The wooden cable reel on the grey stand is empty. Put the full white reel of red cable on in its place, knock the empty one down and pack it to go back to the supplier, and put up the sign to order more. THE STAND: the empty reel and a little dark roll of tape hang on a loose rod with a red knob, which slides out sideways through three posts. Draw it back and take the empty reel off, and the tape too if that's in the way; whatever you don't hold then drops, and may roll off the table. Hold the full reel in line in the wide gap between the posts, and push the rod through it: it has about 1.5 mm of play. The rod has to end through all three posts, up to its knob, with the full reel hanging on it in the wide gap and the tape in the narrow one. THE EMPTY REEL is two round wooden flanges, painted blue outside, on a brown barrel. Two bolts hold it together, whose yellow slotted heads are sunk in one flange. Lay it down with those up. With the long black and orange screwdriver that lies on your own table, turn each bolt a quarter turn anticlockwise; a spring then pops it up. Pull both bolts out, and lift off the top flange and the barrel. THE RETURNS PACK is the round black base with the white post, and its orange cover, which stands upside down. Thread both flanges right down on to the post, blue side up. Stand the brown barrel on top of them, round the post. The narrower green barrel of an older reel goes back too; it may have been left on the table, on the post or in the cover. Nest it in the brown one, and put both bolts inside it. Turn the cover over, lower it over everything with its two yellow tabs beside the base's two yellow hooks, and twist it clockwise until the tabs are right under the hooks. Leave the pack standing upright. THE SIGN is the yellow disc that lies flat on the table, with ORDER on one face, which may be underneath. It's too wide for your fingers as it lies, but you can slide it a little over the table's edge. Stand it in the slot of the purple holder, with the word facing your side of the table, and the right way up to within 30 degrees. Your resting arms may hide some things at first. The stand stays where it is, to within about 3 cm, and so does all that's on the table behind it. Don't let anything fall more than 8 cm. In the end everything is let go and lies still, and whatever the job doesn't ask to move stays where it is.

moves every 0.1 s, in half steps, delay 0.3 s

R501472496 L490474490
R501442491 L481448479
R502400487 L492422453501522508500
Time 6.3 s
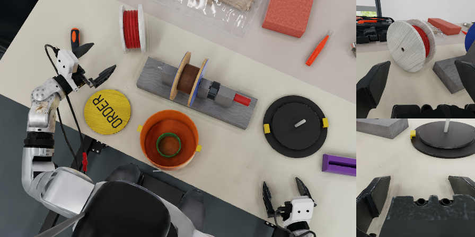C578 R569734258483538591599507515082e535702195 L456710334572516568570484430082e423702258

R504374488 L510412434501542516500
R495364494504494501500 L527418419500560524500
R486362500506488499500 L535424415499566526500
R468376511506476499500 L533436421498560523500
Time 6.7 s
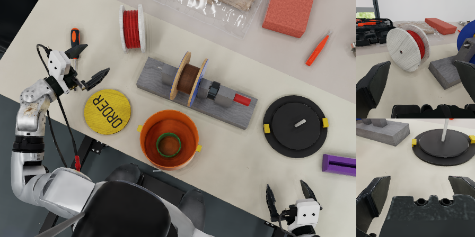C578 R569724256483540590598507516082e536696190 L454702329575520563565487425082e418698256

R453388521504466498500 L529444427498554520500
R447408527504462498500 L520456443499542516500
R447424527504462498500 L517462455501534513500
R455442522504468498500 L511474471500522507500
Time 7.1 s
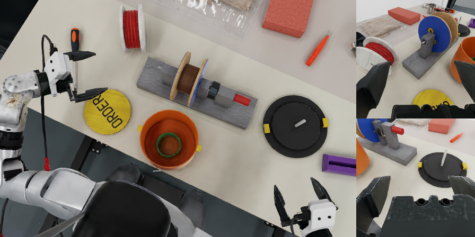C578 R567702257475539588597505526082e541686187 L459690315589534531534495406082e410686258

R462452520503472500500 L507480480499514504500
R476466513503482500500 L501488491499506502500
R484474509502488501500 L498490499
R496486502 L497494500
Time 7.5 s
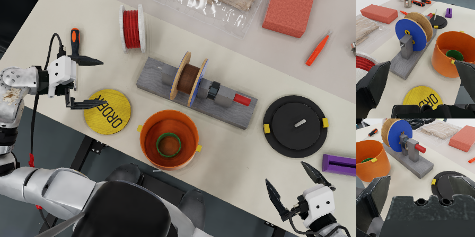C578 R558690262456539581588502547082e547680190 L462685307590542512515497401082e409680261

R500492500 L498494503
R503494500 L498494503
R503494500 L498494503
R504494501 L498494503
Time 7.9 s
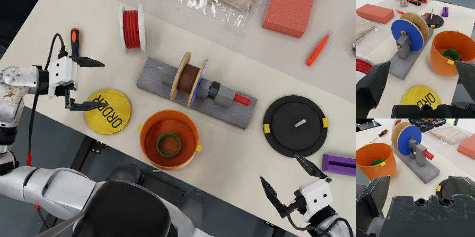C578 R555686263450539577584502554082e549678192 L463684306590543510513496401082e409679261

R504494501 L498496503
R504494501
hold
hold
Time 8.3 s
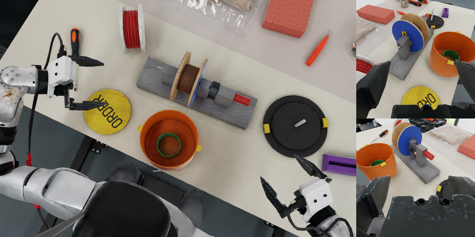C578 R555686263450539577584502554082e549678192 L462684306590542510513496401082e409679261

hold
hold
hold
R479506517499492512460 L498512503507512507484
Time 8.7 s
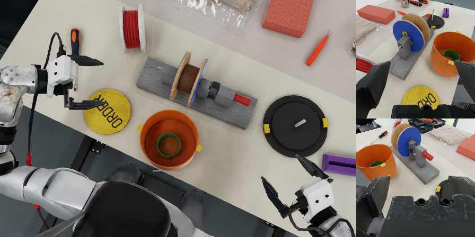C578 R555686264450539578584502553082e550678192 L462684306590542511513496401082e409679262

R457510533500484524460 L497524505512524514484
R423520554498470538460 L494546513523542526490
R404526564497464547475 L491562513527552531500
R389526561494456537488 L487572515531558536500
R381528551490452525500 L485580514528560537500e525480554
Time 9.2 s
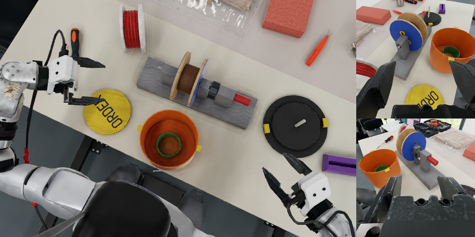C578 R550686268442533574580507559043e552678195 L462685307589545504503502400067e410678264

R375528542489448509500 L484580513530560538500e530474555
R368526535490446500500 L480582511528560540500
R373532524488446486500 L481584506527560538500
R378538517490446476500 L480582508528560540500
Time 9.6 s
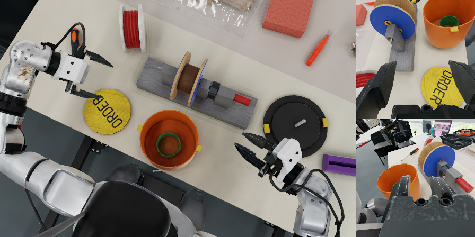C578 R531687280419520555559519579026e557680209 L461694310577562486467520408066e414675274

R388542510492448463500 L475584507526560540500
R393544503495450455500 L475584507526560540500
R409548495496454443500 L475580507527560541500
R418550489498458437500 L477578508527562541500
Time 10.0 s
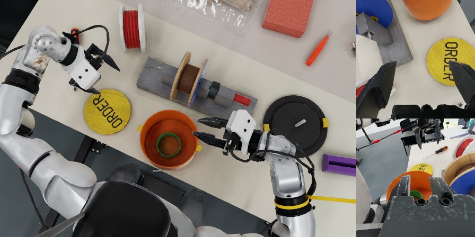C578 R511688285408525529534519592026e559683226 L460704313559578478436527428066e420670283

R442548491499464431500 L482564515529558535500
R463546496502470428500 L482556519530554533500
R492542504506478426500 L486546517527548528500e527496517
R513540509510486424500 L493538517524544524500e522492513
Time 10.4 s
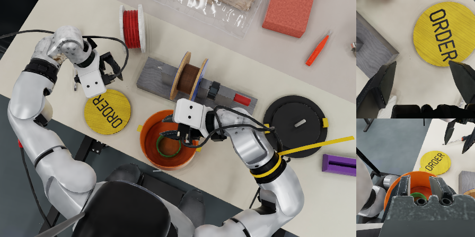C578 R492693285417555499507512599026e553677249 L457718316528593476408518465066e429672290

R528536512511492425500 L489532512518536523500
R532532513512494428500 L489532505513530519500
R531524515512496438500 L498518506509522511500
R531520515511496446500 L502512504507516507500
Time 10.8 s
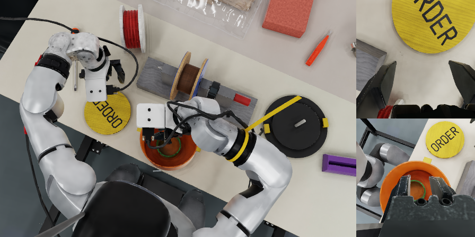C578 R490699285449585491495508600026e544665260 L454725319508599487401507493066e434673293

R524516514511496456500 L503506502502508504500
R520512514509496462500 L503502502
R514508512508498474500 L504502501
R511502512508500481500 L504500501
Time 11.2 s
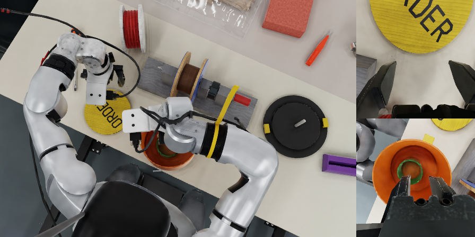C578 R494702286482598494493505600026e535656265 L453729320500600492400500504066e435673293

R508500510507500490500 L504500501
R505496511506498495500 L504500501
R502496511505498496500
R502496511505498496500
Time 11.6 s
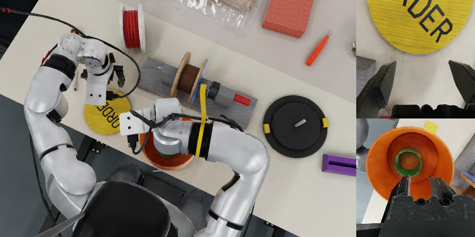C578 R496704286495600495492504600026e531653266 L453729320499600492400500505066e435674293

R500496510507500497500
R500496507
R499498504
hold
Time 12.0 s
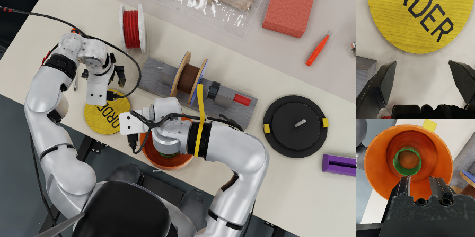C578 R496704287497600496492504600026e531653266 L453729320499600492400499505066e435674293

hold
hold
R502518501 L503514502
R505536503 L508528506
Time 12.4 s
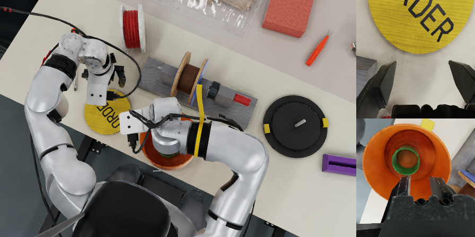C578 R497703287498600497492503600026e531653266 L453729320499600492400499506066e436674293

R507554505 L504532498500502500500
R507562505 L496530488500506503500
R505564503 L488518472502494501500
R505564503 L483506461503480500500
R504558501 L483498454500462497500
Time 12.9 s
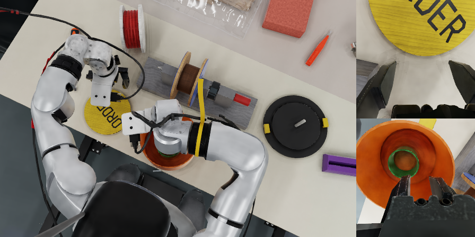C578 R497709288497600498492502600026e531657267 L455733320499600492400500507066e436676293

R503552500 L490496451501454496500
R503538500 L497496449501448496500
R503526500 L495496448500446497500
R503514500 L502496448501444496500
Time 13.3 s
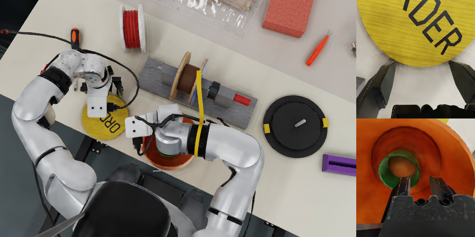C578 R497720288497600498492502600026e531664268 L451735313499600493400498494066e427675288

R501508498 L502496448501442496500
R500506497 L505496447501444496500
R501506496 L510498448500444497500
R501506496498500499475 L507498466500462500500
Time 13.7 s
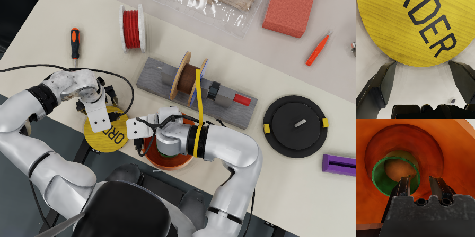C578 R497723289497600499492501600026e531667268 L449735304501600493408499462066e418671281

R501506496498500499475 L504498483500482500500
R502504497498500499488 L498500496
R501502498 L495500497
L495500497
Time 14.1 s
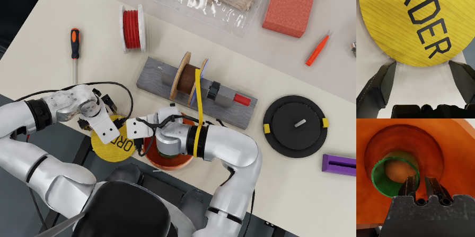C578 R497723289497600498492501600012e531667268 L450735296504600494421500439066e415667277

R501502498 L495502497
L494484501
L492468504
R502502497 L492462504
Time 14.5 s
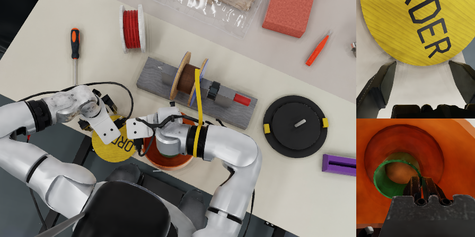C578 R497724288497600498492501600003e531667268 L451735296505600495422501438066e415666277

L499466504
L500480503
L502490501
hold
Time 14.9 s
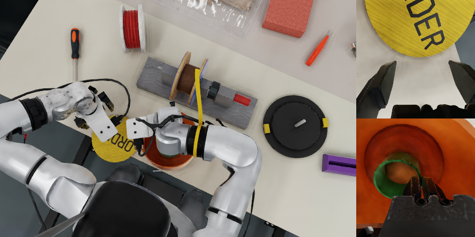C578 R497724288497600498492501600003e531667268 L449730297504600495422500437066e415663276

hold
hold
hold
hold
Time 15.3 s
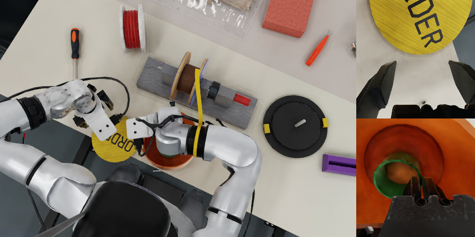C578 R497724288497600498492501600003e531667268 L449728297505600494422500437066e415661275

hold
R500478500 L486496488500504483467
R500452500 L472492473499506467467
R499424502 L456488452497510444479
R495410497 L459486437494514425495
R495406494 L451488427496514422500
R495406494 L445490425498512426500
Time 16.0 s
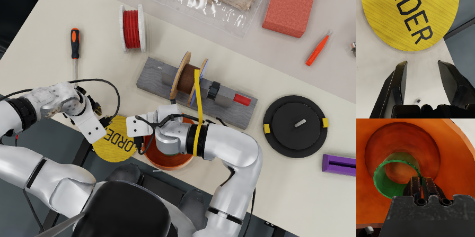C578 R498719289499600499493500600003e531664268 L445727295515599495421509439035e415654272

R505410503499504512498 L448498427506506436500
R515412513499506519498 L453506431511500442500
R544418535500516539498 L471514443527490448500
R563422554502524553498 L484522452535484454500
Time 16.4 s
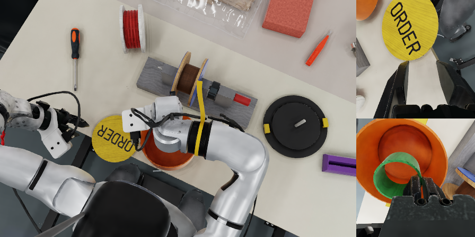C578 R498703289499600500492500600003e532653265 L440725287559580496431549447033e415651270

R582444550504528554498e573506444 L502526465547476457500
R586462541507526546498e560508446 L513530470552470461500
R595496518506524536498 L514530473552466464500
R603524506506526526498 L512528476552468468500
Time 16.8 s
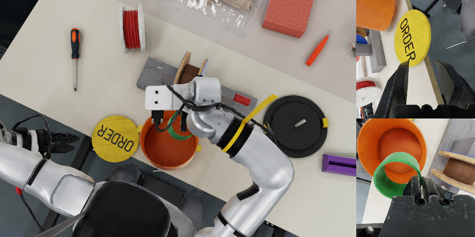C578 R508691296477597501506500600003e542651258 L438728280583554514456578455033e412659270

R607536490507524515498 L505524479544472475500
R605534486508524510498 L502522480538476480500
R606534474508522506498 L501518481529482483500
R605532466506520502498 L501512484525488486500
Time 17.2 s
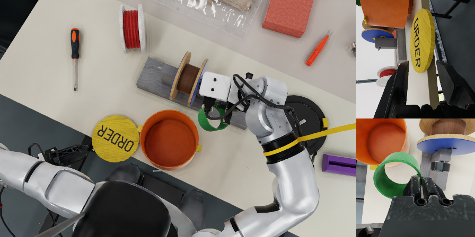C578 R528693298459591509525502597003e553655248 L444733277587522544488597477033e410675264

R605528451503520495498 L505506489517496490500
R601528444501518491498 L502506487511500495500
R597530431501516488498 L499506484
R599530425499514487498 L499506477
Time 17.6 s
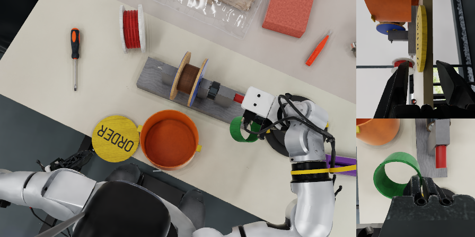C578 R546700293458589516539502592003e559659238 L445736276582504558500600493033e410686253

R592530421498512486498 L498504479494502501500
R590530417494512484498 L499506477493502500500
R585530410493510483498 L499506477493502500500
R580532407490506483498 L499506480493502500500
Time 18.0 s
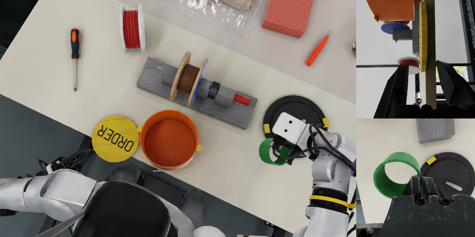C578 R566707278468593519550500586003e561660225 L445736277581497559503600501033e411689248

R576534399487506481498 L499504487
R572534394486504478498 L500502493e500500483
R571534388484504477498 Le501500481
R569536387483504479498
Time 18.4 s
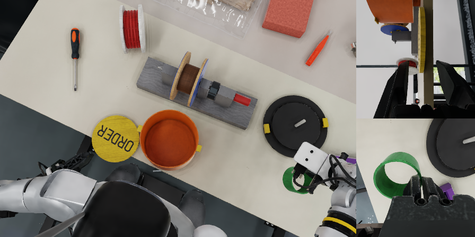C578 R581714261478597514555500583003e560660218 L445736275581498558503600499033e411689247

R561536403485504482498 L498500506
R551536416489504485498
R532538451494502491498
R517538475497502493498
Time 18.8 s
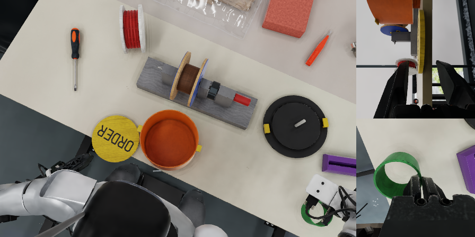C578 R593721243491600504557502582003e560660214 L445736274582499558503600498033e411689245

R510528490
R507520490
R507510490
R507502490 Le501500488
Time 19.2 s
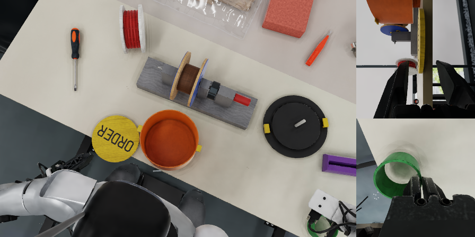C578 R597727236495600501556502583003e560663214 L445736275582499558503600498033e411689245

R504502491 Le501500488
R504502491
R504502491
R504502491
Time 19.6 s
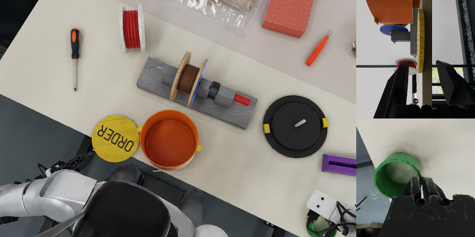C578 R597729236496600501556501583003e560664215 L445736274581499558503600498033e411689245

R504502491
R504502491
R504502491 L515500510
R504502491 L527500521
R504502491 L538496529
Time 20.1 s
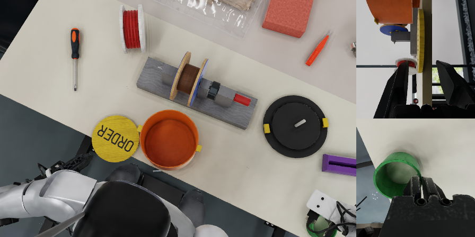C578 R597729236496600501556501583003e560664215 L445736274581499558503600498033e411689244

R504502491 L540496533
R504502491 L530496526
R504502491 L522496520
R504502491 L511496512
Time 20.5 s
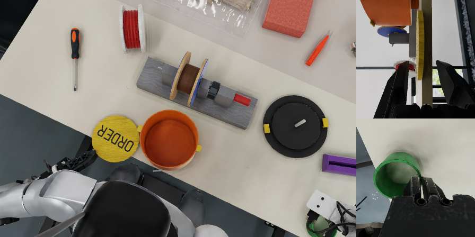C578 R597729236496600501556501583003e560664215 L449737277582500557502600497033e411689244

R504502491 L506496509
R504502491 L501496508501498498468
R504502491 L500496507501498498468
R504502491 L501496506501498498482
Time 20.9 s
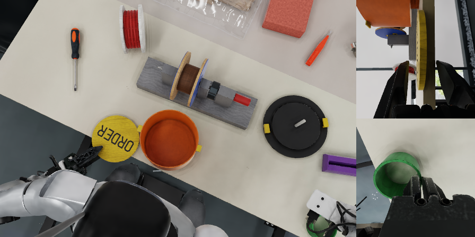C578 R597729236496600501556501583003e560664215 L453737279582500557502600497033e411690245

R504502491 L501500506500498500494
R504502491 L499500504500500500494
R504502491 L500500503500500500494
R504502491
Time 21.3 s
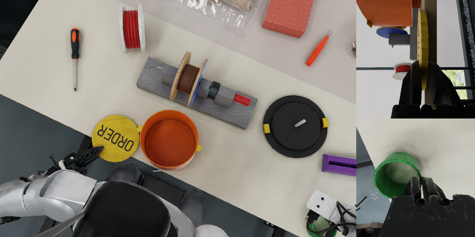C578 R597729236496600501556501583003e560664215 L453736280582499557503600498007e411690245

R504502491
R504502491
R504502491
R504502491
R502502490
R502502490
R502502490
R501500496500502500522 L500476500
R500500500500500500522 L500452500
R498498499500500500515 L506420526502496497494
L515404555503492495494
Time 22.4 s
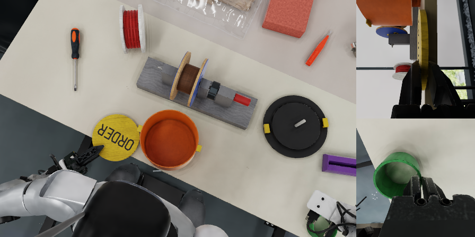C578 R597730235497600501556501583006e560664215 L453736280582500558502600497007e411689246

R500472500 L520394583505486493494
R504448498 L522390594504484491494
R488436528509492501509 L523388599504482491494
R469440554514484505509 L526390599502484490494
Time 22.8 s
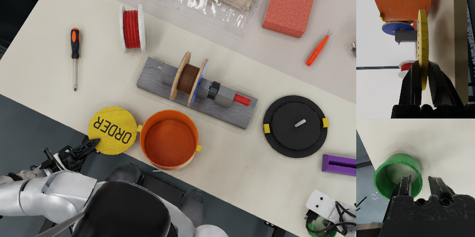C578 R597730236497600501556501583023e560664214 L453725285580503559500600495007e407678247

R452450586523476506505 L536390599502488487494
R443456602527472507500 L544390601503490482494
R436460609531470507500 L555388592499496480494e507478515
R435458611533468506500 L562382585498502479494e503492510
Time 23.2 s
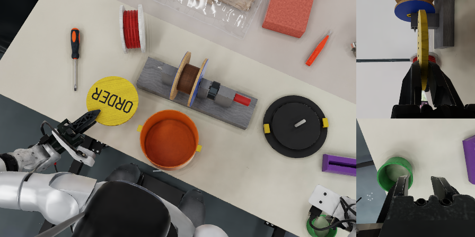C578 R595720242496600507551496586031e559660213 L456709300575504566501600493007e406664255

R426458609534468507500 L574378559495512479494
R423456610537468506500 L581376542494518481494
R417454605539468508500 L586390514495528482494
R410452603540468509500 L585410494494532484494
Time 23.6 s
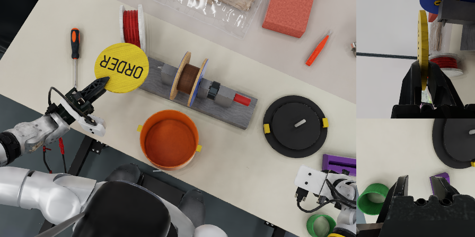C578 R584714260490597521535483592032e559658213 L464693315574503568508599487007e407659259

R406446595542468510500 L577442474495534489494
R402442590543468508500 L567462467496534492494
R401434582545468509500 L554478465499530494494
R398428575546470508500e504514515 L546480469502526494494
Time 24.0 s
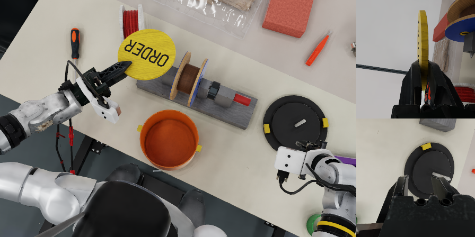C578 R570708277480590538518465592032e560659216 L479680316584502554512597477007e409658264

R395420566546470508500e504514512 L530482482505516493494
R395408563550470506500 L520480489506510492494
R394400553554468506500 L508478499506504492494
R392408539553468508500 L503478502507500493494
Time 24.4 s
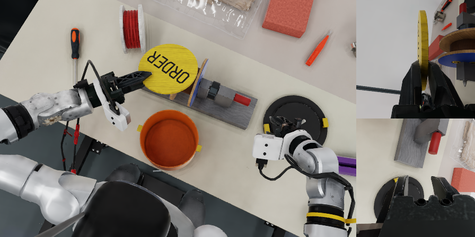C578 R553700291467578553505445583032e560660219 L489679309593505537507595471007e413655269

R393414523553470508500 L501478506507500493494
R396418513553470508500 L501478506507498493494
R408430502549474507500 L501478506506500495494
R416438497546476508500 L501478506506498495494
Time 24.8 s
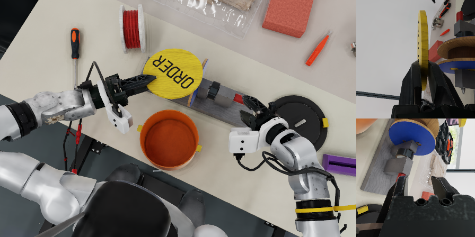C578 R535686300453558567495423564032e561662222 L491679308594504534507595470007e414655271

R433450495537480506500 L501480506506500495494
R443458494531484505500 L500488503
R462468495522488503500 L502492501
R473476496515492503500 L500496500
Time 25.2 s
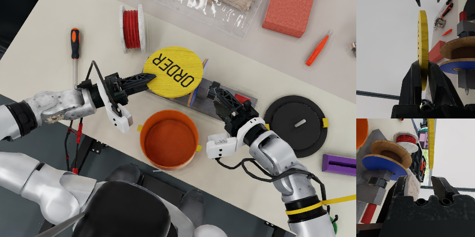C578 R520675301441537572491409540032e561662223 L491678308594502534508595471007e414655271

R487484498509496501500
R492488497
R497490498
R497490498
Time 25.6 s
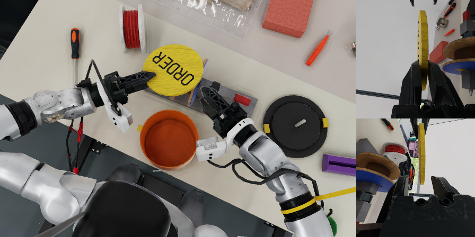C578 R514671300436527572491404528032e561663224 L491677308594501534510596472007e414655271

R497490498
R498492499
R498494499
R498496499
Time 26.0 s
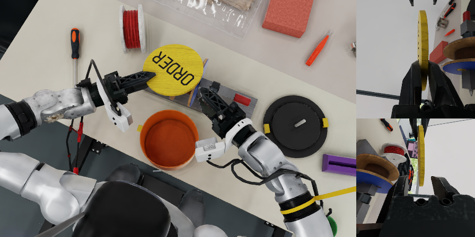C578 R513671300436527572491404527032e561663224 L491676308594500534510596472007e414655271

hold
hold
hold
R488502514
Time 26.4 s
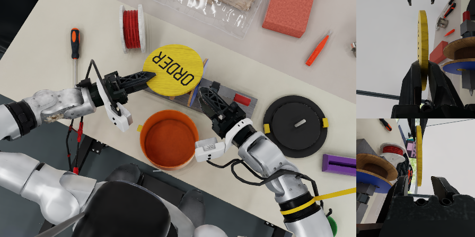C578 R513670300436526572491404526032e561663225 L491676308594500534510596473007e414655271

R476506527500502503500
R470510540
R475516543
R481514533
R492512526
R500506514
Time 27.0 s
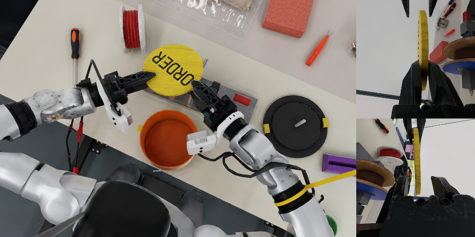C578 R508671304434524571493404526032e561666230 L491676308594500534510596473007e414655271

R500502507
hold
hold
R500500503501500498469
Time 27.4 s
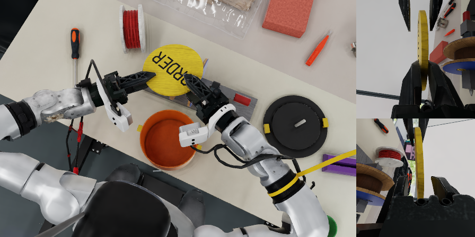C578 R506672307435524572493404526032e560668235 L491676308594500534510596473007e414655271

R499500502500500500469
R500500500500500500483
R498500499500500500494
R498500499500498500494
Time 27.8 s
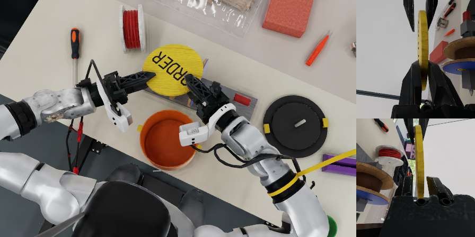C578 R506672308436525572492404526013e560667235 L491676308594500534510596473007e414655271

R500500500500500500494
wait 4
L500500500500500500526
L500500500500500500526
L483500493500500500519
L465500488
L451502480
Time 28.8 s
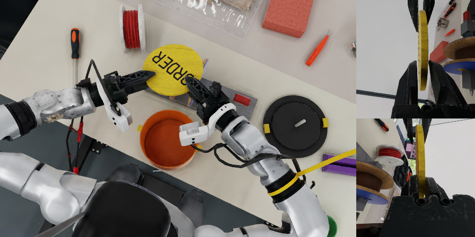C578 R506672308436525572492404526007e560667235 L491676308594500534510596473021e413655270

L447502475
L457506477
L470506484
L488506489
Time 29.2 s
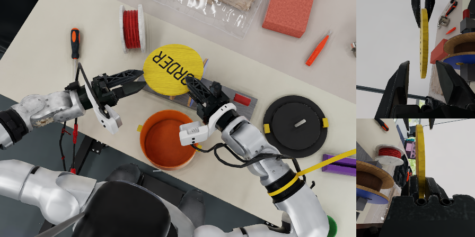C578 R506672308436525573492404526007e560667235 L484676307593499536512596473031e410657265

L493504495
L500506497
L498506499
L498506499
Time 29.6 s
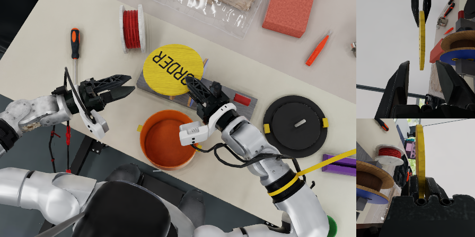C578 R506672308436525573492404526007e560667235 L479676305594499534511596474031e407660259

L497506500
hold
hold
hold
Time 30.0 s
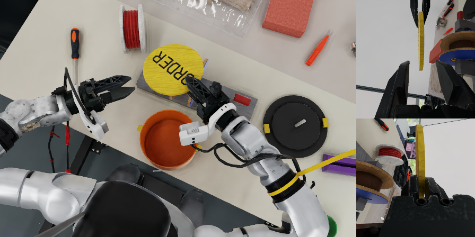C578 R506672308436525573492404526007e560667235 L479676304594500534510596473031e407660259

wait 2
R517486514506510512494 L481520492500504507509
R535472527511520522494 L461540482498508513509
R562454544520534538494 L437570468497512525505
R580440556523542548494 L424588459495514531500
R594436554528546554494 L422594450495520531500
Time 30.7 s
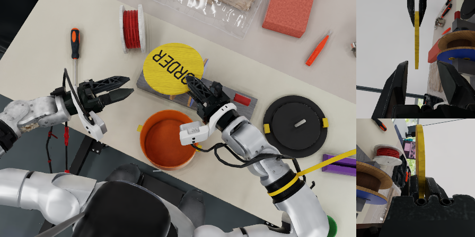C578 R507671309437521574496403524007e560668235 L477678304594502533508596473037e407660258

R601438544529546557494 L430590446492524529500
R609446530529548557494 L452574440488530521500
R611448519530548555494 L469564432482534515500
R615458507530548555494 L502542423477544506500
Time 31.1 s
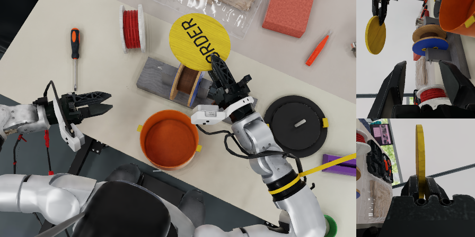C578 R521663317455495589528404508007e560672235 L464692297595518525489595472040e406662254

R617468497530546555494e490544503 L521528417473550500500
R618480485528548554494e488548499 L549510410466558493500
R623484474529550552494 L563500407462560488500
R620494465529552550494 L564498413457554495500
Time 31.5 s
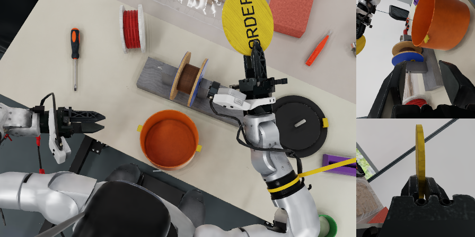C578 R541656320489469595556420480007e559677235 L460700287597526502476592469040e406665257

R615510458528550551494 L557500423455546505500
R606528450523552550494 L545504439454532524500
R602538442522552549494 L536504452458526536500
R592552435519554550494 L524510476465514554500
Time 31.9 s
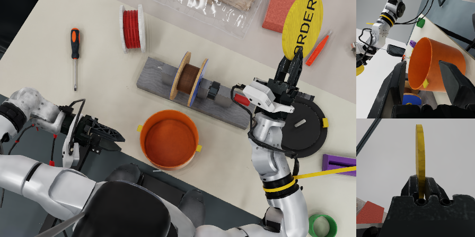C578 R562657315530458586568446450007e557685234 L472699274591519464468589467040e411665269

R585562430519554550494 L519510494471508563500
R569572426514554549494e465548505 L513512509476502573500
R558578424513554548494e461546507 L509512516478498580500
R540584423508554547494 L506512516482498578500
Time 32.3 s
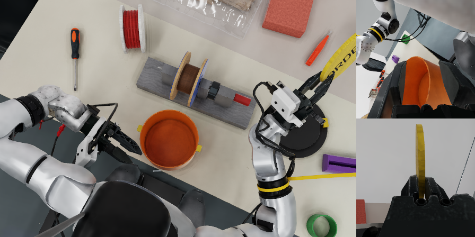C578 R579666305568464564559475423007e553692235 L479700267578531445444573461040e415665277

R529584420506554543494 L503510517485498577500
R509596421501552544494 L502510514487500567500
R497600420498550545494 L504506515491498558500
R489602422498550545494e435540513 L501506513494498547500
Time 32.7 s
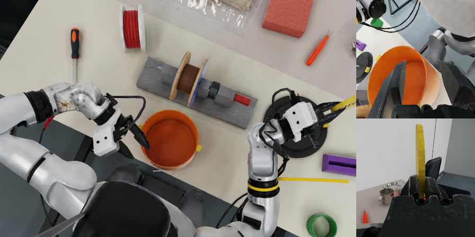C578 R588681291593486533533496406007e546700236 L480701270557557440418538458040e418662280

R486600422498550545494e430536517 L501504513495498538500
R495578441497538529494 L499502512499498526500
R511552456496524512494 L500500510500498517500
R510528485499508502494 L498498506500498510500
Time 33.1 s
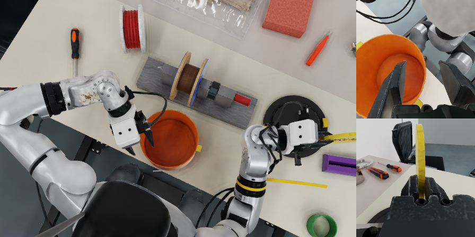C578 R588698279599513506506501400007e538706237 L481702272537568437410510457040e423664286

R506516502e477508506 L502498504
R500502510501494496494e477506508 L502498504
R497494508499496494494 L502496504
R499482509499494492494 L502496504
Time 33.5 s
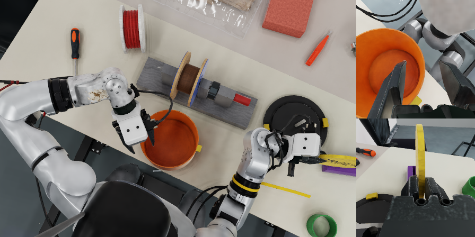C578 R588711269595529485485498401007e532709238 L481703273528571436410497457040e426664288

R494484513500494493494
R494486515500492493494
R494486515500494493494
R494488513502494494494
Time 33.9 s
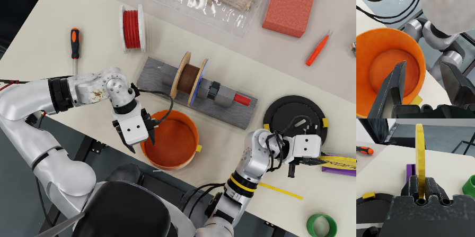C578 R589713268594530484484497401007e529710238 L481702273528572436410497457040e426664288

R495492507
R497494505
hold
hold
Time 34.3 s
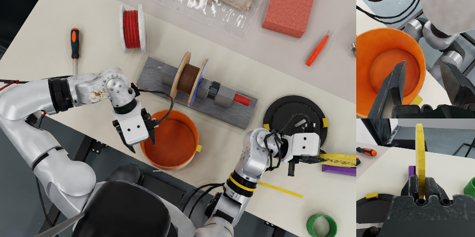C578 R589711269595527487487498401007e529710239 L481702274528572436410497457040e426664288

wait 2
R514502498 L497514500500498500500
R527504497 L496530499500496500500
R539506496 L496544495501494498500
R545506495 L500550490
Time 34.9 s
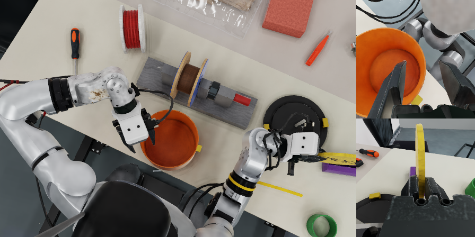C578 R588710270596527488488499401007e529710239 L481702274528572436410497457040e426664288

R545506495e512490511 L504542483
R542506495e511490512 L509534477
R535502492 L507524480
R527502492 L504518483
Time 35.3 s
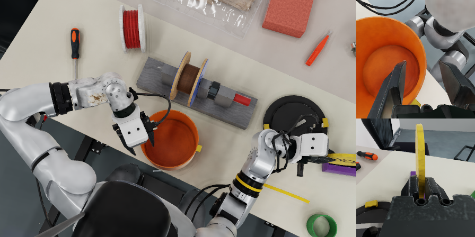C578 R595711269596526488488498401007e532709238 L481709273531571437412497453040e425667288

R515500496 L501510491
R508498499 L500506493
R504496501 L499504494
R506494499 L499504494
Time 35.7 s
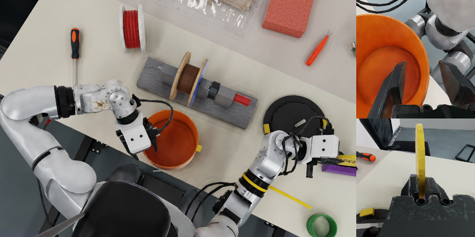C578 R600712269596527488488498401007e533708239 L482713270531572438412498453040e425669288

R506494499 L499504494499500502461
R503494500 L499502494500500500461
L500502497500500500475
L500500500500500500494
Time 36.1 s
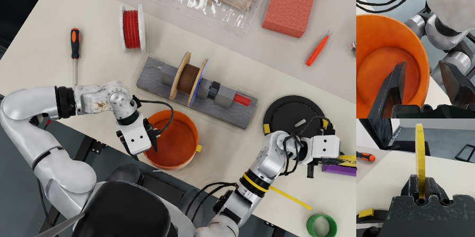C578 R600712269596527488488498401007e534708240 L482713270531572438411498454033e426669288

L500500500500500500495
L500502500499500502495
L500502500500500500495
hold
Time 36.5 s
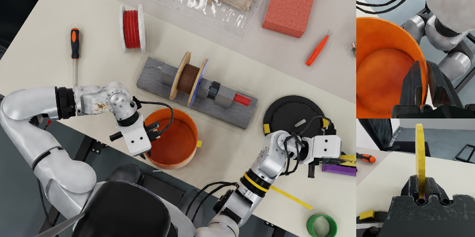C578 R600712269596527488488499401007e534707240 L482713270531572438411498454006e425669288

hold
hold
hold
hold
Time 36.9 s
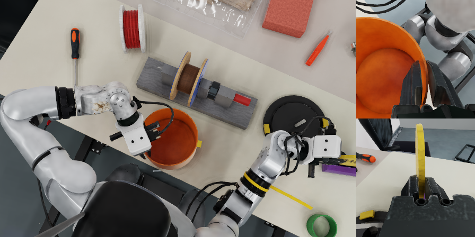C578 R600712269596527488488498401007e534707240 L482713270531572438411498454006e426669288

hold
R500502500
R500506500
R500508500
R501512498
R501514498
R500518497
R500520497
R497524498
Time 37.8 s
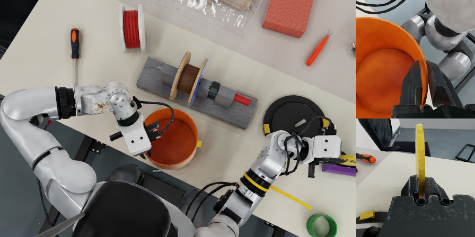C578 R601712269596527488488499401007e534707240 L482713270531572438411498454006e426669288

R497522498
R496528499495500504494
R500500500500500500494
hold
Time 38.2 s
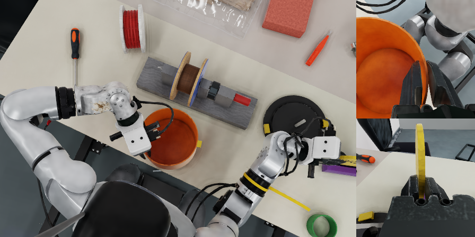C578 R601714269596526487487500401007e534708240 L482713270531572438411498454006e426669288

hold
hold
R500504500
R500504500
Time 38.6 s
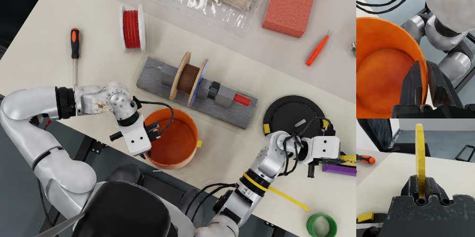C578 R601713269596525487487500401007e534708240 L482713270531572438411498454006e426669288

R497506500498500503494
R494506501497500505494
R494506501495500504494
R496506499
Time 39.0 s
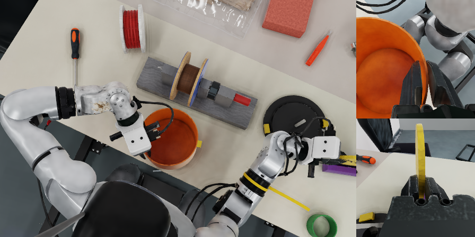C578 R601713269596525488487501401007e534708240 L482713270531572438411498454006e426669288

R496508499
R495508497
R495510497
R497514498
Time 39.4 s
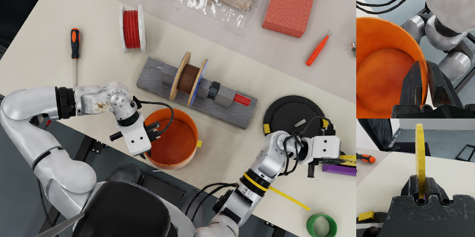C578 R601714269596526488487500401007e534707240 L482713270531572438411498454006e426669288

R498516499
R497520500
R497526500497498505494
R496532499494498505494
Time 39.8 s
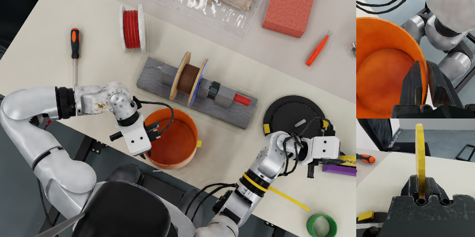C578 R601714269596525487487500401007e533708239 L482713270531572438411498454006e426669288

R500500500500500500494
R500500500
hold
hold
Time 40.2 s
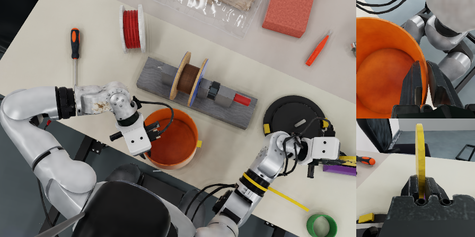C578 R601714269596524487486502401007e533708239 L482713270531572438411498454006e426669288

hold
R496498499497498505494
R492492497493498507494
R494492498495498507494
R498494499
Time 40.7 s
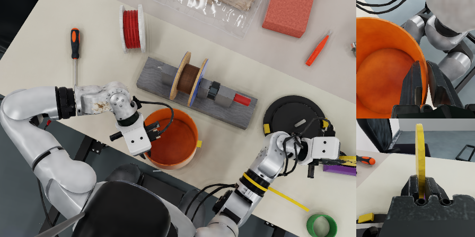C578 R601714269596524487487501401007e534708239 L482713270531572438411498454006e426669288

R501494498
R500494500
R502494501
R502496501
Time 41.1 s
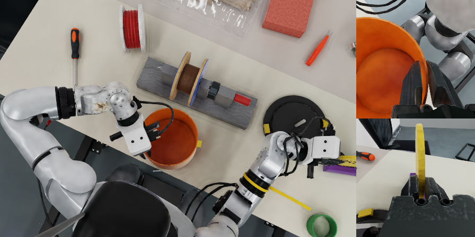C578 R600713268595528488488498401007e534708239 L482713270531572438411498454006e426669288

hold
hold
hold
R501500498
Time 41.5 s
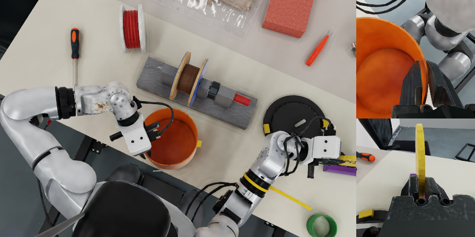C578 R600713268595528488488499401007e534708240 L482713270531572438411498454006e426669288

R502500497
R504500498
R505502496
R504504498497500500494
R501508498
R501510498
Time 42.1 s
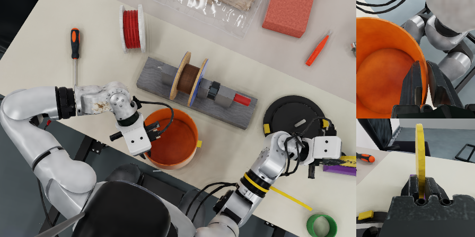C578 R601712268595527488487499401007e534707239 L482713270531572438411498454006e426669288

R500508500
R500512500
R501516498
R498522499
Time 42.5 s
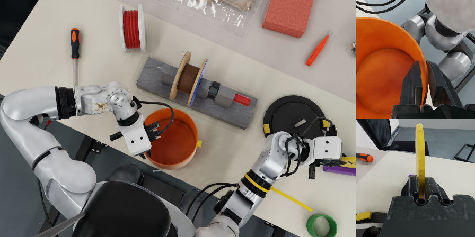C578 R601713268595527487487498401007e534707239 L482713270531572438411498454006e426669288

R498524499
R500520497
R500520497
R498520499
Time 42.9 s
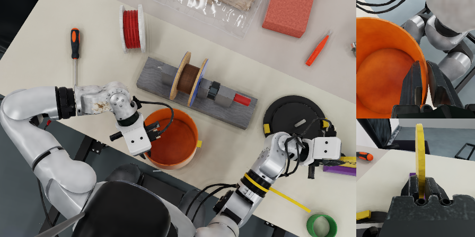C578 R601715268595527487487499401007e534708239 L482713270531572438411498454006e426669288

R498514499
R497512498
R497512498
R497512498
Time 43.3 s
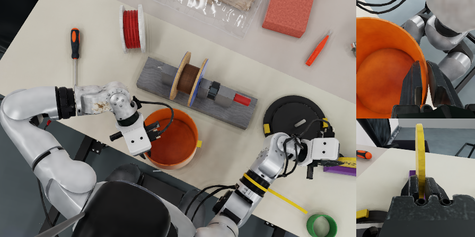C578 R602717268595527487486499401007e533708239 L482713270531572438411498454006e426669288

R497512498
R497512498
R497510498
R498510499
R500500500500500500494
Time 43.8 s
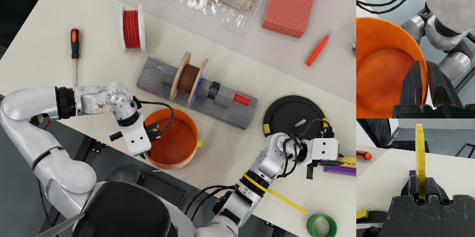C578 R602718268596526487486499401007e533708239 L482713270531572438411498454006e426669288

R500500500
hold
hold
R500500500500500500520 L498478499
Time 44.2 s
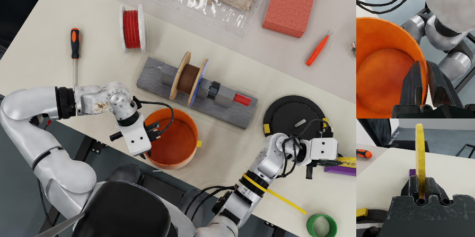C578 R601718268596526487487498401007e533708239 L482713270531572438411498454006e425669288

R500500500500500500520 L497454500
R500498500500500500515 L466448513501488491495
R502492501 L440452524502478480495
R479486505 L405470538505468472495
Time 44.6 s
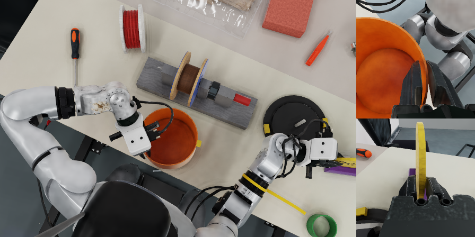C578 R601719268596527487487498401017e533708239 L482712270530572438412497453006e424668287

R455480508 L405470541508470461495
R448478508 L398476551510466461495
R452478506 L398478555513464460495
R473482503 L397484567516456467495
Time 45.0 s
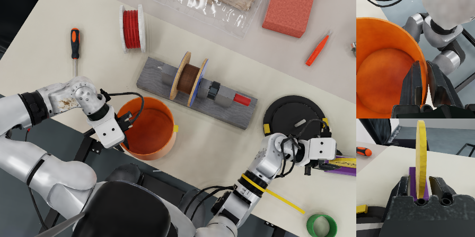C578 R599718268595527487487498401026e532709239 L468707274544570444420502439006e416658277

R487488501 L397488577518452474495
R498494499 L402494590520446485495
R498496499 L406498603523440492495
Re488500506 L411502616525434503495
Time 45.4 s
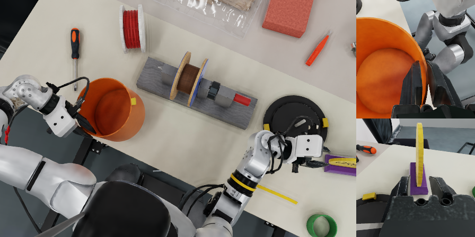C578 R592716270595527488488499401026e528710239 L450706283568561459438518423006e414654271

Re488500506 L417504622524432507495
R501496498 L419502609515430513495
R504492501 L419498597508430513495
R500498503 L421492571496430509495
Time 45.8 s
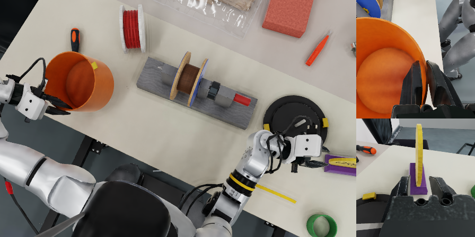C578 R592716269595527487487498401026e528710239 L436708298580560490468528409006e413662273

L423490554489430505495
L423484529477430501495
L425478513470430498495
L430480499466432496495
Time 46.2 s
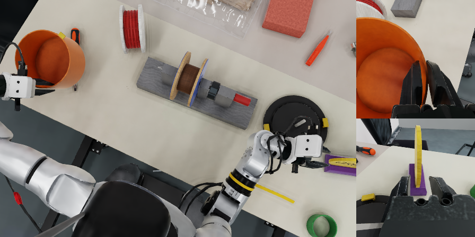C578 R592715269596526487487498401026e527710239 L425710312574564520504525403006e413666273

L438478501469436493495
L471476521489458492495
L498472548510478492495
L505494535511490498495
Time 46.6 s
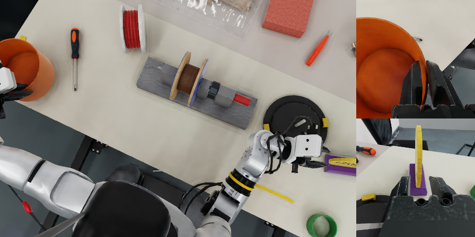C578 R592715269596526487487498401026e527710239 L410711309561573530545500411006e412661270

L497518515504496501495
L493522503e489524485
Re491500506 L489518505501500508495
Re491500506 L488508504500500510495
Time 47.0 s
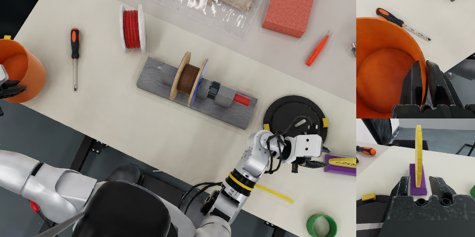C578 R592715269596526487487498401026e527710239 L409710313559571538558496419006e411660268

L489506502500498507495
L488504499
L488502499
L490502500
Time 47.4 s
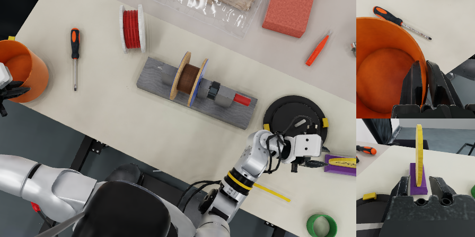C578 R592715269596527487487498401026e526710240 L410712314560571538557497418006e410663266

L488502499
L488502499
L488502499
L494500498499498502535
L500498500500500500535
L492474494500502500526
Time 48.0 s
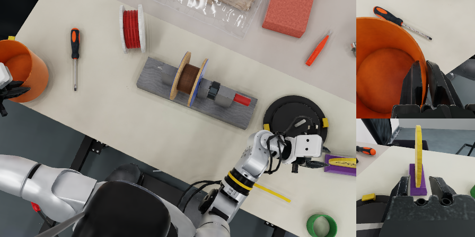C578 R592715269596526487487498401026e526710240 L410712314560571538557497418006e409663266

L481450492502500501507
L485426504511500498507
L501414523520498492507
L543420564540500482500
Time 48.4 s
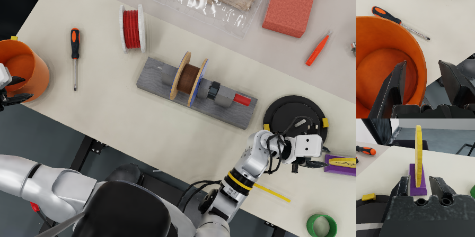C578 R592715269596526487487498401026e526710240 L409711312560571537556495418039e410662266

L577430596554498472500
L602432616563500466500
L593438604556496466500
L578440594548490470500
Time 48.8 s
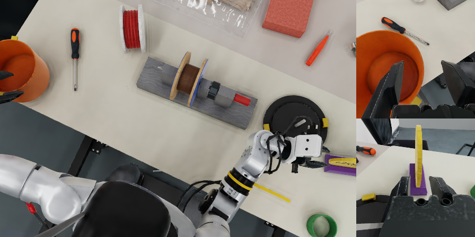C578 R592715269596526487487498401026e526710240 L410701315563564544557500418046e411657266

L565450582539486476500e493534503
L556456573528482481500
L559444576530480482500
L554430584525470478500
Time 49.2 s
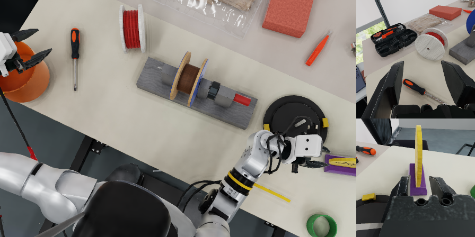C578 R592715269596526487487498401026e526710240 L427687333573530561560516421046e411658268

L543428589518460474500
L522452587501450474500
L505472584490442473500
L487530564468442480500
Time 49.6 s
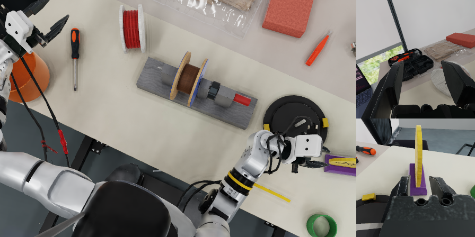C578 R592715269596526487487498401026e526710240 L439673350565501576575519436046e412665271

L475568546452446486500
L469604520440454495500
L470610501437460495500
L472616473439470504500
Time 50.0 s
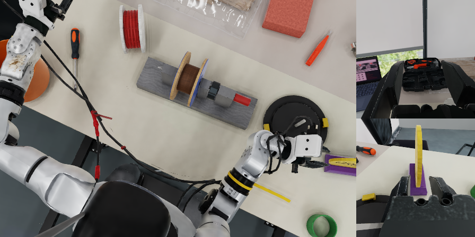C578 R592715269596526487487498401026e526710240 L441671364537501593593501463046e414667276

L477614457439478506500
L478612448441484510500e498510496
L478606448444486510500e503522502
L479584456454488509500
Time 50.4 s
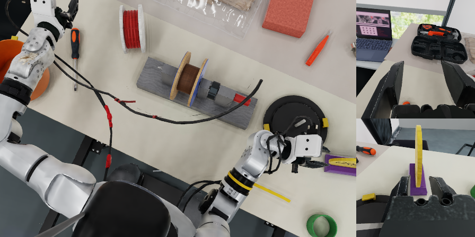C578 R592715269596526487487498401026e526710240 L436692363515537592599491487046e415668277

L479568463460488508500
L483554471468490507500
L486548475473492508500
L487530484482494505500
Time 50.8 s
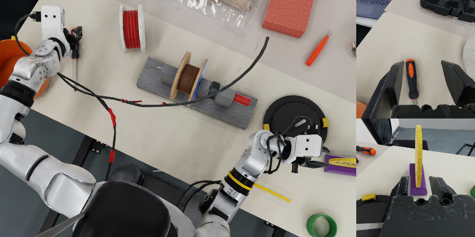C578 R592715269596526487487498401026e526710240 L434712354506566575600494497046e416671278

L490518490488496504500e507518505
L492502497e504516501
L495494504
L489482509505498503500
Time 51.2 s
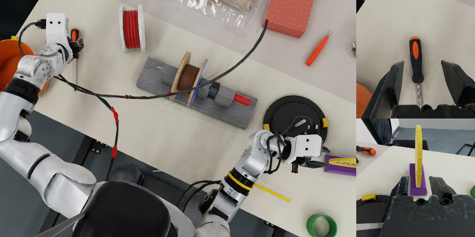C578 R592715269596526487487498401026e526710240 L432721349501578563600497502046e417674279

L494488508
L497486508
L497488508
L498488506
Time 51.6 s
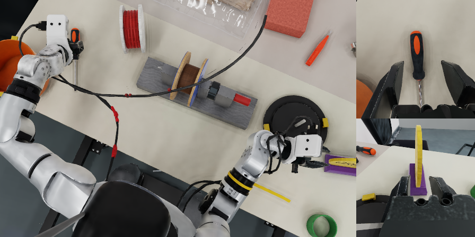C578 R592715269596526487487498401026e526710240 L432723349501580560600497502046e418676280

L499492504
L499494504
L500494503
hold
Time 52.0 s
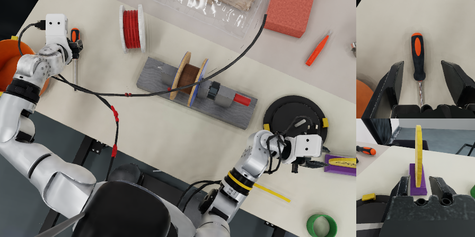C578 R592715269596526487487498401026e526710240 L431722349500579561600498503046e418676280

hold
hold
hold
L497520500500496500500
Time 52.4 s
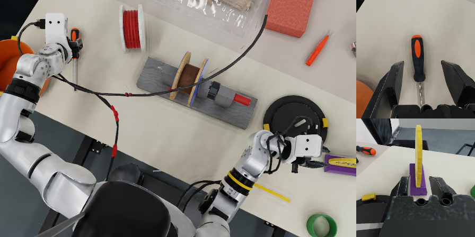C578 R592715269596526487487498401026e526710240 L431721350500578562600498503046e418676280

L496538502500490500500
L493556510500488500500
L491564513499490502500
L488552524
L490546528
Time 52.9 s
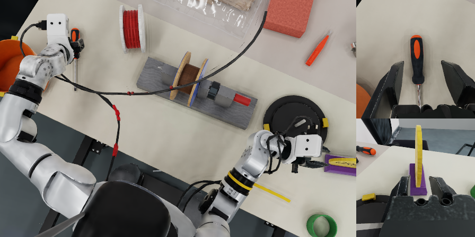C578 R592715269596526487487498401026e526710240 L432724350499578563600497506046e419678280

L489536519
L490532508497500505500
L494518501
L503512500
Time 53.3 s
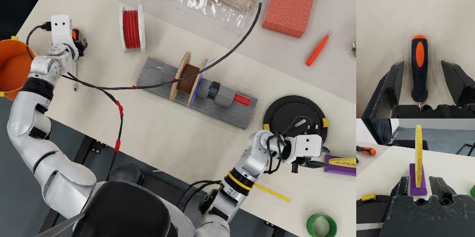C578 R592715269596526487487498401026e526710240 L431732355497577563599496510046e424682283

L504508498
L507508497
L507506497497504500460
L507506497497504500460
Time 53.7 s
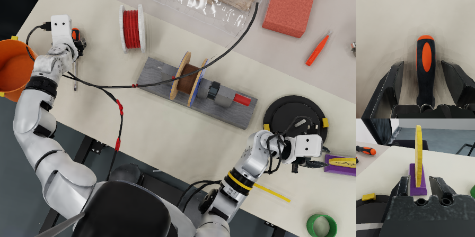C578 R592715269596526487487498401026e526710240 L429734356495577563599498511046e426683285

L504506498497502500468
L502506497497500500478
L502506497498500499478
L502506497498500499478
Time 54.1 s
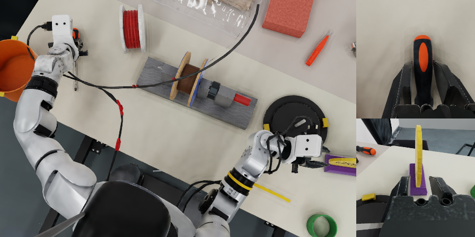C578 R592715269596526487487498401026e526710240 L430734356496578563600498509024e426683285

L502506497
L502506497
L502504497
L501504498
L501506498
L501504498
L501504496
L501506496
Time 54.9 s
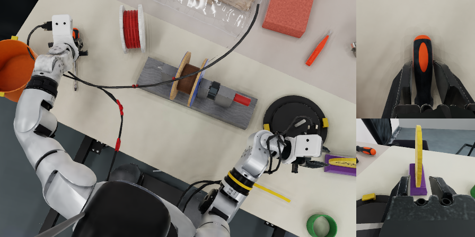C578 R592715269596526487487498401026e526710240 L430734356496578563600498510024e426683285

L501478498
L501452498
L524420490500514503490
L548398484504526505490
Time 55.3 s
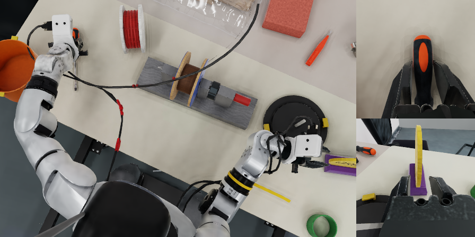C578 R592715269596526487487498401026e526710240 L430734356496578563600498510024e426682285

L576392472501540508490
L586394465499546509490
L587402456499550509490
L586412448499554509490
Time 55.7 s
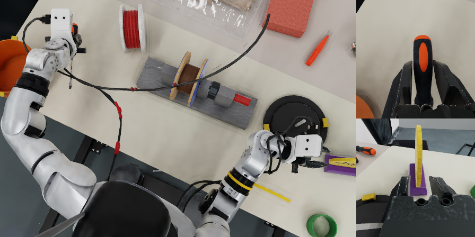C578 R592715269596526487487498401026e526710240 L434722353498578562600502500024e422677283

L584434432499560509490
L587448422498564506490e489480488
L587468407497570505490e485488482
L586480399496572502490
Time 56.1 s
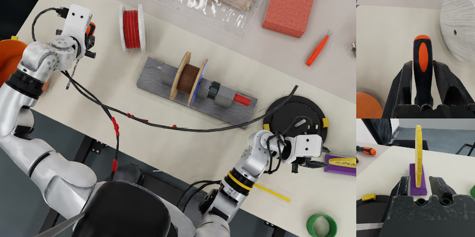C578 R592715269596526487487498401026e526710240 L448707345512579560595509470024e419669282

L581486395499574504490
L585490393500576503490
L583494392500576503490
L579498391498576503490
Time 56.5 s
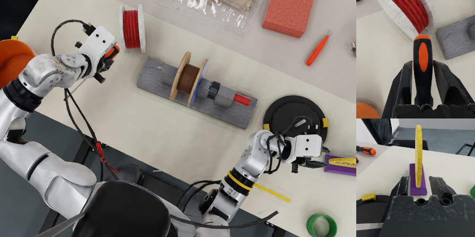C578 R592715269596526487487498401026e526710240 L462703327532583546574509433024e417666280

L577500390497576505490
L576508387495576507490
L570516386494574508490
L568518386493574510490e561508552
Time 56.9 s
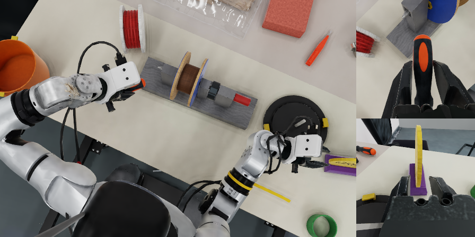C578 R592715269596526487487498401026e526710240 L477702307549583526535508407024e418666280

L563518386492572511490e579500555
L564518384490572510490
L564526388488570511490
L561528406491564509490
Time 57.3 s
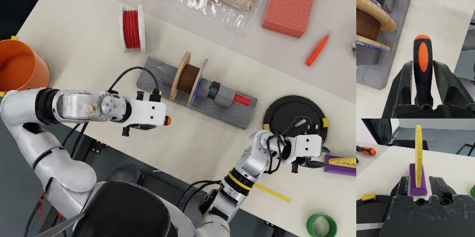C578 R592715269596526487487498401026e526710240 L491702288553585500487509401024e428669289

L565542445492550501490e576520514
L567556474491538496490e548524502
L567580515489522488490
L567592533487516484490
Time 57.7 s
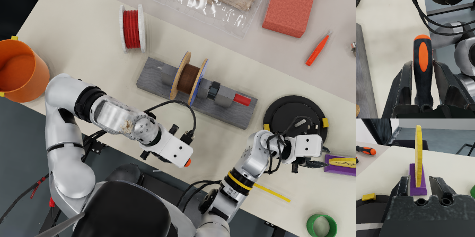C578 R592715269596526487487498401026e526710240 L502706268543586472445500416024e446672297

L554594545490508486490
L545582537493508485490
L526562523497504490490
L512548514499502494490
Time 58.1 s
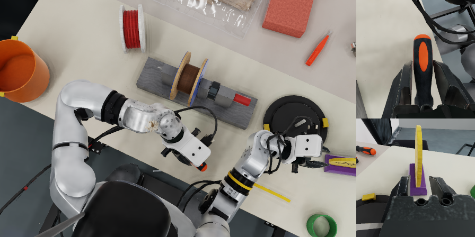C578 R592715269596526487487498401026e526710240 L513720269543580459435496424024e451678296

L507528505
L507518500
L506506499
L506498499
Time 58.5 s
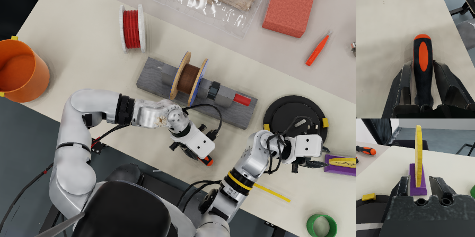C578 R592715269596526487487498401026e526710240 L516732273545578456433496425024e452685294

L507494497
L506494499
L507494497
L507494497
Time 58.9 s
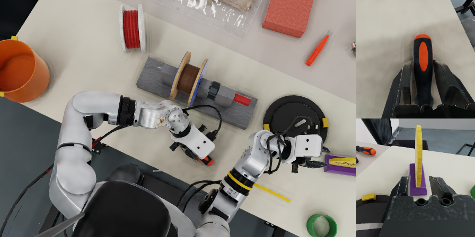C578 R592715269596526487487498401026e526710240 L516734273545578456433496426024e453686293

L504494498
L503494500
L503496500
hold
hold
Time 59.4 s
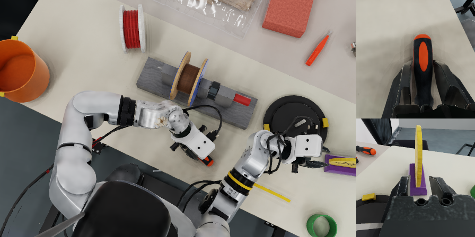C578 R592715269596526487487498401026e526710240 L517734273545578456433497426024e453686293

hold
L500502500
L498506499
L498506499500500500523
L500506500502500501523
L499504502502500501519
L499504502
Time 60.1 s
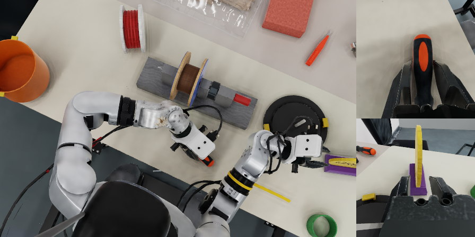C578 R592715269596526487487498401026e526710240 L517734272546577455433497426025e453686293

L498504503
L498504503
L498504503
L498504503
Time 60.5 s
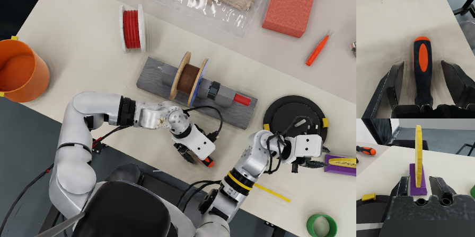C578 R592715269596526487487498401026e526710240 L517734272546577455432497426046e453686293

hold
L499476502
L500450500
L512424496504490491537
L523414492507482480537
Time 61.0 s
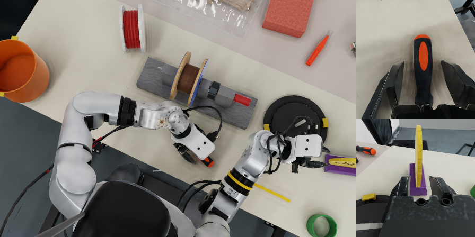C578 R592715269596526487487498401026e526710240 L517734272545577456433497426046e453686293

L539416493516466467523
L549418496523456457506
L543420508522450454500
L532420525518448457500
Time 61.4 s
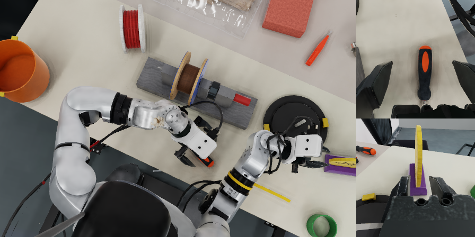C578 R592715269596526487487498401026e526710240 L519723273554576464439505421079e451683294

L517416553510448461500
L503414573504450463500
R487496508493488493520 L490412591497450466500
R475492514486476485520 L482414599491450467500e484516489
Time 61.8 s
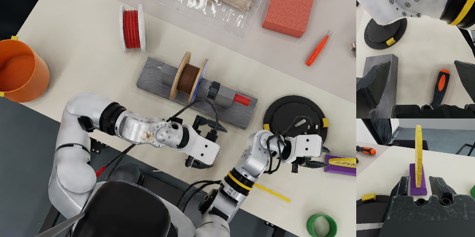C578 R592715269596526487487498401026e526710240 L527710275579561493470528409081e450687292

R457486523472460473511 L477424596489448470500
R445478533467448467500 L475432592490446469500
R439478535463444462500 L468452580491442471500
R436478538463444462500 L464466572491438471500
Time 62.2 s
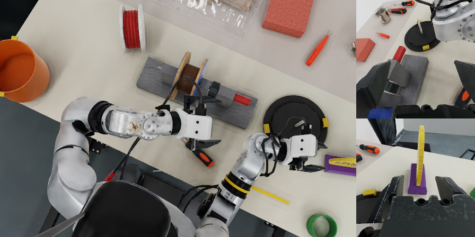C578 R590715270597522494495493400044e525712236 L526696291588545518505528404081e448691290

R436486538460444462500 L460482560492432473500
R438490537458446463500 L458492556496428475500e520538465
R438496532455450463500 L459502545496430478500e514532466
R438498530455452463500 L464506538496434478500
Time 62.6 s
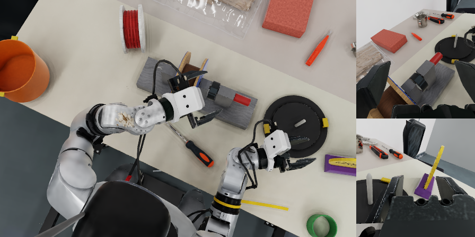C578 R581712275597503524524469408045e525714224 L521687305582531548544518412081e451697286

R439500528456452462500 L470508528495444479500
R440502526457452460500 L470504528497448483500
R438504525458454459500 L478504521498460486500
R437504524458454459500 L482506515498468489500
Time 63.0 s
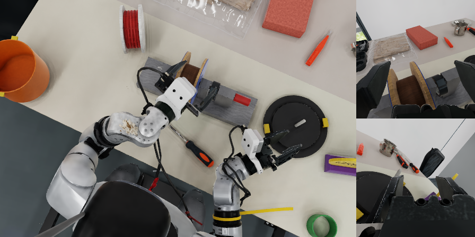C578 R571710281583492555540440431045e531712215 L515687314559522577578507438081e455703279

R438504522458456456500 L490506508497478493500
R440502524461456455500e539470493 L496504502499488494500
R440502524465458456500e533474501 L501504498
R441500525469462457500 L503502495
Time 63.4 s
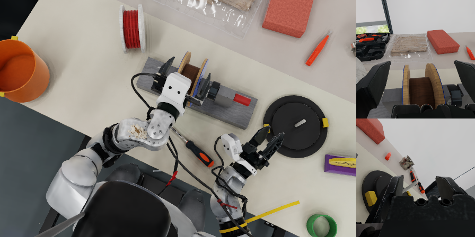C578 R561710287560491579538416462045e539707211 L510687319540519590592499460081e458706275

R447498524475468458500 L506502492e510504490
R449500520479472463500 L506504492e511506488
R461502514483478471500 L505502493
R469500513487482476500 L505500493
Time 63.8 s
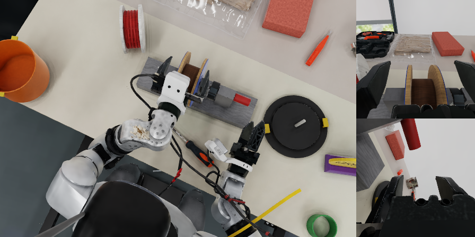C578 R550709293535497594520403489045e546701212 L509687320536519592593497464081e459706274

R481500506493488483500 L507500493
R490498503496494488500 L505500493
R499498502499498492500
R504494501
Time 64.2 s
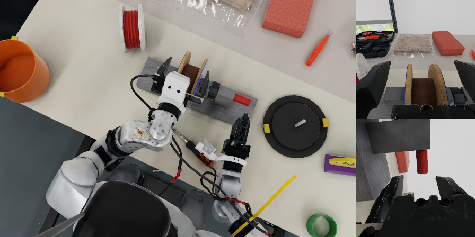C578 R542709296520502598505400501045e549699215 L510688320536519591593497464081e460707273

R507494500
R508494499
R508494499
R508494499
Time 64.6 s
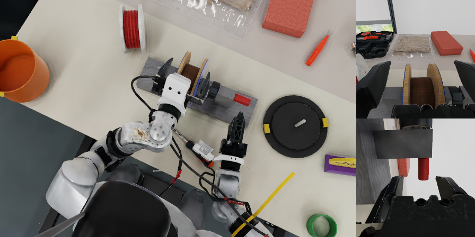C578 R540710297517504599502400503045e550698216 L510688319536519591593497463081e460707273

R508494499
R506496499
R503498500
hold
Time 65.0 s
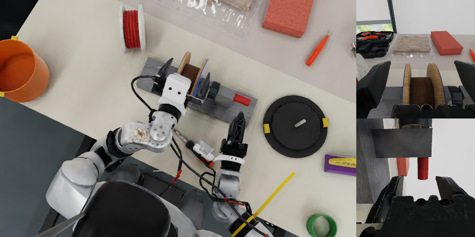C578 R540709297517503598501400503045e550698216 L510688319537519591593497463081e460707273

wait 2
R507496517 L500520500
R516492536500500503500 L501540498500498500500
R520494551 L503552500
R519502553 L503550502
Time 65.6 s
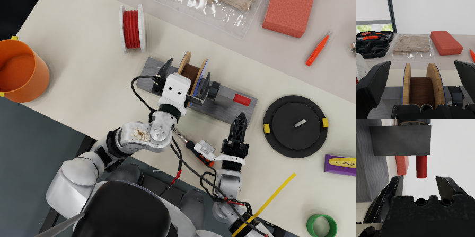C578 R541709297518502598500400502045e550698216 L510688319537519591593497463081e459707273

R515504542 L503536502
R512506528 L502524504
R507504515 L500510503
R504502508 L499504502
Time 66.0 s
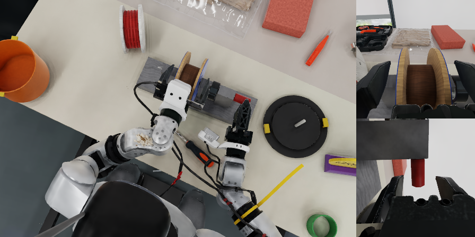C578 R543707305518502598501400501045e550698221 L510697319536520591593497464081e455709270

R504500505
R504498505 L498502503
R504498505502500501460 L498502503500498500460
R502498504502500501460 L498502503500498500460
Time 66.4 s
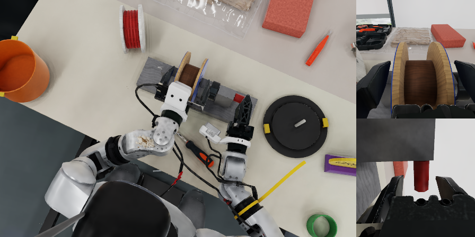C578 R544708307518503598501400503045e550699223 L511699319536519591593496464081e453709269

R503498502502500501470 L498500503500498500460
R502500501499500502482 L499500502499500502460
R502500501500500500482 L499500502499500502460
R500500500500500500482 L500500500500500500460
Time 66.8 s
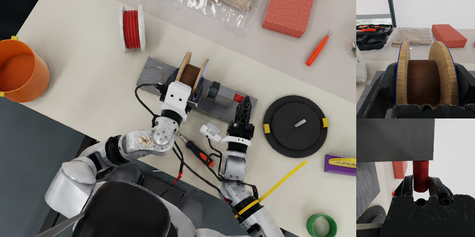C578 R544708307518502598501400502019e550699224 L510699319536519591593497464053e453709269

hold
hold
hold
hold
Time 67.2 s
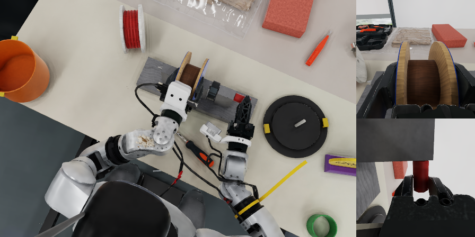C578 R544708307518502598501400502019e550699224 L510699319536519591593497464053e453709269

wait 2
R520500492
R538500485
R558502477
R567502474
R574502471
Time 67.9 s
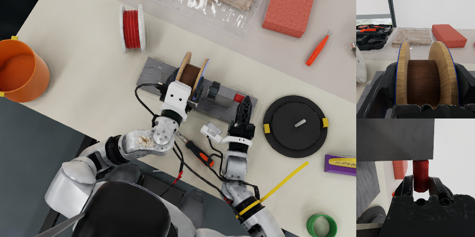C578 R546708307517502599501400502019e551697223 L510699319536519591593497464053e453709269

R577502471
R577502471
R579502470
R573502473
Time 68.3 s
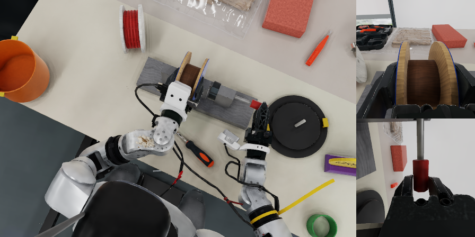C578 R556708303516502599501400502019e554692217 L510699319536519591593497464053e453709269

R566502475
R550502481
R540500484498506499490
R530500489498506499490
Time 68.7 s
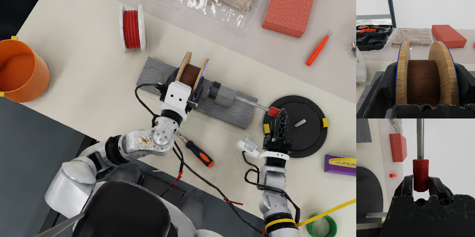C578 R566708299514502599502400502019e556687214 L511699319536519591593497464053e453709269

R523500492498506499490
R513500495 L500496500
R513500495 L500496500
R513500495 L499496502
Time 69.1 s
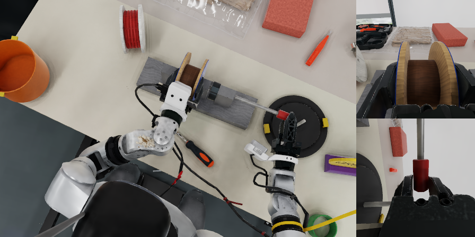C578 R571708297515503599502400502019e557686214 L510700319536520591593498464054e453709269

R513500495 L500496500
R512498496
R510498497
R507498497
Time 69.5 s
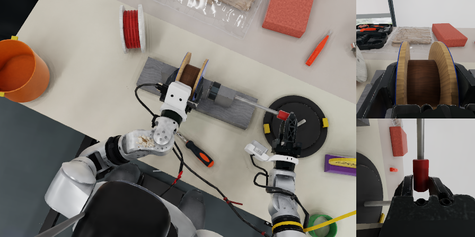C578 R571709297515503599503400502019e557686213 L510700319536520591593497464053e453709269

R506500499
hold
hold
hold
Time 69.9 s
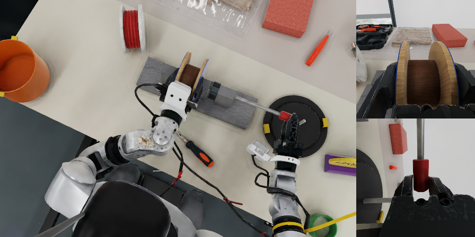C578 R572708296517503599502400503019e557686213 L510699319536519591593497464053e453709269

L500476500
L500454500
L500430500
L498424499
L498420499
L498422499
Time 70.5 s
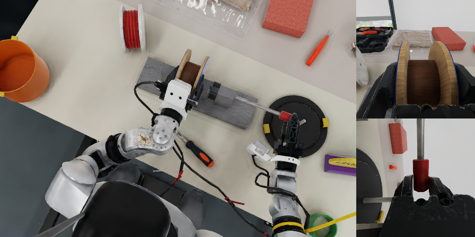C578 R572708296517503599502400502019e557686213 L510694319535518592593496465053e456708270

L473442520505492503490
L450462540512484501490
L420482566520468499490
L412486573526464494490e421508518
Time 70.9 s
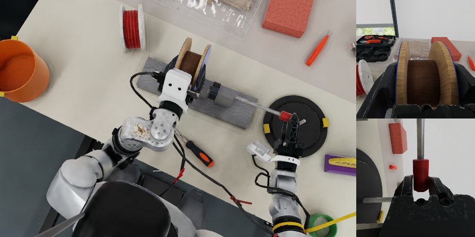C578 R572708296517503599502400502019e557686213 L510680319535518592594495466053e467704274

L409486573533462499490
L416480568539464503490
L421468557547464516490
L424464549552464524490
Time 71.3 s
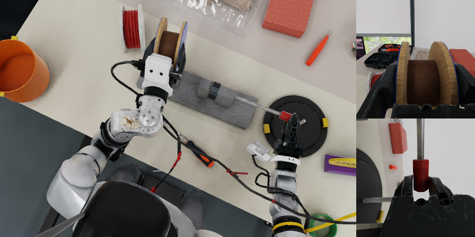C578 R572708296517503599502400502019e557686213 L496675330518506598598497482053e459703278

L435462533556468532490
L445466520557472537490
L463472494559482544490
L476478476559488549490
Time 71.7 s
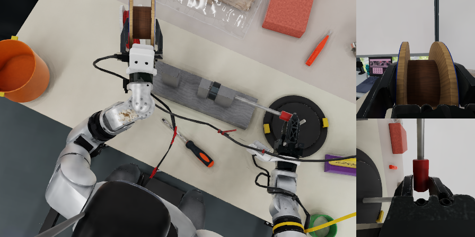C578 R572708296517503599502400502019e557686213 L484672340500483599600506501053e447702280

L494490452555498553490
L505496437554504555490
L516512425552512558490
L521522422549516559490
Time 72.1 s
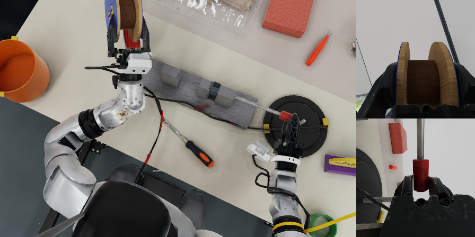C578 R572708296517503599502400502019e557686213 L476669339499448586593531519053e435699278

L526538418544522560490e454476475
L528550415539526559490e458474476
L528562412535532559490
L529570410531534561490
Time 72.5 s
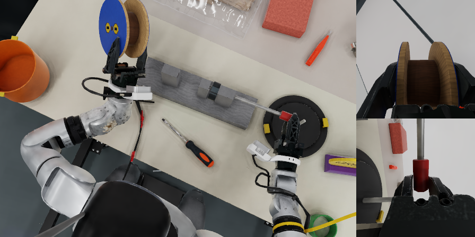C578 R572708296517503598502400502019e557686213 L479672327527431567580555524053e425695275

L519578406521536557490
L512582403515536555490
L500580402509536550490
L492578399504538547490
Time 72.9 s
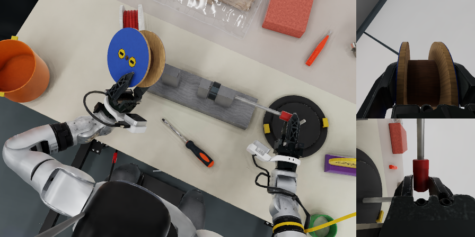C578 R572708296517503598502400502019e557686213 L485684311563437545561576521053e418690271

L485578396498538545490
L480580396493538544490
L478576399493534541490
L479576405494532540490
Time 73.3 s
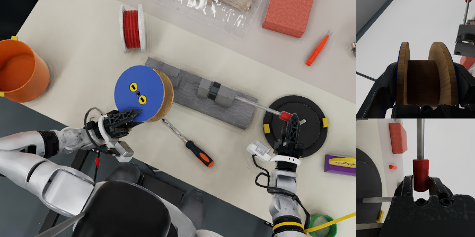C578 R572708296517503598502400502019e557686213 L485699293588459525539591512053e414684269

L480566417495528535490
L480560427494524533490
L480550445495518528490
L483542454494516523490
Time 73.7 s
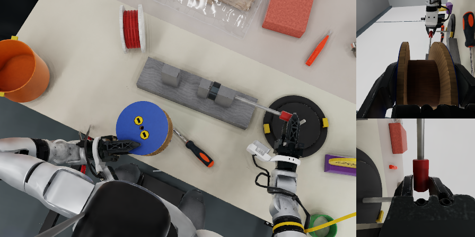C578 R572708296517503598502400502019e557686213 L482711275598481506519598501053e411680267

L486530468496510517490
L486522478496506512490
L490514490500500507490
L491510496
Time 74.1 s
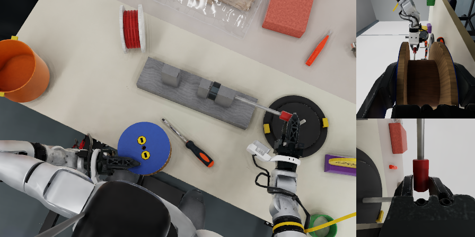C578 R572708296517503598502400502019e557686213 L480719265600495493505600497053e411679267

L491508499
L491508499
L491508499
L493506500
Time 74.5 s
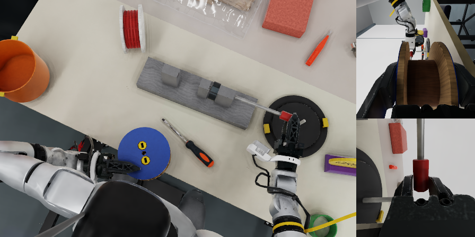C578 R572708296517503598502400502019e557686213 L480720263600498491502600497053e411679266

L496502502
hold
hold
hold
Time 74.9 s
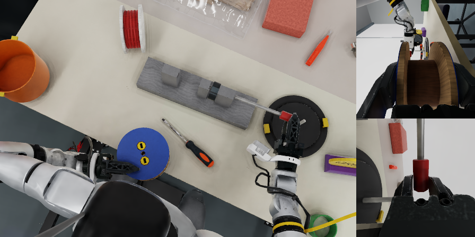C578 R572708296517503598502400502019e557686213 L479721263600499492501600497053e411679266

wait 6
L502510501
L500520503
L502530504
L504532505
L504534505
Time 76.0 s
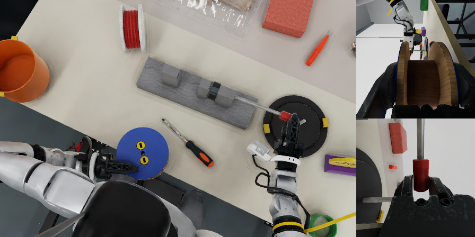C578 R572708296517503598502400502019e557686213 L479722263600499492500600497053e411680266

L502534504
L502526504
L502518504
L502508501
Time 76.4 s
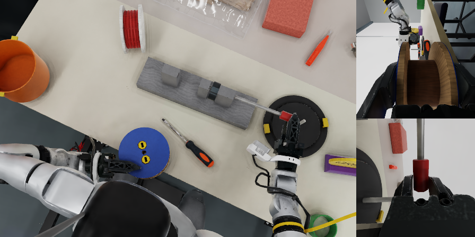C578 R572708296517503598502400502019e557686213 L479727264600499493500600496053e412685266

hold
hold
hold
hold
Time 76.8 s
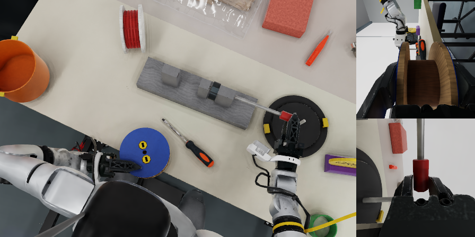C578 R572708296517503598502400502019e557686213 L479730265600500493500600497053e414687265

hold
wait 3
L500500500500500500524
L498500499500500500524
L480500483500500500520
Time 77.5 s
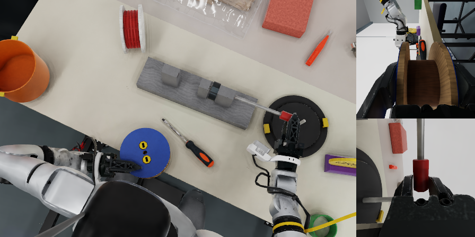C578 R572708296517503598502400502019e557686213 L479730265600499492500600497053e414687265

L461502468
L443496467496506512506
L437490475493510520506
L441472500482522536500
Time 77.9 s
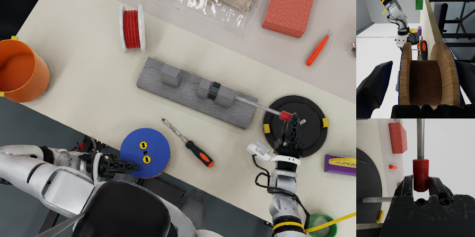C578 R572708296517503598502400502019e557686213 L478730264600498492502600497076e413686265

L447460519474528548500
L454456538471528558500
L460456543470526560500
L469460554478518560500
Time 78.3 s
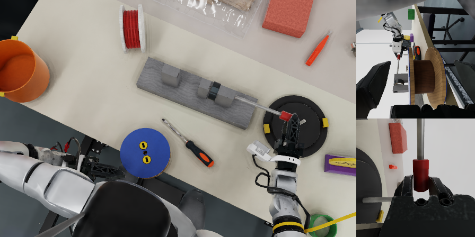C578 R572708296517503598502400502019e557686213 L467727261597514482485599494081e411676267

L477464564488510560500
L487470584503500558500
L497472598513494555500
L513474614525486552500
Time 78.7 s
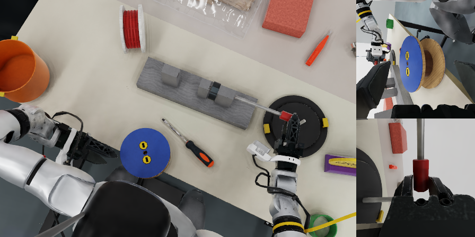C578 R572708296517503598502400502019e557686213 L460720270583543464450586488081e413660273

L525474625534482549500
L530474631540478548500
L530476636540476548500
L525478635540476548500
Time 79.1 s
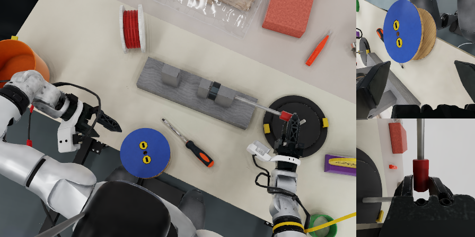C578 R572708296517503598502400502019e557686213 L459717288562573472423563496081e415659276

L524478637542474549500
L517478632543474547500
L515478625539474545500
L507478612536478540500
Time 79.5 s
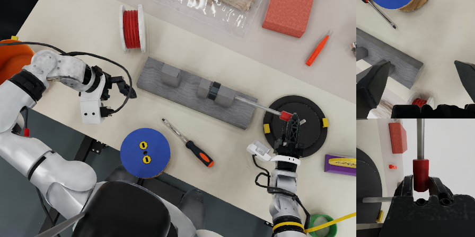C578 R572708296517503598502400502019e557686213 L466714310539592498408539502081e420663283

L506478599532480535500
L499480582528482527500
L499480568524486522500
L497480549518490513500
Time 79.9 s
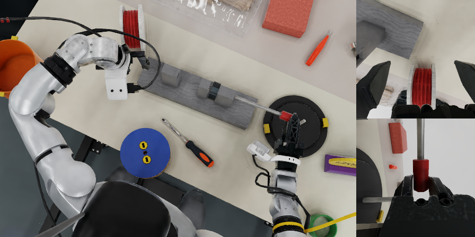C578 R572708296517503598502400502019e557686213 L470712329514597521401514499081e432666292

L502480536514492508500
L499482522508494503500
L504482515506496499500
L502482511505498496500
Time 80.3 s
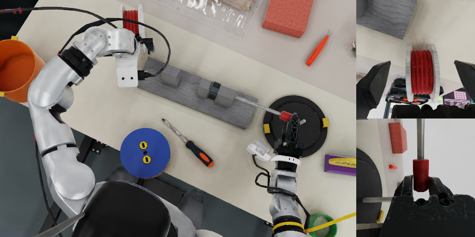C578 R572708296517503598502400502019e557686213 L471711338499595532400501494081e440666296

L506482509505498496500
L506482509505498496500
L506482509503498495500
L504484508
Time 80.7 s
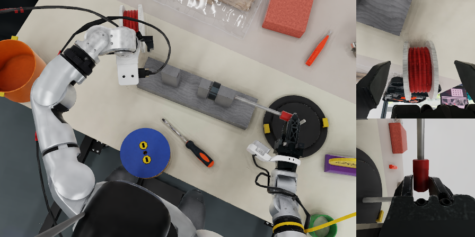C578 R572708296517503598502400502019e557686213 L470711339497594533400499493081e441666296

L504490505
L502494501
hold
hold
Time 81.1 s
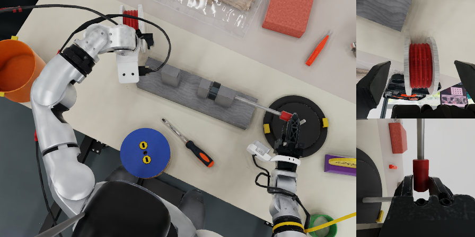C578 R572708296517503598502400502019e557686213 L471709340498594535400501492081e441666296

hold
L500514510
L499530519500496500500
L496548527
L490558528500494503500
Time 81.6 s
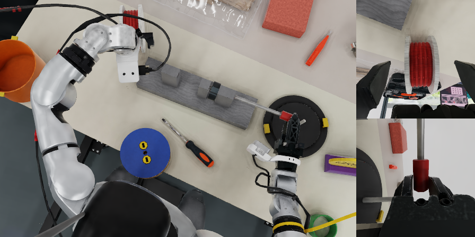C578 R572708296517503598502400502019e557686213 L471709341499594535400501492081e441666296

L491558523
L486554520
L488542511
L488532506
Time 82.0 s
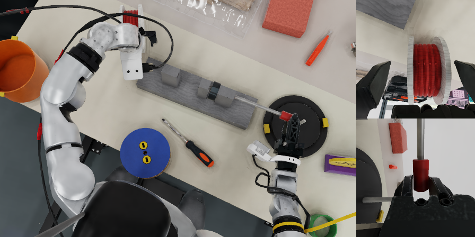C578 R572708296517503598502400502019e557686213 L472715344499594535400503491081e445668297

L492520501
L491514499
L494510498
L495510497
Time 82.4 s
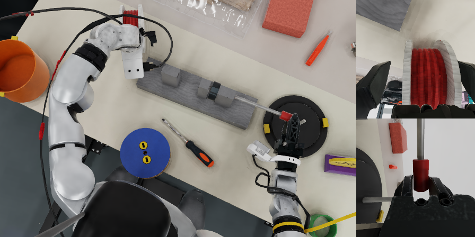C578 R572708296517503598502400502019e557686213 L472721347499593536401503489081e449670298

L492508497498500503460
L495508497499502502460
L495506497499502502460
L498504499499500502460
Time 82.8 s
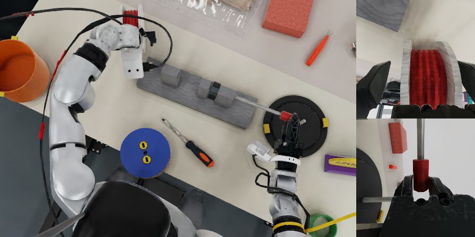C578 R572708296517503598502400502019e557686213 L471722347498593535401502489075e449670298

L498504499499500502460
L500504497499500502460
L500504497
L498504499
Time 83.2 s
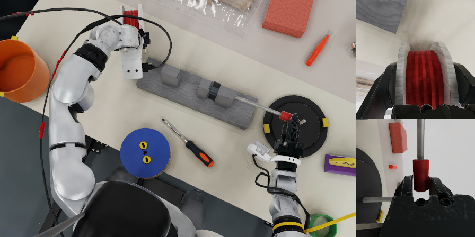C578 R572708296517503598502400502019e557686213 L471722347498594535401502490054e449670298

L498504499
L498504499
hold
hold
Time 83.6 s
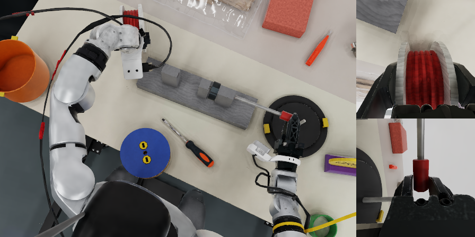C578 R572708296517503598502400502019e557686213 L471722347498594535401501490054e449670298

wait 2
L501478498
L501452498
L517420483500504500490
L540392472502506494490
L555380453500510493490
L567378442499514494490
L566378437499514494490
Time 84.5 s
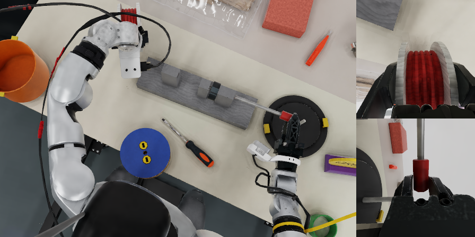C578 R572708296517503598502400502019e557686213 L470716345494594534401497490054e448667298

L565378435497514493490
L558388431495514497490
L552406429493512500490
L545444422489514502490
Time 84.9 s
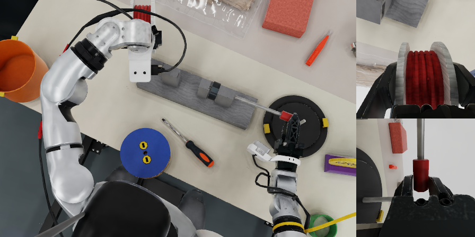C578 R572708296517503598502400502019e557686213 L481696336498594534400499498054e447659297

L543468418486518502490
L542502412484526501490
L542520409486528500490
L536534418487528498490
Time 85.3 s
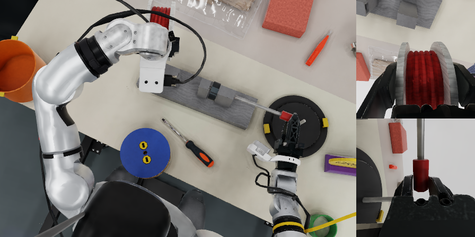C578 R572708296517503598502400502019e557686213 L490681324502595532400499508054e450645294

L533534425490526498490e506482492
L527530441491522499490e510478490
L520524451493516500490
L513518468494510498490
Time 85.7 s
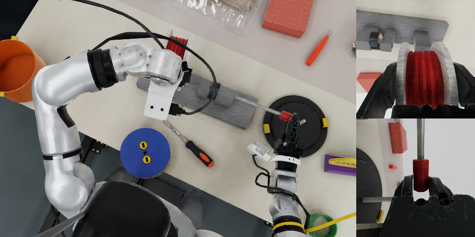C578 R572708296517503598502400502019e557686213 L496684311504597524403498523054e451643293

L513506478496506495490
L510498490
L508494496e503490495
L506494499e502490494
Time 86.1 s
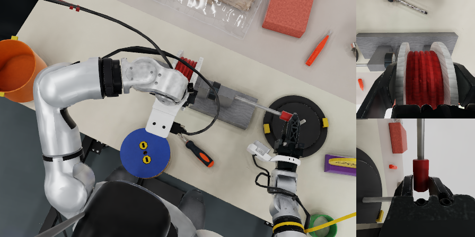C578 R572708296517503598502400502019e557686213 L499690302505598518406499534054e453641292

L506492499
L506492499
L507488500
L507488500
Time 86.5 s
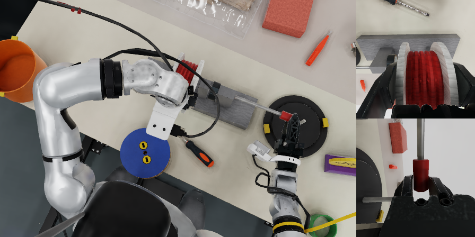C578 R572708296517503598502400502019e557686213 L499691301506598517406499535054e453640292

L504492501
L503496500
hold
hold
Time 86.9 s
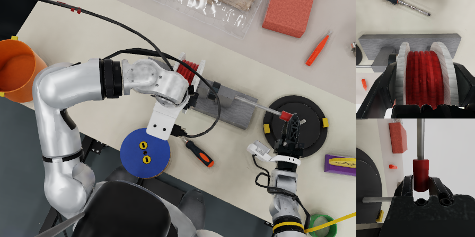C578 R572708296517503598502400502019e557686213 L500691301507598517406501535054e453640291

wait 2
L501498506
L502498514
L502498511
L501502506
L497504500
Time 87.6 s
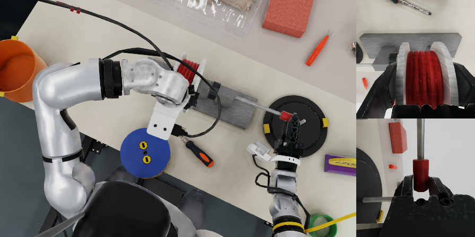C578 R572708296517503598502400502019e557686213 L500690301508598517406501535054e453640291

L497504500
L497504500
L497504500
L497504500
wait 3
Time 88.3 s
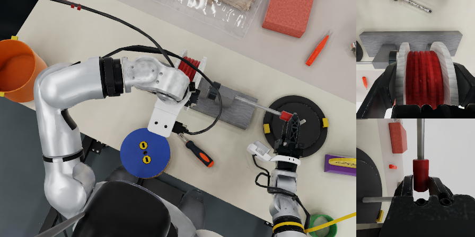C578 R572708296517503598502400502019e557686213 L501690302508598517406501535054e454640291

hold
L500502500
L502504501
L502506501
L502508504
L502508504
L504510505e506492495
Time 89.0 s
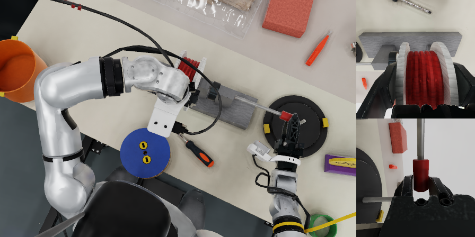C578 R572708296517503598502400502019e557686213 L500690302507598516406501535054e454640292

L503512507e508492496
L501514508
L501510506
L503510507
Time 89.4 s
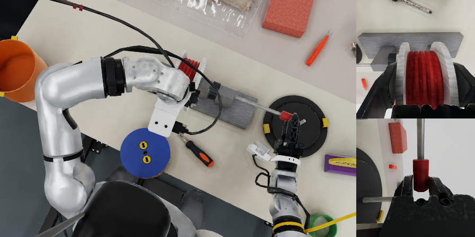C578 R572708296517503598502400502019e557686213 L501692302507598516406501535054e454640292

L503514507
L504514508
L504514508
L503514510
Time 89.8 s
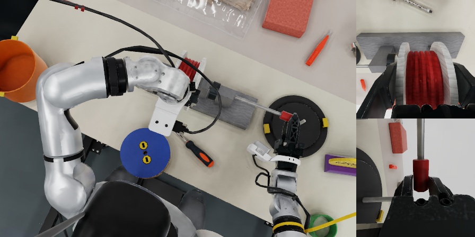C578 R572708296517503598502400502019e557686213 L501694303507598516406501535054e455640292

L501514508
L504514508
L504514508
L504514508
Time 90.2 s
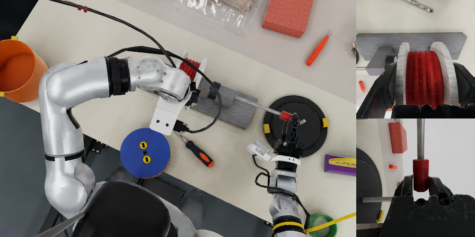C578 R572708296517503598502400502019e557686213 L501696304507598516406501535054e456641292

L503514510
L503516510
L503514510
L504514508
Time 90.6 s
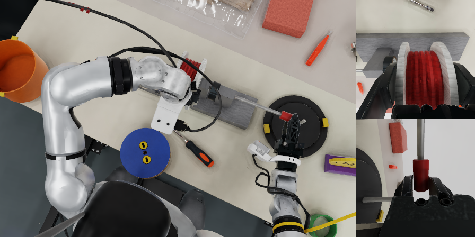C578 R572708296517503598502400502019e557686213 L501699305507598516406501535054e456643293

L504514508
L504514508
L503514510
L503514510
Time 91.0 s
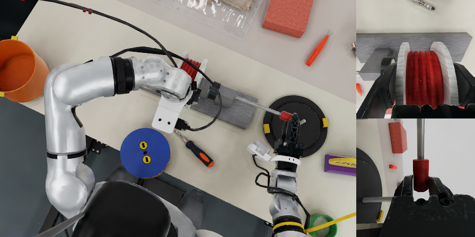C578 R572708296517503598502400502019e557686213 L502701306507598516406501535054e457644293

L503514510
L504514508
L504514508
L504512508
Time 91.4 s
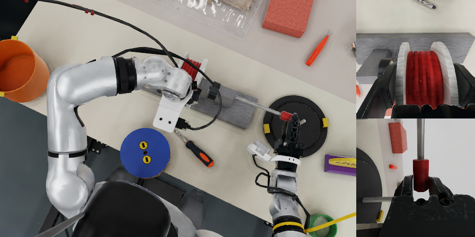C578 R572708296517503598502400502019e557686213 L502704307507598516406501535054e458645294

L504512508
L504514508
L504514508
L504514508
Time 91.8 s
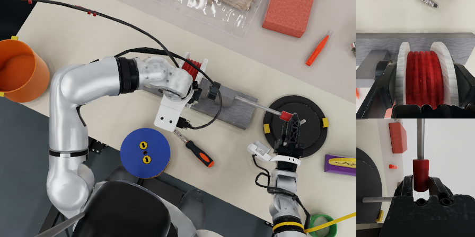C578 R572708296517503598502400502019e557686213 L503706308507598516406501535054e459647295

L504512508
L503508507
L501502506
hold
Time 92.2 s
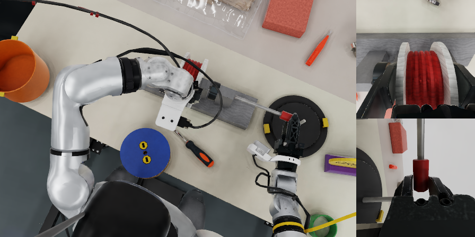C578 R572708296517503598502400502019e557686213 L503709308507598516406501535054e459648295

hold
hold
L500500503500502500490
L502498504
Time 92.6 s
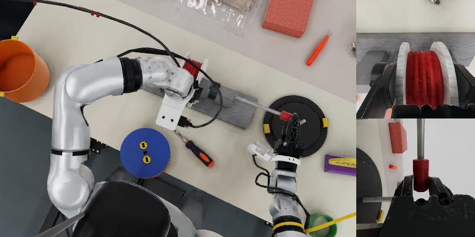C578 R572708296517503598502400502019e557686213 L503710309507598516406501535054e460649295

L500498503
hold
hold
hold
R493500503
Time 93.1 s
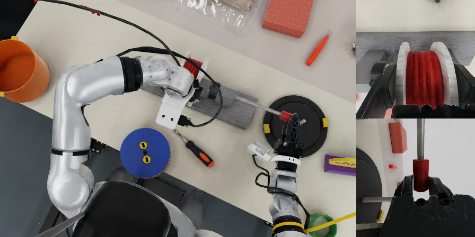C578 R572708296517503598502400502019e557686213 L503709309507598516406501535054e460649295

R488500504
R487500505
R484502506
R481502506
R480500508
R478500507
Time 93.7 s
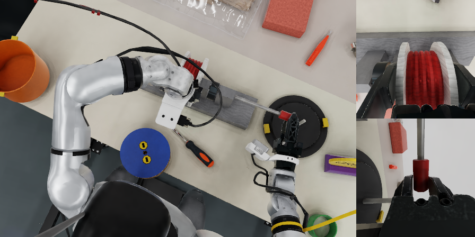C578 R572708297518503598502400503019e557686213 L503709309507598516407501536054e460649295

R477500508
R477500508
R477500508
R475500507
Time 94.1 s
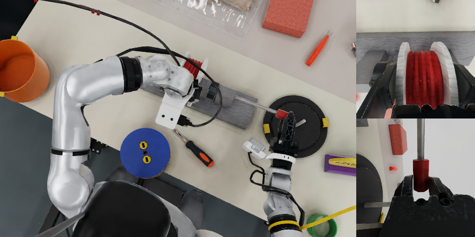C578 R570708298519503598502400502019e557687214 L503709309507598516407501536054e460649295

R477500508
R475500507
R474500509
R474500509
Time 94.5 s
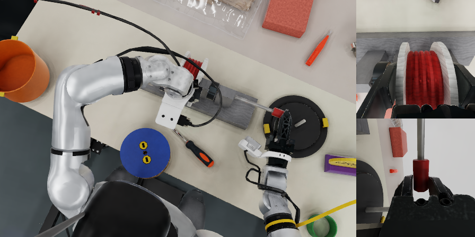C578 R567708299519503598502400502019e556688214 L503709309507598516407501536054e460649295

R475500507
R474502509
R474500509
R473500508
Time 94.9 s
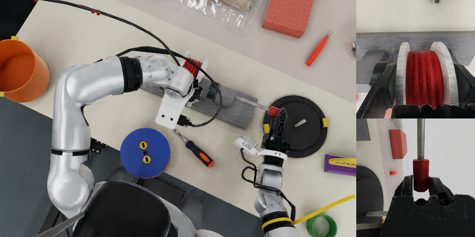C578 R565708299520503598502400502019e556689215 L503709309507598516407501536054e460649295

R469500510499494502490
R468500511499494502490
R466500510500492503490
R462500512500492503490
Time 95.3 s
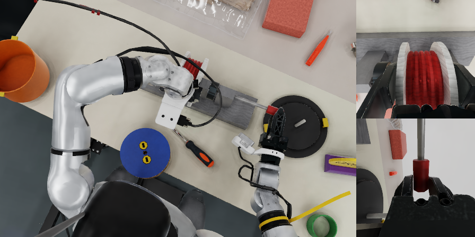C578 R564708300521502598501400502019e555690215 L503709309507599516407501536054e460649295

R459500513500490503490
R459500513500490503490
R459500513500490503490
R459500513500490503490
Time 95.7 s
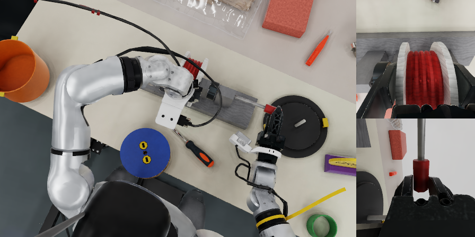C578 R563708301523502597501400502019e555691216 L503709309507598516407501536054e460649295

R458500512500490503490
R456500513500490503490
R458500512500490503490
R461500510500490503490
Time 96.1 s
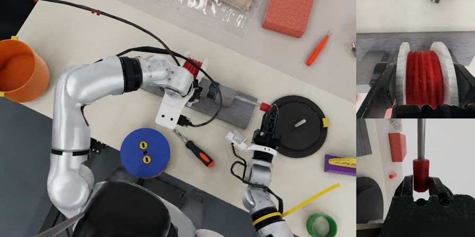C578 R560708302523502597500400502019e554692217 L503709309507598516407501536054e460649295

R460500511500490503490
R461500510500490503490
R460500511499490502490
R459500510499490502490
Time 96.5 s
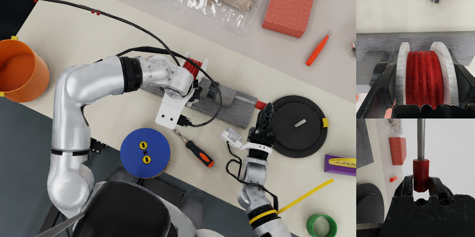C578 R557708303522502598500400502019e554694218 L503710309507599516407501536054e460649295

R460500511500490503490
R459500510500490503490
R458500512499490504490
R455500512499490504490
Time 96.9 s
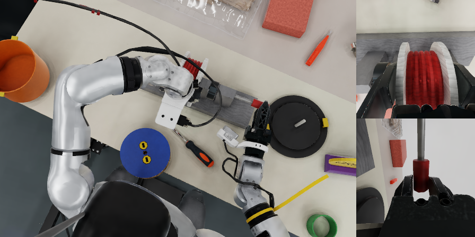C578 R555708304522502597500400502019e553695219 L503710309507598516407501535054e460649295

R456500511500490503490
R458500512500490503490
R461500510499490502490
R461500510499492502490
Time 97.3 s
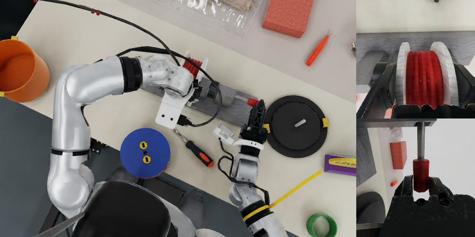C578 R552708305522502597501400502019e552696221 L503710310507598516406501535054e460649295

R461500510500492503490
R461500510500492503490
R464500509500492503490
R464500509500492500490
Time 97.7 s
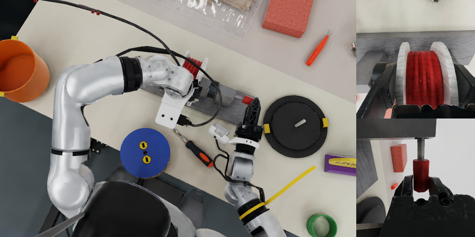C578 R550708306522502598501400502019e551697222 L503709310507598516407501536054e460649295

R464500509502492501490
R464500509499492502490
R464500509499492502490
R469500505499492502490
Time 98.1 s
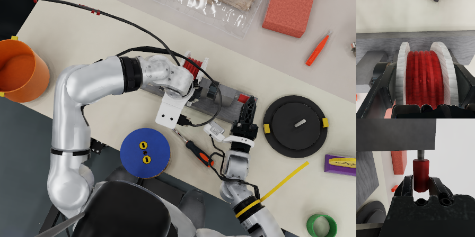C578 R547708307522502598501400502019e550698224 L503709310507598516407501536054e460649295

R474500506500492503490
R475500504500492503490
R478500504500492503490
R478500504499492502490
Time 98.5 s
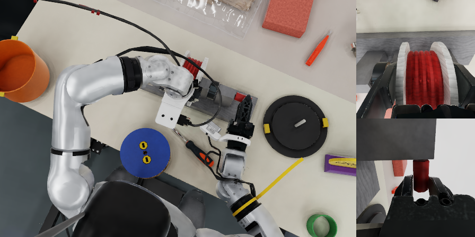C578 R545708308522502598501400502019e549699225 L503709310507598516407501535054e460649295

R478500504499492502490
R479500502500492500490
R479500502502492501490
R489500502500496500527 L500500500500500500529
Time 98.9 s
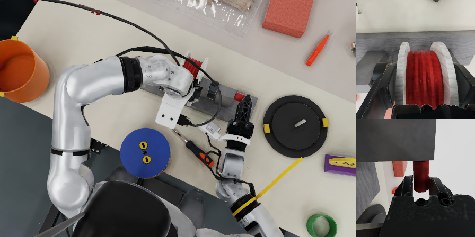C578 R545708308522502598501400502019e549699225 L503709310507598516407501536054e460649295

R502502501497500500527 L500500500500500500529
R503500478500504500522 L498500499500500500524
R511492454504508498505 L496506499499500502506
R496490436499502509500 L493482495
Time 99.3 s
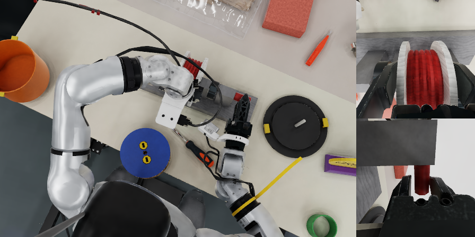C578 R543709308518504598501400504032e549699225 L503709310508598516407502536067e460649295

R485488434493496520500 L493460493
R477488442484490540500 L484434489491502491500
R476490454477486554500 L476424486482506480500
R472492460474482562500 L462420485471514465500
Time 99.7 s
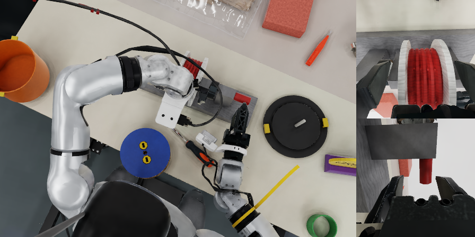C578 R542710301518508598504400507045e550698219 L503707310508598517407502536081e458648295

R472496460471480565500 L455422483462520454500
R469500461470480567500 L452432478459520444500
R470502462470480567500 L450444474460518442500
R469506464471482565500e498468462 L450470463464514443500
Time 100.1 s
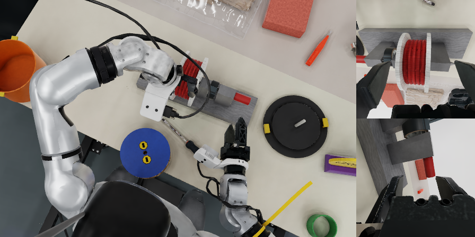C578 R538710292504527596532408524045e553691210 L498694309523597506409519537081e449644293

R473514462470482564500e493476468 L451492458469508444500
R476520464471484563500 L447526450476500447460
R479528463470482564500 L451546441482496449460
R481534465470484560500 L453564435488492450464
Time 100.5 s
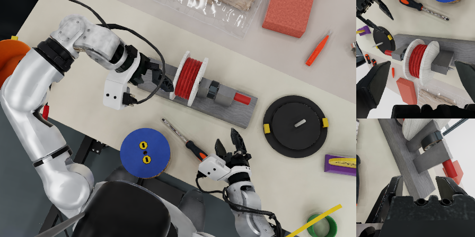C578 R532713286480541589556430544045e554684203 L489686306551585484422553534081e436648291

R484536467471488555500 L454568436496490451483
R486536468473490549500 L454574436497490449494
R489534470475492543500 L453576435495490448500
R493528475479494534500 L453576435493490451500
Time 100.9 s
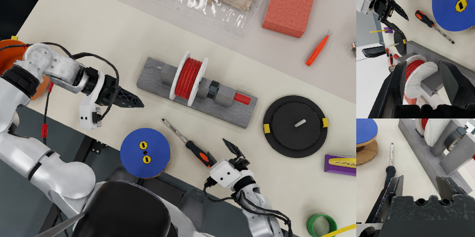C578 R526719278450543575569467564045e553683200 L477697296578558477444582514036e419656280

R495524479482496529500 L448576439491486457500
R499518487486498520500 L452564447489488463500
R503514492490502515500 L452562454489488470500
R505508496493504507500 L459550461491490479500e488562489
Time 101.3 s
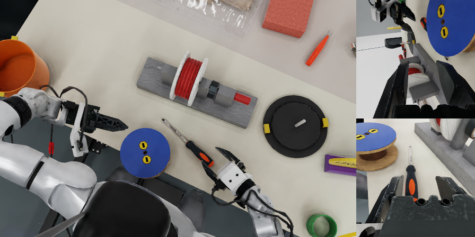C578 R522724274435538566569492572045e552687200 L470710286594530483471595506033e415658274

R507506497495504504500 L462544464491490484500e488556482
R506504499494504501500 L474526477495494489500
R507506500494504501500 L486514488500498493500
R507506500494506501500 L486510485
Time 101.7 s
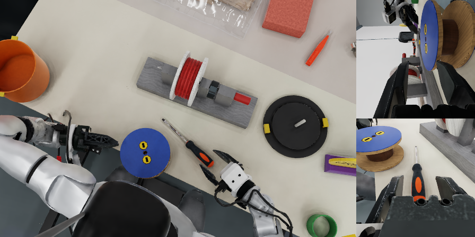C578 R521725273431535563567499574045e551688201 L464720278599510490490599498033e414668275

R506502499 L488508482493500503500
R504502498 L491508481493502503500
L491508481493502503500
L491508481492500504500
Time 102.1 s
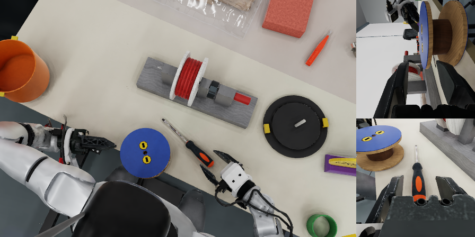C578 R521726272431536563568501574045e551688201 L463722279600504492496600500033e413673273

L491506481492500504500
L493504485493500503500
L496504492
L496502495
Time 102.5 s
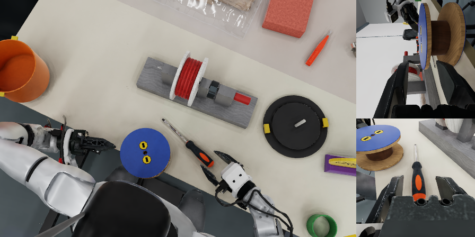C578 R521726272432536563569502573045e551688200 L462722278600504492495600499033e413673273

L498502496
hold
hold
hold
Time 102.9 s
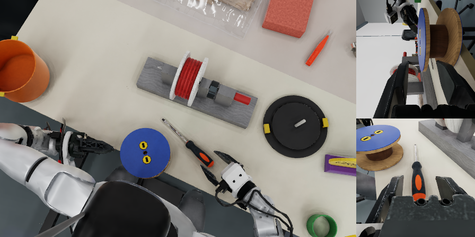C578 R521726272432536564569502573045e551688200 L462722276600505492495600497033e413673273

R495516504 L516500501
R489534509 L535500502
R480548515 L549500503
R473550518500496497500 L554500503
R471542521 L542498503
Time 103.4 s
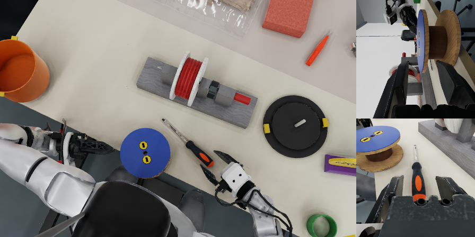C578 R521727273432535564569502572045e551689201 L463723276599506491494600497033e413673273

R470536523 L531498505
R477524516 L518496505
R481518509 L513496506
R490512503 L508496506
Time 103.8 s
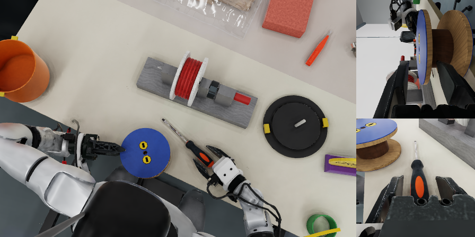C578 R516733277431534564569502573045e548696204 L470724275599507491493600497033e413674273

R493506503 L507496507
R494504501 L507496507502498497467
R494502501 L505494506502498497467
R494502501 L505496503501500498481
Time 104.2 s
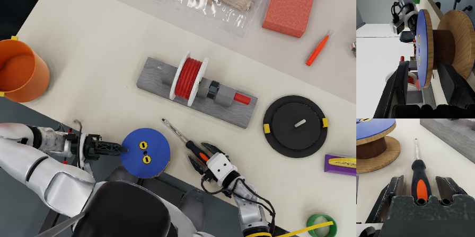C578 R514735279431535564568502573045e547699207 L471724275599507491493600497033e414675274

R494502501 L503496502501500498494
L500498503500500500494
L502498501500500500494
R500500500500500500460
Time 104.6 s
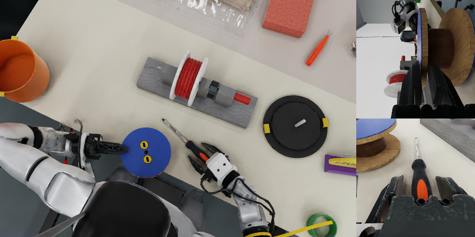C578 R514736279431536563568502573045e547699207 L471723276599506491494600497007e414675274

R500500500502500501460
R500500500502500501470
R500500500500500500477
R500500500500500500477
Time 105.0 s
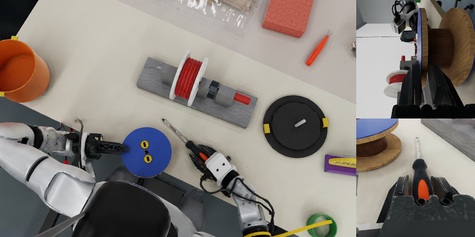C578 R514736279431536563568502573027e547699207 L472723276599506491494600497007e414675274

R500500500500500500477
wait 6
R500476500
R500452500498500499490
R518418510492498480490 L503482500
R535398520486498461490 L508464499500502500494
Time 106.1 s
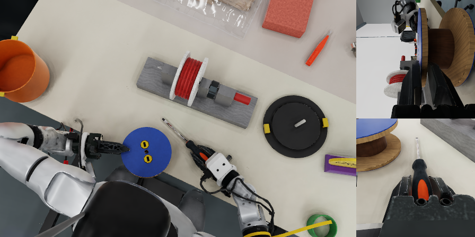C578 R514736279431536563568501573024e548698207 L472723276599506491494600497007e414674274

R550388526479494443490 L547468499500516500494
R547390523474492440490 L588480496497530498494
R552398520463488438490 L614494494497540498494
R552408512456484440490 L616500491496542502494
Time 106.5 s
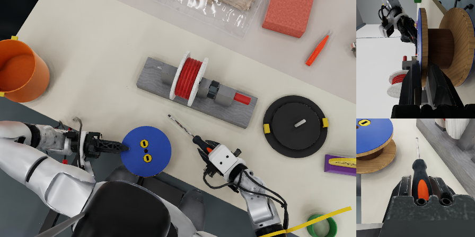C578 R519722281438551559565492575024e555687210 L473720276599507490493600498007e414673275

R559420507448484442490 L618506495498540503494
R566424510446488440490 L616506501498540503494
R556434500448488439490 L611508505498538503494
R545446485448490439490 L605512507499534504494
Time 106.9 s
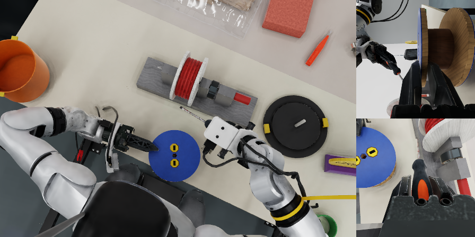C578 R526699287457580542547481586024e560669228 L492718275594505466495600500007e422679282

R519464462450488443490 L563524508499520504494
R499476446452488447490 L528532510499508504494
R481498433454492458490 L504528512
R473506430458496466490 L507514505
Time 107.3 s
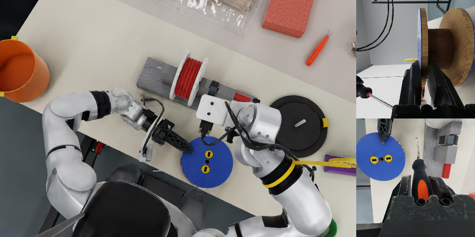C578 R532686287489599513529491595024e554650242 L512719274583505444495600500007e441687291

R474508440467498474490 L506504502
R476500454473498479490 L506502502
R485498470483500486490 L506500502
R488496482491502491490 L506500502
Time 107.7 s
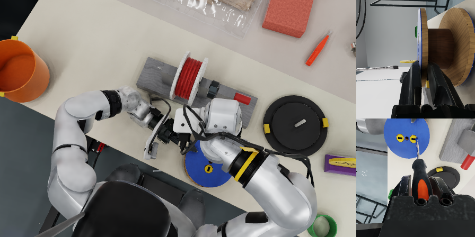C578 R528684276517598487519509598024e543635246 L513723275582506442492600499007e447689291

R495496494 L506500502
R497494500e487488494 L506500502
R498494506e490488493 L504500501
R498494506 L503500502
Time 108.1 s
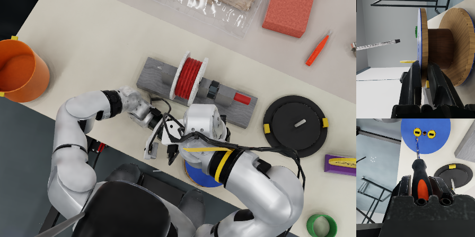C578 R526684271526594477518518597024e537631247 L513723275582505442493600499007e447689291

R497496508
R499494509504504501490
R497494508
R499496504
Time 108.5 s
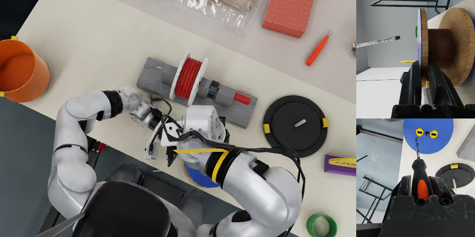C578 R525684270527593476519520596024e535630247 L514723275581505442493600499007e448689291

hold
hold
hold
hold
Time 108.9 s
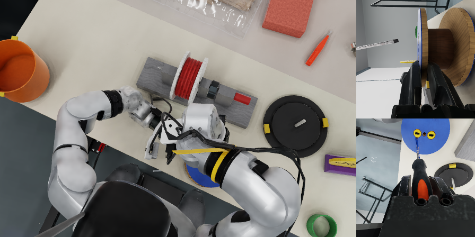C578 R525684271526594477520518596024e535629247 L514723275581506442493600500007e448689291

R502510501
R503520500
R505528496
R502530494e495502507
R501524496498500499490e490496503
R502520494
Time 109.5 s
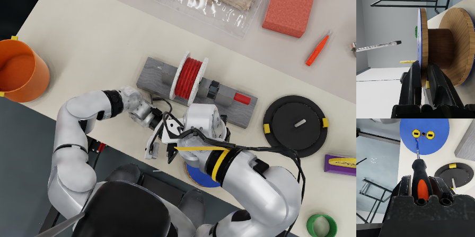C578 R526686271526594477521518596024e535630247 L514723275581506442493600500007e448689291

R502512494
R501506496
R501504496
R501504496
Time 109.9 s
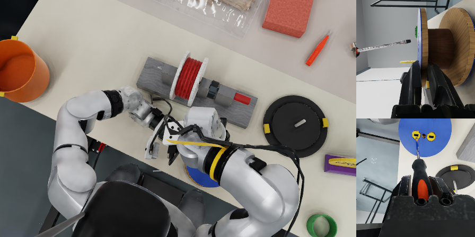C578 R526689270526594477521517596024e535630248 L514723275581506442493600500007e448689291

R501504496
R500502497
R501502498
hold
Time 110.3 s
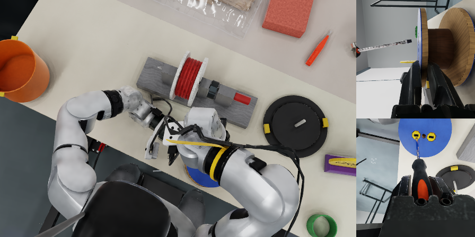C578 R526689270526594477521517596024e535630248 L514723275581506442493600500007e448689291

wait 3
R499502502
R500504503500502503490
R499508502
R499510502
R499510502
R497510500e490498503
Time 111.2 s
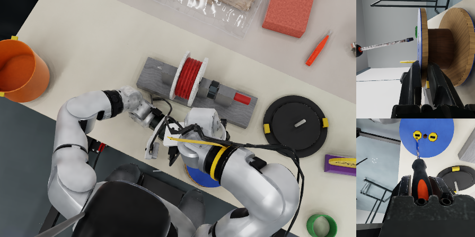C578 R526690270526593476521519596024e535630248 L514723275581506442493600500007e448689291

R497510500e490496503
R498512499
R499510502
R500510500
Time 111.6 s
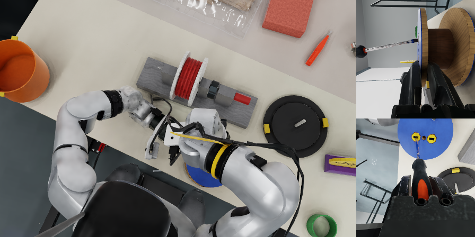C578 R526692270525594476522518596024e535631249 L514723275581506442493600500007e448689291

R500506500
hold
R500500500
hold
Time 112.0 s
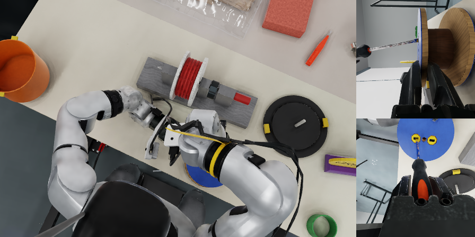C578 R526694270525594476522519596024e535631250 L514723275581506442493600500007e448689291

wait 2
R500498500502486501490
R498496499503472502490
R500498500504458505490
R499498502504450505490
R498498503504444505490
R498498503504442505490
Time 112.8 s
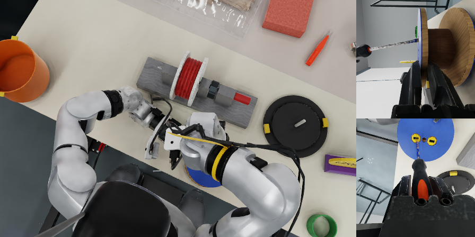C578 R526694270525595480513517598024e536631248 L514723275581506442493600500007e448689291

R499498502503442507490
R499498502503442507490
R499498502504442505490
R500498500504442505490
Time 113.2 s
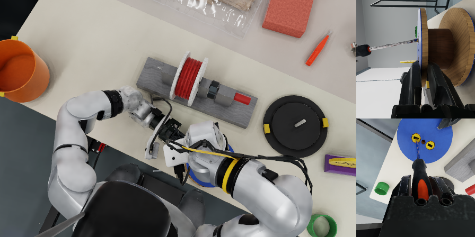C578 R526694271526596490482515597024e540631244 L514723275581506442493600500007e448689291

R500498500504442505490
R500498500502442504490
R498498499502442504490
R498498499502442504490
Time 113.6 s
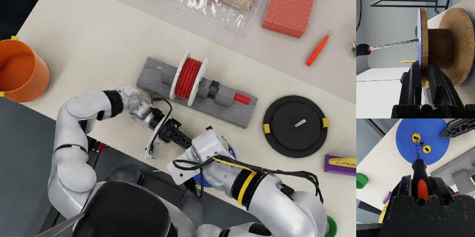C578 R525694271522598501451510587024e546633238 L514723275581506442493600500007e448689291

R500498500502442504490
R500498500504442505490
R500498500504442505490
R500498500504442505490
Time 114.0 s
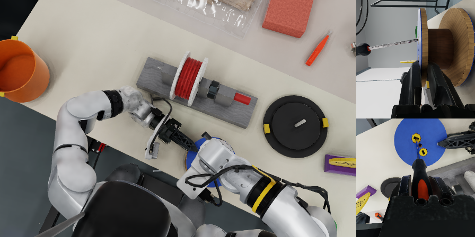C578 R524694272515598510425505567024e550637233 L514723275581506442493600500007e448689291

R500498500502442504490
R501498498502442504490
R503498500504444505490
R503500500504446505490
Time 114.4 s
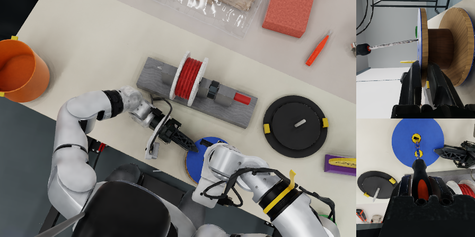C578 R523694272506599516408499539024e553640230 L514723275581506442493600500007e448689291

R504500498503454502490
R504498498502462501490
R503498500503474500490
R503498500501482498490
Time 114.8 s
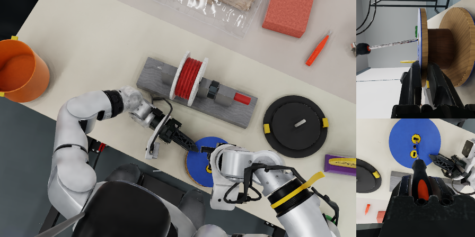C578 R523694271496598518401494508024e555642229 L514723275581506442493600500007e448689291

R503500500501490498490
hold
hold
hold
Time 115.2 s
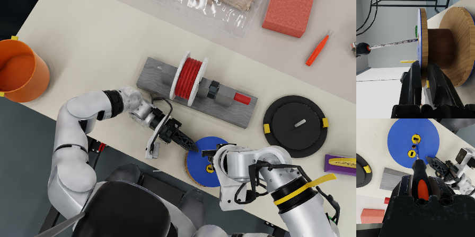C578 R522693271491598518400492494024e555643230 L514723275582506442493600500007e448689291

hold
hold
R502482501
R500466500500500500490
R501456506504510505490
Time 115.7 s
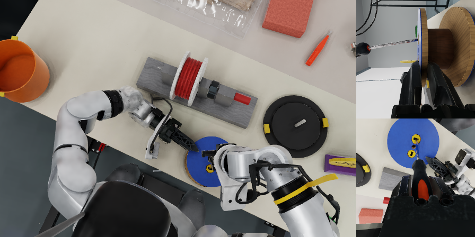C578 R522693271491598518401492492024e555643230 L514723275582506442493600500007e448689291

R502456511508520510490
R506468523516542519490
R512480535524560522490
R516488540529570525490
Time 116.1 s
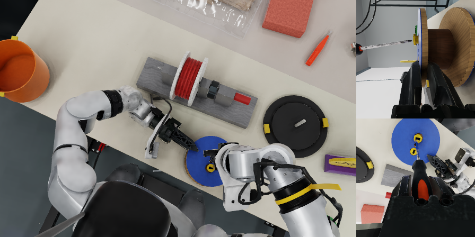C578 R523689271492598519400493493024e555642229 L514723275582506443493600500007e448689291

R518488544530572523490
R523488548525574520490
R527488548519574518490
R533488547505578513490
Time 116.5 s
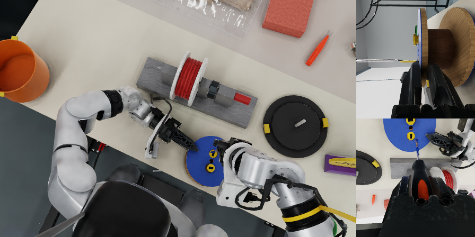C578 R527685276490593535405480526024e556644222 L514723275582506443493600500007e448689291

R537488545495580514490
R529490532489582509490e494484554
R524492522485584507490e488482560
R498494499482582502490
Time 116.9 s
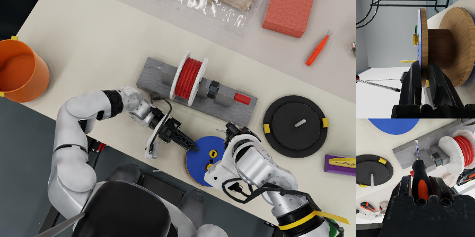C578 R532684284501590544426471561024e556644221 L514723275582506443493600500007e448689291

R482496480478580497490
R475502466475578494490
R473508462475574494490
R475506463479566495490
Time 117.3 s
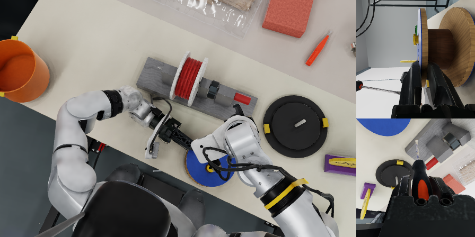C578 R535684286518594528462481590024e552640233 L514723275582506443493600500007e448689291

R477502470483560496490e441470539
R483500476487550498490e450472523
R489502480488542496490
R495502487491532499490
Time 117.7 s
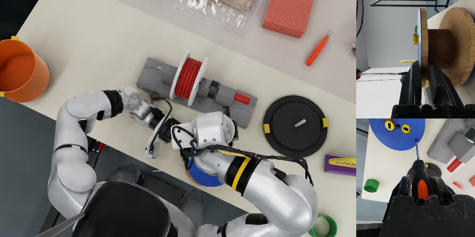C578 R530687279530595502497499600024e543634245 L514723275582506443493600500007e448689291

R497498493497522498490
R501494498503514500490
R503496500504508498490e492490494
R503494502504504498490e493490493
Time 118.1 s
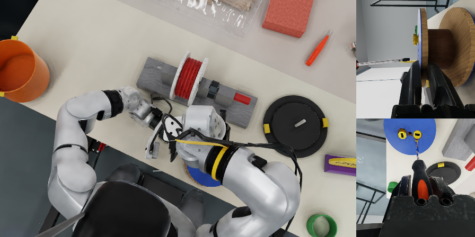C578 R527688276530594488518507598024e536631249 L514723275582506443493600500007e448689291

R505496503
R504496505
R504496505504504498490
R504496505
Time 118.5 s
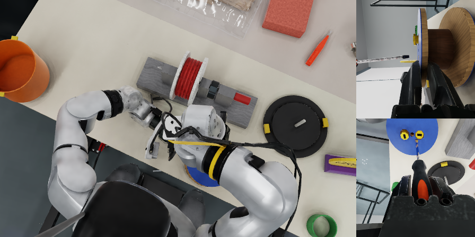C578 R527688275530594486521508597024e535631249 L514723275582506443493600500007e448689291

R503498502
hold
hold
hold
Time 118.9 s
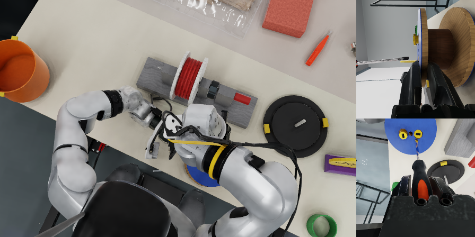C578 R527687275530594486522507597024e534630249 L514723275582506443493600500007e448689291

hold
R499508502502498504490
R498518506503496507490
R498516503501496506490
R497508500
hold
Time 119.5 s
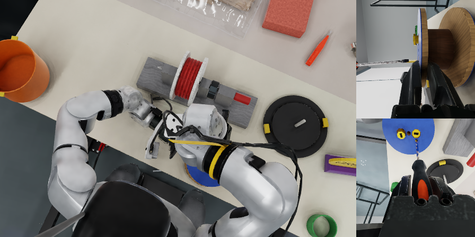C578 R528688276530595488522506597024e535631249 L514723275582506443493600500007e448689291

hold
hold
hold
R498500499
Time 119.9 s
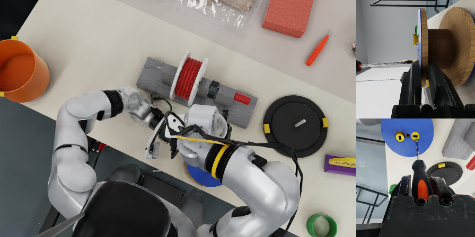C578 R527689276529595488521505598024e536632249 L514723275582506443493600500007e448689291

R497498498
R498498499
R498500499
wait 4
R500502500
R500506500
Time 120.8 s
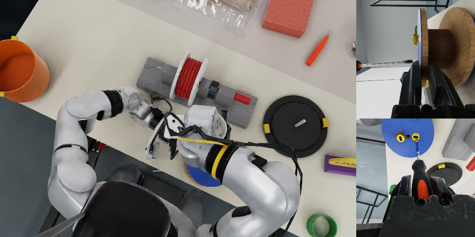C578 R527689276528595489521506598024e536632249 L514723275582506443493600500007e448689291

R500510500
R500512500
R500512500
R500514500
R500514500
R500512500e495500504
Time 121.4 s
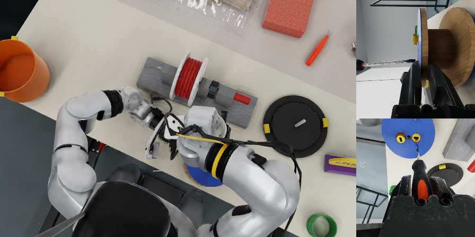C578 R527691276528595488521506598024e536632250 L514723275582506443493600500007e448689291

R500510500e495498504
R501510498
R502506501
R502504501
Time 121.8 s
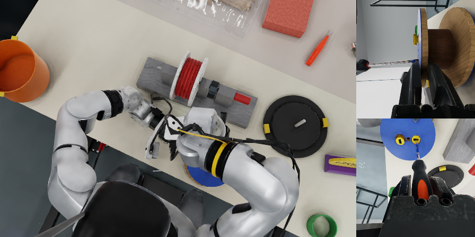C578 R527693276528595489521506598024e536633251 L514723275582506443493600500007e448689291

R500500500
hold
hold
hold
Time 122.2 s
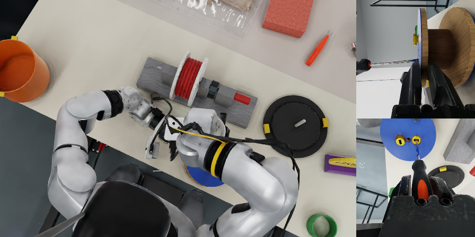C578 R527693276528595488521506598024e536633251 L514723275582506443493600500007e448689291

R499500502500486500490
R499500502500472500490
R500500503499456502490
R500500503499448502490
R500500503499444502490
R499500504500442500490
R499500504499440502490
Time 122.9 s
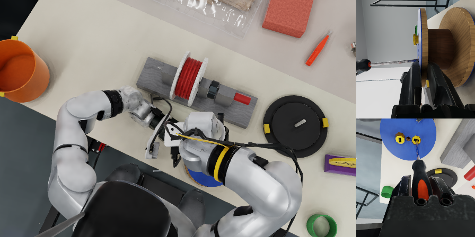C578 R527693276529595492509506599024e537633250 L514723275582506443493600500007e448689291

R500500503499440502490
R499500502499440502490
R499502502500440500490
R499502502500440500490
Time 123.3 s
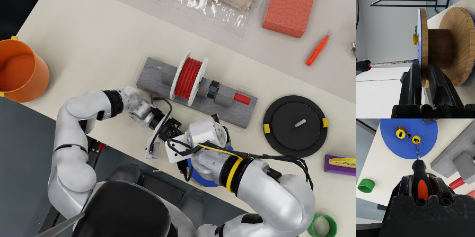C578 R527693277527596502473505596024e542633244 L514723275582506442493600500007e448689291

R499502502500440500490
R499502502499440502490
R500502503499442502490
R500502503499442502490
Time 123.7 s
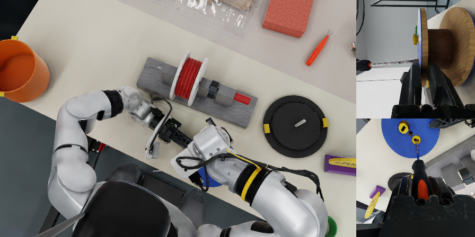C578 R526693278523597511443504582024e547635239 L514723275582506442493600500007e448689291

R500500503499442502490
R500500500499442502490
R500500500500442503490
R500500500500442503490
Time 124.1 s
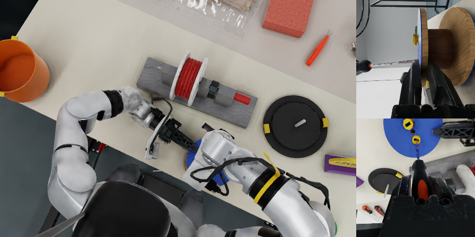C578 R525693278516597517422502562024e551638236 L514723275581506442493600500007e448689291

R502500501500442503490
R502500501500446503490
R502500501500448503490
R502500501502456501490
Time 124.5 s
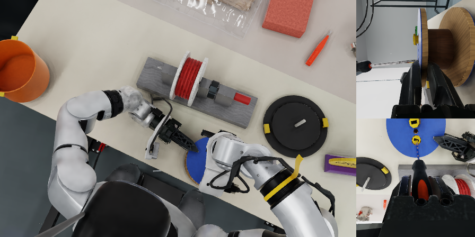C578 R524694278506598521404499529024e553641234 L514723275581506442493600500007e448689291

R502498501502462501490
R503498500501474498490
R502498501501482498490
R502500501500492500490
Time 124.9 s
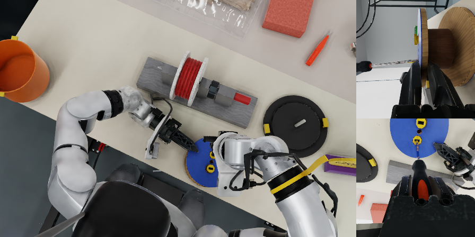C578 R524694278497597522400497501024e554643234 L514724275581506442493600500007e448689291

hold
hold
hold
hold
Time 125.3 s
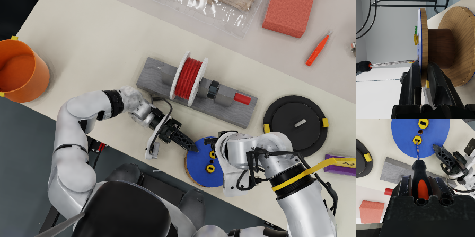C578 R524693278494597522400496491024e554643235 L514724275581506442493600500007e448689291

hold
R500488500
R500474500
R500464500
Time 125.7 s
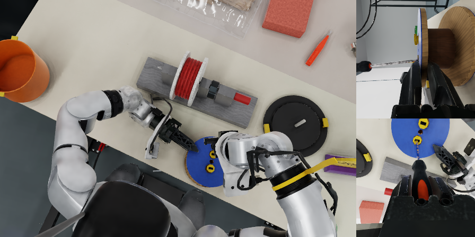C578 R524693278494597522401496491024e554643235 L514724275581506442493600500007e448689291

R498462499
R497472498
R495480497
R497490498
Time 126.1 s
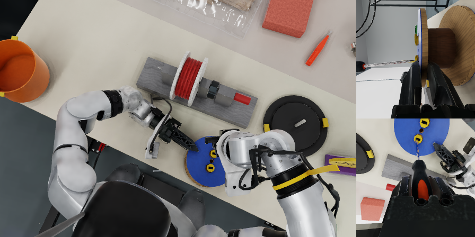C578 R525689278496597522401498490024e553641235 L514723275582506443493600500007e448689291

R496494499
R496498499
R497498500
R497498500
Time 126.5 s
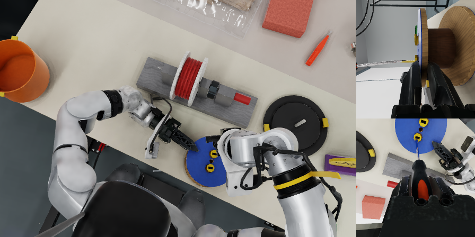C578 R525686278495597522401497490024e552640234 L514723275582506443493600500007e448689291

R496496499
R497498498
hold
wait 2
R501504496495510514490
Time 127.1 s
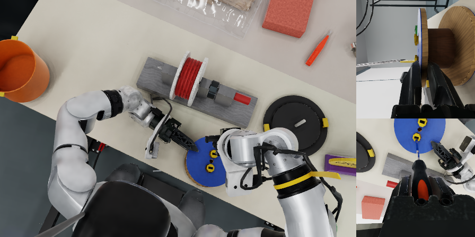C578 R524686278495597522401497490024e552640234 L514724275582506443493600500007e448689291

R503506492489518529490
R505512486479532554490
R504514481473542569490
R503514478471548580490
R502512477470548581490
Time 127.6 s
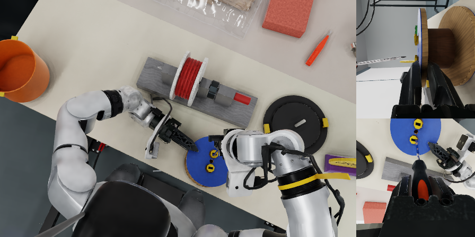C578 R525687277486597518401486498024e554642233 L514724275582506443493600500007e448689291

R502510480473546584490
R501506481476546586490
R503504485482546585490 L500504500
R502498487486546586490 L500510500
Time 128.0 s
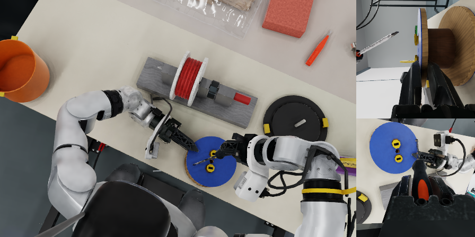C578 R527691274447584511422447532024e558649228 L514724275582506442493600500007e448689291

R504496491492546585490 L500510500500500500526
R505490493499546585490 L499508502502500501526
R506492495503546583490 L496506502502500501519
R510486497509548582490 L497504500
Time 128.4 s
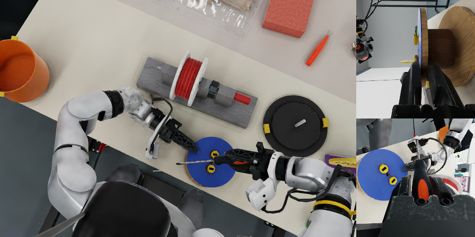C578 R528694270416550522471425559024e560659224 L514724275581505442493600500010e448690291

R512476504517548580490e478610431 L477500516
R515474503520548580490e465610431 L457496531
R528464510524556580490 L457482533500490517500
R527470504520554575490 L468466529501482530500
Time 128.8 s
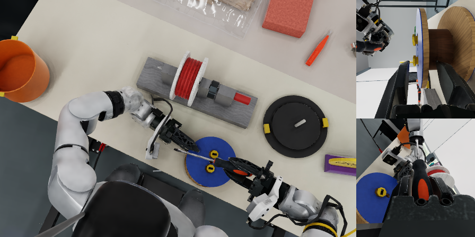C578 R529699267413506549532430564024e560673216 L514724275581505442494600500031e448689291

R527490490512556574490 L496436509499472543500
R528504481507556571490 L516424494499466553500
R541520470500564556490 L532422489497460559500
R554532462495572545490 L535436485495458563500
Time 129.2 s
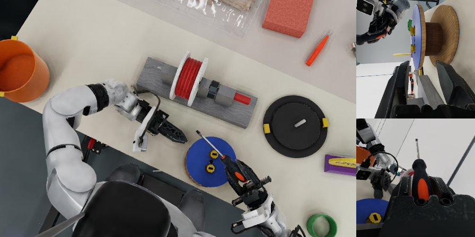C578 R532697267445462574581456538024e551691204 L506722281584519450479598502031e440683292

R572544453486580534490e389520435 L535462481493456566500
R582548450480584528490e389512449 L531484480495454570500
R591548457472582529490 L529500483497454571500
R595544466468580531490 L527508492498452572500
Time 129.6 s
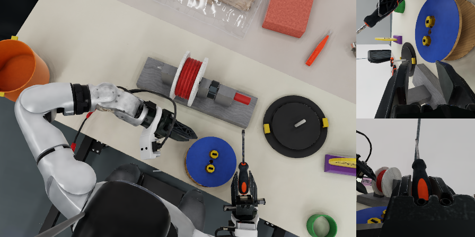C578 R541703261498452588599490497024e535700193 L511710280582549470447585496031e433672292

R595542476468578539490 L524512497500450573500e646484522
R596540482467576543490 L521514505503446573500e655476499
R595540483466576545490 L516514511505446567500
R594542481464578548490 L515514520507446563500
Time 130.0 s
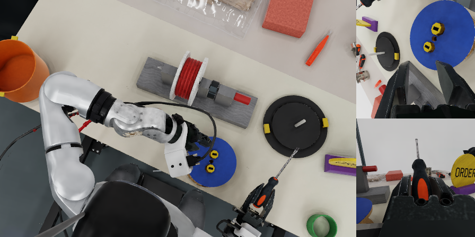C578 R558713253553472580584506446024e519701187 L517709275560579486420557480031e448667297

R594542478466580549490 L509516519505454555500
R593544475464578548490e535550583 L506516516503460548500
R574548474469566541490e535542586 L505514518504466537500
R558550470471554534490 L505510513504472529500
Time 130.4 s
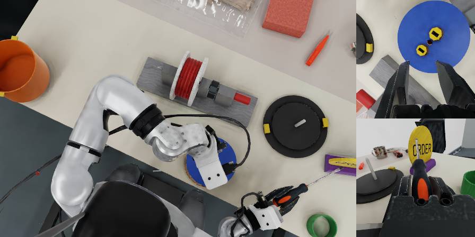C578 R575721250588505547546511412024e517705191 L521711273524597499411522460031e473663294

R531548473479530519490 L506504512502480518500
R513546482488514506490 L505500511502486511500
R502532487496504499490 L505498511502492504500
R502512497499500494490 L504496508
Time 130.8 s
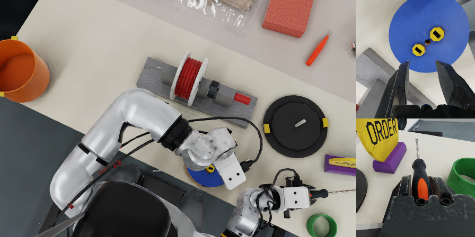C578 R588729248594532509509503400024e523712205 L522714273501600503416502446031e484660287

R500498503500496493490 L504494508
R499496502498496496490 L505494506
R496496502498496496490 L505494506
R496496502 L504496505
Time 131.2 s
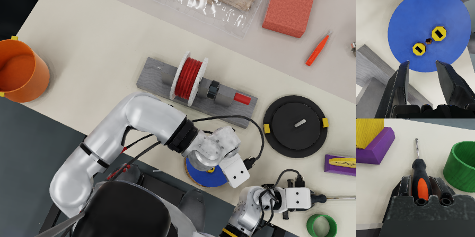C578 R589736245593536503503500400024e523713208 L522715273496600503419499442031e485660285

R496496502 L503496502
R496496502 L503496502
R497494500
R497496500
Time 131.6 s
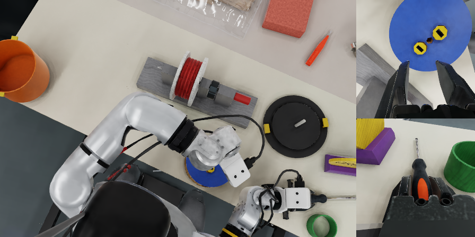C578 R589736245594535503503500400024e523713208 L522714274497600504419499442031e486660285

R499496502
R500496500
R500496500
R503496500
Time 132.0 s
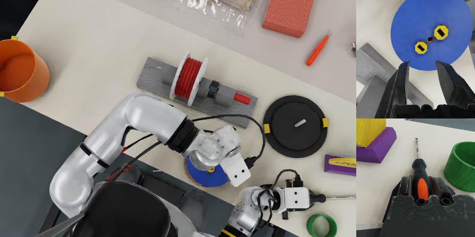C578 R588736246594535504505499400024e523713207 L522714274497600504419500442031e486659285

hold
hold
hold
hold
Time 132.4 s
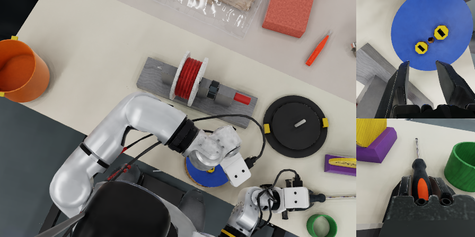C578 R588736246594535504505499400024e523713207 L522714274497600504419500442031e486660285

L502514497
L506528492
L505540493
L501544498502502501500
L499536502
L499528502
L499516502
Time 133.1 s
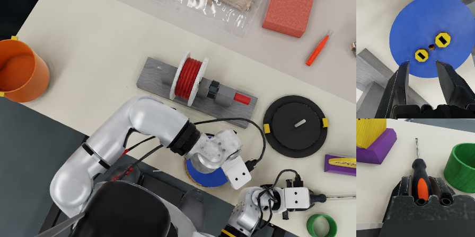C578 R588735246594534504505499400024e523713207 L523717273497600504419500442031e487662284

L498510499
L498506499
L498506499
L497506498499500502469
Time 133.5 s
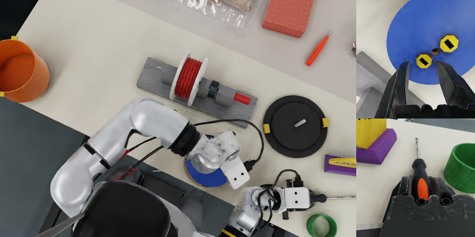C578 R588735246594534504505499400024e523713207 L523721273497600504418500442031e487665284

L497506498499500502469
L498504499499500502482
L498504499499500502482
L498502499500500500482
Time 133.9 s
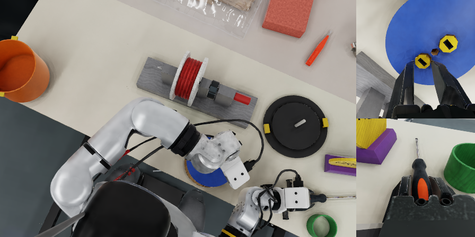C578 R588735246594534504505499400024e523713207 L523722273497600504418500442019e487665284

hold
hold
hold
hold
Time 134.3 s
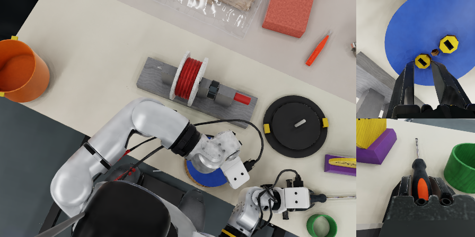C578 R588735246594534504505499400024e523713207 L523722273497600504418500442019e487665284

L500500497507500497490
L500500497513500495490
L500498497516500494490
L500498497513500495490
L500494500508500496490
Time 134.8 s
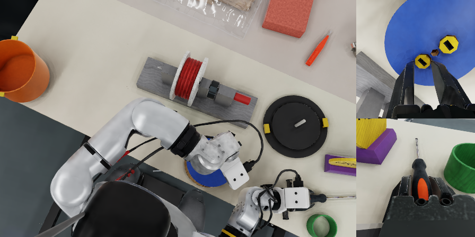C578 R588735246594534504505499400024e523713207 L523722273498600507418502442019e487665284

L500490500
L502488501
L502488501
L503480502
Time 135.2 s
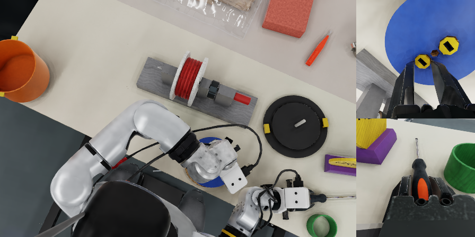C578 R588735246594534504505499400024e523713207 L523722273500599513419508442019e488666283

L502474501
L502474501
L500478500
L500486500
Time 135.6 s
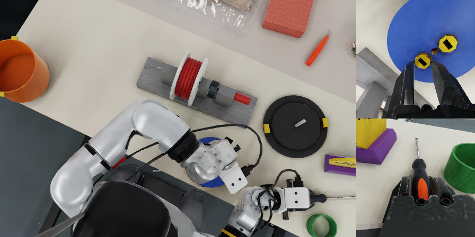C578 R588735246594534504505499400024e523713207 L523720273501599513419509443019e488664283

L502492501
L502494501
L502494501
L502494501
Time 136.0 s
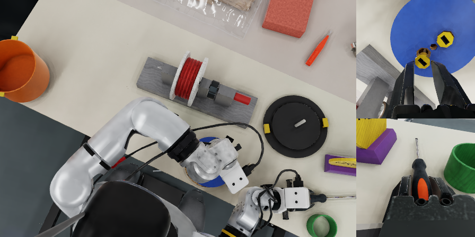C578 R588735246594534504505499400024e523713207 L523718273501599514419509443019e488662283

L502494501
hold
hold
hold
hold
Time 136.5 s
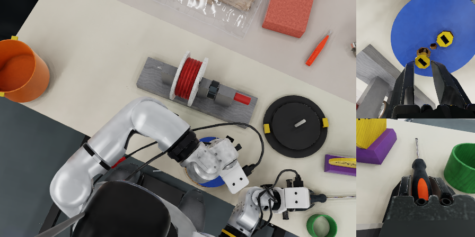C578 R588735246594534504505499400024e523713207 L523717273501599514418509443019e488662283

L505498496
L512496494
L511492495
L505490496
L501490498
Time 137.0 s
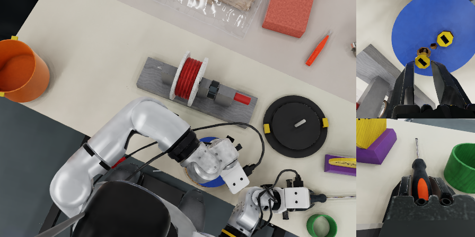C578 R588735246594534504505499400024e523713207 L523717273501599514419509442019e488662283

L500492497
L498478499
L500462500
L500462500
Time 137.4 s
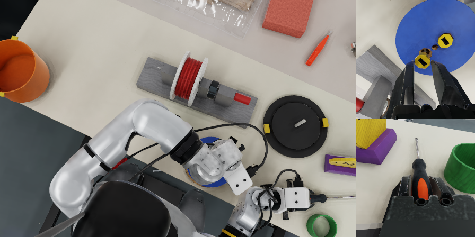C578 R588735246594534504505499400024e523713207 L524715272501599514419509443019e488660282

L500470497
L498486496
L500494497
hold
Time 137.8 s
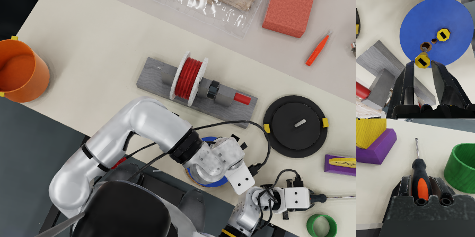C578 R588735246594534504505499400024e523713207 L525709272501599514419509442019e488656282

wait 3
L488486506494498498490
L478472511489496495490
L443474529472488485490
L416486536457484475490
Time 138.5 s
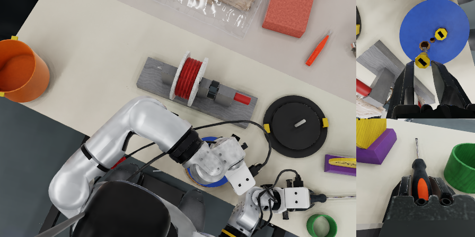C578 R588735246594534504505499400024e523713207 L524708272501599514419509442019e488655282

L417494532455486456490
L438490512464494440490
L457482502473498427490
L460476508476494422490
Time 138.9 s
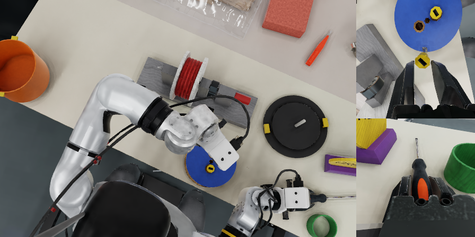C578 R588735246594534504505499400024e523713207 L513704280511599495428505431019e470658293

L467476506477494421490
L468478511477492421490
L474496509473494427490
L474516516468492434490e434542420
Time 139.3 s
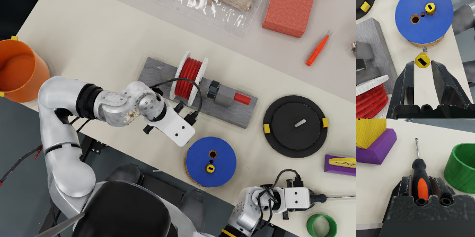C578 R588735246594534504505499400024e523713207 L501705284548585478440514421019e439673294

L470552518456492447490e476562440
L464584516448492456490
L467596506450496467490
L466600500456498479490
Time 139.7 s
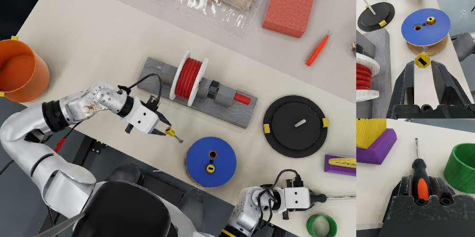C578 R588735246594534504505499400024e523713207 L495710286578554468453516413019e421684279

L475578497475500490490
L486560495488500496490
L493538493
L498528489
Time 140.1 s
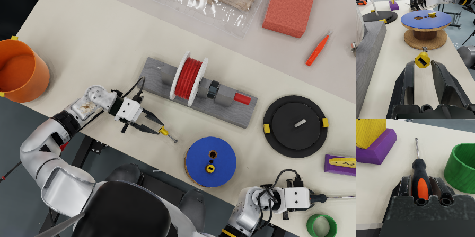C578 R588735246594534504505499400024e523713207 L490725288587528460458499409019e425697273

L498516489
L498508489
L498506489
L498506489
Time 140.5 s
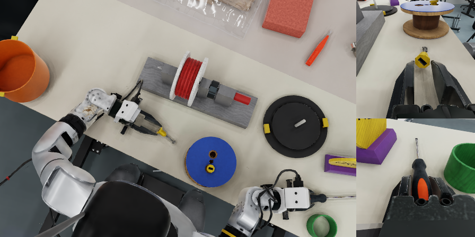C578 R588735246594534504505499400024e523713207 L489731289588526459459498409019e430701273

L498506489
L498506489
L500506490
L499506492
L497504493
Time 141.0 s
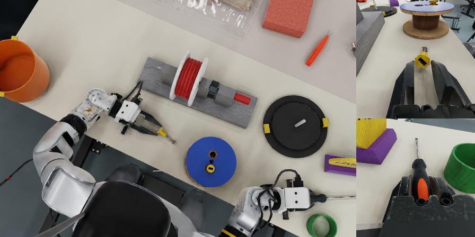C578 R588735246594534504505499400024e523713207 L489731289588525459458499409019e430701273

L497506493
L500502497499500502519
L500500500500500500519
L500472503501500498515
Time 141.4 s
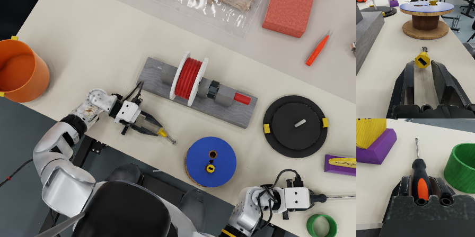C578 R588735246594534504505499400024e523713207 L489731288588525459458498409019e430701273

L504444505
L517414497512502504500
L532398489522504513500
L549388468537510528500
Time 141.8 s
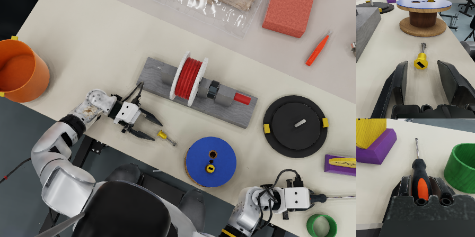C578 R588735246594534504505499400024e523713207 L488731288586528458457496410036e428699273

L563388456545514537500
L566398451551516543500
L560416446550516547500
L548454446545518554500
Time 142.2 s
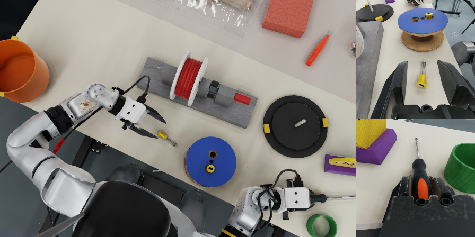C578 R588735246594534504505499400024e523713207 L493715286580546461454505411036e422688277

L542480451543520557500
L536518459541520560500
L536536466541522560500
L538548478540520555500
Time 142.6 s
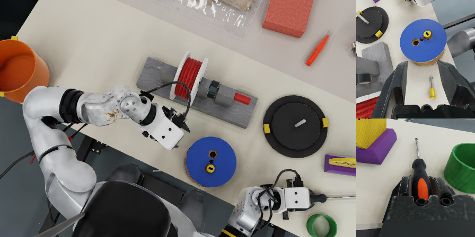C578 R588735246594534504505499400024e523713207 L505699277559575472439520424036e437674292

L540552484538520551500
L540546489533520540500
L539540490527518534500
L535528492522516525500
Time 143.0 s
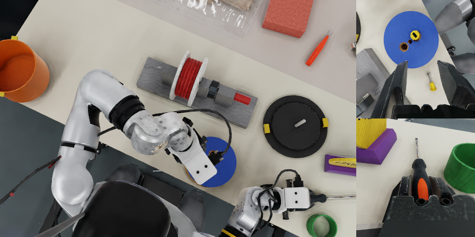C578 R588735246594534504505499400024e523713207 L512705268525596486420512441036e466662296

L532520493517512517500
L527510497513508509500
L521504498508506506500e524484473
L516496501
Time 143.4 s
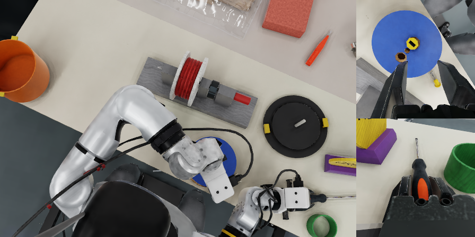C578 R588735246594534504505499400024e523713207 L516712265501600499412501453036e482657288

L511494498
L511494495
L511492495
L511492495
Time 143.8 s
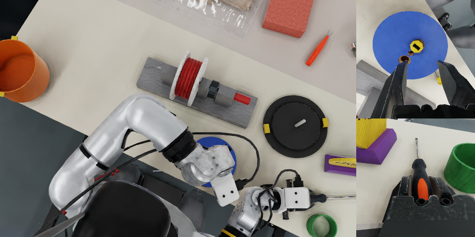C578 R588735246594534504505499400024e523713207 L518714265496600504410498456036e487656283

L510494497
L507496497
L504498498
hold
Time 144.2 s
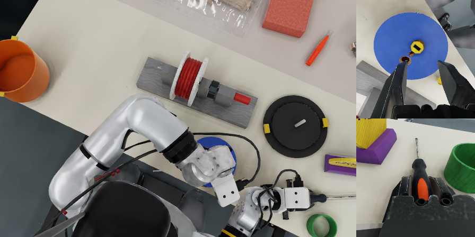C578 R588735246594534504505499400024e523713207 L519714265496600505410499456036e487655283

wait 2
L504512498500492500500
L510524497500482500500
L508538499500482500500
L503542502500486500500
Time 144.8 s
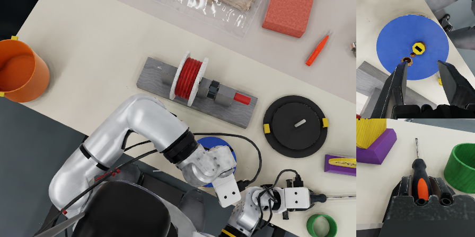C578 R588735246594534504505499400024e523713207 L519713265497600504410499456036e487655283

L498536506502492501500
L498526506
L499514504
L499508504
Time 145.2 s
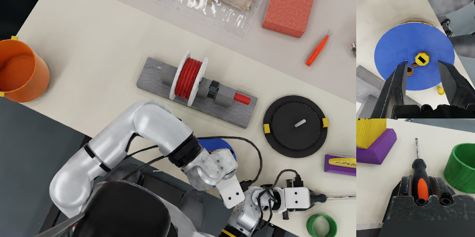C578 R588735246594534504505499400024e523713207 L521719263497600503414499449036e489660282

L498506503
L498504503
L499504502500500500464
L499504502500500500464
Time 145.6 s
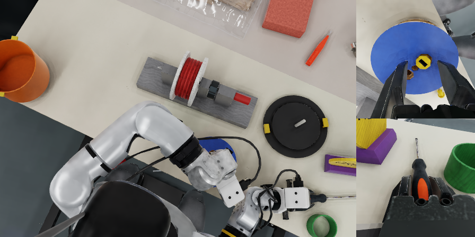C578 R588735246594534504505499400024e523713207 L521721264497600504415499448036e489662281

L499504502500500500478
L499502502500500500482
L499502502500500500482
L499500502500500500482
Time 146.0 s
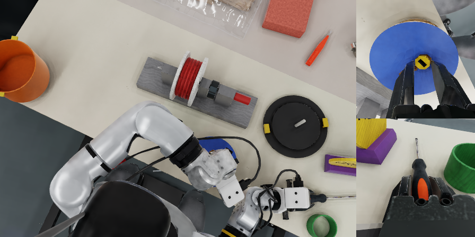C578 R588735246594534504505499400024e523713207 L521722264497600504415499448019e489662281

hold
hold
hold
hold
L502500501494500501490
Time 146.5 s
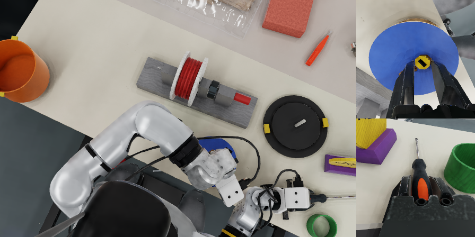C578 R588735246594534504505499400024e523713207 L521722264497600504415499448019e489662282

L502498501486500502490
L502498501482500505490
L500498500485502504490
L501496498490502503490
L500492497
L500490497
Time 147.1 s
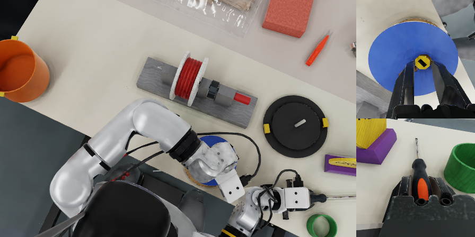C578 R588735246594534504505499400024e523713207 L521722265496600497415495448019e488662283

L501488498
L501480498
L502474497
L501474496
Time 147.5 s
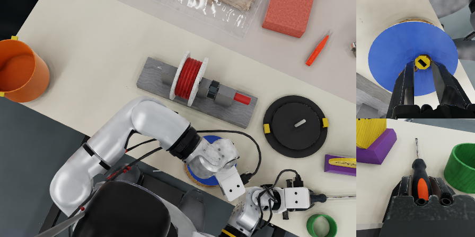C578 R588735246594534504505499400024e523713207 L521721265495600495415493448019e487662284

L499478494
L499486494
L499492494
L499496494
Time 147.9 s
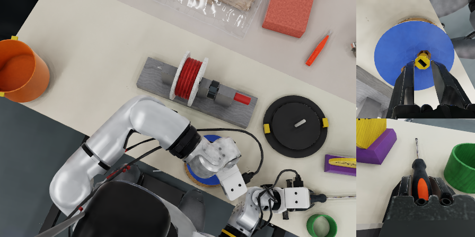C578 R588735246594534504505499400024e523713207 L521718266495600496415494448019e487660284

L499496494
L499496494
L499496494
L501496496
L500496497
hold
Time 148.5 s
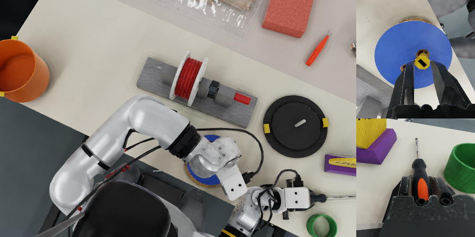C578 R588735246594534504505499400024e523713207 L521717265495600495415493448019e487659284

hold
hold
hold
L505500503
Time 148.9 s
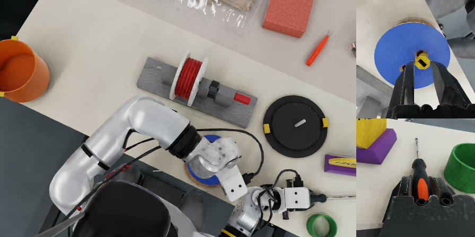C578 R588735246594534504505499400024e523713207 L521716265495600494415493448019e487658284

L510498507
L511498508
L510500507
L505496506
L504492505
L502490504
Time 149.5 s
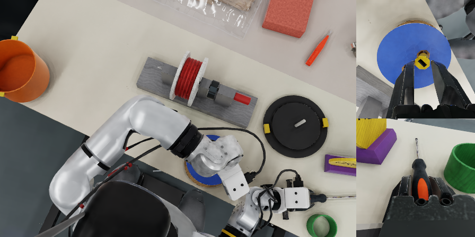C578 R588735246594534504505499400024e523713207 L522716265494600493415492448019e487658283

L502490504
L502476504
L500464503
L500464500
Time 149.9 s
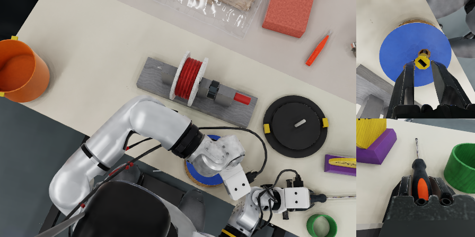C578 R588735246594534504505499400024e523713207 L522714265494600494415492449019e488657283

L500470497
L500484500
L500494500
hold
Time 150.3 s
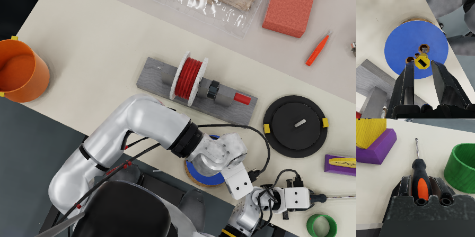C578 R588735246594534504505499400024e523713207 L523709266495600495414493449019e487653282

hold
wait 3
R500500500500500500523 L494484505498496496490
R500500500500500500523 L484470509494492491490
R500500500500500500519 L454466524484478474490
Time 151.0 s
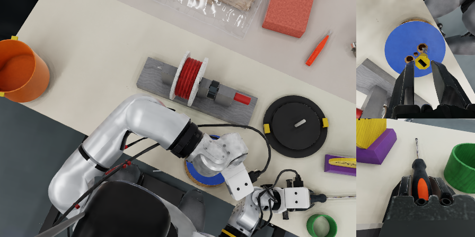C578 R588735246594534504505499400024e523713207 L523707266494600495414492449019e487652282

L428470540477464460490
R488478499 L411476547473458452490
R476456500 L413478534475464448490
R462434502495488489500 L418488530476466444490
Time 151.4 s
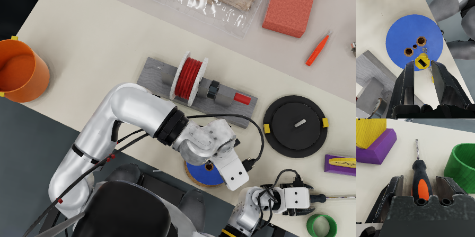C578 R588735246594534504505499400045e523712207 L518703270506599488421497439019e477653289

R458426505491476479500 L421498530477464442490
R457422506482460463500 L430516517478470438490
R459418510482450453500 L438522512481472433490
R456424513481444447500 L444536507483474430490
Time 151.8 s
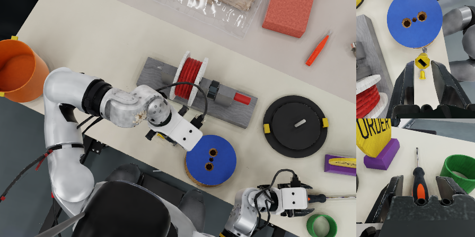C578 R585728245595531507508498400046e522711203 L500703280539589477445503416019e443664295

R454426517482444446500 L452536513488476423490
R447436517482444446500 L450542519487472420490
R441446515482444446500 L438552522487468425490
R430464512481444447487 L439562511485472445490
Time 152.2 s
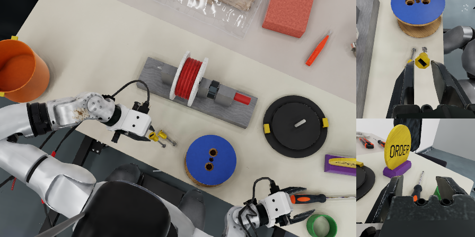C578 R579714245594507532533479408046e523703190 L485713282570567477470499405019e415668276

R427476510479444446487 L444566503488480462490
R420488510476444447492 L465558495493492483490
R417496507476444447500 L481550492495496494490
R414502504476446447500e505472486 L491534491
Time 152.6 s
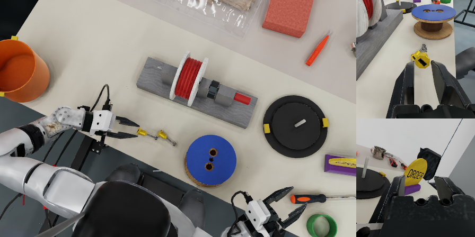C578 R570705248576484563551455427037e524693181 L476723287594531489489499401019e411681266

R414506501476446447500e505474489 L498526486
R418510499475448446500 L499516484
R421516501475448446500 L498510486
R431530498475448446500 L498508486494502501490
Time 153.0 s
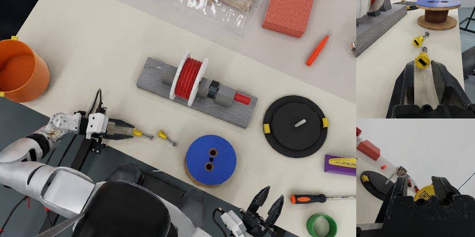C578 R556702250543474587553430453033e527686179 L473730288596526492492499400019e414690264

R439542496475448446500 L498508486494502501490
R452556496475450448500 L498508486494502501490
R462562495477454452500 L498510486493502503490
R473564493478462458500 L498508486493502503490
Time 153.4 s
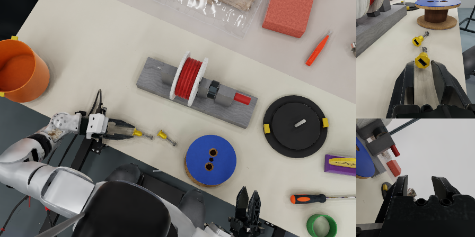C578 R543704252503479598537409479033e531683179 L473731288597525492492500400019e415691264

R477562491479466463500 L498508489493500503490
R482552490483474471500 L500506490
R487544491486478475500 L499504494
R493532493489486485500 L498504496
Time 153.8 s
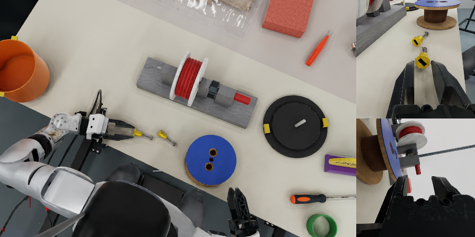C578 R535712253471494595512401498033e537683182 L473731287597524492492499400019e415691264

R499524494491492489500 L497504498
R502516494493498495500 L497504498
R503510495 L497504498
R505508496
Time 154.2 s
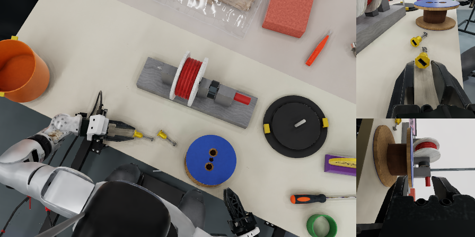C578 R532718253457505590498400504033e540684185 L473731287597524492492498400019e415691263

R505506496 L500502497
R505506496 L498502499
R505506496 L497504498
R505504496 L497504498
R504502498 L497502498
L500502497
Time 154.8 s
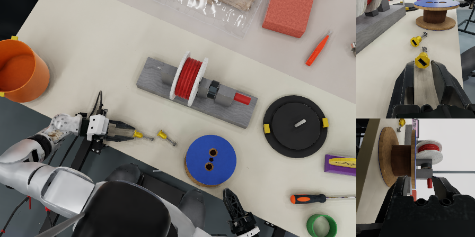C578 R532719253456507590497400506033e540684185 L473731287597524492492498400019e415691263

hold
hold
hold
R496500517
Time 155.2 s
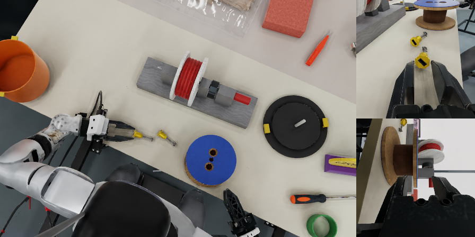C578 R532720253457508590497400507033e540684185 L473731287597524492492498400019e415691263

R490502535
R483500549
R476500549
R479500537
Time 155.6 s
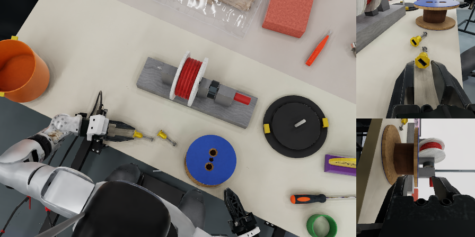C578 R532720253457509590496400508033e540684185 L473731287597524492492498400019e415691263

R484498526
R491498513
R493496507
R495494504
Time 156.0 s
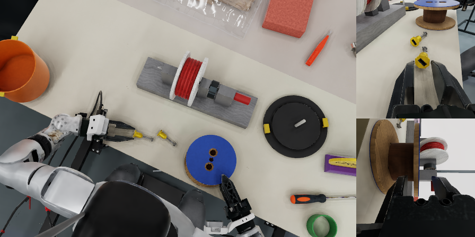C578 R530721261458508590496400508033e540689188 L473731287597524492492498400019e415691263

R495494504
R495494504503500502468
R495494504503500502468
R496496502502500501482
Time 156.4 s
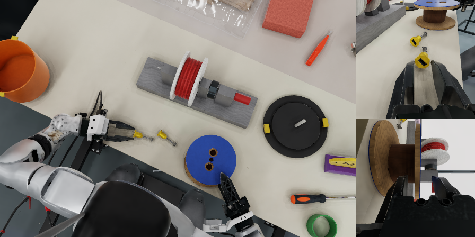C578 R529721262457509590497400508033e540690188 L473731287597524492492498400019e415691263

R498498503503500500494
R499498502503500500494
R499498502500500500494
hold
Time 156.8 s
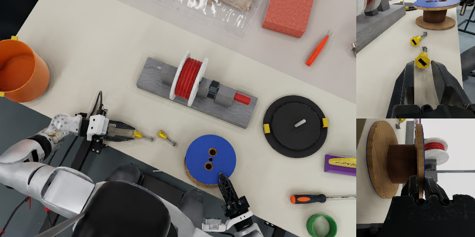C578 R529721262458508590497400508007e540690188 L473731287597524492492498400019e415691263

hold
hold
hold
R507482497 L500502500500500500519
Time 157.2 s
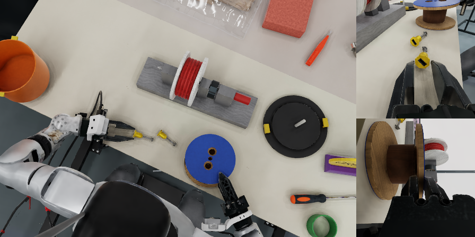C578 R528721263457508590497400507007e540690188 L473731287597524492492498400019e415691263

R512464494 L500500500500500500519
R526434501502512501494 L503494502502500497515
R534412511504522501494 L504492505
R549394527507536500494 L504466505
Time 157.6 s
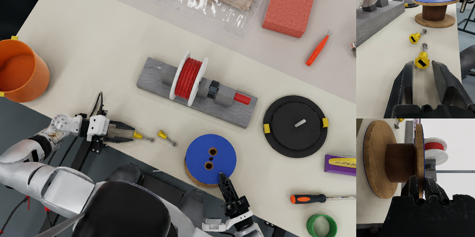C578 R529719262458509590497400508007e540688187 L473733286596526491492495400028e415691263

R560388537508544499494 L504440505
R575404546508548499494 L530418499507508507540
R586426551508550499494 L562410492511516515540
R602458557506552499494 L594416478518532530532
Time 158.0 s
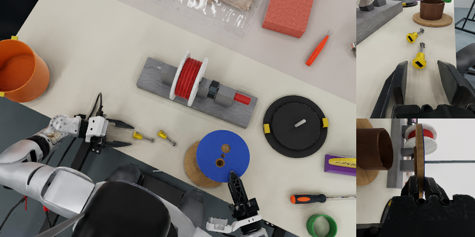C578 R535706263471509595498400509007e540681183 L472731285596527490491495401036e414688264

R612480559504552501494 L612424466520540538514
R615504556502552501494 L617446462522542545505
R617520553499552502494 L611470456520542551500
R601544541498550503494 L604502456518540554500
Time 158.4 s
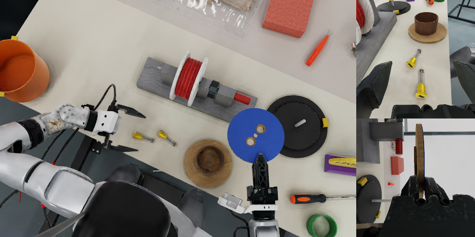C578 R548694271496505600499400505007e540680183 L479718284591538483481500402077e411675269

R582562533497546500494 L589530460519538560500
R557574520497540498494 L571550472519530557500
R541576514495532497494 L564554486520526551500
R529562511497524493494 L552546500518518540500
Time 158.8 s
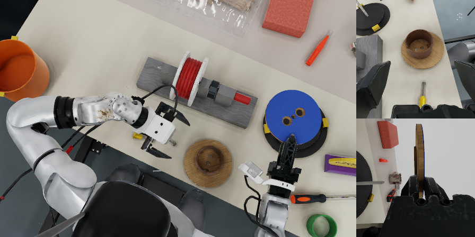C578 R568696282528501596503400501007e544692194 L505708276569564465449508414081e428678287

R522550511497520493494 L549532500517516529500
R514530508500514493494 L535516505512510518500
R508516506500508493494 L529506508510506510500
R505502503500504493494 L519496508506502502500
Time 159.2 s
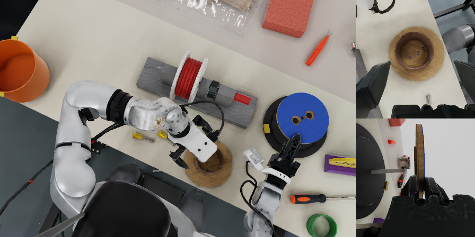C578 R574709284546504589505400502007e541701201 L516717271541583462433499426081e454678296

R502496504 L515490506505502496500
R502496504 L513486506505502493500
R499496504 L514486505505502493500
R498494506 L511486505503502495500
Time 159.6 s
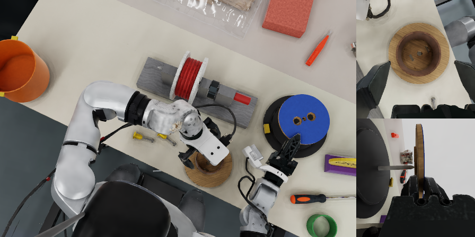C578 R576713285551503586503400502007e540704204 L518720271532587463431495428081e462677296

R498494506 L512486504503502495500
R499494504 L510488502503502495500
R500496503 L508490503
R499496502 L506494502
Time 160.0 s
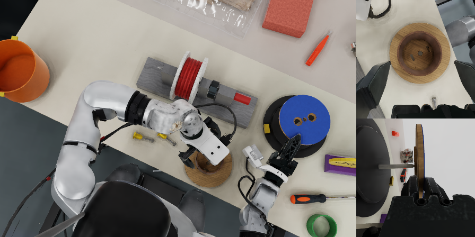C578 R576713285552503586503400502007e539704204 L519720271532587464431496428081e462676296

L504496501
hold
hold
hold
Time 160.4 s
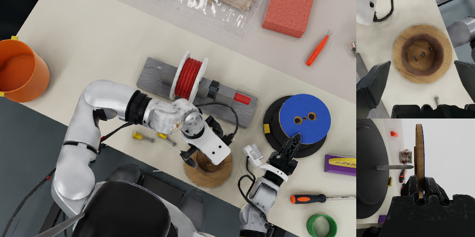C578 R576712285551503586501400502007e540704204 L520718272534587465430498428081e462676296

hold
R502502497
R505508493
R506514495
R506520495
R505516496
R501516498
R500518500
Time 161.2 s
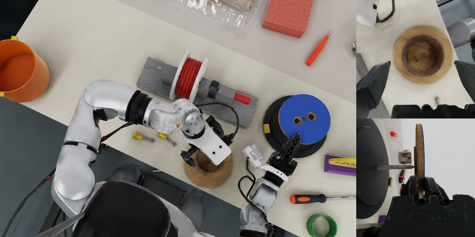C578 R576713285551502586500400502007e539704204 L520718272534587465430498428081e463676296

R500518500
R500518500
R500518500
R500516500
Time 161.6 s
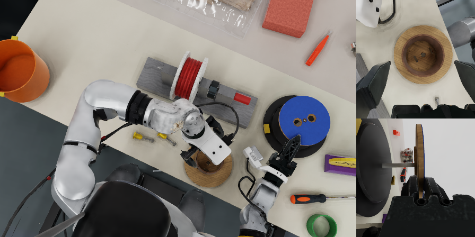C578 R577715284552502586500400502007e539705204 L520718272534587465430498428081e463676296

R500516500
R500514500
R500512500
R498508499
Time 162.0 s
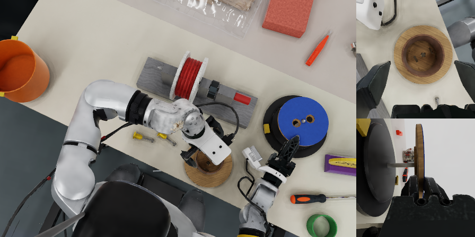C578 R577718284551502586500400502007e539705205 L520718272534587465430498428081e463676296

R498506499
R500504500
R500504500
R500504500
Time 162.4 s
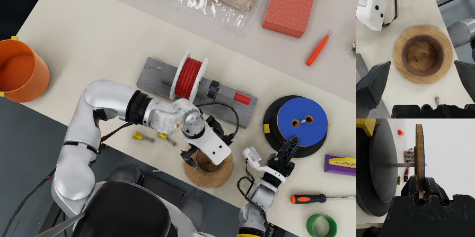C578 R577719284551502586500400502007e538705205 L520718272534587465430498428081e463676296

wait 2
R500502500500500500540 L497516500
R500500500501500498540 L496530499
R501500498500500500540 L497546493
R501500498500500500530 L501554491
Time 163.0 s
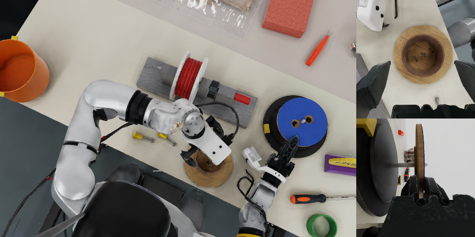C578 R577719284551502586501400502012e538705205 L520718272534587465430498428081e463676296

R501500498500500500516 L505548489
R501500498500502500506 L508542489
R493500483 L507530490
R483500469 L503522492
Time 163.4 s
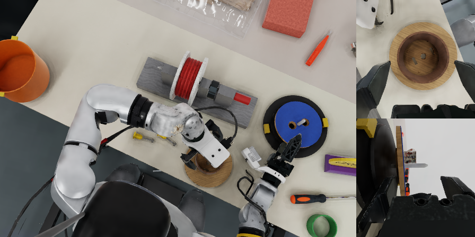C578 R576719284551502586500400502059e538705206 L520724271534587464430498429081e462679295

R474496457 L500514497
R471490458 L497510498
R476488468 L497506498
R485490480 L496506495
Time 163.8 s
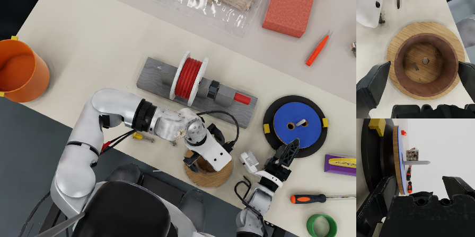C578 R575720282551504586502400503065e537705203 L522729270534587465430499428081e464682294

R492492490 L495506497499500502460
R496496495 L496506495499500502460
R497496498 L497504498499500502460
R500498497 L497504498499500502460
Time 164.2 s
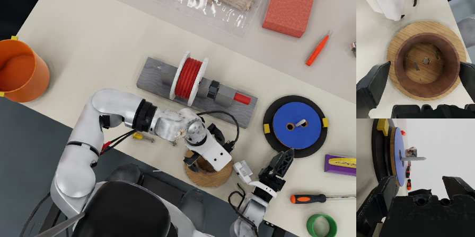C578 R571719275552502586502400502065e534704197 L522730270534587465430499428076e464682294

L497504498499500502460
L497504498
L497504498
L497504498
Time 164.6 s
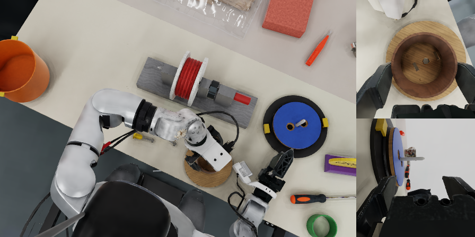C578 R571719275552502586501400501065e534703197 L522730270534587465430499428070e464682293

L497504498
L497504498
L497504498
L497504498
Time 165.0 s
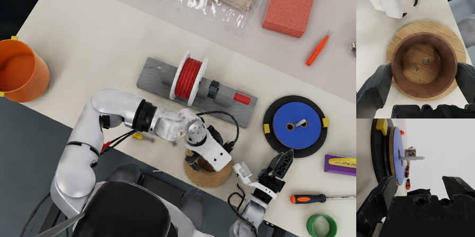C578 R571719275552502586501400501065e534703197 L522730270534587465430499428070e464682294

L497504498
L497504498
L497504498
L500478497
L501454498
L470442515493480495490
L437444534488460489490
L406454547485444487490
L401458548483440486490
L401464550488438486490
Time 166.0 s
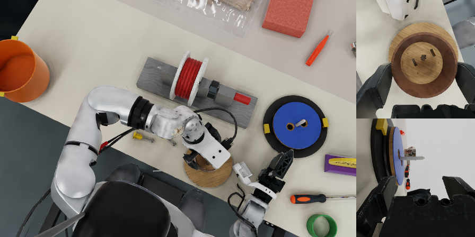C578 R571719275552502586501400501065e534703197 L518724272537587467436497423070e460680294

L407468557492436487490
L414478564499434494490
L419488570503432500490
L424502576508430506490e447494450
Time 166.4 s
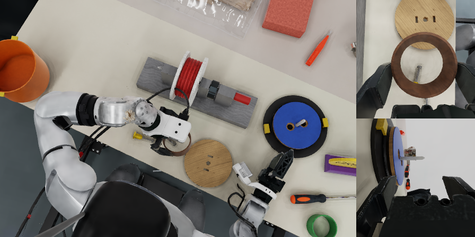C578 R571719275552502586501400501065e534703197 L499721281552582477472491405070e434682290

L420514583511428512490e463504459
L431520574510438514490
L439524567510448514490
L462532540506468509490
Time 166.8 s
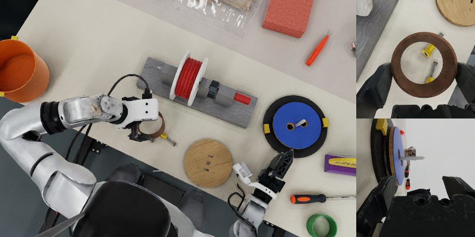C578 R571719275552502586501400501065e534703197 L484722293554584501514492401070e420680280

L483538517502486504490
L494530508
L497524505
L498514503
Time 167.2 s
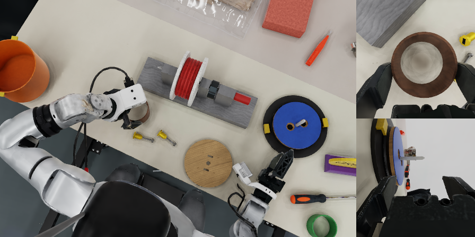C578 R571719275552502586501400501065e534703197 L475728302545587518541497409070e417683276

L497506500
L497502500
hold
hold
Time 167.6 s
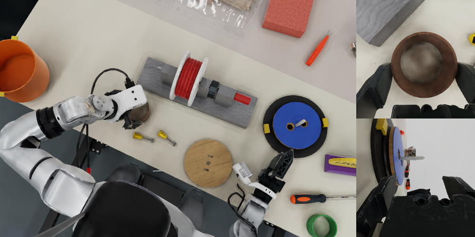C578 R571719275552502586501400501065e534703197 L475731303545587519542498409070e418684275

R491480491498498499500 L500500500500500500514
R484458481 L503500500500500500513
R467450494482484487500 L503500500500500500511
R457456516466470479500
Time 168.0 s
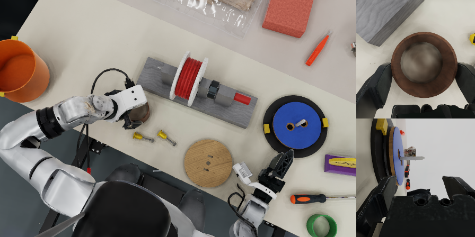C578 R571719275552502586501400502065e534703196 L475731303545587519542498409070e418684275

R448468532455458471500 L494476498
R444478534450456470500 L488452496
R443486533447456470500 L472424502503492495500
R444486531447456470500 L457412506505482493500
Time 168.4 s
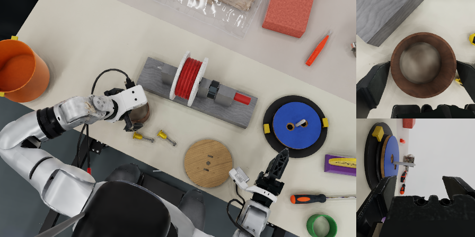C578 R565712275541510591491402515065e538696192 L475731303545587519542498409081e417684275

R448494529446456472500 L439404521509470487500
R447502527445456474500 L431396535513462482500
R449514520444458475500 L423392546518458481500
R448526515440460478500 L420386554523456482500
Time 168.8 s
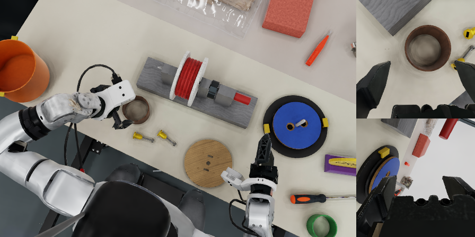C578 R556709281522531592469413537065e548686194 L469722303543588522547499412081e414677273

R449542506436462477500 L408410548519452484500
R452556498431462476500 L400428542515448486500e485488458
R455568491430462475500 L390458538510444490460e485488455
R458574487430462475500 L388472541511444491460
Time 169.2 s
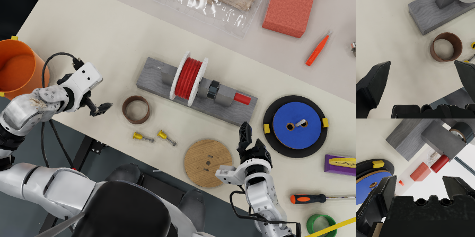C578 R545707288503559581439437548065e557678206 L454704310543580541569500428081e408674263

R463572486432466475500 L393488545513446492472
R468566487437468475500 L386510537510444497491
R476556488444474478500 L396518530504450501500e497500476
R480546491451476480500 L405524524503454500500e497496480
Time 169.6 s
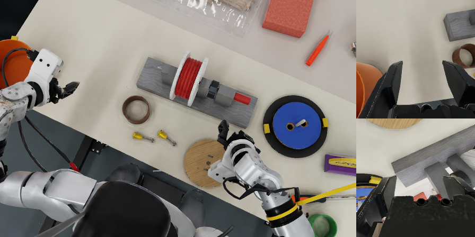C578 R534716290497584554419467548065e559681223 L437698317533575557588498453046e406674256

R487534494462482485500 L427520520502464501500
R491524496469486488500 L443514519504472498500
R497514498480492491500e491474538 L459510510502480501500
R499506502487496494500e497468529 L468508507502486501500
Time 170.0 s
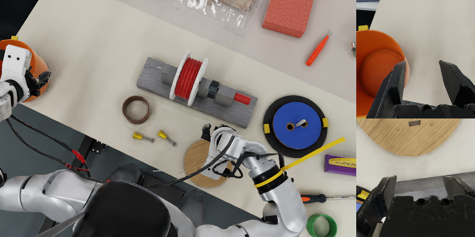C578 R527726289501597526408491537065e556683239 L420701322515573567598498481041e406675252

R502504501492500497500 L483502503500492500500
L489500502
R501494506 L493500500
R501490508 L496500499
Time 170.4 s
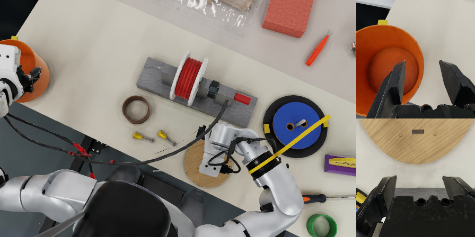C578 R526729288506599514405501531065e554681245 L414703324508572569600497491041e406676252

R500490510
R503494507
R501496506
hold
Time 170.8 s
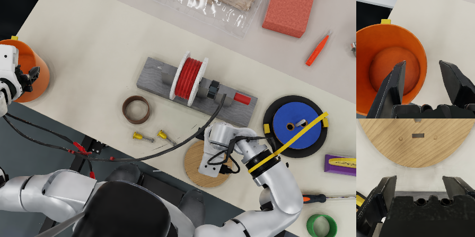C578 R526730288506599513405501531065e554680246 L413703324508572569600497492041e406676252

hold
hold
hold
R500514500 L505518503502496501500
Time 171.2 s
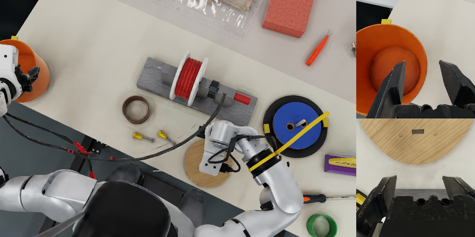C578 R526729289506599513405501532065e554680246 L413703325508572569600497493041e406677252

R503528500 L511536505502494501500
R503534492 L516548516
R503534482 L513548524499498502500
R492522465 L504538522
R486510454e512498476 L502528518
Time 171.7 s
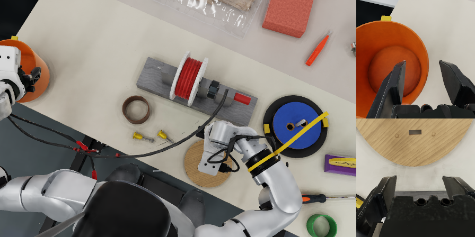C578 R525731289504599513405500533065e553681246 L413705325505572570600497495041e407678252

R482504449e514494473 L501516508
R479506443 L501506506
R476506447
R481506450
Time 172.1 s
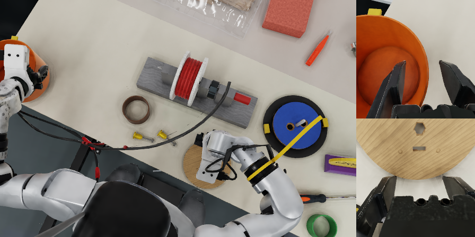C578 R525734283505599514406500533065e555683243 L414712329504572569600498496041e408681255

R489506463 L504500501500502500460
R492504473 L504500501500502500460
R497504483e503490500 L504500501500502500474
R499506487e503490502 L502500501500500500493
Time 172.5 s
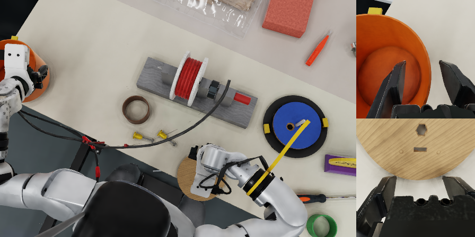C578 R521734276504599514406500533065e556683239 L414713329504572569600498497041e408681255

R502492497 L503500500500500500495
R502476504 L503500500500500500495
R504470505 L503500500500500500495
R505472506
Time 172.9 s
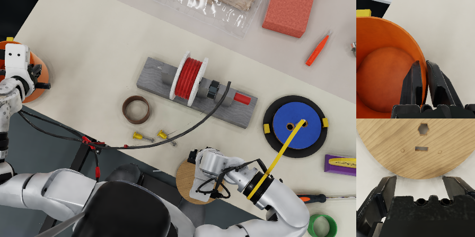C578 R521734274506599514405501533065e557681238 L414713329504572569600498496006e408681255

R504486501e503478507
R503494500e501482506
R501504491
R499508492
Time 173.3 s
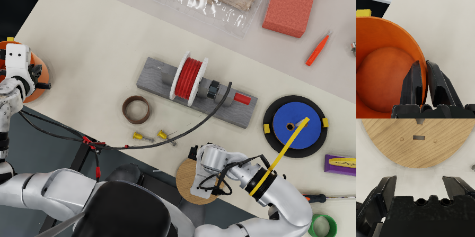C578 R521729276505599515405500532065e557678240 L415713329504572569600499496006e408681255

R499504494
R500504493
R501504496
R500502497
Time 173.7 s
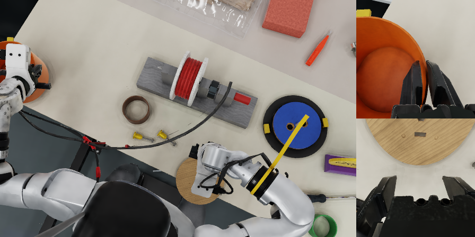C578 R522728276506599514405501532065e557676240 L415713329504572569600499496006e408681255

hold
hold
R510482502491498513468
R521462505483494527468
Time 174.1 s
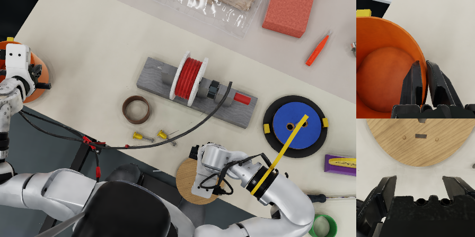C578 R522729276506599513405501532065e558676240 L414713329504572569600499496006e408681255

R533434509477490547480
R531422505472488561500
R520432485482496568500
R507448466495506567500
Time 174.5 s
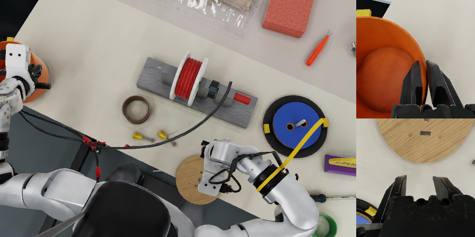C578 R525725276497600507405495531035e559672239 L414713329504572569600499496006e408681255

R489480436512522562500
R470498425526532557500
R462512415538538546500
R459510422547540541500
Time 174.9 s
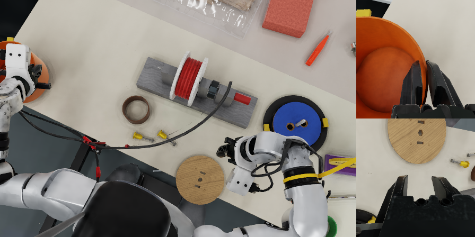C578 R528717272459591497414463535033e560668232 L414713329504572569600499496006e408681255

R461510426552540537500
R455508429556536542500
R456514420553540547500
R459522405547544548500
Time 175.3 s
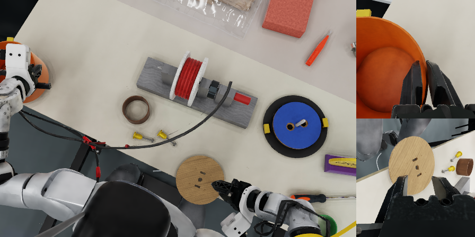C578 R524721253437573525444434551033e558663208 L414713329504572569600499496006e408681255

R472530412541546539500
R479534422537546531500
R493536458533546519500e454594433
R500538486530544509500e444586441
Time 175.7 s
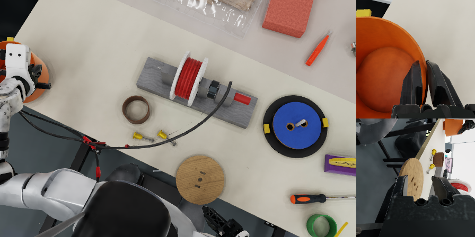C578 R517724240433540563481409537033e555663202 L414713329504572569600499496006e408681255

R510534514528540498500
R514530529525536493500
R513526524516530494500
R509524519512526496500
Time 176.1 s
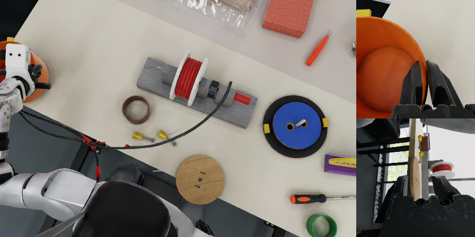C578 R516729235452513587501401516033e548681192 L414713329504572569600499496006e408681255

R504518508507516497500
R497514500503510500500
R496508492
R494506488
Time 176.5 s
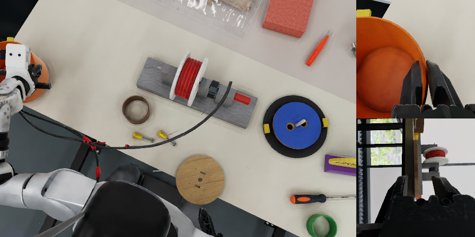C578 R518733241470501595500400501033e541691190 L414713329504572569600499496006e408681255

R492504487
R492504487495498504500
R491504489495498504500
R491504489495498504500
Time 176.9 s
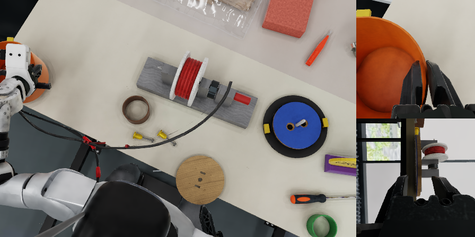C578 R519734242474500596498400499033e540693190 L414713329504572569600499496006e408681255

R491502489
R492502490
R495502494
hold
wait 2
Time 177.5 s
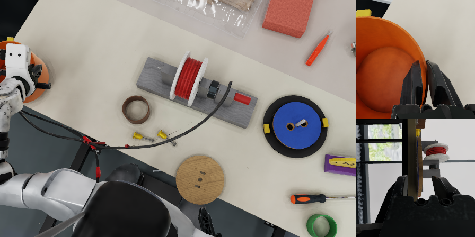C578 R518734241473501596499400501033e540693190 L414713329504572569600499496006e408681255

hold
R499498516
R499498533
R496496548
R496496551
R496496541
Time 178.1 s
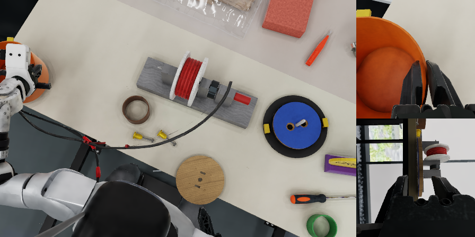C578 R518734242473502596499400501033e540693190 L414713329504572569600499496006e408681255

R497496529
R499496519
R501496513
R501496508504500498467
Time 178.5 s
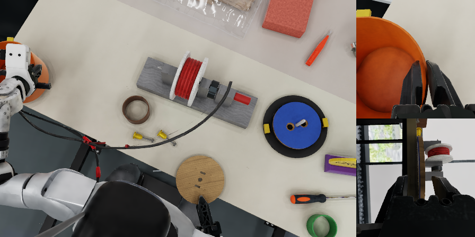C578 R517734249473502596500400502033e541694192 L414713329504572569600499496006e408681255

R501496508504500498467
R503496507504500498482
R503500507500500497494
R502500504501500498494
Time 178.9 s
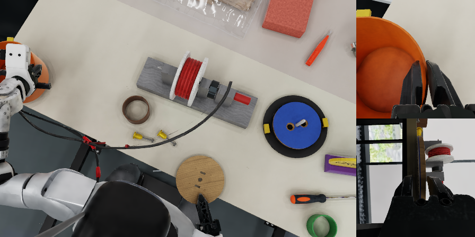C578 R517734250473502596500400502013e541694192 L414713329504572569600499496006e408681255

R500500503500500500494
hold
hold
hold
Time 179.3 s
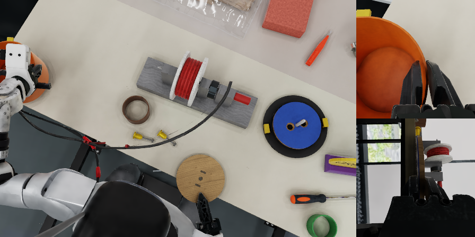C578 R517734251473501596500400501007e541694192 L414713329504572569600499496006e408681255

hold
R516488491
R532476486
R545458481499500504494
R550446484500502510494
R550424501486494527494
R544404521473490542494
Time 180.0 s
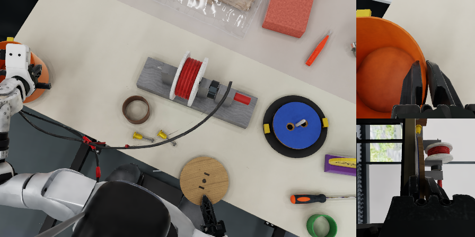C578 R520732249472504596498400503007e544690193 L414713329504572569600499496006e408681255

R541390536463486557494
R531388543458488566494
R542398549460500567494
R549408552463512570494
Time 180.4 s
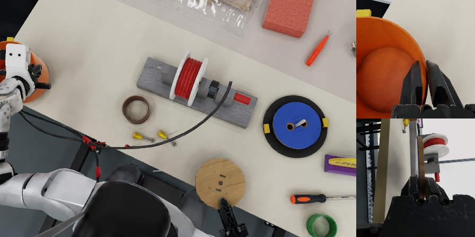C578 R530720248464513593510402517007e553673196 L414713329504572569600499496006e408681255

R565428558467528567494
R578440562471538563494
R584450564480540564494
R589454565487540564494
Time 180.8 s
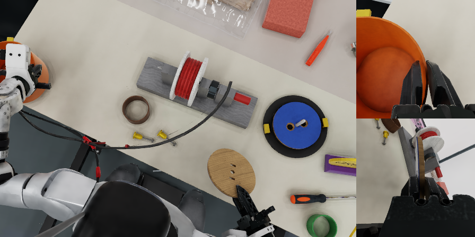C578 R536707254456522587539417540007e556655207 L414713329504572569600499496006e408681255

R590460563498534569494
R593460565505532569494
R594464561511532571494
R590476553507530571494
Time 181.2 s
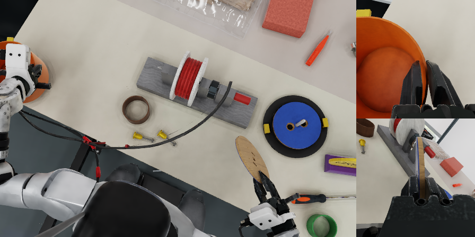C578 R549703263465526590578454543007e556655207 L414713329504572569600499496006e408681255

R582486547506532575494
R576494541504532574494
R568500538506534572494
R564502535507536571494
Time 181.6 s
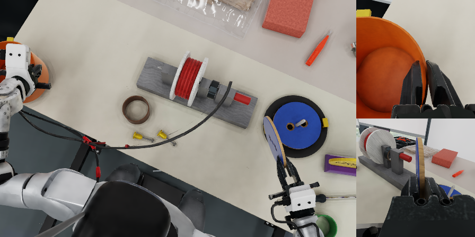C578 R560700271472511595595488529007e556664202 L414713329504572569600499496006e408681255

R559504531507534571494
R555506529507534571494e490550493
R550506526507530571494e479570485
R546502522509524570494
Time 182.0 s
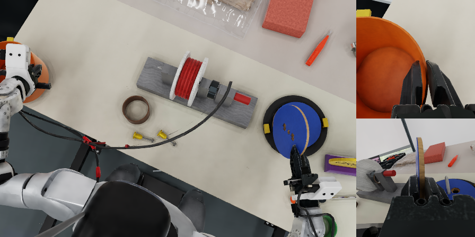C578 R570704277490500600592537509007e556673202 L414713329504572569600499496006e408681255

R541496521511518568494
R537496516509514570494
R531498512509510570494
R530496509510508566494
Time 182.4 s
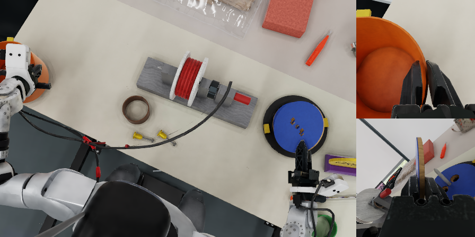C578 R576710281508499600566575496007e552685200 L414713329504572569600499496006e408681255

R527494507509508557494
R524494504509508550494
R519494501507506539494
R519490501507504532494
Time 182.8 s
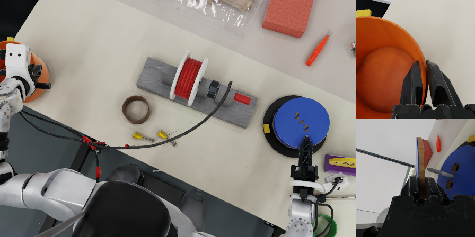C578 R578713284515499599533594496007e546698203 L414713329504572569600499496006e408681255

R514488500505502521494
R510486500507502515494
R508484499505502506494
R506482502506502502494
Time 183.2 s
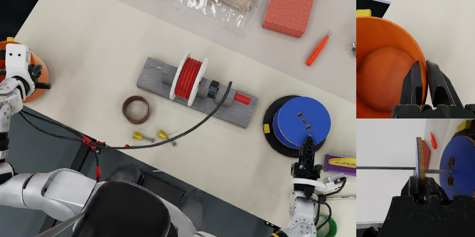C578 R579715285518502598505600497007e542705210 L414713329504572569600499496006e408681255

R506480502
R505480503507500497494
R505480503505500496494
R503484502
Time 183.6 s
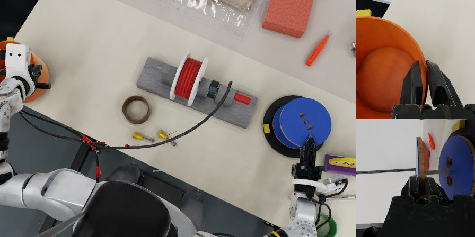C578 R580715284519503598498600497007e541706212 L414713329504572569600499496006e408681255

R502488501
R502492501
R502494501
hold
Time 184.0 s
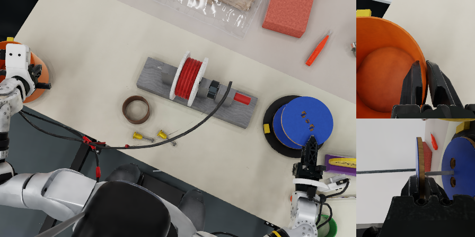C578 R581714284519502598499600499007e541706213 L414713329504572569600499496006e408681255

hold
hold
hold
hold
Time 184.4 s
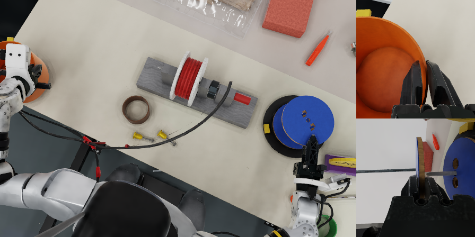C578 R581713285519501598500600499007e541706213 L414713329504572569600499496006e408681255

R498506503
R497512505
R495514507
R497520505e491510520
R498522503e488512524
R497522500
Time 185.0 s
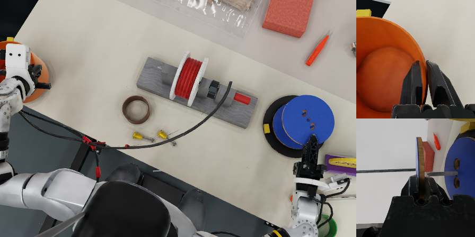C578 R581713285519500598499600500007e541706213 L414713329504572569600499496006e408681255

R500524497
R496522499
R496520502
R495522504e494506515
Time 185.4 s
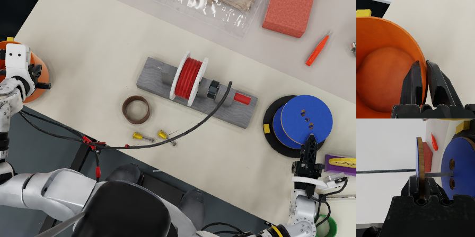C578 R581716285520500598499600500007e540708216 L414713329504572569600499496006e408681255

R495524504e495506518
R498522499
R497524498
R496522499
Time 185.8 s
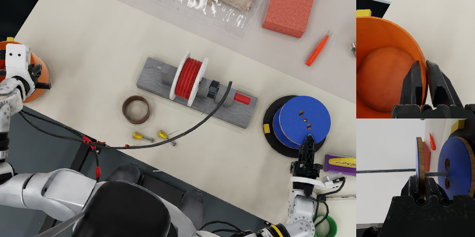C578 R580718286519499598499600501007e540708217 L414713329504572569600499496006e408681255

R497520500
R496516502
R496510502
R496506502
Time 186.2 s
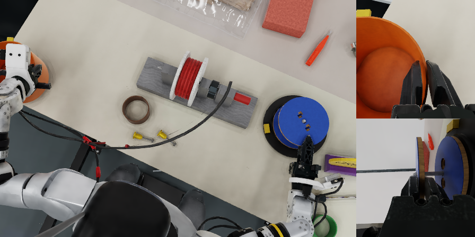C578 R580720285519499598499600501007e539708218 L414713329504572569600499496006e408681255

R496506502
R496506502
R496506502
R497504500
hold
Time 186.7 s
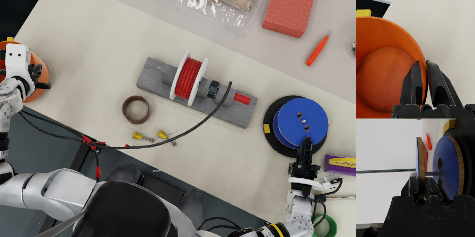C578 R580721285519500598499600500007e539708218 L414713329504572569600499496006e408681255

hold
hold
R500500500500500500539
R501500498500500500539
R501500498500500500530
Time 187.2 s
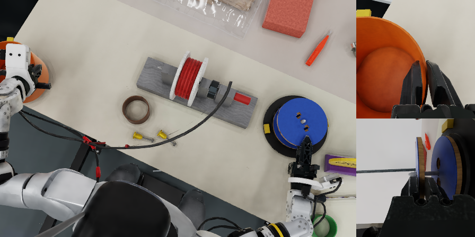C578 R580722286519501598499600499007e539708218 L414713329504572569600499496006e408681255

R501500498500500500510
R499500477
R495500455
R494494449
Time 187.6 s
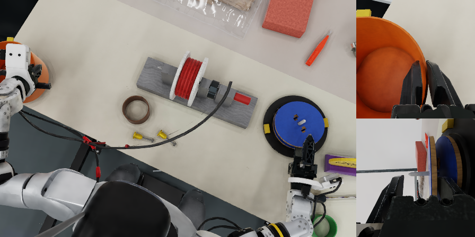C578 R580722286519501598499600500044e539708218 L414713329504572569600499496006e408681255

R496488461
R499488477
R501490488
R502492497
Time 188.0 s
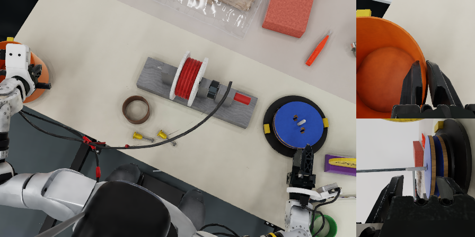C578 R579723280519503598499600497045e538708214 L414713329504572569600499496006e408681255

R504496498
R502498497
R502498497
R502498497
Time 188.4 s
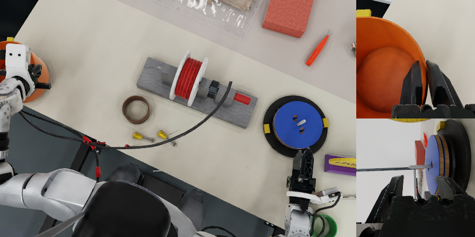C578 R579722277519501598500600499045e537709212 L414713329504572569600499496006e408681255

hold
hold
hold
hold
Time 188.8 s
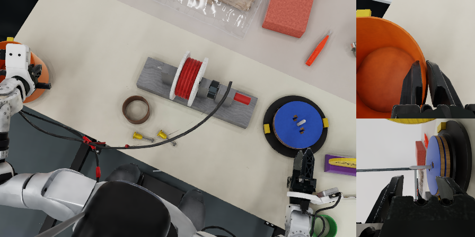C578 R579721277519500598500600500045e537709212 L414713329504572569600499496006e408681255

R501476498
R500450497500500497500
R502440480490492476537
R505448462477486457537
R509466445465482441524e529466459
R509476438463482438506e526460452
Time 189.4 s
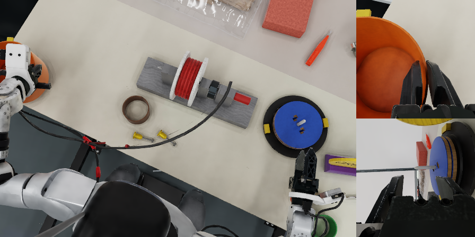C578 R579717276519502598501600498052e537708211 L414713329504572569600499496006e408681255

R514488417462482436500
R519494403462482436500
R524494392464482433500
R527494385467484433500
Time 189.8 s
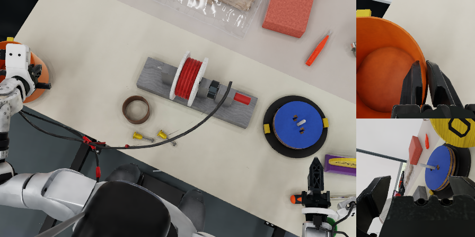C578 R581711266511515598535592482081e541702203 L414713329504572569600499496006e408681255

R529496381466482430500
R533498384466482430500
R530514401465482431500
R528530415467484435500
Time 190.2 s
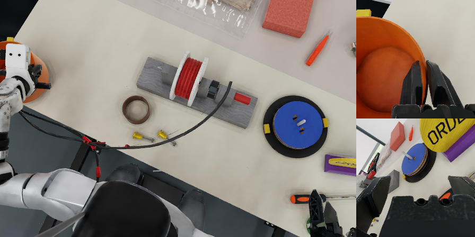C578 R584712245509534594567567469081e541691189 L414713329504572569600499496006e408681255

R522544434470486445500
R516554445470488452500
R513548458473492462500
R511542464477494470500
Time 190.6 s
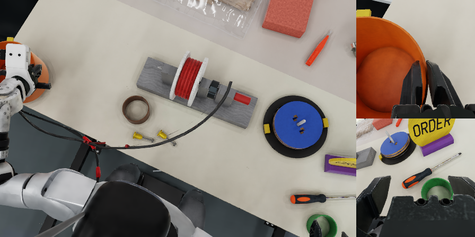C578 R589714229514546588590531469081e537686183 L414713329504572569600499496006e408681255

R510528472483496479500
R508522479489498485500
R504512483491500491500
R505506486493502495500
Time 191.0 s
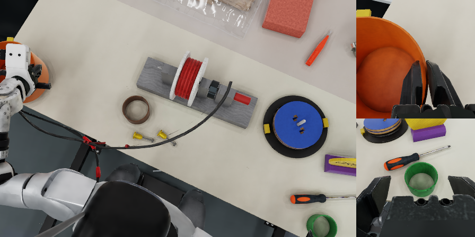C578 R590721224519553582596508473081e534689183 L414713329504572569600499496006e408681255

R505504486495502497500
R504504488
R504504488
R505504486
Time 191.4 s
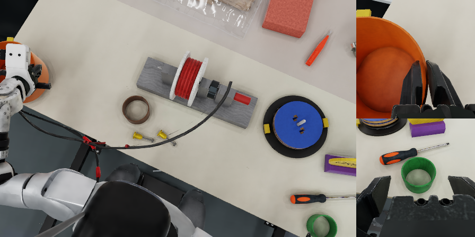C578 R591723223520554581596503474081e533689183 L414713329504572569600499496006e408681255

R504502488
R503500492
R502498497
hold
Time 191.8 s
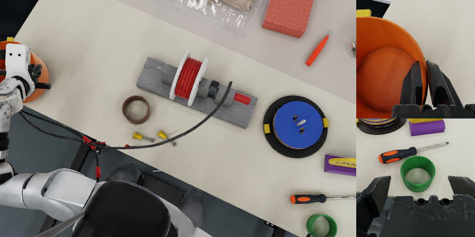C578 R591723222521555581596502474081e533689183 L414713329504572569600499496006e408681255

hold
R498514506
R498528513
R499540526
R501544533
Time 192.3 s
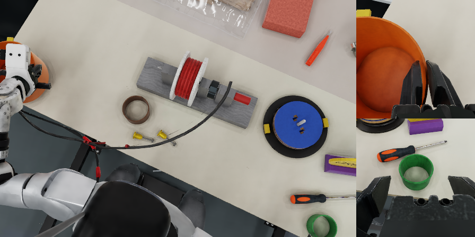C578 R591724221522556580596501473081e533690183 L414713329504572569600499496006e408681255

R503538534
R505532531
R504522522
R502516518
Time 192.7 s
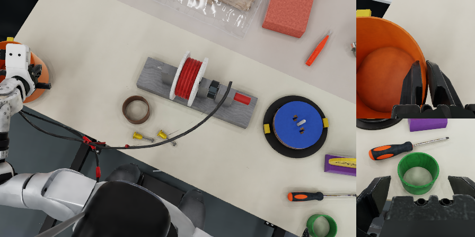C578 R592729226522555580596501473081e534693185 L414713329504572569600499496006e408681255

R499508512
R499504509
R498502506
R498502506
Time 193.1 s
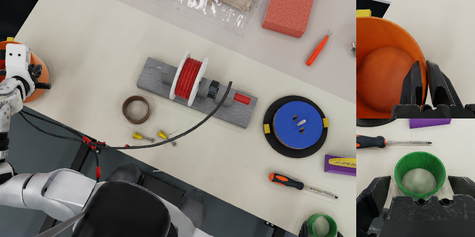C578 R592733229522556580596501473081e535695188 L414713329504572569600499496006e408681255

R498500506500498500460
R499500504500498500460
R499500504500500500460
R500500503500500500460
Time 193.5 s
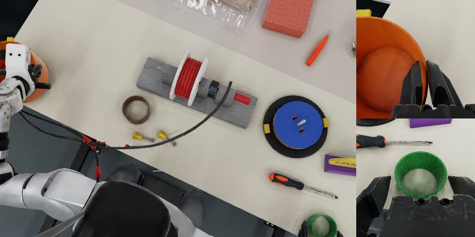C578 R592733229522556580596501473075e535695188 L414713329504572569600499496006e408681255

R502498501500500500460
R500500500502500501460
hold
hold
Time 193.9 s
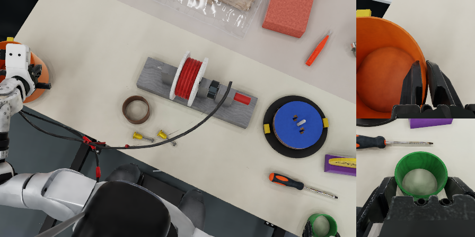C578 R592733230522556580596501473061e536695188 L414713329504572569600499496006e408681255

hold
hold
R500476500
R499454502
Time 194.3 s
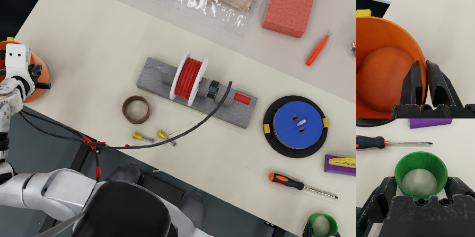C578 R593733230522556580596501473061e536694188 L414713329504572569600499496006e408681255

R498416520501498498490
R495394538
R492384553503494500490
R489386558503494502490
R488398570504494501490
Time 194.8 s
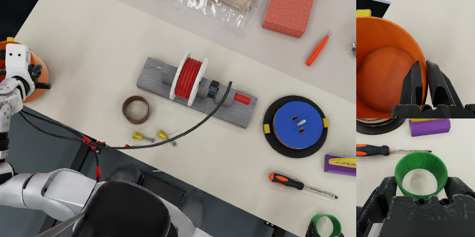C578 R592727230521557579596501473061e536692186 L414713329504572569600499496006e408681255

R484412575
R481438589503496502490
R480458598500496503490
R477482609499496504490
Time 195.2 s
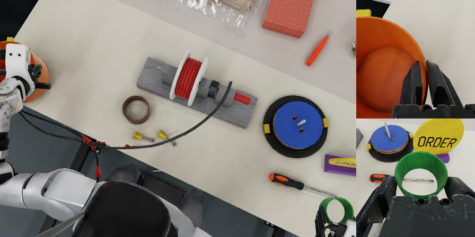C578 R591706241518557580598500478061e542683185 L414713329504572569600499496006e408681255

R475502612497496505490
R473508618498494503490
R473518615495494507490
R476530603494496505490
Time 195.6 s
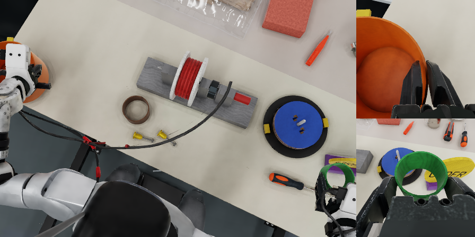C578 R588697261516555582598500481061e550680194 L414713329504572569600499496006e408681255

R480540591492496504490
R487552571493496503490
R490556559496496502490
R499550543497498498490
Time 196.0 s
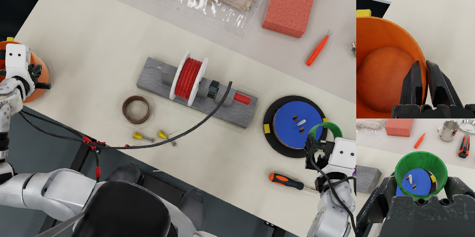C578 R584698282511554583599500487061e557680208 L414713329504572569600499496006e408681255

R500536539498498496490
R503518527
R503508520502498497490
R504500512
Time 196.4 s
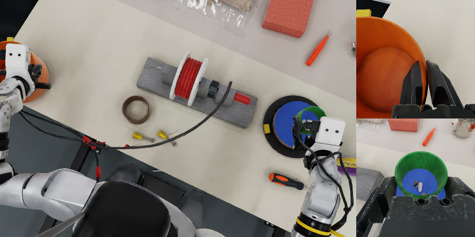C578 R580707291507557582599503490061e558683216 L414713329504572569600499496006e408681255

R503490510
R501486508
R501486508
R501486508
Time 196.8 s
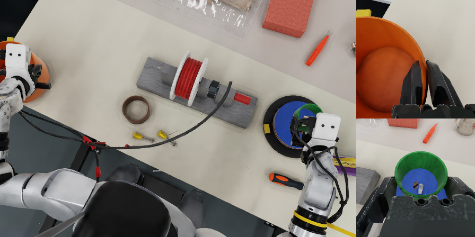C578 R581711294507558581599502490061e558685219 L414713329504572569600499496006e408681255

R501486508
R503488507
R502494504
R502496501
hold
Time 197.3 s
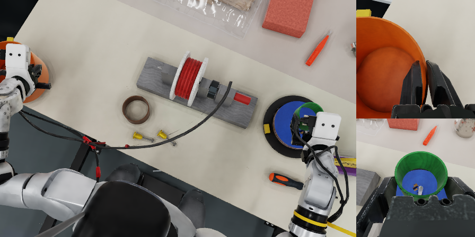C578 R581710295507557582600502490061e558685219 L414713329504572569600499496006e408681255

hold
R500516497
R499532494497500500490
R501548496
R502558497
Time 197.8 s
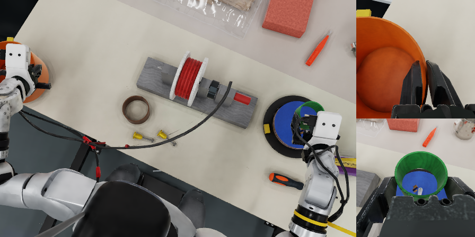C578 R581710295507556582600501490061e558685219 L414713329504572569600499496006e408681255

R500558497
R501552496
R502538497
R500528497
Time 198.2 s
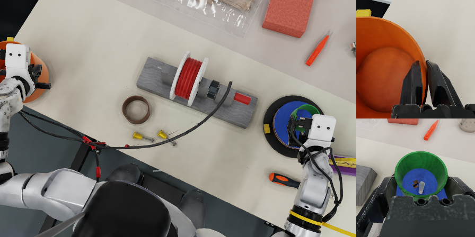C578 R581717295507557582600502490061e557688219 L414713329504572569600499496006e408681255

R500516497
R500510497
R500508497
R498508496
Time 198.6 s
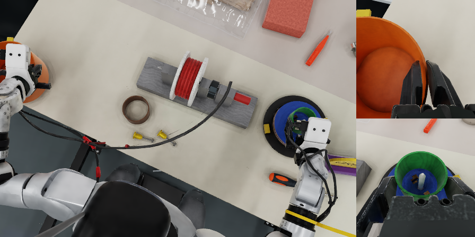C578 R581723295507556582600501490061e556691219 L414713329504572569600499496006e408681255

R497506498
R497506498
R497504498
hold
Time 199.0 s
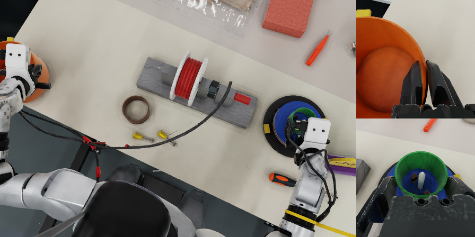C578 R581723295507557582600501490061e555691219 L414713329504572569600499496006e408681255

hold
hold
hold
hold
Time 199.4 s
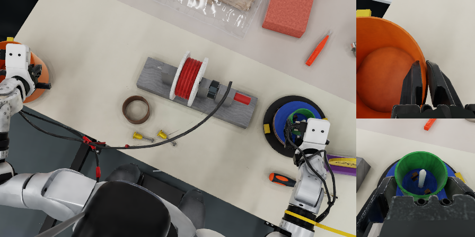C578 R581724294507557582600501490061e555691219 L414713329504572569600499496006e408681255

R500500500500500500522
R500502500500500500522
R500478493500500500519
R500452486
R477438477500494503500
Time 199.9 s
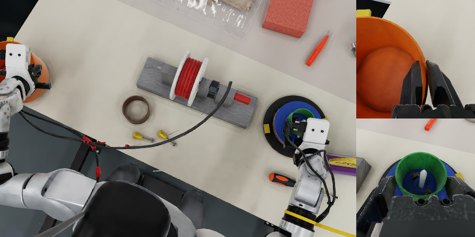C578 R581724294507557582600501491071e555691219 L414713329504572569600499496006e408681255

R454436475504488505500
R413454471505478506500
R385468473507468507500
R369476474508462506500
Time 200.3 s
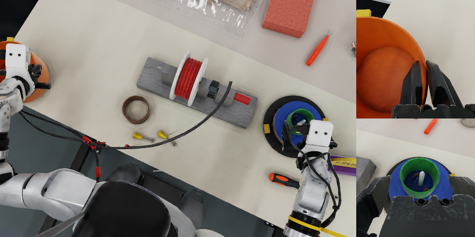C578 R579717291505558581600501493081e556688215 L414713329504572569600499496006e408681255

R368472476511462505500
R366476475510462507500
R367478473510462507500
R368484479507464505500
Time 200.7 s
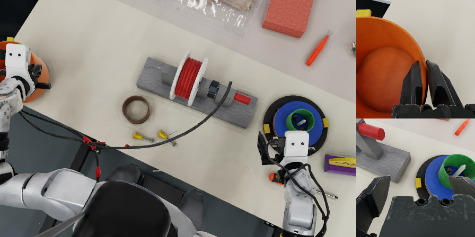C578 R560714285488557581599505511081e555686207 L414713329504572569600499496006e408681255

R369490481505464503500
R368504490499466502500
R371514500494468501500
R370528511490470498500
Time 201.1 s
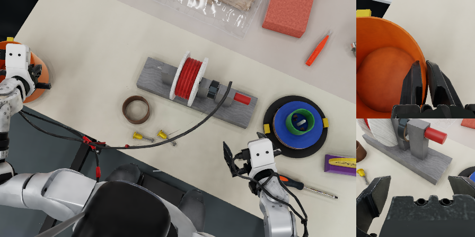C578 R537710282468552579594506534081e553688204 L414713329504572569600499496006e408681255

R373540518485474494500
R376550528480476491500
R381560531476476486500e451532644
R393564535475478480500e439516628
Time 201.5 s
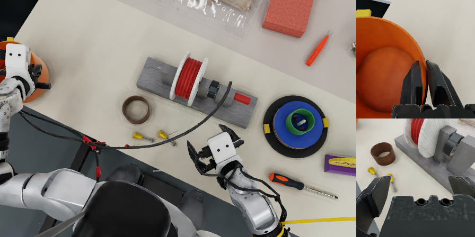C578 R515709285455550574586503551081e553693216 L414713329504572569600499496006e408681255

R400560535478482480500
R415554531480484483500
R428546530484486484500
R445534530490490486500
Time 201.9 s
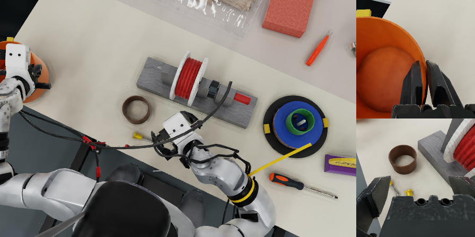C578 R493715293448559562578502563081e545699240 L414713329504572569600499496006e408681255

R450526523492490490500
R469520517495494494500
R476510513
R487504508
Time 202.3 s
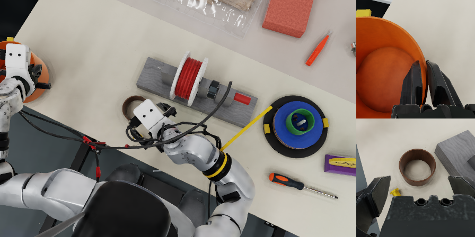C578 R481721298449568553573502569081e534698253 L414713329504572569600499496006e408681255

R489498502
R493498503
R492496501
R492496501
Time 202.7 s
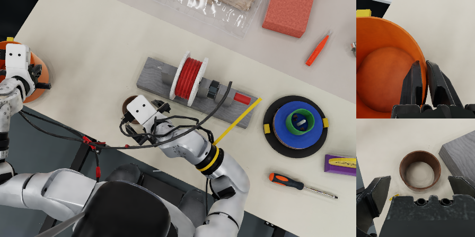C578 R478723300449570550572502570081e532697255 L414713329504572569600499496006e408681255

R493496500
R497498500
R497498500
hold
hold
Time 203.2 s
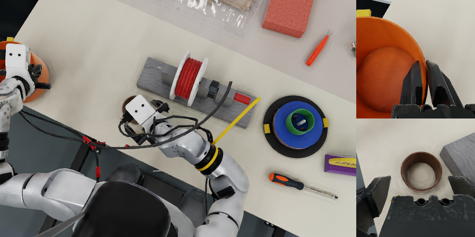C578 R478723300449570550571502570081e531697255 L414713329504572569600499496006e408681255

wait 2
R501520506
R502540511500500497500
R493550520
R484550523
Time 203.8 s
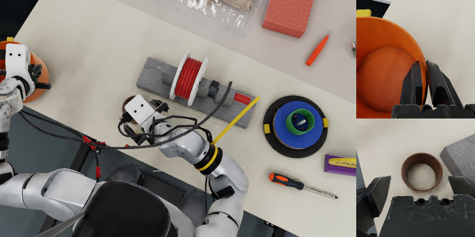C578 R477723300449570550571501570081e531697256 L414713329504572569600499496006e408681255

R483538520
R489526516
R496512509
R499504504
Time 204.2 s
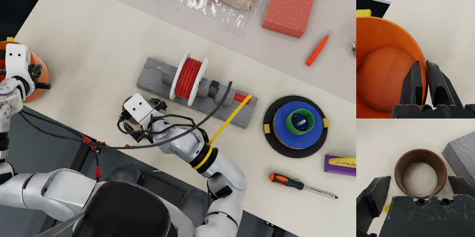C578 R476730303450570550571501570081e530698256 L414713329504572569600499496006e408681255

hold
hold
R500498500502498501460
R500498500502498501460
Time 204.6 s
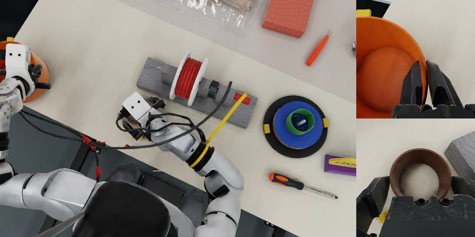C578 R475733305450571550571501570081e528698256 L414713329504572569600499496006e408681255

R500498500502500501460
R497498500500500500460
R497498500500500500460
hold
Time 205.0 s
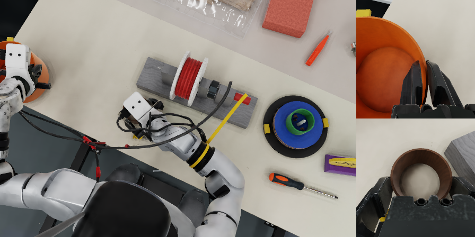C578 R475733305450570550571501570070e529698256 L414713329504572569600499496006e408681255

hold
hold
hold
R502476501
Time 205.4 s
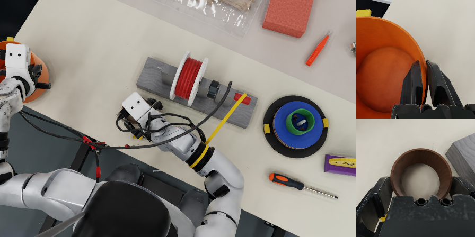C578 R474733305449570550571501571070e529698256 L414713329504572569600499496006e408681255

R501452498
R505416486513496506490
R511394474524494512490
R518378464535492517490
R519376459538490519490
R525378457536488518490
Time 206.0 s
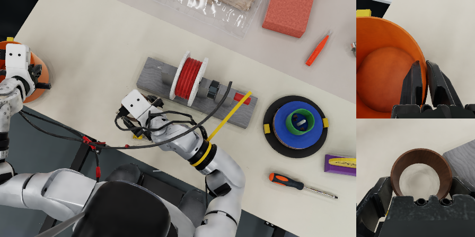C578 R476723305449567553571498571070e530696257 L414713329504572569600499496006e408681255

R533384457534488514490
R548402456525484506490
R560412456520482499490
R581436457506478487490
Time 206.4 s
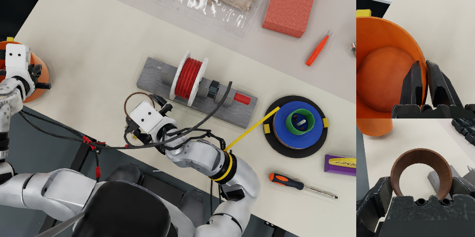C578 R480705300441551563568490572070e537695254 L414713329504572569600499496006e408681255

R593450455499476480490
R607462463493480475490
R616466471492484473490e556426400
R620466486497500476490e538438400
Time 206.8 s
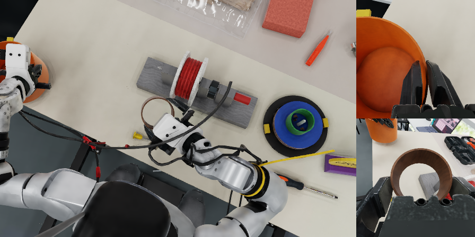C578 R493688292435545561559479578070e550685247 L414713329504572569600499496006e408681255

R626472498501514478490
R625478510506532485490
R632480521511546488490
R630494523510558492490
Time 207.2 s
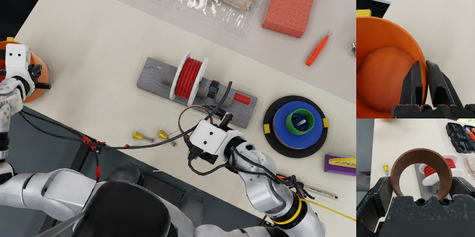C578 R514683287440559555550474583070e560673230 L414713329504572569600499496006e408681255

R630506523509564494490
R629530522507572497490
R628546519504576501490
R625560517497570508490
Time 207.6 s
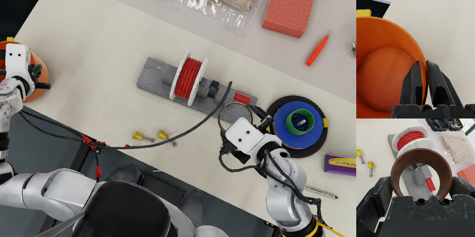C578 R535683289461561569568468566070e561671219 L414713329504572569600499496006e408681255

R626566515492564511490
R623570513486544517490
R614574509481526523490
R599564508480510525490
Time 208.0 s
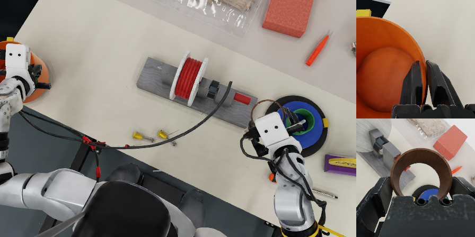C578 R552690291486559580587470538070e560676217 L414713329504572569600499496006e408681255

R586554509482502526490
R568546504482498522490
R561544496482498519490
R545532492486498512490
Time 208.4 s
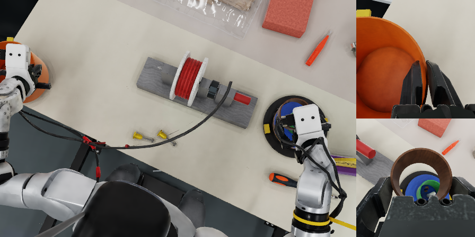C578 R571702295491565575597488523070e560678221 L414713329504572569600499496006e408681255

R533524491491500506490
R522516489494502501490
R513506492
R509498494
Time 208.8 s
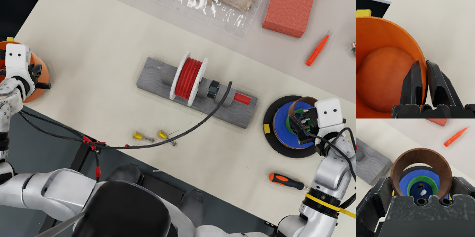C578 R579708296481569570597501526070e560677228 L414713329504572569600499496006e408681255

R508496496
R508498496
R508498496
R507498497
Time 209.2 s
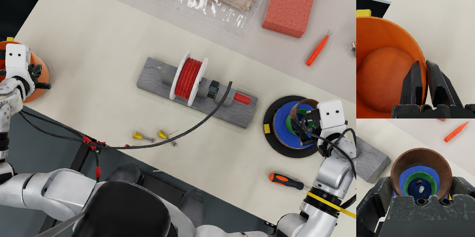C578 R580710296480570569597502526070e560678229 L414713329504572569600499496006e408681255

R504498498
hold
hold
hold
hold
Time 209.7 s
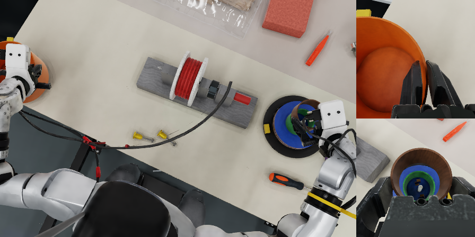C578 R581709295481570569597502525070e560677229 L414713329504572569600499496006e408681255

R498504503490500498490
R498510506479500495490
R498514506479500495490
R500524500476502496490
R497524500475502497490
R498520503476502496490
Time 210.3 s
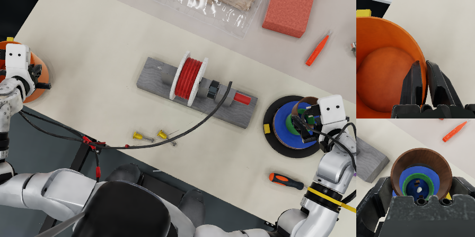C578 R580708297482573566597500526070e560676231 L414713329504572569600499496006e408681255

R500524497482502497490
R502526494490502498490
R500518497
R499514494
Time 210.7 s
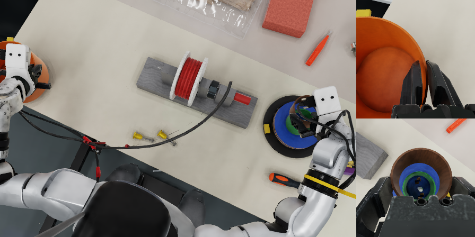C578 R580711297484582556597501525070e559674237 L414713329504572569600499496006e408681255

R502510490
R500508490
R500504493504498501490
R497506493509498504490
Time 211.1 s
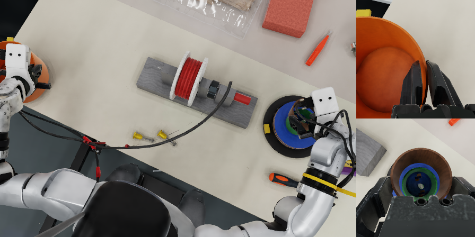C578 R580714296485583553597502525070e559675237 L414713329504572569600499496006e408681255

R498504496509498504490
R496502499515498506490
R496504499521498505490
R496504499518500505490
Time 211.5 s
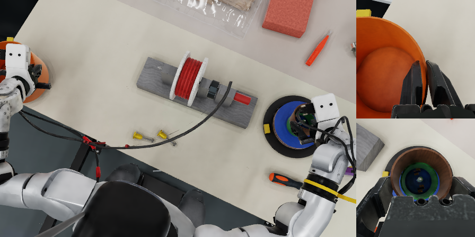C578 R581715294485583554597502525070e559676234 L414713329504572569600499496006e408681255

R495500504521498505490
R498500503524498504490
R497504500519500504490
R497498508515500503490
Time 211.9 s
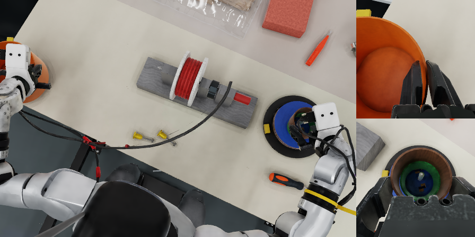C578 R581717292483578561597502525070e560679229 L414713329504572569600499496006e408681255

R496502509508500503490
R497508508
R497516505
R498518503
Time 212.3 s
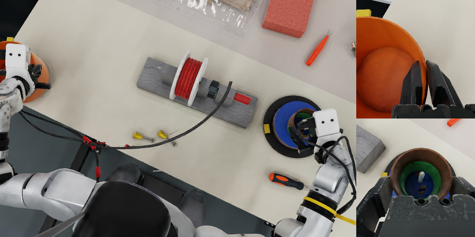C578 R581718292481572567597501525070e559681227 L414713329504572569600499496006e408681255

R498518503
R499520502
R499522502
R499520502
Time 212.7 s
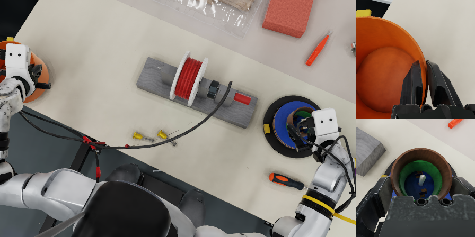C578 R581720294480570569597502525070e559682227 L414713329504572569600499496006e408681255

R499520502
R499520502
R499514502
R498510499
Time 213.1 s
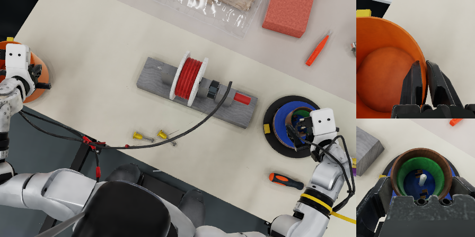C578 R581722294480570569597502525070e559683228 L414713329504572569600499496006e408681255

R498506499
R497504500
R497504500
R498504499
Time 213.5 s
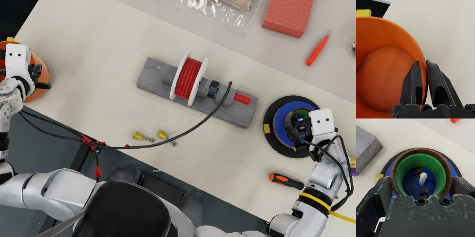C578 R581724294481570568597502525070e558684229 L414713329504572569600499496006e408681255

R498504499
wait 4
R500500500500500500514
R500498500500500500513
R501476496500500500511
R502454490
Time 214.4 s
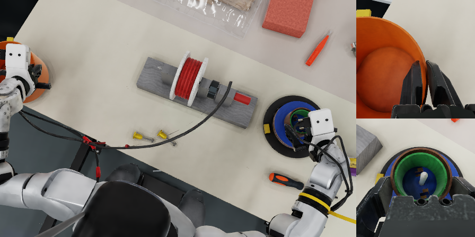C578 R581725294481571568597502525070e558684229 L414713329504572569600499496006e408681255

R489434478503498502500
R471428475507496505500
R428442467511488508500
R400452462516482509500
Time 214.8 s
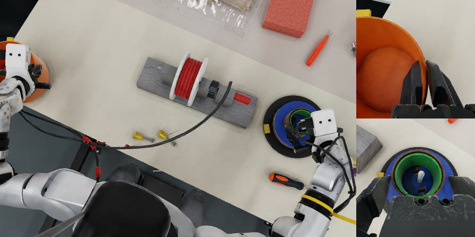C578 R582721293482572568597501525081e559682226 L414713329504572569600499496006e408681255

R378456458519478511500
R375446466523476509500
R375446476520478507500
R377446484519476504500
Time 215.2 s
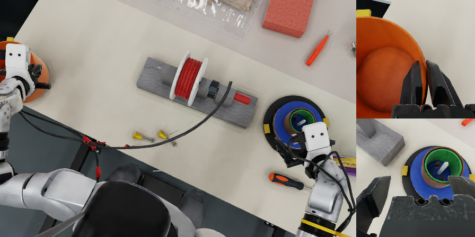C578 R570715283475569567595505531081e559678214 L414713329504572569600499496006e408681255

R376456492512478501460
R377468494506478499460
R374484499495474494467
R374500499487472491486
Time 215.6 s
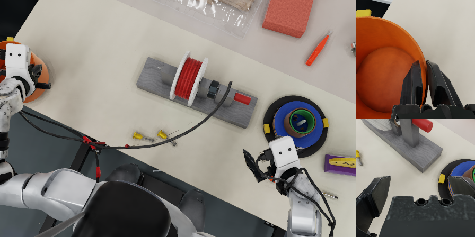C578 R549709278463562569590505543075e557675204 L414713329504572569600499496006e408681255

R373528496477468484495
R376554489468466480500
R381576485460458467500
R392586483455454456500
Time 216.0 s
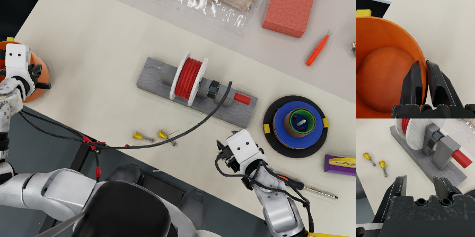C578 R530702281457561567583497556036e559674209 L414713329504572569600499496006e408681255

R399586490457454450500
R407582496461454448500
R418576501467458450500e383458621
R428566508470462452500e375452591
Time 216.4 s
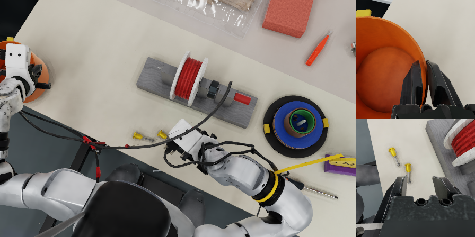C578 R502708283453578542559493580035e554677244 L414713329504572569600499496006e408681255

R440554516479470461500
R442546516481474467500
R459534520488480472500
R466524520492484477500
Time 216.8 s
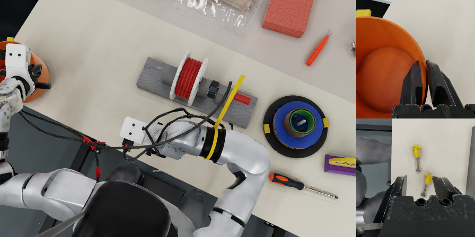C578 R485719283469594513530497595035e534671266 L414713329504572569600499496006e408681255

R482518519496492485500
R487512515497496490500
R496504512e481484499
R498500510e490484500
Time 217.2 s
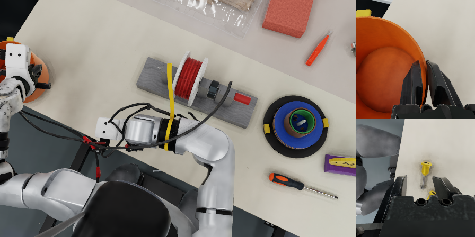C578 R477724284482598502516501599035e518667271 L414713329504572569600499496006e408681255

R501500506
hold
hold
hold
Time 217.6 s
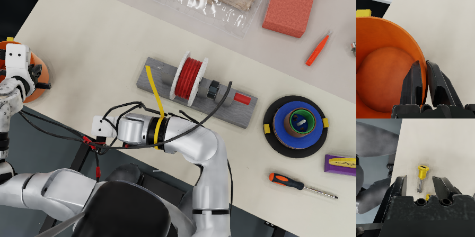C578 R475726286487599501514501599035e513664271 L414713329504572569600499496006e408681255

hold
hold
hold
hold
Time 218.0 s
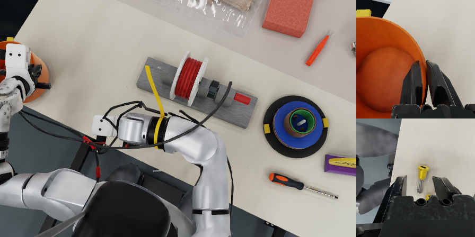C578 R475726286486599500514502599035e513664271 L414713329504572569600499496006e408681255

R504514505500512500500
R508528510500526500500
R505542511500526500500
R501546508500518500500
R500538507503508500500
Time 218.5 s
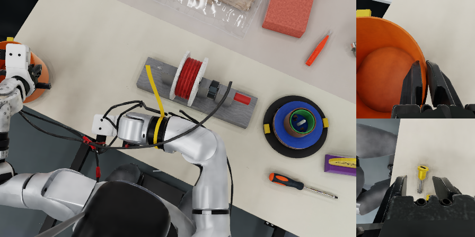C578 R475727286486599501518502598035e513665271 L414713329504572569600499496006e408681255

R501528506
R501514508
R502508504
R500504503
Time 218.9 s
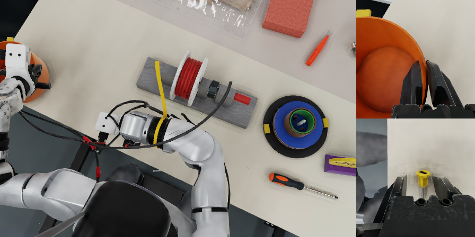C578 R475734287486599500528504596035e512671270 L414713329504572569600499496006e408681255

hold
R500504500500500500465
R502502501500500500465
R500502500500500500479
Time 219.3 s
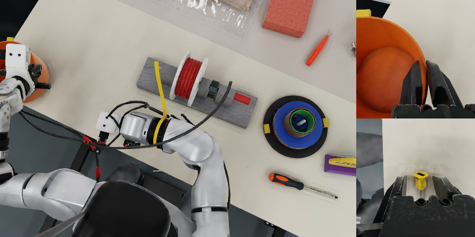C578 R475735288486599502528502596035e512672270 L414713329504572569600499496006e408681255

R500502500500500500483
R500502500500500500483
R501502498500500500483
hold
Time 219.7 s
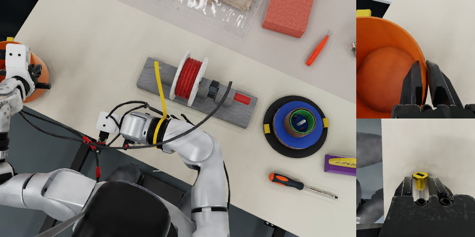C578 R475735288486599502528502596019e512672270 L414713329504572569600499496006e408681255

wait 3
R502476501
R502452501
R531436497508506506490
R559438495515512510490
R595446493524520514490
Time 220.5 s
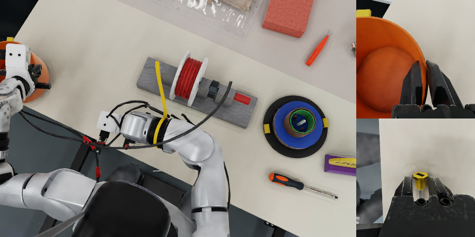C578 R476734289487599503529500596019e514671270 L414713329504572569600499496006e408681255

R602450491530518516490
R611452492533520519490e641490431
R608450495536518518490e628480409
R599452494537518521490
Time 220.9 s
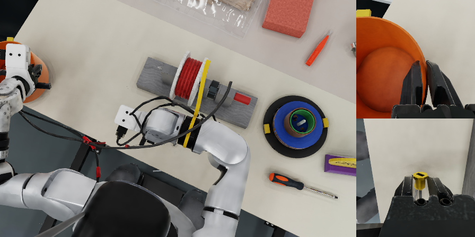C578 R490725290484597516541492591019e529670267 L414713329504572569600499496006e408681255

R600456497537518521490
R606452509538522519490
R608454513536522518490
R606454516535522520490
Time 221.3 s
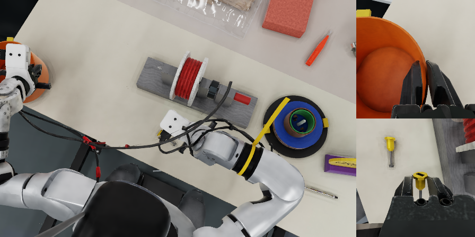C578 R514719288479591537558481579019e552668250 L414713329504572569600499496006e408681255

R609454518535522520490
R613454520533524523490
R622456522531528522490
R620458521528528522490
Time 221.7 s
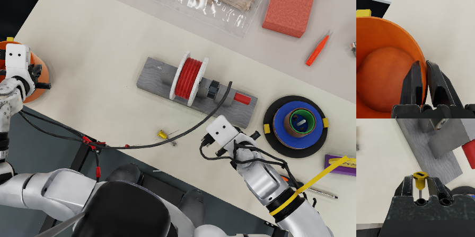C578 R535714287479580556574476563019e561665226 L414713329504572569600499496006e408681255

R618460519527530521490
R606464513522528518490
R596470509517526517490
R579474506514522515490
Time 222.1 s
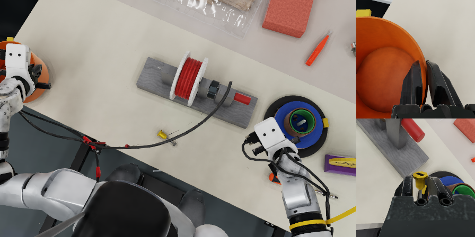C578 R556709289480568571587478545019e560662215 L414713329504572569600499496006e408681255

R567478505514518512490
R545482502510512510490
R532484503508510506490
R518486503505506503490
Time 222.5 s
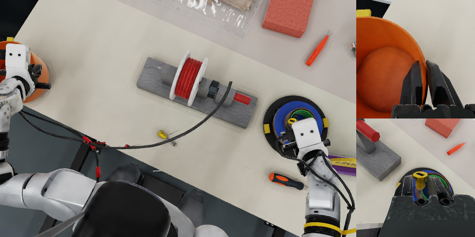C578 R571706291485560579594483530019e560662214 L414713329504572569600499496006e408681255

R509490501
R504490501
R503488502
R504490501
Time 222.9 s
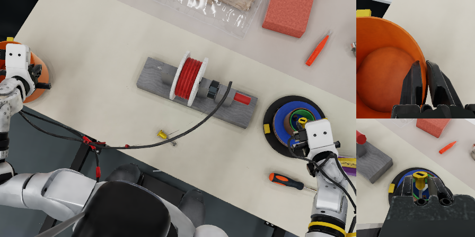C578 R576706291487557581595485526019e560663215 L414713329504572569600499496006e408681255

R504490501
R503490502
R503492502
R502494501
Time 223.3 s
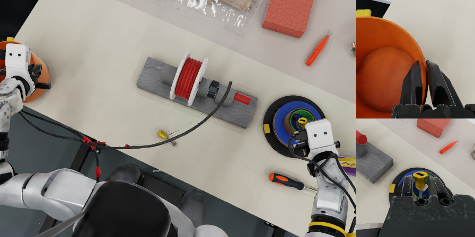C578 R576706291487557581595486526019e560663215 L414713329504572569600499496006e408681255

hold
hold
hold
hold
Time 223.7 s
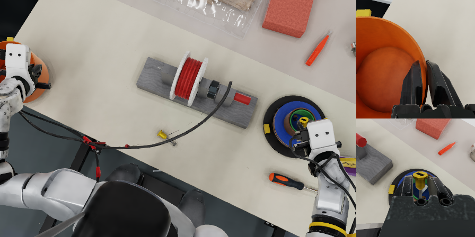C578 R576705291487556582596486525019e560663215 L414713329504572569600499496006e408681255

R500506510515498503490
R502510521531494507490
R507524522534496507490
R507534517530496506490
R507540507516498501490
R507542500508500499490
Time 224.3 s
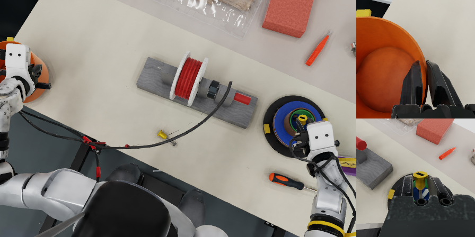C578 R576706293484550585596486525019e561666216 L414713329504572569600499496006e408681255

R505534496
R501530496
R500520497
R498514496
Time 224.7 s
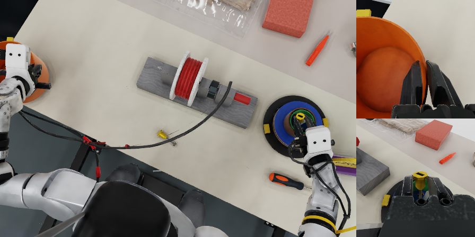C578 R577713295482537591596486524019e561674219 L414713329504572569600499496006e408681255

R498510496
R498510496
R498510496
R498510496
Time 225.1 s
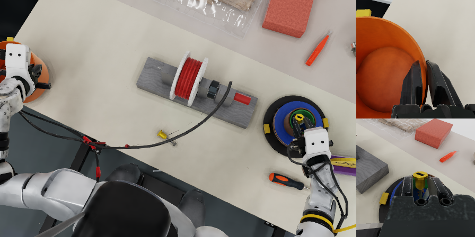C578 R577715296482536591596486524019e560676219 L414713329504572569600499496006e408681255

R498508496
R500504497
hold
hold
hold
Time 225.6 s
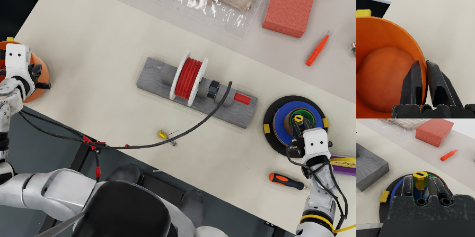C578 R577716295482538591596485525019e560676219 L414713329504572569600499496006e408681255

R500500500500500500514
R500500500500500500513
R498478499500500500510
R497454500
R458446500484488491505
R422448499472478485505
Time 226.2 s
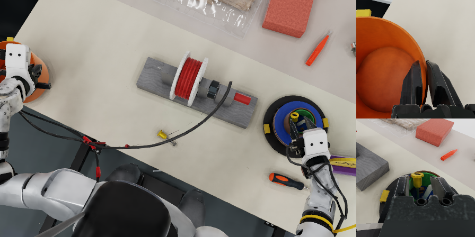C578 R577715295483538591596485525029e560675219 L414713329504572569600499496006e408681255

R384470492456468479500
R368490486450468477500
R363502482452470478500
R369502481457474477500
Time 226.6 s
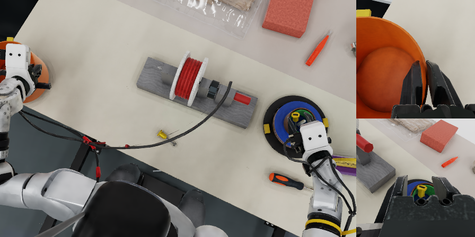C578 R573706295481545587593481530034e561667216 L414713329504572569600499496006e408681255

R372506481466476476500
R373508479470476477500
R371510478480472473500
R377510477487470469500e486518607
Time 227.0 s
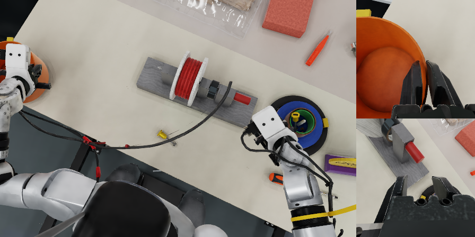C578 R547702293473570566581480555034e560661220 L414713329504572569600499496006e408681255

R378518478491466467500e472518620
R387522480493466468500
R401538484488468472500
R408564482474472477500
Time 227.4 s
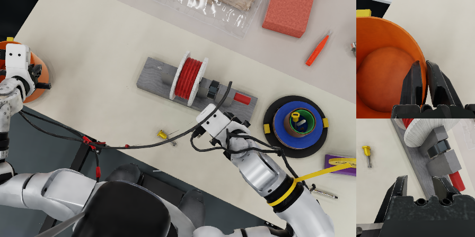C578 R526703292473580554568476569034e560662234 L414713329504572569600499496006e408681255

R426574487465484480500
R440572492461492482500e417500569
R462564495460504484500e426496550
R469558495459510486500
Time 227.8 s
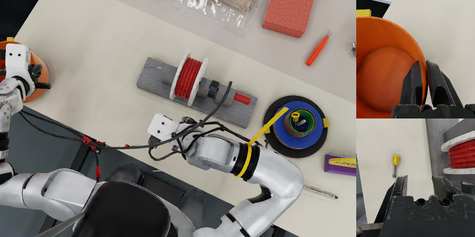C578 R502710289474588539544474586034e548665257 L414713329504572569600499496006e408681255

R481548496464514489500
R490536498469512488500
R494522501479508492500
R496514502487504494500
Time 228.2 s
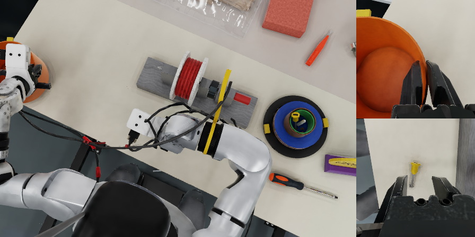C578 R494721287482597517542492590034e535666266 L414713329504572569600499496006e408681255

R502506504496502495500
hold
hold
hold
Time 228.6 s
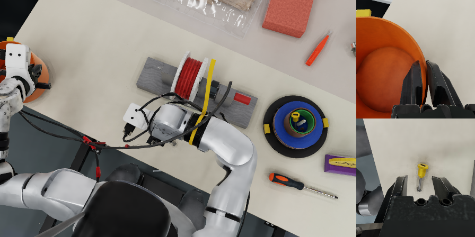C578 R492726287486599505547502588034e529667269 L414713329504572569600499496006e408681255

hold
hold
hold
hold
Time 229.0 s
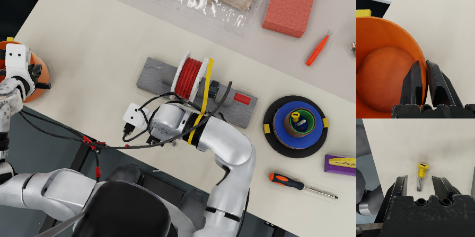C578 R492726287487599504547502588034e528667269 L414713329504572569600499496006e408681255

hold
R498512506500514500500
R500526510500528500500
R497540508498528503500
R497548505498522503500
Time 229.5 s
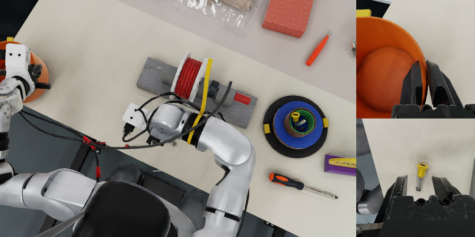C578 R492726287488599506547501588034e528667269 L414713329504572569600499496006e408681255

R495538504499512502500
R497528505
R499514502e497520498
R498508499e500518497
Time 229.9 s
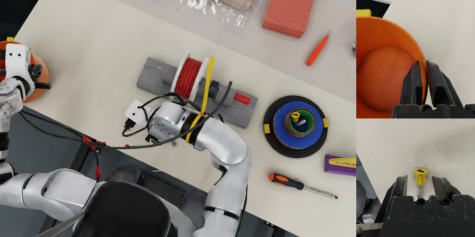C578 R492732288488599506559502581034e527672269 L414713329504572569600499496006e408681255

hold
hold
R498502499499500502466
R497502498499500502466
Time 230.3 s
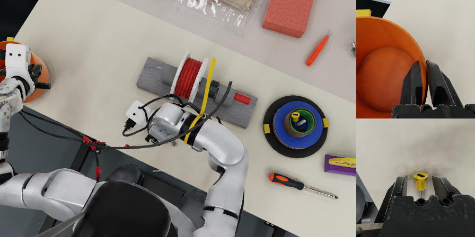C578 R492735289489599507560501580034e526675269 L414713329504572569600499496006e408681255

R497502498499500502480
R498500496499500502483
R498502496499500502483
R500502497499500502483
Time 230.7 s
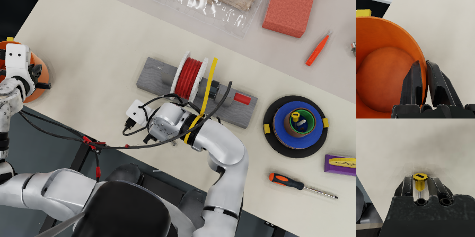C578 R492735289489599507560501580019e526675268 L414713329504572569600499496006e408681255

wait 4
R500476500
R502452501
R529426501513494502490
R555416502528488502490
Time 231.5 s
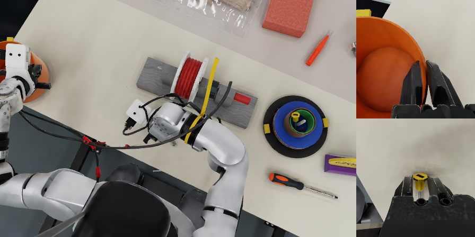C578 R492735289488599507561501579019e527674268 L414713329504572569600499496006e408681255

R582414501538488505490
R585414501543486505490
R597416505534504514490
R596420506526518523490e587460400
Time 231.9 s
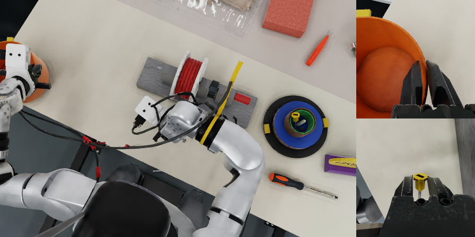C578 R500724290488598516560494579019e536669265 L414713329504572569600499496006e408681255

R598422510518534530490e570460393
R598426510513538534490
R604436512514536532490
R613446513518534527490
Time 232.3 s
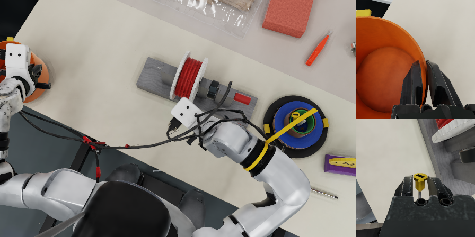C578 R519711290481592534568488572019e553664250 L414713329504572569600499496006e408681255

R622458517525530520490
R625468520529526518490
R628484519532524517490
R634490518533526516490
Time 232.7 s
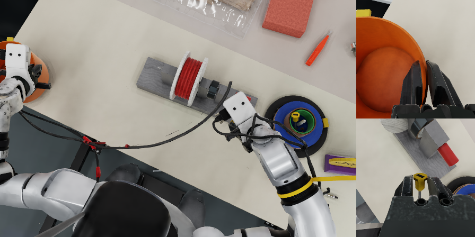C578 R539702290474585545585498553019e560660232 L414713329504572569600499496006e408681255

R632500514531526515490
R627502514531524512490
R614504512528522510490
R602502511525520510490
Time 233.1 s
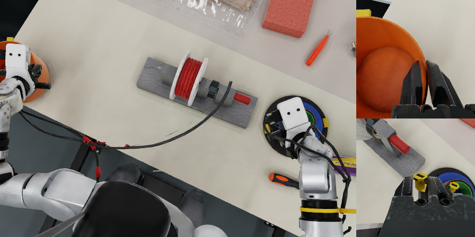C578 R560702292473574562593503537019e561662222 L414713329504572569600499496006e408681255

R584502505519518508490
R573502500515516506490
R552498495510512502490
R539496496507508500490
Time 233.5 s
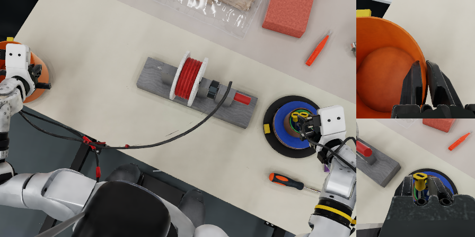C578 R576704294475562574596506528019e561666222 L414713329504572569600499496006e408681255

R522494496504504498490
R513494499
R508490499
R507492497
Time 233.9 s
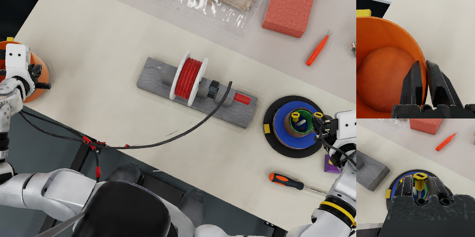C578 R585706294478556580597508521019e561669226 L414713329504572569600499496006e408681255

R506492499
R506492499
R506494499
R503494500
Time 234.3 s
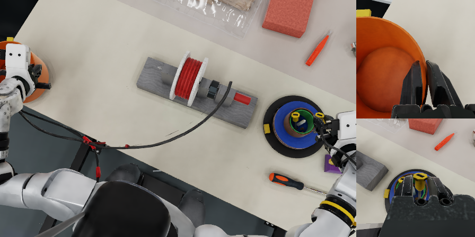C578 R586706294478556580597508521019e561669226 L414713329504572569600499496006e408681255

R502494501
R502496501
hold
hold
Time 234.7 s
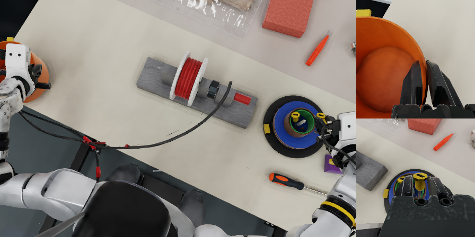C578 R586705294479556580598507521019e561669226 L414713329504572569600499496006e408681255

hold
R492504511517502504490
R485508521531502507490
R484520523533502509490
R487524522527500507490
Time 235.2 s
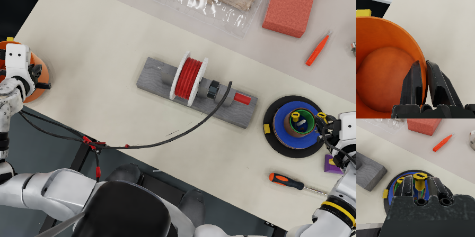C578 R586705294479555581598506520019e561670226 L414713329504572569600499496006e408681255

R496536512515502503490
R508542503507504500490
R506534499
R508526496
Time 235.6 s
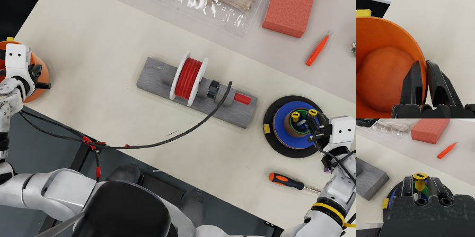C578 R583711298477542588597508522019e561676226 L414713329504572569600499496006e408681255

R502520494
R499516494
R500512493
R499510494
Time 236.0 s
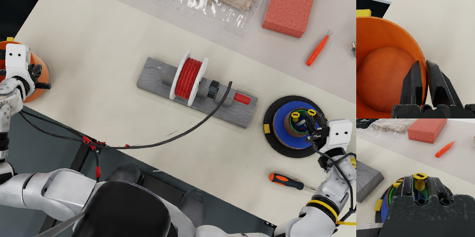C578 R584715299479539590598507520019e560680228 L414713329504572569600499496006e408681255

R498510496
R498508496
R497506498
hold
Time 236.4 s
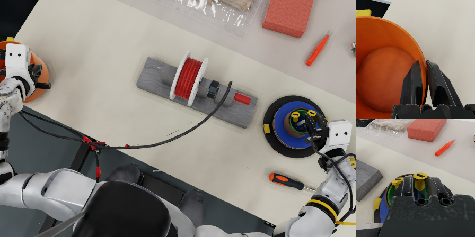C578 R585715298479539590598507520019e559680228 L414713329504572569600499496006e408681255

hold
hold
hold
R500500500500500500514 L503478500
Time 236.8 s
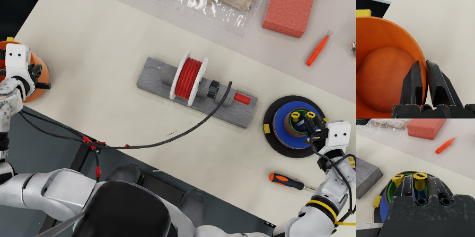C578 R584717298479540589598507520019e559680228 L414713329504572569600499496006e408681255

R500502500500500500513 L506456499501502498495
R501502498500500500510 L536444498515516493495
L564446496526532487495
R498478499 L593454489537546479495
R497456500 L597454490543550477495
R460442498511486512540 L590452475543546467495
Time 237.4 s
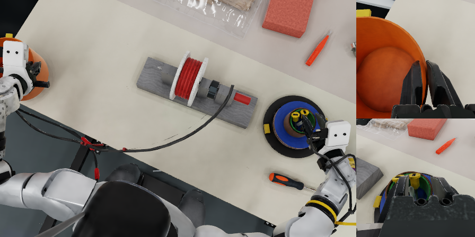C578 R584717298479540589598507520030e560680227 L418707328510570571599495491006e408680254

R424438500523474523540 L584450464539544459495
R392440497534462531538 L571444447531540449495
R379436495539458535520 L561438438524536441495
R374436495542456537508 L555434429519536438495
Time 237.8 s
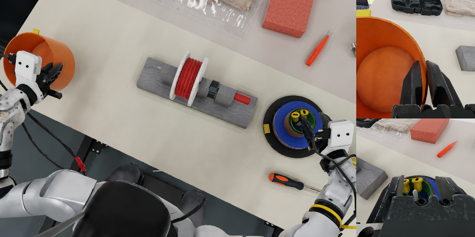C578 R581711296475538589597510524053e560677224 L434700324541548577591482462006e409686246

R374436492544456538500 L557432425519536435495
R376436492545456537500 L554434423520536433495
R374440488542454537500 L553436420517536431495
R377440487542456537500 L555436419517538431495
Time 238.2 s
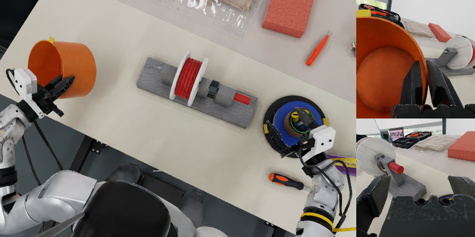C578 R560704295448513584584522549081e560679220 L443691313568518571571460442006e413691238

R378444485541456536500e479556519 L556436417517538431495
R387448484537458534500 L554438416515538430495
R393452481535460530500 L554436416516540428495
R408460482532464525500 L558442428509538431495
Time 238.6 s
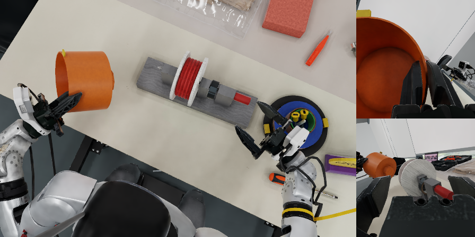C578 R538695294428479566562524575081e558685221 L451681300581482556539445426006e419696232

R415464485529468521500 L560448439503538433495
R433474487521474515500 L564462464487536442495
R445478488518480513500 L566474485477534450495
R461484490513484509500 L564486503469532457495
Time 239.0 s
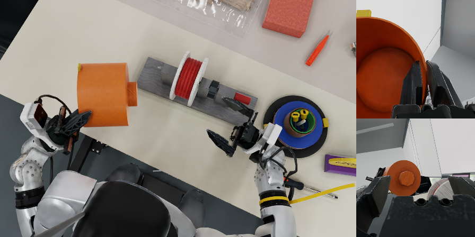C578 R520688293423453543539518590081e553694226 L459672289575447539502442418006e428701228

R471488492511488505500 L559490510468528463495
R483492496506494502500 L549492510472526470495
R490496498 L540492506477522474495
R492496497 L529492501485516480495
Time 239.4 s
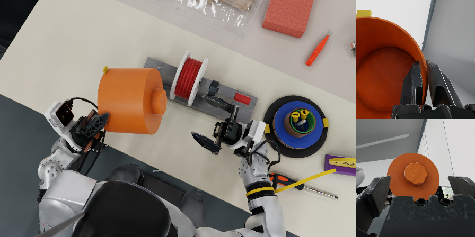C578 R511685292423444531529512595081e550698230 L467669288566434536477436427006e435705228

R493496495 L520492497490512483495
R493496495 L513490492496510488495
R495496497 L509488491498508489495
R497498498 L505486489500508490495
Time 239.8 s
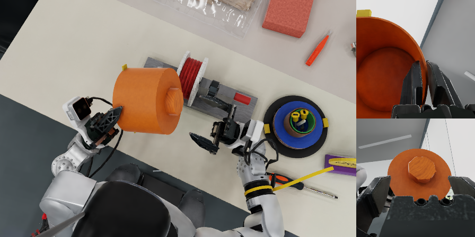C578 R510684291423443528527511596081e549699231 L474669291562433541463429440006e439708230

L505486489501508491495
L505486489502506490495
L505486489502506490495
L504488491503506492495
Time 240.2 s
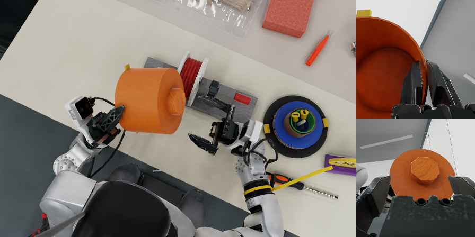C578 R509684291423443527526510596081e549699231 L475670292561433542461428442006e439708230

L503492492502504497495
L501494496
hold
hold
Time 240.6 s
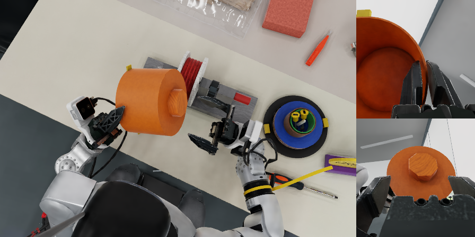C578 R509684291423443527526510596081e549699231 L475669291560431540458430443006e440708230

hold
hold
R491490509498496496500
R482480515497492493500
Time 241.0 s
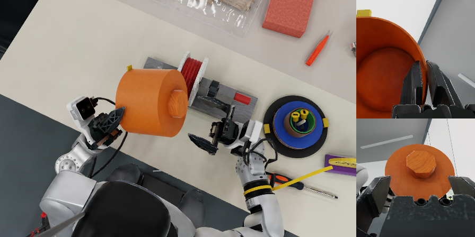C578 R509684291423443527526510596081e549699231 L475668291560430539457431442006e440708230

R469472520499490492500
R465472519497492493500
R462474515498496496500
R466478510
R475486507
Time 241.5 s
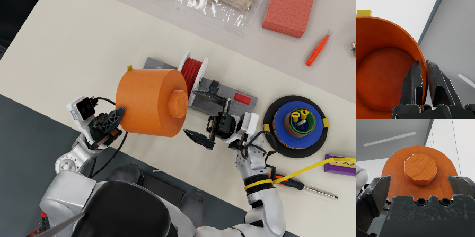C578 R506680293420445524522509597081e550697234 L475668291560430539457431442006e440708230

R484490506
R492494504
R496496502
hold
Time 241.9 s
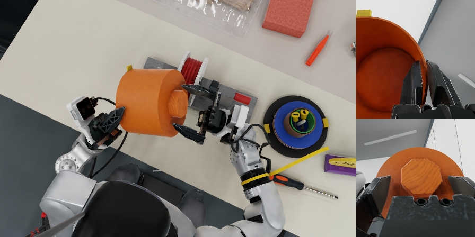C578 R500677295419446523521510597081e549696237 L475668291560430539457430442006e440708230

hold
R500498500500500500460
R500498500500500500460
R500498500500500500460
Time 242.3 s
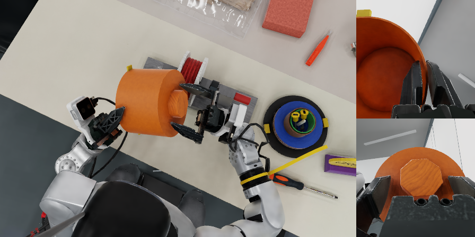C578 R500676295419447523521510597081e549696238 L475668291560430539457430442006e440708230

R500498500500500500460
R500498500500500500460
R500498500500500500460
hold
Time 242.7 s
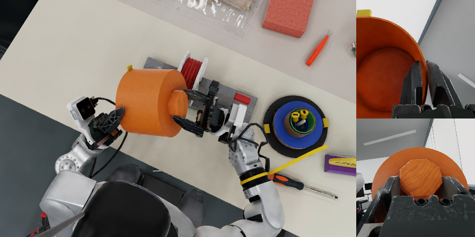C578 R500676295419447524522510597052e549696238 L475668291560430539457430442006e440708230

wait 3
L500502500500500500535
L502500501500500500535
L492514494499500502526
L482528487499500502508
L471544479
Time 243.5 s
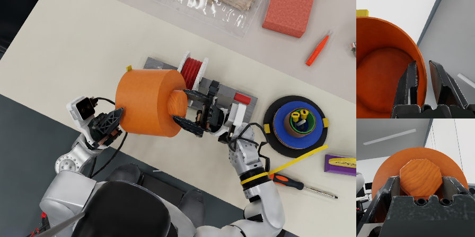C578 R499676295418447524521511597052e549696238 L475668290559430539456431442014e440708230

L464550478
L471542482
L479532488
L491518496
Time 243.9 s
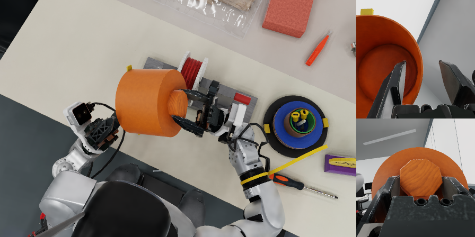C578 R500676295419447524522510597052e549696238 L472672288559429539455432442040e439706227

L496512499
L500508500
L500506500
L499506502
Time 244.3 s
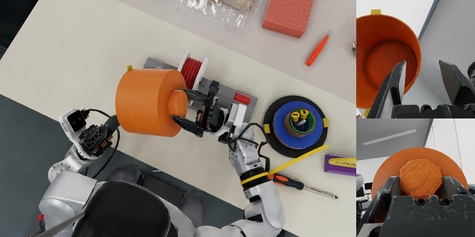C578 R500676295419447524522510597052e549696238 L468676285559429538455432442040e438705225

L499506502
L499506502
L499504502
hold
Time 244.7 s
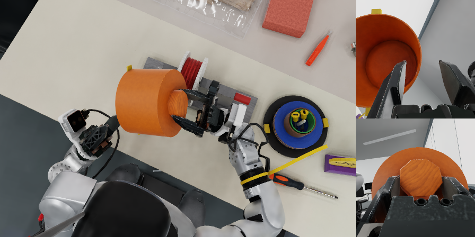C578 R500676295419447524522510597052e549696238 L468676285559429538456432442040e438705225

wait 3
R520492485493496493490
R541484473489490485490
R568470452480484476490
R580460441474480474490
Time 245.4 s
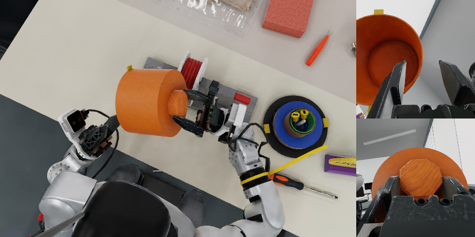C578 R500676295418448524522510597052e550695237 L468676286560430539456431442040e437704225

R589462453466490471490 L503506502511498512500
R589466467463500472490 L507512505523498526500
R592478494460520470490 L509520509541496543500
R598488513460536467490e503444468 L509526511549494552500
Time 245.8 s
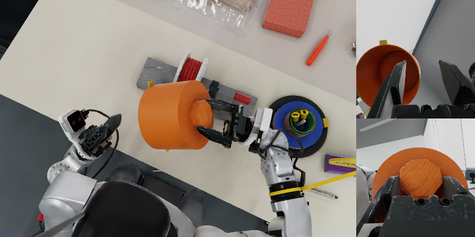C578 R513672288409466524519519596052e558682229 L468677286560430539457431442040e437705226

R599496526458546466490e499456480 L510532514553492557500
R602502532459552461490 L510534514554492560500
R606502533458554459490 L513536506555492561500
R607506531457554460490 L514538500558492560500
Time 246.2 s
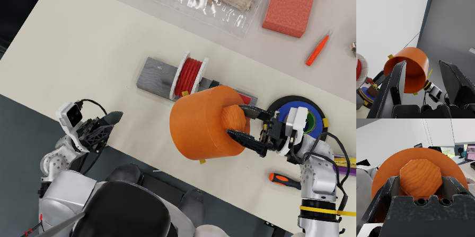C578 R529668286408492539534534588052e561668222 L470680286576440524474437427040e433706231

R613516530452558461490 L519542494555494558500
R615520527452560461490 L522542486553496557500
R616522525450560463490 L523538484548498551500
R620526523450562463490 L523536482542498544500
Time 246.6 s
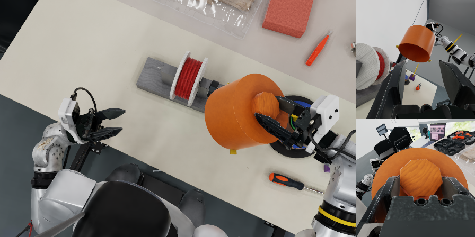C578 R545666291425525561566536566052e561660224 L473687287593465513496458409040e429706237

R619530518456562465490 L518528485535500534500e482486490
R618536512462562464490 L514524488529500528500e481484492
R600554500479558468490 L510514492521500519500
R585564491496552471490 L508508496515498513500
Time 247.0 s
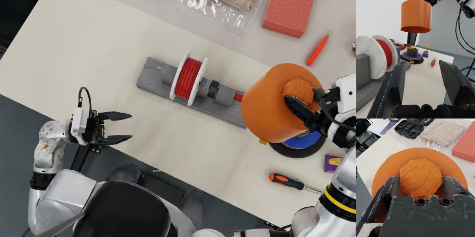C578 R559665296451553570587529539052e559653232 L476693285599488508506481402040e427705236

R551568487513538478490 L506504499510498507500
R520550497527524480490 L503502500505500503500
R515532496530520482490
R508510503533514484490 Le489492502
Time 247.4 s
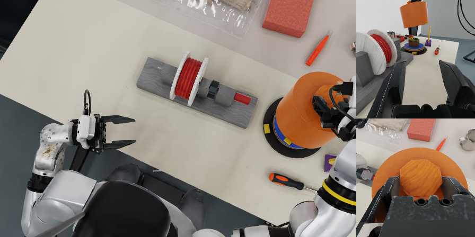C578 R579677296493571570599511499052e559655233 L478697283600501508508495400040e425703235

R507492507527510490490 Le488492504
R508492503517508493490
R508484506513506495490 L500496503
R511492498505506496490
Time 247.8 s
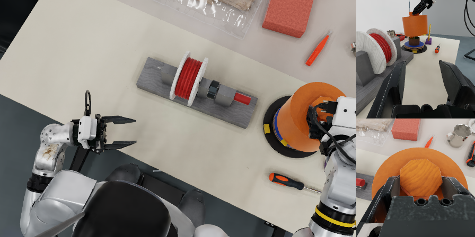C578 R581689294507563578599503489052e561665222 L478697282600502508508496400040e424702235

R511492498
R511494495
R511494495
R511496495
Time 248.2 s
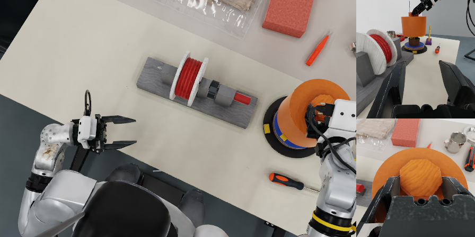C578 R581688295510557581599501487052e561666220 L478697282600501508508496400040e423702235

R508496496
R507496497
R504498498
hold
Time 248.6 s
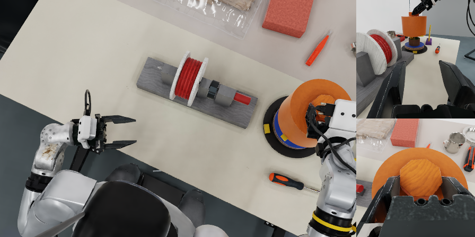C578 R581688295510557581599501487052e561666220 L478697283600502508508496400040e423702235

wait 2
R502506501
R500512503
R501516506497500500490
R499518509
R500518507496498499490
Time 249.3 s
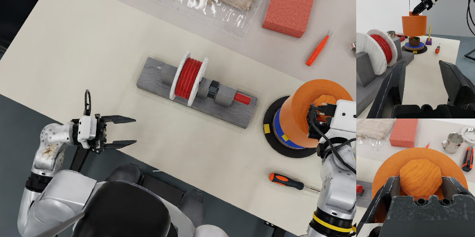C578 R582687294511557581599501486052e561666220 L478697283600502508508496400040e423702235

R502522504493500500490
R502520504
R501520506
R501520506496498499490
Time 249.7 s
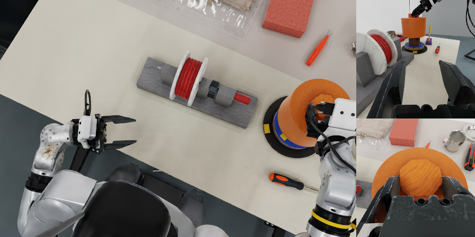C578 R582690296511558581599501486052e561667221 L478697283600502508508496400040e423702235

R501522506
R502518504496500499490
R501516506
R501520506494500498490
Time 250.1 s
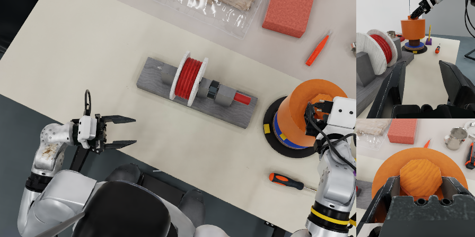C578 R582692296511559580599501486052e561668222 L478697283600502508508496400040e423702235

R501520506
R501522506494498498490
R501520506
R501516506
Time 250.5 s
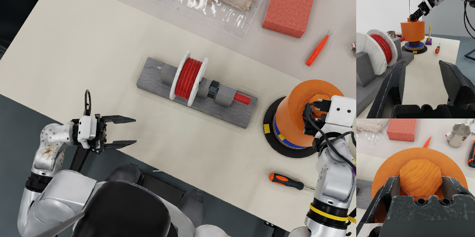C578 R582695297510561578599502486052e561669223 L478697283600502508508496400040e423702235

R500514507497498500490
R500516507
R500520507496498499490
R499518504
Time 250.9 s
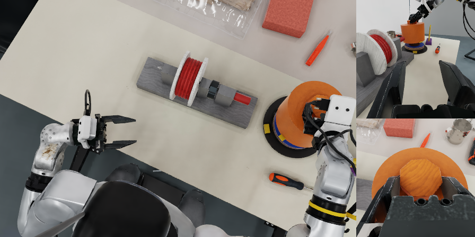C578 R583698298511563577599501485052e561670224 L478697283600502508508496400040e423702235

R498518506494500498490
R499518504
R499522502
R501518498
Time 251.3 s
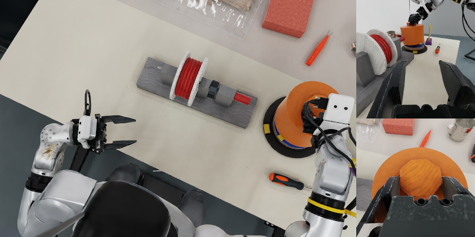C578 R583700298510564576599502485052e561671226 L478697283600502508508496400040e423702235

R496514495
R495510489
R492506490
R493498493506496499490
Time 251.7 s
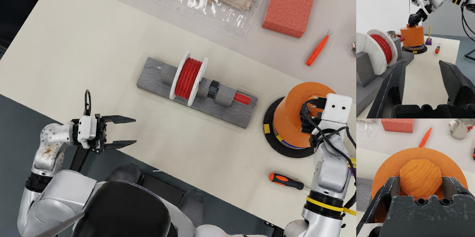C578 R583703298510565575599502485052e561672226 L478697283600502508508496400040e423702235

R494502491506496499490
R493502493
R494504491506498499490
R495508489507500497490
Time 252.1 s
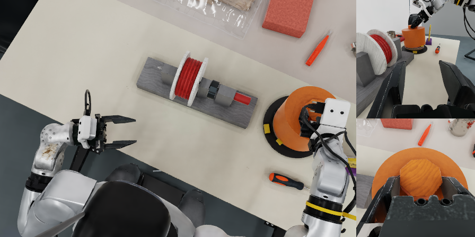C578 R583704296510565575599501485052e561672223 L478697283600502508508496400040e423702235

R496508492507500497490
R496510492507500497490
R495510489508498499490
R495510489506498499490
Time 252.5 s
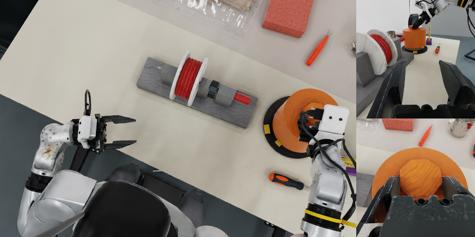C578 R582705295510562578599501486052e561672220 L478697283600502508508496400040e423702235

R496512492503500500490
R496518495503500500490
R496516495
R500516497
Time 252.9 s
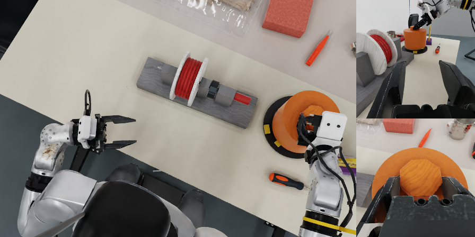C578 R582706294511557581599501486052e561673216 L478697283600502508508496400040e423702235

R498518499
R498520499
R498520499
R497522498
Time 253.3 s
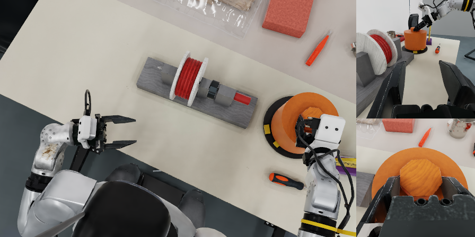C578 R582708293511556582599502485052e560674215 L478697283600502508508496400040e423702235

R498520496
R498516496
R498514496
R498512496
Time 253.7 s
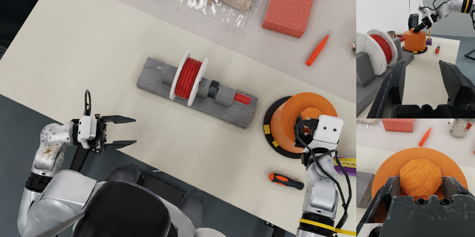C578 R582710293511555583599502486052e560675215 L478697283600502508508496400040e423702235

R499512494
R499512494
R499512494
R498510496
R499510494
R500500500500500500490
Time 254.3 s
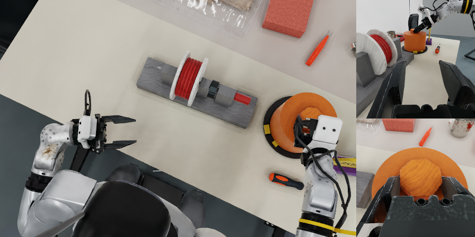C578 R582710293511555583599501486052e560676215 L478697283600502508508496400040e423702235

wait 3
R500504503497506500490
R502508504494510501490
R500508503496522502490
R501508498496530502490
R501506496498536503490
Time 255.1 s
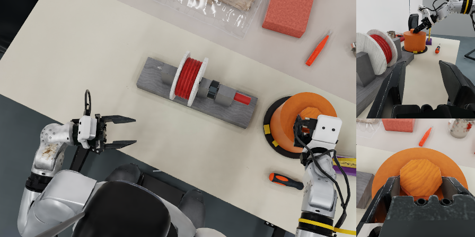C578 R582710294512555583599501485052e560676216 L478697283600502508508496400040e423702235

R502504494496538502490
R502504494496538502490
R501502496496538502490
R501502496499538502490
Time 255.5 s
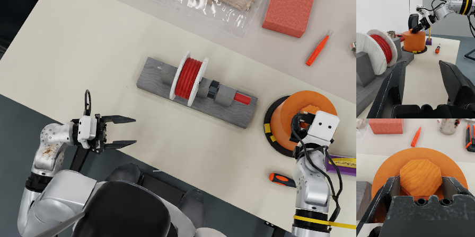C578 R582710294526555579595500468052e560678217 L478697283600502508508496400040e423702235

R500502493497538500490
R500502493497538500490
R502502494497536500490
R501502496497534500490
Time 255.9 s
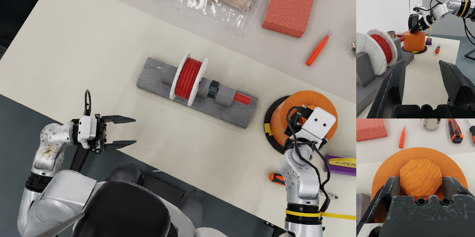C578 R582710294544556571585501447052e559682220 L478697283600502508508496400040e423702235

R501502496497532500490
R501502496497524500490e488524524
R501502496499518502490e490520518
R500502497500508500490
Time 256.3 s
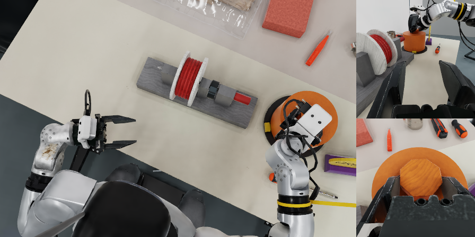C578 R582710294558556560572500431052e558686225 L478697283600502508508496400040e423702235

hold
hold
R502502497
R502502497
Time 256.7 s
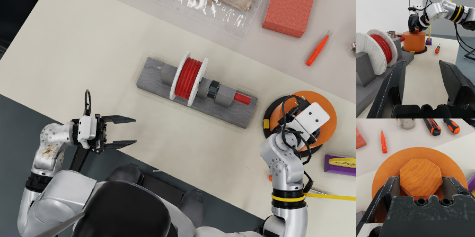C578 R581710294562556554566500424052e556689228 L478697283600502508508496400040e423702235

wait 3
R501502498500500500531
R500500500500500500531
R482484490502498501525
R460470484503494502507
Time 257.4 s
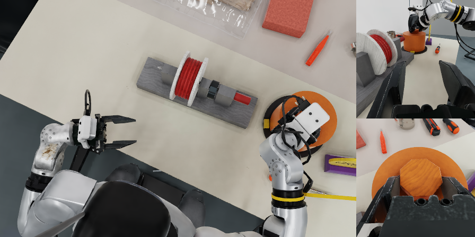C578 R582710293563556554565500424055e556689228 L478697283600502508508496400040e423702235

R451464458506492502500
R456460437512490501500
R470470418517488497500
R479472412521484495500e475488372
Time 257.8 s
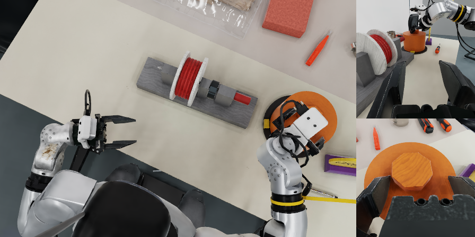C578 R580710288565557550563496422081e556689224 L478697283600502508508496400040e423702235

R482474424523484494500e458490378
R493466434522486489500
R497462456524486487500
R498466464521488488500
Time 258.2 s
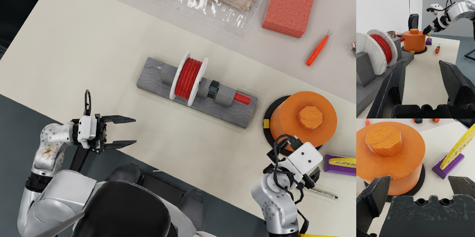C578 R577711269564557552565496424081e554687205 L478697283600502508508496400040e423702235

R497470483516490491500
R496476492512492494500
R494482505510492497500
R494488505507494500500
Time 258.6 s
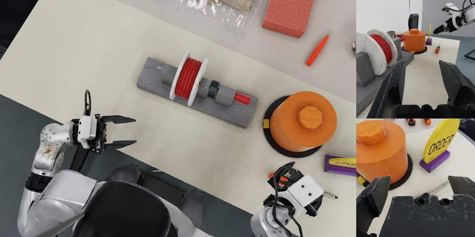C578 R577709257564550557567498426081e545685190 L478697283600502508508496400040e423702235

R493490510507494500500
R491494509506496502500
R491496509504496501500
R491496509503496502500
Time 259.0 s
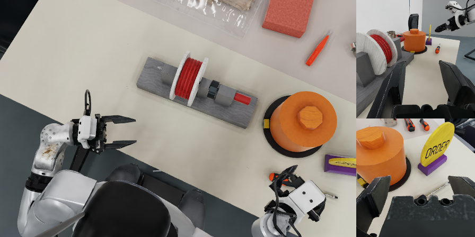C578 R577707256565547560568498427081e542685187 L478697283600502508508496400040e423702235

R493498507
R494498505
R495498504
hold
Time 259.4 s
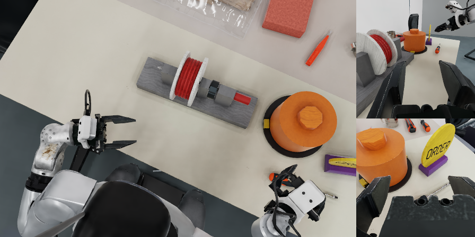C578 R577706256565546561569499428081e542685187 L478697283600502508508496400040e423702235

hold
hold
hold
hold
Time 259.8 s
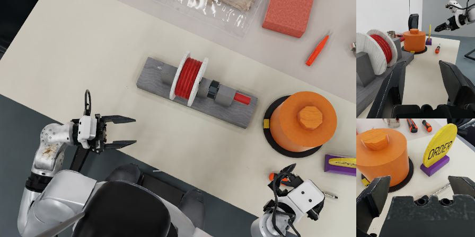C578 R577706257564546561570500428081e542685187 L478697283600502508508496400040e423702235

hold
hold
hold
hold
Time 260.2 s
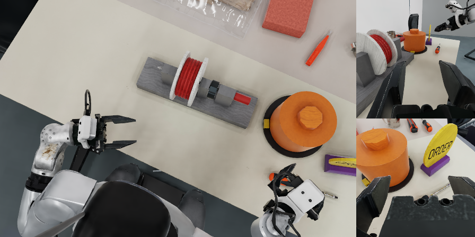C578 R576706257564547562570500428081e542685187 L478697283600502508508496400040e423702235

hold
hold
hold
hold
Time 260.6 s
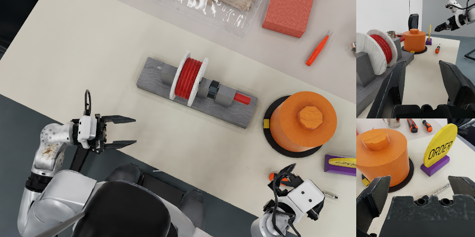C578 R576706257564546562570500428081e542685187 L478697283600502508508496400040e423702235

hold
hold
hold
hold
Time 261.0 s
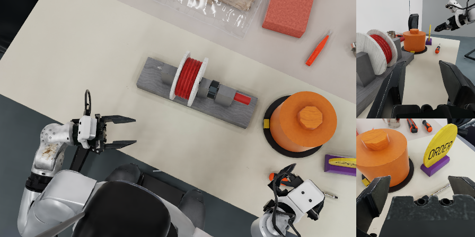C578 R576706257564546562570500428081e542685187 L478697283600502508508496400040e423702235

done
